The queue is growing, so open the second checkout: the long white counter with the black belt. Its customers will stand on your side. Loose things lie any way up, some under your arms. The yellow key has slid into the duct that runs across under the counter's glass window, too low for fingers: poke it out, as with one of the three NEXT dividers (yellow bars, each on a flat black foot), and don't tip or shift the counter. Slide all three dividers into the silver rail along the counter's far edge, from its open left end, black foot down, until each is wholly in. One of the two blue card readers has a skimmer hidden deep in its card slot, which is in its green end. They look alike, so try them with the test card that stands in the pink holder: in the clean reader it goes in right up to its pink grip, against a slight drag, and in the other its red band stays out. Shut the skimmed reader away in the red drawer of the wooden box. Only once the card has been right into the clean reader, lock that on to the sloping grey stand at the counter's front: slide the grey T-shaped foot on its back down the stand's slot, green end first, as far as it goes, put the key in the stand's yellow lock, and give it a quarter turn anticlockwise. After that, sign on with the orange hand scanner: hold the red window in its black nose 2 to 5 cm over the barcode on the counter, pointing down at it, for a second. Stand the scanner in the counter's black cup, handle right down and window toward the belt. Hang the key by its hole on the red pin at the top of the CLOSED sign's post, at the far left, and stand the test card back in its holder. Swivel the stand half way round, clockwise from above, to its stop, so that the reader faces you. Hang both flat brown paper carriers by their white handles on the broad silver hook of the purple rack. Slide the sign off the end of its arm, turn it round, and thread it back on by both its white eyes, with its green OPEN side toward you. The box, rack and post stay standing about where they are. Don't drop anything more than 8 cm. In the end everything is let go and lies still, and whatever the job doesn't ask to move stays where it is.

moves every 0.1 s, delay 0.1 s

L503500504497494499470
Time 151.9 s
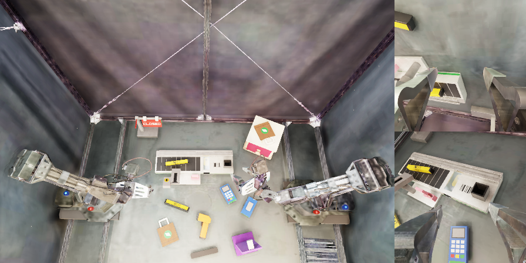C564 R543770331444552565583529549063 L442792320529590533405523519062

L506499508494488497470
L512497517489476494482
L516494523485468492500
L519492528482462490500
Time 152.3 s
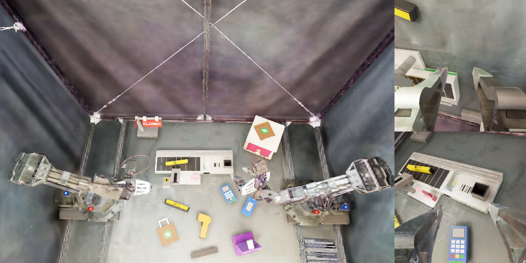C564 R543770331444552565583529549063 L443793323526592530404527500033

L521490531481459488500
L522488533480458488500
L522487533480458488500
L522486534480458487500
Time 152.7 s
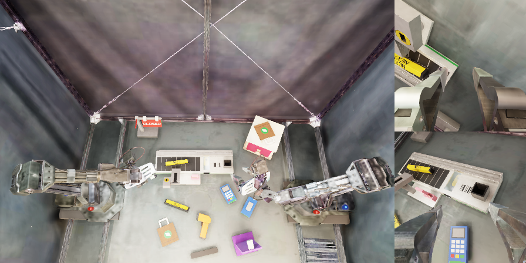C564 R543770331444552565583529549063 L448791333524595520420531448033

L522485534480459487500
L521486531482463488500
L518489528485466490500
L515491522488472491500
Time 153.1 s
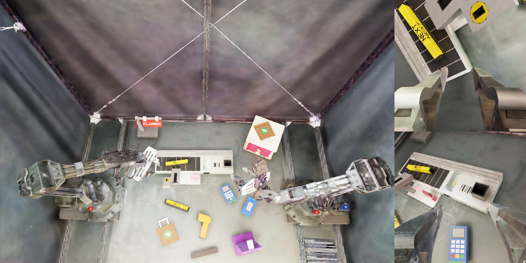C564 R543770331444552565583529549063 L454789342528595510458522412033

L513493518489477492500
L512494516491480493500
L511495515492481493500
L511497514492481493500
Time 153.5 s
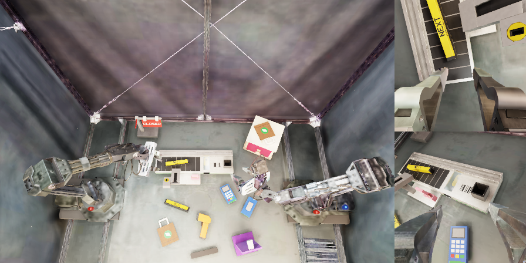C564 R543770331444552565583529549063 L457789346532595506485511402033

L511499513492480493500
L510500511493482493500
L509499510494484494500
L506497509497490496500
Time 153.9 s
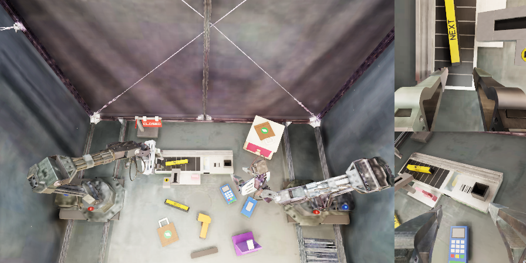C564 R543770331444552565583529549063 L459791348536593503509500400033

L504496507499494497500
L503494506500497497500
L502494506500498498500
L502494505501498498500
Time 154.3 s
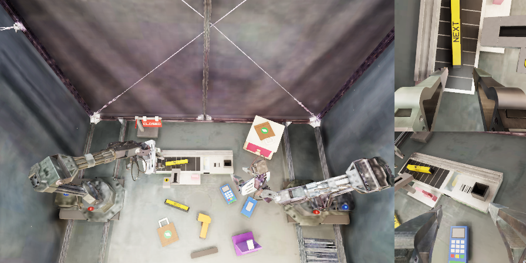C564 R543770331444552565583529549063 L460792348537593503512498401033

L502494505
L503494505
L502496504
L501497502
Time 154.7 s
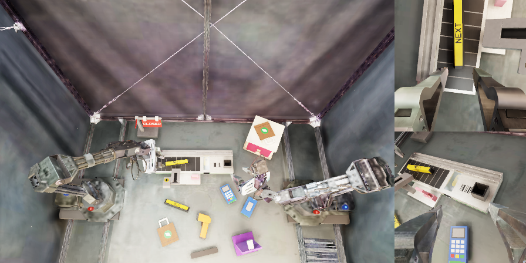C564 R543770331444552565583529549063 L460791349538593504513499401033

L501498501
hold
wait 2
L502509499
L503519499499500501500
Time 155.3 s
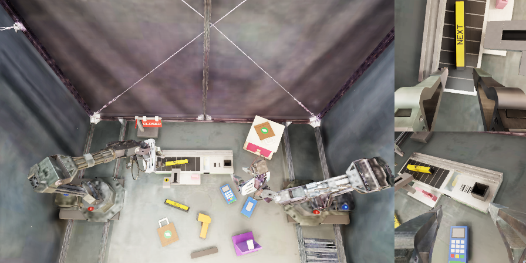C564 R543770331444552565583529549063 L461791350539592505514499401033

L503525498
L502526496
L502521496
L504517496500502501500
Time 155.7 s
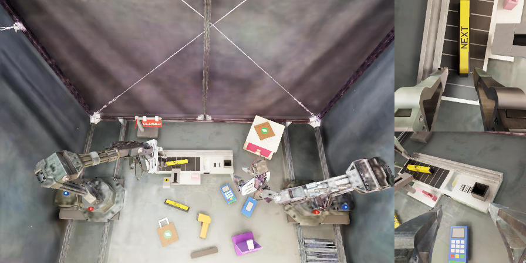C564 R543770331444552565583529549063 L463796351539592506516499401033

L502512494
L500508494
L497507493
L496507493499502502500
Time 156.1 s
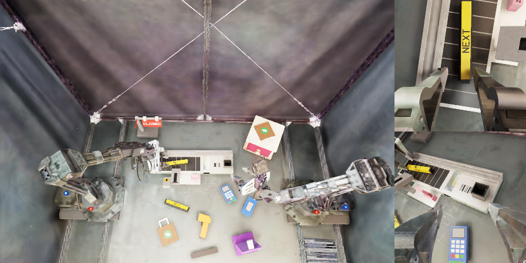C564 R543770331444552565583529549063 L464798352539592506516500401033

L497506493
L497506493
L498504495
L499502497
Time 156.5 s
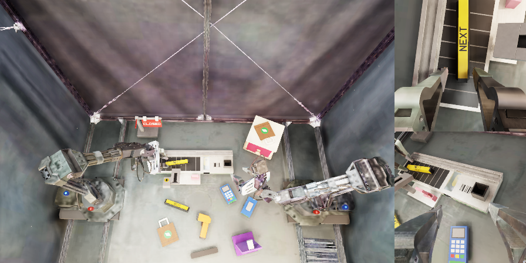C564 R543770331444552565583529549063 L464799351539592505515499401033

L498502498
hold
hold
hold
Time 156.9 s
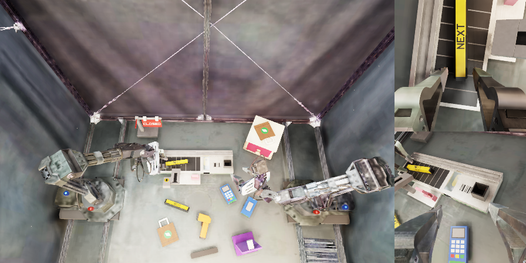C564 R543770331444552565583529549063 L463800350538592505515499401033

hold
L500500501500500500472
L500500500500500500472
L500500501500500500485
L500500501500500500493
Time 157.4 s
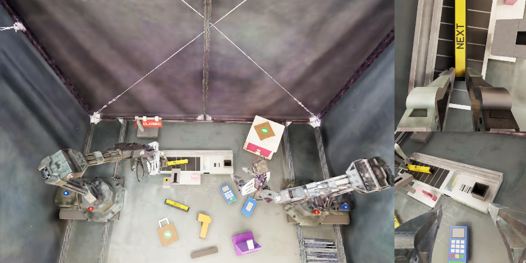C564 R543770331444552565583529549063 L463800350538592505514499401012

L500500501500500500493
L500500501500500500493
R502505498504496496500 L500489501
R503510495508491493500 L500478501
R504514490514483488500 L504462500500497491490
R505517488518478485500 L508452500501494482490
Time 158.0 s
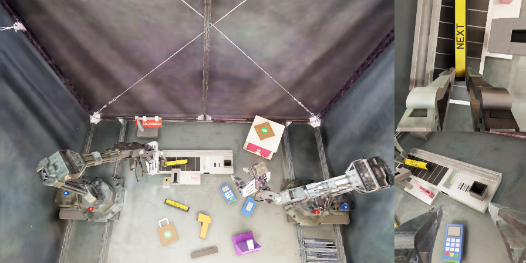C564 R544772330443551564581521555063 L463796349538592504513498401012

R505519485522473482500 L512451495500490474490
R506521483525471481500 L514454491499487470490
R506522483525470481500 L520459486498483469490
R507523483525469480500 L523463483497480470490
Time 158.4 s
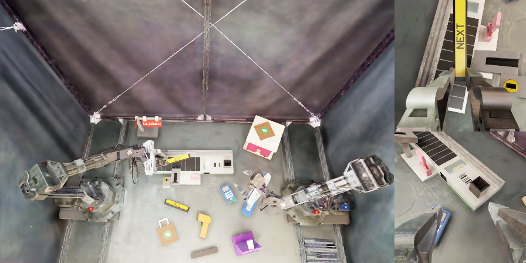C564 R546779325433548557559487579063 L467781347563577510523494403012

R507521485523473482500 L532470473495476472490
R506519486520476484500 L538474467494473473490
R504514489515482488500 L544481459492468478490
R504511492510487491500 L544490456489464483490
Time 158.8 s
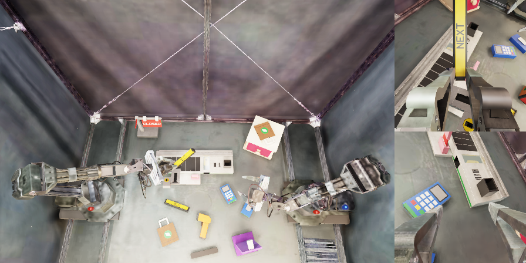C564 R548785320426548548526455585063 L480771337580553528545478414012

R502505496505493496500 L544501456487462491490
R500501498502497499500 L544505458486462496490
L540514463484465503490
L537521465482468508490
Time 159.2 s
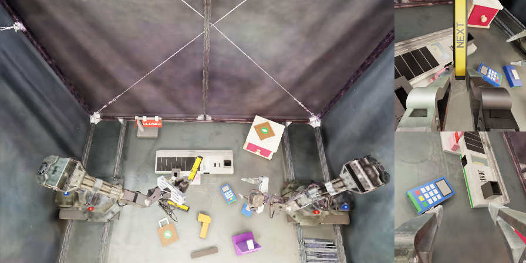C564 R549787318425549544516448584063 L495773321566553554574464444012

L533530471482472512490
L530535475481475515490
L525542481480480518490
L521546486479483519490
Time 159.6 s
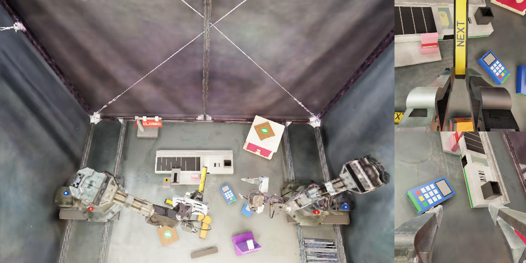C564 R549787318425549544516448584063 L507788309531576557595475481012

L516546496481485518490
L513544502482487517490
L510530503487492512490
L508517504490494507490
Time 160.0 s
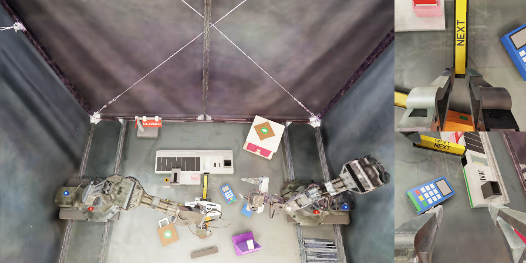C564 R549787318425549544516448584063 L510806307503590543600498498012

L507503502495496502490
L507495501497498499490
L505494502
L504494502
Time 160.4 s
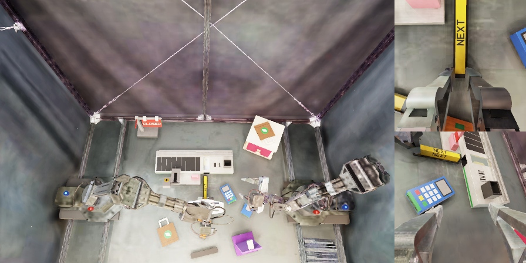C564 R549787318425549544516448584063 L510808308499592540600501500012

L505494501
L504494501
L504494501
L504494501
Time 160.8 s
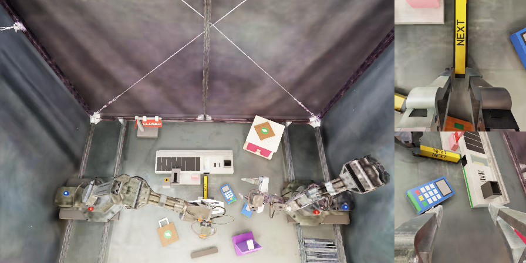C564 R549787318425549544516448584063 L510808308499592539600501500012

L503494501
L502495501
L501495501
L501495500
L501496500
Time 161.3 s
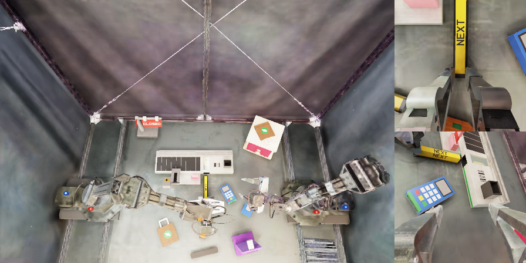C564 R549787318425549545516448584063 L511807308499592539600500501012

L501497500
hold
hold
hold
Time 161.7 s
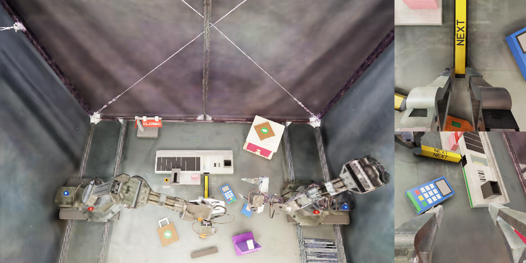C564 R549787318425549545516448584063 L511806308500592539600500501012

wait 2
L500502502
L501503504500499499490
L502503506
L501503507499499499490
L500503505
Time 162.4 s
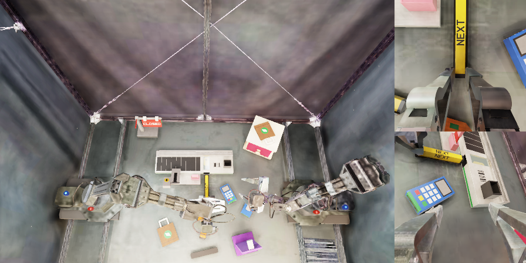C564 R549787318425549545516448584063 L512806309501592538600498501012

L499503502
L498503500
L497503499
L497503500
L498503500
L498503500
L497503500
L497503500
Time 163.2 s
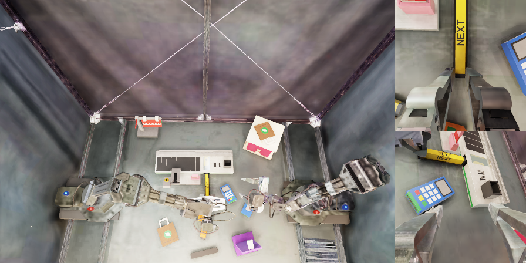C564 R549787318425549545516448584063 L513807310502593538600498502012

hold
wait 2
L500500502
L501499503
L501499505
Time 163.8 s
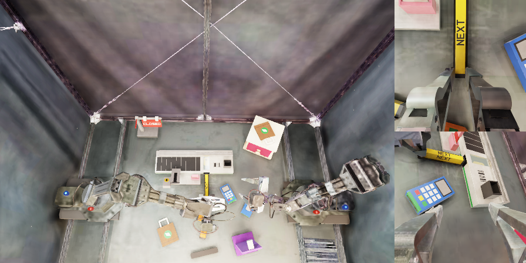C564 R549787318425549545516448584063 L512807310501593538600498502012

L501499506
L501499507
L501499507
L501499506
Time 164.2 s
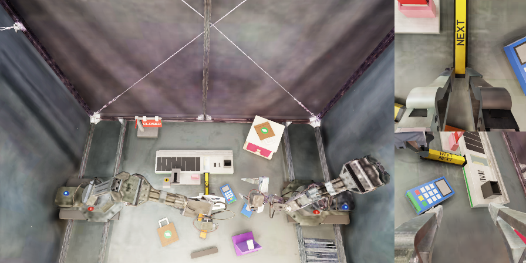C564 R549787318425549545516448584063 L512807311501593538600498501012

L501499503
L501499502
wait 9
L501498507
L500498514
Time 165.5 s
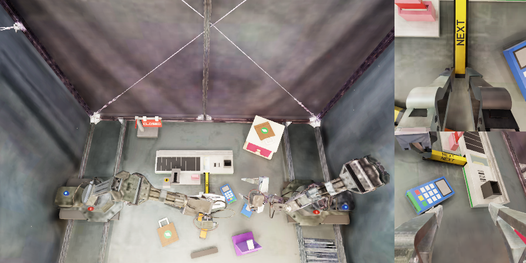C564 R549787318425549545516448584063 L512807313501593538600498502012

L499498522
L498500525
L498501525
L498502524
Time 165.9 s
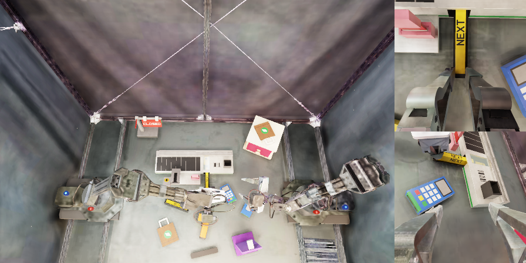C564 R549787318425549545516448584063 L513806319501593537600498502012

L499503523
L499503522
L499502523
L499503523501499500490
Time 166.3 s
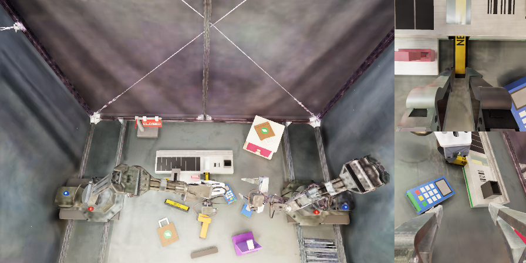C564 R549787318425549545516448584063 L513807328502593537600498502012

L498502521
L498502518
L498502511
L498502505
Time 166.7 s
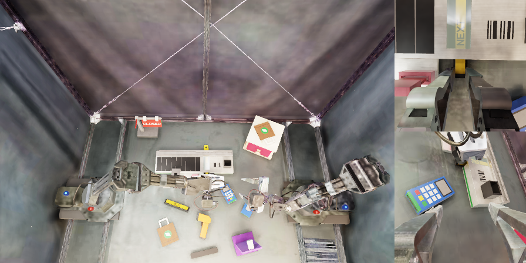C564 R549787318425549545516448584063 L513807335502593538600497502012

L499502501
L499502499
L499502499
L499502499
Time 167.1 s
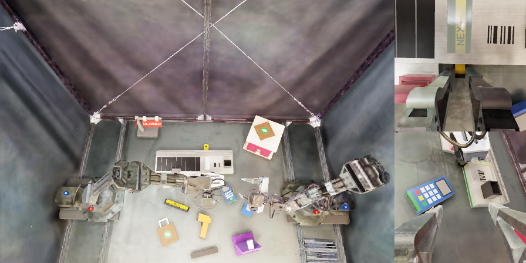C564 R549787318425549545516448584063 L513807335502593538600497503012

L499502499
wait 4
L500501489
L500500479
L500501466
L501501458
L500502457
L500502458500501501490
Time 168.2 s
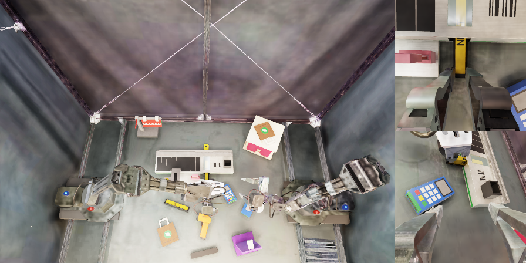C564 R549787318425549545516448584063 L512807325502592538600497502012

L500503459
L501502459
L502501465
L502501471
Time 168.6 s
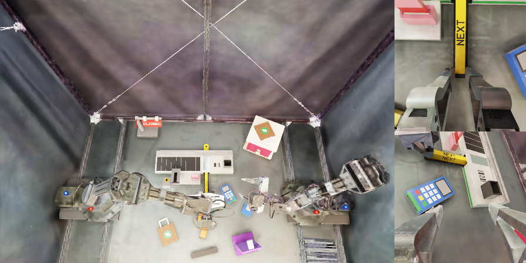C564 R549787318425549545516448584063 L512807312501592539600498501012

L502500483
L502500493
L503498497
L504496498499499499490
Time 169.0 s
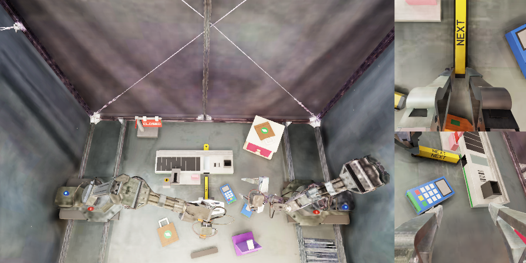C564 R549787318425549545516448584063 L511807307501592539600499501012

L507487501499498496490
L509479504498497494490
R500501500 L509466510498494491490
L508457519497490489490
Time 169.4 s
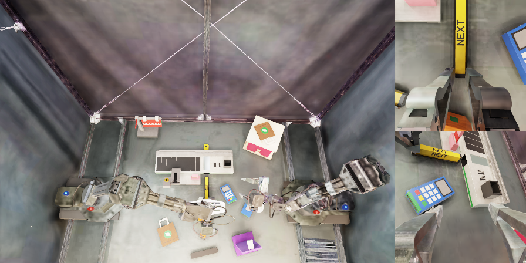C564 R549787318425549545516448584063 L512804307503593538600496502012

R490501499503500498500 L502454531497485488490
R480500500506500497500 L496456540497482489490
R462498498512498495500 L486460550497478490490
R451497498516497494500 L477465556497475492490
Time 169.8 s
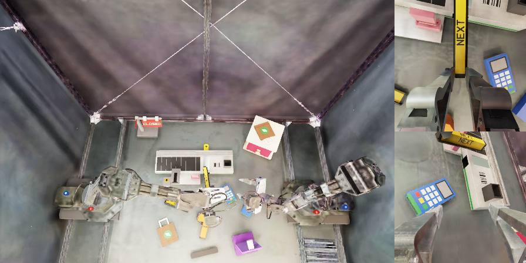C564 R545788318426549546513443581063 L513790317509593536597484519012

R441496498519497492500 L468472560497472493490
R435496498521497491500 L462478560497471495490
R432495498521497491500 L455487557498470497490
R431494499521498492500 L451493554498470498490
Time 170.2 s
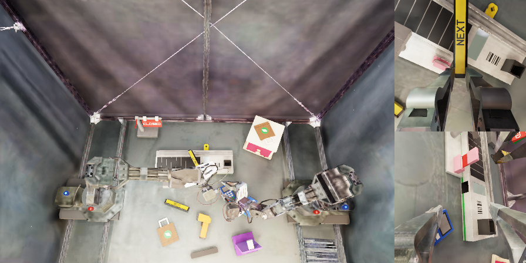C564 R525788316429545554499423564063 L503781337504593535584478549012

R431494499521498492500 L446501549497470500490
R431493499521497492500 L442506545497470502490
R431492499521497493500 L439513539496470504490
R431490499521497493500 L437517534496470506490
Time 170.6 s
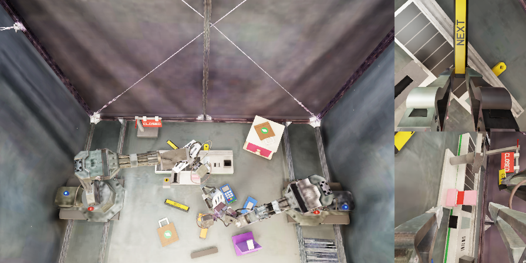C564 R502789315431539562484409539063 L485781354491594532561480577012

R438489500518498494500 L436526525495472509490
R445488500516498496500 L436533518495473511490
R458487502511499498500 L444535508494479512490
R468487503508499500500 L451535502494483513490
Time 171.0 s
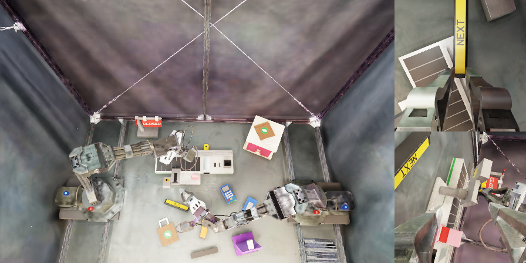C564 R483789314432531567472405516063 L463789363472594521534489593012

R482485503503500502500 L466530497494489511490
R490483504501501503500 L477524495495493509490
R494483504500501503500 L488515497497497505490
R495485504500501503500 L492510498499498503490
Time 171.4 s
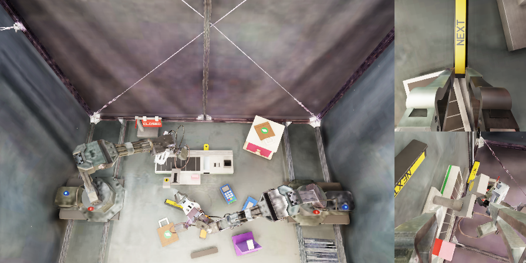C564 R478789313432529568470405510063 L453797363461591513524497597012

R496485504499501504500 L495506499
R496486503499501503500 L497505500
R496486504499501503500 L497504500
R496486503499500503500 L497504500
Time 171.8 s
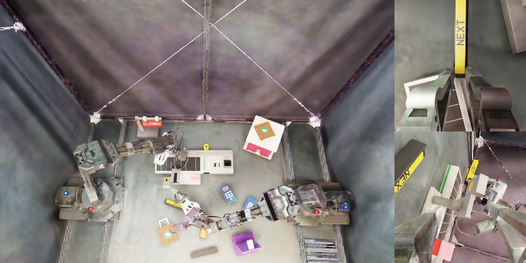C564 R477788314433529568470405511063 L452798363460591512523498597012

R497488501 L497504500
R498489500 L499503500
R499493499
R499495499
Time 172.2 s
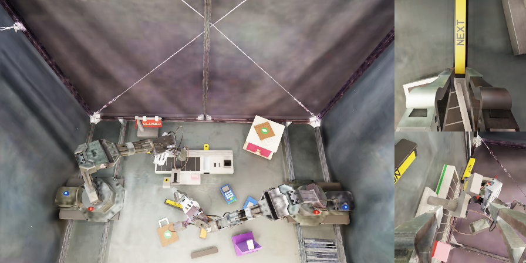C564 R477786315432528568472405511063 L451799363459590511522498597012

R499497499
hold
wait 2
L502503500
L505506501500501501490
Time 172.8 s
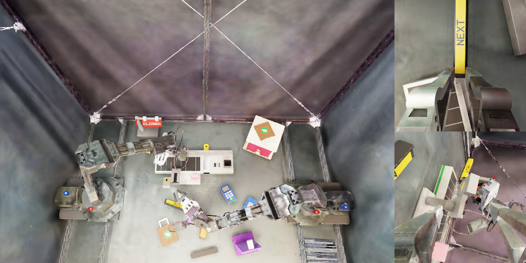C564 R477785314432528568472405511063 L451799362458590511522498597012

L508504501
L511502501
L513502501
L514502501
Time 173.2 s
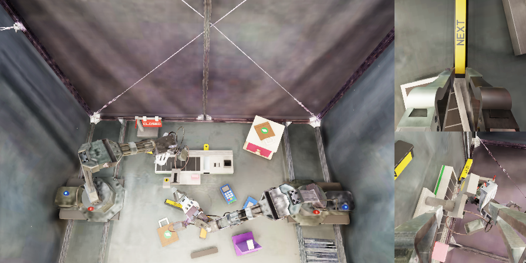C564 R477785314432528568472405511063 L452800363457589511522499598012

L512502500
L509502498
L509502501500499498490
L509502504500498497490
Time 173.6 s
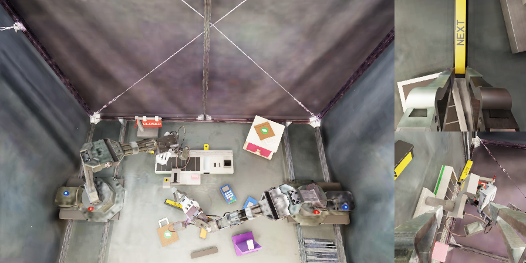C564 R477785314432528568472405511063 L453800364456589511522499598012

L509502506500497497490
L508502506500495497490
L509502504500492497490
L511502503500489496490
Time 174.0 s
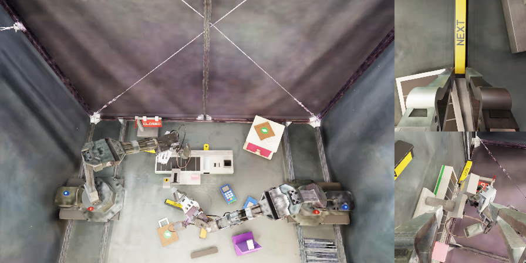C564 R477785314432528568472405511063 L454800364456589508517500598012

L511501501501488495490
L512500500501488494490
L511500500501492495490
L509500501500497497490
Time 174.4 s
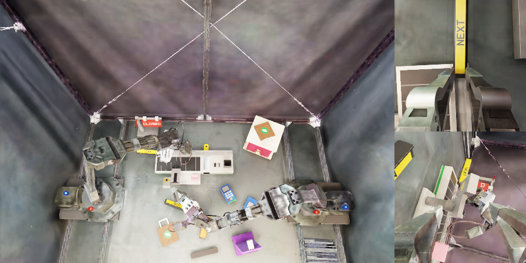C564 R477785314432528568472405511063 L455800364458591502503499600012

L508500501
L507500501
L507500501
L507500501
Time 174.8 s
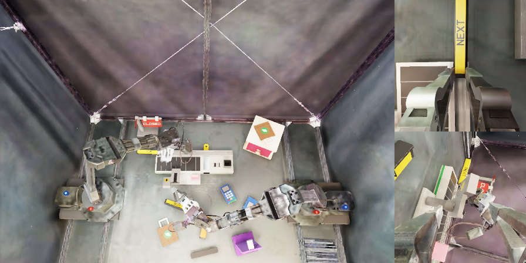C564 R477785314432528568472405511063 L455800364458591501501499600012

L507500501
L507500501
L507500501
L507500501
L507500501
L506500501
L507500501
L507500501
L506500501
L506500501
L505500501
L505500501
L505500501
L505500501
L505500501
L505500501
L505500501
L506500501
L505499501501500498514
L506499501501500498509
L502497500500500499506
L496495499499500502500
L496496499
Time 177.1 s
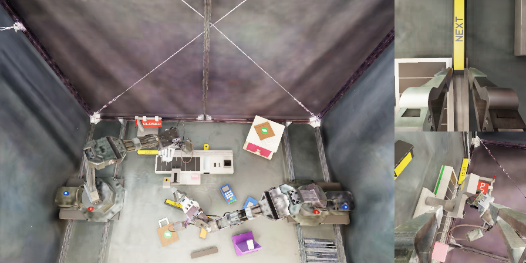C564 R477785314432528568472405511063 L456800364459591501501499600021

L498496499
L499497500
L499497500
L499498500
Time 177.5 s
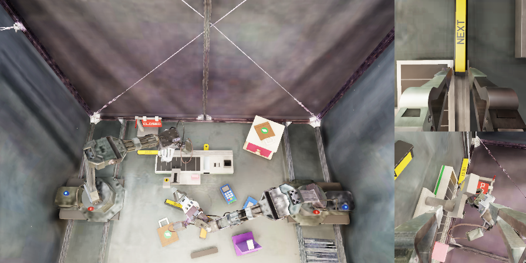C564 R477785314432528568472405511063 L456800364458591501500499600021

L499498500
L499498500
hold
L500498501
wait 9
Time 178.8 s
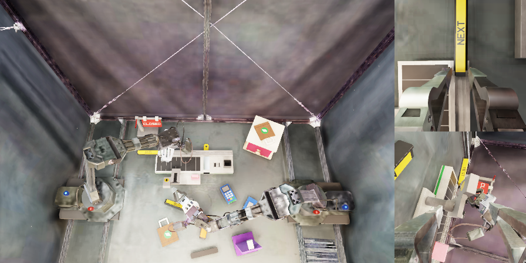C564 R477785314432528568472405511063 L456799364458591501501500600021

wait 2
L500500500500500500484
L501500500500500499484
L500501499500500500493
L500500500500500500494
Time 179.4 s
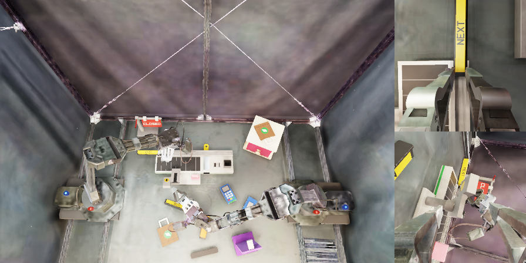C564 R477785314432528568472405511063 L456799364458591501501500600012

L500500500500500500494
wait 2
L507502498500498501490
L513503495500495503490
L520503495499494503490
L523503493499496502490
L526503493
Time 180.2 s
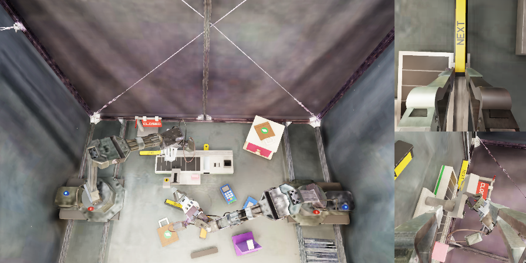C564 R477785314432528568472405511063 L460799364457590498495500600012

L529503492
L531503492
L537502492
L541502491
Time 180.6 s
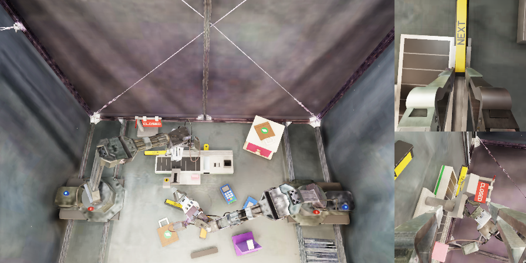C564 R477785314432528568472405511063 L468799364455589497494500600012

L537503491499501499490
L535502491
L534503492
L531503491
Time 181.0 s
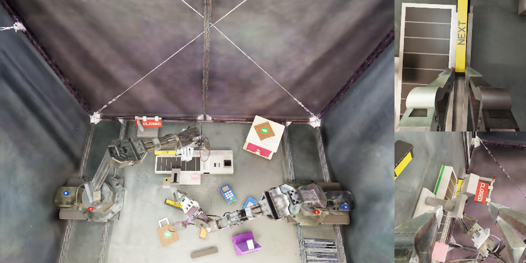C564 R477785314432528568472405511063 L478799364456590497494500600012

L528502492
L518501496500500502490
L509500501501500503490
L504500500501500503490
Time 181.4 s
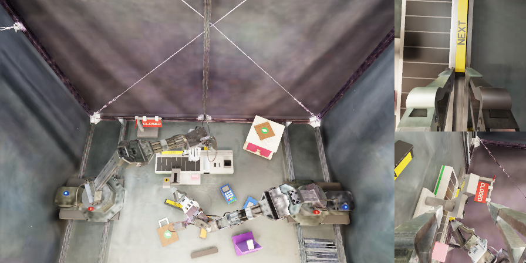C564 R477785314432528568472405511063 L486799364456590497494500600012

L502499500
L502500500
L502500500
L502499500
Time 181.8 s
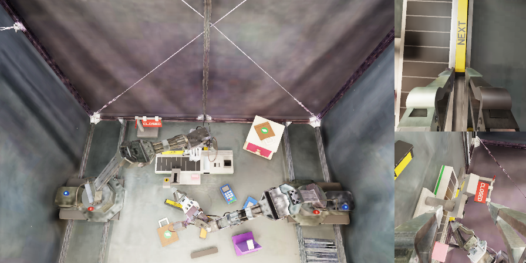C564 R477785314432528568472405511063 L486799364454589497494501600012

L502500499
hold
hold
hold
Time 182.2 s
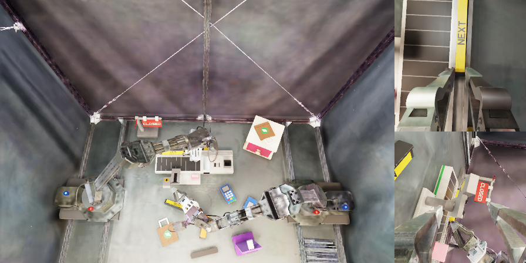C564 R477785314432528568472405511063 L486799364454589498495500600012

hold
hold
R500500497494503501477 L501498500500500499514
R501500494487506502477 L502497501501500499513
R502502492477511503487 L503488500501500499510
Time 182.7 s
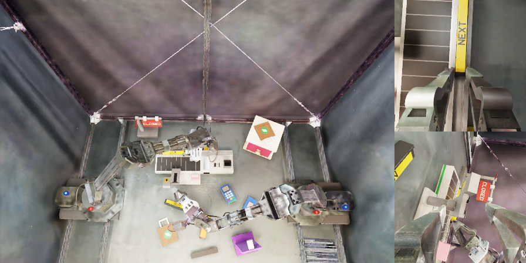C564 R477786315434530568473405516048 L486799364454589498494499600018

R504505490469514503500 L502480499
R506508487463517503500 L501477498
R506508486460518504500 L502475498
R507508487458519504500 L501482499
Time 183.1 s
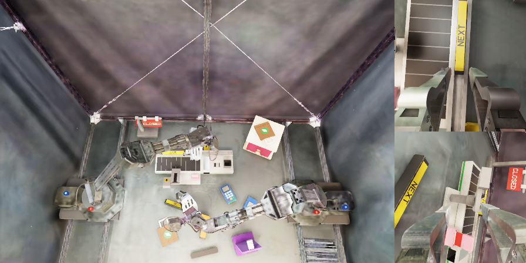C564 R479789310444553564482417553041 L487795364453588498494499600024

R507507488457520504500 L501491498499501499500
R507508490460519503500 L500495498
R507508489463517503500 L501495498
R505506490468514503500 L501496499
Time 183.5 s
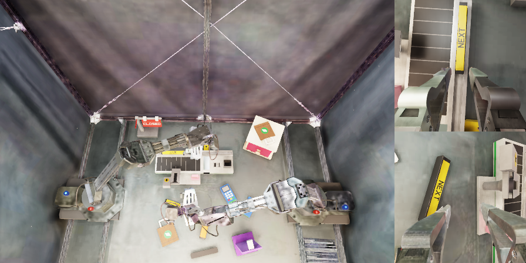C564 R483793306456578543502452588041 L487793364453588498493499600024

R502504491473512504500 L501496499
R502504493477510503500 L501496499
R503506494480509502500 L501496499
R503507495481508501500 L501497499
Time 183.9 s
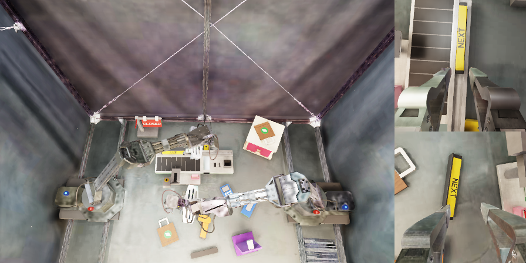C564 R484794303458588523517483597041 L487793364453588498494499600024

R503508495481508501500 L501497499
R502511497480509501500 L500497499
R502514496479510501500
R500510498481509502500
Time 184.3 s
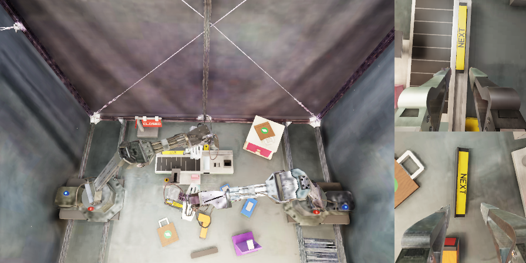C564 R484797300459591507528505596041 L487792364454589498494499600024

R499507499484508502500
R499505499490504501500
R500504500495502501500
R501505500
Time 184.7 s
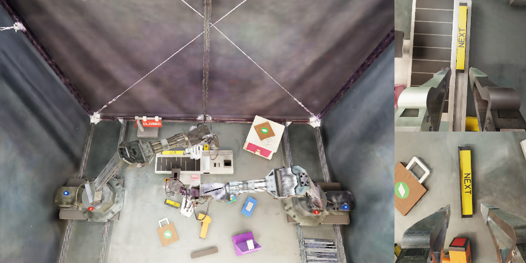C564 R484797300457590495535522591041 L487792364454589498494499600024

R501506500
R501505501
R501505501
R501504501
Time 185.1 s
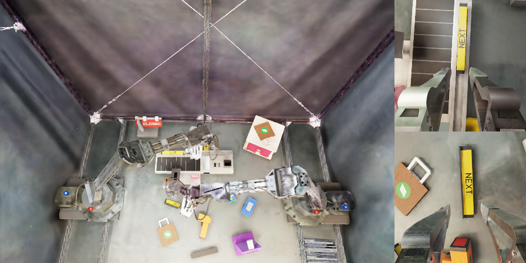C564 R484798300456590494535523591041 L487792364454589498494499600024

R501503501
R501503501
R500502501
hold
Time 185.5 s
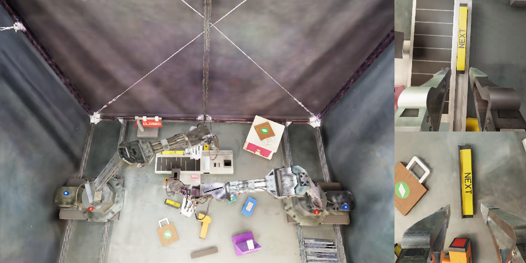C564 R484798300456590494535523591041 L487792364454589498494499600024

R501502500
R501502499
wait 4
R497511499
R493519497501499499500
R491521497
R488516497
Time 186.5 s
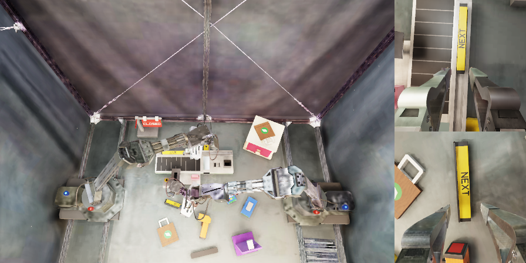C564 R484804300458591495536522591041 L487792364454589498494499600024

R488510496
R489506495
R491501495
R493498495
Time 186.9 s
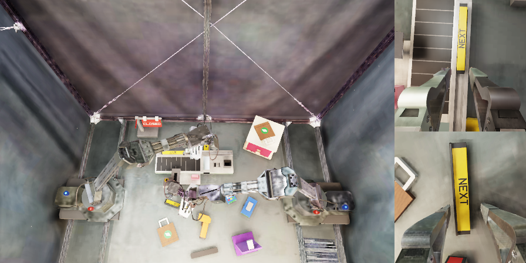C564 R482809300458591495536521591041 L487792364454589498494499600024

R495497496
R495497496
R496498495
R496498495
R497497496
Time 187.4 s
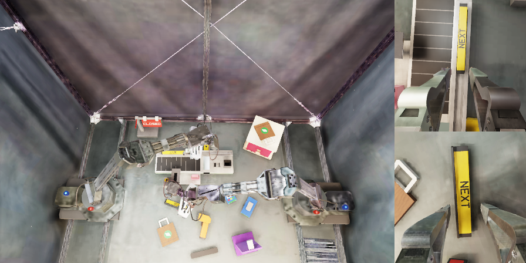C564 R481809300458591495535521591041 L487792364454589498494499600024

R498498496
R499498498
R499498500
R499498502
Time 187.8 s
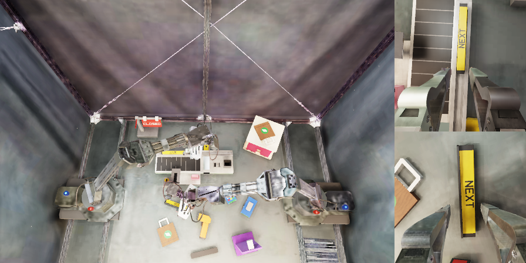C564 R481809299458590495534521591041 L487792364454589498494499600024

R499498501
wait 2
R500499501500501500469
R500499501500501500469
R500499501500501500481
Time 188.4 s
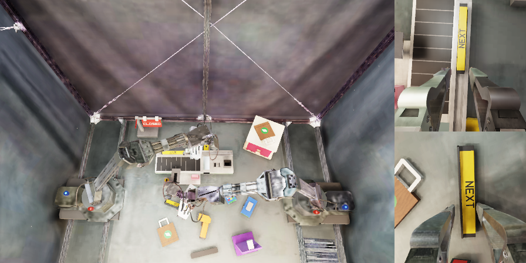C564 R480808299458590495534521591024 L487792364454589498494499600024

R500499500499500500490
R500499500499500500490
R500499501500500500490
hold
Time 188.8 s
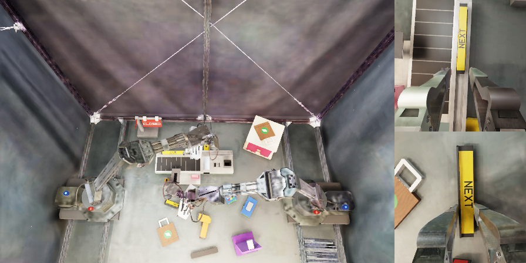C564 R480808299458590494535522591020 L487792364454589498494499600024

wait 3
L502498511504505498509
L505495521509510496509
L509488538516519493505
L513482549521525492500
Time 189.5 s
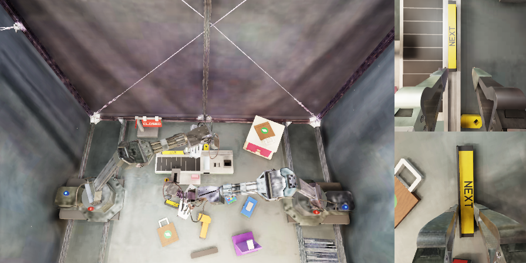C564 R480808299458590495534522591020 L488791369457590507502493600032

L519473555525531493500
L523466557528535495500
L527458552528536498500
L530453546528536499500
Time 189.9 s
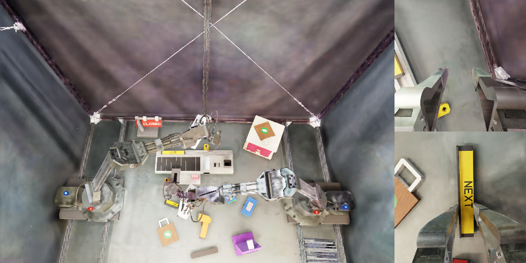C564 R480808299458590495534522591020 L495781390477583550542461582032

L531450537527535502500
L532449530526535504500
L533449520525534506500
L534449513525533507500
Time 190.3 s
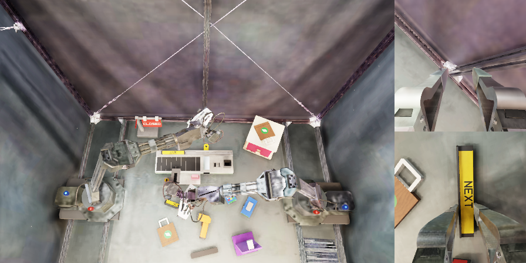C564 R480808299458590495534522591020 L504766401500566575568445549032

L533450506525532508500
L533452501524531509500
R499498500 L532455494524530511500
R497495500500500501490 L532458489523529511500
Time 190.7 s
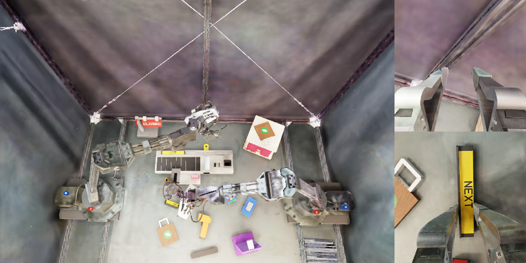C564 R481808299458590495534522591020 L514750404526544586584446502032

R499487500 L531461482523528512500
R500478500 L530465478523527513500
R505469500501500502490 L528469473522526513500
R510466500503499503490 L527473470522526513500
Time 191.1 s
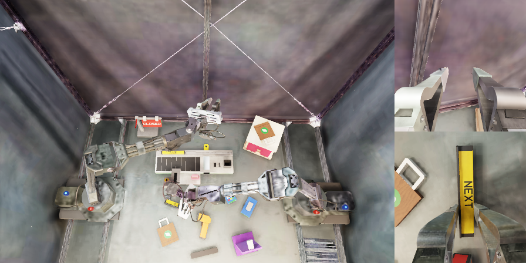C564 R481805299458590495534521592020 L523737400550526583585464461032

R525462499507496505490 L524477468521525514500
R539462498510494505490 L521481468521523514500
R549458497514491507490 L520485465521523514500
R554457497517489508490 L518489462522523515500
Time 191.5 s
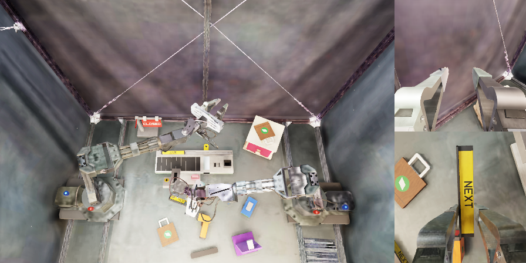C564 R489790301452588501529515594020 L530728391569516570572490431032

R558459500519486508490 L516494460522523516500
R560463504521485508490 L514496458522523516500
R561467510524483507490 L510502459522523516500
R561471513526482507490 L508504459521522515500
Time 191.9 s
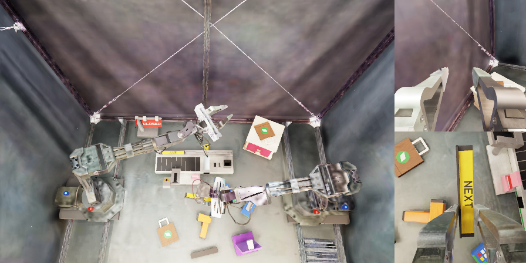C564 R509773303441579513514494599020 L534724378584514552549522416032

R552479517527481506490 L505509459522522516500
R543486519526481505490 L502512459522521517500
R531495519524483503490 L499516457523522517500
R522500518520485502490 L496519457523523518500
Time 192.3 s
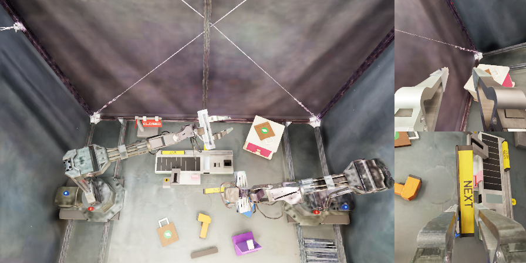C564 R526761309428566522495464593020 L535725365592519533519551416032

R514505518518487500490 L492524459522523518500
R509508519517488500490 L488527460523523519500
R504513519516488499490 L483531462524524520500
R499517519516487498490 L479534463524524521500
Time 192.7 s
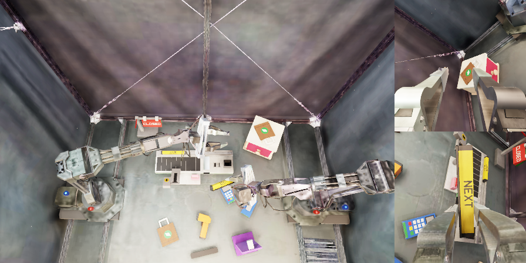C564 R530758316421557524483442580020 L531730352594533513484573433032

R492517522517485498490 L472539466525525522500
R485517524518484499490 L468542468526526523500
R471521531521480499490 L460545473526527525500
R460527535525477499490 L454546476526528526500
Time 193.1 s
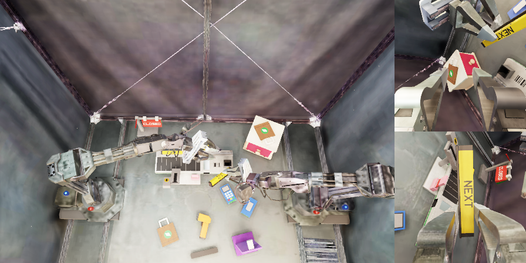C564 R526758325415549522471424558020 L520740340584554499449580468032

R448527537524476500490 L447546483525528527500
R440527537520479502490 L443545488525527528500
R442528532516481501490 L445540494522524527500
R448528526513483500490 L448536498519521525500
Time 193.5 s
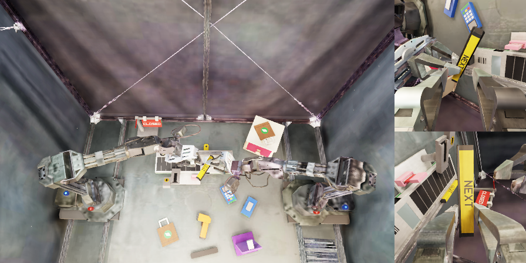C564 R509764338410542512460410520020 L502753335563578494423563512032

R461523517509487499490 L461527501514516519500
R472520512506491499490 L473521502510512514500
R485515506502496499490 L487515501505507509500
R493512502 L496511500502503505500
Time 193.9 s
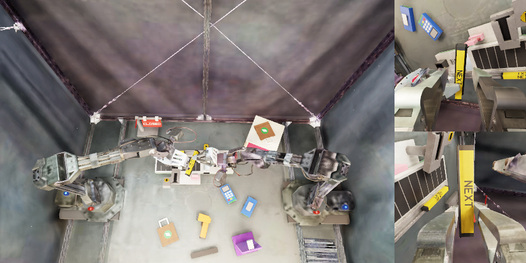C564 R496768344409540504460408501020 L489759335546589498417543535032

R497511500 L500509499500502503500
R499511500497500498490 L502509499
R499511500497500498490 L502509499
R500508500 L502509499
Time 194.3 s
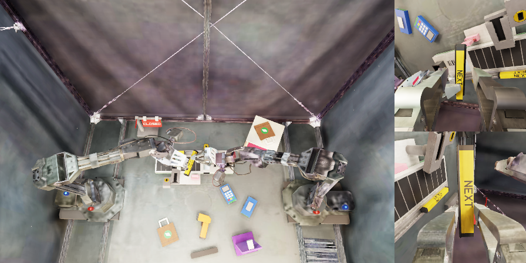C564 R495769344409541503459409501020 L488759335544590498417541537032

R500504500 L502508500
R500503500 L502505500
L501503500
hold
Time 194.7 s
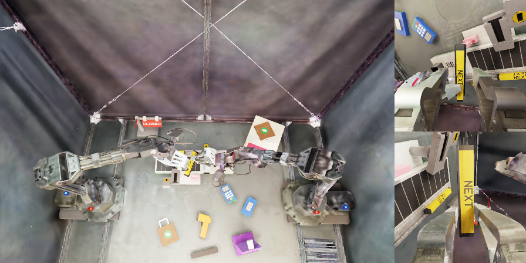C564 R495771344409542502458409502020 L488761335542591498416540537032

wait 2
L503511500499501499500
L506520501497501497500
L508523501497501497500
L507521503497500498500
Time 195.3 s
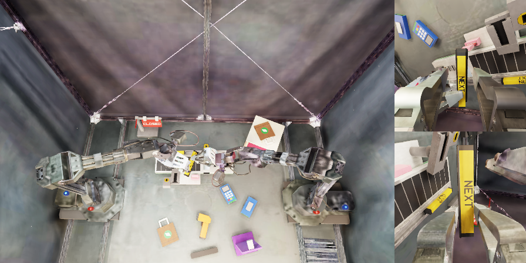C564 R495771344409542502458409502020 L490765334544590495418542539032

L507515503
L506511503
L503506503
L501503503
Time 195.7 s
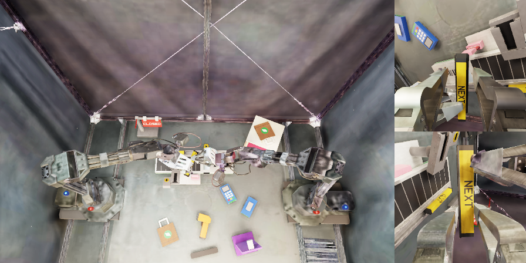C564 R495771344409542502458409502020 L493771334545589493419544538032

L500501502
L499500502
L499499502
L499500503
hold
L499500502
L499500502
L499500502
hold
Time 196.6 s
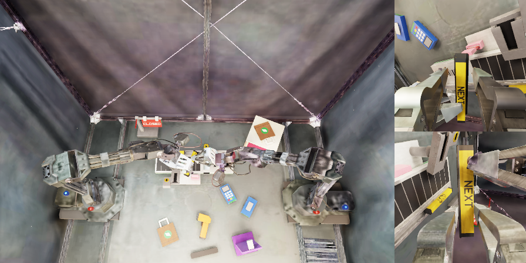C564 R495771344409542502458409502020 L493771334545589493419544538032

hold
hold
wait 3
L500499500500500499473
L500499500500500499473
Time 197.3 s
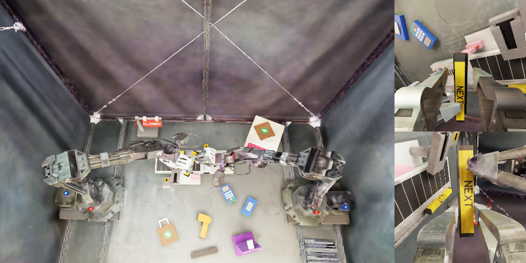C564 R495771344409542502458409502020 L493771334545589493419544538026

L501499500501500499485
L500499500500500499493
L501498500500500499494
L500499500500500500494
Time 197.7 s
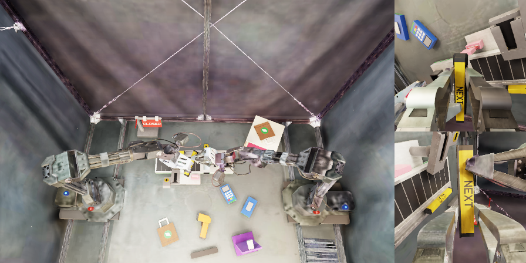C564 R495771344409542502458409502020 L493771334545589493419544538012

R500499500500500500515 L500498500
R500498499500500500515 L500498499
R510494499500500500512 L494501504499493501490
R519489498 L488505510498486502490
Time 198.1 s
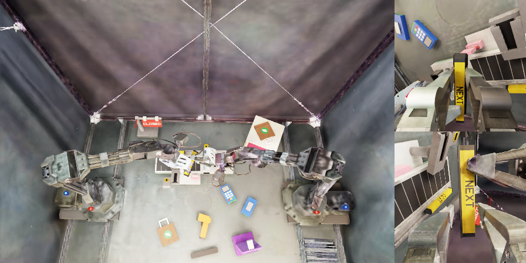C564 R495771344409542502458409503033 L492771334546589494418545537012

R532485498 L478513517495476505490
R539484497 L470518522494470508490
R547489493499500501500 L461522528493463510490
R552496489 L455524530492460511490
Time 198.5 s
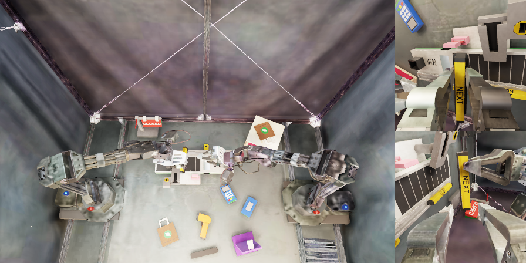C564 R505766344409541503459409503033 L484775340541591501409541507012

R548501490497502500500 L450527532491459512490
R542504493496503500500 L447529533491459513490
R530508500494504500500 L446529533491459513490
R521511505492504500500 L445528532491458513490
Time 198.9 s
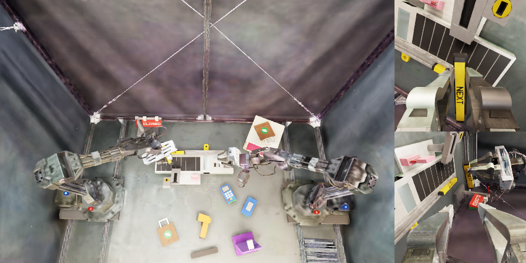C564 R520765342408540504460408506033 L467783352526596509414527456012

R508513512491505501500 L452526529491460512490
R498513517491505501500 L458524527491462512490
R483518524491505501500 L468522519492469510490
R469517530491505501500 L477519514493475509490
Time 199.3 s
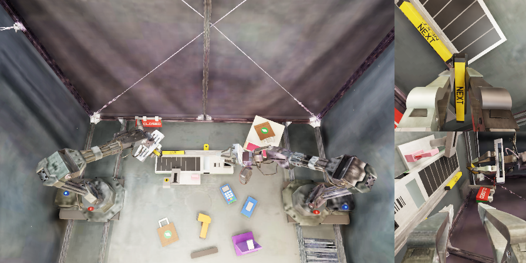C564 R522768347408539505462409517033 L451790362510599508443512418012

R462518531494504501500 L486517510495478507490
R460517530496503501500 L490516508495479507490
R467513522 L494514506496483505490
R476509515 L496512505496485505490
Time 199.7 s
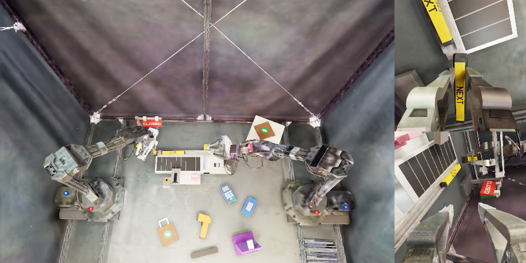C564 R510774358408538507464410526033 L446795365501600503467504406012

R487505506 L497508503497491503490
R493502500 L498505501498496503490
R496501497 L499503500
R497500497 L499503500
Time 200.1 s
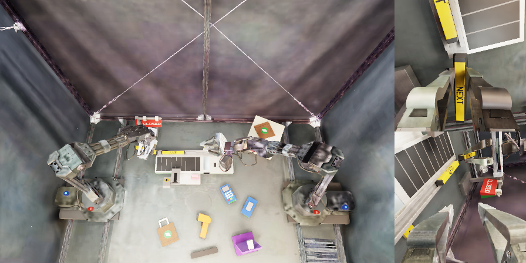C564 R506775361408538508465410526033 L445797365498600501476501403012

R497500496 L499502500
R498499497 L499503500
R498500497 L500502500
hold
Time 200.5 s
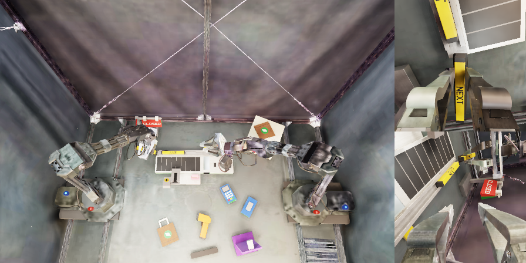C564 R506775360408538507465410526033 L445797365497600500477500403012

hold
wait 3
L498503498
L497506495501501501490
L500508496
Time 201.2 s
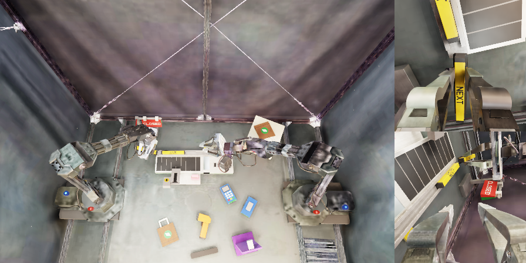C564 R505775360408538507465410526033 L445797366497600501477500403012

L503508497
L505506497
L507503498
L508502499
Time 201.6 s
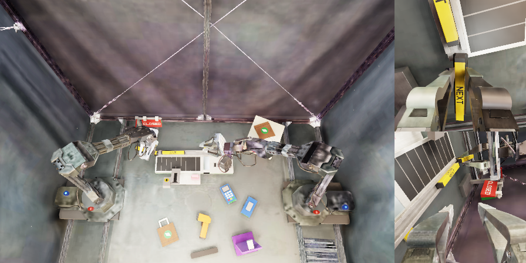C564 R505776360408538507465410526033 L446799366496600502477501403012

L507502499
L505502498
L503502497
L504502501500499499490
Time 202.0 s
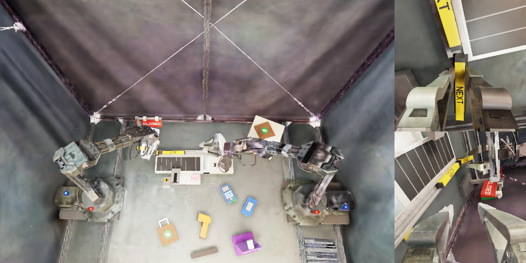C564 R505776360408538507465410526033 L447799366495600501477500403012

L504502504500496498490
L505501503500492497490
L504499500500489497490
L505500497500486497490
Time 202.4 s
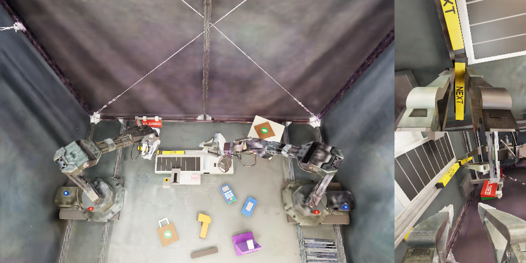C564 R505776360408538507465410526033 L448799366497600501484500401012

L506500495500485497490
L504501496500491498490
L501500498500496499490
hold
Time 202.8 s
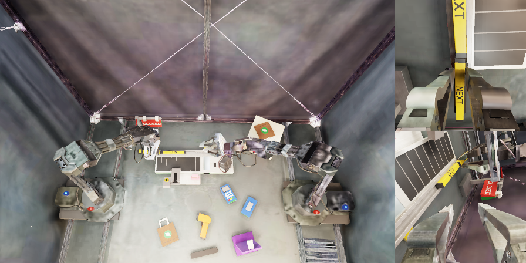C564 R505776360408538507465410526033 L449799365499600500497500400012

hold
hold
hold
hold
hold
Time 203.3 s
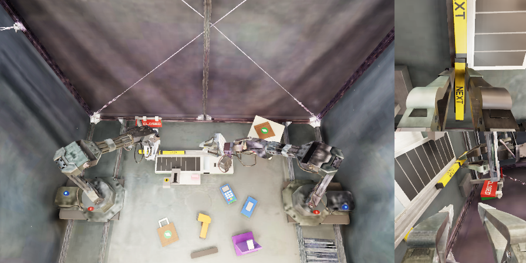C564 R505776360408538507465410526033 L450799365499600500498500400012

hold
hold
hold
L508501498500499498490
L515501497500497497490
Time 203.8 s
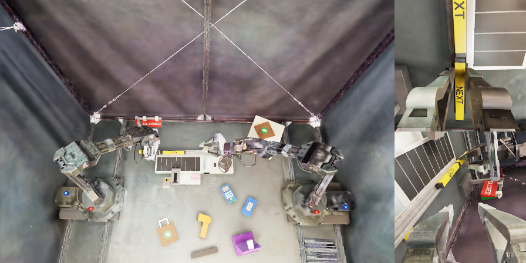C564 R505776360408538507465410526033 L449799365499600501499501400012

L523501496500497497490
L529500496500499497490
L535500495
L537500495
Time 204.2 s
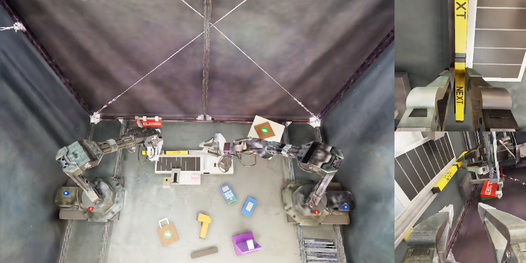C564 R505776360408538507465410526033 L456799365502600502503501400012

L538499495
L539500494
L539500494
L539500494
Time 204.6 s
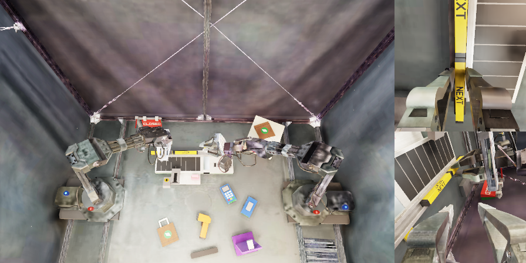C564 R505776360408538507465410526033 L466799364502600502502502400012

L536500495
L534499495
L523499498499501501490
L514499501500502502490
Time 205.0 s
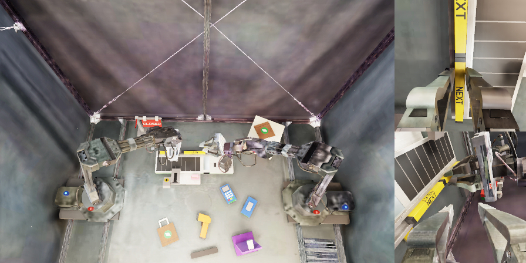C564 R505776360408538507465410526033 L476799364502600502502502400012

L507499501
L506499501
L505499501
L505499500
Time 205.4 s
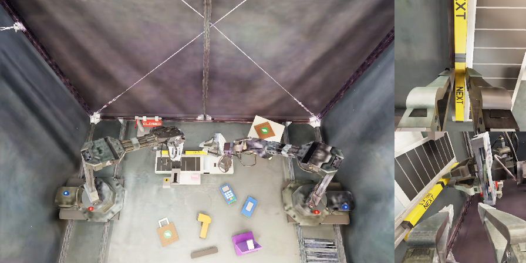C564 R505776360408538507465410526033 L478800364500600501501501400012

L504499501
L504499501
L503499501
L502499501
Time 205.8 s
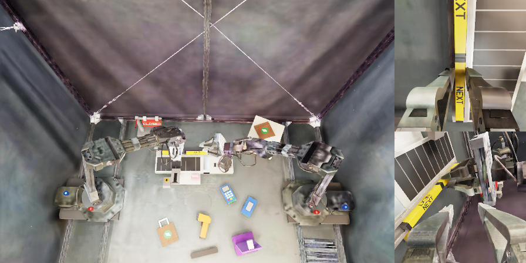C564 R505776360408538507465410526033 L479799364501600501501501400012

hold
hold
hold
R501500490497502498508 L501498501500499499514
R503500480495504497508 L500497502501499499513
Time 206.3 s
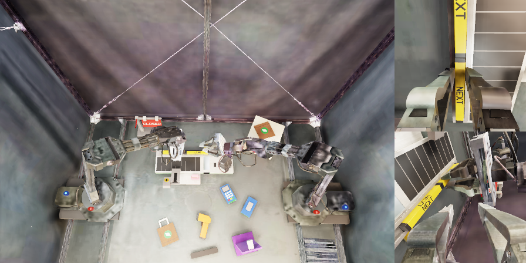C564 R505776360408539507464410527035 L479799365501600501501501400013

R505502460491507494505 L501488501501500499510
R506502447488509491500 L501479500
R508503436486511489500 L501475500
R509503432485512488500 L500475500
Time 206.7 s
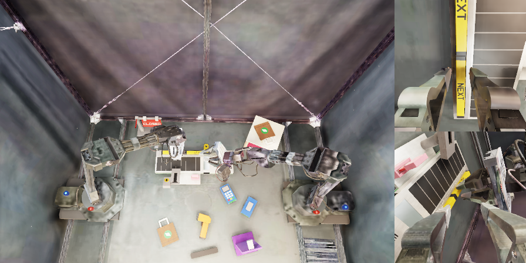C564 R506777347412547510460417540041 L479796365501600502501502400024

R509503430485512488500 L499485499
R508502431485512488500 L499493499500500500500
R510506431485512488500 L499498499
R511508432486513488500 L500498499
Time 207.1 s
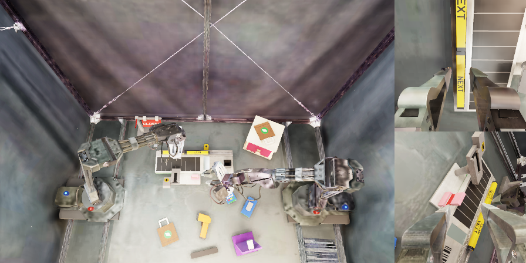C564 R509779322422562512456434561041 L479792365501600502501502400024

R508506432488511489500 L499498500
R507503433489510489500 L499498500
R506504432488510489500 L499498500
R507507432487511489500 L499498500
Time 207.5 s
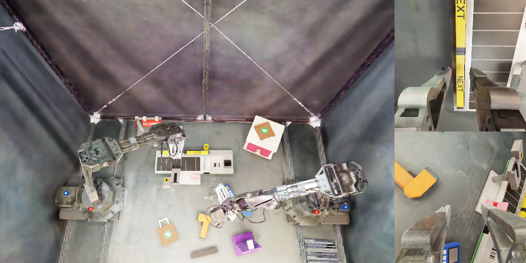C564 R512781297433574510458452577041 L479792364500600502501502400024

R507512431486512488500 L500498500
R506513432486512488500
R505518435486512488500
R504522437485512488500
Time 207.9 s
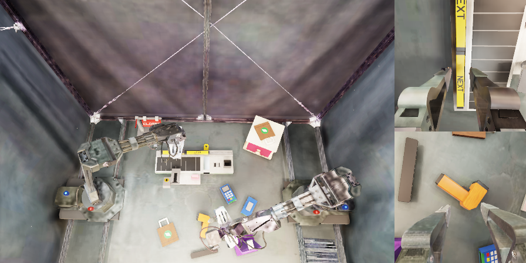C564 R515787270448585504466475591041 L479792365501600502501502400024

R502525449486512489500
R500526459486511489500
R497522474489509492500
R496517484492507494500
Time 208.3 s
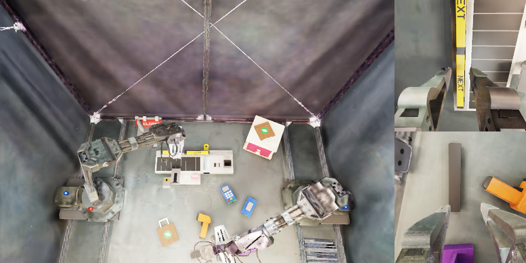C564 R516795255459591496476493597041 L479792365501600502501502400024

R496507492495504497500
R496501496
R496498500
R496497501
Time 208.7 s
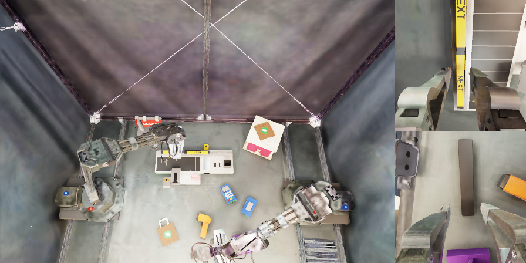C564 R517799251464593493481500598041 L479792365501600502501502400024

R496497501
R496497501
R497497502
R498498501
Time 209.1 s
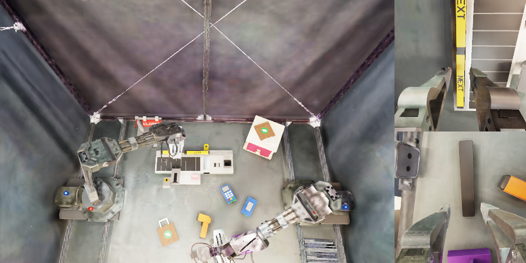C564 R516799251464593492481501598041 L479792365501600502501502400024

R498499501
R499499501
R499499501
hold
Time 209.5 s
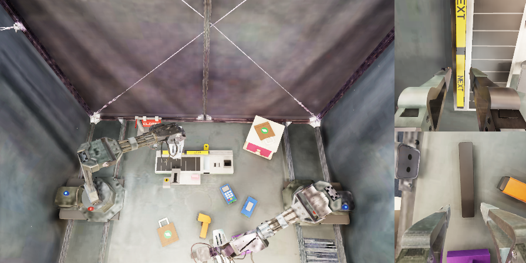C564 R516798251463593492480500598041 L479792365501600502501502400024

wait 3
R496508500
R493518501
R492523502
R492521501501500500500
R494517500
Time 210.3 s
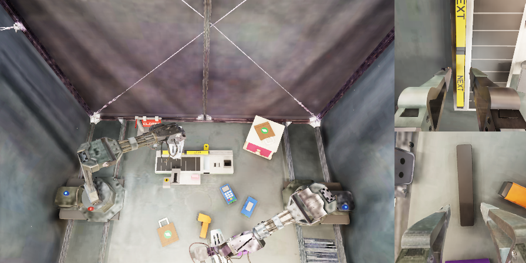C564 R513804252463593493480500598041 L479792364501600502501502400024

R495514499
R497509499
R499505500
R500502500
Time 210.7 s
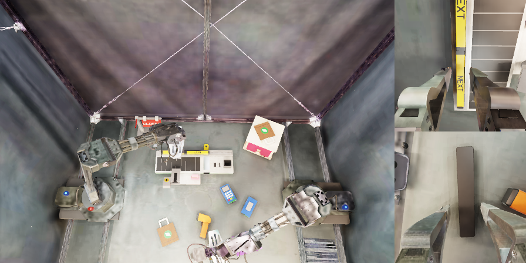C564 R512807251463593493479499598041 L479792364501600502501502400024

hold
hold
hold
hold
R500501500500500500469
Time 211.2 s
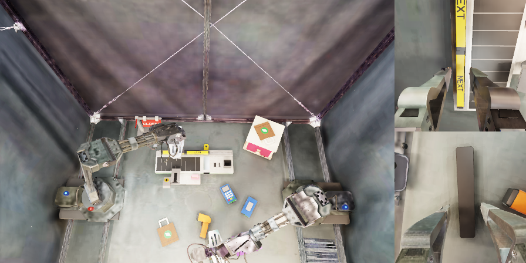C564 R512808251463593493480499598041 L479792364501600502501502400024

R500501501500500500469
R500500500500500500481
R500500501500500500490
R500500501500500500490
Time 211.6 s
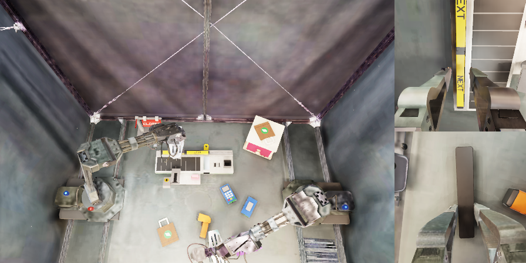C564 R512808251463593493480499598020 L479792364501600502501502400024

R500500500500500500490
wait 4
R499488499 L504491493500500499509
R498476499500500501490 L509484486500501498509
R499472500504496499490 L518472473501506493505
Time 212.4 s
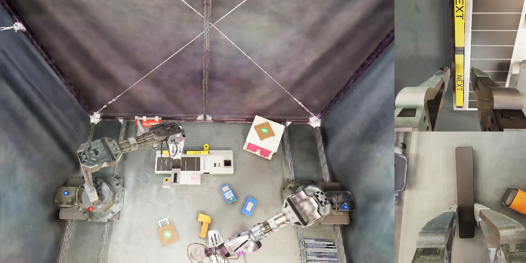C564 R512807252464593494481499598020 L479791363501600502500502400029

R499470501508492497490 L524464465502510489500
R501475503513489495490 L529456458503517482500
R502477504516487494490 L530454455503522477500
R503478508520483491490 L530453454504525472500
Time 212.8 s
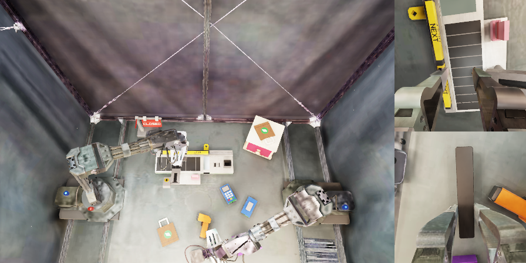C564 R512799255470595504470487595020 L489777349520598502482506402032

R505479510524480489490 L530452454504527470500
R507478517528478487490 L530451453504528469500
R508476522531476486490 L529451453504528469500
R509475527533474484490 L531451454504526470500
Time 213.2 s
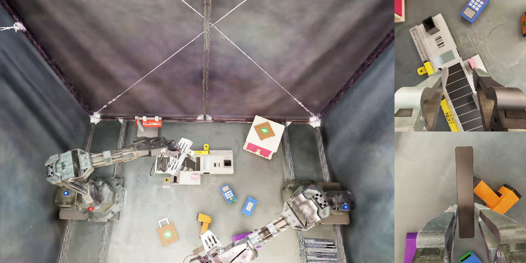C564 R514793261480595524447468579020 L498762335550587495456520412032

R509475531534474484490 L533451454503525471500
R510472532534475485490 L532463460502520477500
R509468533534474486490 L531474465500515482500
R508469534534474486490 L527485476500509488500
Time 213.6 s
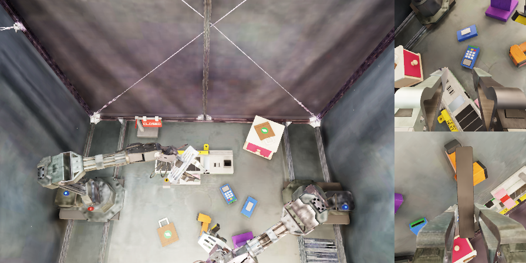C564 R516784273484582555420457541020 L508748320571568480442540429032

R510471536535474485490 L525492483500505492500
R510468536535474486490 L517494492500502496500
R510467536535474486490 L511496498
R510467535534474486490 L507496501
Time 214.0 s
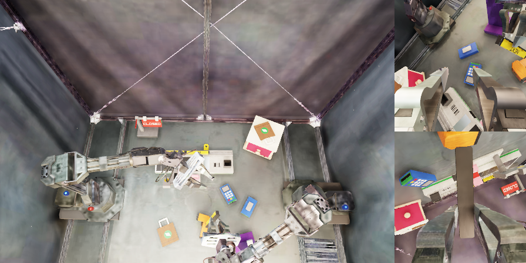C564 R518776286476558578406467496020 L514746314574562475440544433032

R510468534535474486490 L506498502
R509469533535473486490 L506498502
R508470532535473485490 L506498502
R508470531535473485490 L506498502
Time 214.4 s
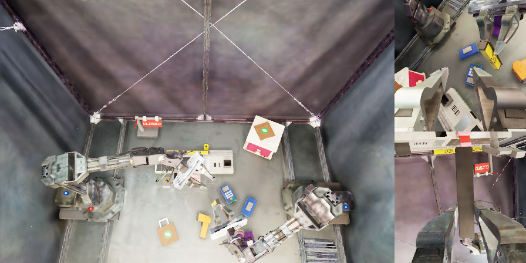C564 R521766298458530586410494458020 L514745314574562475440545434032

R508471531535473485490 L505498501
R507475529532476486490 L503499501
R507478525529479487490
R505485517523484490490
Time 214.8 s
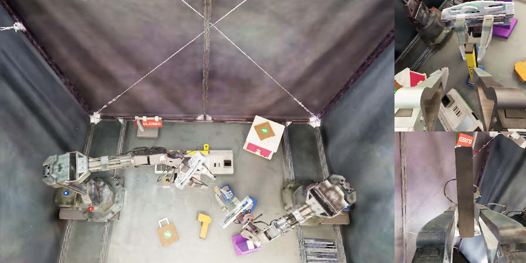C564 R522757308436508576428529437020 L515745314575562475441545433032

R504490512517488493490
R503496505511493496490
R503499502506497497490
R503500500504498498490
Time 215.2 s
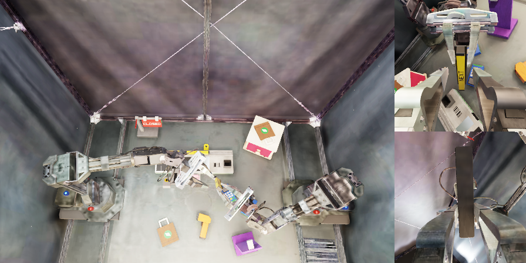C564 R523753312427500568438543434020 L515745314575562475441545433032

R503501500503499499490
R503501501503500499490
R503501501503500499490
R502500500
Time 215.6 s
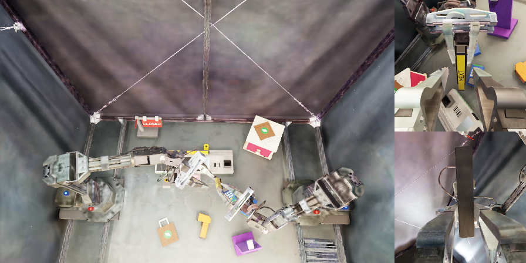C564 R523753312427500568439545434020 L515745314575562475441545433032

hold
hold
hold
hold
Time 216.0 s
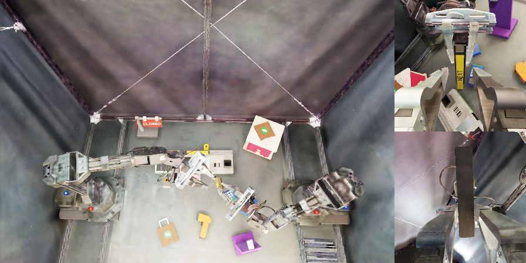C564 R523753312427499568439546435020 L515745314575562475441545433032

L507506499
L514512497499501500500
L517514495
L516512494500502500500
L512509494
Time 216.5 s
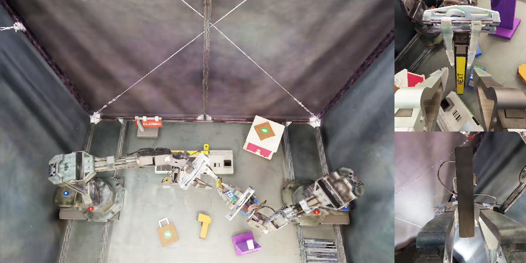C564 R523753312427499568439546435020 L520749314574562474441544433032

L510507494
L506503495
L503501497
L501498498
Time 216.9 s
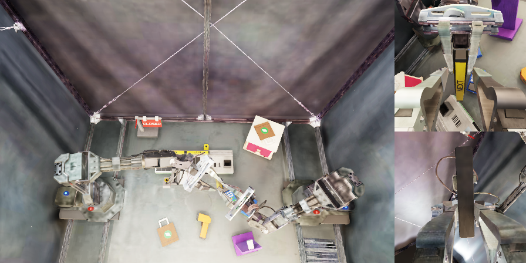C564 R523753312427499568439546435020 L523751313574562474440544433032

L500499498
L500499498
hold
hold
hold
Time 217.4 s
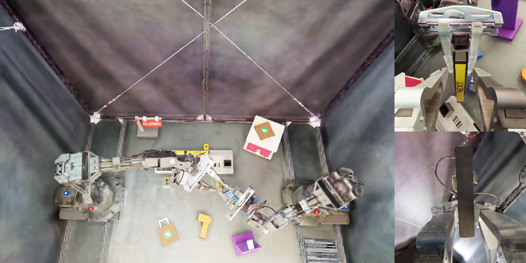C564 R523753312427499568439546435020 L523751312574562474440544434032

L500500500500500500473
L500499501500500500473
L500500500500500500485
L500499500500500500494
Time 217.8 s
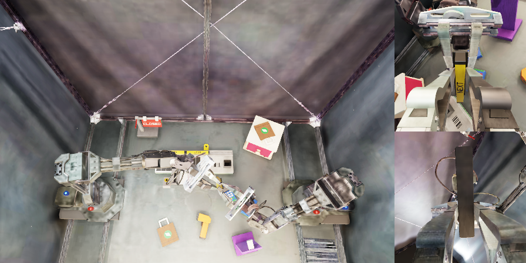C564 R523753312427499568439546435020 L523751312574562474440545434012

L500500501500500500494
L500499500500500500494
R501499501500500500516
R501499501500500500516 L499498500
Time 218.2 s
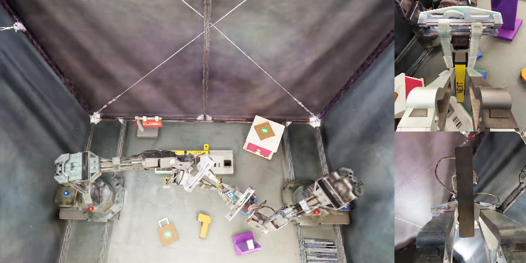C564 R523753312427499568439546435022 L523751312574562474440545434012

R509499493500500500512 L492503506
R516499485 L484507512500499501490
R521499479 L469517523500496505490
R521499479498499501500 L459524533501493509490
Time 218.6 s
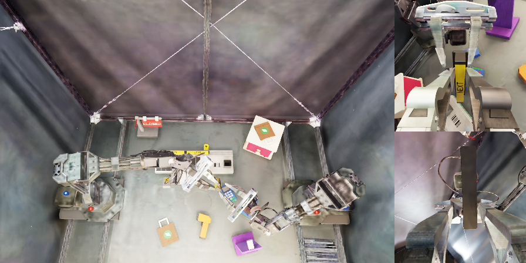C564 R527754309427499568440547435035 L519753314573563474439544434012

R516500484496500503500 L450530538502490516490
R510501489494501505500 L445533540503487521490
R505501494492502507500 L443535541504485525490
R502501496491502508500 L441537541505484529490
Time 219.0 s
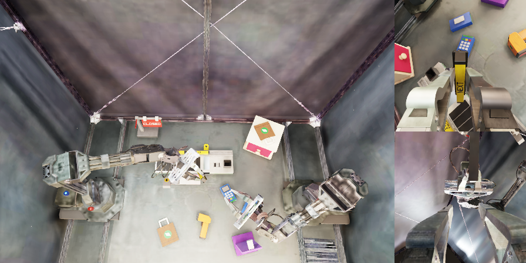C564 R531754305427500568438542434035 L504761325563576483440534428012

R499501496491502508500 L440537542505483531490
R498499495491501508500 L439535543506482532490
R497499495490501509500 L438534542506482533490
R497499495490501509500 L437535542506482534490
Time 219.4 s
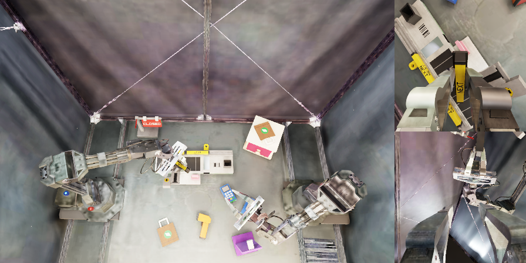C564 R532755304428500570433530432035 L484771338535594498446518418012

R496500495490502509500 L437535542505482534490
R496500496490502509500 L438533542505481534490
R496500496489502510500 L438533541505482533490
R495500497489502511500 L438534539505483532490
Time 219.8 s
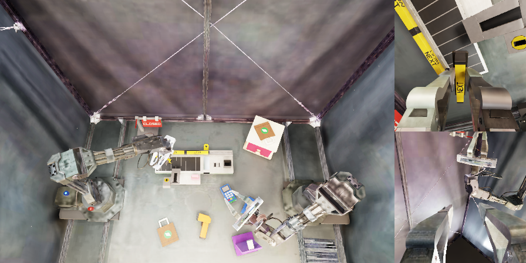C564 R531755304430501571430515431035 L464782351495600508459505409012

R494500497488503512500 L446533535504485526490
R493500497487503513500 L453532530503487522490
R490500498483504517500 L466528521502492516490
R487501499480504520500 L476524514501495511490
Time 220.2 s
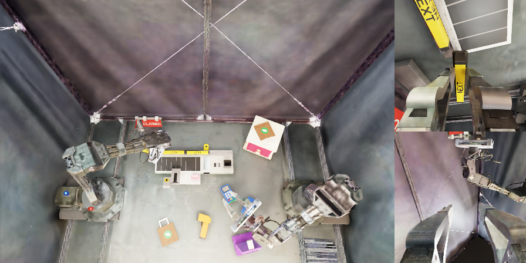C564 R529756303431501573427495431035 L449792362467594510474501404012

R481503501475506526500 L485514507501497506490
R476504502471507530500 L489506503501498503490
R472505503469508533500 L490503501500498503490
R469505504469508535500 L490502500500498503490
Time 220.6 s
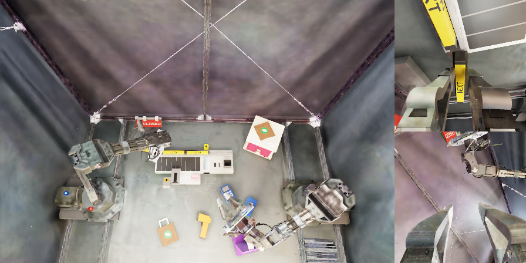C564 R523758303435502576432453444035 L446795365463592510475501403012

R466505505469509536500 L490502500500498503490
R465505505469509536500 L490502500500498503490
R464505505470509537500 L490503500499498503490
R464505505471509538500 L490503500499498503490
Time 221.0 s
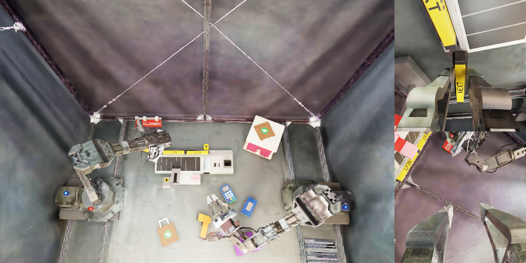C564 R512762304442505581457413475035 L446795365462592510476501403012

R464506505471509539500 L492502500
R463506506471510539500 L495502499
R464507505472510539500 L497502499
R464508505473510540500
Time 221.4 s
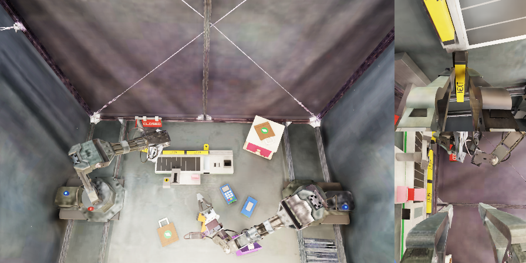C564 R500767305448508585499400509035 L444796365460591509477500403012

R465509505474510541500
R466510504474511541500
R467512504474511542500
R467514504475511542500
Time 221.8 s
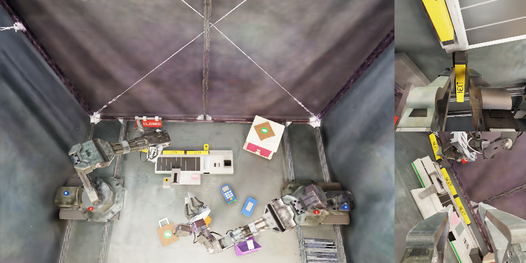C564 R489773307455512588546418534035 L444796365460591509477500403012

R468518504476512542500
R469520504476512542500
R472520503479511539500
R475517503481511536500
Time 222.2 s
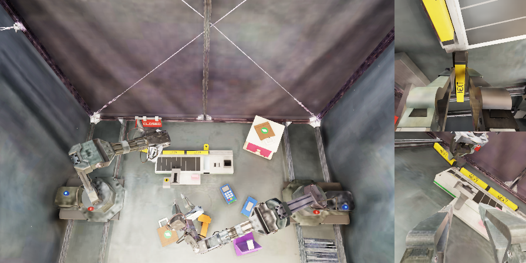C564 R477785307461517591584466542035 L444796365460591509477500403012

R481510502486508528500
R485502502489506521500
R489494501493503513500
R493489502496502509500
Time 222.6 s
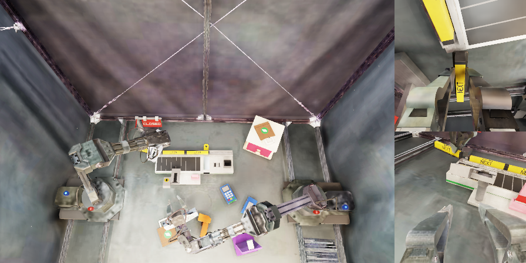C564 R473791308464519591592490539035 L444796365460591509477500403012

R495486501497501506500
R495486501498501505500
R495486501498501505500
R495486501498501505500
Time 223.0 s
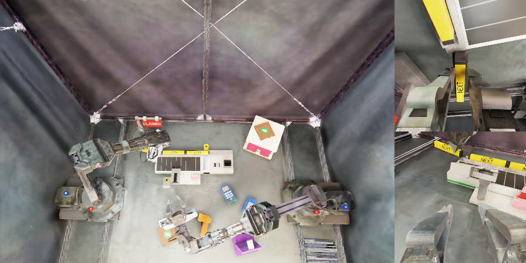C564 R473791308464519591592493538035 L444796365460591509477500403012

R497489501498500504500
R498491501499500503500
R498492500
R499492500
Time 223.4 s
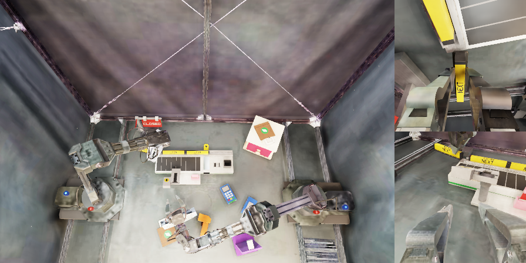C564 R472790308464519591593495537035 L444796365460591509477500403012

R499493499
R499495499
R500498499
hold
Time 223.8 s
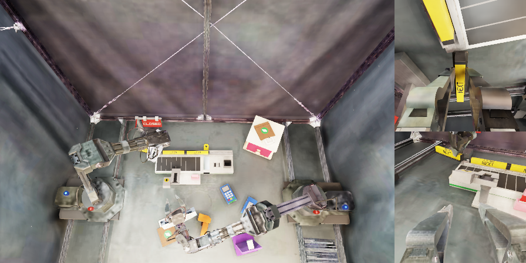C564 R472788308464519591593497538035 L444796365460591509477500403012

hold
hold
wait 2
L499502500501501500490
L498506499502502500490
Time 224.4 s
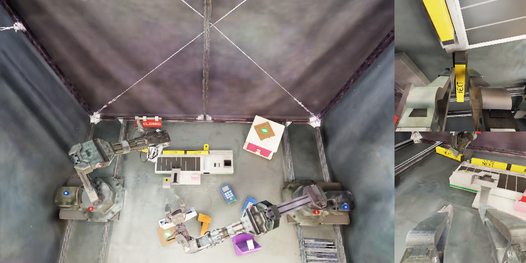C564 R472788308464519591593497538035 L444796365460591509477500403012

L501506500
L506505501502501499490
L509504501
L511502501
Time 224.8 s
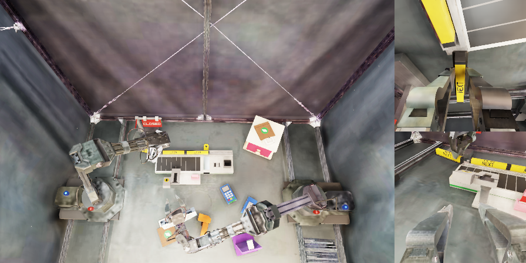C564 R472788308464519591593497538035 L444798366460591511477501403012

L512502500
L512501500
L510501499
L509501499
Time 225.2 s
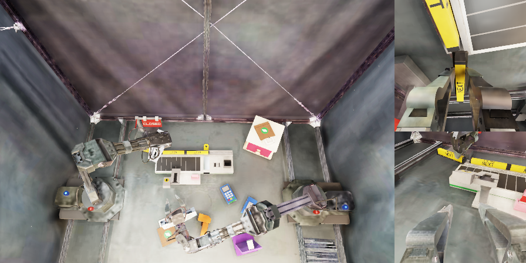C564 R472788308464519591593497538035 L445798366460591511477502403012

L507501502500499499490
L507501506500497498490
L507502504500493498490
L507502502500489497490
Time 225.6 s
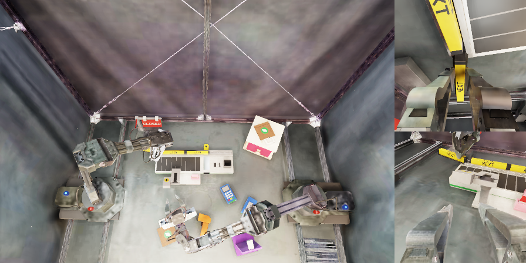C564 R472788308464519591593497538035 L446798367460591510479501402012

L508501499500486496490
L509500497500485496490
L509500498501490497490
L507500500501496498490
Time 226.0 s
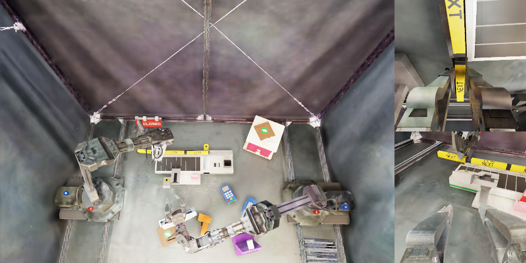C564 R472788308464519591593497538035 L447798365461592503495502400012

L505500500
L505500501
L504500501
L504500501
L504500500
L504500501
L503500501
L503499501
L503500501
L503500501
L503500501
L503500501
L503500501
L503500501
L503500501
L509500497498498498490
L515501493496497497490
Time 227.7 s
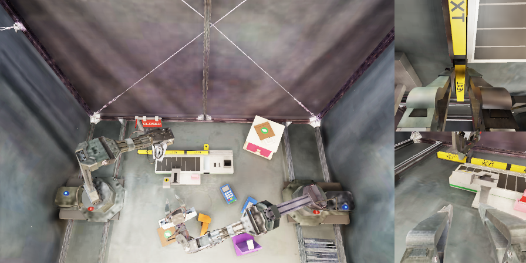C564 R472788308464519591593497538035 L449798365462592502499501400012

L521500492496498497490
L523500491497499498490
L527500491
L530500490
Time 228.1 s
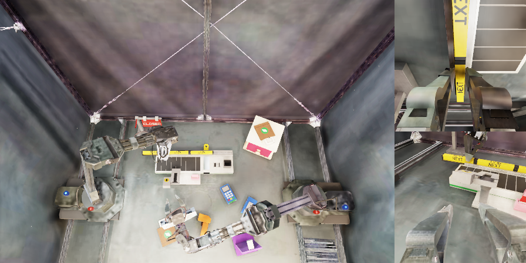C564 R472788308464519591593497538035 L455798365465594499502499400013

L532500491
L533500490
L533500490498502501490
L533500490498502501490
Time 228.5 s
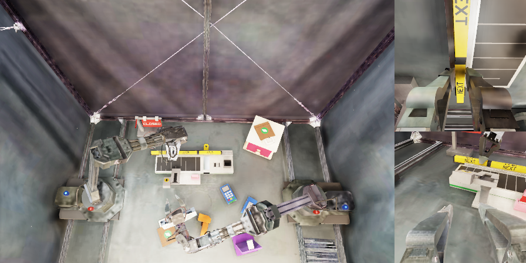C564 R472788308464519591593497538035 L466798365465594499502499400013

L530500490498502500490
L527499490
L517499494499501502490
L508498498500500504490
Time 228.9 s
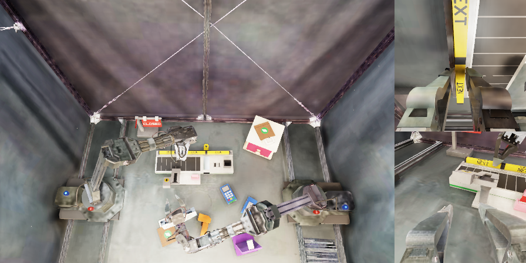C564 R472788308464519591593497538035 L476798364465594499501499400012

L503497498500500503490
L501498497
L500497497
L500498497
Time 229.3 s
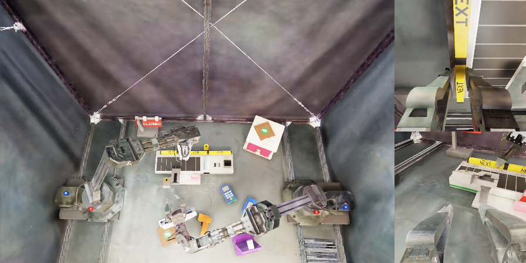C564 R472788308464519591593497538035 L477798365463593498502499400013

L500498497
L500498497
L500498497
L500498497
L500498497
L500498498
L500498498
L500499498
L500499498
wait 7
R510500505500501500508 L501498500500500500514
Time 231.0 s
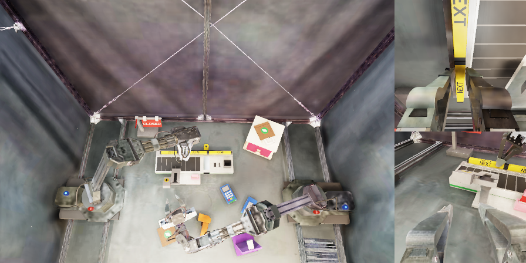C564 R472788308464519591593497538035 L477798364462593499501499400012

R520499510500501500508 L501498500500500500513
R537498518499503500505 L505490500500501499510
R548498523498505500500 L509484504
R559501529497510500500 L511481505
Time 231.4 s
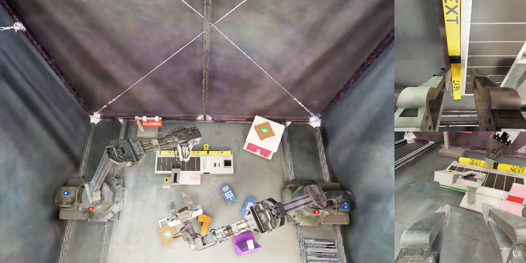C564 R481788311465519592593498536042 L477796363461592497501498400024

R565503533496514500500 L511480505
R570504534495517500500 L506487508
R571504533495519499500 L502494510
R572504532494520499500 L500498511
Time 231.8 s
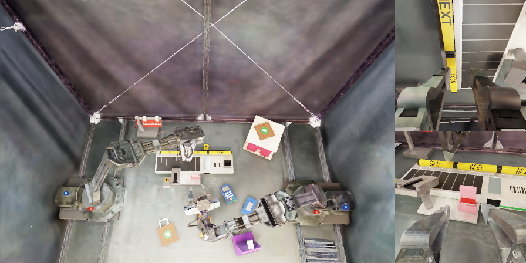C564 R502788322480524595598501521042 L480791361461592497501497400025

R572505532494521499500 L500499511
R573506532494522499500 L500499511
R574506532494523499500 L500499511
R574506531494523498500 L500499510
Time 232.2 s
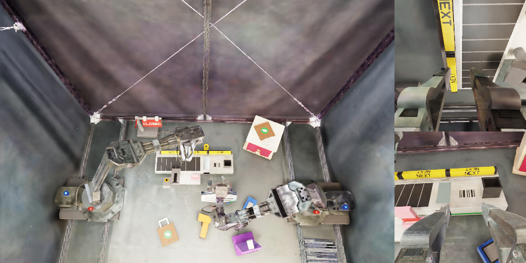C564 R526788332502532595600503497042 L480791361462592498500498400025

R574506530494522498500 L499499508
R574508531494521498500 L499500506
R573509531494519498500 L499500504
R566511530495516498500
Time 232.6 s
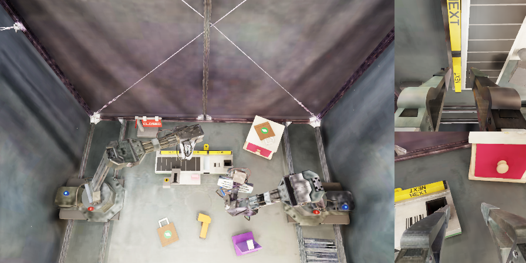C564 R551788343525539589596503472042 L480791363463593499500499400025

R560512529496513497500
R545512523498509497500
R531512518499505497500
R518510510499502496500
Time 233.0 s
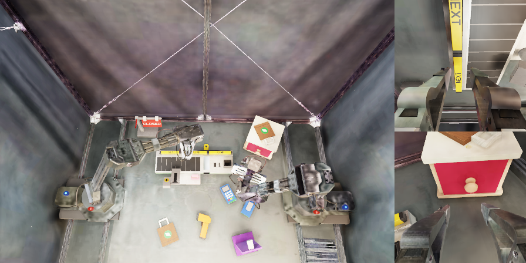C564 R568790353536542583591503459042 L480791363463593499500499400025

R511508504499501496500
R507506501500501497500
R506506500500501496500
R506506500500501496500
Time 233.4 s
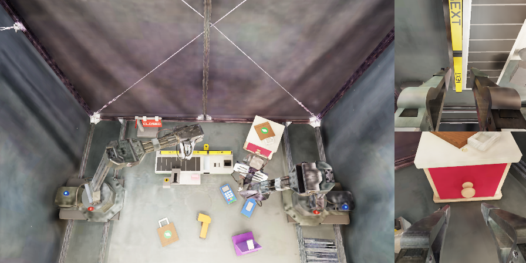C564 R570791354537543583591503458042 L480791364463593499500499400025

R506506500499501496500
R506506500499501496500
R505505500
R503503500
R501502500
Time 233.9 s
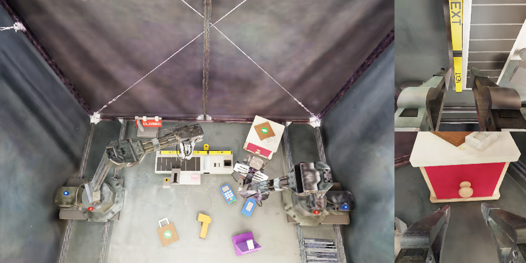C564 R571792354538542582590501457042 L480791364463593499500499400025

hold
hold
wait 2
R504504507
R509508514501500499500
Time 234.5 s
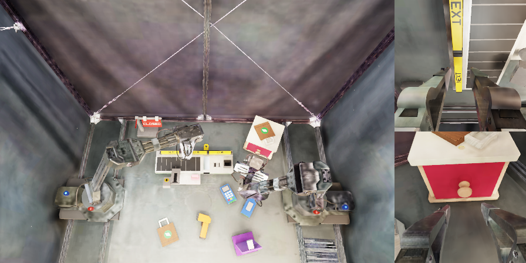C564 R571793355539542582590499457042 L480791364463593499500499400025

R510509518
R508509517
R505507514500499501500
R504506513
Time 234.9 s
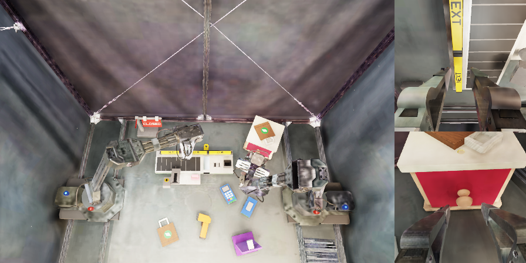C564 R574795360540541582590498457042 L480791364463593499500499400025

R501503508
R500501504
hold
hold
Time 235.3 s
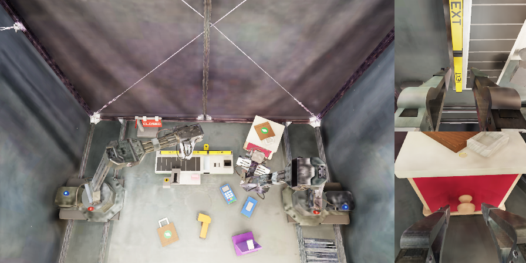C564 R575796363539541582590499457042 L480791364463593499500499400025

hold
R499500500500500502469
R499500500500500502469
R499500499500500501481
R500499500501500501489
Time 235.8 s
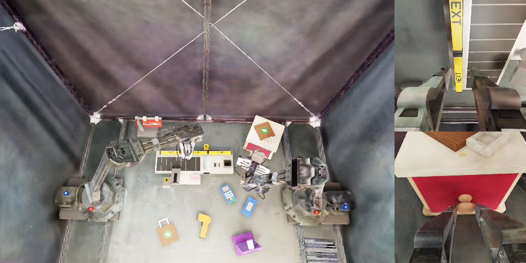C564 R575796363539541582590499457024 L480791364463593499500499400025

R500499500501500501488
R499499500500500501488
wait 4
R496500493
R492501487
R489500481
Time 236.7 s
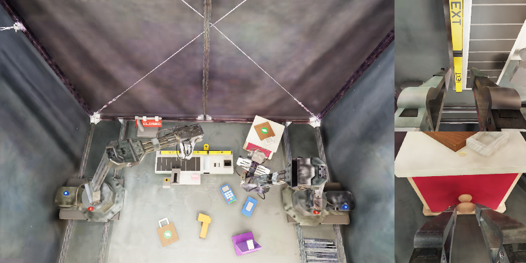C564 R575796362539542582591499458024 L480791364463593499500499400025

R488500478
R488500478
R488500478
R488500478
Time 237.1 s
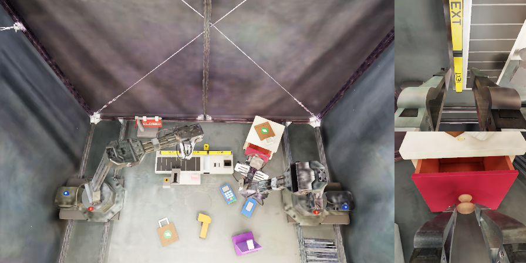C564 R572796355538542582591500458024 L480791364463593499500499400025

R487500478
R487500478
R488500478
R489500480
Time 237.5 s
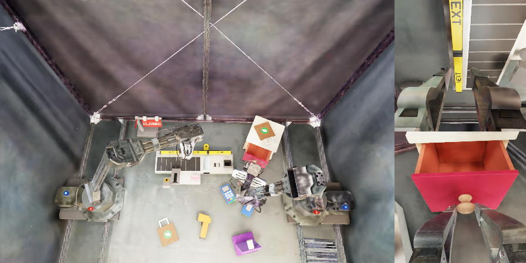C564 R568796348538542582591500458024 L480791364463593499500499400025

R490499482
R493499488
R496499494
R497500498
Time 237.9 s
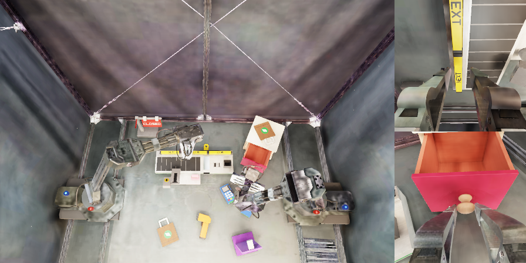C564 R566796343538543582591500458024 L480791364463593499500499400025

R497500499
R497500499
R497500499
R498500499
hold
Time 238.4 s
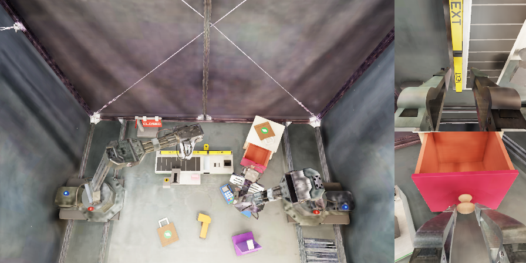C564 R566796343539542582590500457024 L480791364463593499500499400025

hold
hold
hold
R498499500501499501516
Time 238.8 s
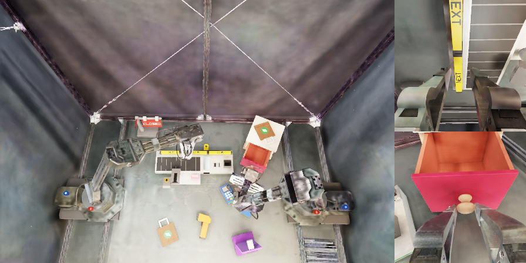C564 R566796342539542582590500457024 L480791364463593499500499400025

R498498500501499502516
R494494492500499501512
R491491485
R487489473496500502500
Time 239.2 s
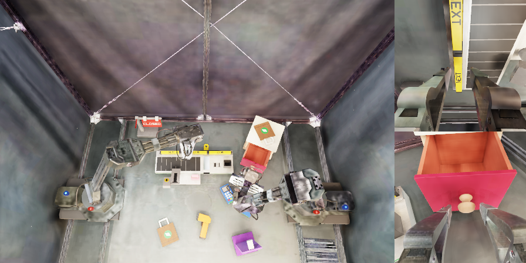C564 R565795341539541583590501457038 L480791364463593499500499400025

R486489466493501504500
R487493454488502507500
R489498446485503508500
R490503439483503509500
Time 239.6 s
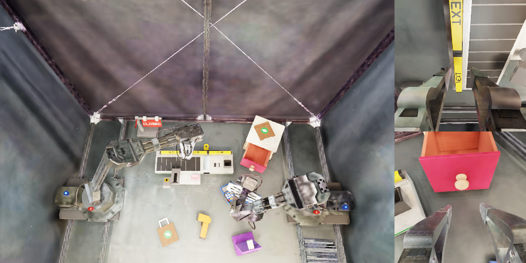C564 R561793328538549578589502455038 L480791364463593499500499400025

R490505435483503509500
R491506438483503509500
R492507443484503509500
R494508456486503508500
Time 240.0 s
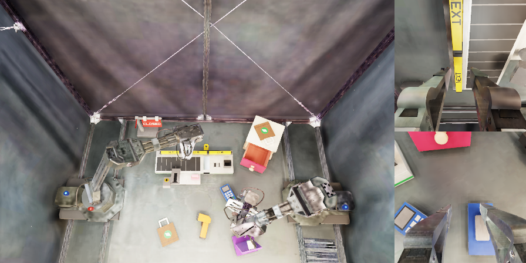C564 R558795307536566566587502451038 L480791364463593499500499400025

R497509466488503507500
R498512479489503506525
R499514487489502506525
R499510493492501505514
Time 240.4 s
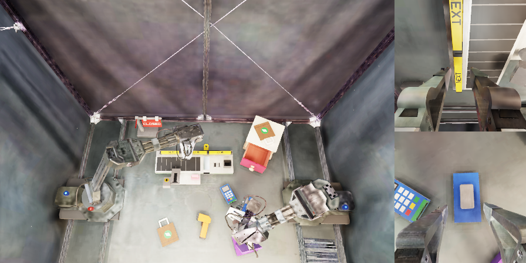C564 R557799296533576556585501448055 L480791364463593499500499400025

R501504498495501503500
hold
R501500502
R501500502
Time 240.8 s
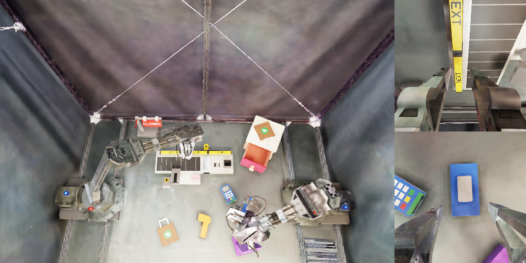C564 R557800294531580552585501448062 L480791364463593499500499400025

R501500502
R501500502
hold
hold
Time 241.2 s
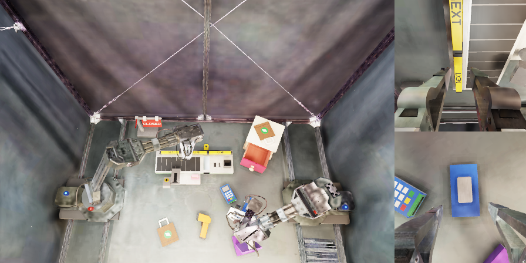C564 R557800295531580551585501447062 L480791364463593499500499400025

hold
hold
R503508505501500499500
R508516509
R509520512501500498500
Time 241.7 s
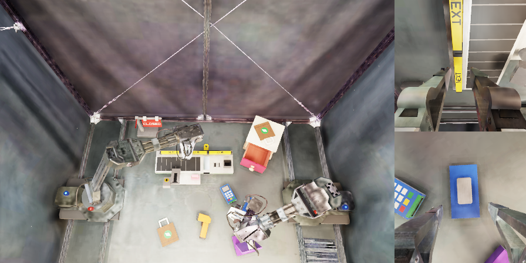C564 R558801295531580551585501447062 L480791364463593499500499400025

R509520512
R506517510
R504514508501500500500
R503509506
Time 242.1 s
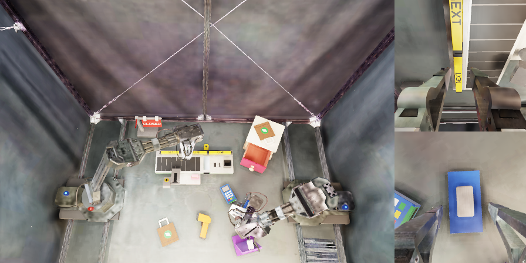C564 R560807299531580551585500447062 L480791364463593499500499400025

R503506504
R502504502
R502504502
R502503501
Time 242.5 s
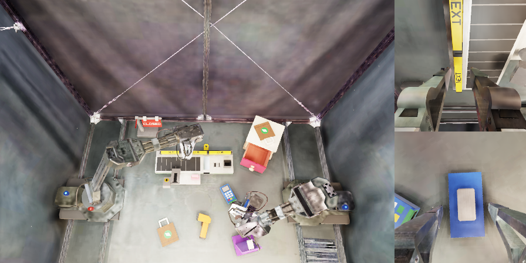C564 R560808299530581551585501447062 L480791364463593499500499400025

R502503501
R501501501
hold
hold
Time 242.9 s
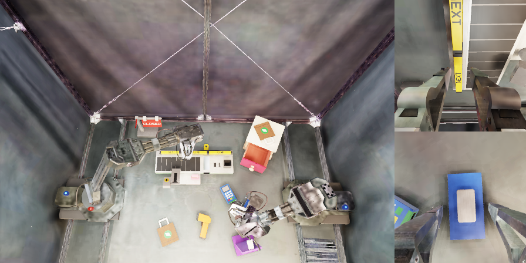C564 R560809300531580551585501447062 L480791364463593499500499400025

hold
R501500500500500499470
R501500500500500499470
R500500500500500500482
R500500500499500500489
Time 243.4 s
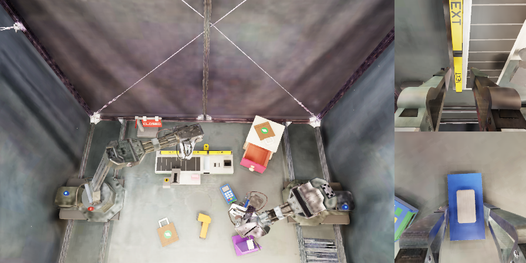C564 R561809300531580552585501447044 L480791364463593499500499400025

R500500500500500500489
R500500500500500500489
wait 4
R498489499 L505497490500500497500
R496478499499500501490 L511493480500500493500
R496470501502495501490 L520485463500500487500
R493468502504490501490 L528480449500500484500
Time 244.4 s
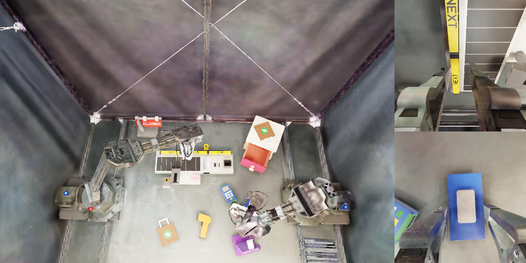C564 R561805300533579552585500447044 L482790361468595498502499400025

R489469506509482498490 L532477443500501483500
R487470509512476497490 L531477443500501483500
R480467516516470495490 L525484453500501485500
R476464522519466493490 L519490462500501487500
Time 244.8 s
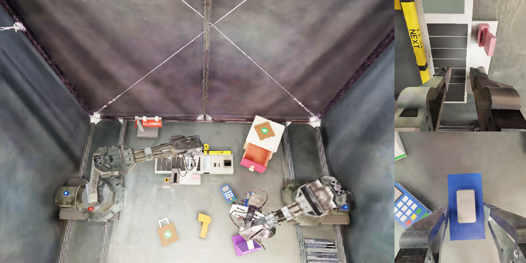C564 R559796304524571566594500467044 L492783343487599499502499400025

R474462529523464489490 L513501473500500489500
R472461531524464488490 L510508480500500490500
R470461533525465487490 L506509487499500494500
R469461534526466487490 L503506492
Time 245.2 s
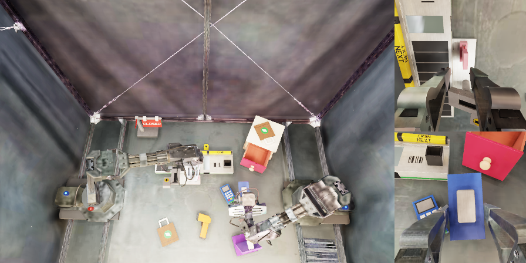C564 R551784315500549587599488507044 L497783335500600499501499400025

R469462534527467486490 L500502495
R470462534527468485490 L500501495
R471462533528470484490 L499501495
R471462530528470485490 L499501495
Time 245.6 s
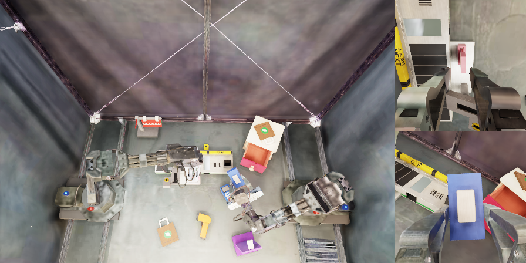C564 R541772327471522593584460536044 L498784335502600499501499400025

R474466526526474487490 L500500497
R478470522524477488490 L500500497
R483477514518483492490
R487484509513487494490
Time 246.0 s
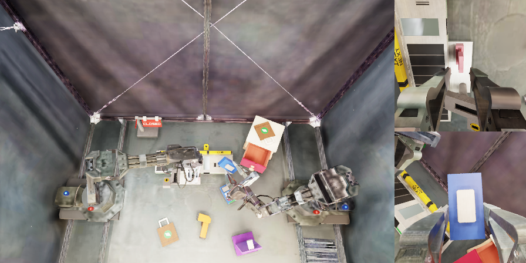C564 R534762337447502584563434541044 L498784334502600499501499400025

R491490503507492497490
R495493500503496500490
R497495498
R498496498
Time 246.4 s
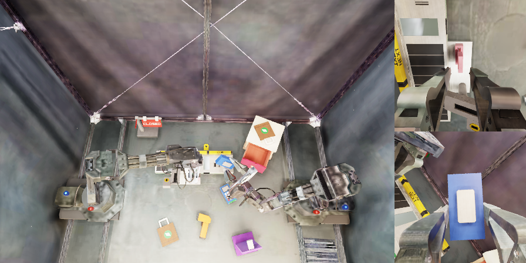C564 R531760339440498580556428540044 L498784334502600499501498400025

R498496499
R498496499
R499497499
R500497500
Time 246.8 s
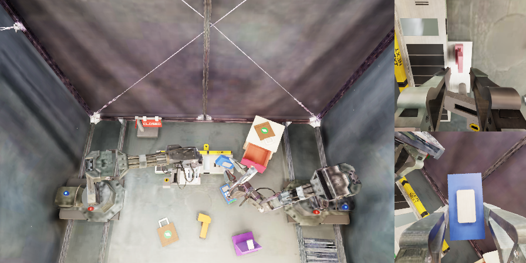C564 R531759338439497579556428540044 L498784334502600499501498400025

R499498500
hold
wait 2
L499510501
L499521501500500501500
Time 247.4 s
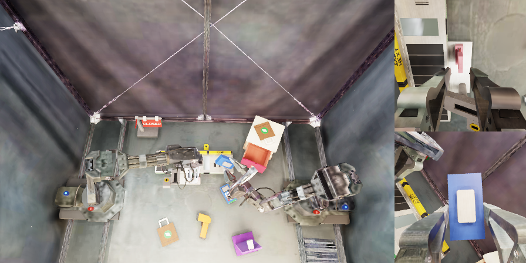C564 R531759338439497579556428541044 L497785334502600499501498400025

L499526501
L499527501
L500522502
L501518502
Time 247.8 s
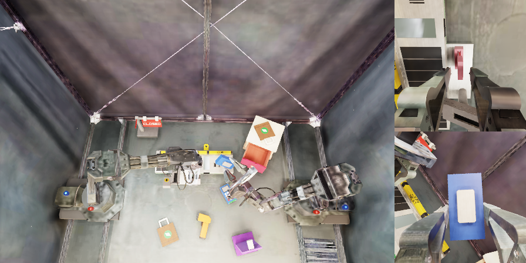C564 R531759338439497579556428541044 L498791334502600499501499400025

L501513501
L499509501
L499507501
L499506502
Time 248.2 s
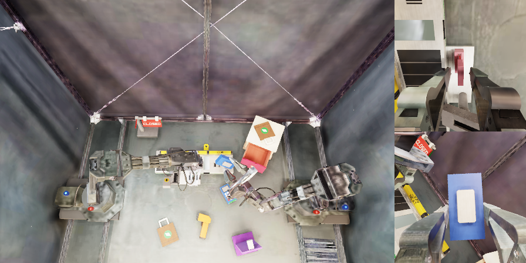C564 R531759338439497579557428541044 L498793334502600499501499400025

L499506502
L498506501
L499505501
L500502501
hold
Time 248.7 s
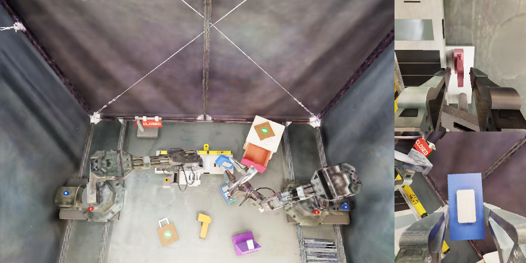C564 R531759338439497579557428541044 L498794334501600498501498400025

hold
hold
L500499500501500499475
L500499501501500499475
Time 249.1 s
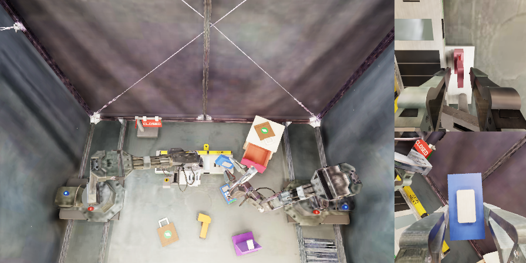C564 R531759338439497579557428541044 L498795334501600498501498400018

L500500500500500500488
L499499500500499500493
L500499500500500500493
L500499500500500500493
L501491500500500499493
L502483500
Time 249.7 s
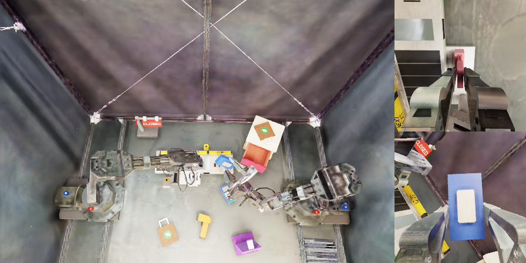C564 R531759338439497579557428541044 L498795334501600499501499400007

L503477500
L503474500
L502476500
L502478500
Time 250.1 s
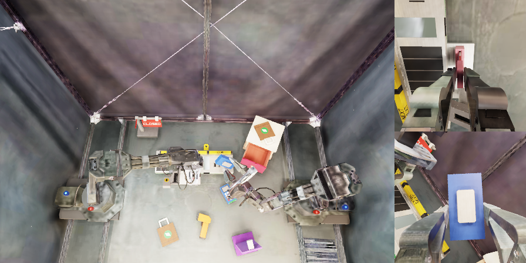C564 R531759338439497579557428541044 L497789334500600499501499400007

L504483501
L504488501
L504481501500499495493
L504471502500498493493
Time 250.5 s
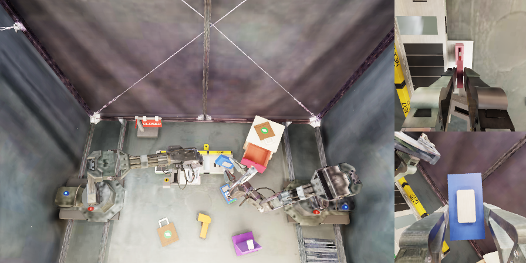C564 R531759338439497579557428541044 L497786334500600499502499400007

L505452502499497489493
L505441503497495487493
L505430506495493482493
L505426508494491479493
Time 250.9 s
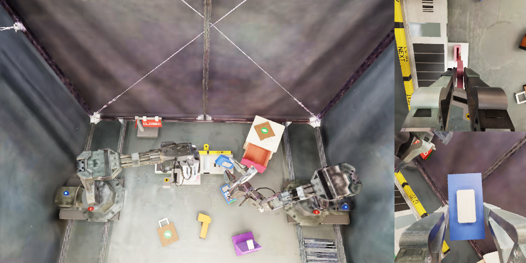C564 R531759338439497579557428541044 L498772333512599496504496400007

L508429510493489473493
L510434511492487469493
L510453511493488472493
L507470510493490476493
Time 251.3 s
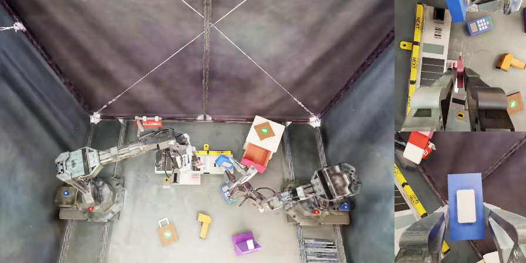C564 R531759338439497579557428541044 L501750336542590491514484402007

L507482507494492481493
L507488507495493483493
L507491506496494485493
L508493506496494486493
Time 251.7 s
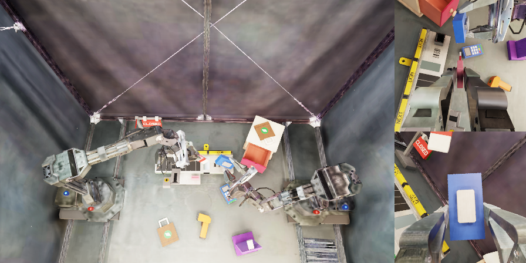C564 R531759338439497579557428541044 L503744337562578491518474405007

L509495506496494485493
L511497506495493484493
L513499506495493485493
L515501505495493487493
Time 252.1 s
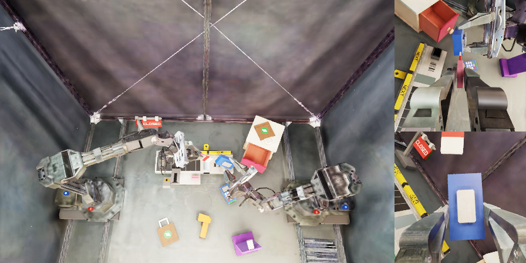C564 R531759338439497579557428541044 L507743338577564492519465408007

L510501504497495492493
L506501503498497496493
L503500502
L502501501
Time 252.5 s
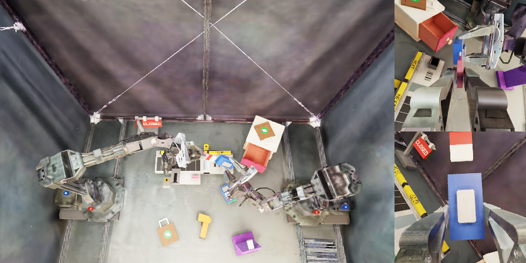C564 R531759338439497579557428541044 L509743339581558493520462410007

L502500502
L502500502
L502500502
L502500502
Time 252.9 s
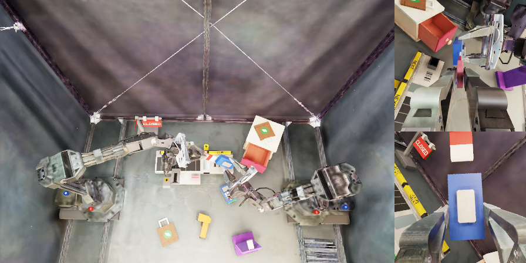C564 R531759338439497579557428541044 L509743339581558493520462410007

L501500502
hold
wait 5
R500500502496503504490 L491498498500499497493
R499501505493505509490 L480499496499498495493
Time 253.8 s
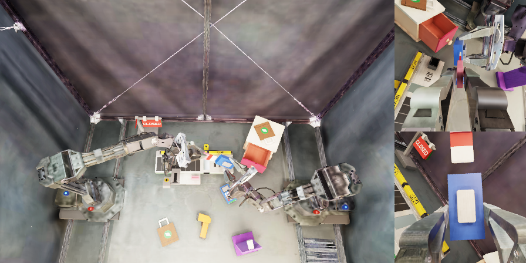C564 R531759338439497579557429541044 L509743339582558494520461410007

R499500511487510517490 L462501492498495492493
R499498515483513523490 L450502489497493490493
R500498519479516527490 L441504486496490488493
R500498521477518530490 L436507486495489487493
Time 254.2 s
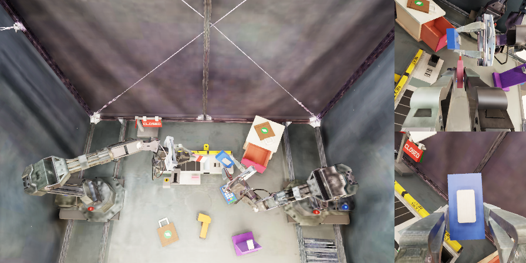C564 R531759342450499586576451544044 L497742336588548498521458411007

R501495521476518532490 L439509487494487487493
R501494521476518533490 L445511490493485488493
R500495521475518532490 L459511493494486491493
R499495520475518532490 L470512495494487493493
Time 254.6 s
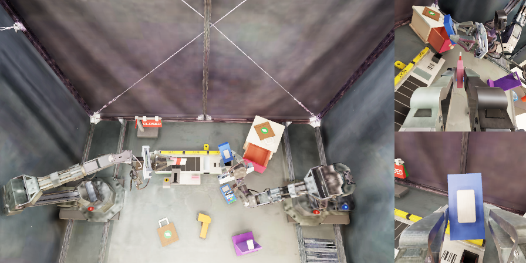C564 R531758349469510594595497532044 L477742333594532511527450417007

R499494520475517533490 L482512496495490496493
R499493520476517533490 L490512496495491497493
R499493520476517533490 L496513500495492499493
R498493519475517533490 L500515501496492500493
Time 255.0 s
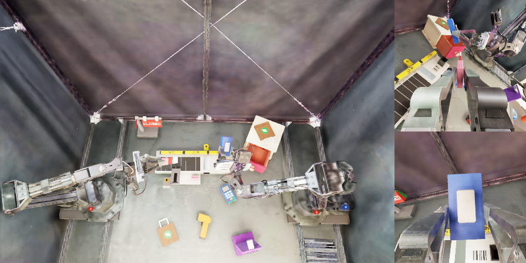C564 R531758357483530594592540504044 L471742333594526523534444424007

R498493519475517533490 L506513504495490500493
R497492519476517533490 L511511505495488499493
R496491519476517533490 L525513511494484500493
R496491519476516533490 L537511516495482501493
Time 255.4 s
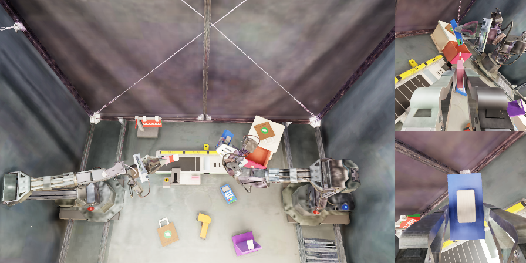C564 R531758365488554583562569464044 L474745336590525537544438435007

R496491518479515531490 L550508521496481503493
R496490516482513528490 L558507523496481503493
R496490511487509521490 L562506523496482504493
R495490507491505516490 L563506522496484504493
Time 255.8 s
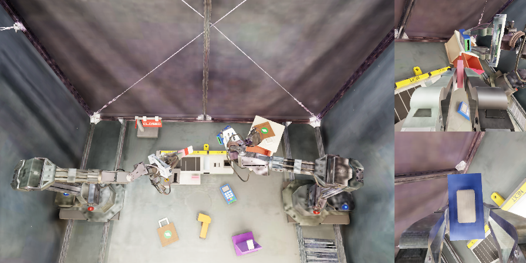C564 R532758370483568571530572438044 L492747345577530556561438451007

R496492503495502509490 L558504519497487504493
R496493501498500504490 L552503517498489504493
R497492500 L538501511499493503494
R497493500 L527498507499495501494
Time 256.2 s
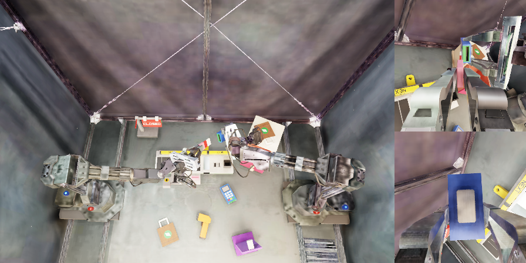C564 R531759371481571568523571433044 L509749351567536565570440461007

R497493500502498501490 L514497502
R497493500502498501490 L507497499
R497492500502497501490 L503497497
R497493500501497501490 L502497498
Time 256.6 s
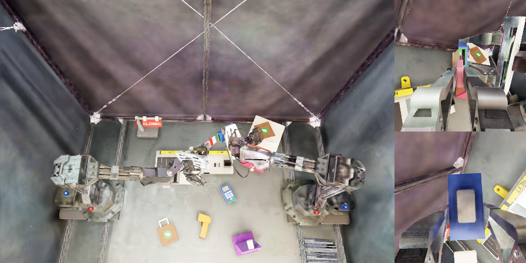C564 R531758371481571568523571433044 L514749353564537567572440465007

R497493500 L501497498
R498496500 L501497497
R499496500 L501497498
R499498500 L501498497
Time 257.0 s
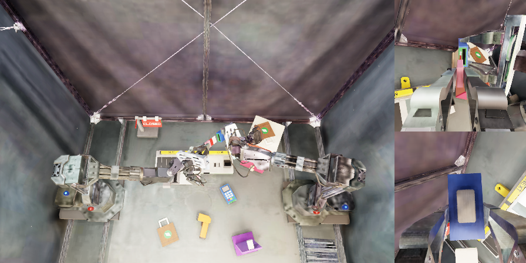C564 R531757371479570568524571434044 L514749353564537567572440465007

L501498497
L501498498
hold
hold
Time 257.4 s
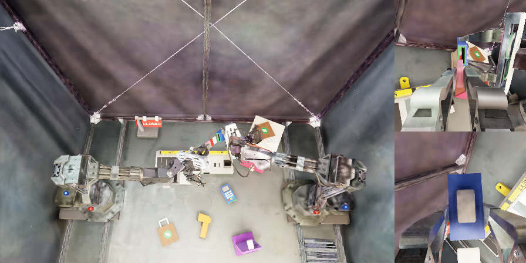C564 R530757371479570568524571434044 L514749352565537567572440464007

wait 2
L503501503
L507502505499499501493
L508502507499498501493
L507503507
L503503506
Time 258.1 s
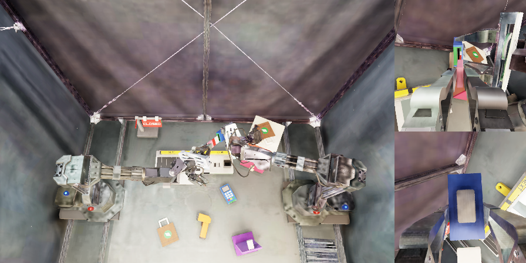C564 R530757371479570568524571434044 L517748352565537567571440464007

L500504506
L499505506
L499504506
L499504506
L499503506
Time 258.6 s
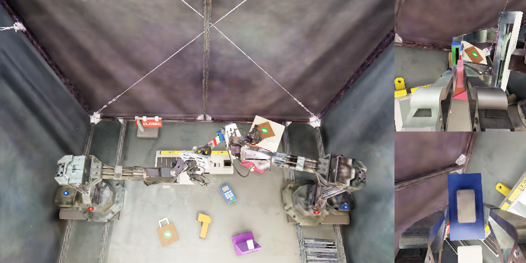C564 R530757371479570568524571434044 L517748353564537567572440464007

L498503505
L499502503
hold
hold
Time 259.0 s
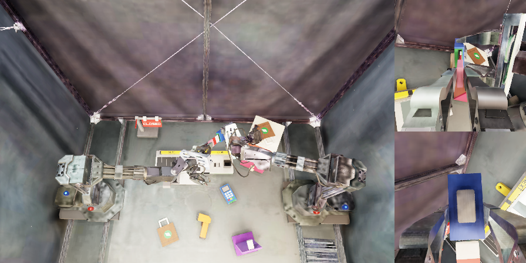C564 R530757371479570568524571434044 L517749354564537568572440465007

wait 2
L502502501
L504504503
L504503504
L504502504
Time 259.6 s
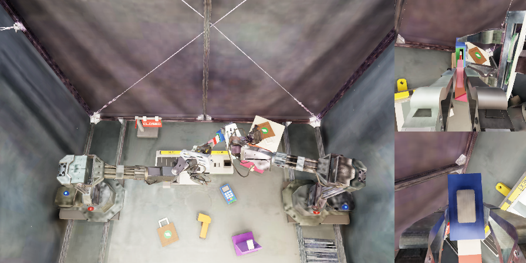C564 R531757371479570568524571434044 L517750355563538568573441465007

L503501504
L503500503
R499500498 L502500502
R499499498
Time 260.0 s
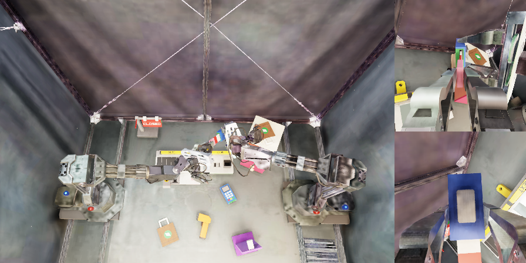C564 R531757372479570568523571434044 L518750356563537568573441465007

R499499498
R499500498
hold
hold
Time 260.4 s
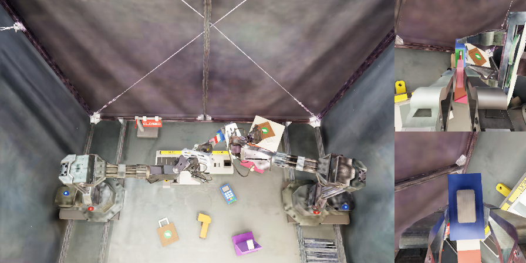C564 R531757371479570568524571434044 L519750356563538568573441465007

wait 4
L503502504
L507505507
L509506509
L509506510
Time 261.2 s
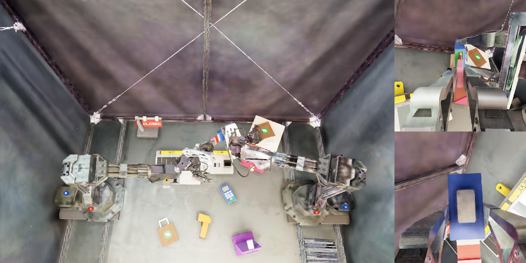C564 R531757371479570568524571434044 L520751357563537568572440465007

L507505509
L505503508
L503502504
L501501502
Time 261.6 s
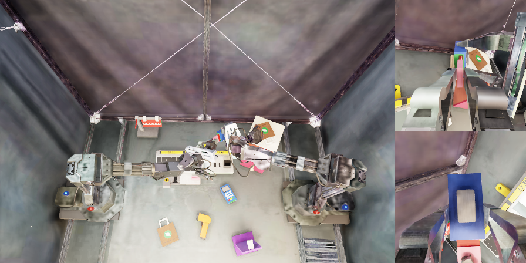C564 R531757371479570568524571434044 L522752360563538568572440465007

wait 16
L502502502
L505504504
L505504506
L505503505
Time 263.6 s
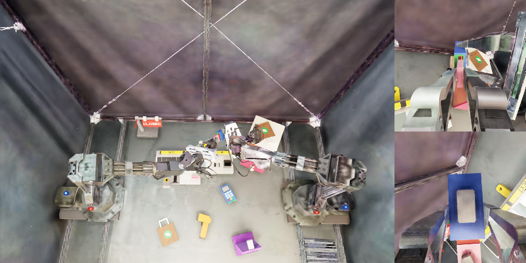C564 R531757372479570568524571434044 L523753361563537568572440465007

R499501498 L503503502
R498500498 L501502502
R498499498 L500502501
R498500498 L501502500
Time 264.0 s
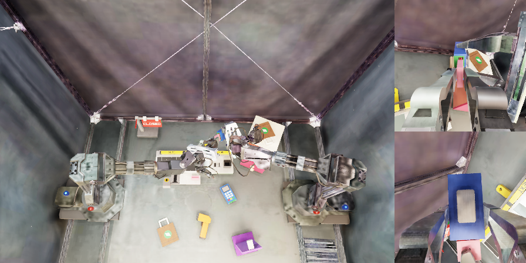C564 R531757372479570568524571434044 L524753362564537568572440465007

R498500498
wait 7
L494497495
L489493489
L485490482
R503500502 L482488480
R506500507 L481485479
R509501510500504499490 L480482479
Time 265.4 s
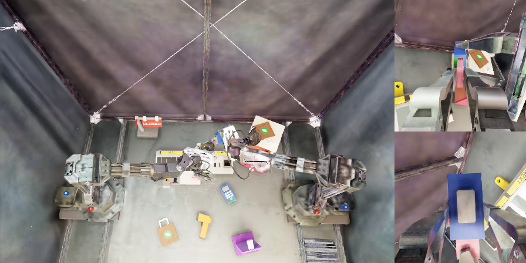C564 R528756368475570567525572435044 L520752358563539567573441466007

R510502510500504499490 L482485480
R506501506 L485487482
R502501502 L491491486
L496493488
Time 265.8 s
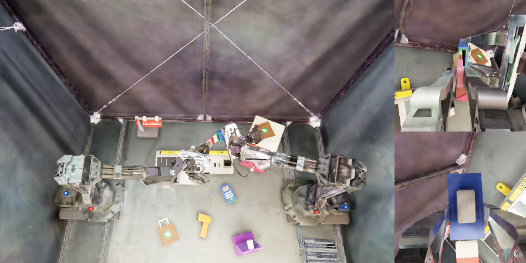C564 R530757371479570568524572434044 L515749354562538569573441467007

L499495489
L499495491
L500495493
L500497496
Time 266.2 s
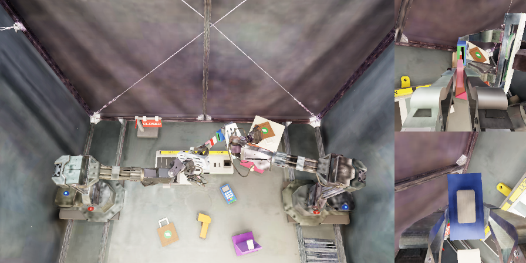C564 R531756371479570568523572434044 L514748352563538568573440466007

L500498498
hold
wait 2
R509501493 L498494495501501499493
R518500485 L495487490
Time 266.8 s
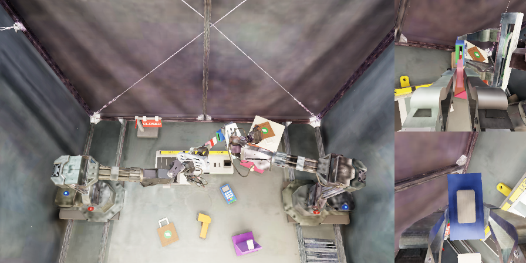C564 R531757371479570568523572434044 L514747351563537568572440465007

R530500472500498500490 L500477488504505498493
R539501463499497500490 L507471489506508497493
R547502456497496500490 L516459489511513497493
R550504453496495499490 L523446487515516496493
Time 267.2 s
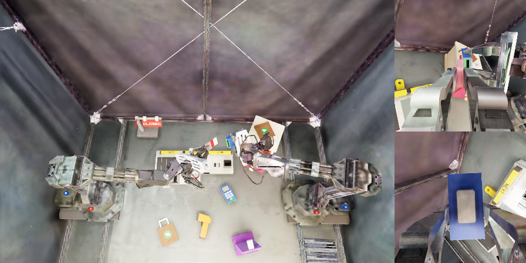C564 R542756362477570568523571434044 L515740347569533565569442457007

R551506450493494499490 L525434484519519494493
R550507447492492499490 L524428482521520494493
R546509445489490498490 L519426480524519494493
R542509443487488498490 L515425481526518494493
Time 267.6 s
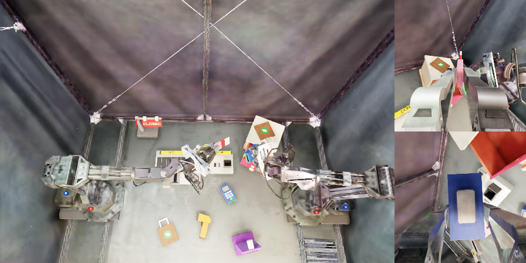C564 R560756344471574560527567431044 L523720340584516551552453429007

R531511446485487498490 L510425479529517495493
R522511450485486497490 L506426478531516495493
R508511455485486497490 L502426473534516495493
R498511457485486497490 L499429471537516496493
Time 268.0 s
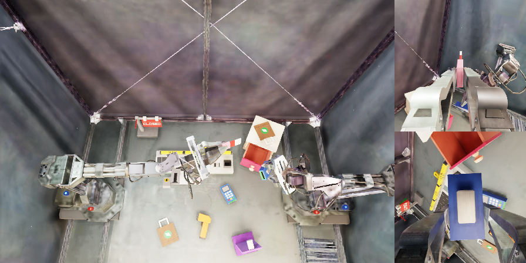C564 R571758325461583539539554425044 L528694329596494529528486405007

R485511461485486497490 L496437470540514497493
R475512463484486498490 L495444471540513497493
R458513467484486498490 L496459475537510498493
R445512471485488499490 L499472480533508499493
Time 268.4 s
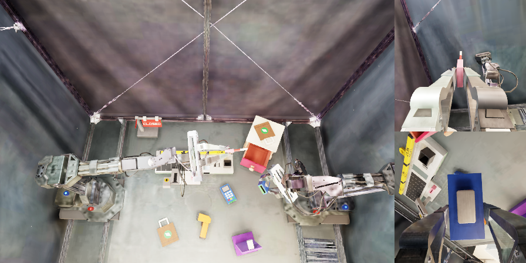C564 R566761313458589520553541426044 L527677319599485507511527404007

R434514476487491500490 L500483485527506500493
R429516479489493500490 L502490489523505501493
R432516484492495500490 L503494493521504501493
R437515488495497500490 L504496494520503501493
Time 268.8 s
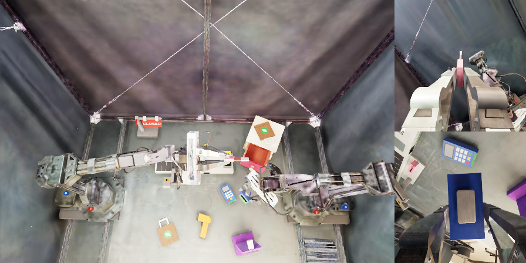C564 R546766305458591502562531428044 L526671311599485492502557418007

R452512492497499500490 L504499496518502501493
R465511494 L504499496517502501493
R490504495 L504501497517502501493
R507499496 L504502498518502501493
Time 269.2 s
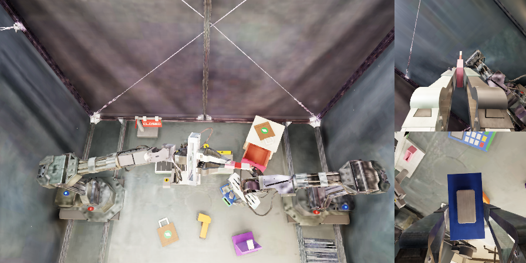C564 R532771303458591500563529428044 L526671307598489484497574432007

R527498496499499494490 L505506499518502501493
R542500497500499488490 L506506500519503502493
R548503497500499485490 L507511499521503503493
R546503497500499486490 L507515499524504504493
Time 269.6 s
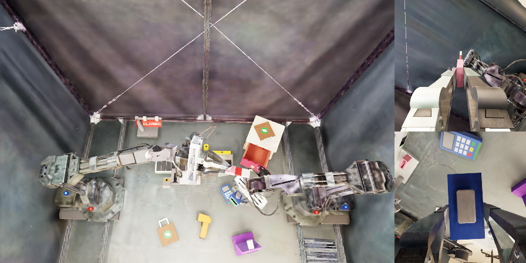C564 R542769303465594500566524429044 L527673305597496477492587451007

R536504497500500490490 L509524499529506505493
R526504497500500494490 L511533500533507507493
R513505497499500496490 L512546504537509510493
R505505497499500497490 L512556507540511513493
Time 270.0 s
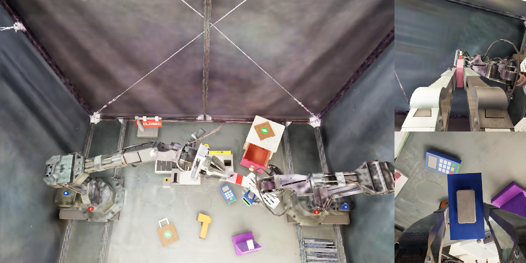C564 R554769303474597501568519429044 L529684302593517468480598493007

R501505497 L511565512539512515493
R501505497 L510568516538513516493
R501505497 L506570520534514517493
R500505497 L503569522531515518493
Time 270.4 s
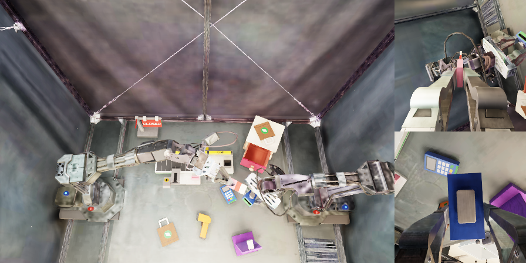C564 R554769303474597501568518429044 L531705303583546467466587537007

R500504497 L499568525527515518493
R500503498 L497567527525515519493
R500502499 L493567528523515520493
L489565528521516520493
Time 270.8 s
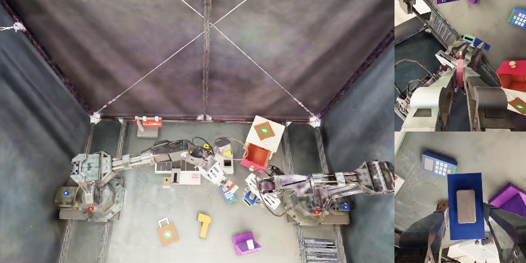C564 R554770302476597500568517429044 L530731309562574473460559570007

L485564529518517521493
L482562530517517522493
L478562531515518524493
L474560531514518526493
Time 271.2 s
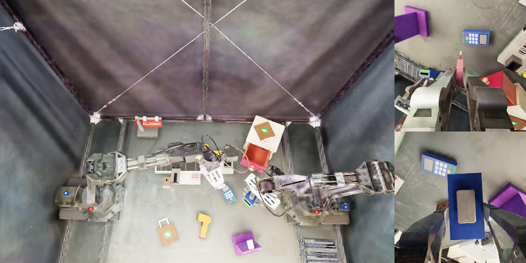C564 R554770302476597500568517429044 L524755316533593481466530589007

L470557532511519527493
L467554533510519528493
L466547532507518527493
L467540529505516526493
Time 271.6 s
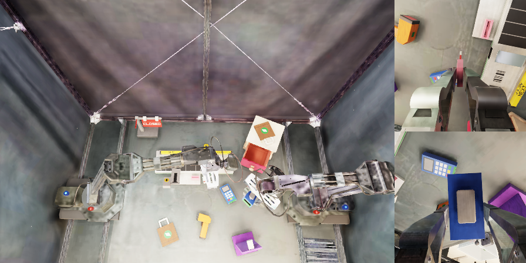C564 R554770302476597500568517429044 L512776325495600491484508598007

L474528523503511520493
L480520517502508515493
L490513511501504507493
L496509507
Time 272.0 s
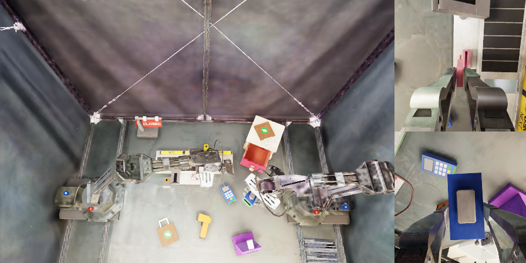C564 R554770302476597500568517429044 L503787331471596498498501600007

L500505505
L500504505
L500503505
L500501504
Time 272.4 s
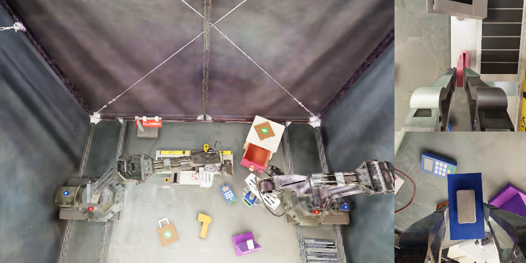C564 R554770302476597500568517429044 L503789331470595499499501600007

L500501504
L500500504
L500500504
L500500504
L501500502
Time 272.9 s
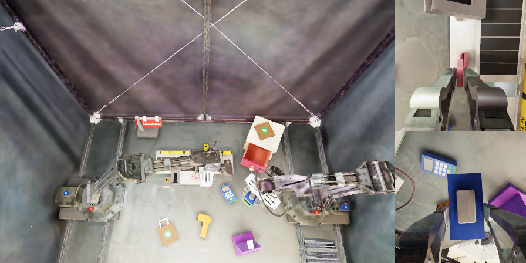C564 R554770302476597500568517429044 L502789332470595499499501600007

hold
hold
hold
hold
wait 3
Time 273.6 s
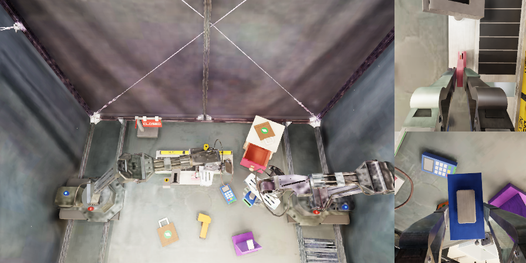C564 R554770302476597500568517429044 L503789333470595498499501600007

hold
L500499501
L500498502501500499493
L500498502
L499498501
L498498501
L498498501
L498497501
L498497500
L498498501
L499498500
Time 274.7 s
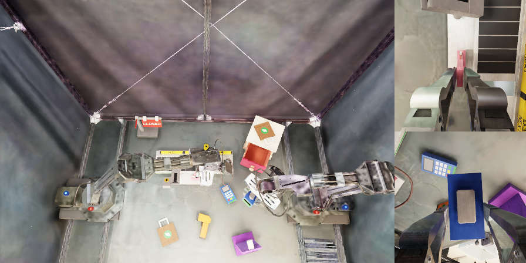C564 R554770302476597500568517429044 L503789333471596499499501600007

L499498500
L500497500
hold
hold
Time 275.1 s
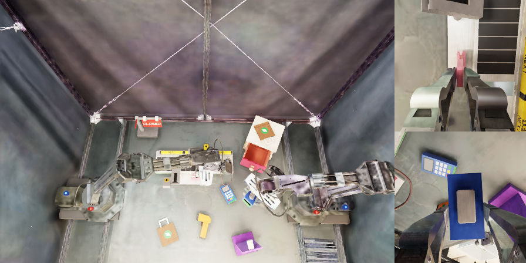C564 R554770302476597500568517429044 L503789333471596499499501600007

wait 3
L500503500
L499506500499500501493
L499507500
L498507501
L499506500500500500493
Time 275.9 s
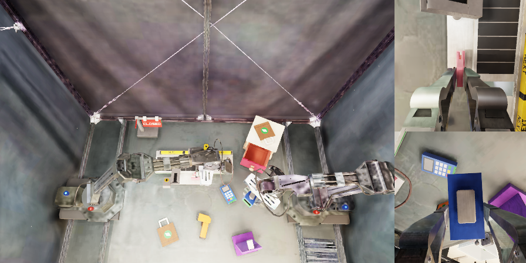C564 R554770302476597500568517429044 L503789333471596499499501600007

L499504499
L501503499500500495493
L501502499500500489493
L500503500500500487493
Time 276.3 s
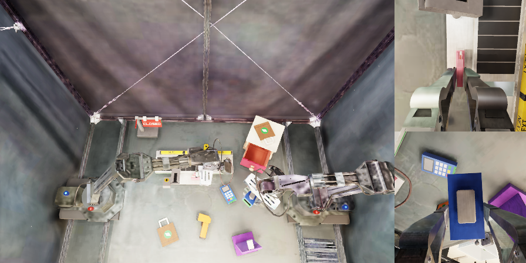C564 R554770302476597500568517429044 L503790333475597499499501600007

L497503500500500487493
L495506500500500488493
L495507500500500488493
L497507500500500493493
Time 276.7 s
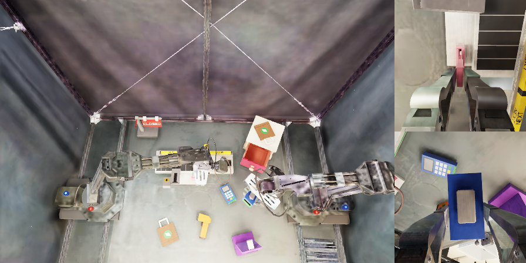C564 R554770302476597500568517429044 L502790333491600499499501600007

L498506500
L499505500
L500505500
L500506500
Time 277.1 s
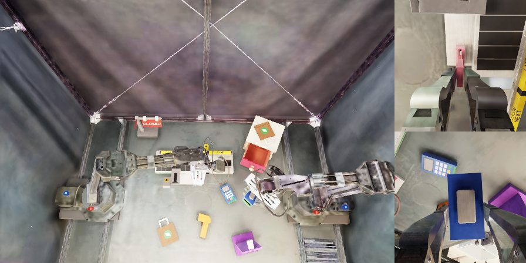C564 R554770302476597500568517429044 L501790333495600499499501600007

L499506500
L500505500
L500504500
L500503501
L500503501
L500503501
L500503500
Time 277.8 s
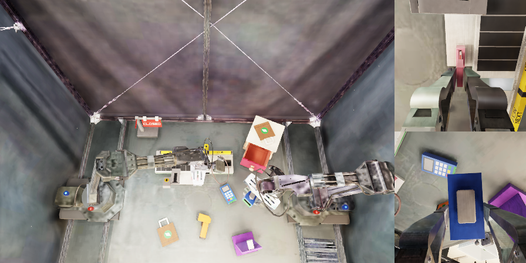C564 R554770302476597500568517429044 L501791333495600499499501600007

hold
hold
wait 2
L499503500500500499493
L498505500500500497493
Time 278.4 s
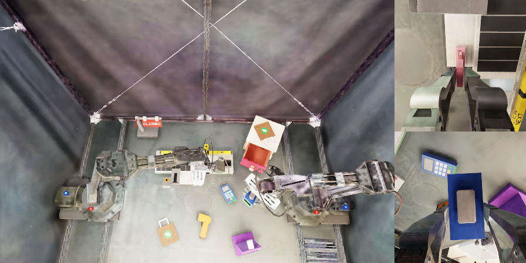C564 R554770302476597500568517429044 L501792333495600499499501600007

L498507500500500497493
L498506500
hold
hold
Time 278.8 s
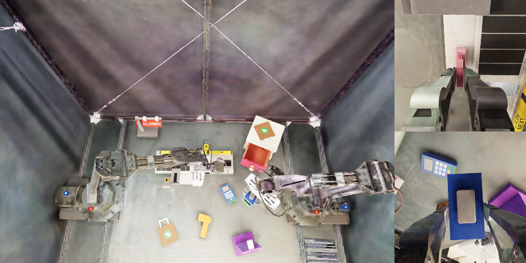C564 R554770302476597500568517429044 L501794333498600499499501600007

hold
hold
R493497506496500504490 L500498500500501499517
R486495512492501508490 L500496500500500498517
R472489524486503515490 L499487501500500499513
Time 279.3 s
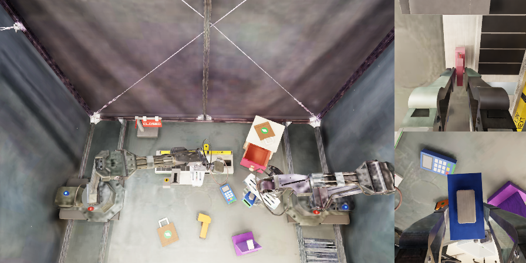C564 R553770302474596497569516429044 L501795334499600499499501600015

R464486530482505520490 L497476499
R456481536477507525490 L499457498502496492500
R450476540474507529490 L502442498505491483500
R447473542472508530490 L501430496507485474500
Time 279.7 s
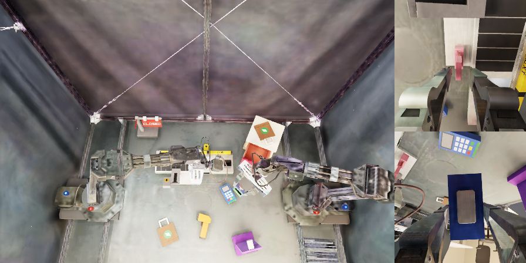C564 R541766312453585477564515425044 L501787334503600500496500600022

R446471543471508531490 L499426495509482470500
R447470541471507531490 L499428492509482469500
R448469542471507531490 L498433490509485471500
R454471538474506528490 L499448491507488477500
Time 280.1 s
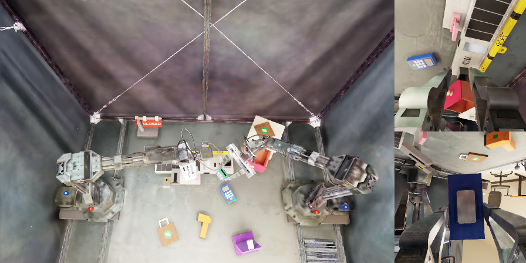C564 R523759325426552457555509417044 L501762335535592515471496596022

R460472535477505525490 L501460494506491481500
R470476526483504519490 L503475496505492485500
R479480520489503515490 L505483498505493487500
R489484512495502510490 L507492499504494489540
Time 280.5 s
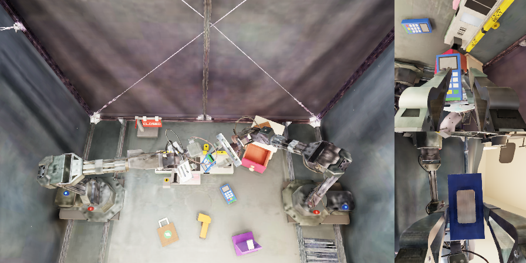C564 R510753335415520451550500413044 L501749335553581527457498590022

R496485506498501506490 L509498499504495490540
R499487504500501504490 L507499498503498494526
R500489503500501503490 L504500495502501497507
R500489503500501503490 L501500495
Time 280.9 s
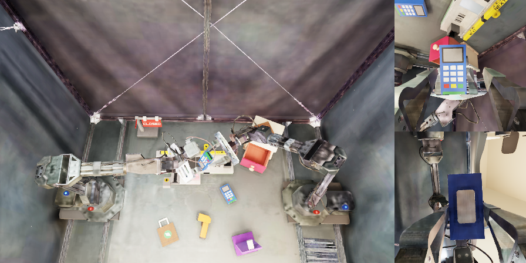C564 R509752337414515451549499413044 L503748336559574533451500587061

R500489503500501503490 L501499495
R500489503500501503490 L501500496
R500489503500501503490 L500500496
R500490503501501503490 L500500496
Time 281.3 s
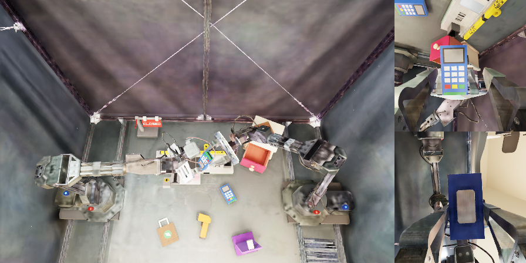C564 R509752337414515451549499413044 L503748336559573533452500587061

R500492502 L500499497
R500494501
R500495500
R500498500
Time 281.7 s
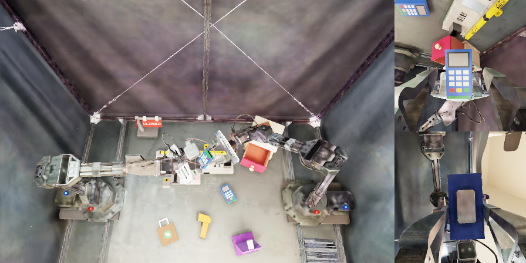C564 R509750338413513452548500412044 L503748335560573533452500588061

hold
hold
hold
L506508502499499501500
L512516504
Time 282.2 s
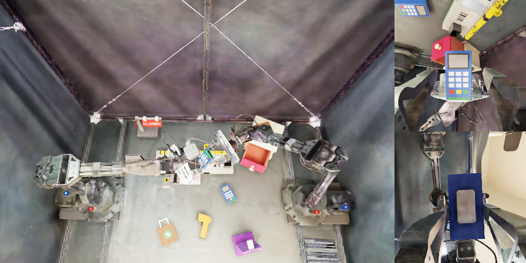C564 R509749338413513452548501412044 L503748335560573533452500588061

L516518506499498500500
L516515507
L513511509
L511508510
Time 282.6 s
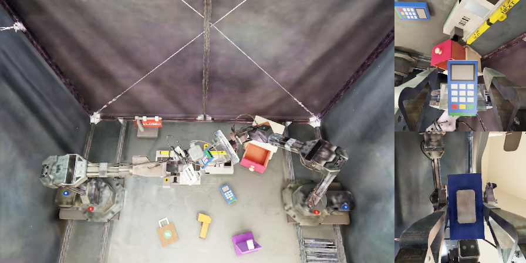C564 R509749338413513452548501412044 L508754335559574532451500587061

L507504509
L505500507
L504498506
L503498506
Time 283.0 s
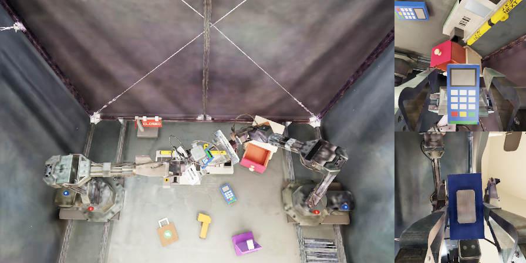C564 R509749338413513452548501412044 L509756336559574532451500587061

L503498506
L503498506
L502498505
L502499503
hold
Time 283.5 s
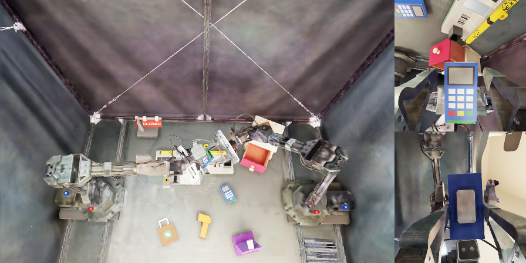C564 R509749338413513452548501412044 L509755337559574533451500587061

hold
hold
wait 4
L500499500500500500470
L500499500500500500470
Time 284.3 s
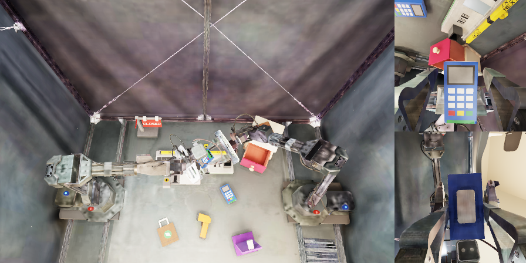C564 R509749338413513452548501412044 L510755337559574533450501587056

L500500500500500500482
L500500499500500500489
L500500500500500500489
L500500500500500500489
hold
R501499500500500500515
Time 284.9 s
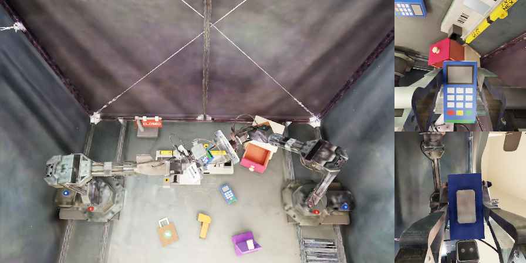C564 R509749338413513452549501413044 L509755338559574533450500587044

R501498499500500500515 L501501500
R510497504500500500512 L497504497494496503490
R520497509 L493506494489493505490
R527498512 L486510489481487510490
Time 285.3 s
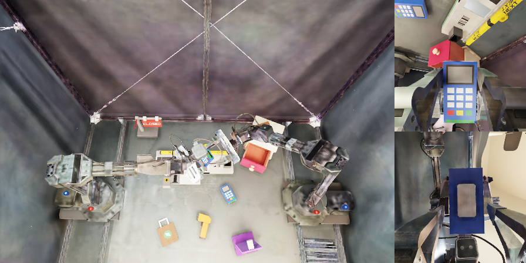C564 R510748338413512452548502412057 L509756337557576532448503585044

R529500513498500498500 L480513486475482513490
R523502507495501496500 L475515483469478516490
R516505503492503494500 L472516480466477518490
R510507498491504493500 L470516479465476518490
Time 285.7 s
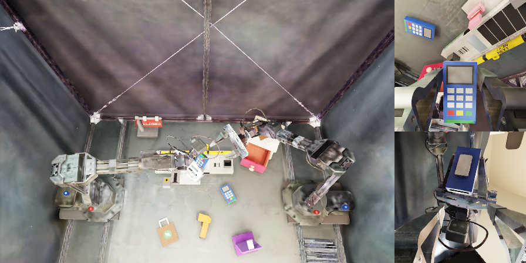C564 R518747344412512454546498411058 L502761332537591517429517568044

R507509496490504492500 L469515478465476519490
R505510495490505492500 L468515477465476519490
R503511494489506492500 L467515476464476519490
R501514491486507490500 L470514477466477518490
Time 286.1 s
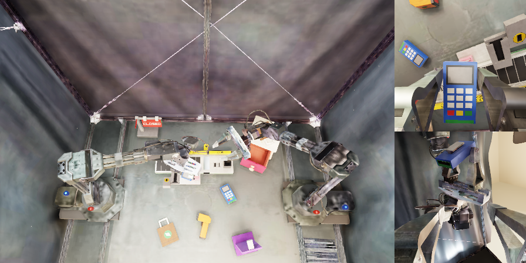C564 R520748343411514458540485410058 L491767326515598484408520534044

R499518488483508488500 L471515477468479517490
R495525478477511484500 L476514479472482515490
R491532470472514480500 L480514481474484514490
R489538465468517477500 L484514483476486513490
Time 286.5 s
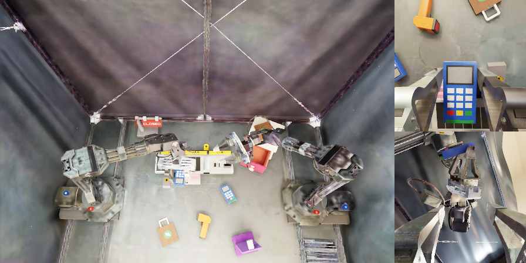C564 R519753340408519466524460412058 L483772320506589454400509504044

R489541463466518476500 L486515483477486512490
R492539468468517477500 L488513485480488510490
R495536472470516478500 L490511488483490509490
R498529480478512483500 L494505491490494505490
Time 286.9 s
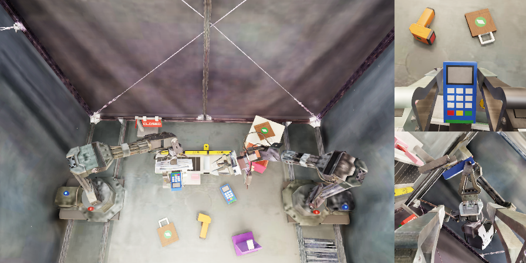C564 R515765330408532476491426434058 L479777317505577436401495487044

R499523485484508487500 L496501493494498503490
R501517490491503492500 L496499494497500501490
R502512493496501495500 L496499494497500501490
R503511494498499497500 L496499494497500501490
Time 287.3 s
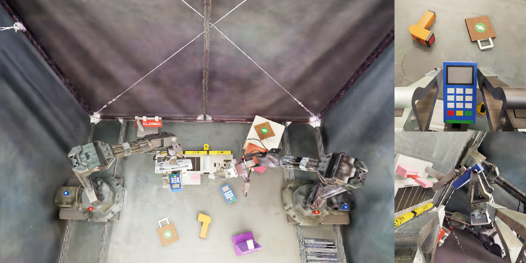C564 R514769327410539480477418448058 L479777316506574433402493484044

R502510494498499497500 L496499494497500501490
R502509494498499498500 L496500495
R503509494498499498500 L496500496
R502508494498499498500 L497500497
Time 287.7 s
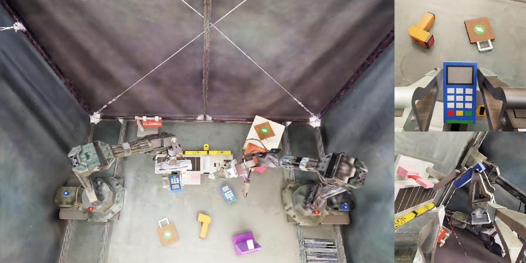C564 R515770327410539479476418449058 L478777315505573431402492484044

R501507496
R500504498
R500502499
hold
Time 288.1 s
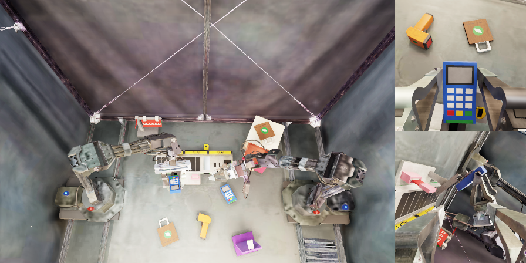C564 R515771326411540478475417449058 L478778315505572431402491484044

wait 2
L500500500
L499501499500500498490
L499504498
L499505499500498498490
L501505500
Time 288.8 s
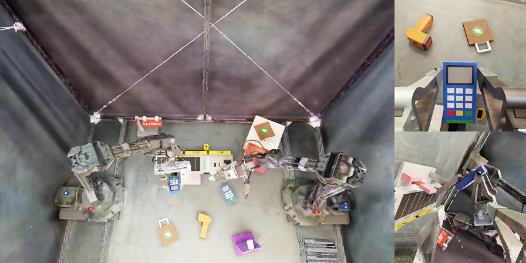C564 R515772325411540478475417450058 L477778314506572431402492484044

L502503501
L502503504
L501504506
L501505507
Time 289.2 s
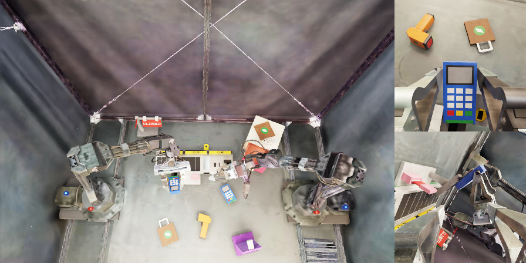C564 R515772325411540478475417450058 L478779314508572431402494483044

L502505508
L502506507
L502506507
L502504506
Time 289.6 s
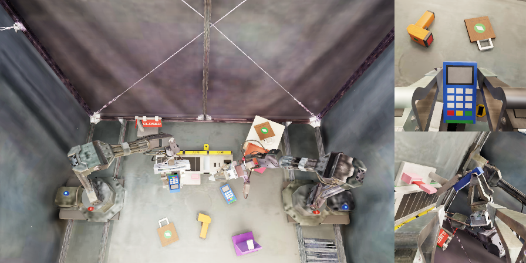C564 R515772325411540478475417450058 L477780316508571430402493482044

L503503506
L506503506501501500490
L508503506
L505504508501505498490
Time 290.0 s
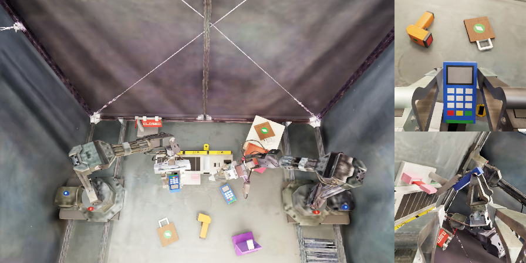C564 R515772325411540478475417450058 L478780316507571430402493483044

L501504508501508497490
L497503507501509496490
L496503507501509495490
L499502506501505497490
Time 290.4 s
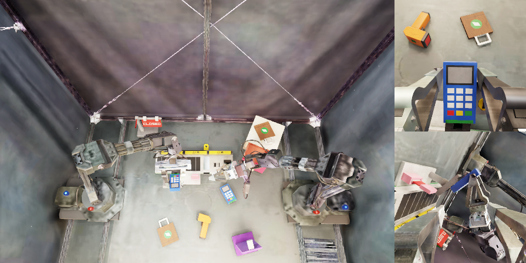C564 R515772325411540478475417450058 L477781317503571430400498493044

L501502505
L502501505
L502502504
L502502504
L502502504
L502501504
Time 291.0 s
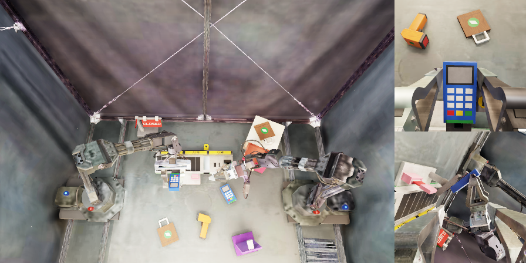C564 R515772325411540478475417450058 L477781318502571430400499496044

L502500502
hold
hold
hold
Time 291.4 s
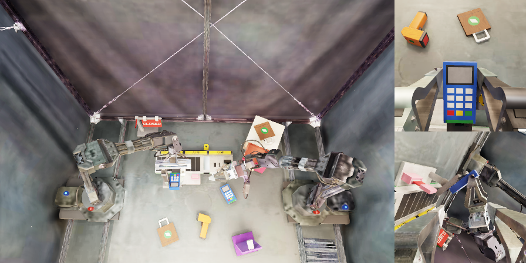C564 R515772325411540478475417450058 L477781319502572430400499496044

L501503507
L501507513499501499490
L500509519
L500510520500502499490
L499508517
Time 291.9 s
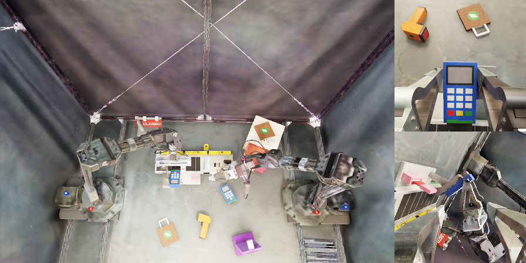C564 R515772325411540478475417450058 L477783323502571430400500497044

L499507515
L500504509
L500501504
hold
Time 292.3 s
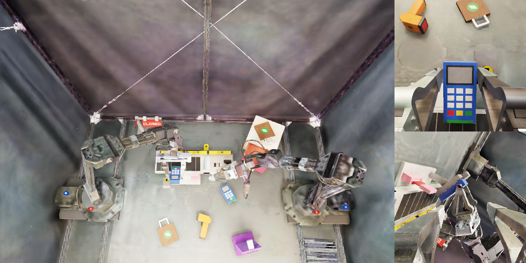C564 R515772325411540478475417450058 L477785328501571430400500498044

hold
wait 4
R501498501504494501505 L500499501500500499514
R502496501507488502505 L501499502500500499513
R503491503510481504500 L500493507500500499509
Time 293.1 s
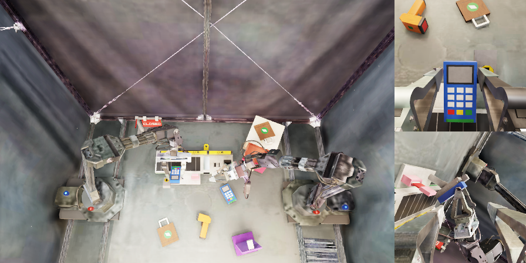C564 R515772324412541475478418447061 L477785328502571430400501498050

R504488505513478506500 L499487510
R504489504513478506500 L498486510
R504490503512479505500 L498487510
R503492503511480505500 L498491504
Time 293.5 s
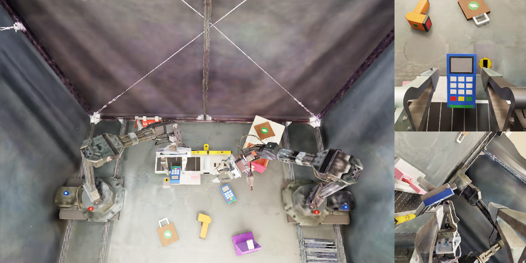C564 R517769323419541458498426433062 L477781333503571430400502498055

R503492504511482505500 L498496499
R503493504510483504500 L498499496
R503494504510484504500 L499499496
R502495505509485504500 L499499496
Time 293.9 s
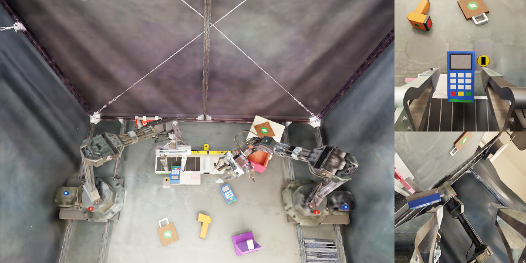C564 R519768323428543445517435426062 L477780334503571430400502498055

R502494505509486505500 L499500496
R502495505508487504500 L499499496
R502495505508487504500 L499499496
R502496505508487504500 L500500496
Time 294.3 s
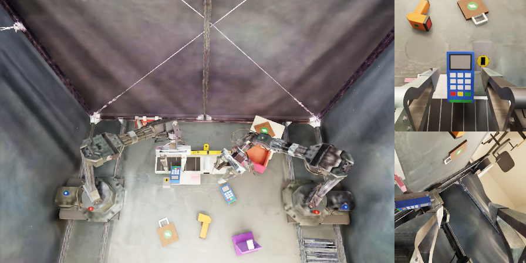C564 R520767322437546437533443425062 L477780334503571430400502498055

R502496504508487504500 L500500497
R502496505509487504500 L500500497
R502496505508488504500 L500500497
R502496505508488505500 L499500498
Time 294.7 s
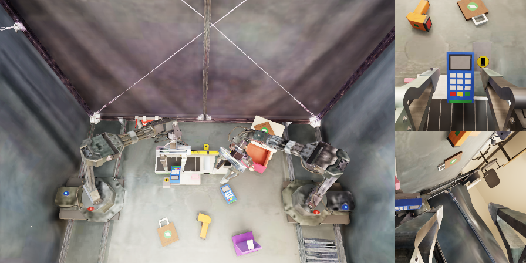C564 R522767322447550432547451427062 L477780334503571430400502498055

R502497504508488505500
R501497504508487505500
R501498504508487504500
R502498503509486504500
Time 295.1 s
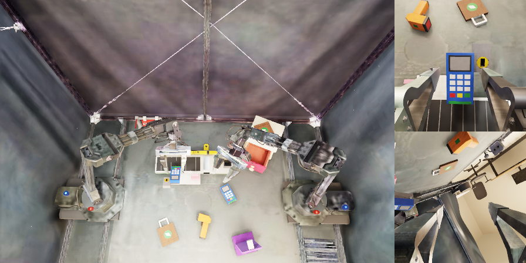C564 R523767322455554429560459431062 L477780334502571430400501498055

R502499502509486504500
R501499501509485505500
R501500501509485505500
R502500501509484505500
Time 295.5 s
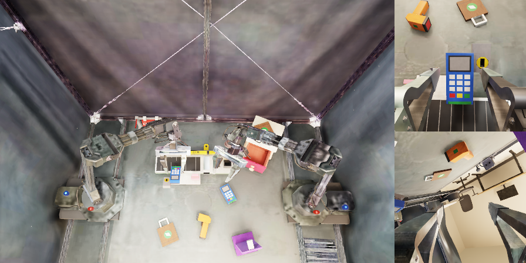C564 R525768322466559427572467439062 L477780333502571430400501498055

R502501502510484505500
R502502502511482505500
R502503501511481505500
R504506501513478506500
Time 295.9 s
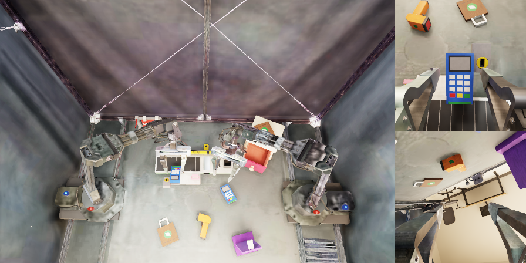C564 R527770322480567429586477454062 L477780333502571430400501498055

R504508502514475507500
R506516501517470507500
R508522501519466508500
R508531500521462508500
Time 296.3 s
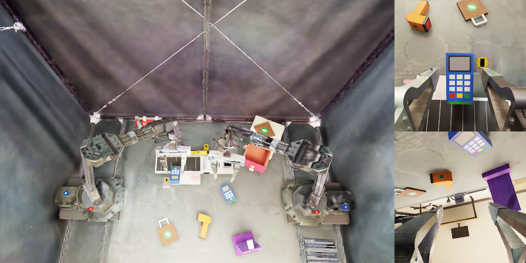C564 R530775322496577436597488479062 L477780333502571430400501498055

R507538501523460509500
R505543502522462509500
R505546502519466508500
R503537502515475506500
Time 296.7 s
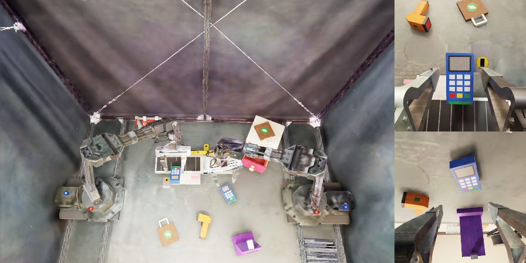C564 R533788321512590459597498524062 L477780333502571430400501498055

R501526503511482505500
R500513503507490504500
R500505503503495502500
R499500503501498502500
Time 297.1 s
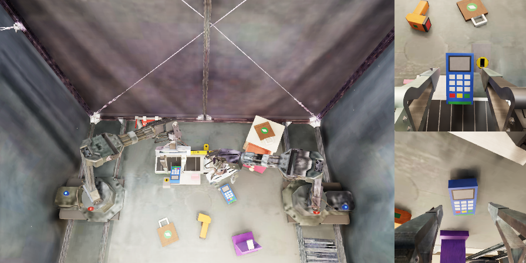C564 R534797321515595473591498542062 L477780333502571430400501498055

R499499502
hold
R499499502
R499498502
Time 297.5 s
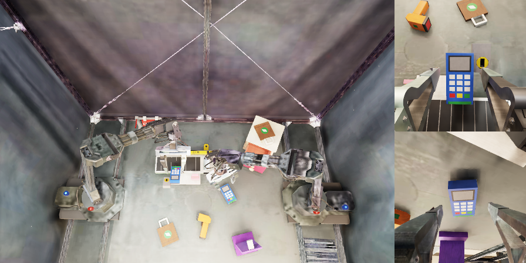C564 R534798321515595473590498543062 L477780333502571430400501498055

R499498502
R499498501
R500498501
hold
R499498500
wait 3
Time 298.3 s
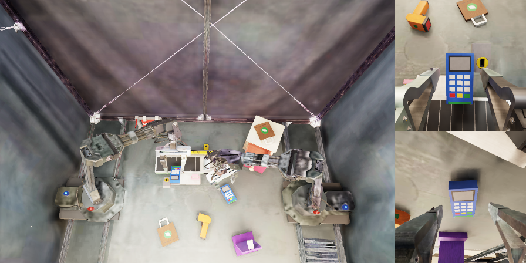C564 R534798321514595473590499543062 L477780333502571430400501498055

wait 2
R501509498
R502518496
R502522495
R503524494
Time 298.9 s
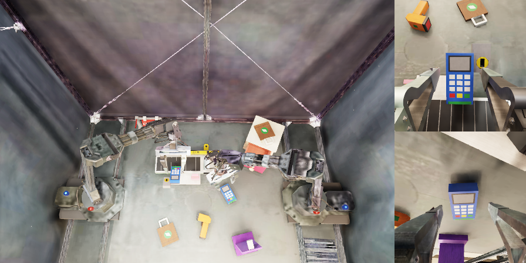C564 R534800321512596474590500543062 L477780333502571430400501498055

R502521493
R502518493500499499500
R501513494
R502510496
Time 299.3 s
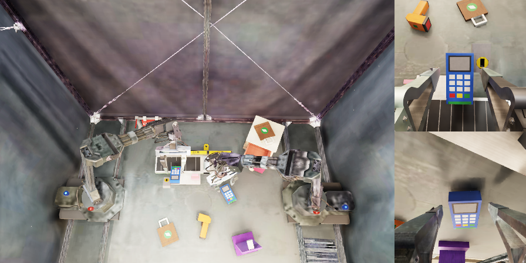C564 R534804320512596474590500543062 L477780333502571430400501498055

R502507496
R502507496
R502507497
R502507497
R502505498
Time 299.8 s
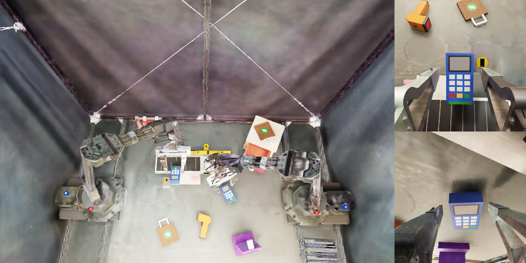C564 R534805320512596474590500543062 L477780333502571430400501498055

R501503498
hold
R500501499500500500470
R500500500500500500470
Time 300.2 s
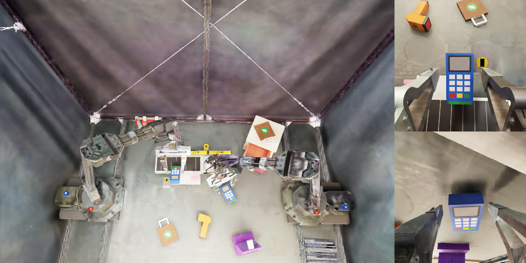C564 R534806319513596474590500543056 L477780333502571430400501498055

R500500501500500500482
R500500501500500500489
R500500500500500500489
R500500500500500500489
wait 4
R499489501
R497478501501500501490
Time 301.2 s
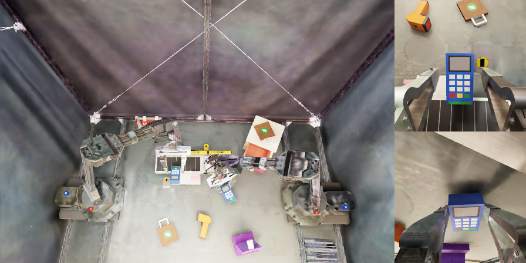C564 R534806319513596474590499543044 L477780333502571430400501498055

R499470503
R500463506502502503490
R507461514507507502490
R514460523511511502490
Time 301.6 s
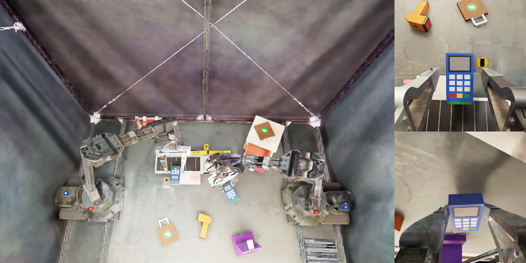C564 R536799319515596474590498543044 L477780333502571430400501498055

R526459534518518502490
R535460541523523502490
R540460544527525502490
R541462545528526501490
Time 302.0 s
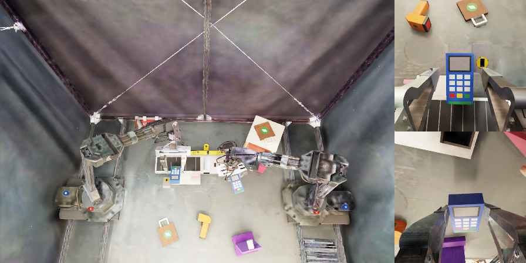C564 R545787329510599493597491521044 L477780333502571430400501498055

R542463546529526501490
R544463547529527501490
R543465545528525500490
R542468543527524500490
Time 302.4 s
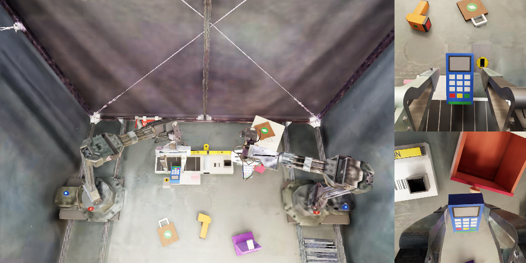C564 R559774344512597523599492485044 L477780333502571430400501498055

R535475537522520499490
R529481531518516499490
R523492524512511499490
R517499520509508499490
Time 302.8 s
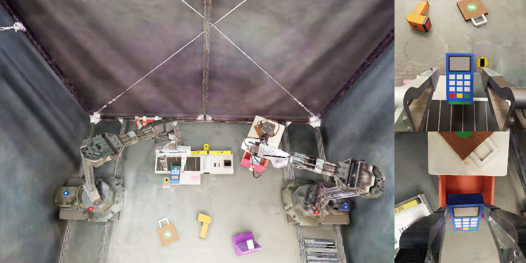C564 R570767356519589542592498462044 L477780333502571430400501498055

R511501513505505499490
R506499508503502500490
R503499505
R502498505
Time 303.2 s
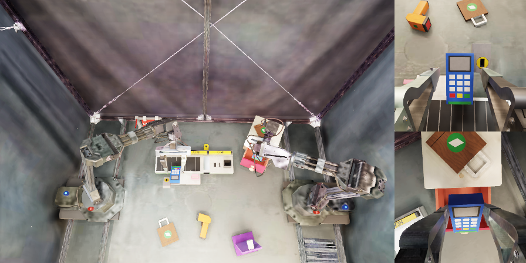C564 R573767359521587545591499458044 L477780333502571430400501498055

R502498505
R502498505
R501498503
R501498502
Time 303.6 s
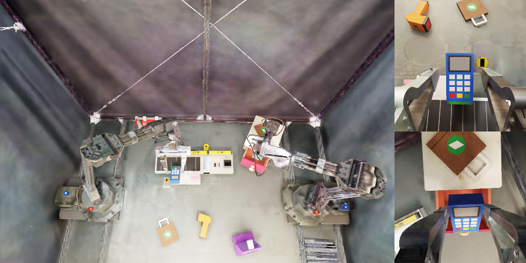C564 R573767359522587545590500457044 L477780333502571430400501498055

R500499502
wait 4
R499508498
R499516497501500499490
R500526497
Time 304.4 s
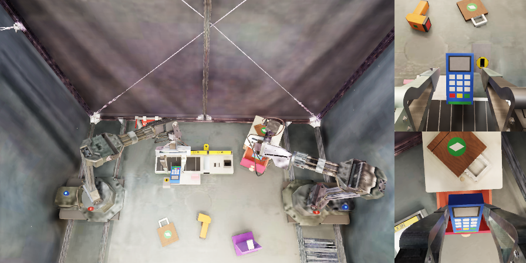C564 R573768360521586546590501456044 L477780333502571430400501498055

R500532497
R500536496
R500537496
R501533497
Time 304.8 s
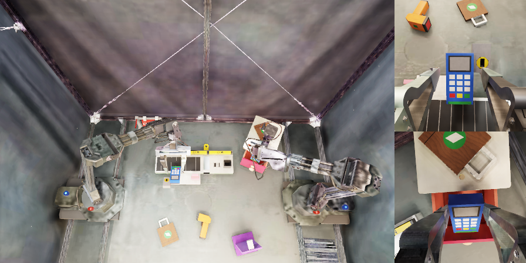C564 R574779360522586547589501455044 L477780333502571430400501498055

R501529497
R501524496
R502520496
R500515497
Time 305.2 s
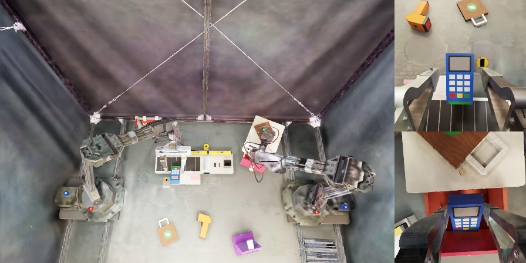C564 R573786360522586547590501456044 L477780333502571430400501498055

R499512497499498500490
R500508497
R501505497
R503504497
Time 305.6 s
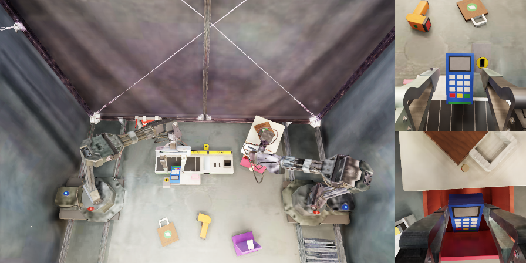C564 R573789360520586547590502457044 L477780333502571430400501498055

R503504497
R503503497
R501502498
R501502498
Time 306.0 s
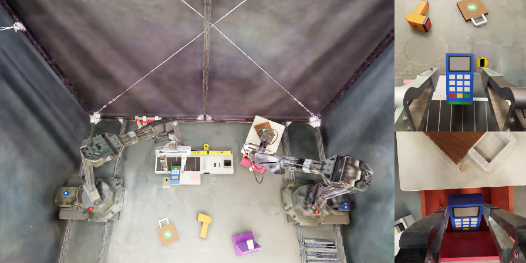C564 R573790360521586547590502457044 L477780333502571430400501498055

R500501498
hold
hold
hold
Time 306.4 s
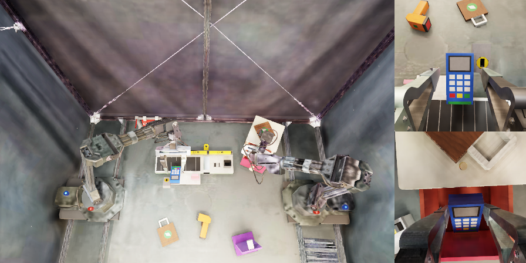C564 R573790359521586547590501457044 L477780333502571430400501498055

hold
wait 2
R501500500500500500514
R501500500500500500510
R500500500500500500507
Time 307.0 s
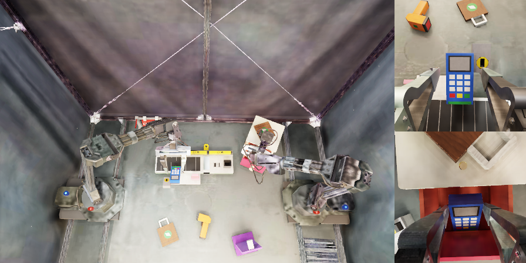C564 R573790359521586547590501457050 L477780333502571430400501498055

hold
hold
hold
R499499501
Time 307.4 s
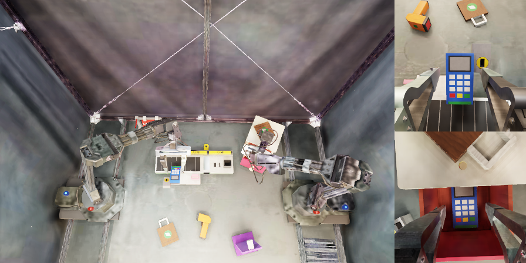C564 R573790359521586546590501457054 L477780333502571430400501498055

R499498501
R498488501
R497478501501500501500
R496471502
R495468502
R494476496503500500500
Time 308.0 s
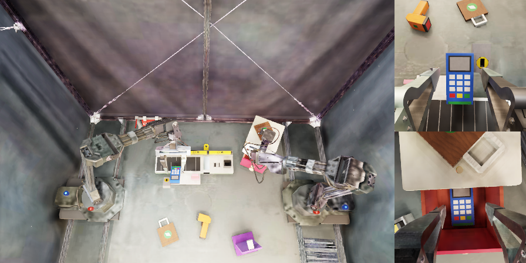C564 R574785359522586546590500457054 L477780333502571430400501498055

R493482491505500498500
R487489480512499495500
R482492473518499493500
R479498464524498490500
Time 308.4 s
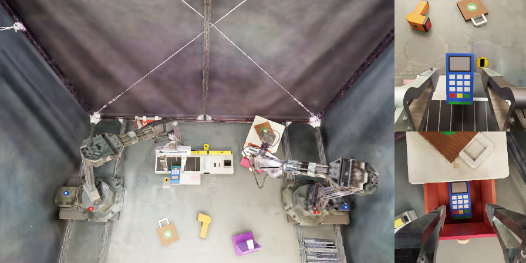C564 R573780354527580553589500455054 L477780333502571430400501498055

R479501459527498487500
R482502463525498488500
R485502469521498490500
R491505482515499493460
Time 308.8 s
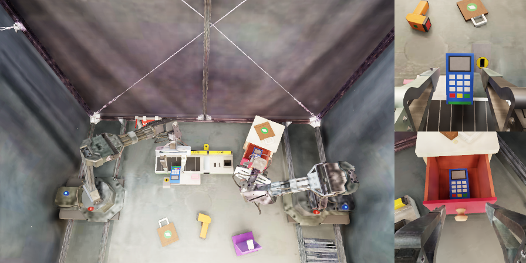C564 R567781341536557574590500457054 L477780333502571430400501498055

R495508489510500495460
R500513500505500497460
R503516508503500499480
R503515512
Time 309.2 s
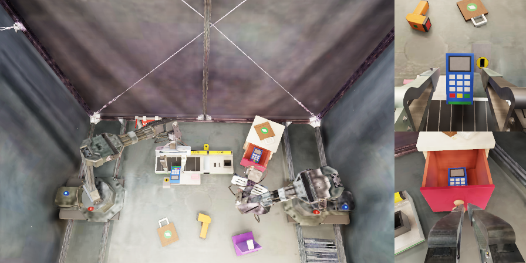C564 R566785337538546580590500457002 L477780333502571430400501498055

R505514513
R505508509
R503503505
R502501503
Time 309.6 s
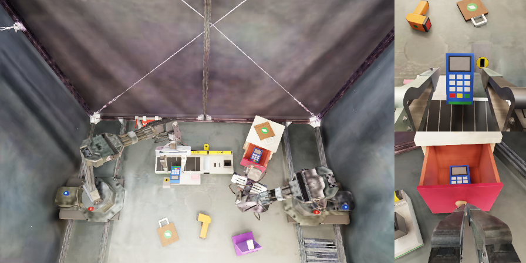C564 R566789340538546581591500458000 L477780333502571430400501498055

R502500503
R502500502
R502500502
hold
R504499506500500501500
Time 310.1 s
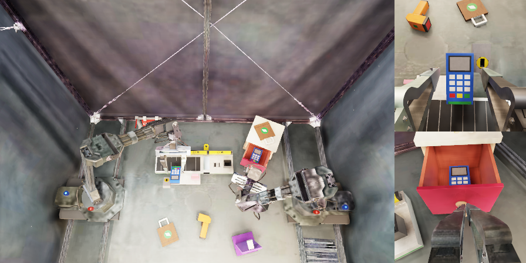C564 R566789341538545581590500457000 L477780333502571430400501498055

R506498510
R509498517
R510498522
R512498527
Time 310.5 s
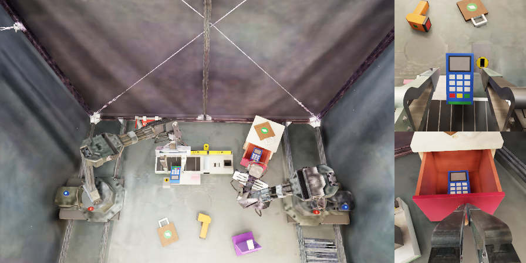C564 R569790345538545581590500457000 L477780333502571430400501498055

R513498530
R514498531
R514498530
R512498526
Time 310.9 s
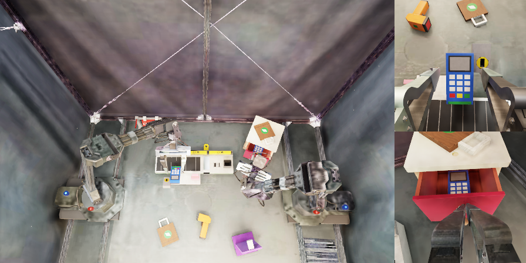C564 R574790355538545581590501457000 L477780333502571430400501498055

R510498522
R508498517
R506498514
R504498511
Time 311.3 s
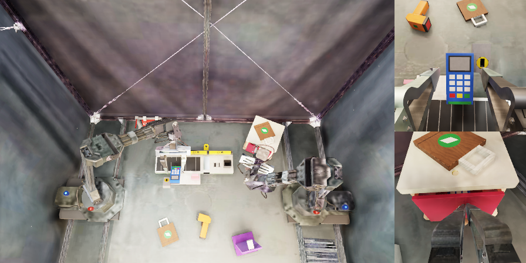C564 R577790362538545581590501457000 L477780333502571430400501498055

R503499510
R501499506
R500498503
R500498501
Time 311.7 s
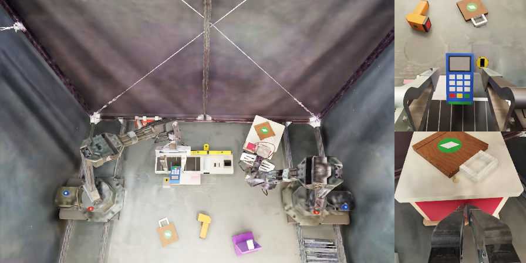C564 R578790365538545581590501457000 L477780333502571430400501498055

R500498501
R500498501
R500498501
R500498501
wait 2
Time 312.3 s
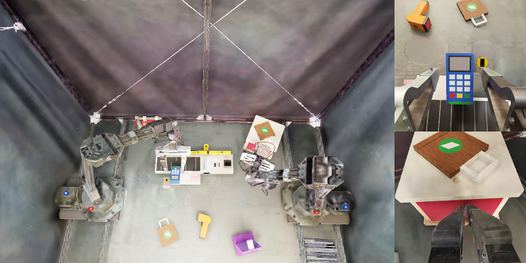C564 R578790365537545581590501457000 L477780333502571430400501498055

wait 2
R496496494
R492493488
R489485485
R486479483
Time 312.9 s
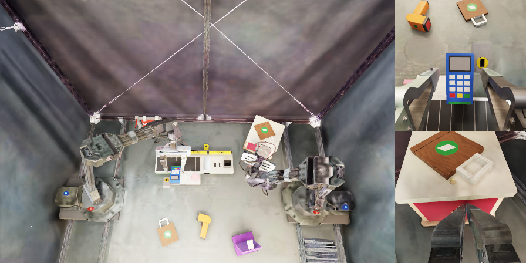C564 R579787363540545580590499456000 L477780333502571430400501498055

R482479487499498503500
R479482490498498503500
R470491496493497503500
R462498500489495503500
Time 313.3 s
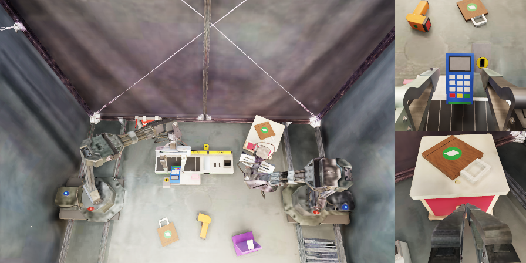C564 R575782361538547580590499457000 L477780333502571430400501498055

R448506506483493506500
R439513512478491507500
R432516515474490509500
R429518516472490510500
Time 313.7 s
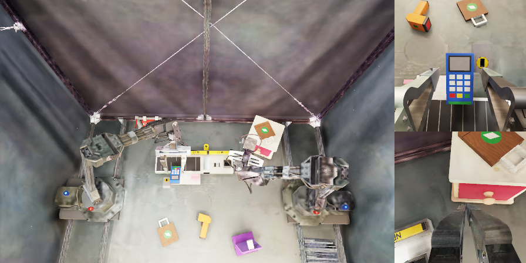C564 R559784363529565570594493467000 L477780333502571430400501498055

R427517517471490511540
R426517517471490511540
R427517517472490511534
R427516515473491511514
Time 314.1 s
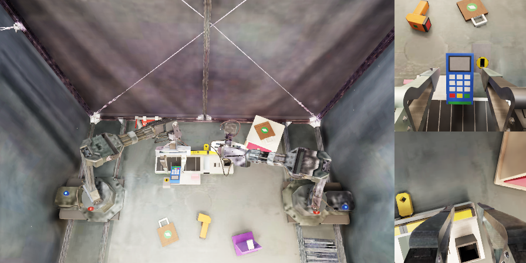C564 R537791369516588545598491482035 L477780333502571430400501498055

R437516513478493510500
R446515510483495509500
R459511507490497508500
R469509505494498506500
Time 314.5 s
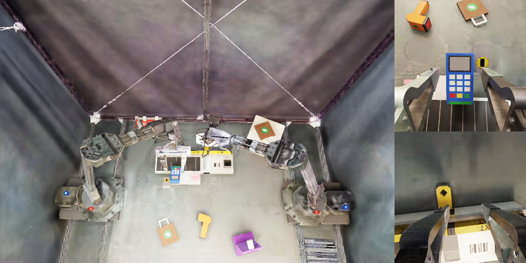C564 R519798373507598521600495493043 L477780333502571430400501498055

R479502502498498505500
R485497501500499504500
R488494500501499504500
R488494500501499504500
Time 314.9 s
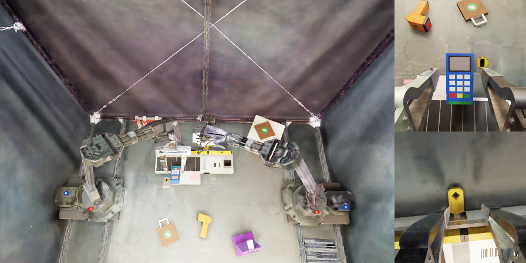C564 R516801374505598517600496494043 L477780333502571430400501498055

R489494499501499503500
R489494500501499503500
R491495499
R494496498
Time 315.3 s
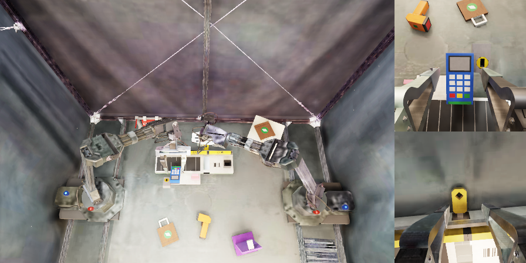C564 R514800375503598518600498494043 L477780333502571430400501498055

R496498499
R497499498
R498499498
hold
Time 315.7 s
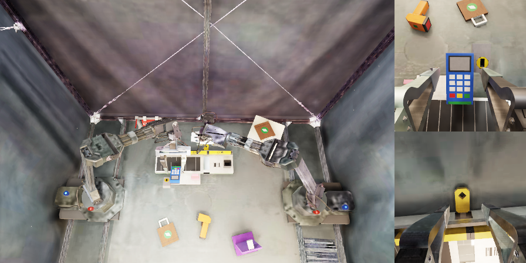C564 R513799375502598518600499494043 L477780333502571430400501498055

hold
hold
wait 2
R500511500
R500521499
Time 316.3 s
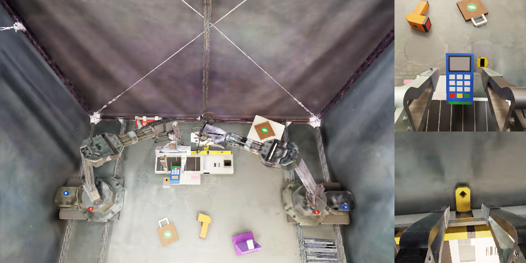C564 R513800375502598518600499494043 L477780333502571430400501498055

R501525501
R504525501
R504519502501501499500
R503515503
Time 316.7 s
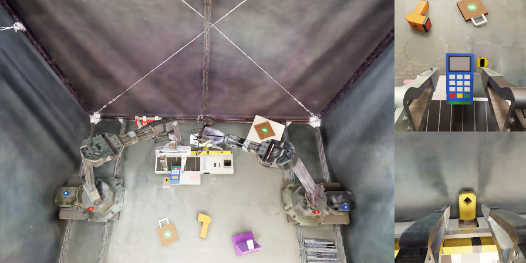C564 R512806375501598519600500495043 L477780333502571430400501498055

R504510502
R504506501
R504504501
R504503500
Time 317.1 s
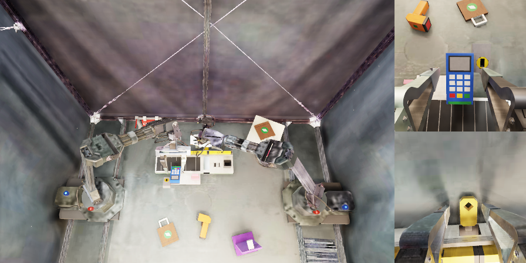C564 R511808376501598519600500495043 L477780333502571430400501498055

R504503500
R504503500
R504503500
R503502501
hold
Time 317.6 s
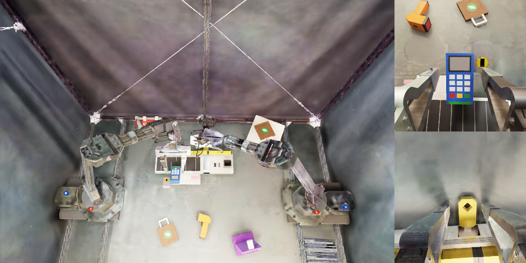C564 R512809376502598519600500495043 L477780333502571430400501498055

hold
hold
R500500500500500500469
R500500500500500500469
R500500500500500500480
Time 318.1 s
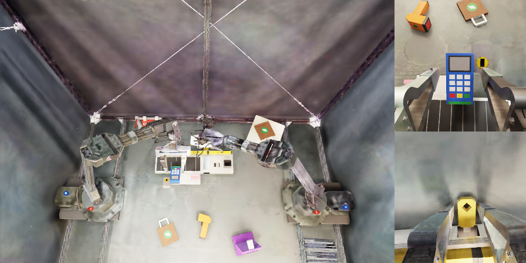C564 R512809375502598519600499495028 L477780333502571430400501498055

R500500500500500500490
R500500500500500500490
R500500500500500500490
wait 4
R500500505
R500499509
R500498513
R500497516
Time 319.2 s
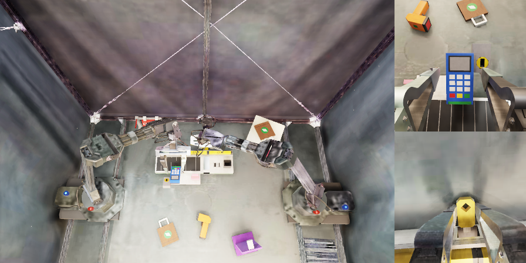C564 R512809376502598519600499495023 L477780333502571430400501498055

R500494514
R498491510501500502490
R497480507
R496470506
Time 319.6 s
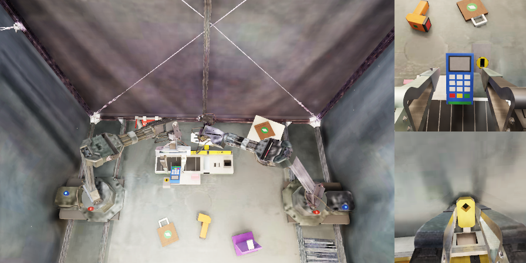C564 R513809379503598519600498494023 L477780333502571430400501498055

R498459505501496502490
R499449502501492503490
R502446494501483503490
R505447486501476503490
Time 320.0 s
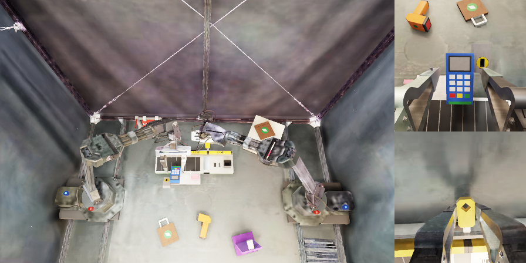C564 R514800378502598518600497502023 L477780333502571430400501498055

R511453473501471503490
R516460462500469502490
R520469449500465502490
R524475440500463502490
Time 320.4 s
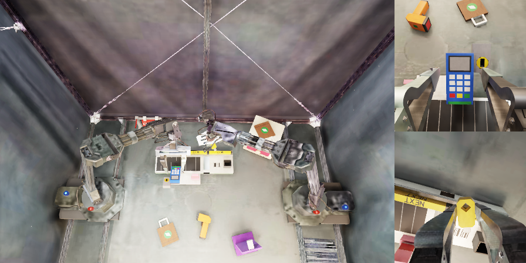C564 R520787369496598517593498537023 L477780333502571430400501498055

R527486434500463502490
R529494433500463502490
R528504436499464502490
R527512440499465501490
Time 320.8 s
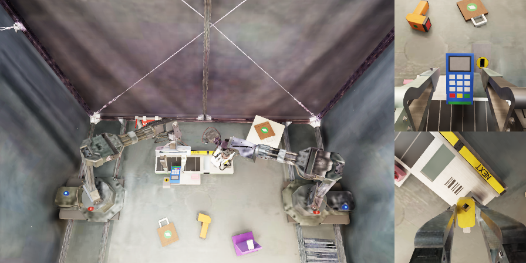C564 R530784347488598513566498575023 L477780333502571430400501498055

R522521448499467500490
R520528455499469500490
R516535465499472500490
R512540472499474500490
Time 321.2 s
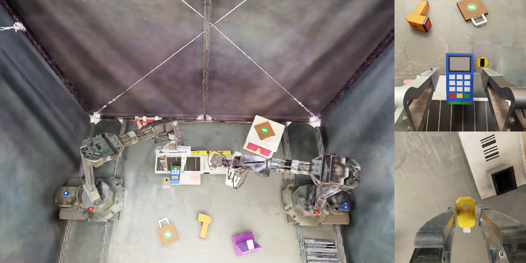C564 R540793329484599506526498596023 L477780333502571430400501498055

R508535480499480500490
R505531486498485499490
R503524492498492499490
R501519495499497499490
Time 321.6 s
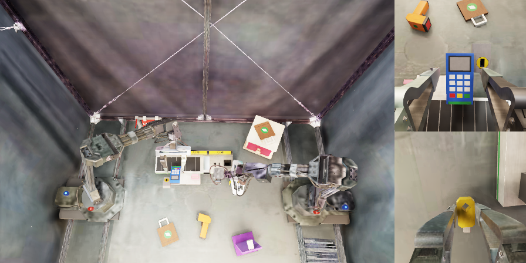C564 R542802325483598503507499600023 L477780333502571430400501498055

R501518497
R501518496
R500515497
R499511497499499500490
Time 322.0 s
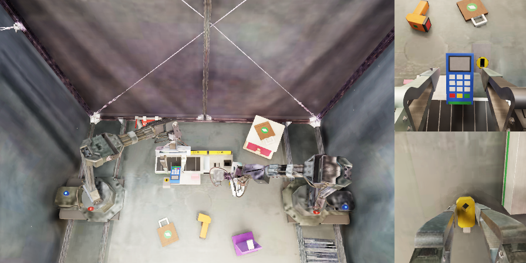C564 R542807324483598502506499600023 L477780333502571430400501498055

R499508497
R500506497
R501505497
R501504497
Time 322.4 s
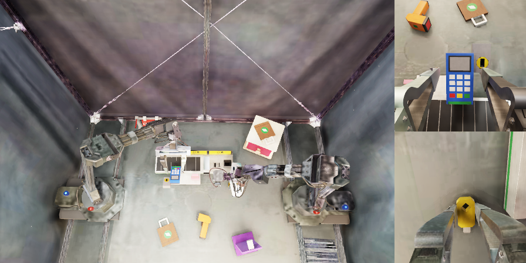C564 R541808324482598502506499600023 L477780333502571430400501498055

R501504497
R501504497
R501503498
R500502498
hold
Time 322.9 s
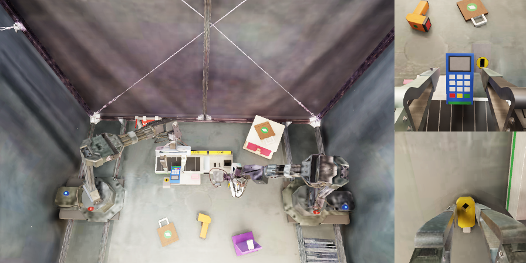C564 R541809324483598501506500600023 L477780333502571430400501498055

hold
hold
R499498501500500501518 L508492499508501500488
R498497501501500501518 L516484499515502498488
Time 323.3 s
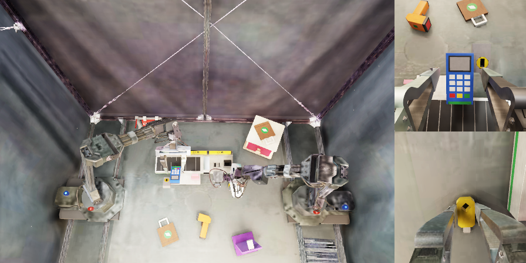C564 R541809324483598501505500600027 L477780334502572431400500498051

R499487501501500501513 L527475497526507494493
R501476502 L535471497534510492500
R505469499500499500500 L540473497537513489500
R508468497500498498500 L541476497537515487500
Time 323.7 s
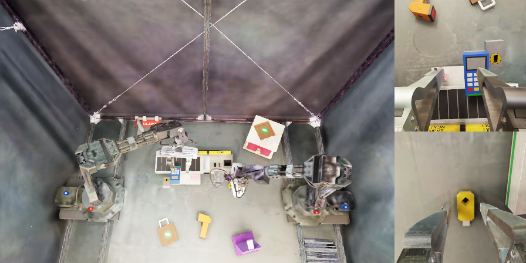C564 R543806323484599501504499600039 L486773332501589454400505508044

R514472491500495496500 L539483500535517486500
R519477486500493494500 L537487501534518486500
R531484474500489491500 L537492501531519485500
R543491466499488488500 L537493501529521484500
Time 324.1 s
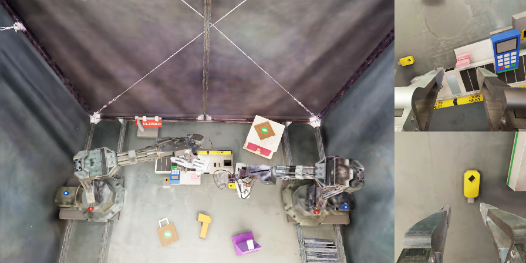C564 R549798319490600500498500600039 L499769330509599492406512533044

R546494463499487487500 L537498501527523483500
R545494465499488487500 L535504501525524484500
R535494474500490490500 L535513500523526483500
R526494482500493493500 L535518499523527483500
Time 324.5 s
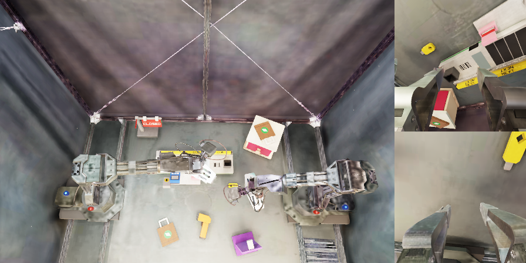C564 R566796306507600498481503598039 L513770329532593517425514564044

R514496491500497496500 L536524499522530481500
R506498497 L537530498521533480500
L537543497519536479500
L537555496517538479500
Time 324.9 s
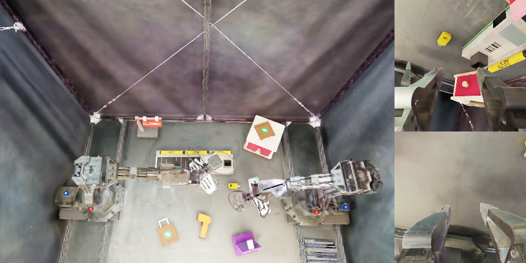C564 R569795303510599498478504597039 L524778327558579521453511587044

L530557498513535482500
L523555502509530484500
L515540502506521488500
L511527502504515491500
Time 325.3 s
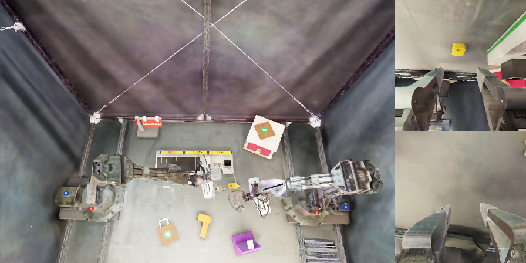C564 R569795303511599498478504598039 L534796325578562504492504600044

L506513501502508495500
L503506502501504498500
L501501503
L501500504
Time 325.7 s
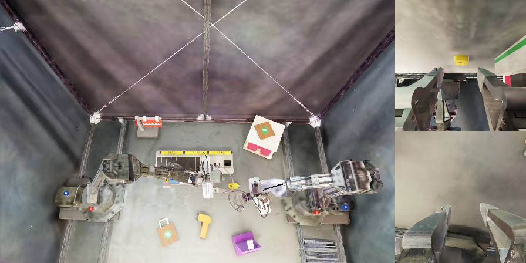C564 R570795303511599498478504598039 L535801324581558497503502600044

L502498504
L502499504
L502499504
L501499502
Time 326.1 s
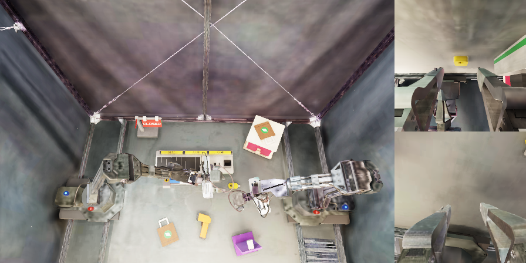C564 R570795303511599498478504598039 L535802324581558497503502600044

L501498501
L501498501
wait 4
L507506499
L515511498500499500500
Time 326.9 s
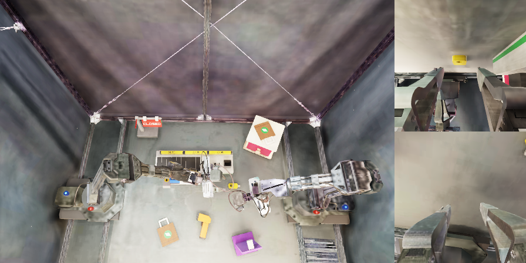C564 R570795303511599498478504598039 L536801325582558497503502600044

L518513496
L517513496
L514509493
L513505492
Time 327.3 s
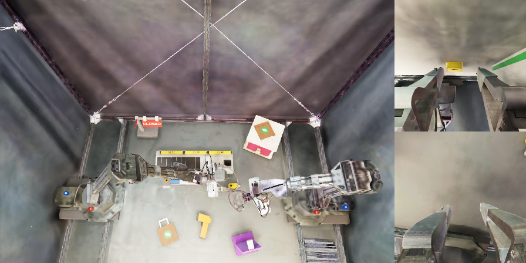C564 R570795303511599498478504598039 L541806326582557498500502600044

L508503492
L504501493
L502501493
L501500493
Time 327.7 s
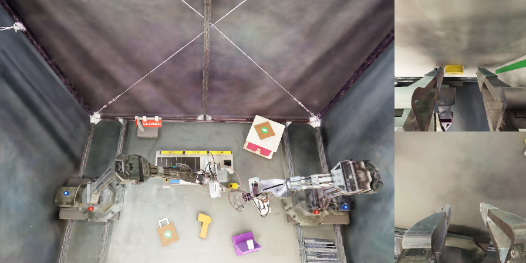C564 R570795303511599498478504598039 L544807326582557498501502600044

L501500493
L501499493
L501499493
L501499496
hold
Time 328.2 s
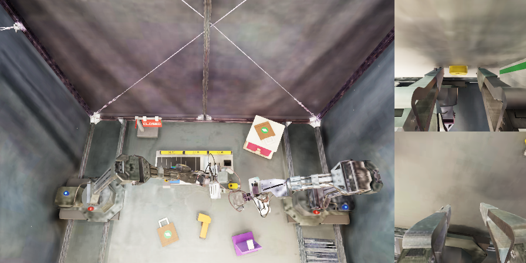C564 R570795303511599498478504598039 L544807325582558498502502600044

hold
hold
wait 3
L500500500500499499468
L500499500500499499468
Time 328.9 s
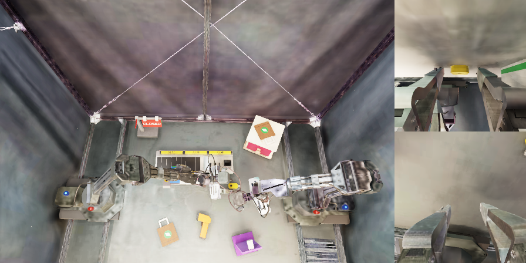C564 R570795303511599498478504598039 L544807324582558498502501600038

L499501499500500500481
L499502499500500500489
L499502499500500500489
L499502499500500500489
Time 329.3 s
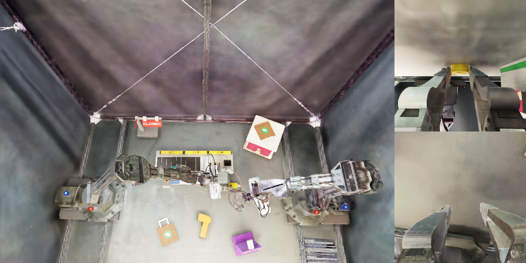C564 R570795303511599498478504598039 L544806325582557498501502600023

L498501499
hold
L498502500
hold
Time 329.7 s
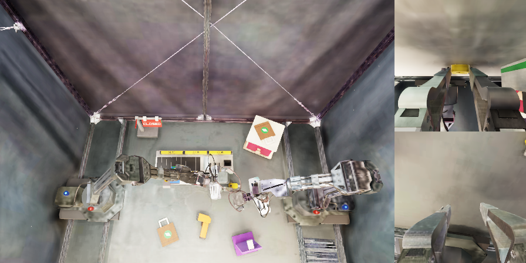C564 R570795303511599498478504598039 L544806324582557498501501600023

hold
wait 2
R493490501
R486480501501500501500 L500501501
R473466501503499503500
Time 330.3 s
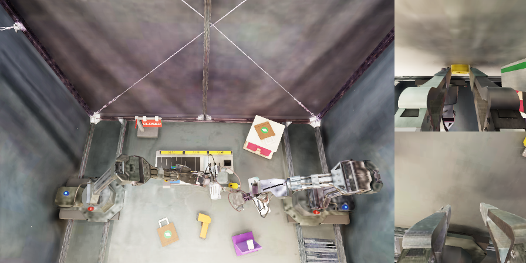C564 R569793304511599498478504598039 L544806324582557498501501600023

R465456501504498504500
R454451500509496509500 L500498501
R446450501513494513500 L500498501
R438456500519491519500 L501486501
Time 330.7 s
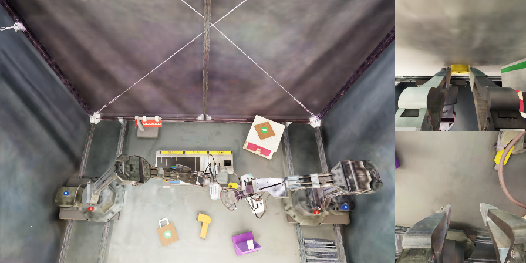C564 R556779304504600506476495597039 L544806324582557498501501600023

R433461501523489523500 L502474501
R427469501527487527500 L506455504501500495490
R424474501529486530500 L511438505502500491490
R422478501529486529500 L514426508503499488490
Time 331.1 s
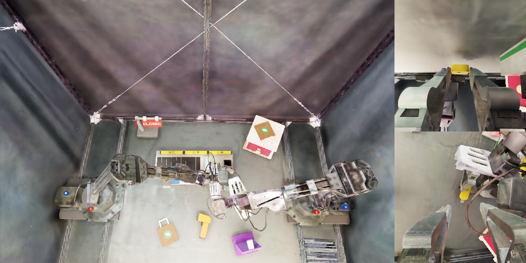C564 R533767305475591533471461587039 L544800324582557498501502600023

R421478500527486527500 L516421511504498486490
R428479501521489521500 L515415513504497485490
R435479501515492516500 L513413514504496485490
R452481502509496510500 L508413516505495485490
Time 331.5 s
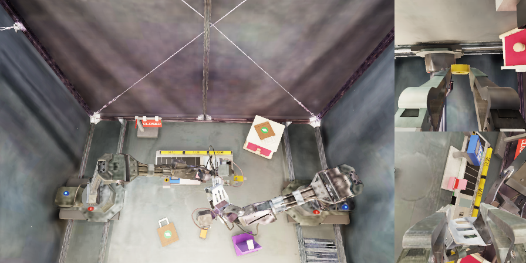C564 R508762306446567551475430567039 L548777327589546502500497600023

R465484502504498506500 L505414518505495486490
R481487503502499504500 L500415520504494487490
R491489504 L497415522505493488490
R496491504 L491415525505491489490
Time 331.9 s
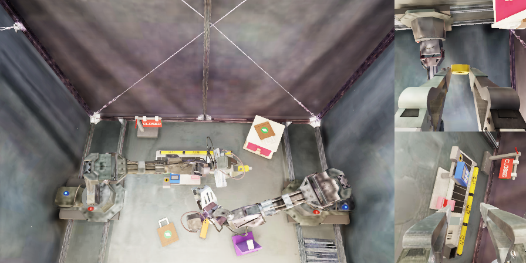C564 R497759305441561552477425562039 L549753331594534508494492599023

R497491504 L487417527505490489490
R497493504 L481419529505489490490
R497492504 L477422531505489492490
R497492504 L472424531504488494490
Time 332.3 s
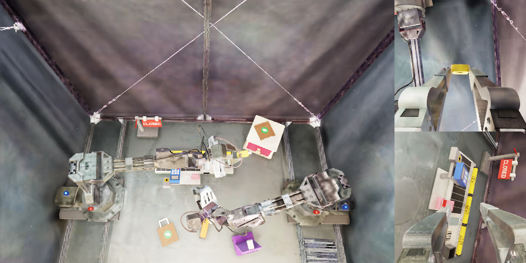C564 R497759306441561552477425561039 L544729338595525520483487598023

R498493503 L468427531503487495490
R499496501 L462435531501486498490
R500497501 L459443530500486500490
R500498500 L457453528500488503490
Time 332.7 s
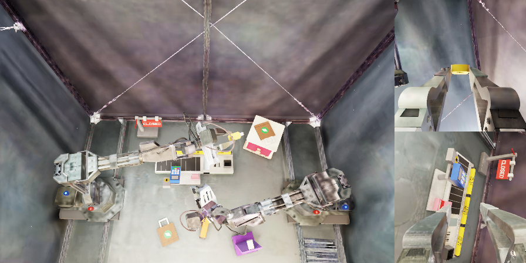C564 R496757306440560553478424561039 L532706348591523536468483593023

R500498500 L456462525499489506490
R500498500 L457475521497490509490
R500498500 L458484518496491512490
R500498500 L459496512495493515490
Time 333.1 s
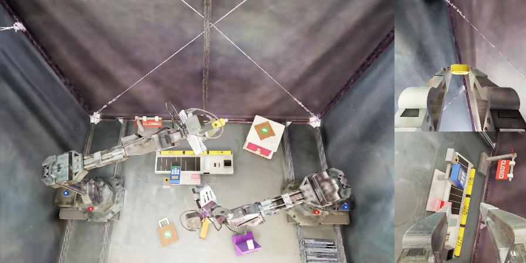C564 R496757306440560553478424561039 L519699354584533544460481590023

R500498500 L459504509493494518490
L460520503491497524490
L461533498489500529490
L461545491487504533490
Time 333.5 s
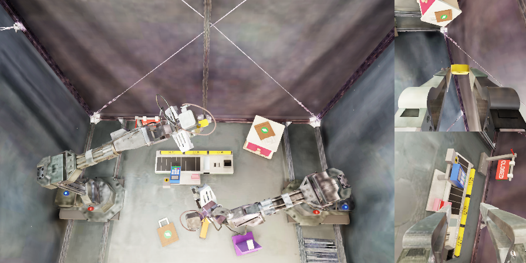C564 R496757306440560553478424561039 L505705355569557543463477590023

L462551486484506536490
L465556481482509537490
L466557478481511537490
L468558477479512537490
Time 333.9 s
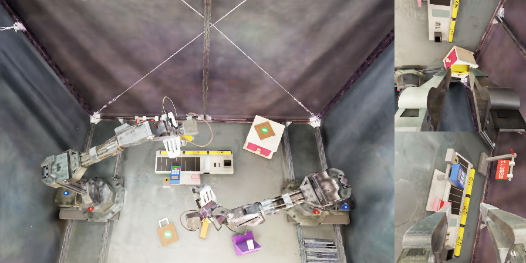C564 R496757306440560553478424561039 L491723348539589524482481597023

L469558477478512538490
L471558478476512538490
L472556478475512537490
L474558482475510537490
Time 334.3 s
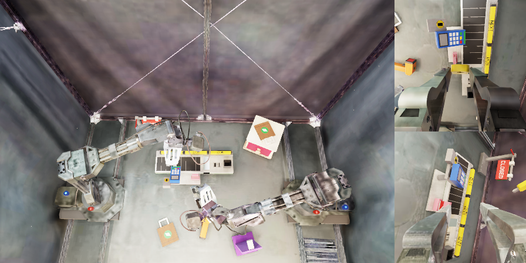C564 R496757306440560553478424561039 L480745339496600496503504600023

L475562483475508538490
L479559487479505533490
L482553491483502528490
L488538495489501520490
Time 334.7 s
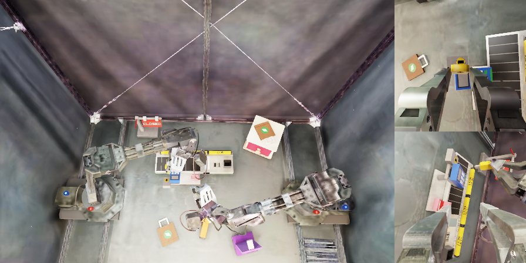C564 R496757306440560553478424561039 L472765332455585473505532594023

L492526498492500514490
L496513500496500507490
L497506501497500503490
L498502502
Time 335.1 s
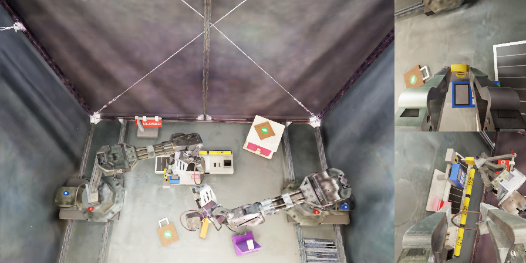C564 R496757306440560553478424561039 L469774331443575468501540592023

L498502502
L499501502
L499501502
L499500502
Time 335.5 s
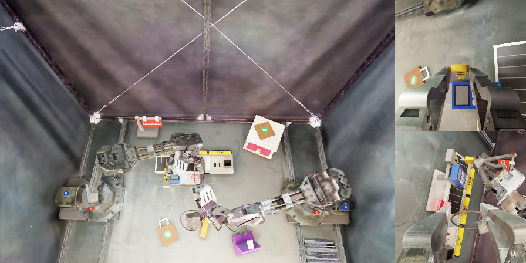C564 R496757306440560553478424561039 L469774331442575467501541591023

hold
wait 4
L501504499
L501507497500499500490
L502508496
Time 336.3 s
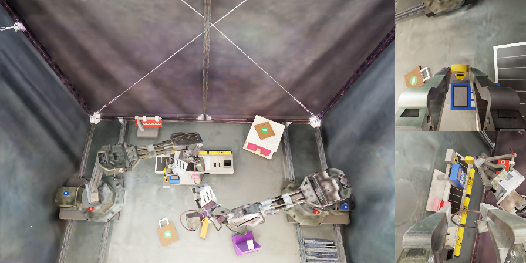C564 R496757306440560553478424561039 L469775331442574466500541591023

L502507496500499500490
L500504496
L499502497
L499502498
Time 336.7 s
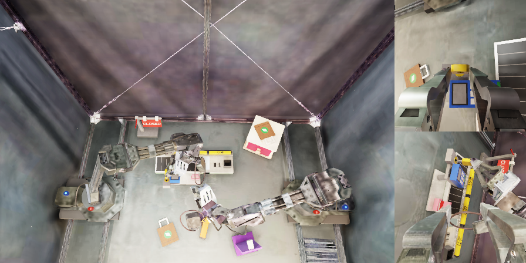C564 R496757306440560553478424561039 L470776331443575466500542591023

L499501497
L499501497
L498501498
hold
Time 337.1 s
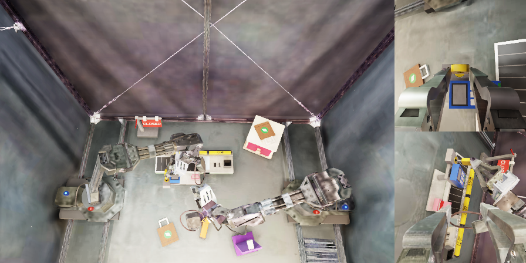C564 R496757306440560553478424561039 L469777330443575465499542591023

hold
hold
hold
L500502498
L499505497
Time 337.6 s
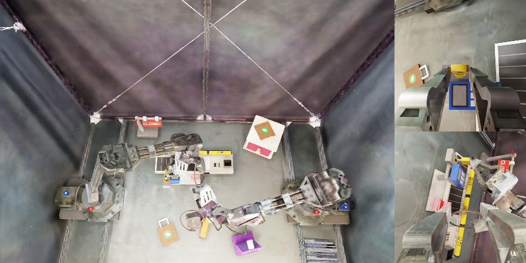C564 R496757306440560553478424561039 L469777330443574465499542591023

L500505496
L501504497
L501502498
hold
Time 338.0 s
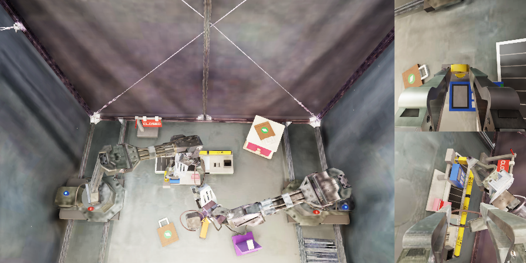C564 R496757306440560553478424561039 L469779329443575466499541591023

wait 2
L500504498
L499509496
L501507497
L502504499
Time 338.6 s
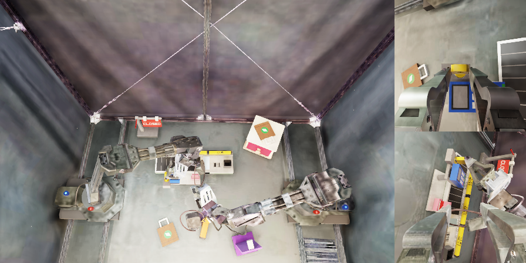C564 R496757306440560553478424561039 L469780329443575466499541591023

L501502501500490505490
L501501502500479510490
L500501502499472513490
L499502501498469515490
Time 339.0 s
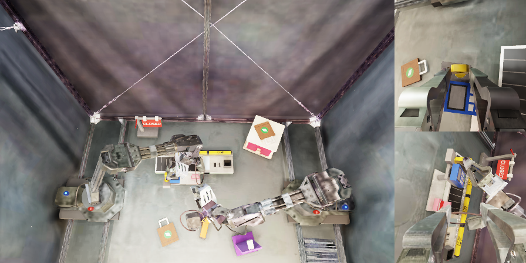C564 R496757306440560553478424561039 L469781329443571458482539590023

L500501501498468515490
L499500502498468514490
L499499502498468513490
L499498501498468513490
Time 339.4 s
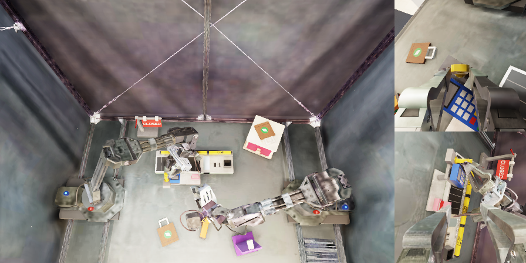C564 R496757306440560553478424561039 L469781329452561437442532575023

L500498501499468514490
L499498501499468514490
L499498502499467513490
L499498501499467513490
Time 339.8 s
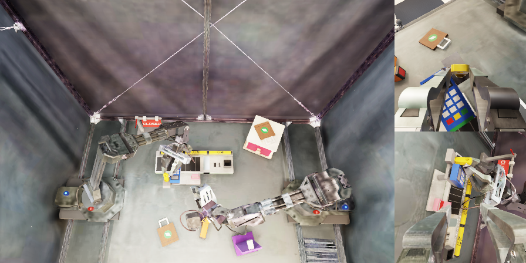C564 R496757306440560553478424561039 L468781330471553421413518545023

L499498501499470512490
L499498501500473511490
L500498501500478508490
L500498501500482506490
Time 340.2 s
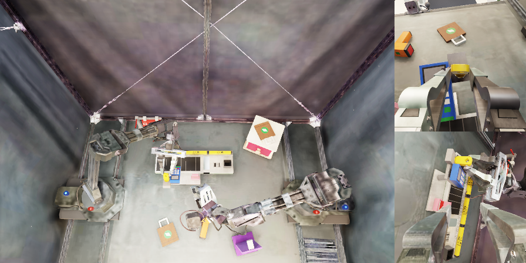C564 R496757306440560553478424561039 L468782331492550414401503511023

L500498501500486505490
L500498501500488504490
L500498501500493503490
L501499501499496501490
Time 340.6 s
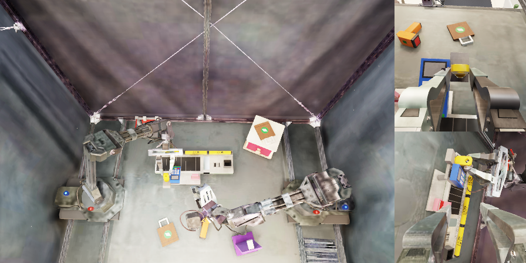C564 R496757306440560553478424561039 L467782331502551414400496495023

L501499502
L501499502
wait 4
L501495502500502498490
L502491504500505497490
L502486507501504497490
L502484508501503497490
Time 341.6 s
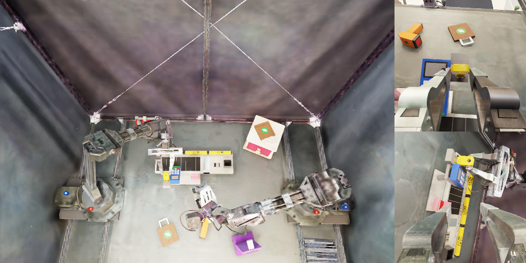C564 R496757306440560553478424561039 L467780331502550413400497496023

L501487507
L499489506501501500490
L499493506
L499495505
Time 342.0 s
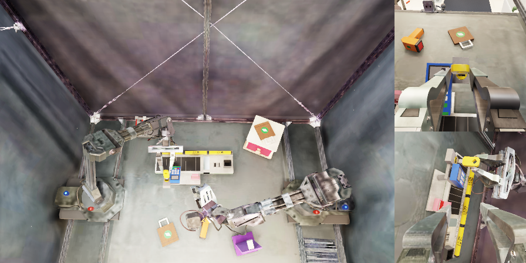C564 R496757306440560553478424561039 L468776332501549413400498498023

L499497504
L499498503
L499498503
L499498503
L500498503
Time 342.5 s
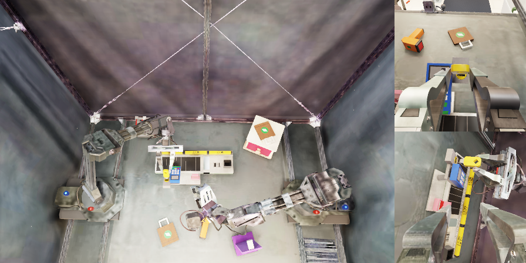C564 R496757306440560553478424561039 L468776333501549413400498498023

L499499502
hold
hold
hold
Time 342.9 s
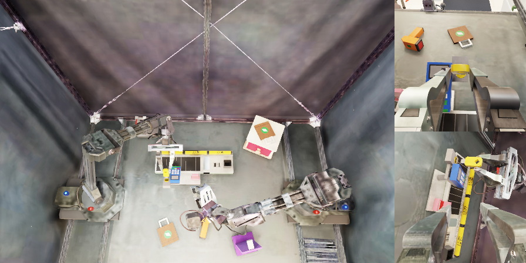C564 R496757306440560553478424561039 L468775333501550413400498498023

hold
R497494504494503505500 L492498499504505495490
R493487507489505510500 L484496499508509490490
R487478515481509518500 L472495499515516483490
R483473519475512524500 L463496500519521480490
R481469524470514528500 L457497502522527478490
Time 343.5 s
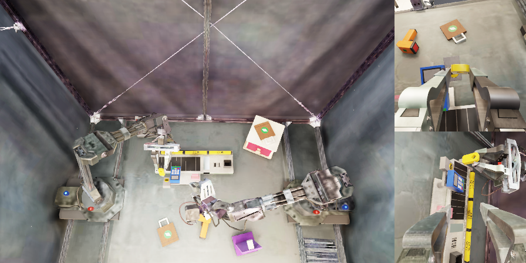C564 R494753310435559548494433574039 L462773334498561421402513512023

R480467527467514530500 L455498504522530478490
R482466529467513530500 L457500506522534480490
R483468530467513529500 L459501508522536481490
R486476529469512525500 L464502509520536484490
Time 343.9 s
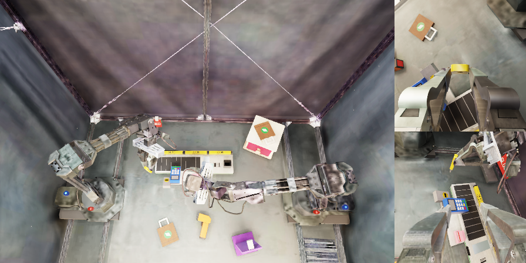C564 R486741321422550539531477592039 L446770336492584446426531559023

R487484528471511522500 L468503510519536487490
R489489527473510520500 L473504511517535491490
R489492527474509519500 L476505512516534493490
R491498528474508518500 L480506513514533494490
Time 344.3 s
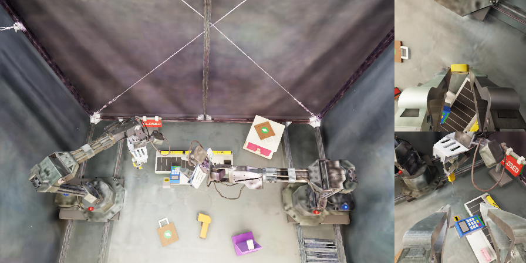C564 R483735330416542535544515589039 L437768340490594468458525587023

R492504530474508517500 L482506514513533496490
R493515534471509515500 L485506515512532498490
R495523538469510515500 L487507515512532499490
R498533546464512516500 L489507517512533500490
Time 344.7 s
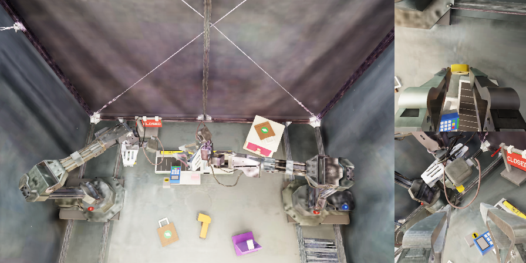C564 R480733342411532532545554571039 L431768345488599489497511599023

R500540551462513517500 L490507518512533501490
R506549555461513516500 L492507519512533503490
R510554555460513516500 L494508521512533504490
R513553549465512514500 L496508523512534505490
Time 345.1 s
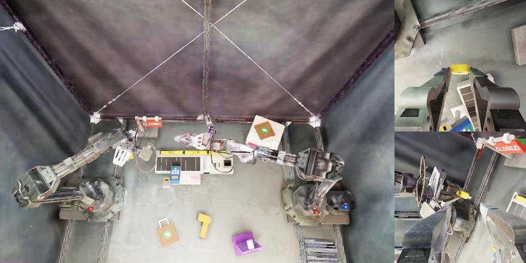C564 R481743360409527533536589528039 L427768351489599509536495593023

R515550543470511512500 L497508525512535506490
R513540530478508509500 L500510527512537509490
R510532520484505506500 L502511530512538511490
R505519509492502503500 L505512534514540513490
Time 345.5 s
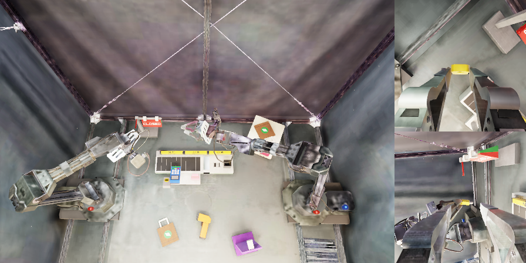C564 R486755376410524536522597492039 L425769359492595529572485568023

R502510502497501501500 L508512536514541514490
R500507498 L510511535514538515490
R500508497 L510511533513534515490
R500508496 L509511526510526513490
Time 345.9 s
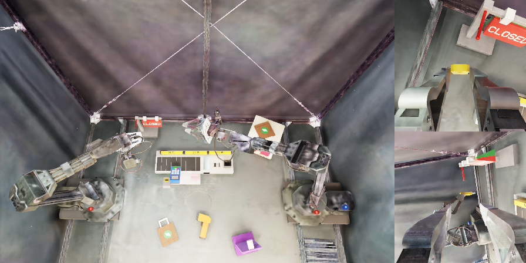C564 R486756378410523537519597486039 L427770371499587549596488524023

R500509496 L508509520507519510490
R500510496 L504508511503510506490
R500509496 L502510504500505504490
R500508497 L500511501499503504490
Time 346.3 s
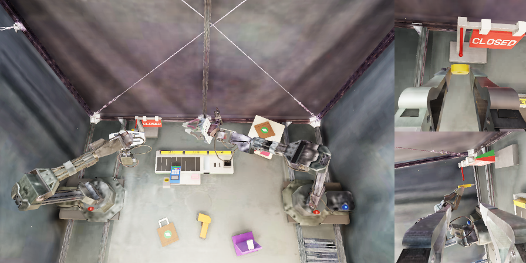C564 R487756378410523537519597486039 L429770377503582557600494504023

R499506497 L500510500499502504490
R499503498 L500510500498502503490
R499502497 L500511500498502503490
R499501498 L501508500
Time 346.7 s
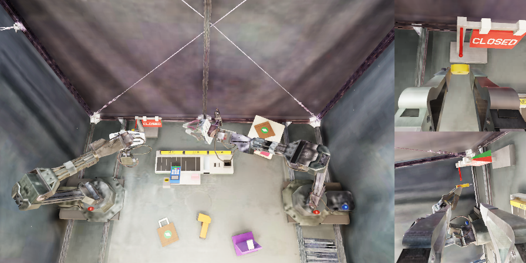C564 R487758378410524537520597486039 L429772377502582557600496502023

R499501498 L500505500
L499502500
hold
hold
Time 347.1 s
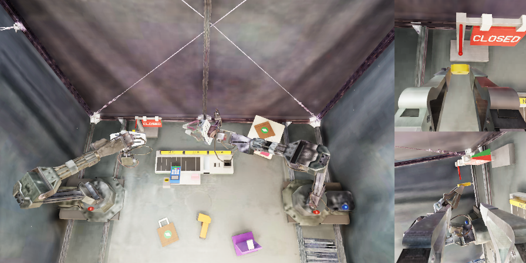C564 R487758377410524536520597486039 L429773377502583556600497501023

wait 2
L501500504
L501500508501499500490
L501498509
L501496509503499500490
L502494507
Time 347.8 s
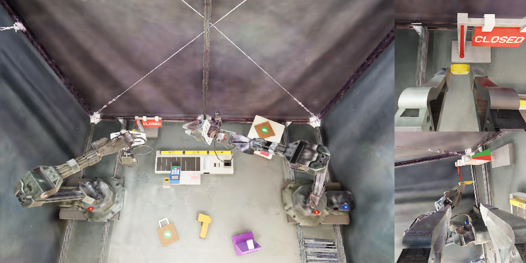C564 R487758377410524536520597486039 L428774379500583556600499501023

L503494505
L503495503
L503495503
L503495503
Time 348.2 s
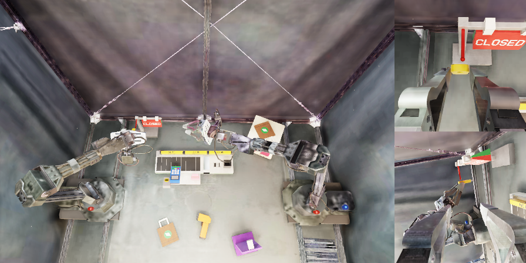C564 R487758377410524536520597486039 L428774380500582557600499501023

L503495503
L503496502
L502497501
hold
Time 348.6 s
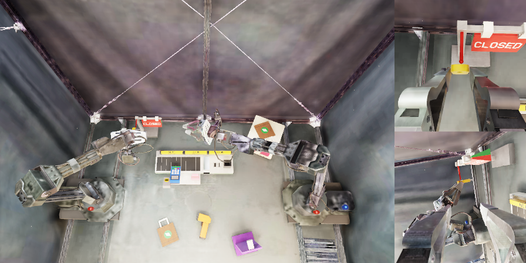C564 R487758377410524536520597486039 L429773380500581558600498502023

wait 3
L501501502
L501501504
L501501506
L499500506
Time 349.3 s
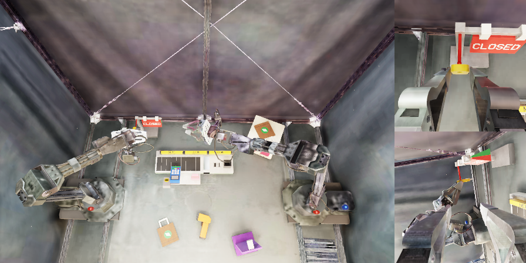C564 R487758377410524536520597486039 L430773381501581558600498502023

L498501505
L497500505
L498500504
L499500503
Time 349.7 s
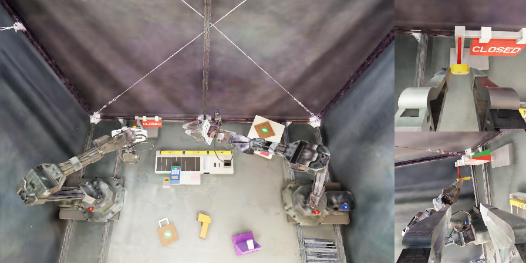C564 R487758377410524536520597486039 L429773382501581558600498502023

hold
hold
hold
hold
hold
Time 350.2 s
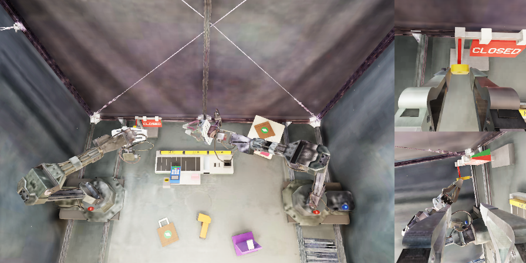C564 R487758377410524536520597486039 L429773383501581558600498502023

hold
hold
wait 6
L500500505
L500501509499501500490
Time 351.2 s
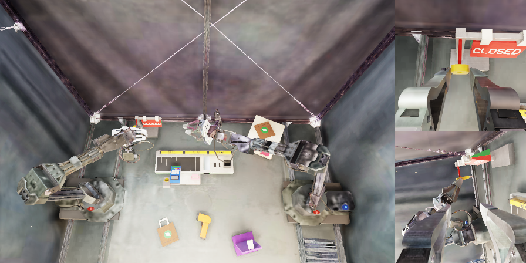C564 R487758377410524536520597486039 L429773383501581558600498502023

L500501510
L499501510
L500502507
L499503504
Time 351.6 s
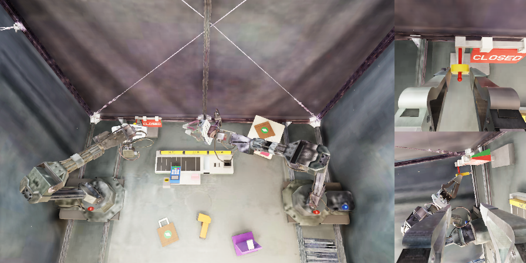C564 R487758377410524536520597486039 L429773387501582557600498501023

L500502501
hold
hold
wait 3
R495489493499500499507 L500498500501500500515
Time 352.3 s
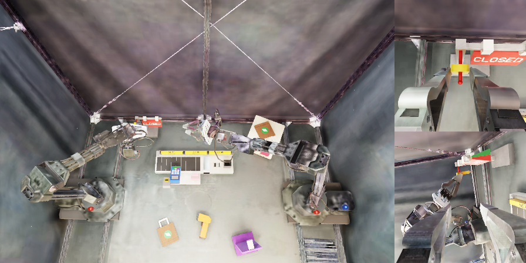C564 R487758377410524536520597486039 L429773387501582557600498501023

R490479486499501499507 L501496501501500499515
R484466473497502498500 L501490496501500500511
R481456463496502498500 L502483491
R483461454494501496500 L501480487
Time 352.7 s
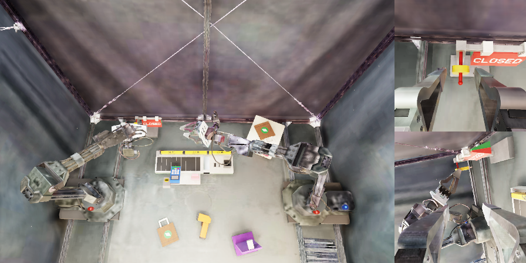C564 R483755372412530537525595482046 L429772387501582558600498502036

R486468451491500494500 L503482486
R490482448490499491500 L502490490
R492493444489497489500 L502497495500502500500
R496509438487496485500 L502500497
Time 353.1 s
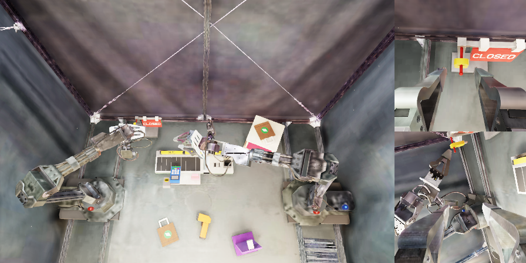C564 R479749354416543533535590473046 L429767384501581558600498502036

R499520435486495483500 L501501498
R504527436487494482500 L501500498
R507532438488493481500 L501501498
R511538441489492480500 L501501498
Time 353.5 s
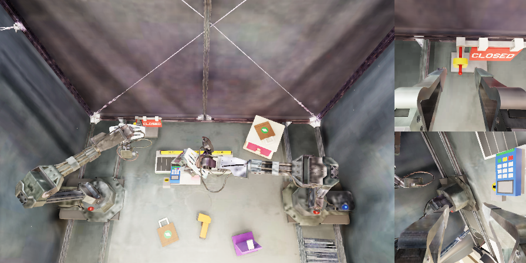C564 R479759329428567517558572462046 L429767384501581558600498501036

R514541442489492479500 L501501498
R518543444489492479500 L500501498
R521543445490492479500 L501501499
R526542446491492478500 L500502499
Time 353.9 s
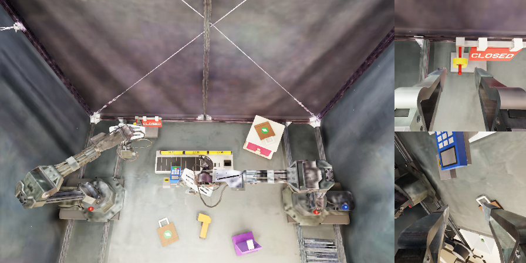C564 R485773311444583502576552461046 L429767384502581558600497501036

R529542446491492477500 L500502499
R533540447491491477500 L500502499
R536539449492491477500
R536533454493492479500
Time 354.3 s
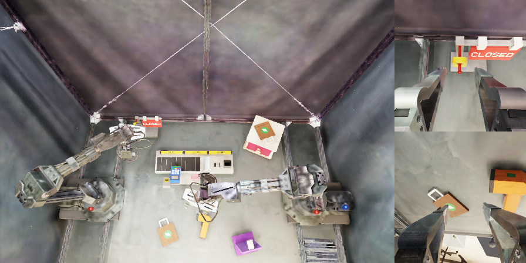C564 R496788292469594488591525466046 L429767383502581558600498500036

R535529458493492480500
R527519470495494485500
R520512479496497489500
R510505489498499495500
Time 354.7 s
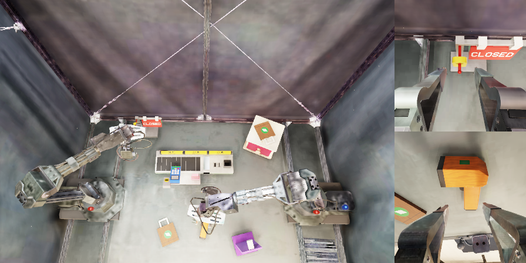C564 R507797278491598480597503474046 L429767383502581558600498500036

R504502495
hold
hold
hold
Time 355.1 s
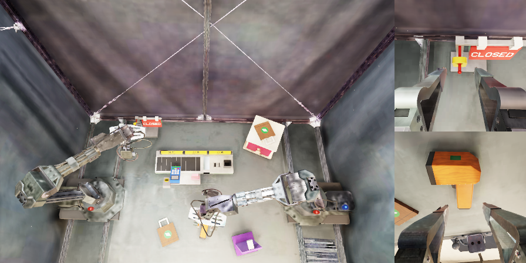C564 R508798276494597478597501475046 L429767383502581558600498500036

R502511498500501498500
R502522497
R502524496500501498500
R502523496
R502518497
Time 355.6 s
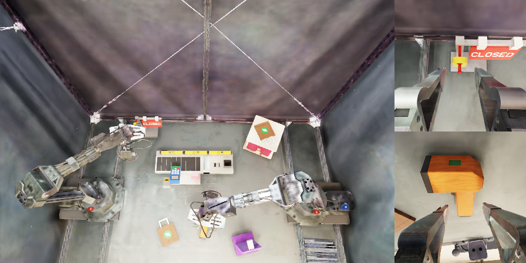C564 R508804275495597478597499475046 L429767383502581558600498500036

R500514497499500500500
R501508498
R502505499
R503503500
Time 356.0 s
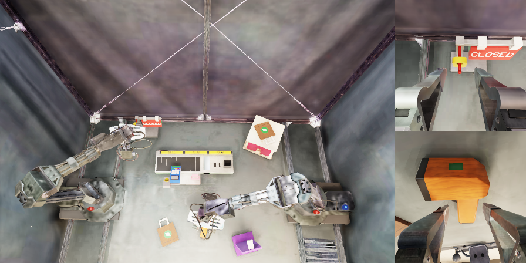C564 R507807274494597477597500474046 L429767383502581558600498500036

R503502500
R503502500
R503502500
R503502501
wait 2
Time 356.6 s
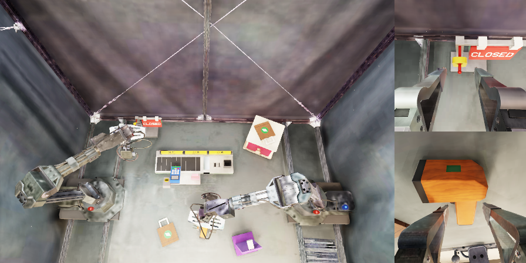C564 R508808274495597477597499474046 L429767383502581558600498500036

hold
hold
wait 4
R499500500500500500469
R499499500500500500469
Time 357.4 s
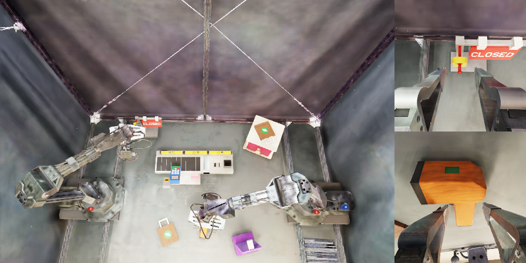C564 R508808274495597477597499474034 L429767383502581558600498500036

R499499500500500500480
R499499500500500500489
R499500500500500500489
R499500500500501500489
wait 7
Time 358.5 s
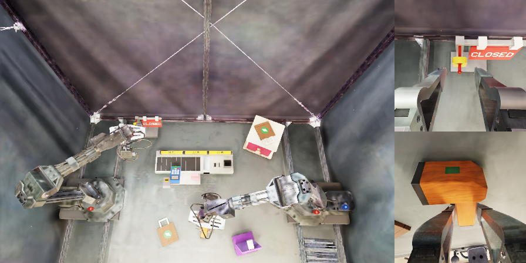C564 R508808274495597477597499474026 L429767383502581558600498500036

R498487500
R497475499500500502490
R498473502502497499490
R499472504504494496490
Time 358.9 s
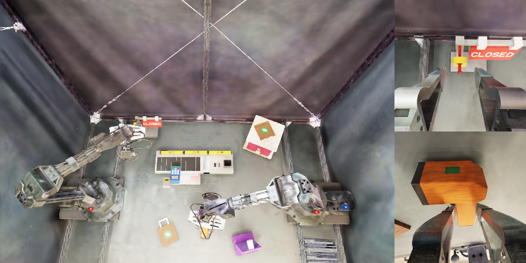C564 R509806274497597478597497474026 L429767383502581558600498500036

R502475508507491492490
R504480510509488489490
R509482521513483483490
R513482529515479478490
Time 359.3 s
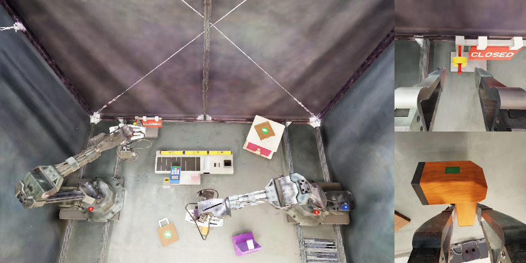C564 R510798278513599489598486487026 L429767383502581558600498500036

R519479546519475474490
R523477558521474471490
R526477566521474470490
R527476570521475471490
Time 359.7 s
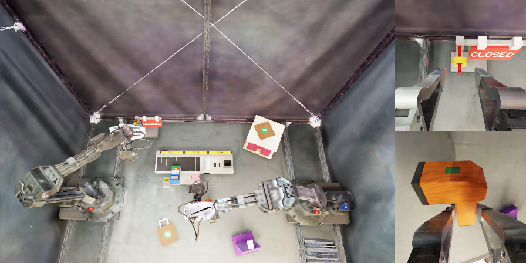C564 R518792295544588520588454512026 L429767383502581558600498500036

R527473573521476473490
R525470573521477475490
R527472573522476473490
R528473573523475472490
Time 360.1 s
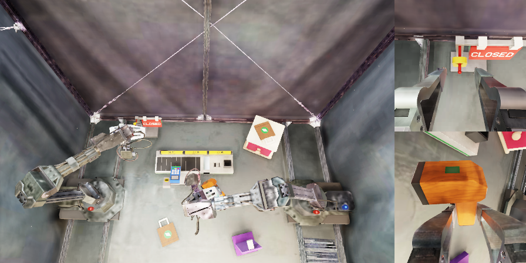C564 R526786316556566551565428522026 L429767383502581558600498500036

R525473568523475473490
R522473564523474474490
R518480550519477477490
R513487538516481480490
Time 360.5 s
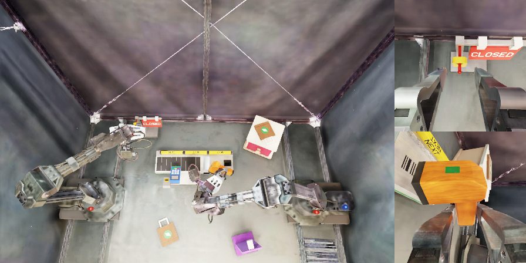C564 R535780340550526583525404514026 L429767383502581558600498500036

R509492526514484483490
R507494520513485485490
R506497515511487487490
R505499511509489488490
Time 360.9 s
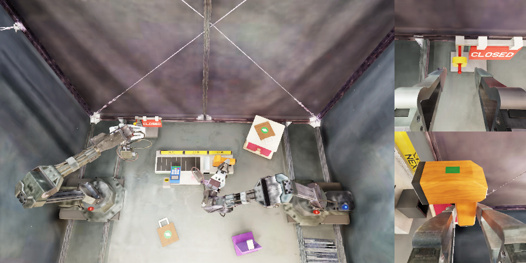C564 R537779347539507592508400505026 L429767383502581558600498500036

R503503507506493493490
R501506504503496497490
R501507502
R502507501
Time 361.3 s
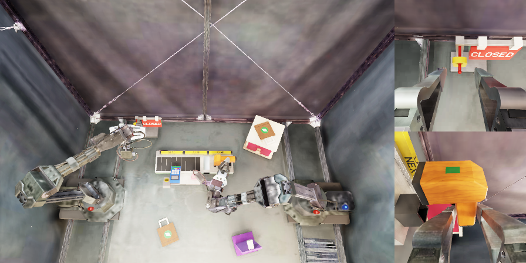C564 R537781349532500595501400500026 L429767383502581558600498500036

R503503501
R503501501
R503499501
R503499501
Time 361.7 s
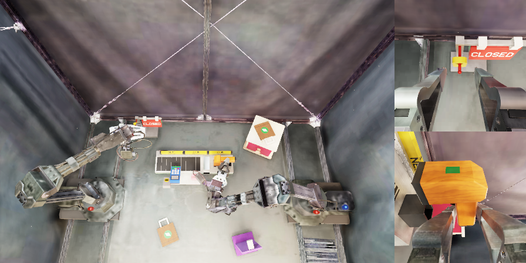C564 R537782350532500595501400500026 L429767383502581558600498500036

R503499501
R502498501
R501498500
hold
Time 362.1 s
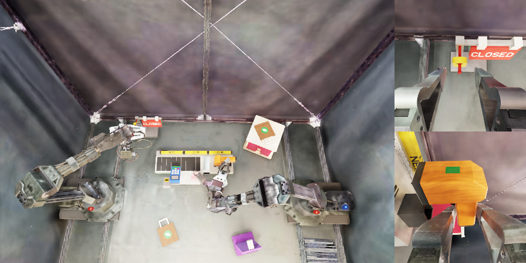C564 R537782350531499595500400499026 L429767383502581558600498500036

hold
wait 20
R501497500501500507490
R501494500501500514490
R501492500500500520490
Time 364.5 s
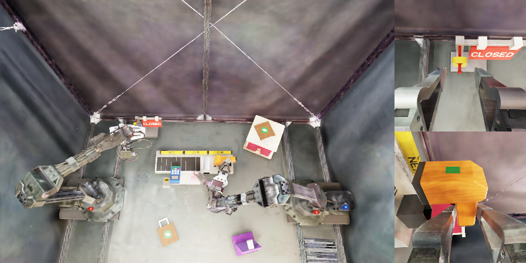C564 R538782350531500595507400497026 L429767383502581558600498500036

R500490500499500523490
R501491500499500521490
R500492500499500519490
R500494500499500517490
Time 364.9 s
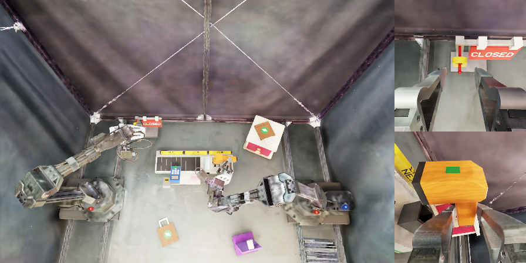C564 R538780350531506595529404497026 L429767383502581558600498500036

R500495500499500516490
R500496500499500515490
R500496500499500514490
R500496500500500514490
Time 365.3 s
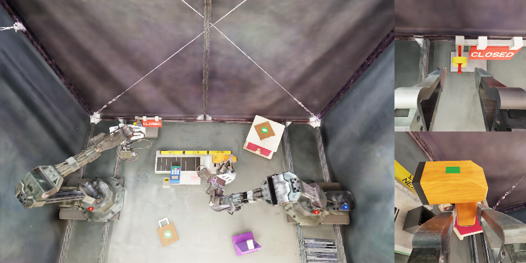C564 R538779350529512595546411497026 L429767383502581558600498500036

R500496500500499513490
R499496500499499513490
R499496500499499513490
R499497500499499513490
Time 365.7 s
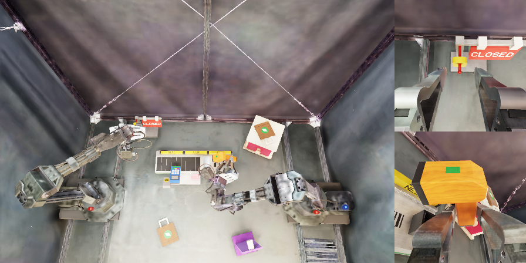C564 R538779350527516595560420497026 L429767383502581558600498500036

R499497500500500513490
R499497499500500512490
R499498499499500512490
R499498499499499512490
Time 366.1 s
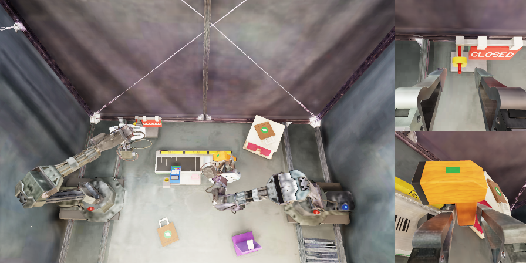C564 R538779350525519595570428496026 L429767383502581558600498500036

R499498499499499513490
R499498499499499513490
R499498499500499512490
R499499499500499512490
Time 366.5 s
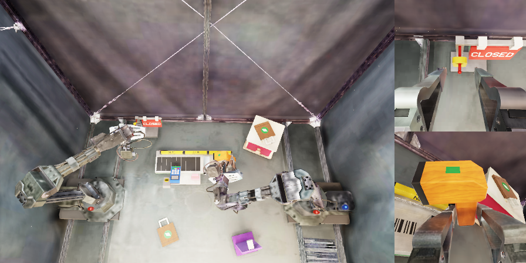C564 R538779350522523595579439496026 L429767383502581558600498500036

R499498499500499512490
R498498499500499512490
R498499499500499512490
R498499499499498512490
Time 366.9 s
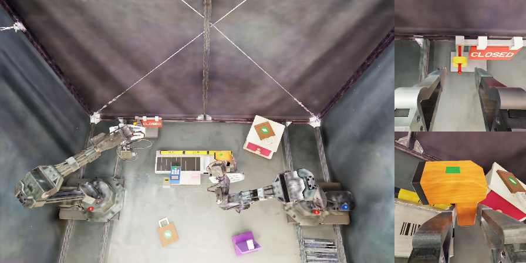C564 R538779350519525595587451496026 L429767383502581558600498500036

R498499499499498512490
R498499499500499513490
R498500499500499513490
R498500499500499514490
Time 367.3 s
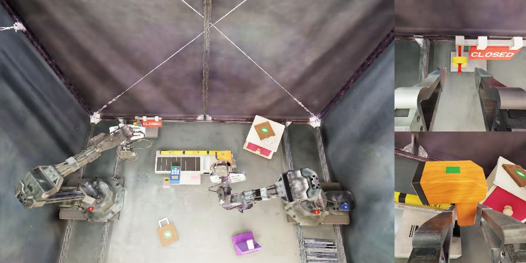C564 R538779350514527595594465496026 L429767383502581558600498500036

R498500500500499515490
R498501499500498517490
R498503499500498519490
R498504499500498518490
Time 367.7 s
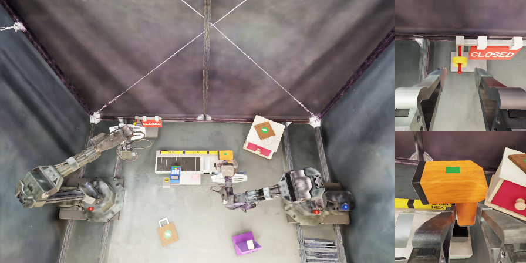C564 R538780350509529595599485496026 L429767383502581558600498500036

R497504499500498515490
R498502499499499508490
R498500498499499503490
R498499499
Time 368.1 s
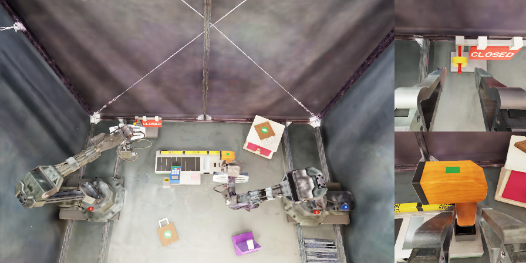C564 R537781350503530595600501496026 L429767383502581558600498500036

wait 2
R500503499500499499490
R500508499
R500510499
R500512500501499498490
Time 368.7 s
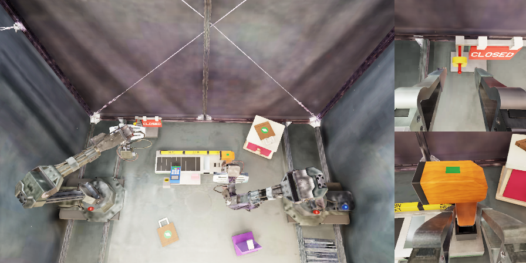C564 R537782350503530595600502497026 L429767383502581558600498500036

R500514500
R500514499
R500512500
R500511500
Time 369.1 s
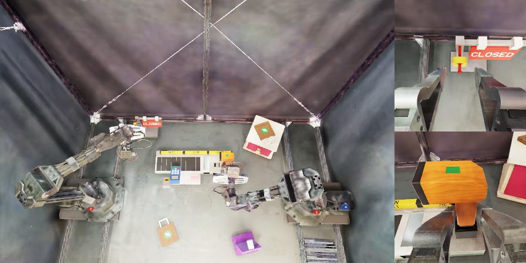C564 R537785350502530595600502497026 L429767383502581558600498500036

R500508500
R500506500
R500505500
R500505500
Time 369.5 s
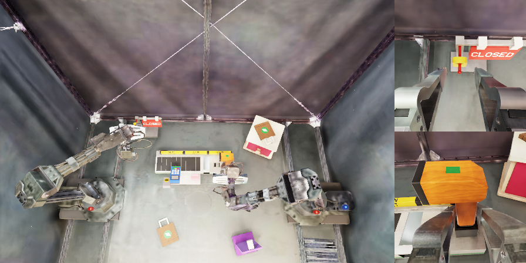C564 R537786350502530595600501497026 L429767383502581558600498500036

R500504500
R500504500
R500503500
hold
hold
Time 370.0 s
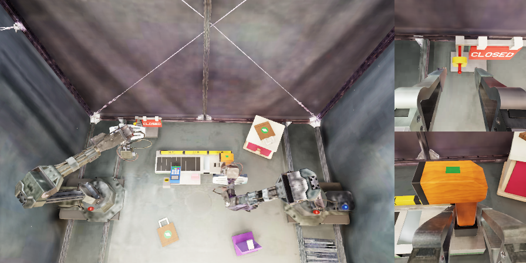C564 R537787350503530596600500497026 L429767383502581558600498500036

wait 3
R500507500
R501512501
R501513501
R501510501
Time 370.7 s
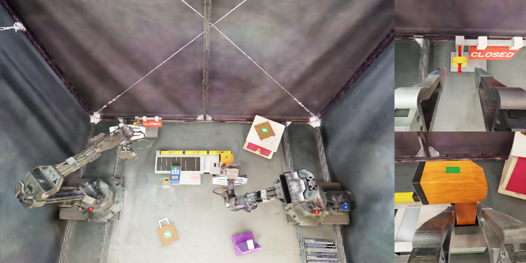C564 R537790350502529596600500498026 L429767383502581558600498500036

R500506501
R501503501
hold
hold
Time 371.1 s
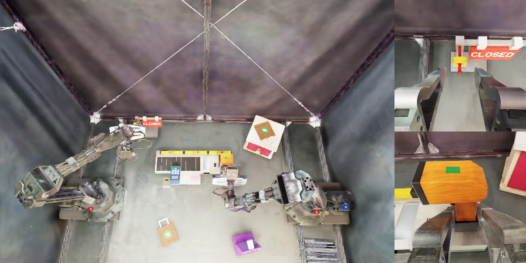C564 R537792350502529596600500498026 L429767383502581558600498500036

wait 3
R500499501500501501517 L504501497499493500526
R499498501500501501517 L507503494499485501526
R499494490500501501513 L515503488500475502515
R500492481 L520503484500468503500
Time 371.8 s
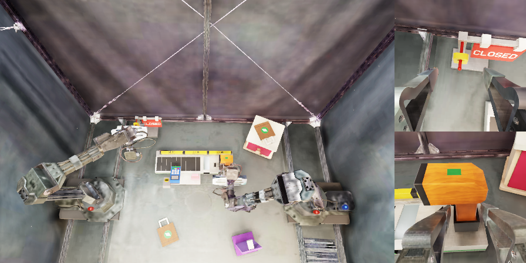C564 R537792350503529596600500497041 L430769382493582556599498515061

R500486471500498501500 L524502480500462504500
R499481467500495503500 L524502479500459504500
R503472468500492505500 L526502477500457504500
R509467471499491505500 L526502475500455504500
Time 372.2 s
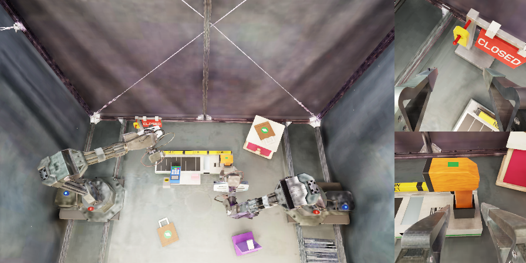C564 R537788341499529596600502500041 L438771375464581545580502560061

R509470476499492504500 L527501474500455504500
R507476481500493504500 L528501474499455503500
R505487490500496501500 L529500474499455502500
R502494495 L530500474499455502500
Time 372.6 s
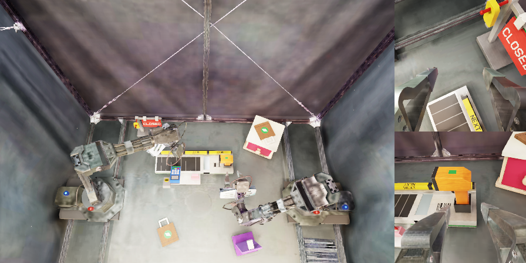C564 R540779333489529595599507510041 L448774366440578518535505594061

R500497498 L529499475499455502500
R500498499 L529499476499454502500
R500498499 L528498477499454501500
R500498499 L528498476499454501500
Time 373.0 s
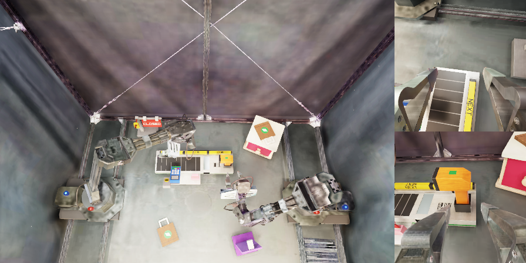C564 R540778333488529595599506510041 L459776357436575482478504598061

R501498499 L528497476499454500500
L527495476499454500500
L525496478499456499500
L524497480499458499500
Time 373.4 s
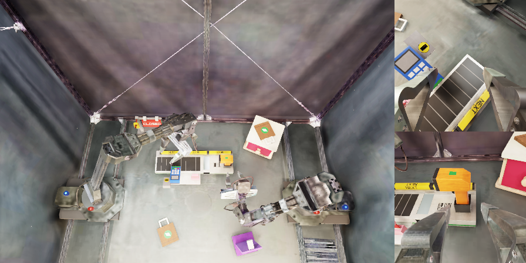C564 R540778333488529595599507511041 L468778349453573451428501570061

L519499482499462499500
L516497484500465498500
L512496486500468498500
L510496487500470498500
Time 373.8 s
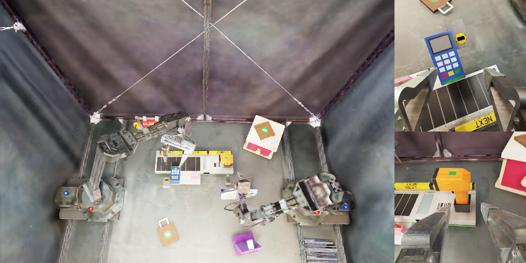C564 R540778333488529595599506511041 L475781343478572434405498530061

L507496491500476498500
L505496494501481498500
L503494497501489498500
L501491499501494498500
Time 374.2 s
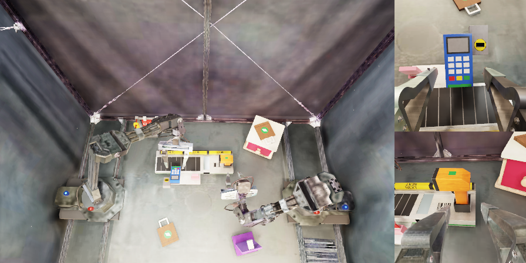C564 R540778333488529595599506511041 L477783340495572431400497504061

L500490501501497497500
L500490501501498497500
L499490501
L499490501
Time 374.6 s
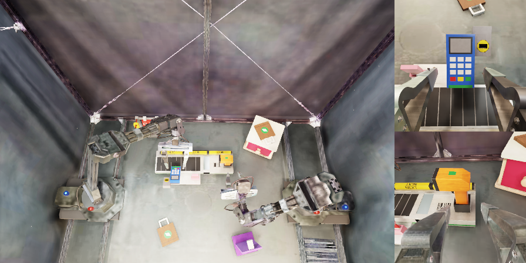C564 R540778333488529595599506511041 L477783340498572431400497501061

L499492501
L499496500
hold
hold
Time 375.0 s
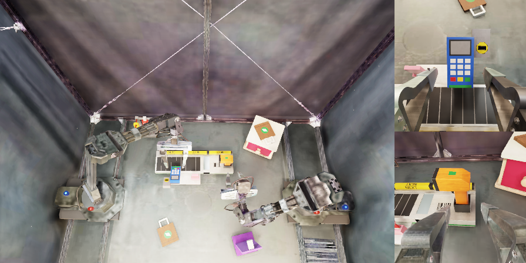C564 R540778333488529595599506511041 L477781340499572431400499500061

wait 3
L501506494
L501513487499501501500
L501516485
L502517483
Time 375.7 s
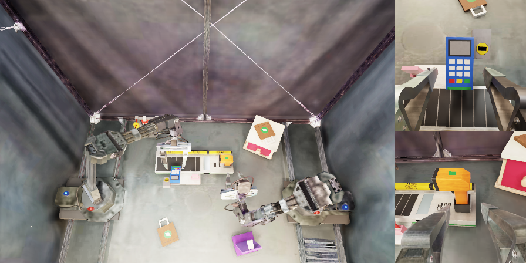C564 R540778333488529595599506511041 L477783338500572431400498498061

L502515484
L502514486
L502509491
L502506494
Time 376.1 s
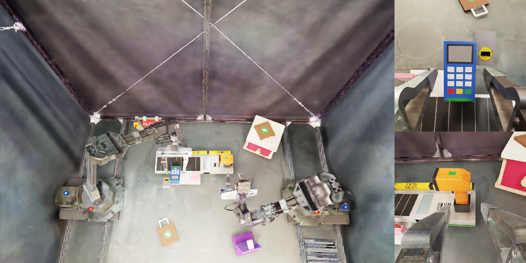C564 R540778333488529595599506511041 L477787334500572431400498498061

L501504496
L501504496
L501503496
L501503497
L500503498
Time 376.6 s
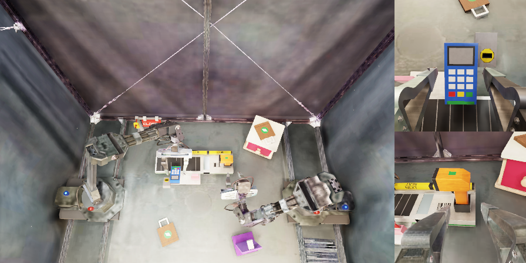C564 R540778333488529595599506511041 L477787333499572431400498500061

L500503499
hold
hold
hold
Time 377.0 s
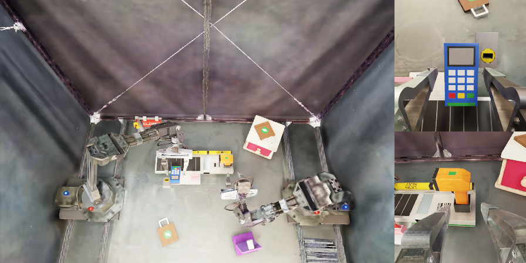C564 R540778333488529595599506511041 L477788333499572431400498500061

hold
L500500500500500500470
L500500501500500500470
L500500501500500500482
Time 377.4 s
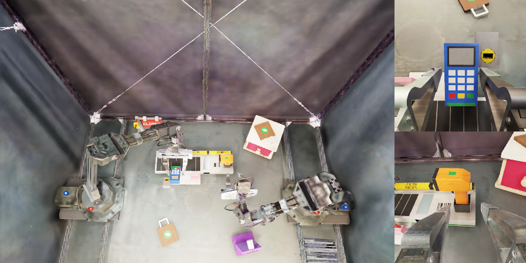C564 R540778333488529595599506511041 L477788333498572431400498500047

L501500500500500499489
L501500500500500499489
L501500500500500499489
L501500501500512500490
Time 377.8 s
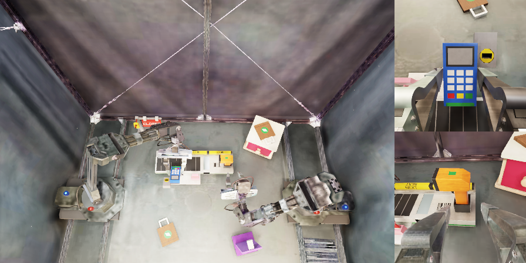C564 R540778333488529595599506511041 L477788333498572431400498500044

L502501500501526500490
L502501500501537500490
L501502500502541500490
L501501500502542501490
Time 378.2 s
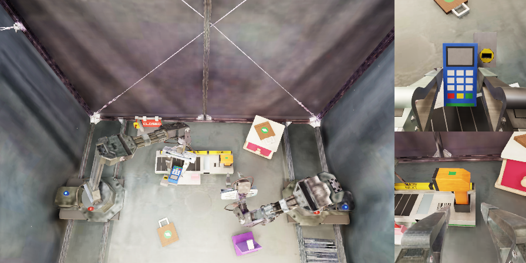C564 R540778333488529595599506511041 L477788333477571434405499531044

L501501500502542501490
L501501500502541501490
L501501500502540501490
L501501500502539501490
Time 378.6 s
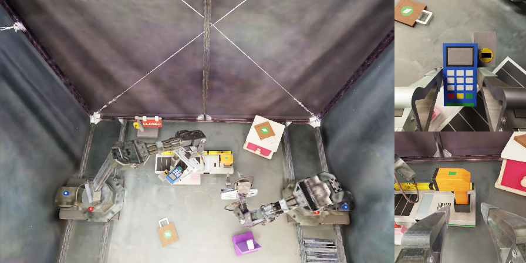C564 R540778333488529595599506511041 L478788332448572453432500574044

L502501500503538500490
L501500499503537500490
L500498499503536500490
L500498499503535500490
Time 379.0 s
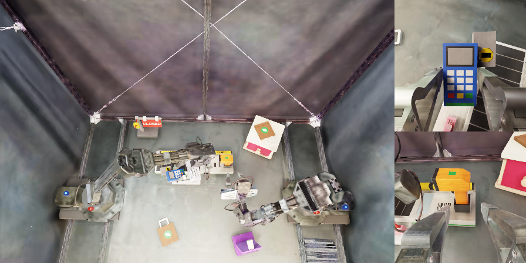C564 R540778333488529595599506511041 L478788332434572481473500596044

L500498500503535500490
L500498500503535500490
L499498500503535500490
L500498500502536500490
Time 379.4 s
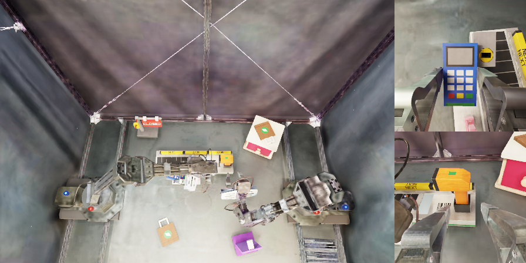C564 R540778333488529595599506511041 L478788331432572511516499599044

L499499501502536500490
L499499500502537499490
L499499500502537499490
L499499500502539499490
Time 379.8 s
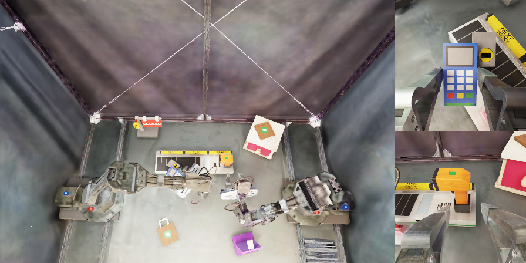C564 R540778333488529595599506511041 L477788331444573541558499582044

L500499501502540499490
L499500501502534500490
L499500501501528500490
L499500501501523500490
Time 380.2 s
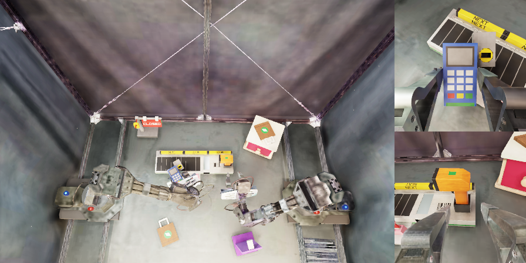C564 R540778333488529595599506511041 L477788331468573561588498548044

L499500501501521500490
L499500502501520500490
L499500501501520500490
L499500501501519500490
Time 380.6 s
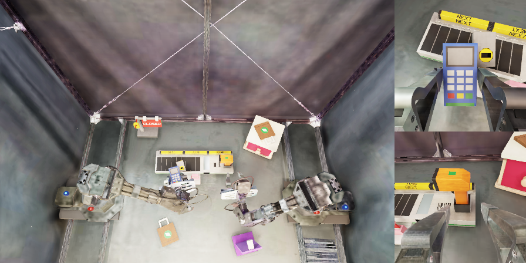C564 R540778333488529595599506511041 L476788331485573567597498524044

L499500501501519500490
L499500501501518500490
L500501501501516500490
L500501501501510500490
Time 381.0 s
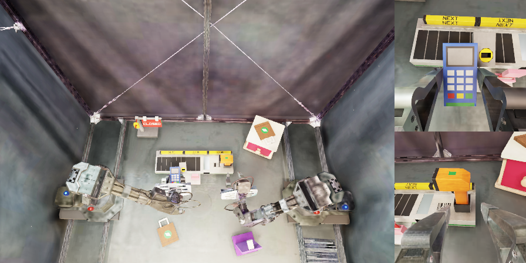C564 R540778333488529595599506511041 L476788331502573569600498499044

L499501501501504500490
hold
hold
hold
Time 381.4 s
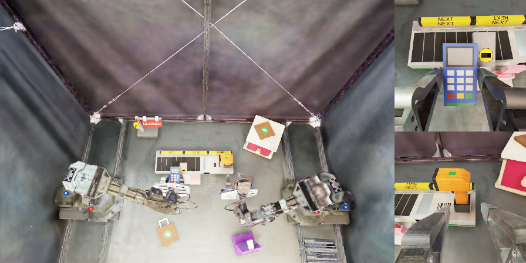C564 R540778333488529595599506511041 L476788331504572569600498496044

hold
L499502501
hold
R508499506498499499521 L501500500500501500517
R517498512495498499521 L502499500500501500517
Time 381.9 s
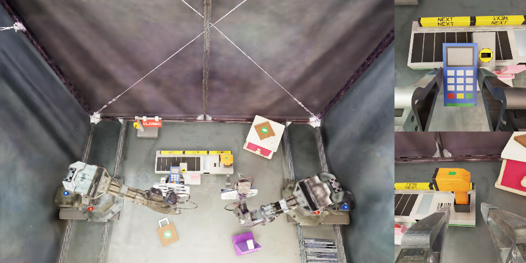C564 R541778333488530595599506511046 L476788331505572569600497496046

R531496521491497498512 L501492495500500499512
R541495529489496496500 L501484489
R550494534487495495500 L501480486
R555494536486495495500 L503479486
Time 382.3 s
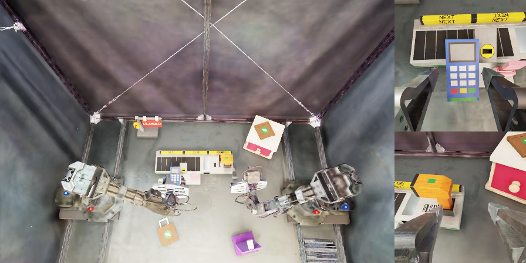C564 R551776339484540590599505516062 L475787329505572569600498495059

R557493535486495495500 L503486492
R558493534486495496500 L503492497500500499500
R556494534485495496500 L504494500
R553495534485495496500 L504493500
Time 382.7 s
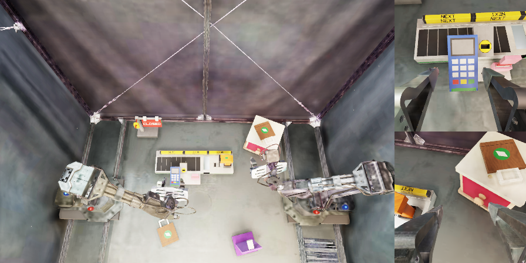C564 R571772351480556581597501523062 L475785326505572569600499495059

R543500531486496497500 L503494501
R533505528487498498500 L504494501
R519509522489498499500 L504494500
R510509519490499501500 L504494501
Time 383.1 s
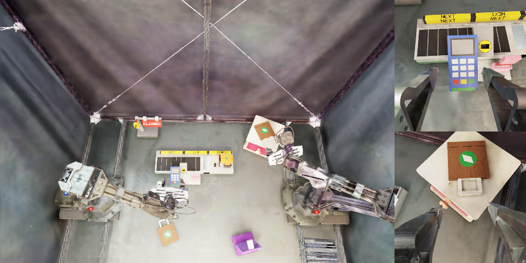C564 R588772361480569570595497530062 L475784326505573569600499495059

R500503513494500502500 L502496501
R496500509497501502500 L502498501
R494498506
R494498505
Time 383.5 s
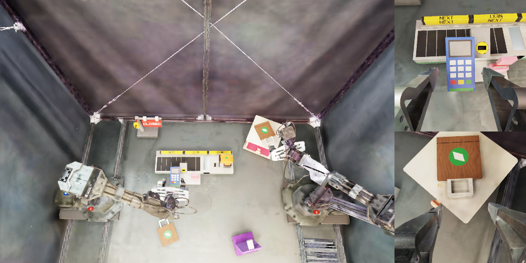C564 R590774364480573565595499530062 L476783326505572569600498495059

R494498505
R495498505
R496498504
R498499503
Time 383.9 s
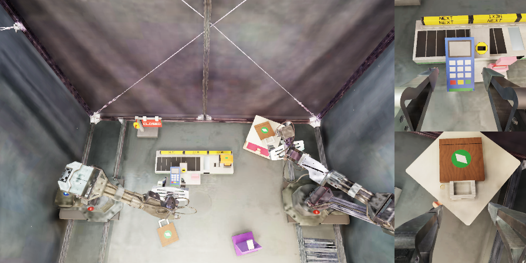C564 R589774365479573565595500531062 L476783326506572569600497495059

hold
hold
hold
hold
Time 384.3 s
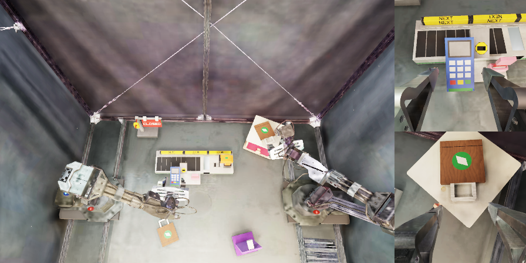C564 R589774365479573565595500531062 L476783326506572569600497495059

R498508505
R496516510499500500500
R496518512
R497517511
R497514510
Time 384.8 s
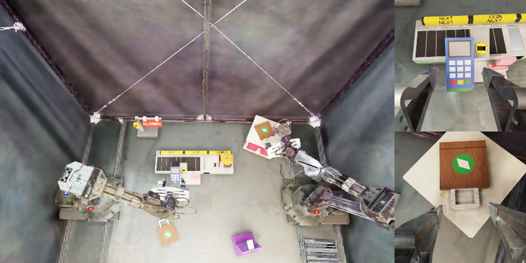C564 R587778369479574564595500531062 L476783326506572569600497495059

R497511509501500501500
R499506505
R500503501
R502503499
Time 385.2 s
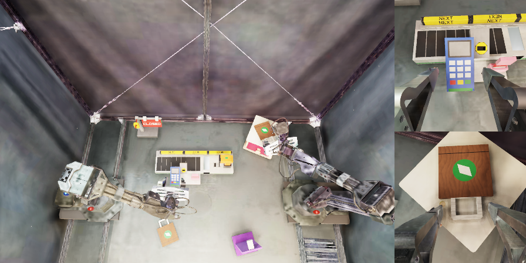C564 R586780372478573565595501531062 L476783326506572569600497495059

R502503498
R502503498
R502503498
R502503498
R502503498
R502503498
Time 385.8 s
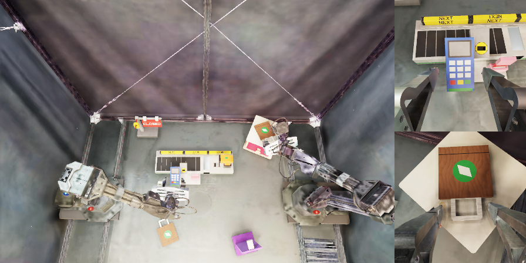C564 R586781372478573565595501531062 L476783326506572569600497495059

R501502499
hold
hold
R501501499499500499469
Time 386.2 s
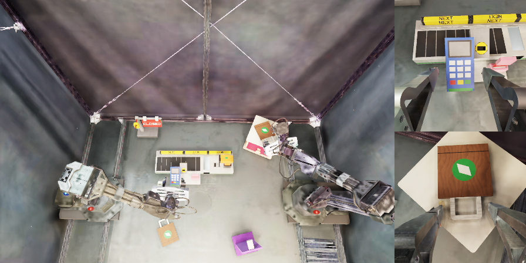C564 R586781372478573565595501531062 L476783326506572569600497495059

R501501499499500499469
R501500499500500499480
R500500500500500500490
R500500500500500500490
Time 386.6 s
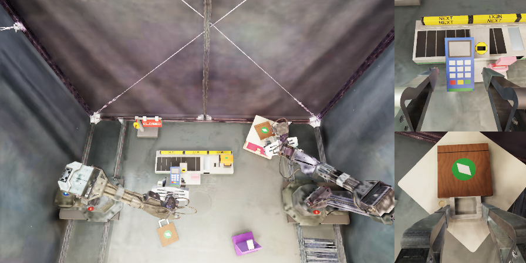C564 R586781372478573565595501531041 L476783326506572569600497495059

R500500499500500500490
R500500500
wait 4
R499489500
R499477501501500501490
R496470500
R493467499501500503490
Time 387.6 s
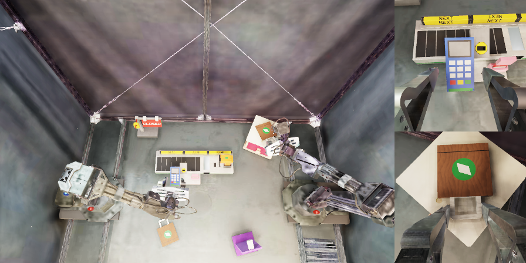C564 R588779371480574564595499530041 L476783326506572569600497495059

R487469486497500501490
R483471475494500500490
R476477457488499498490
R472481446482500496490
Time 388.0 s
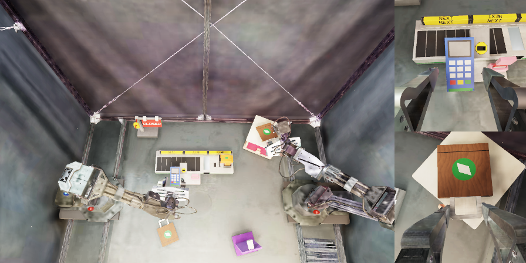C564 R585771364482579559596499529041 L476783326506572569600497495059

R470484438478501495490
R469486435476501494490
R469488433476501494490
R469490432475501494490
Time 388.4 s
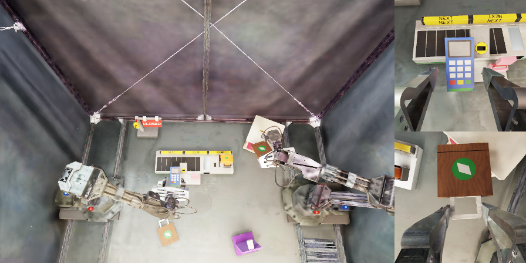C564 R577768342490593535596500528041 L476783326506572569600497495059

R469491432474501495490
R469493432474502495490
R469494431473502495490
R468495430473501494490
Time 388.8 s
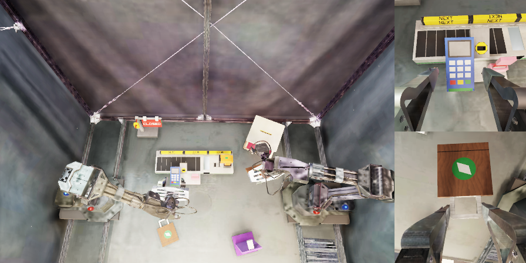C564 R568767318500600504597499525041 L476783326505572569600497495059

R469496430473501495490
R469497429474501495490
R470498429475501496490
R472499428476501496490
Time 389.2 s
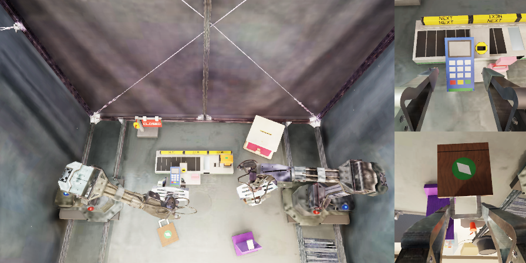C564 R558768294509596473597497524041 L476783326505572569600497495059

R476502434480502497490
R479503440483502498490
R486503455489501500490
R490502467494500501490
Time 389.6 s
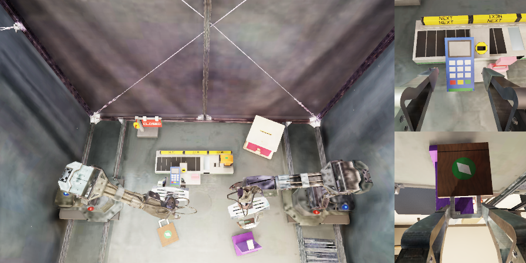C564 R552771273515586452597496523041 L476783326505572569600497495059

R494498478497500503490
R496495483498500503490
R497494487498501503490
R498495489499500503490
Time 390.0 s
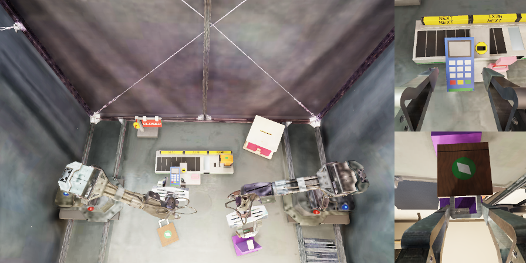C564 R551773266515585449597496523041 L476783326505572569600497495059

R498495492
R499494494
R499494496
R499494497
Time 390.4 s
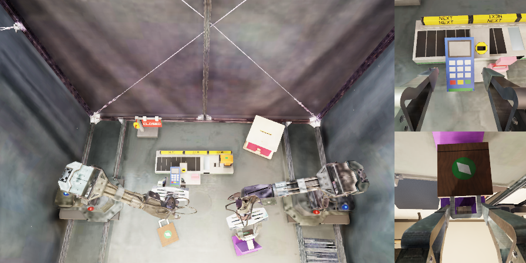C564 R551773264515585449597497523041 L476783326505572569600497495059

R499494497
R499494497
R499494497
R499496498
R499497498
hold
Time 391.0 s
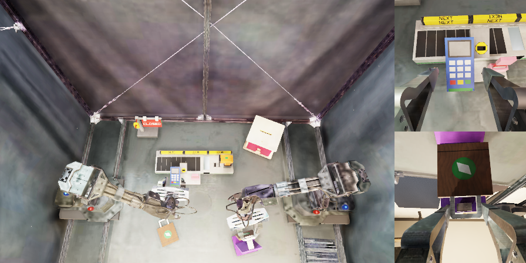C564 R551772263514585449597498523041 L476783326505572569600497495059

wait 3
R500500498
R500501496
R501503495
R502503494
R502503494
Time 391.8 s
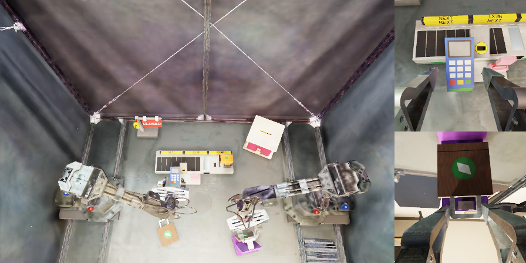C564 R551771262512585448597500523041 L476783326505572569600497495059

R502502494
R503503497
R502503499
R502502500
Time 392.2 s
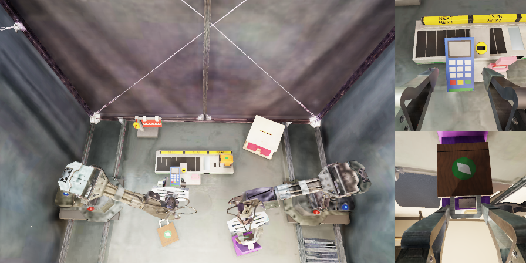C564 R551772260512585448597500523041 L476783326505572569600497495059

R502503500
R502503500
R501502500
R502502500
R502502500
R502502500
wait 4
R502502496
R503504493
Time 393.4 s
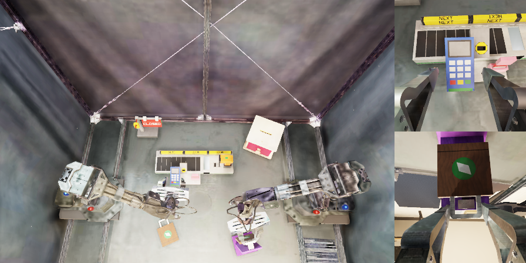C564 R551772260513585448597499523041 L476783326505572569600497495059

R503505490500501500490
R502506489
R502508490
R502509492
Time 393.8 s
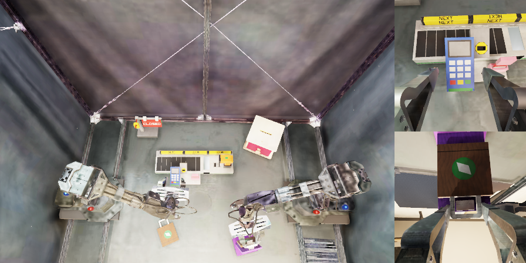C564 R552774257513585448598499522041 L476783326505572569600497495059

R500508497
R498508500
R498505501
R498503501
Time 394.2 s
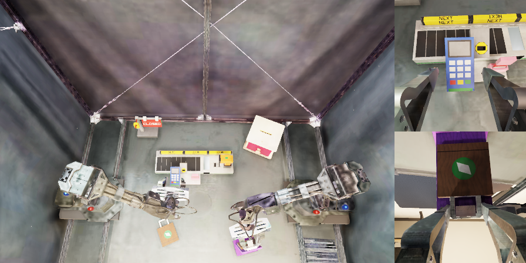C564 R553776255513585448598498521041 L476783326505572569600497495059

R499502501
hold
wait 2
R498499501499500501516 L495503492499506501466
R498498500499500501516 L492506484497512502466
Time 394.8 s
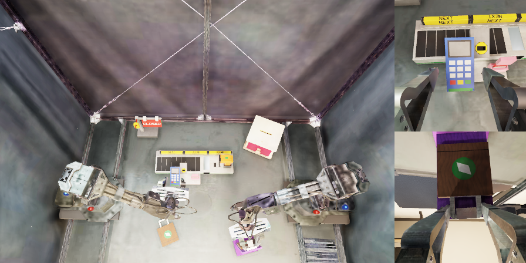C564 R553777255513585448598499522043 L476783326506572569600498494053

R497490505499501501512 L486511468495523503479
R496483510 L482515457493530504500
R495479512 L476517446492536505500
R493477513 L472518442492538506500
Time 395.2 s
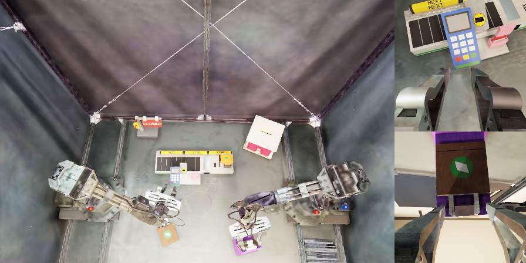C564 R553775257513584447598498522056 L471787315520577561595501468026

R494484508 L470519440493538506500
R496491505 L470519442493537506500
R496494502 L475519451494533505500
R497495502 L479518460495529504500
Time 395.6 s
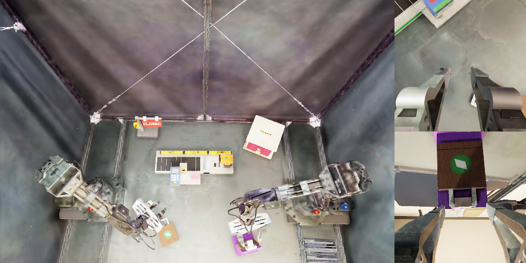C564 R552772259514584447597498522056 L461792295538583540571501430026

R497495502 L485520472496524505500
R496494502 L489521481497521505500
R497495502 L495518488498516503500
R497495502 L498515492498514502500
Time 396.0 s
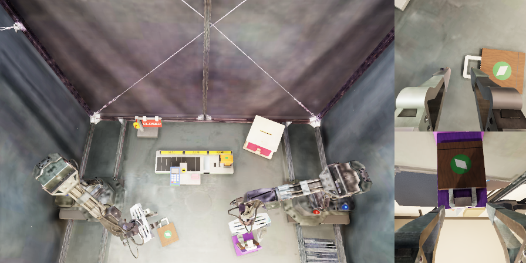C564 R552772259513584447597498522056 L457798286544587523548499412026

R497496502 L498511496499509502500
R497497501 L497507501500504502500
R497497500 L497506503
R498498500 L497505504
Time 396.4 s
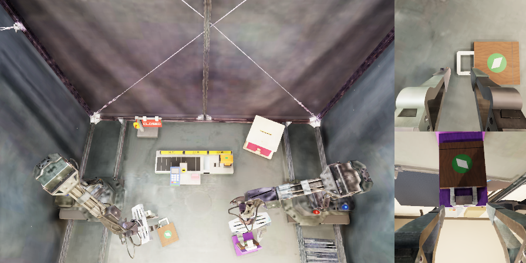C564 R552771260512584447598500522056 L457800284545588517539498408026

L497505504
L497505504
L497504503
L498502501
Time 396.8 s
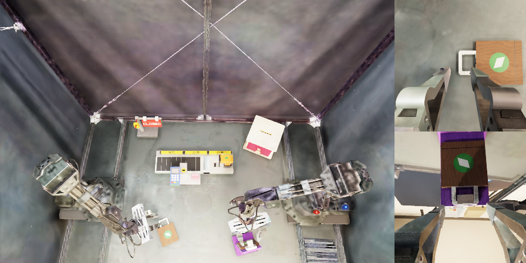C564 R551770259511584447598500521056 L457801285544588518539499408026

hold
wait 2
L503509501
L506517503
L508519504
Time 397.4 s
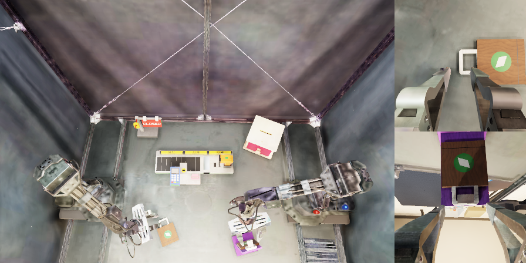C564 R551770259511584447598500521056 L457804285544588518539499408026

L510517503
L509514502499499499500
L509510501
L506505501
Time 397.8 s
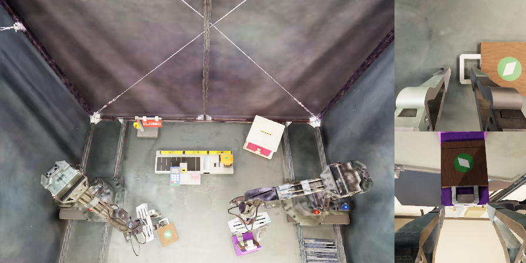C564 R551770259511584447598500521056 L460809286544588518539499408026

L503502501
L503499499
L502499499
hold
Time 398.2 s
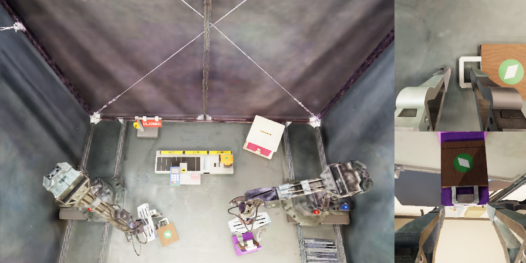C564 R551770259511584447598500521056 L460810286544588518539499408026

L501500500499499499474
L501500500500499499474
L501500499500500500487
L500499499500500500495
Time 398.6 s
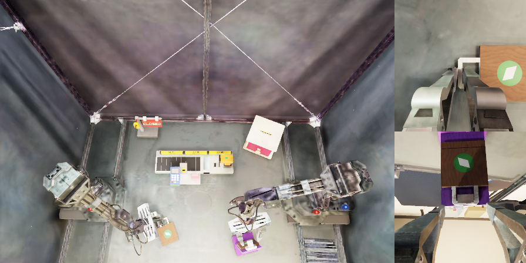C564 R551770259511584447598500521056 L461810286544588518540498408005

L500499499500500500495
L500499499500500500495
R493507508504500502506 L501488498
R487514515507501505506 L502476498499501499495
R473521528512502512500 L506465496506505497495
R463526539516502517500 L507461496513509496495
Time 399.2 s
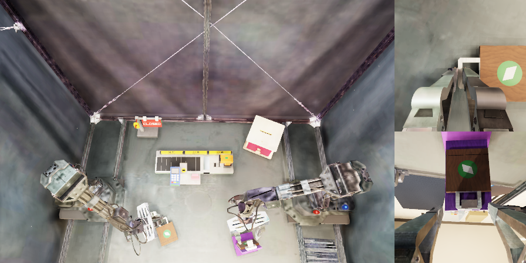C564 R548772262507587452598504521061 L461806287544588518538500408005

R455526549520501521500 L511461495524516495495
R452524554522500523500 L515461495530521494495
R450519557524498524500 L523457495535524493495
R450513558524496525500 L528454494537525493495
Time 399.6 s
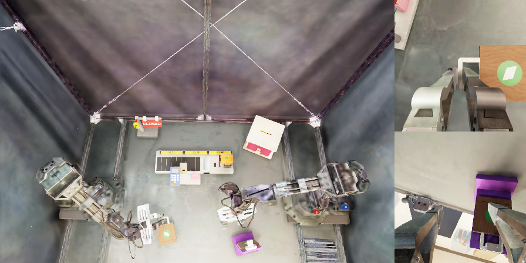C564 R530779280478594476593528523061 L466792287555576535517531406005

R450506557525493526500 L531452493538525492495
R449499557526491527500 L533451492538526492495
R449492553528487528500 L533449493538526491495
R450486550529485528500 L533447494538526491495
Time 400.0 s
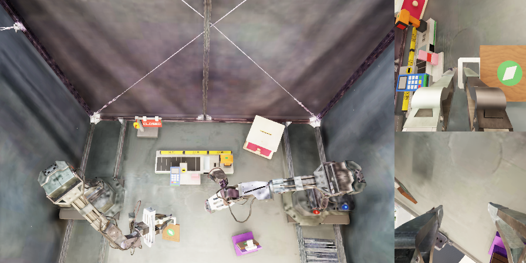C564 R511777299447585500577548543061 L477776286573552544493570429005

R455481539528483527500 L531447493538526491495
R460480530526482525500 L531447493538525490495
R468481518523481522500 L527451495534523491495
R473482511521481519500 L523457498531520492495
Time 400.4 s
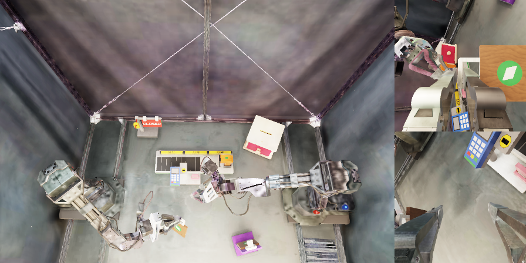C564 R496769310424564510552551568061 L486762283588530537484592465005

R480484504519482517500 L517467498524515494495
R484486500517483515500 L512475499518511495495
R488488496515483513500 L506485498510507497495
R491491493514483512500 L503491499506504498495
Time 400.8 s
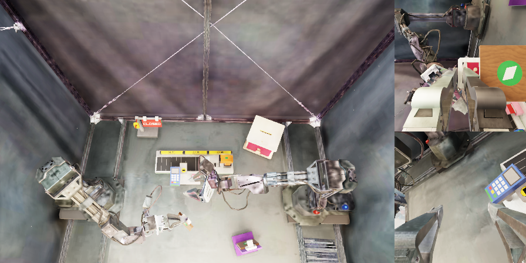C564 R488759311409542504523541588061 L493752282595516526485599493005

R494493489513483511500 L501494500503501499495
R496494488512483510500 L501495501
R499495484511482510500 L501495501
R501497484511481510500 L501495501
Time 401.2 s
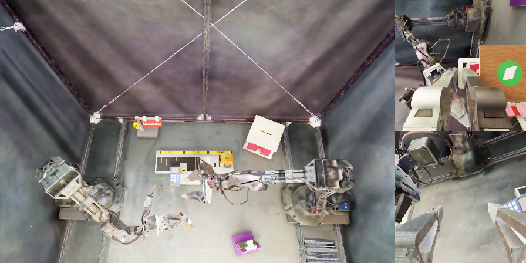C564 R485754307405529490499529596061 L493752282595516526485599494005

R505498480511480510500 L501495501
R508499477511479510500 L501495501
R514502472512476510500 L501495502
R518504469512473510500 L500496501
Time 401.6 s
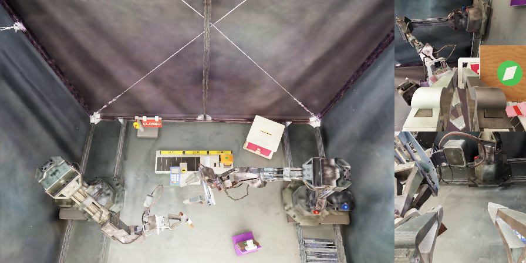C564 R486751301406519473475515596061 L493751282595515525485599496006

R526506467510470509500 L500498500
R531508467509469509500
R530508472507474507500
R526507479505480505500
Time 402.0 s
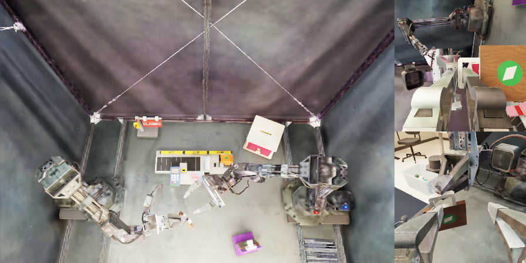C564 R494751290418513444443497582061 L493751283596515526486599496006

R517507489502489501500
R509507495500495499500
R504507499
R503507500
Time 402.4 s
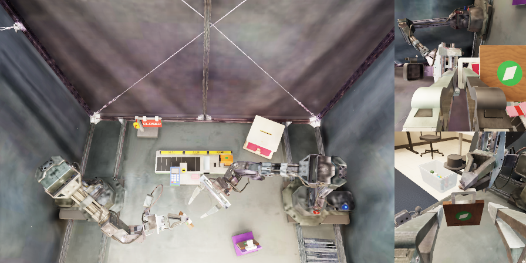C564 R499751286426512434433491574061 L493751283596515526486599496006

R503507500
R503506500
R502505501
R501503501
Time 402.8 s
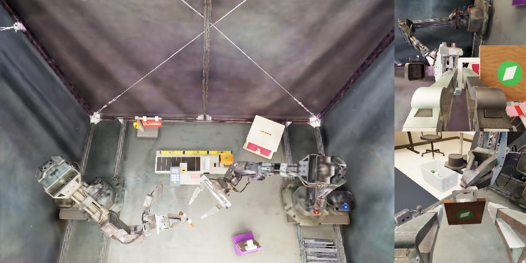C564 R499752286426513434433492574061 L493751283596515526486599496006

R501502500
hold
hold
hold
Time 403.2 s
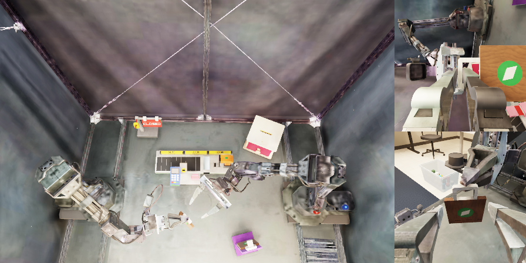C564 R499753286426513434433493574061 L493751283596515526486599496006

hold
R493502494
R485505489500500501500
R482504486
R482500483
R485497484
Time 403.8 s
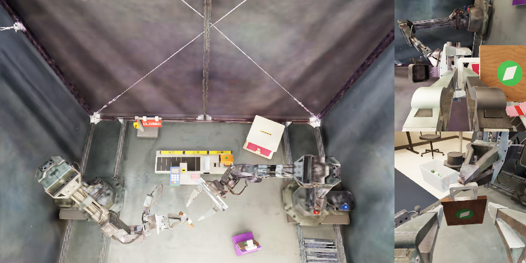C564 R496755284426513434433494574061 L493751283596515526486599496006

R486495486
R491495490
R494494493
R496494496
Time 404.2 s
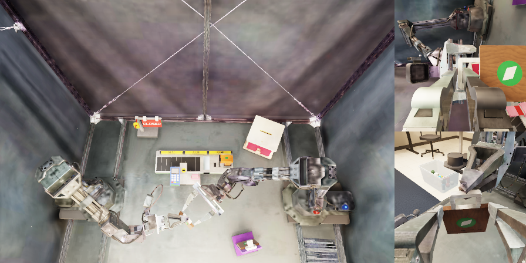C564 R492756280426513434433494574061 L493751283596515526486599496006

R497494497
R498494497
R498494497
R498495497
R499497497
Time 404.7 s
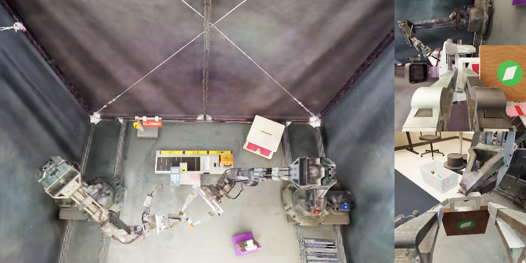C564 R492755280426513434433494574061 L493751283596515526486599496006

R499498499
hold
hold
R500499500500500501469
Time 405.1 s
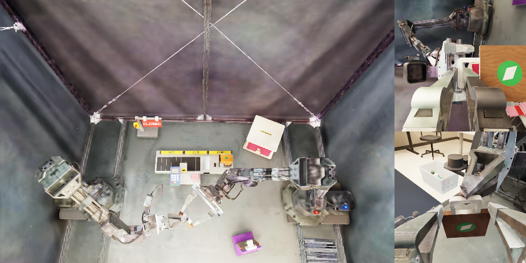C564 R492755280426512434433493574061 L493751283596515526486599496005

R500500500500500501469
R500500500500499500481
R501500500499500500490
R500500500500500500490
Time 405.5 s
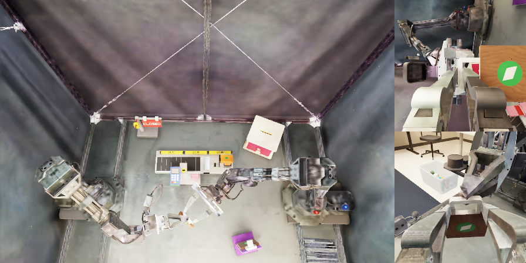C564 R492754280426512434433492574041 L493751283596515526486599496005

R500501500500500500490
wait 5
R501499500 L499500500500501500515
R502498500 L499499500500501499515
R511501498501495499490 L492499498500500500512
R520504497503490498490 L485500497
R537509494506483497490 L477500493
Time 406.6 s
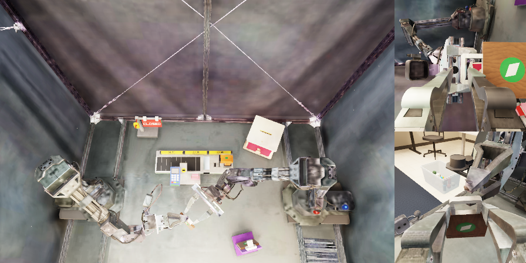C564 R493755279428513431430492571041 L492749283596514526487599495019

R549511492508478496490 L472499491
R561513491510474494490 L475501492
R568515491511471494490 L480502494
R571516493511470494490 L488503496
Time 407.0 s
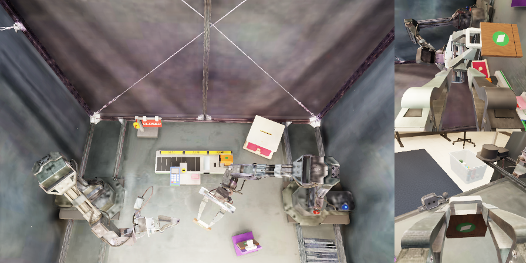C564 R510759275451523416413490548041 L484748280596514526487599494019

R572517493511470493490 L494504497
R571517492511471493490 L497504498
R570518491511471493490 L498504498
R559517488510472493490 L498504498
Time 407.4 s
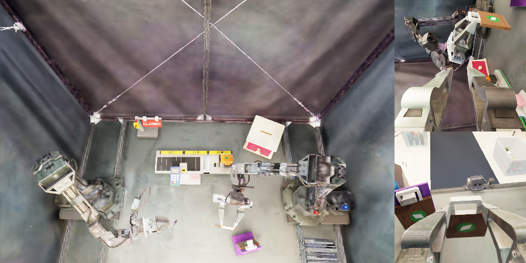C564 R533765272485537408401492513041 L483748280596514526487599494019

R550517484510473493490 L498504498
R535513484508479494490 L498504499
R523510487507483496490 L499503499
R514506489504491498490 L500502499
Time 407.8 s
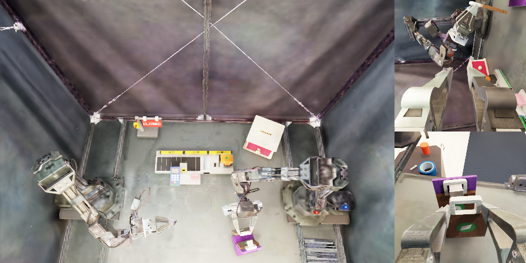C564 R550770267516547413402499481041 L482749280596514526487599495019

R509505490502496499490
R505504492
R504505493
R504504495
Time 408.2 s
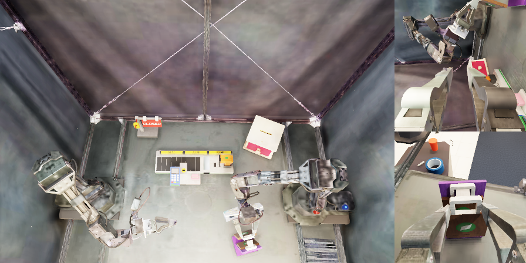C564 R551771264520548414403500478041 L482749279596514526486599496019

R504503497
R503502499
R503502499
R503502499
R503501499
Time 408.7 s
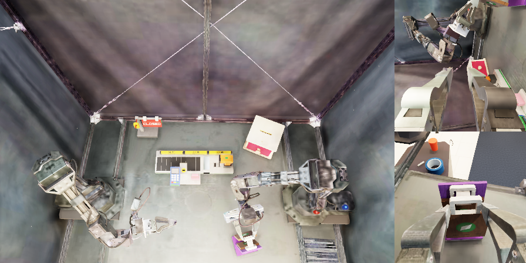C564 R551771263520548414403500478041 L482749279596514526486599496019

hold
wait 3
R501500499
R502501496
R502501495
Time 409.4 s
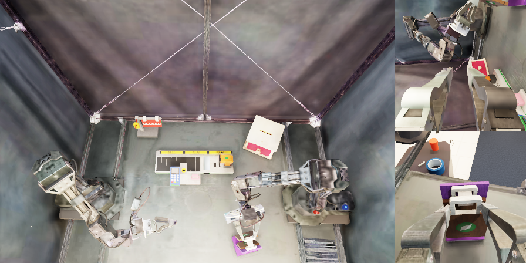C564 R552771263520548415402501478041 L482749279596514526486599496019

R501501494
R500500495
R500500494
R500500496
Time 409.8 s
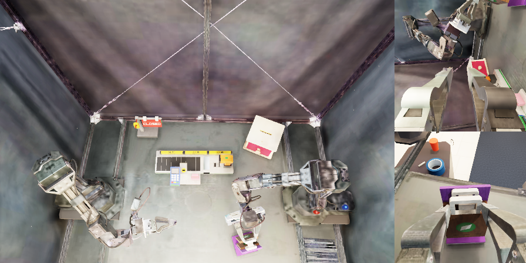C564 R553772261520548415403501478041 L482749279596514526486599496019

R499500498
hold
hold
R501502496500501499490
R502505493
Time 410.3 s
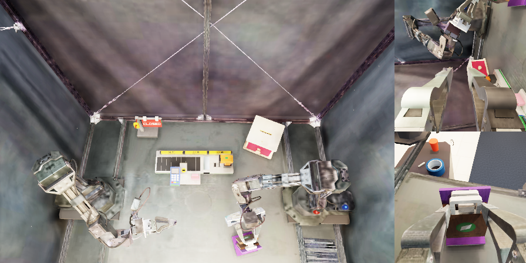C564 R553772260520548415403501478041 L482749279596514526486599496019

R502507493500500499490
R501508494
R500508498
R498509500500501500490
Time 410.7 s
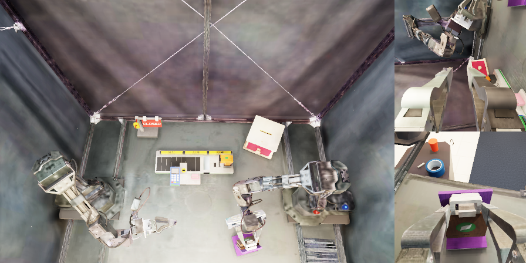C564 R553773258520549415402501478041 L482749279596514526486599496019

R499507501
R499504501
R499503501
R499503501
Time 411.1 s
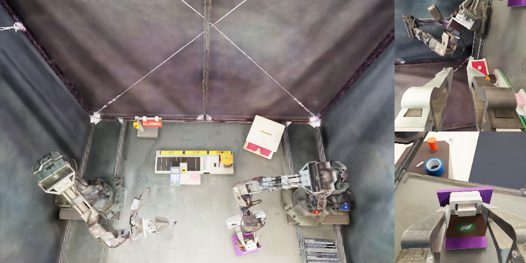C564 R553775258519549415402501479041 L482749279596514526486599496019

R499503501
R499502501
hold
hold
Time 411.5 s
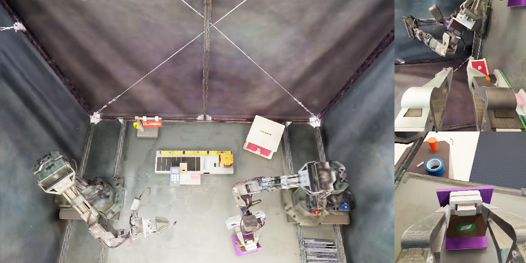C564 R553775258520549415402502478041 L482749279596514526486599496019

hold
hold
R499499500500500501516 L498502507495495500516
R498498501500500501516 L496503514491489499516
R497494507500500501512 L492503527484479497509
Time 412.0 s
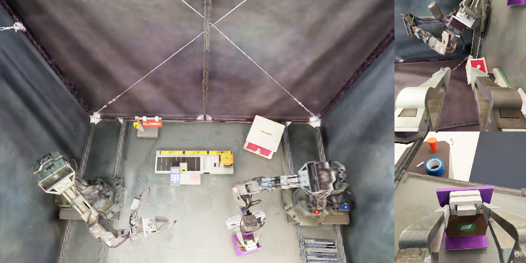C564 R553775258520548415402501478055 L481750282594516530486599491034

R495490515 L489502535479472496500
R494488519 L486502543475467493500
R493487519 L484503548473463492500
R496491512 L483502552473461489500
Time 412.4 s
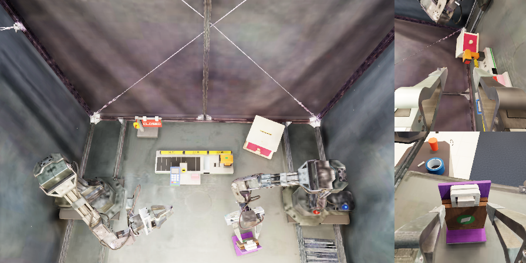C564 R552773263520548414402502479056 L476752295579522557501593463034

R498494506501500501500 L483501554473460488500
R499496502 L482501555474460486500
R498496501 L482500555475459485500
R498496501 L481500556477459484500
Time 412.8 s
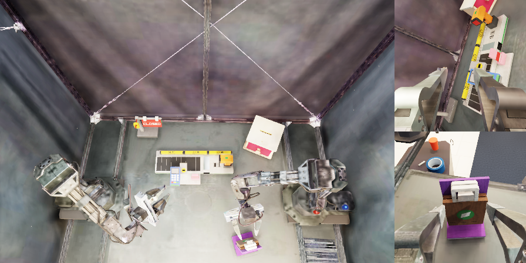C564 R552773264520548414402502479056 L470754311554532578532578446034

R498496501 L481500556478459483500
R498496501 L481502556480458482500
R498496501 L481503556482458482500
R500497500 L481503557483458482500
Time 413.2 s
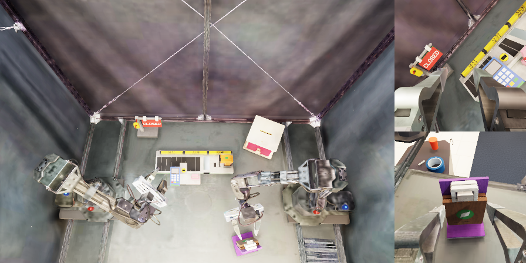C564 R552772264520548415402501479056 L464755329520545587570555455034

L481503557484458481500
L481502557486457480500
L482501556487457479500
L482501556489457478500
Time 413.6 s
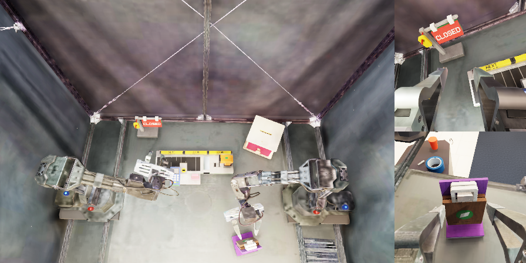C564 R551772264519549415402501478056 L457757348487560579594533491034

L483501556490457478500
L483501555491456479500
L484502554491456479500
L484502552492455479500
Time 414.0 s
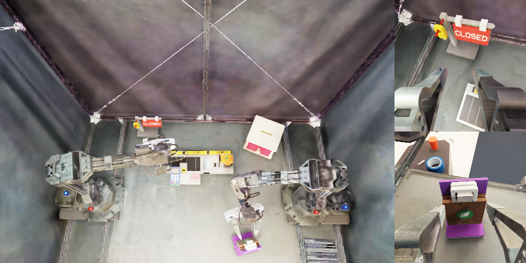C564 R551772264519549415402501478056 L452759367466574558592513538034

L484502550494455479500
L486502546495455479500
L487502542495455479500
L489503535496459481500
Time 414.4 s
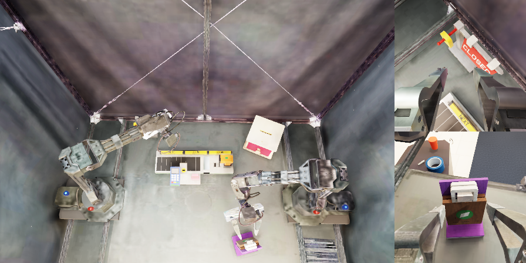C564 R551772264519549415402501478056 L447762384459586530561501579034

L492502529497463483500
L495502522498468485500
L497502518498470486500
L498499513499475488500
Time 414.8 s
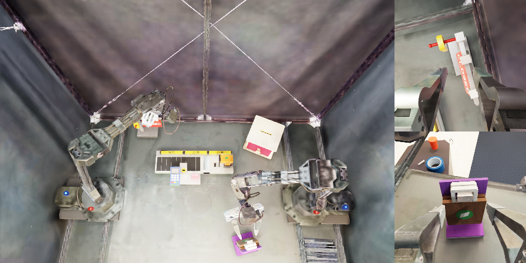C564 R551772264519549415402501478056 L444765394465593509522499598034

L498497509500480490500
L500494505501488493500
L502493503502494495500
L503492503502497496500
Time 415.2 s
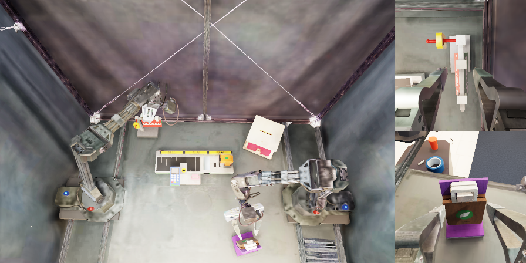C564 R551772264519549415402501478056 L442766396470596500502500600034

L503492503502497497500
L502492502502497497500
L502493502502497497500
L501494502502498498500
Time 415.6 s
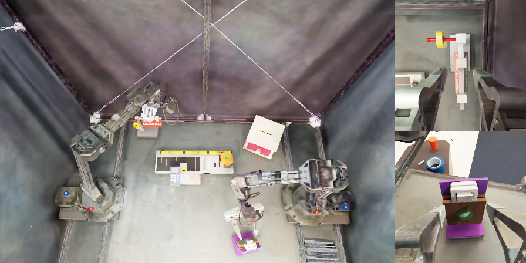C564 R551772264519549415402501478056 L443766396471596500501500600034

L501494502
L501494501
L500496500
L500497500
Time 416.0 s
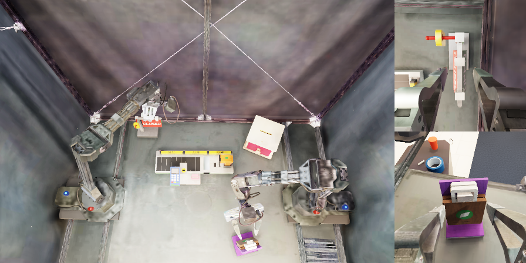C564 R551772264519549415402501478056 L443765397472596501500499600034

hold
hold
hold
L497507500
L495515499
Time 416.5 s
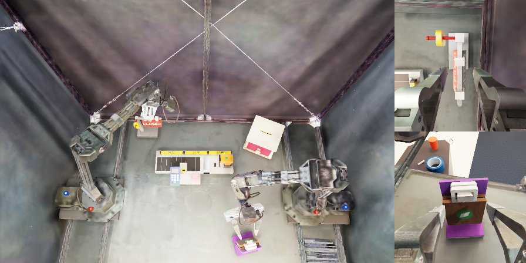C564 R551772264519549415402501478056 L443764397473596502500498600034

L493522498
L493524498
L494521499
L495518499
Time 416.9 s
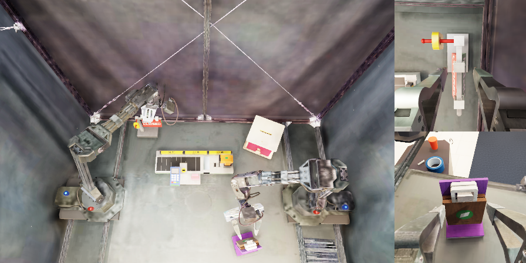C564 R551772264519549415402501478056 L442770397473596502500498600034

L496513498
L498509498
L498506498
L498505498
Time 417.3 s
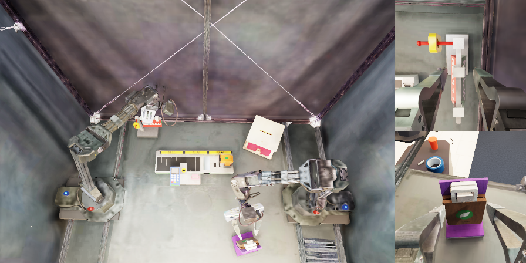C564 R551772264519549415402501478056 L441772398474596502500498600034

L498505498
L499505498
L499503498
L499503499
L499502499
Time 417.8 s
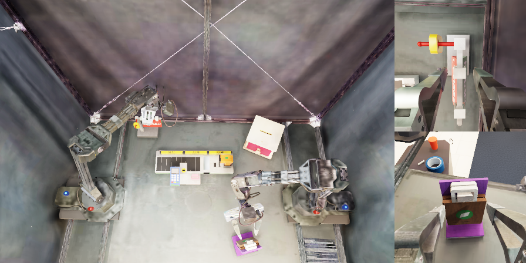C564 R551772264519549415402501478056 L441773397473596502500498600034

hold
hold
hold
L500501500500500500472
L500501500500500500472
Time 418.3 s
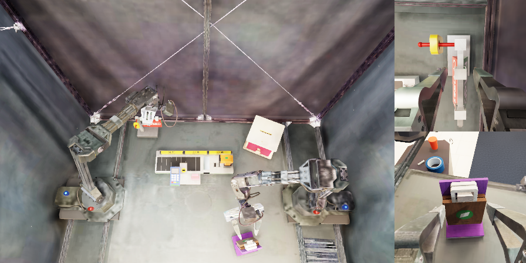C564 R551772264519549415402501478056 L440773397473596501500498600029

L500501500500500500484
L500500500500500500492
L501500500500500500492
L501501500500500500492
R496493508501503502500 L506501500499500500508
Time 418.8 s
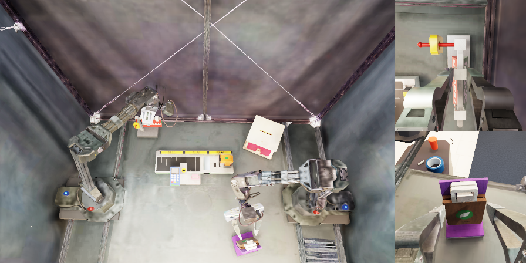C564 R551772264519549415402501478056 L440773397473596501500498600016

R492486516502506505500 L512501500
R486476531504511508500 L519501501
R482471542506515510500 L525500500
R478469553507519513500 L528500500
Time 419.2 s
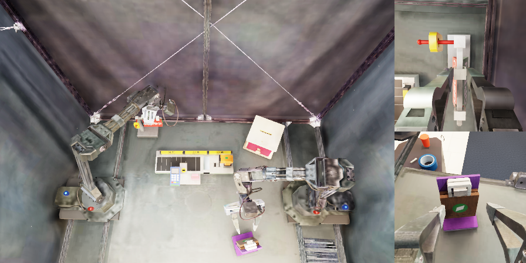C564 R549766271509552415401495487056 L442773397472596500498499600016

R476468558508521515500 L529500499
R475471562509522516500 L529500499
R474474564509523516500 L529500499
R473479566509524516500 L529500499
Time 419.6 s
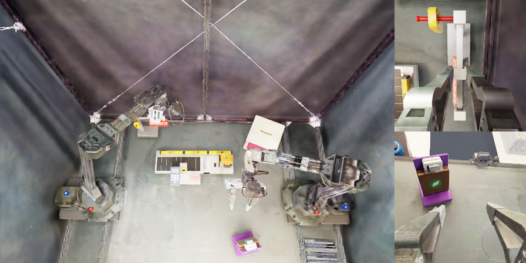C564 R541756290478558422403478510056 L449774397472596500498499600016

R473483567509524517500 L528500499
R472491568508524516500 L528500498
R472497569507524515500 L529500498
R472501569508525516500 L529500498
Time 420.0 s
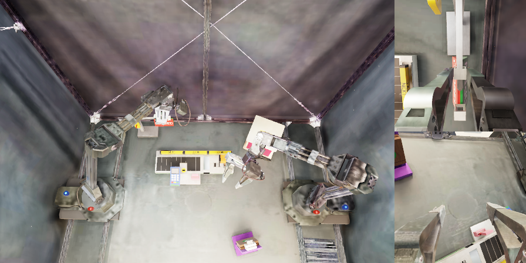C564 R532751313446558439416457533056 L456774398472596500498499600016

R471503570508526516500 L529500497
R473509569507526516500 L526500497
R475515569506525515500 L525500497
R476521569506525515500 L518498496
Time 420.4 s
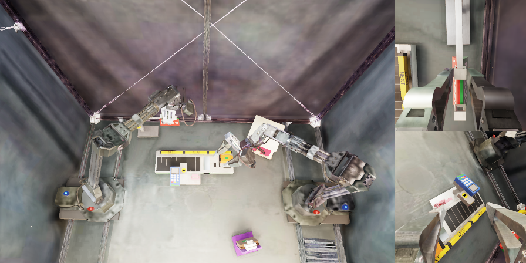C564 R520751340418547468443434549056 L464775397472596500499499600016

R476525568505525514500 L510494498
R477529566505525514500 L506493499
R478532565504525514500 L505494499
R479537562504524514500 L505495499
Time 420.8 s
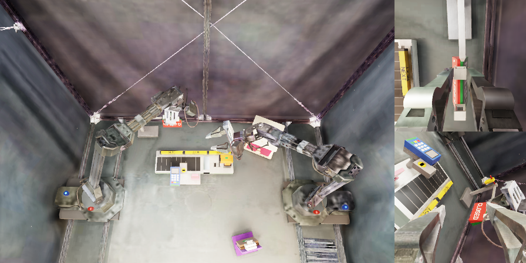C564 R512757360406533493468421552056 L465775397472596500499500600016

R481541560503523514500 L505495499
R484541552501520512500 L504495500
R485536545501517512500 L504496499
R488524533501513510500 L502498500
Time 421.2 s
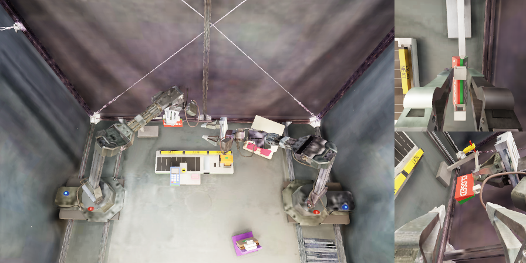C564 R506770380404518519494414551056 L466774397472596501499499600016

R490516522501509507500
R493506509500504504500
R495501502
R496499499
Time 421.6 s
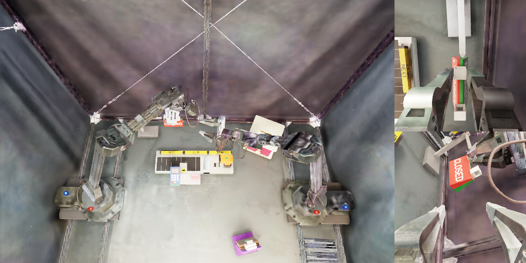C564 R504776388405512530505414550056 L467774397473596501500499600016

R496499498
R496499498
R497500498
R497499498
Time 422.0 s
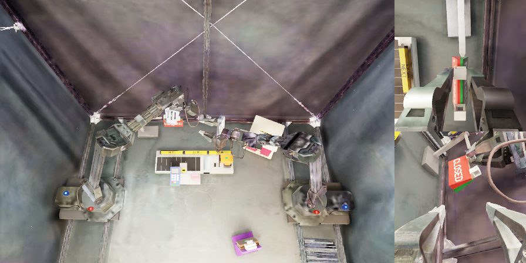C564 R503776388405511530506414551056 L467773397473596501500499600016

R498499498
R499500499
hold
hold
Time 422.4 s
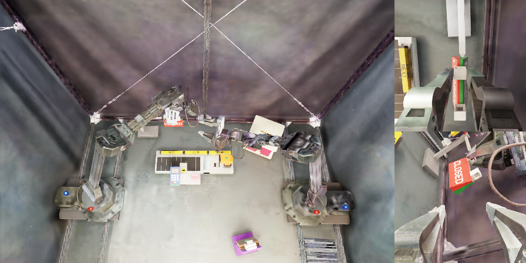C564 R503776387405511529506414550056 L467773397473596501500499600016

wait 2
L501500498500487500490
L502502497499473500490
L503504495498463500490
L502505494498459501490
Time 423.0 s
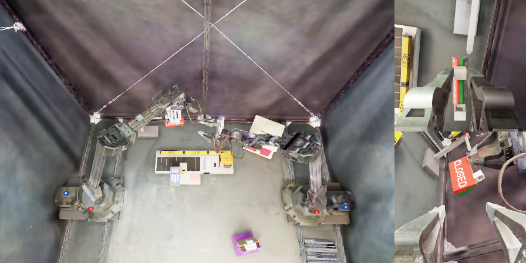C564 R503776387405511529506414550056 L468773396474596496479498598016

L500504496498457501490
L501505496498458501490
L502503497498459500490
L503501497498460499490
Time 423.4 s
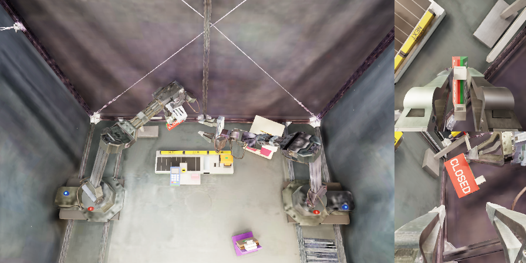C564 R503776387405511529506414550056 L470773394480596481428499569016

L505500497498459499490
L506501498499457499490
L507500498499459499490
L505499499499461499490
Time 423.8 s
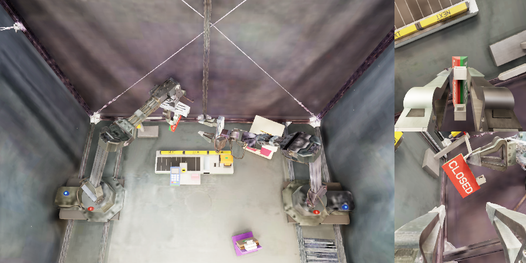C564 R503776387405511529506414550056 L473773393491596474405499530016

L504498500499463499490
L504498502500465499490
L504499504500462499490
L505499505500459499490
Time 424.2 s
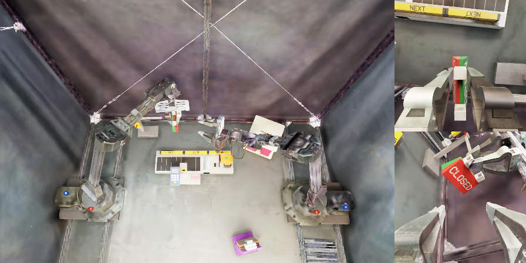C564 R503776387405511529506414550056 L475773393504596472401499483016

L505499506499459499490
L504498506499461499490
L503500507500464499490
L501500506500466499490
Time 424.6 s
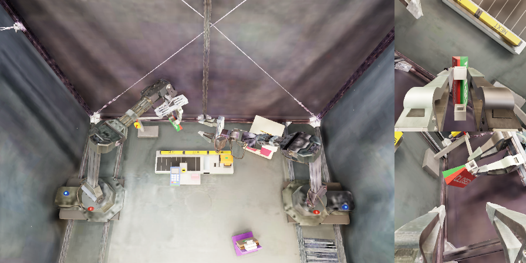C564 R503776387405511529506414550056 L478773394517596477422499438016

L500500508500465499490
L498500510499462499490
L498501511499459499490
L498501511499457500490
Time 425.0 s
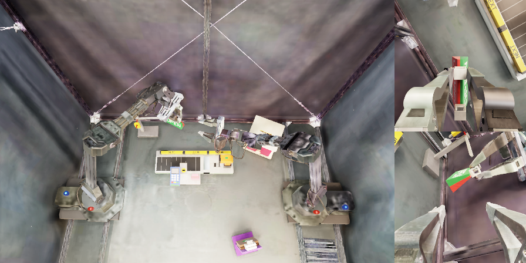C564 R503776387405511529506414550056 L479773396526596487457499410016

L497502510500463500490
L497502508500469500490
L495502503500483500490
L492503500500493501490
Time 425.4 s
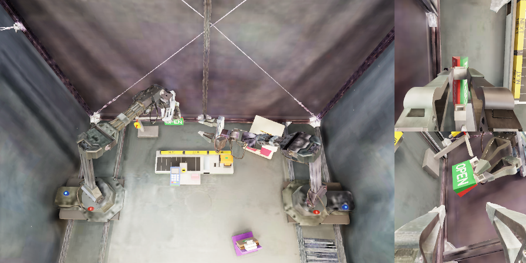C564 R503776387405511529506414550056 L478772399529596499501499400016

L492504499
L491505500
L493505500
L494504500
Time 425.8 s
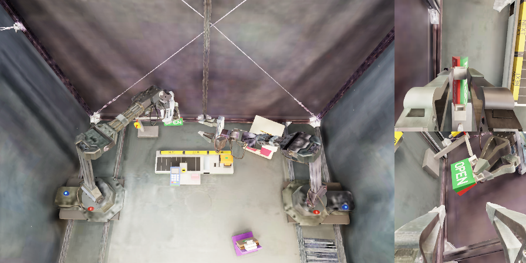C564 R503776387405511529506414550056 L478773399529596501504500400016

L494503500
L494503501
L494503501
L494503501
L495502501
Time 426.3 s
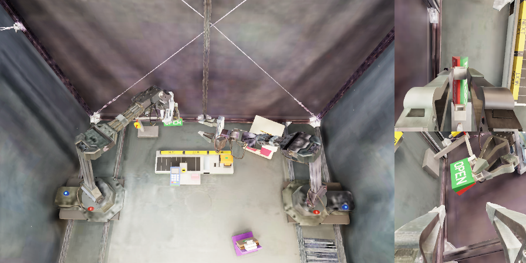C564 R503776387405511529506414550056 L477773399529596501504499400016

L497502501
hold
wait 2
L497500500
L495499499
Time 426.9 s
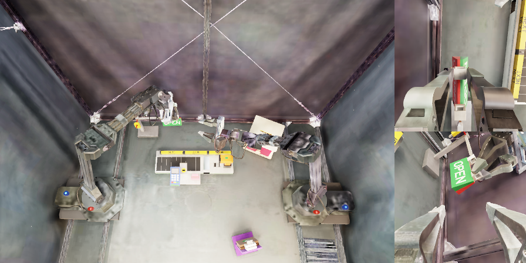C564 R503776387405511529506414550056 L476774399528596500505499400016

L494498499
L494498499
L494499499
L494500499
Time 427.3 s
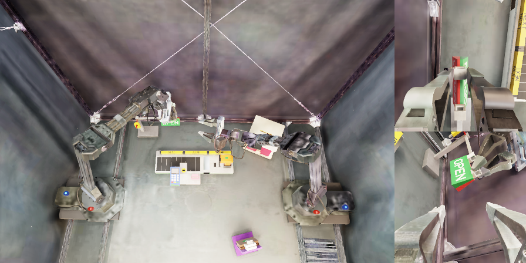C564 R503776387405511529506414550056 L474773399528596500505499400016

L495501500
L496501500
L496501500
hold
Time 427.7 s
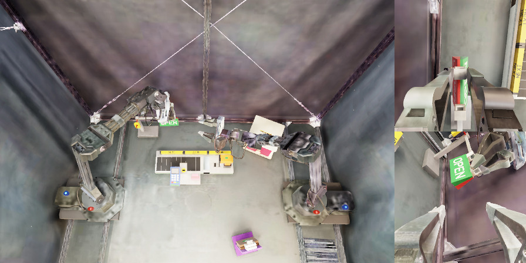C564 R503776387405511529506414550056 L472773399528596501505499400016

hold
hold
hold
hold
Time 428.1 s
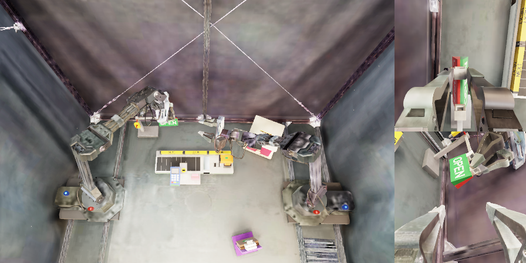C564 R503776387405511529506414550056 L472774399528596501505499400016

hold
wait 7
L494499500500500500508
L489498499
L484498499
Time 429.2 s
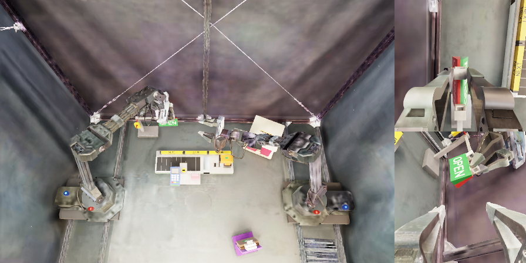C564 R503776387405511529506414550056 L471773399528596501504499400016

L482500499
L481501499
L481501499499500500500
L484502500
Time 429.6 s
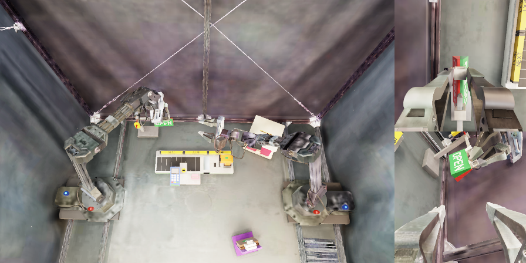C564 R503776387405511529506414550056 L465773398528596501504499400016

L487502500
L492503500
L497503500
L499502500
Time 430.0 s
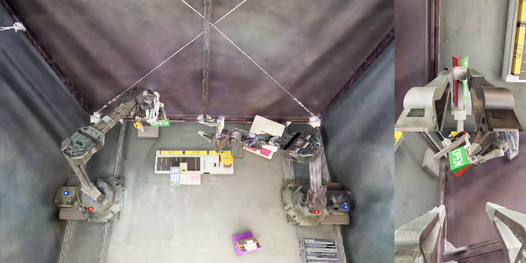C564 R503776387405511529506414550056 L461773398529596500504499400016

L499502500
L499502500
L499502500
L499502500
hold
hold
R499499499
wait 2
L497500499500500501500
L495500498
L494499499500501501500
L493498499
L493498500
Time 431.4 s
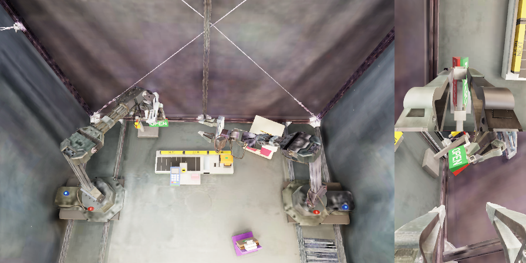C564 R503776387405511529506414550056 L460774398528596499504498400016

L494498500501501501500
L496498500
L497498500
L498499500
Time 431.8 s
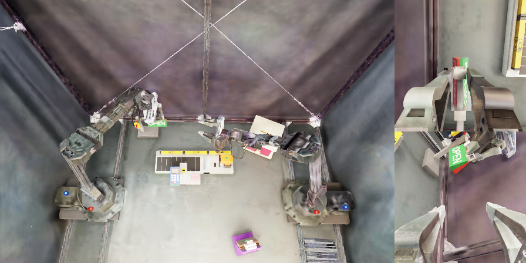C564 R503776387405511529506414550056 L458774398527596500503499400016

L498499500
L498499500
hold
hold
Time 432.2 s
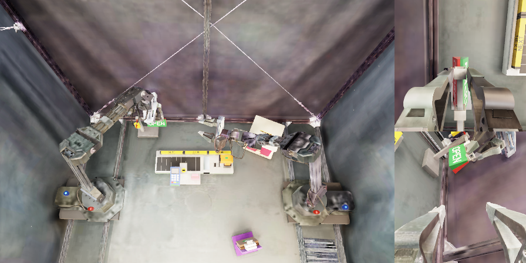C564 R503776387405511529506414550056 L458774398527596500503499400016

hold
hold
L495499499
L489498499500499499500
L487499500
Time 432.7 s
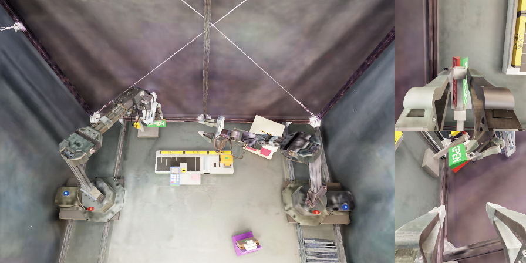C564 R503776387405511529506414550056 L456773398527596500503499400016

L488501501500499498500
L493501501
L498501500
hold
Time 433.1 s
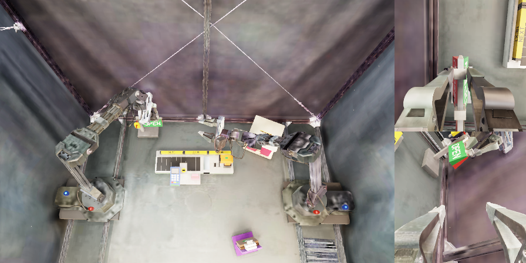C564 R503776387405511529506414550056 L452773398528596500503499400016

hold
hold
hold
R504489496501500501500 L501498501500500499516
R508479491502500502500 L501496501501500499516
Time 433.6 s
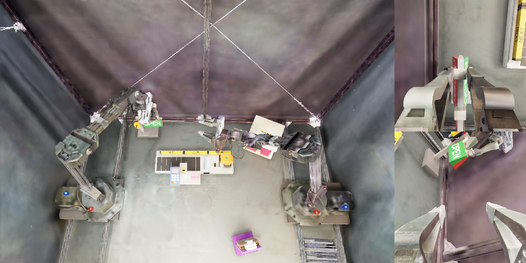C564 R503776387405511529506414550056 L452773398528596500503499400018

R514465486503500504500 L498488501500499499510
R517456483504500505500 L495479501
R515461485503500504500 L491470503505499499500
R513471488502500503500 L489465506510498498500
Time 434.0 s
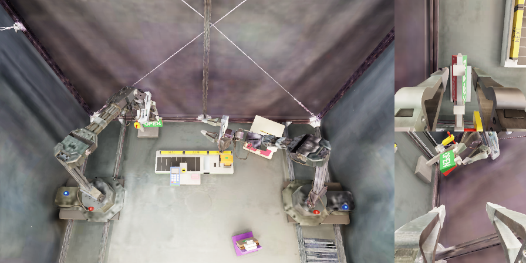C564 R506765384405506529509412547056 L451770398529596500504499400031

R508487492 L487462513519496497500
R504497495 L486464519524495496500
R502500497 L488472518521495497500
R502500498 L490480515516496497500
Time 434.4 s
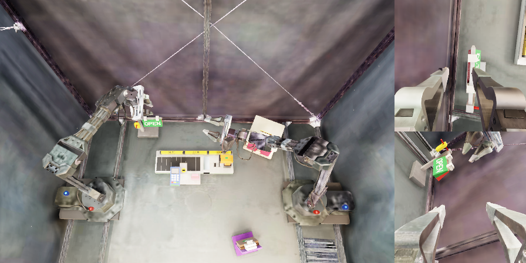C564 R508760382404504529511412546056 L447757402533592522507521402031

R502500498 L494492508508498499500
R502500498 L497498505503499500500
R502500498 L499502502
R502500498 L500502502
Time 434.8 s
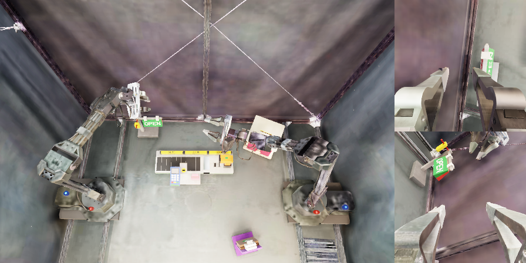C564 R508760382404504529511412546056 L446753405534588532510530405031

L500502502
L500502502
L500502502
L500502501
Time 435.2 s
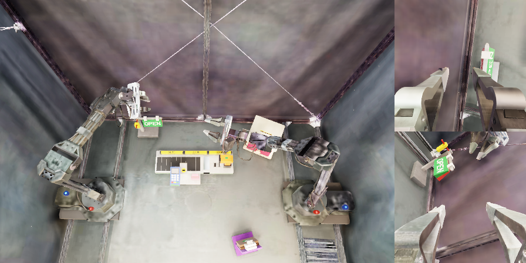C564 R509760381404504529511412546056 L446753405534588532510530405031

hold
hold
hold
hold
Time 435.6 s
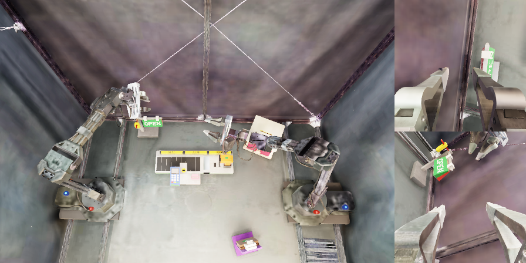C564 R509760381404504529511412546056 L445753405534589532510530405031

hold
hold
hold
hold
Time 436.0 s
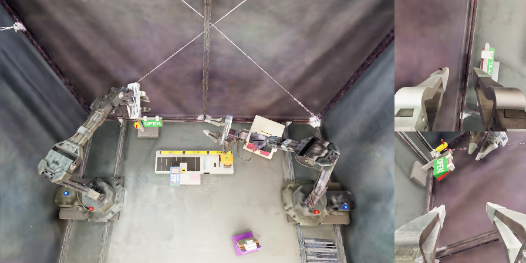C564 R509760381404504529511412546056 L445753405534589532510530405031

hold
hold
hold
hold
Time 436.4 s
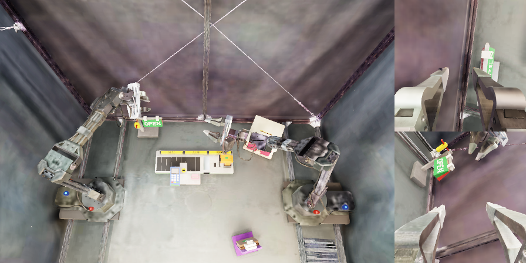C564 R509760381404504529511412546056 L445753405534589532510530405031

done
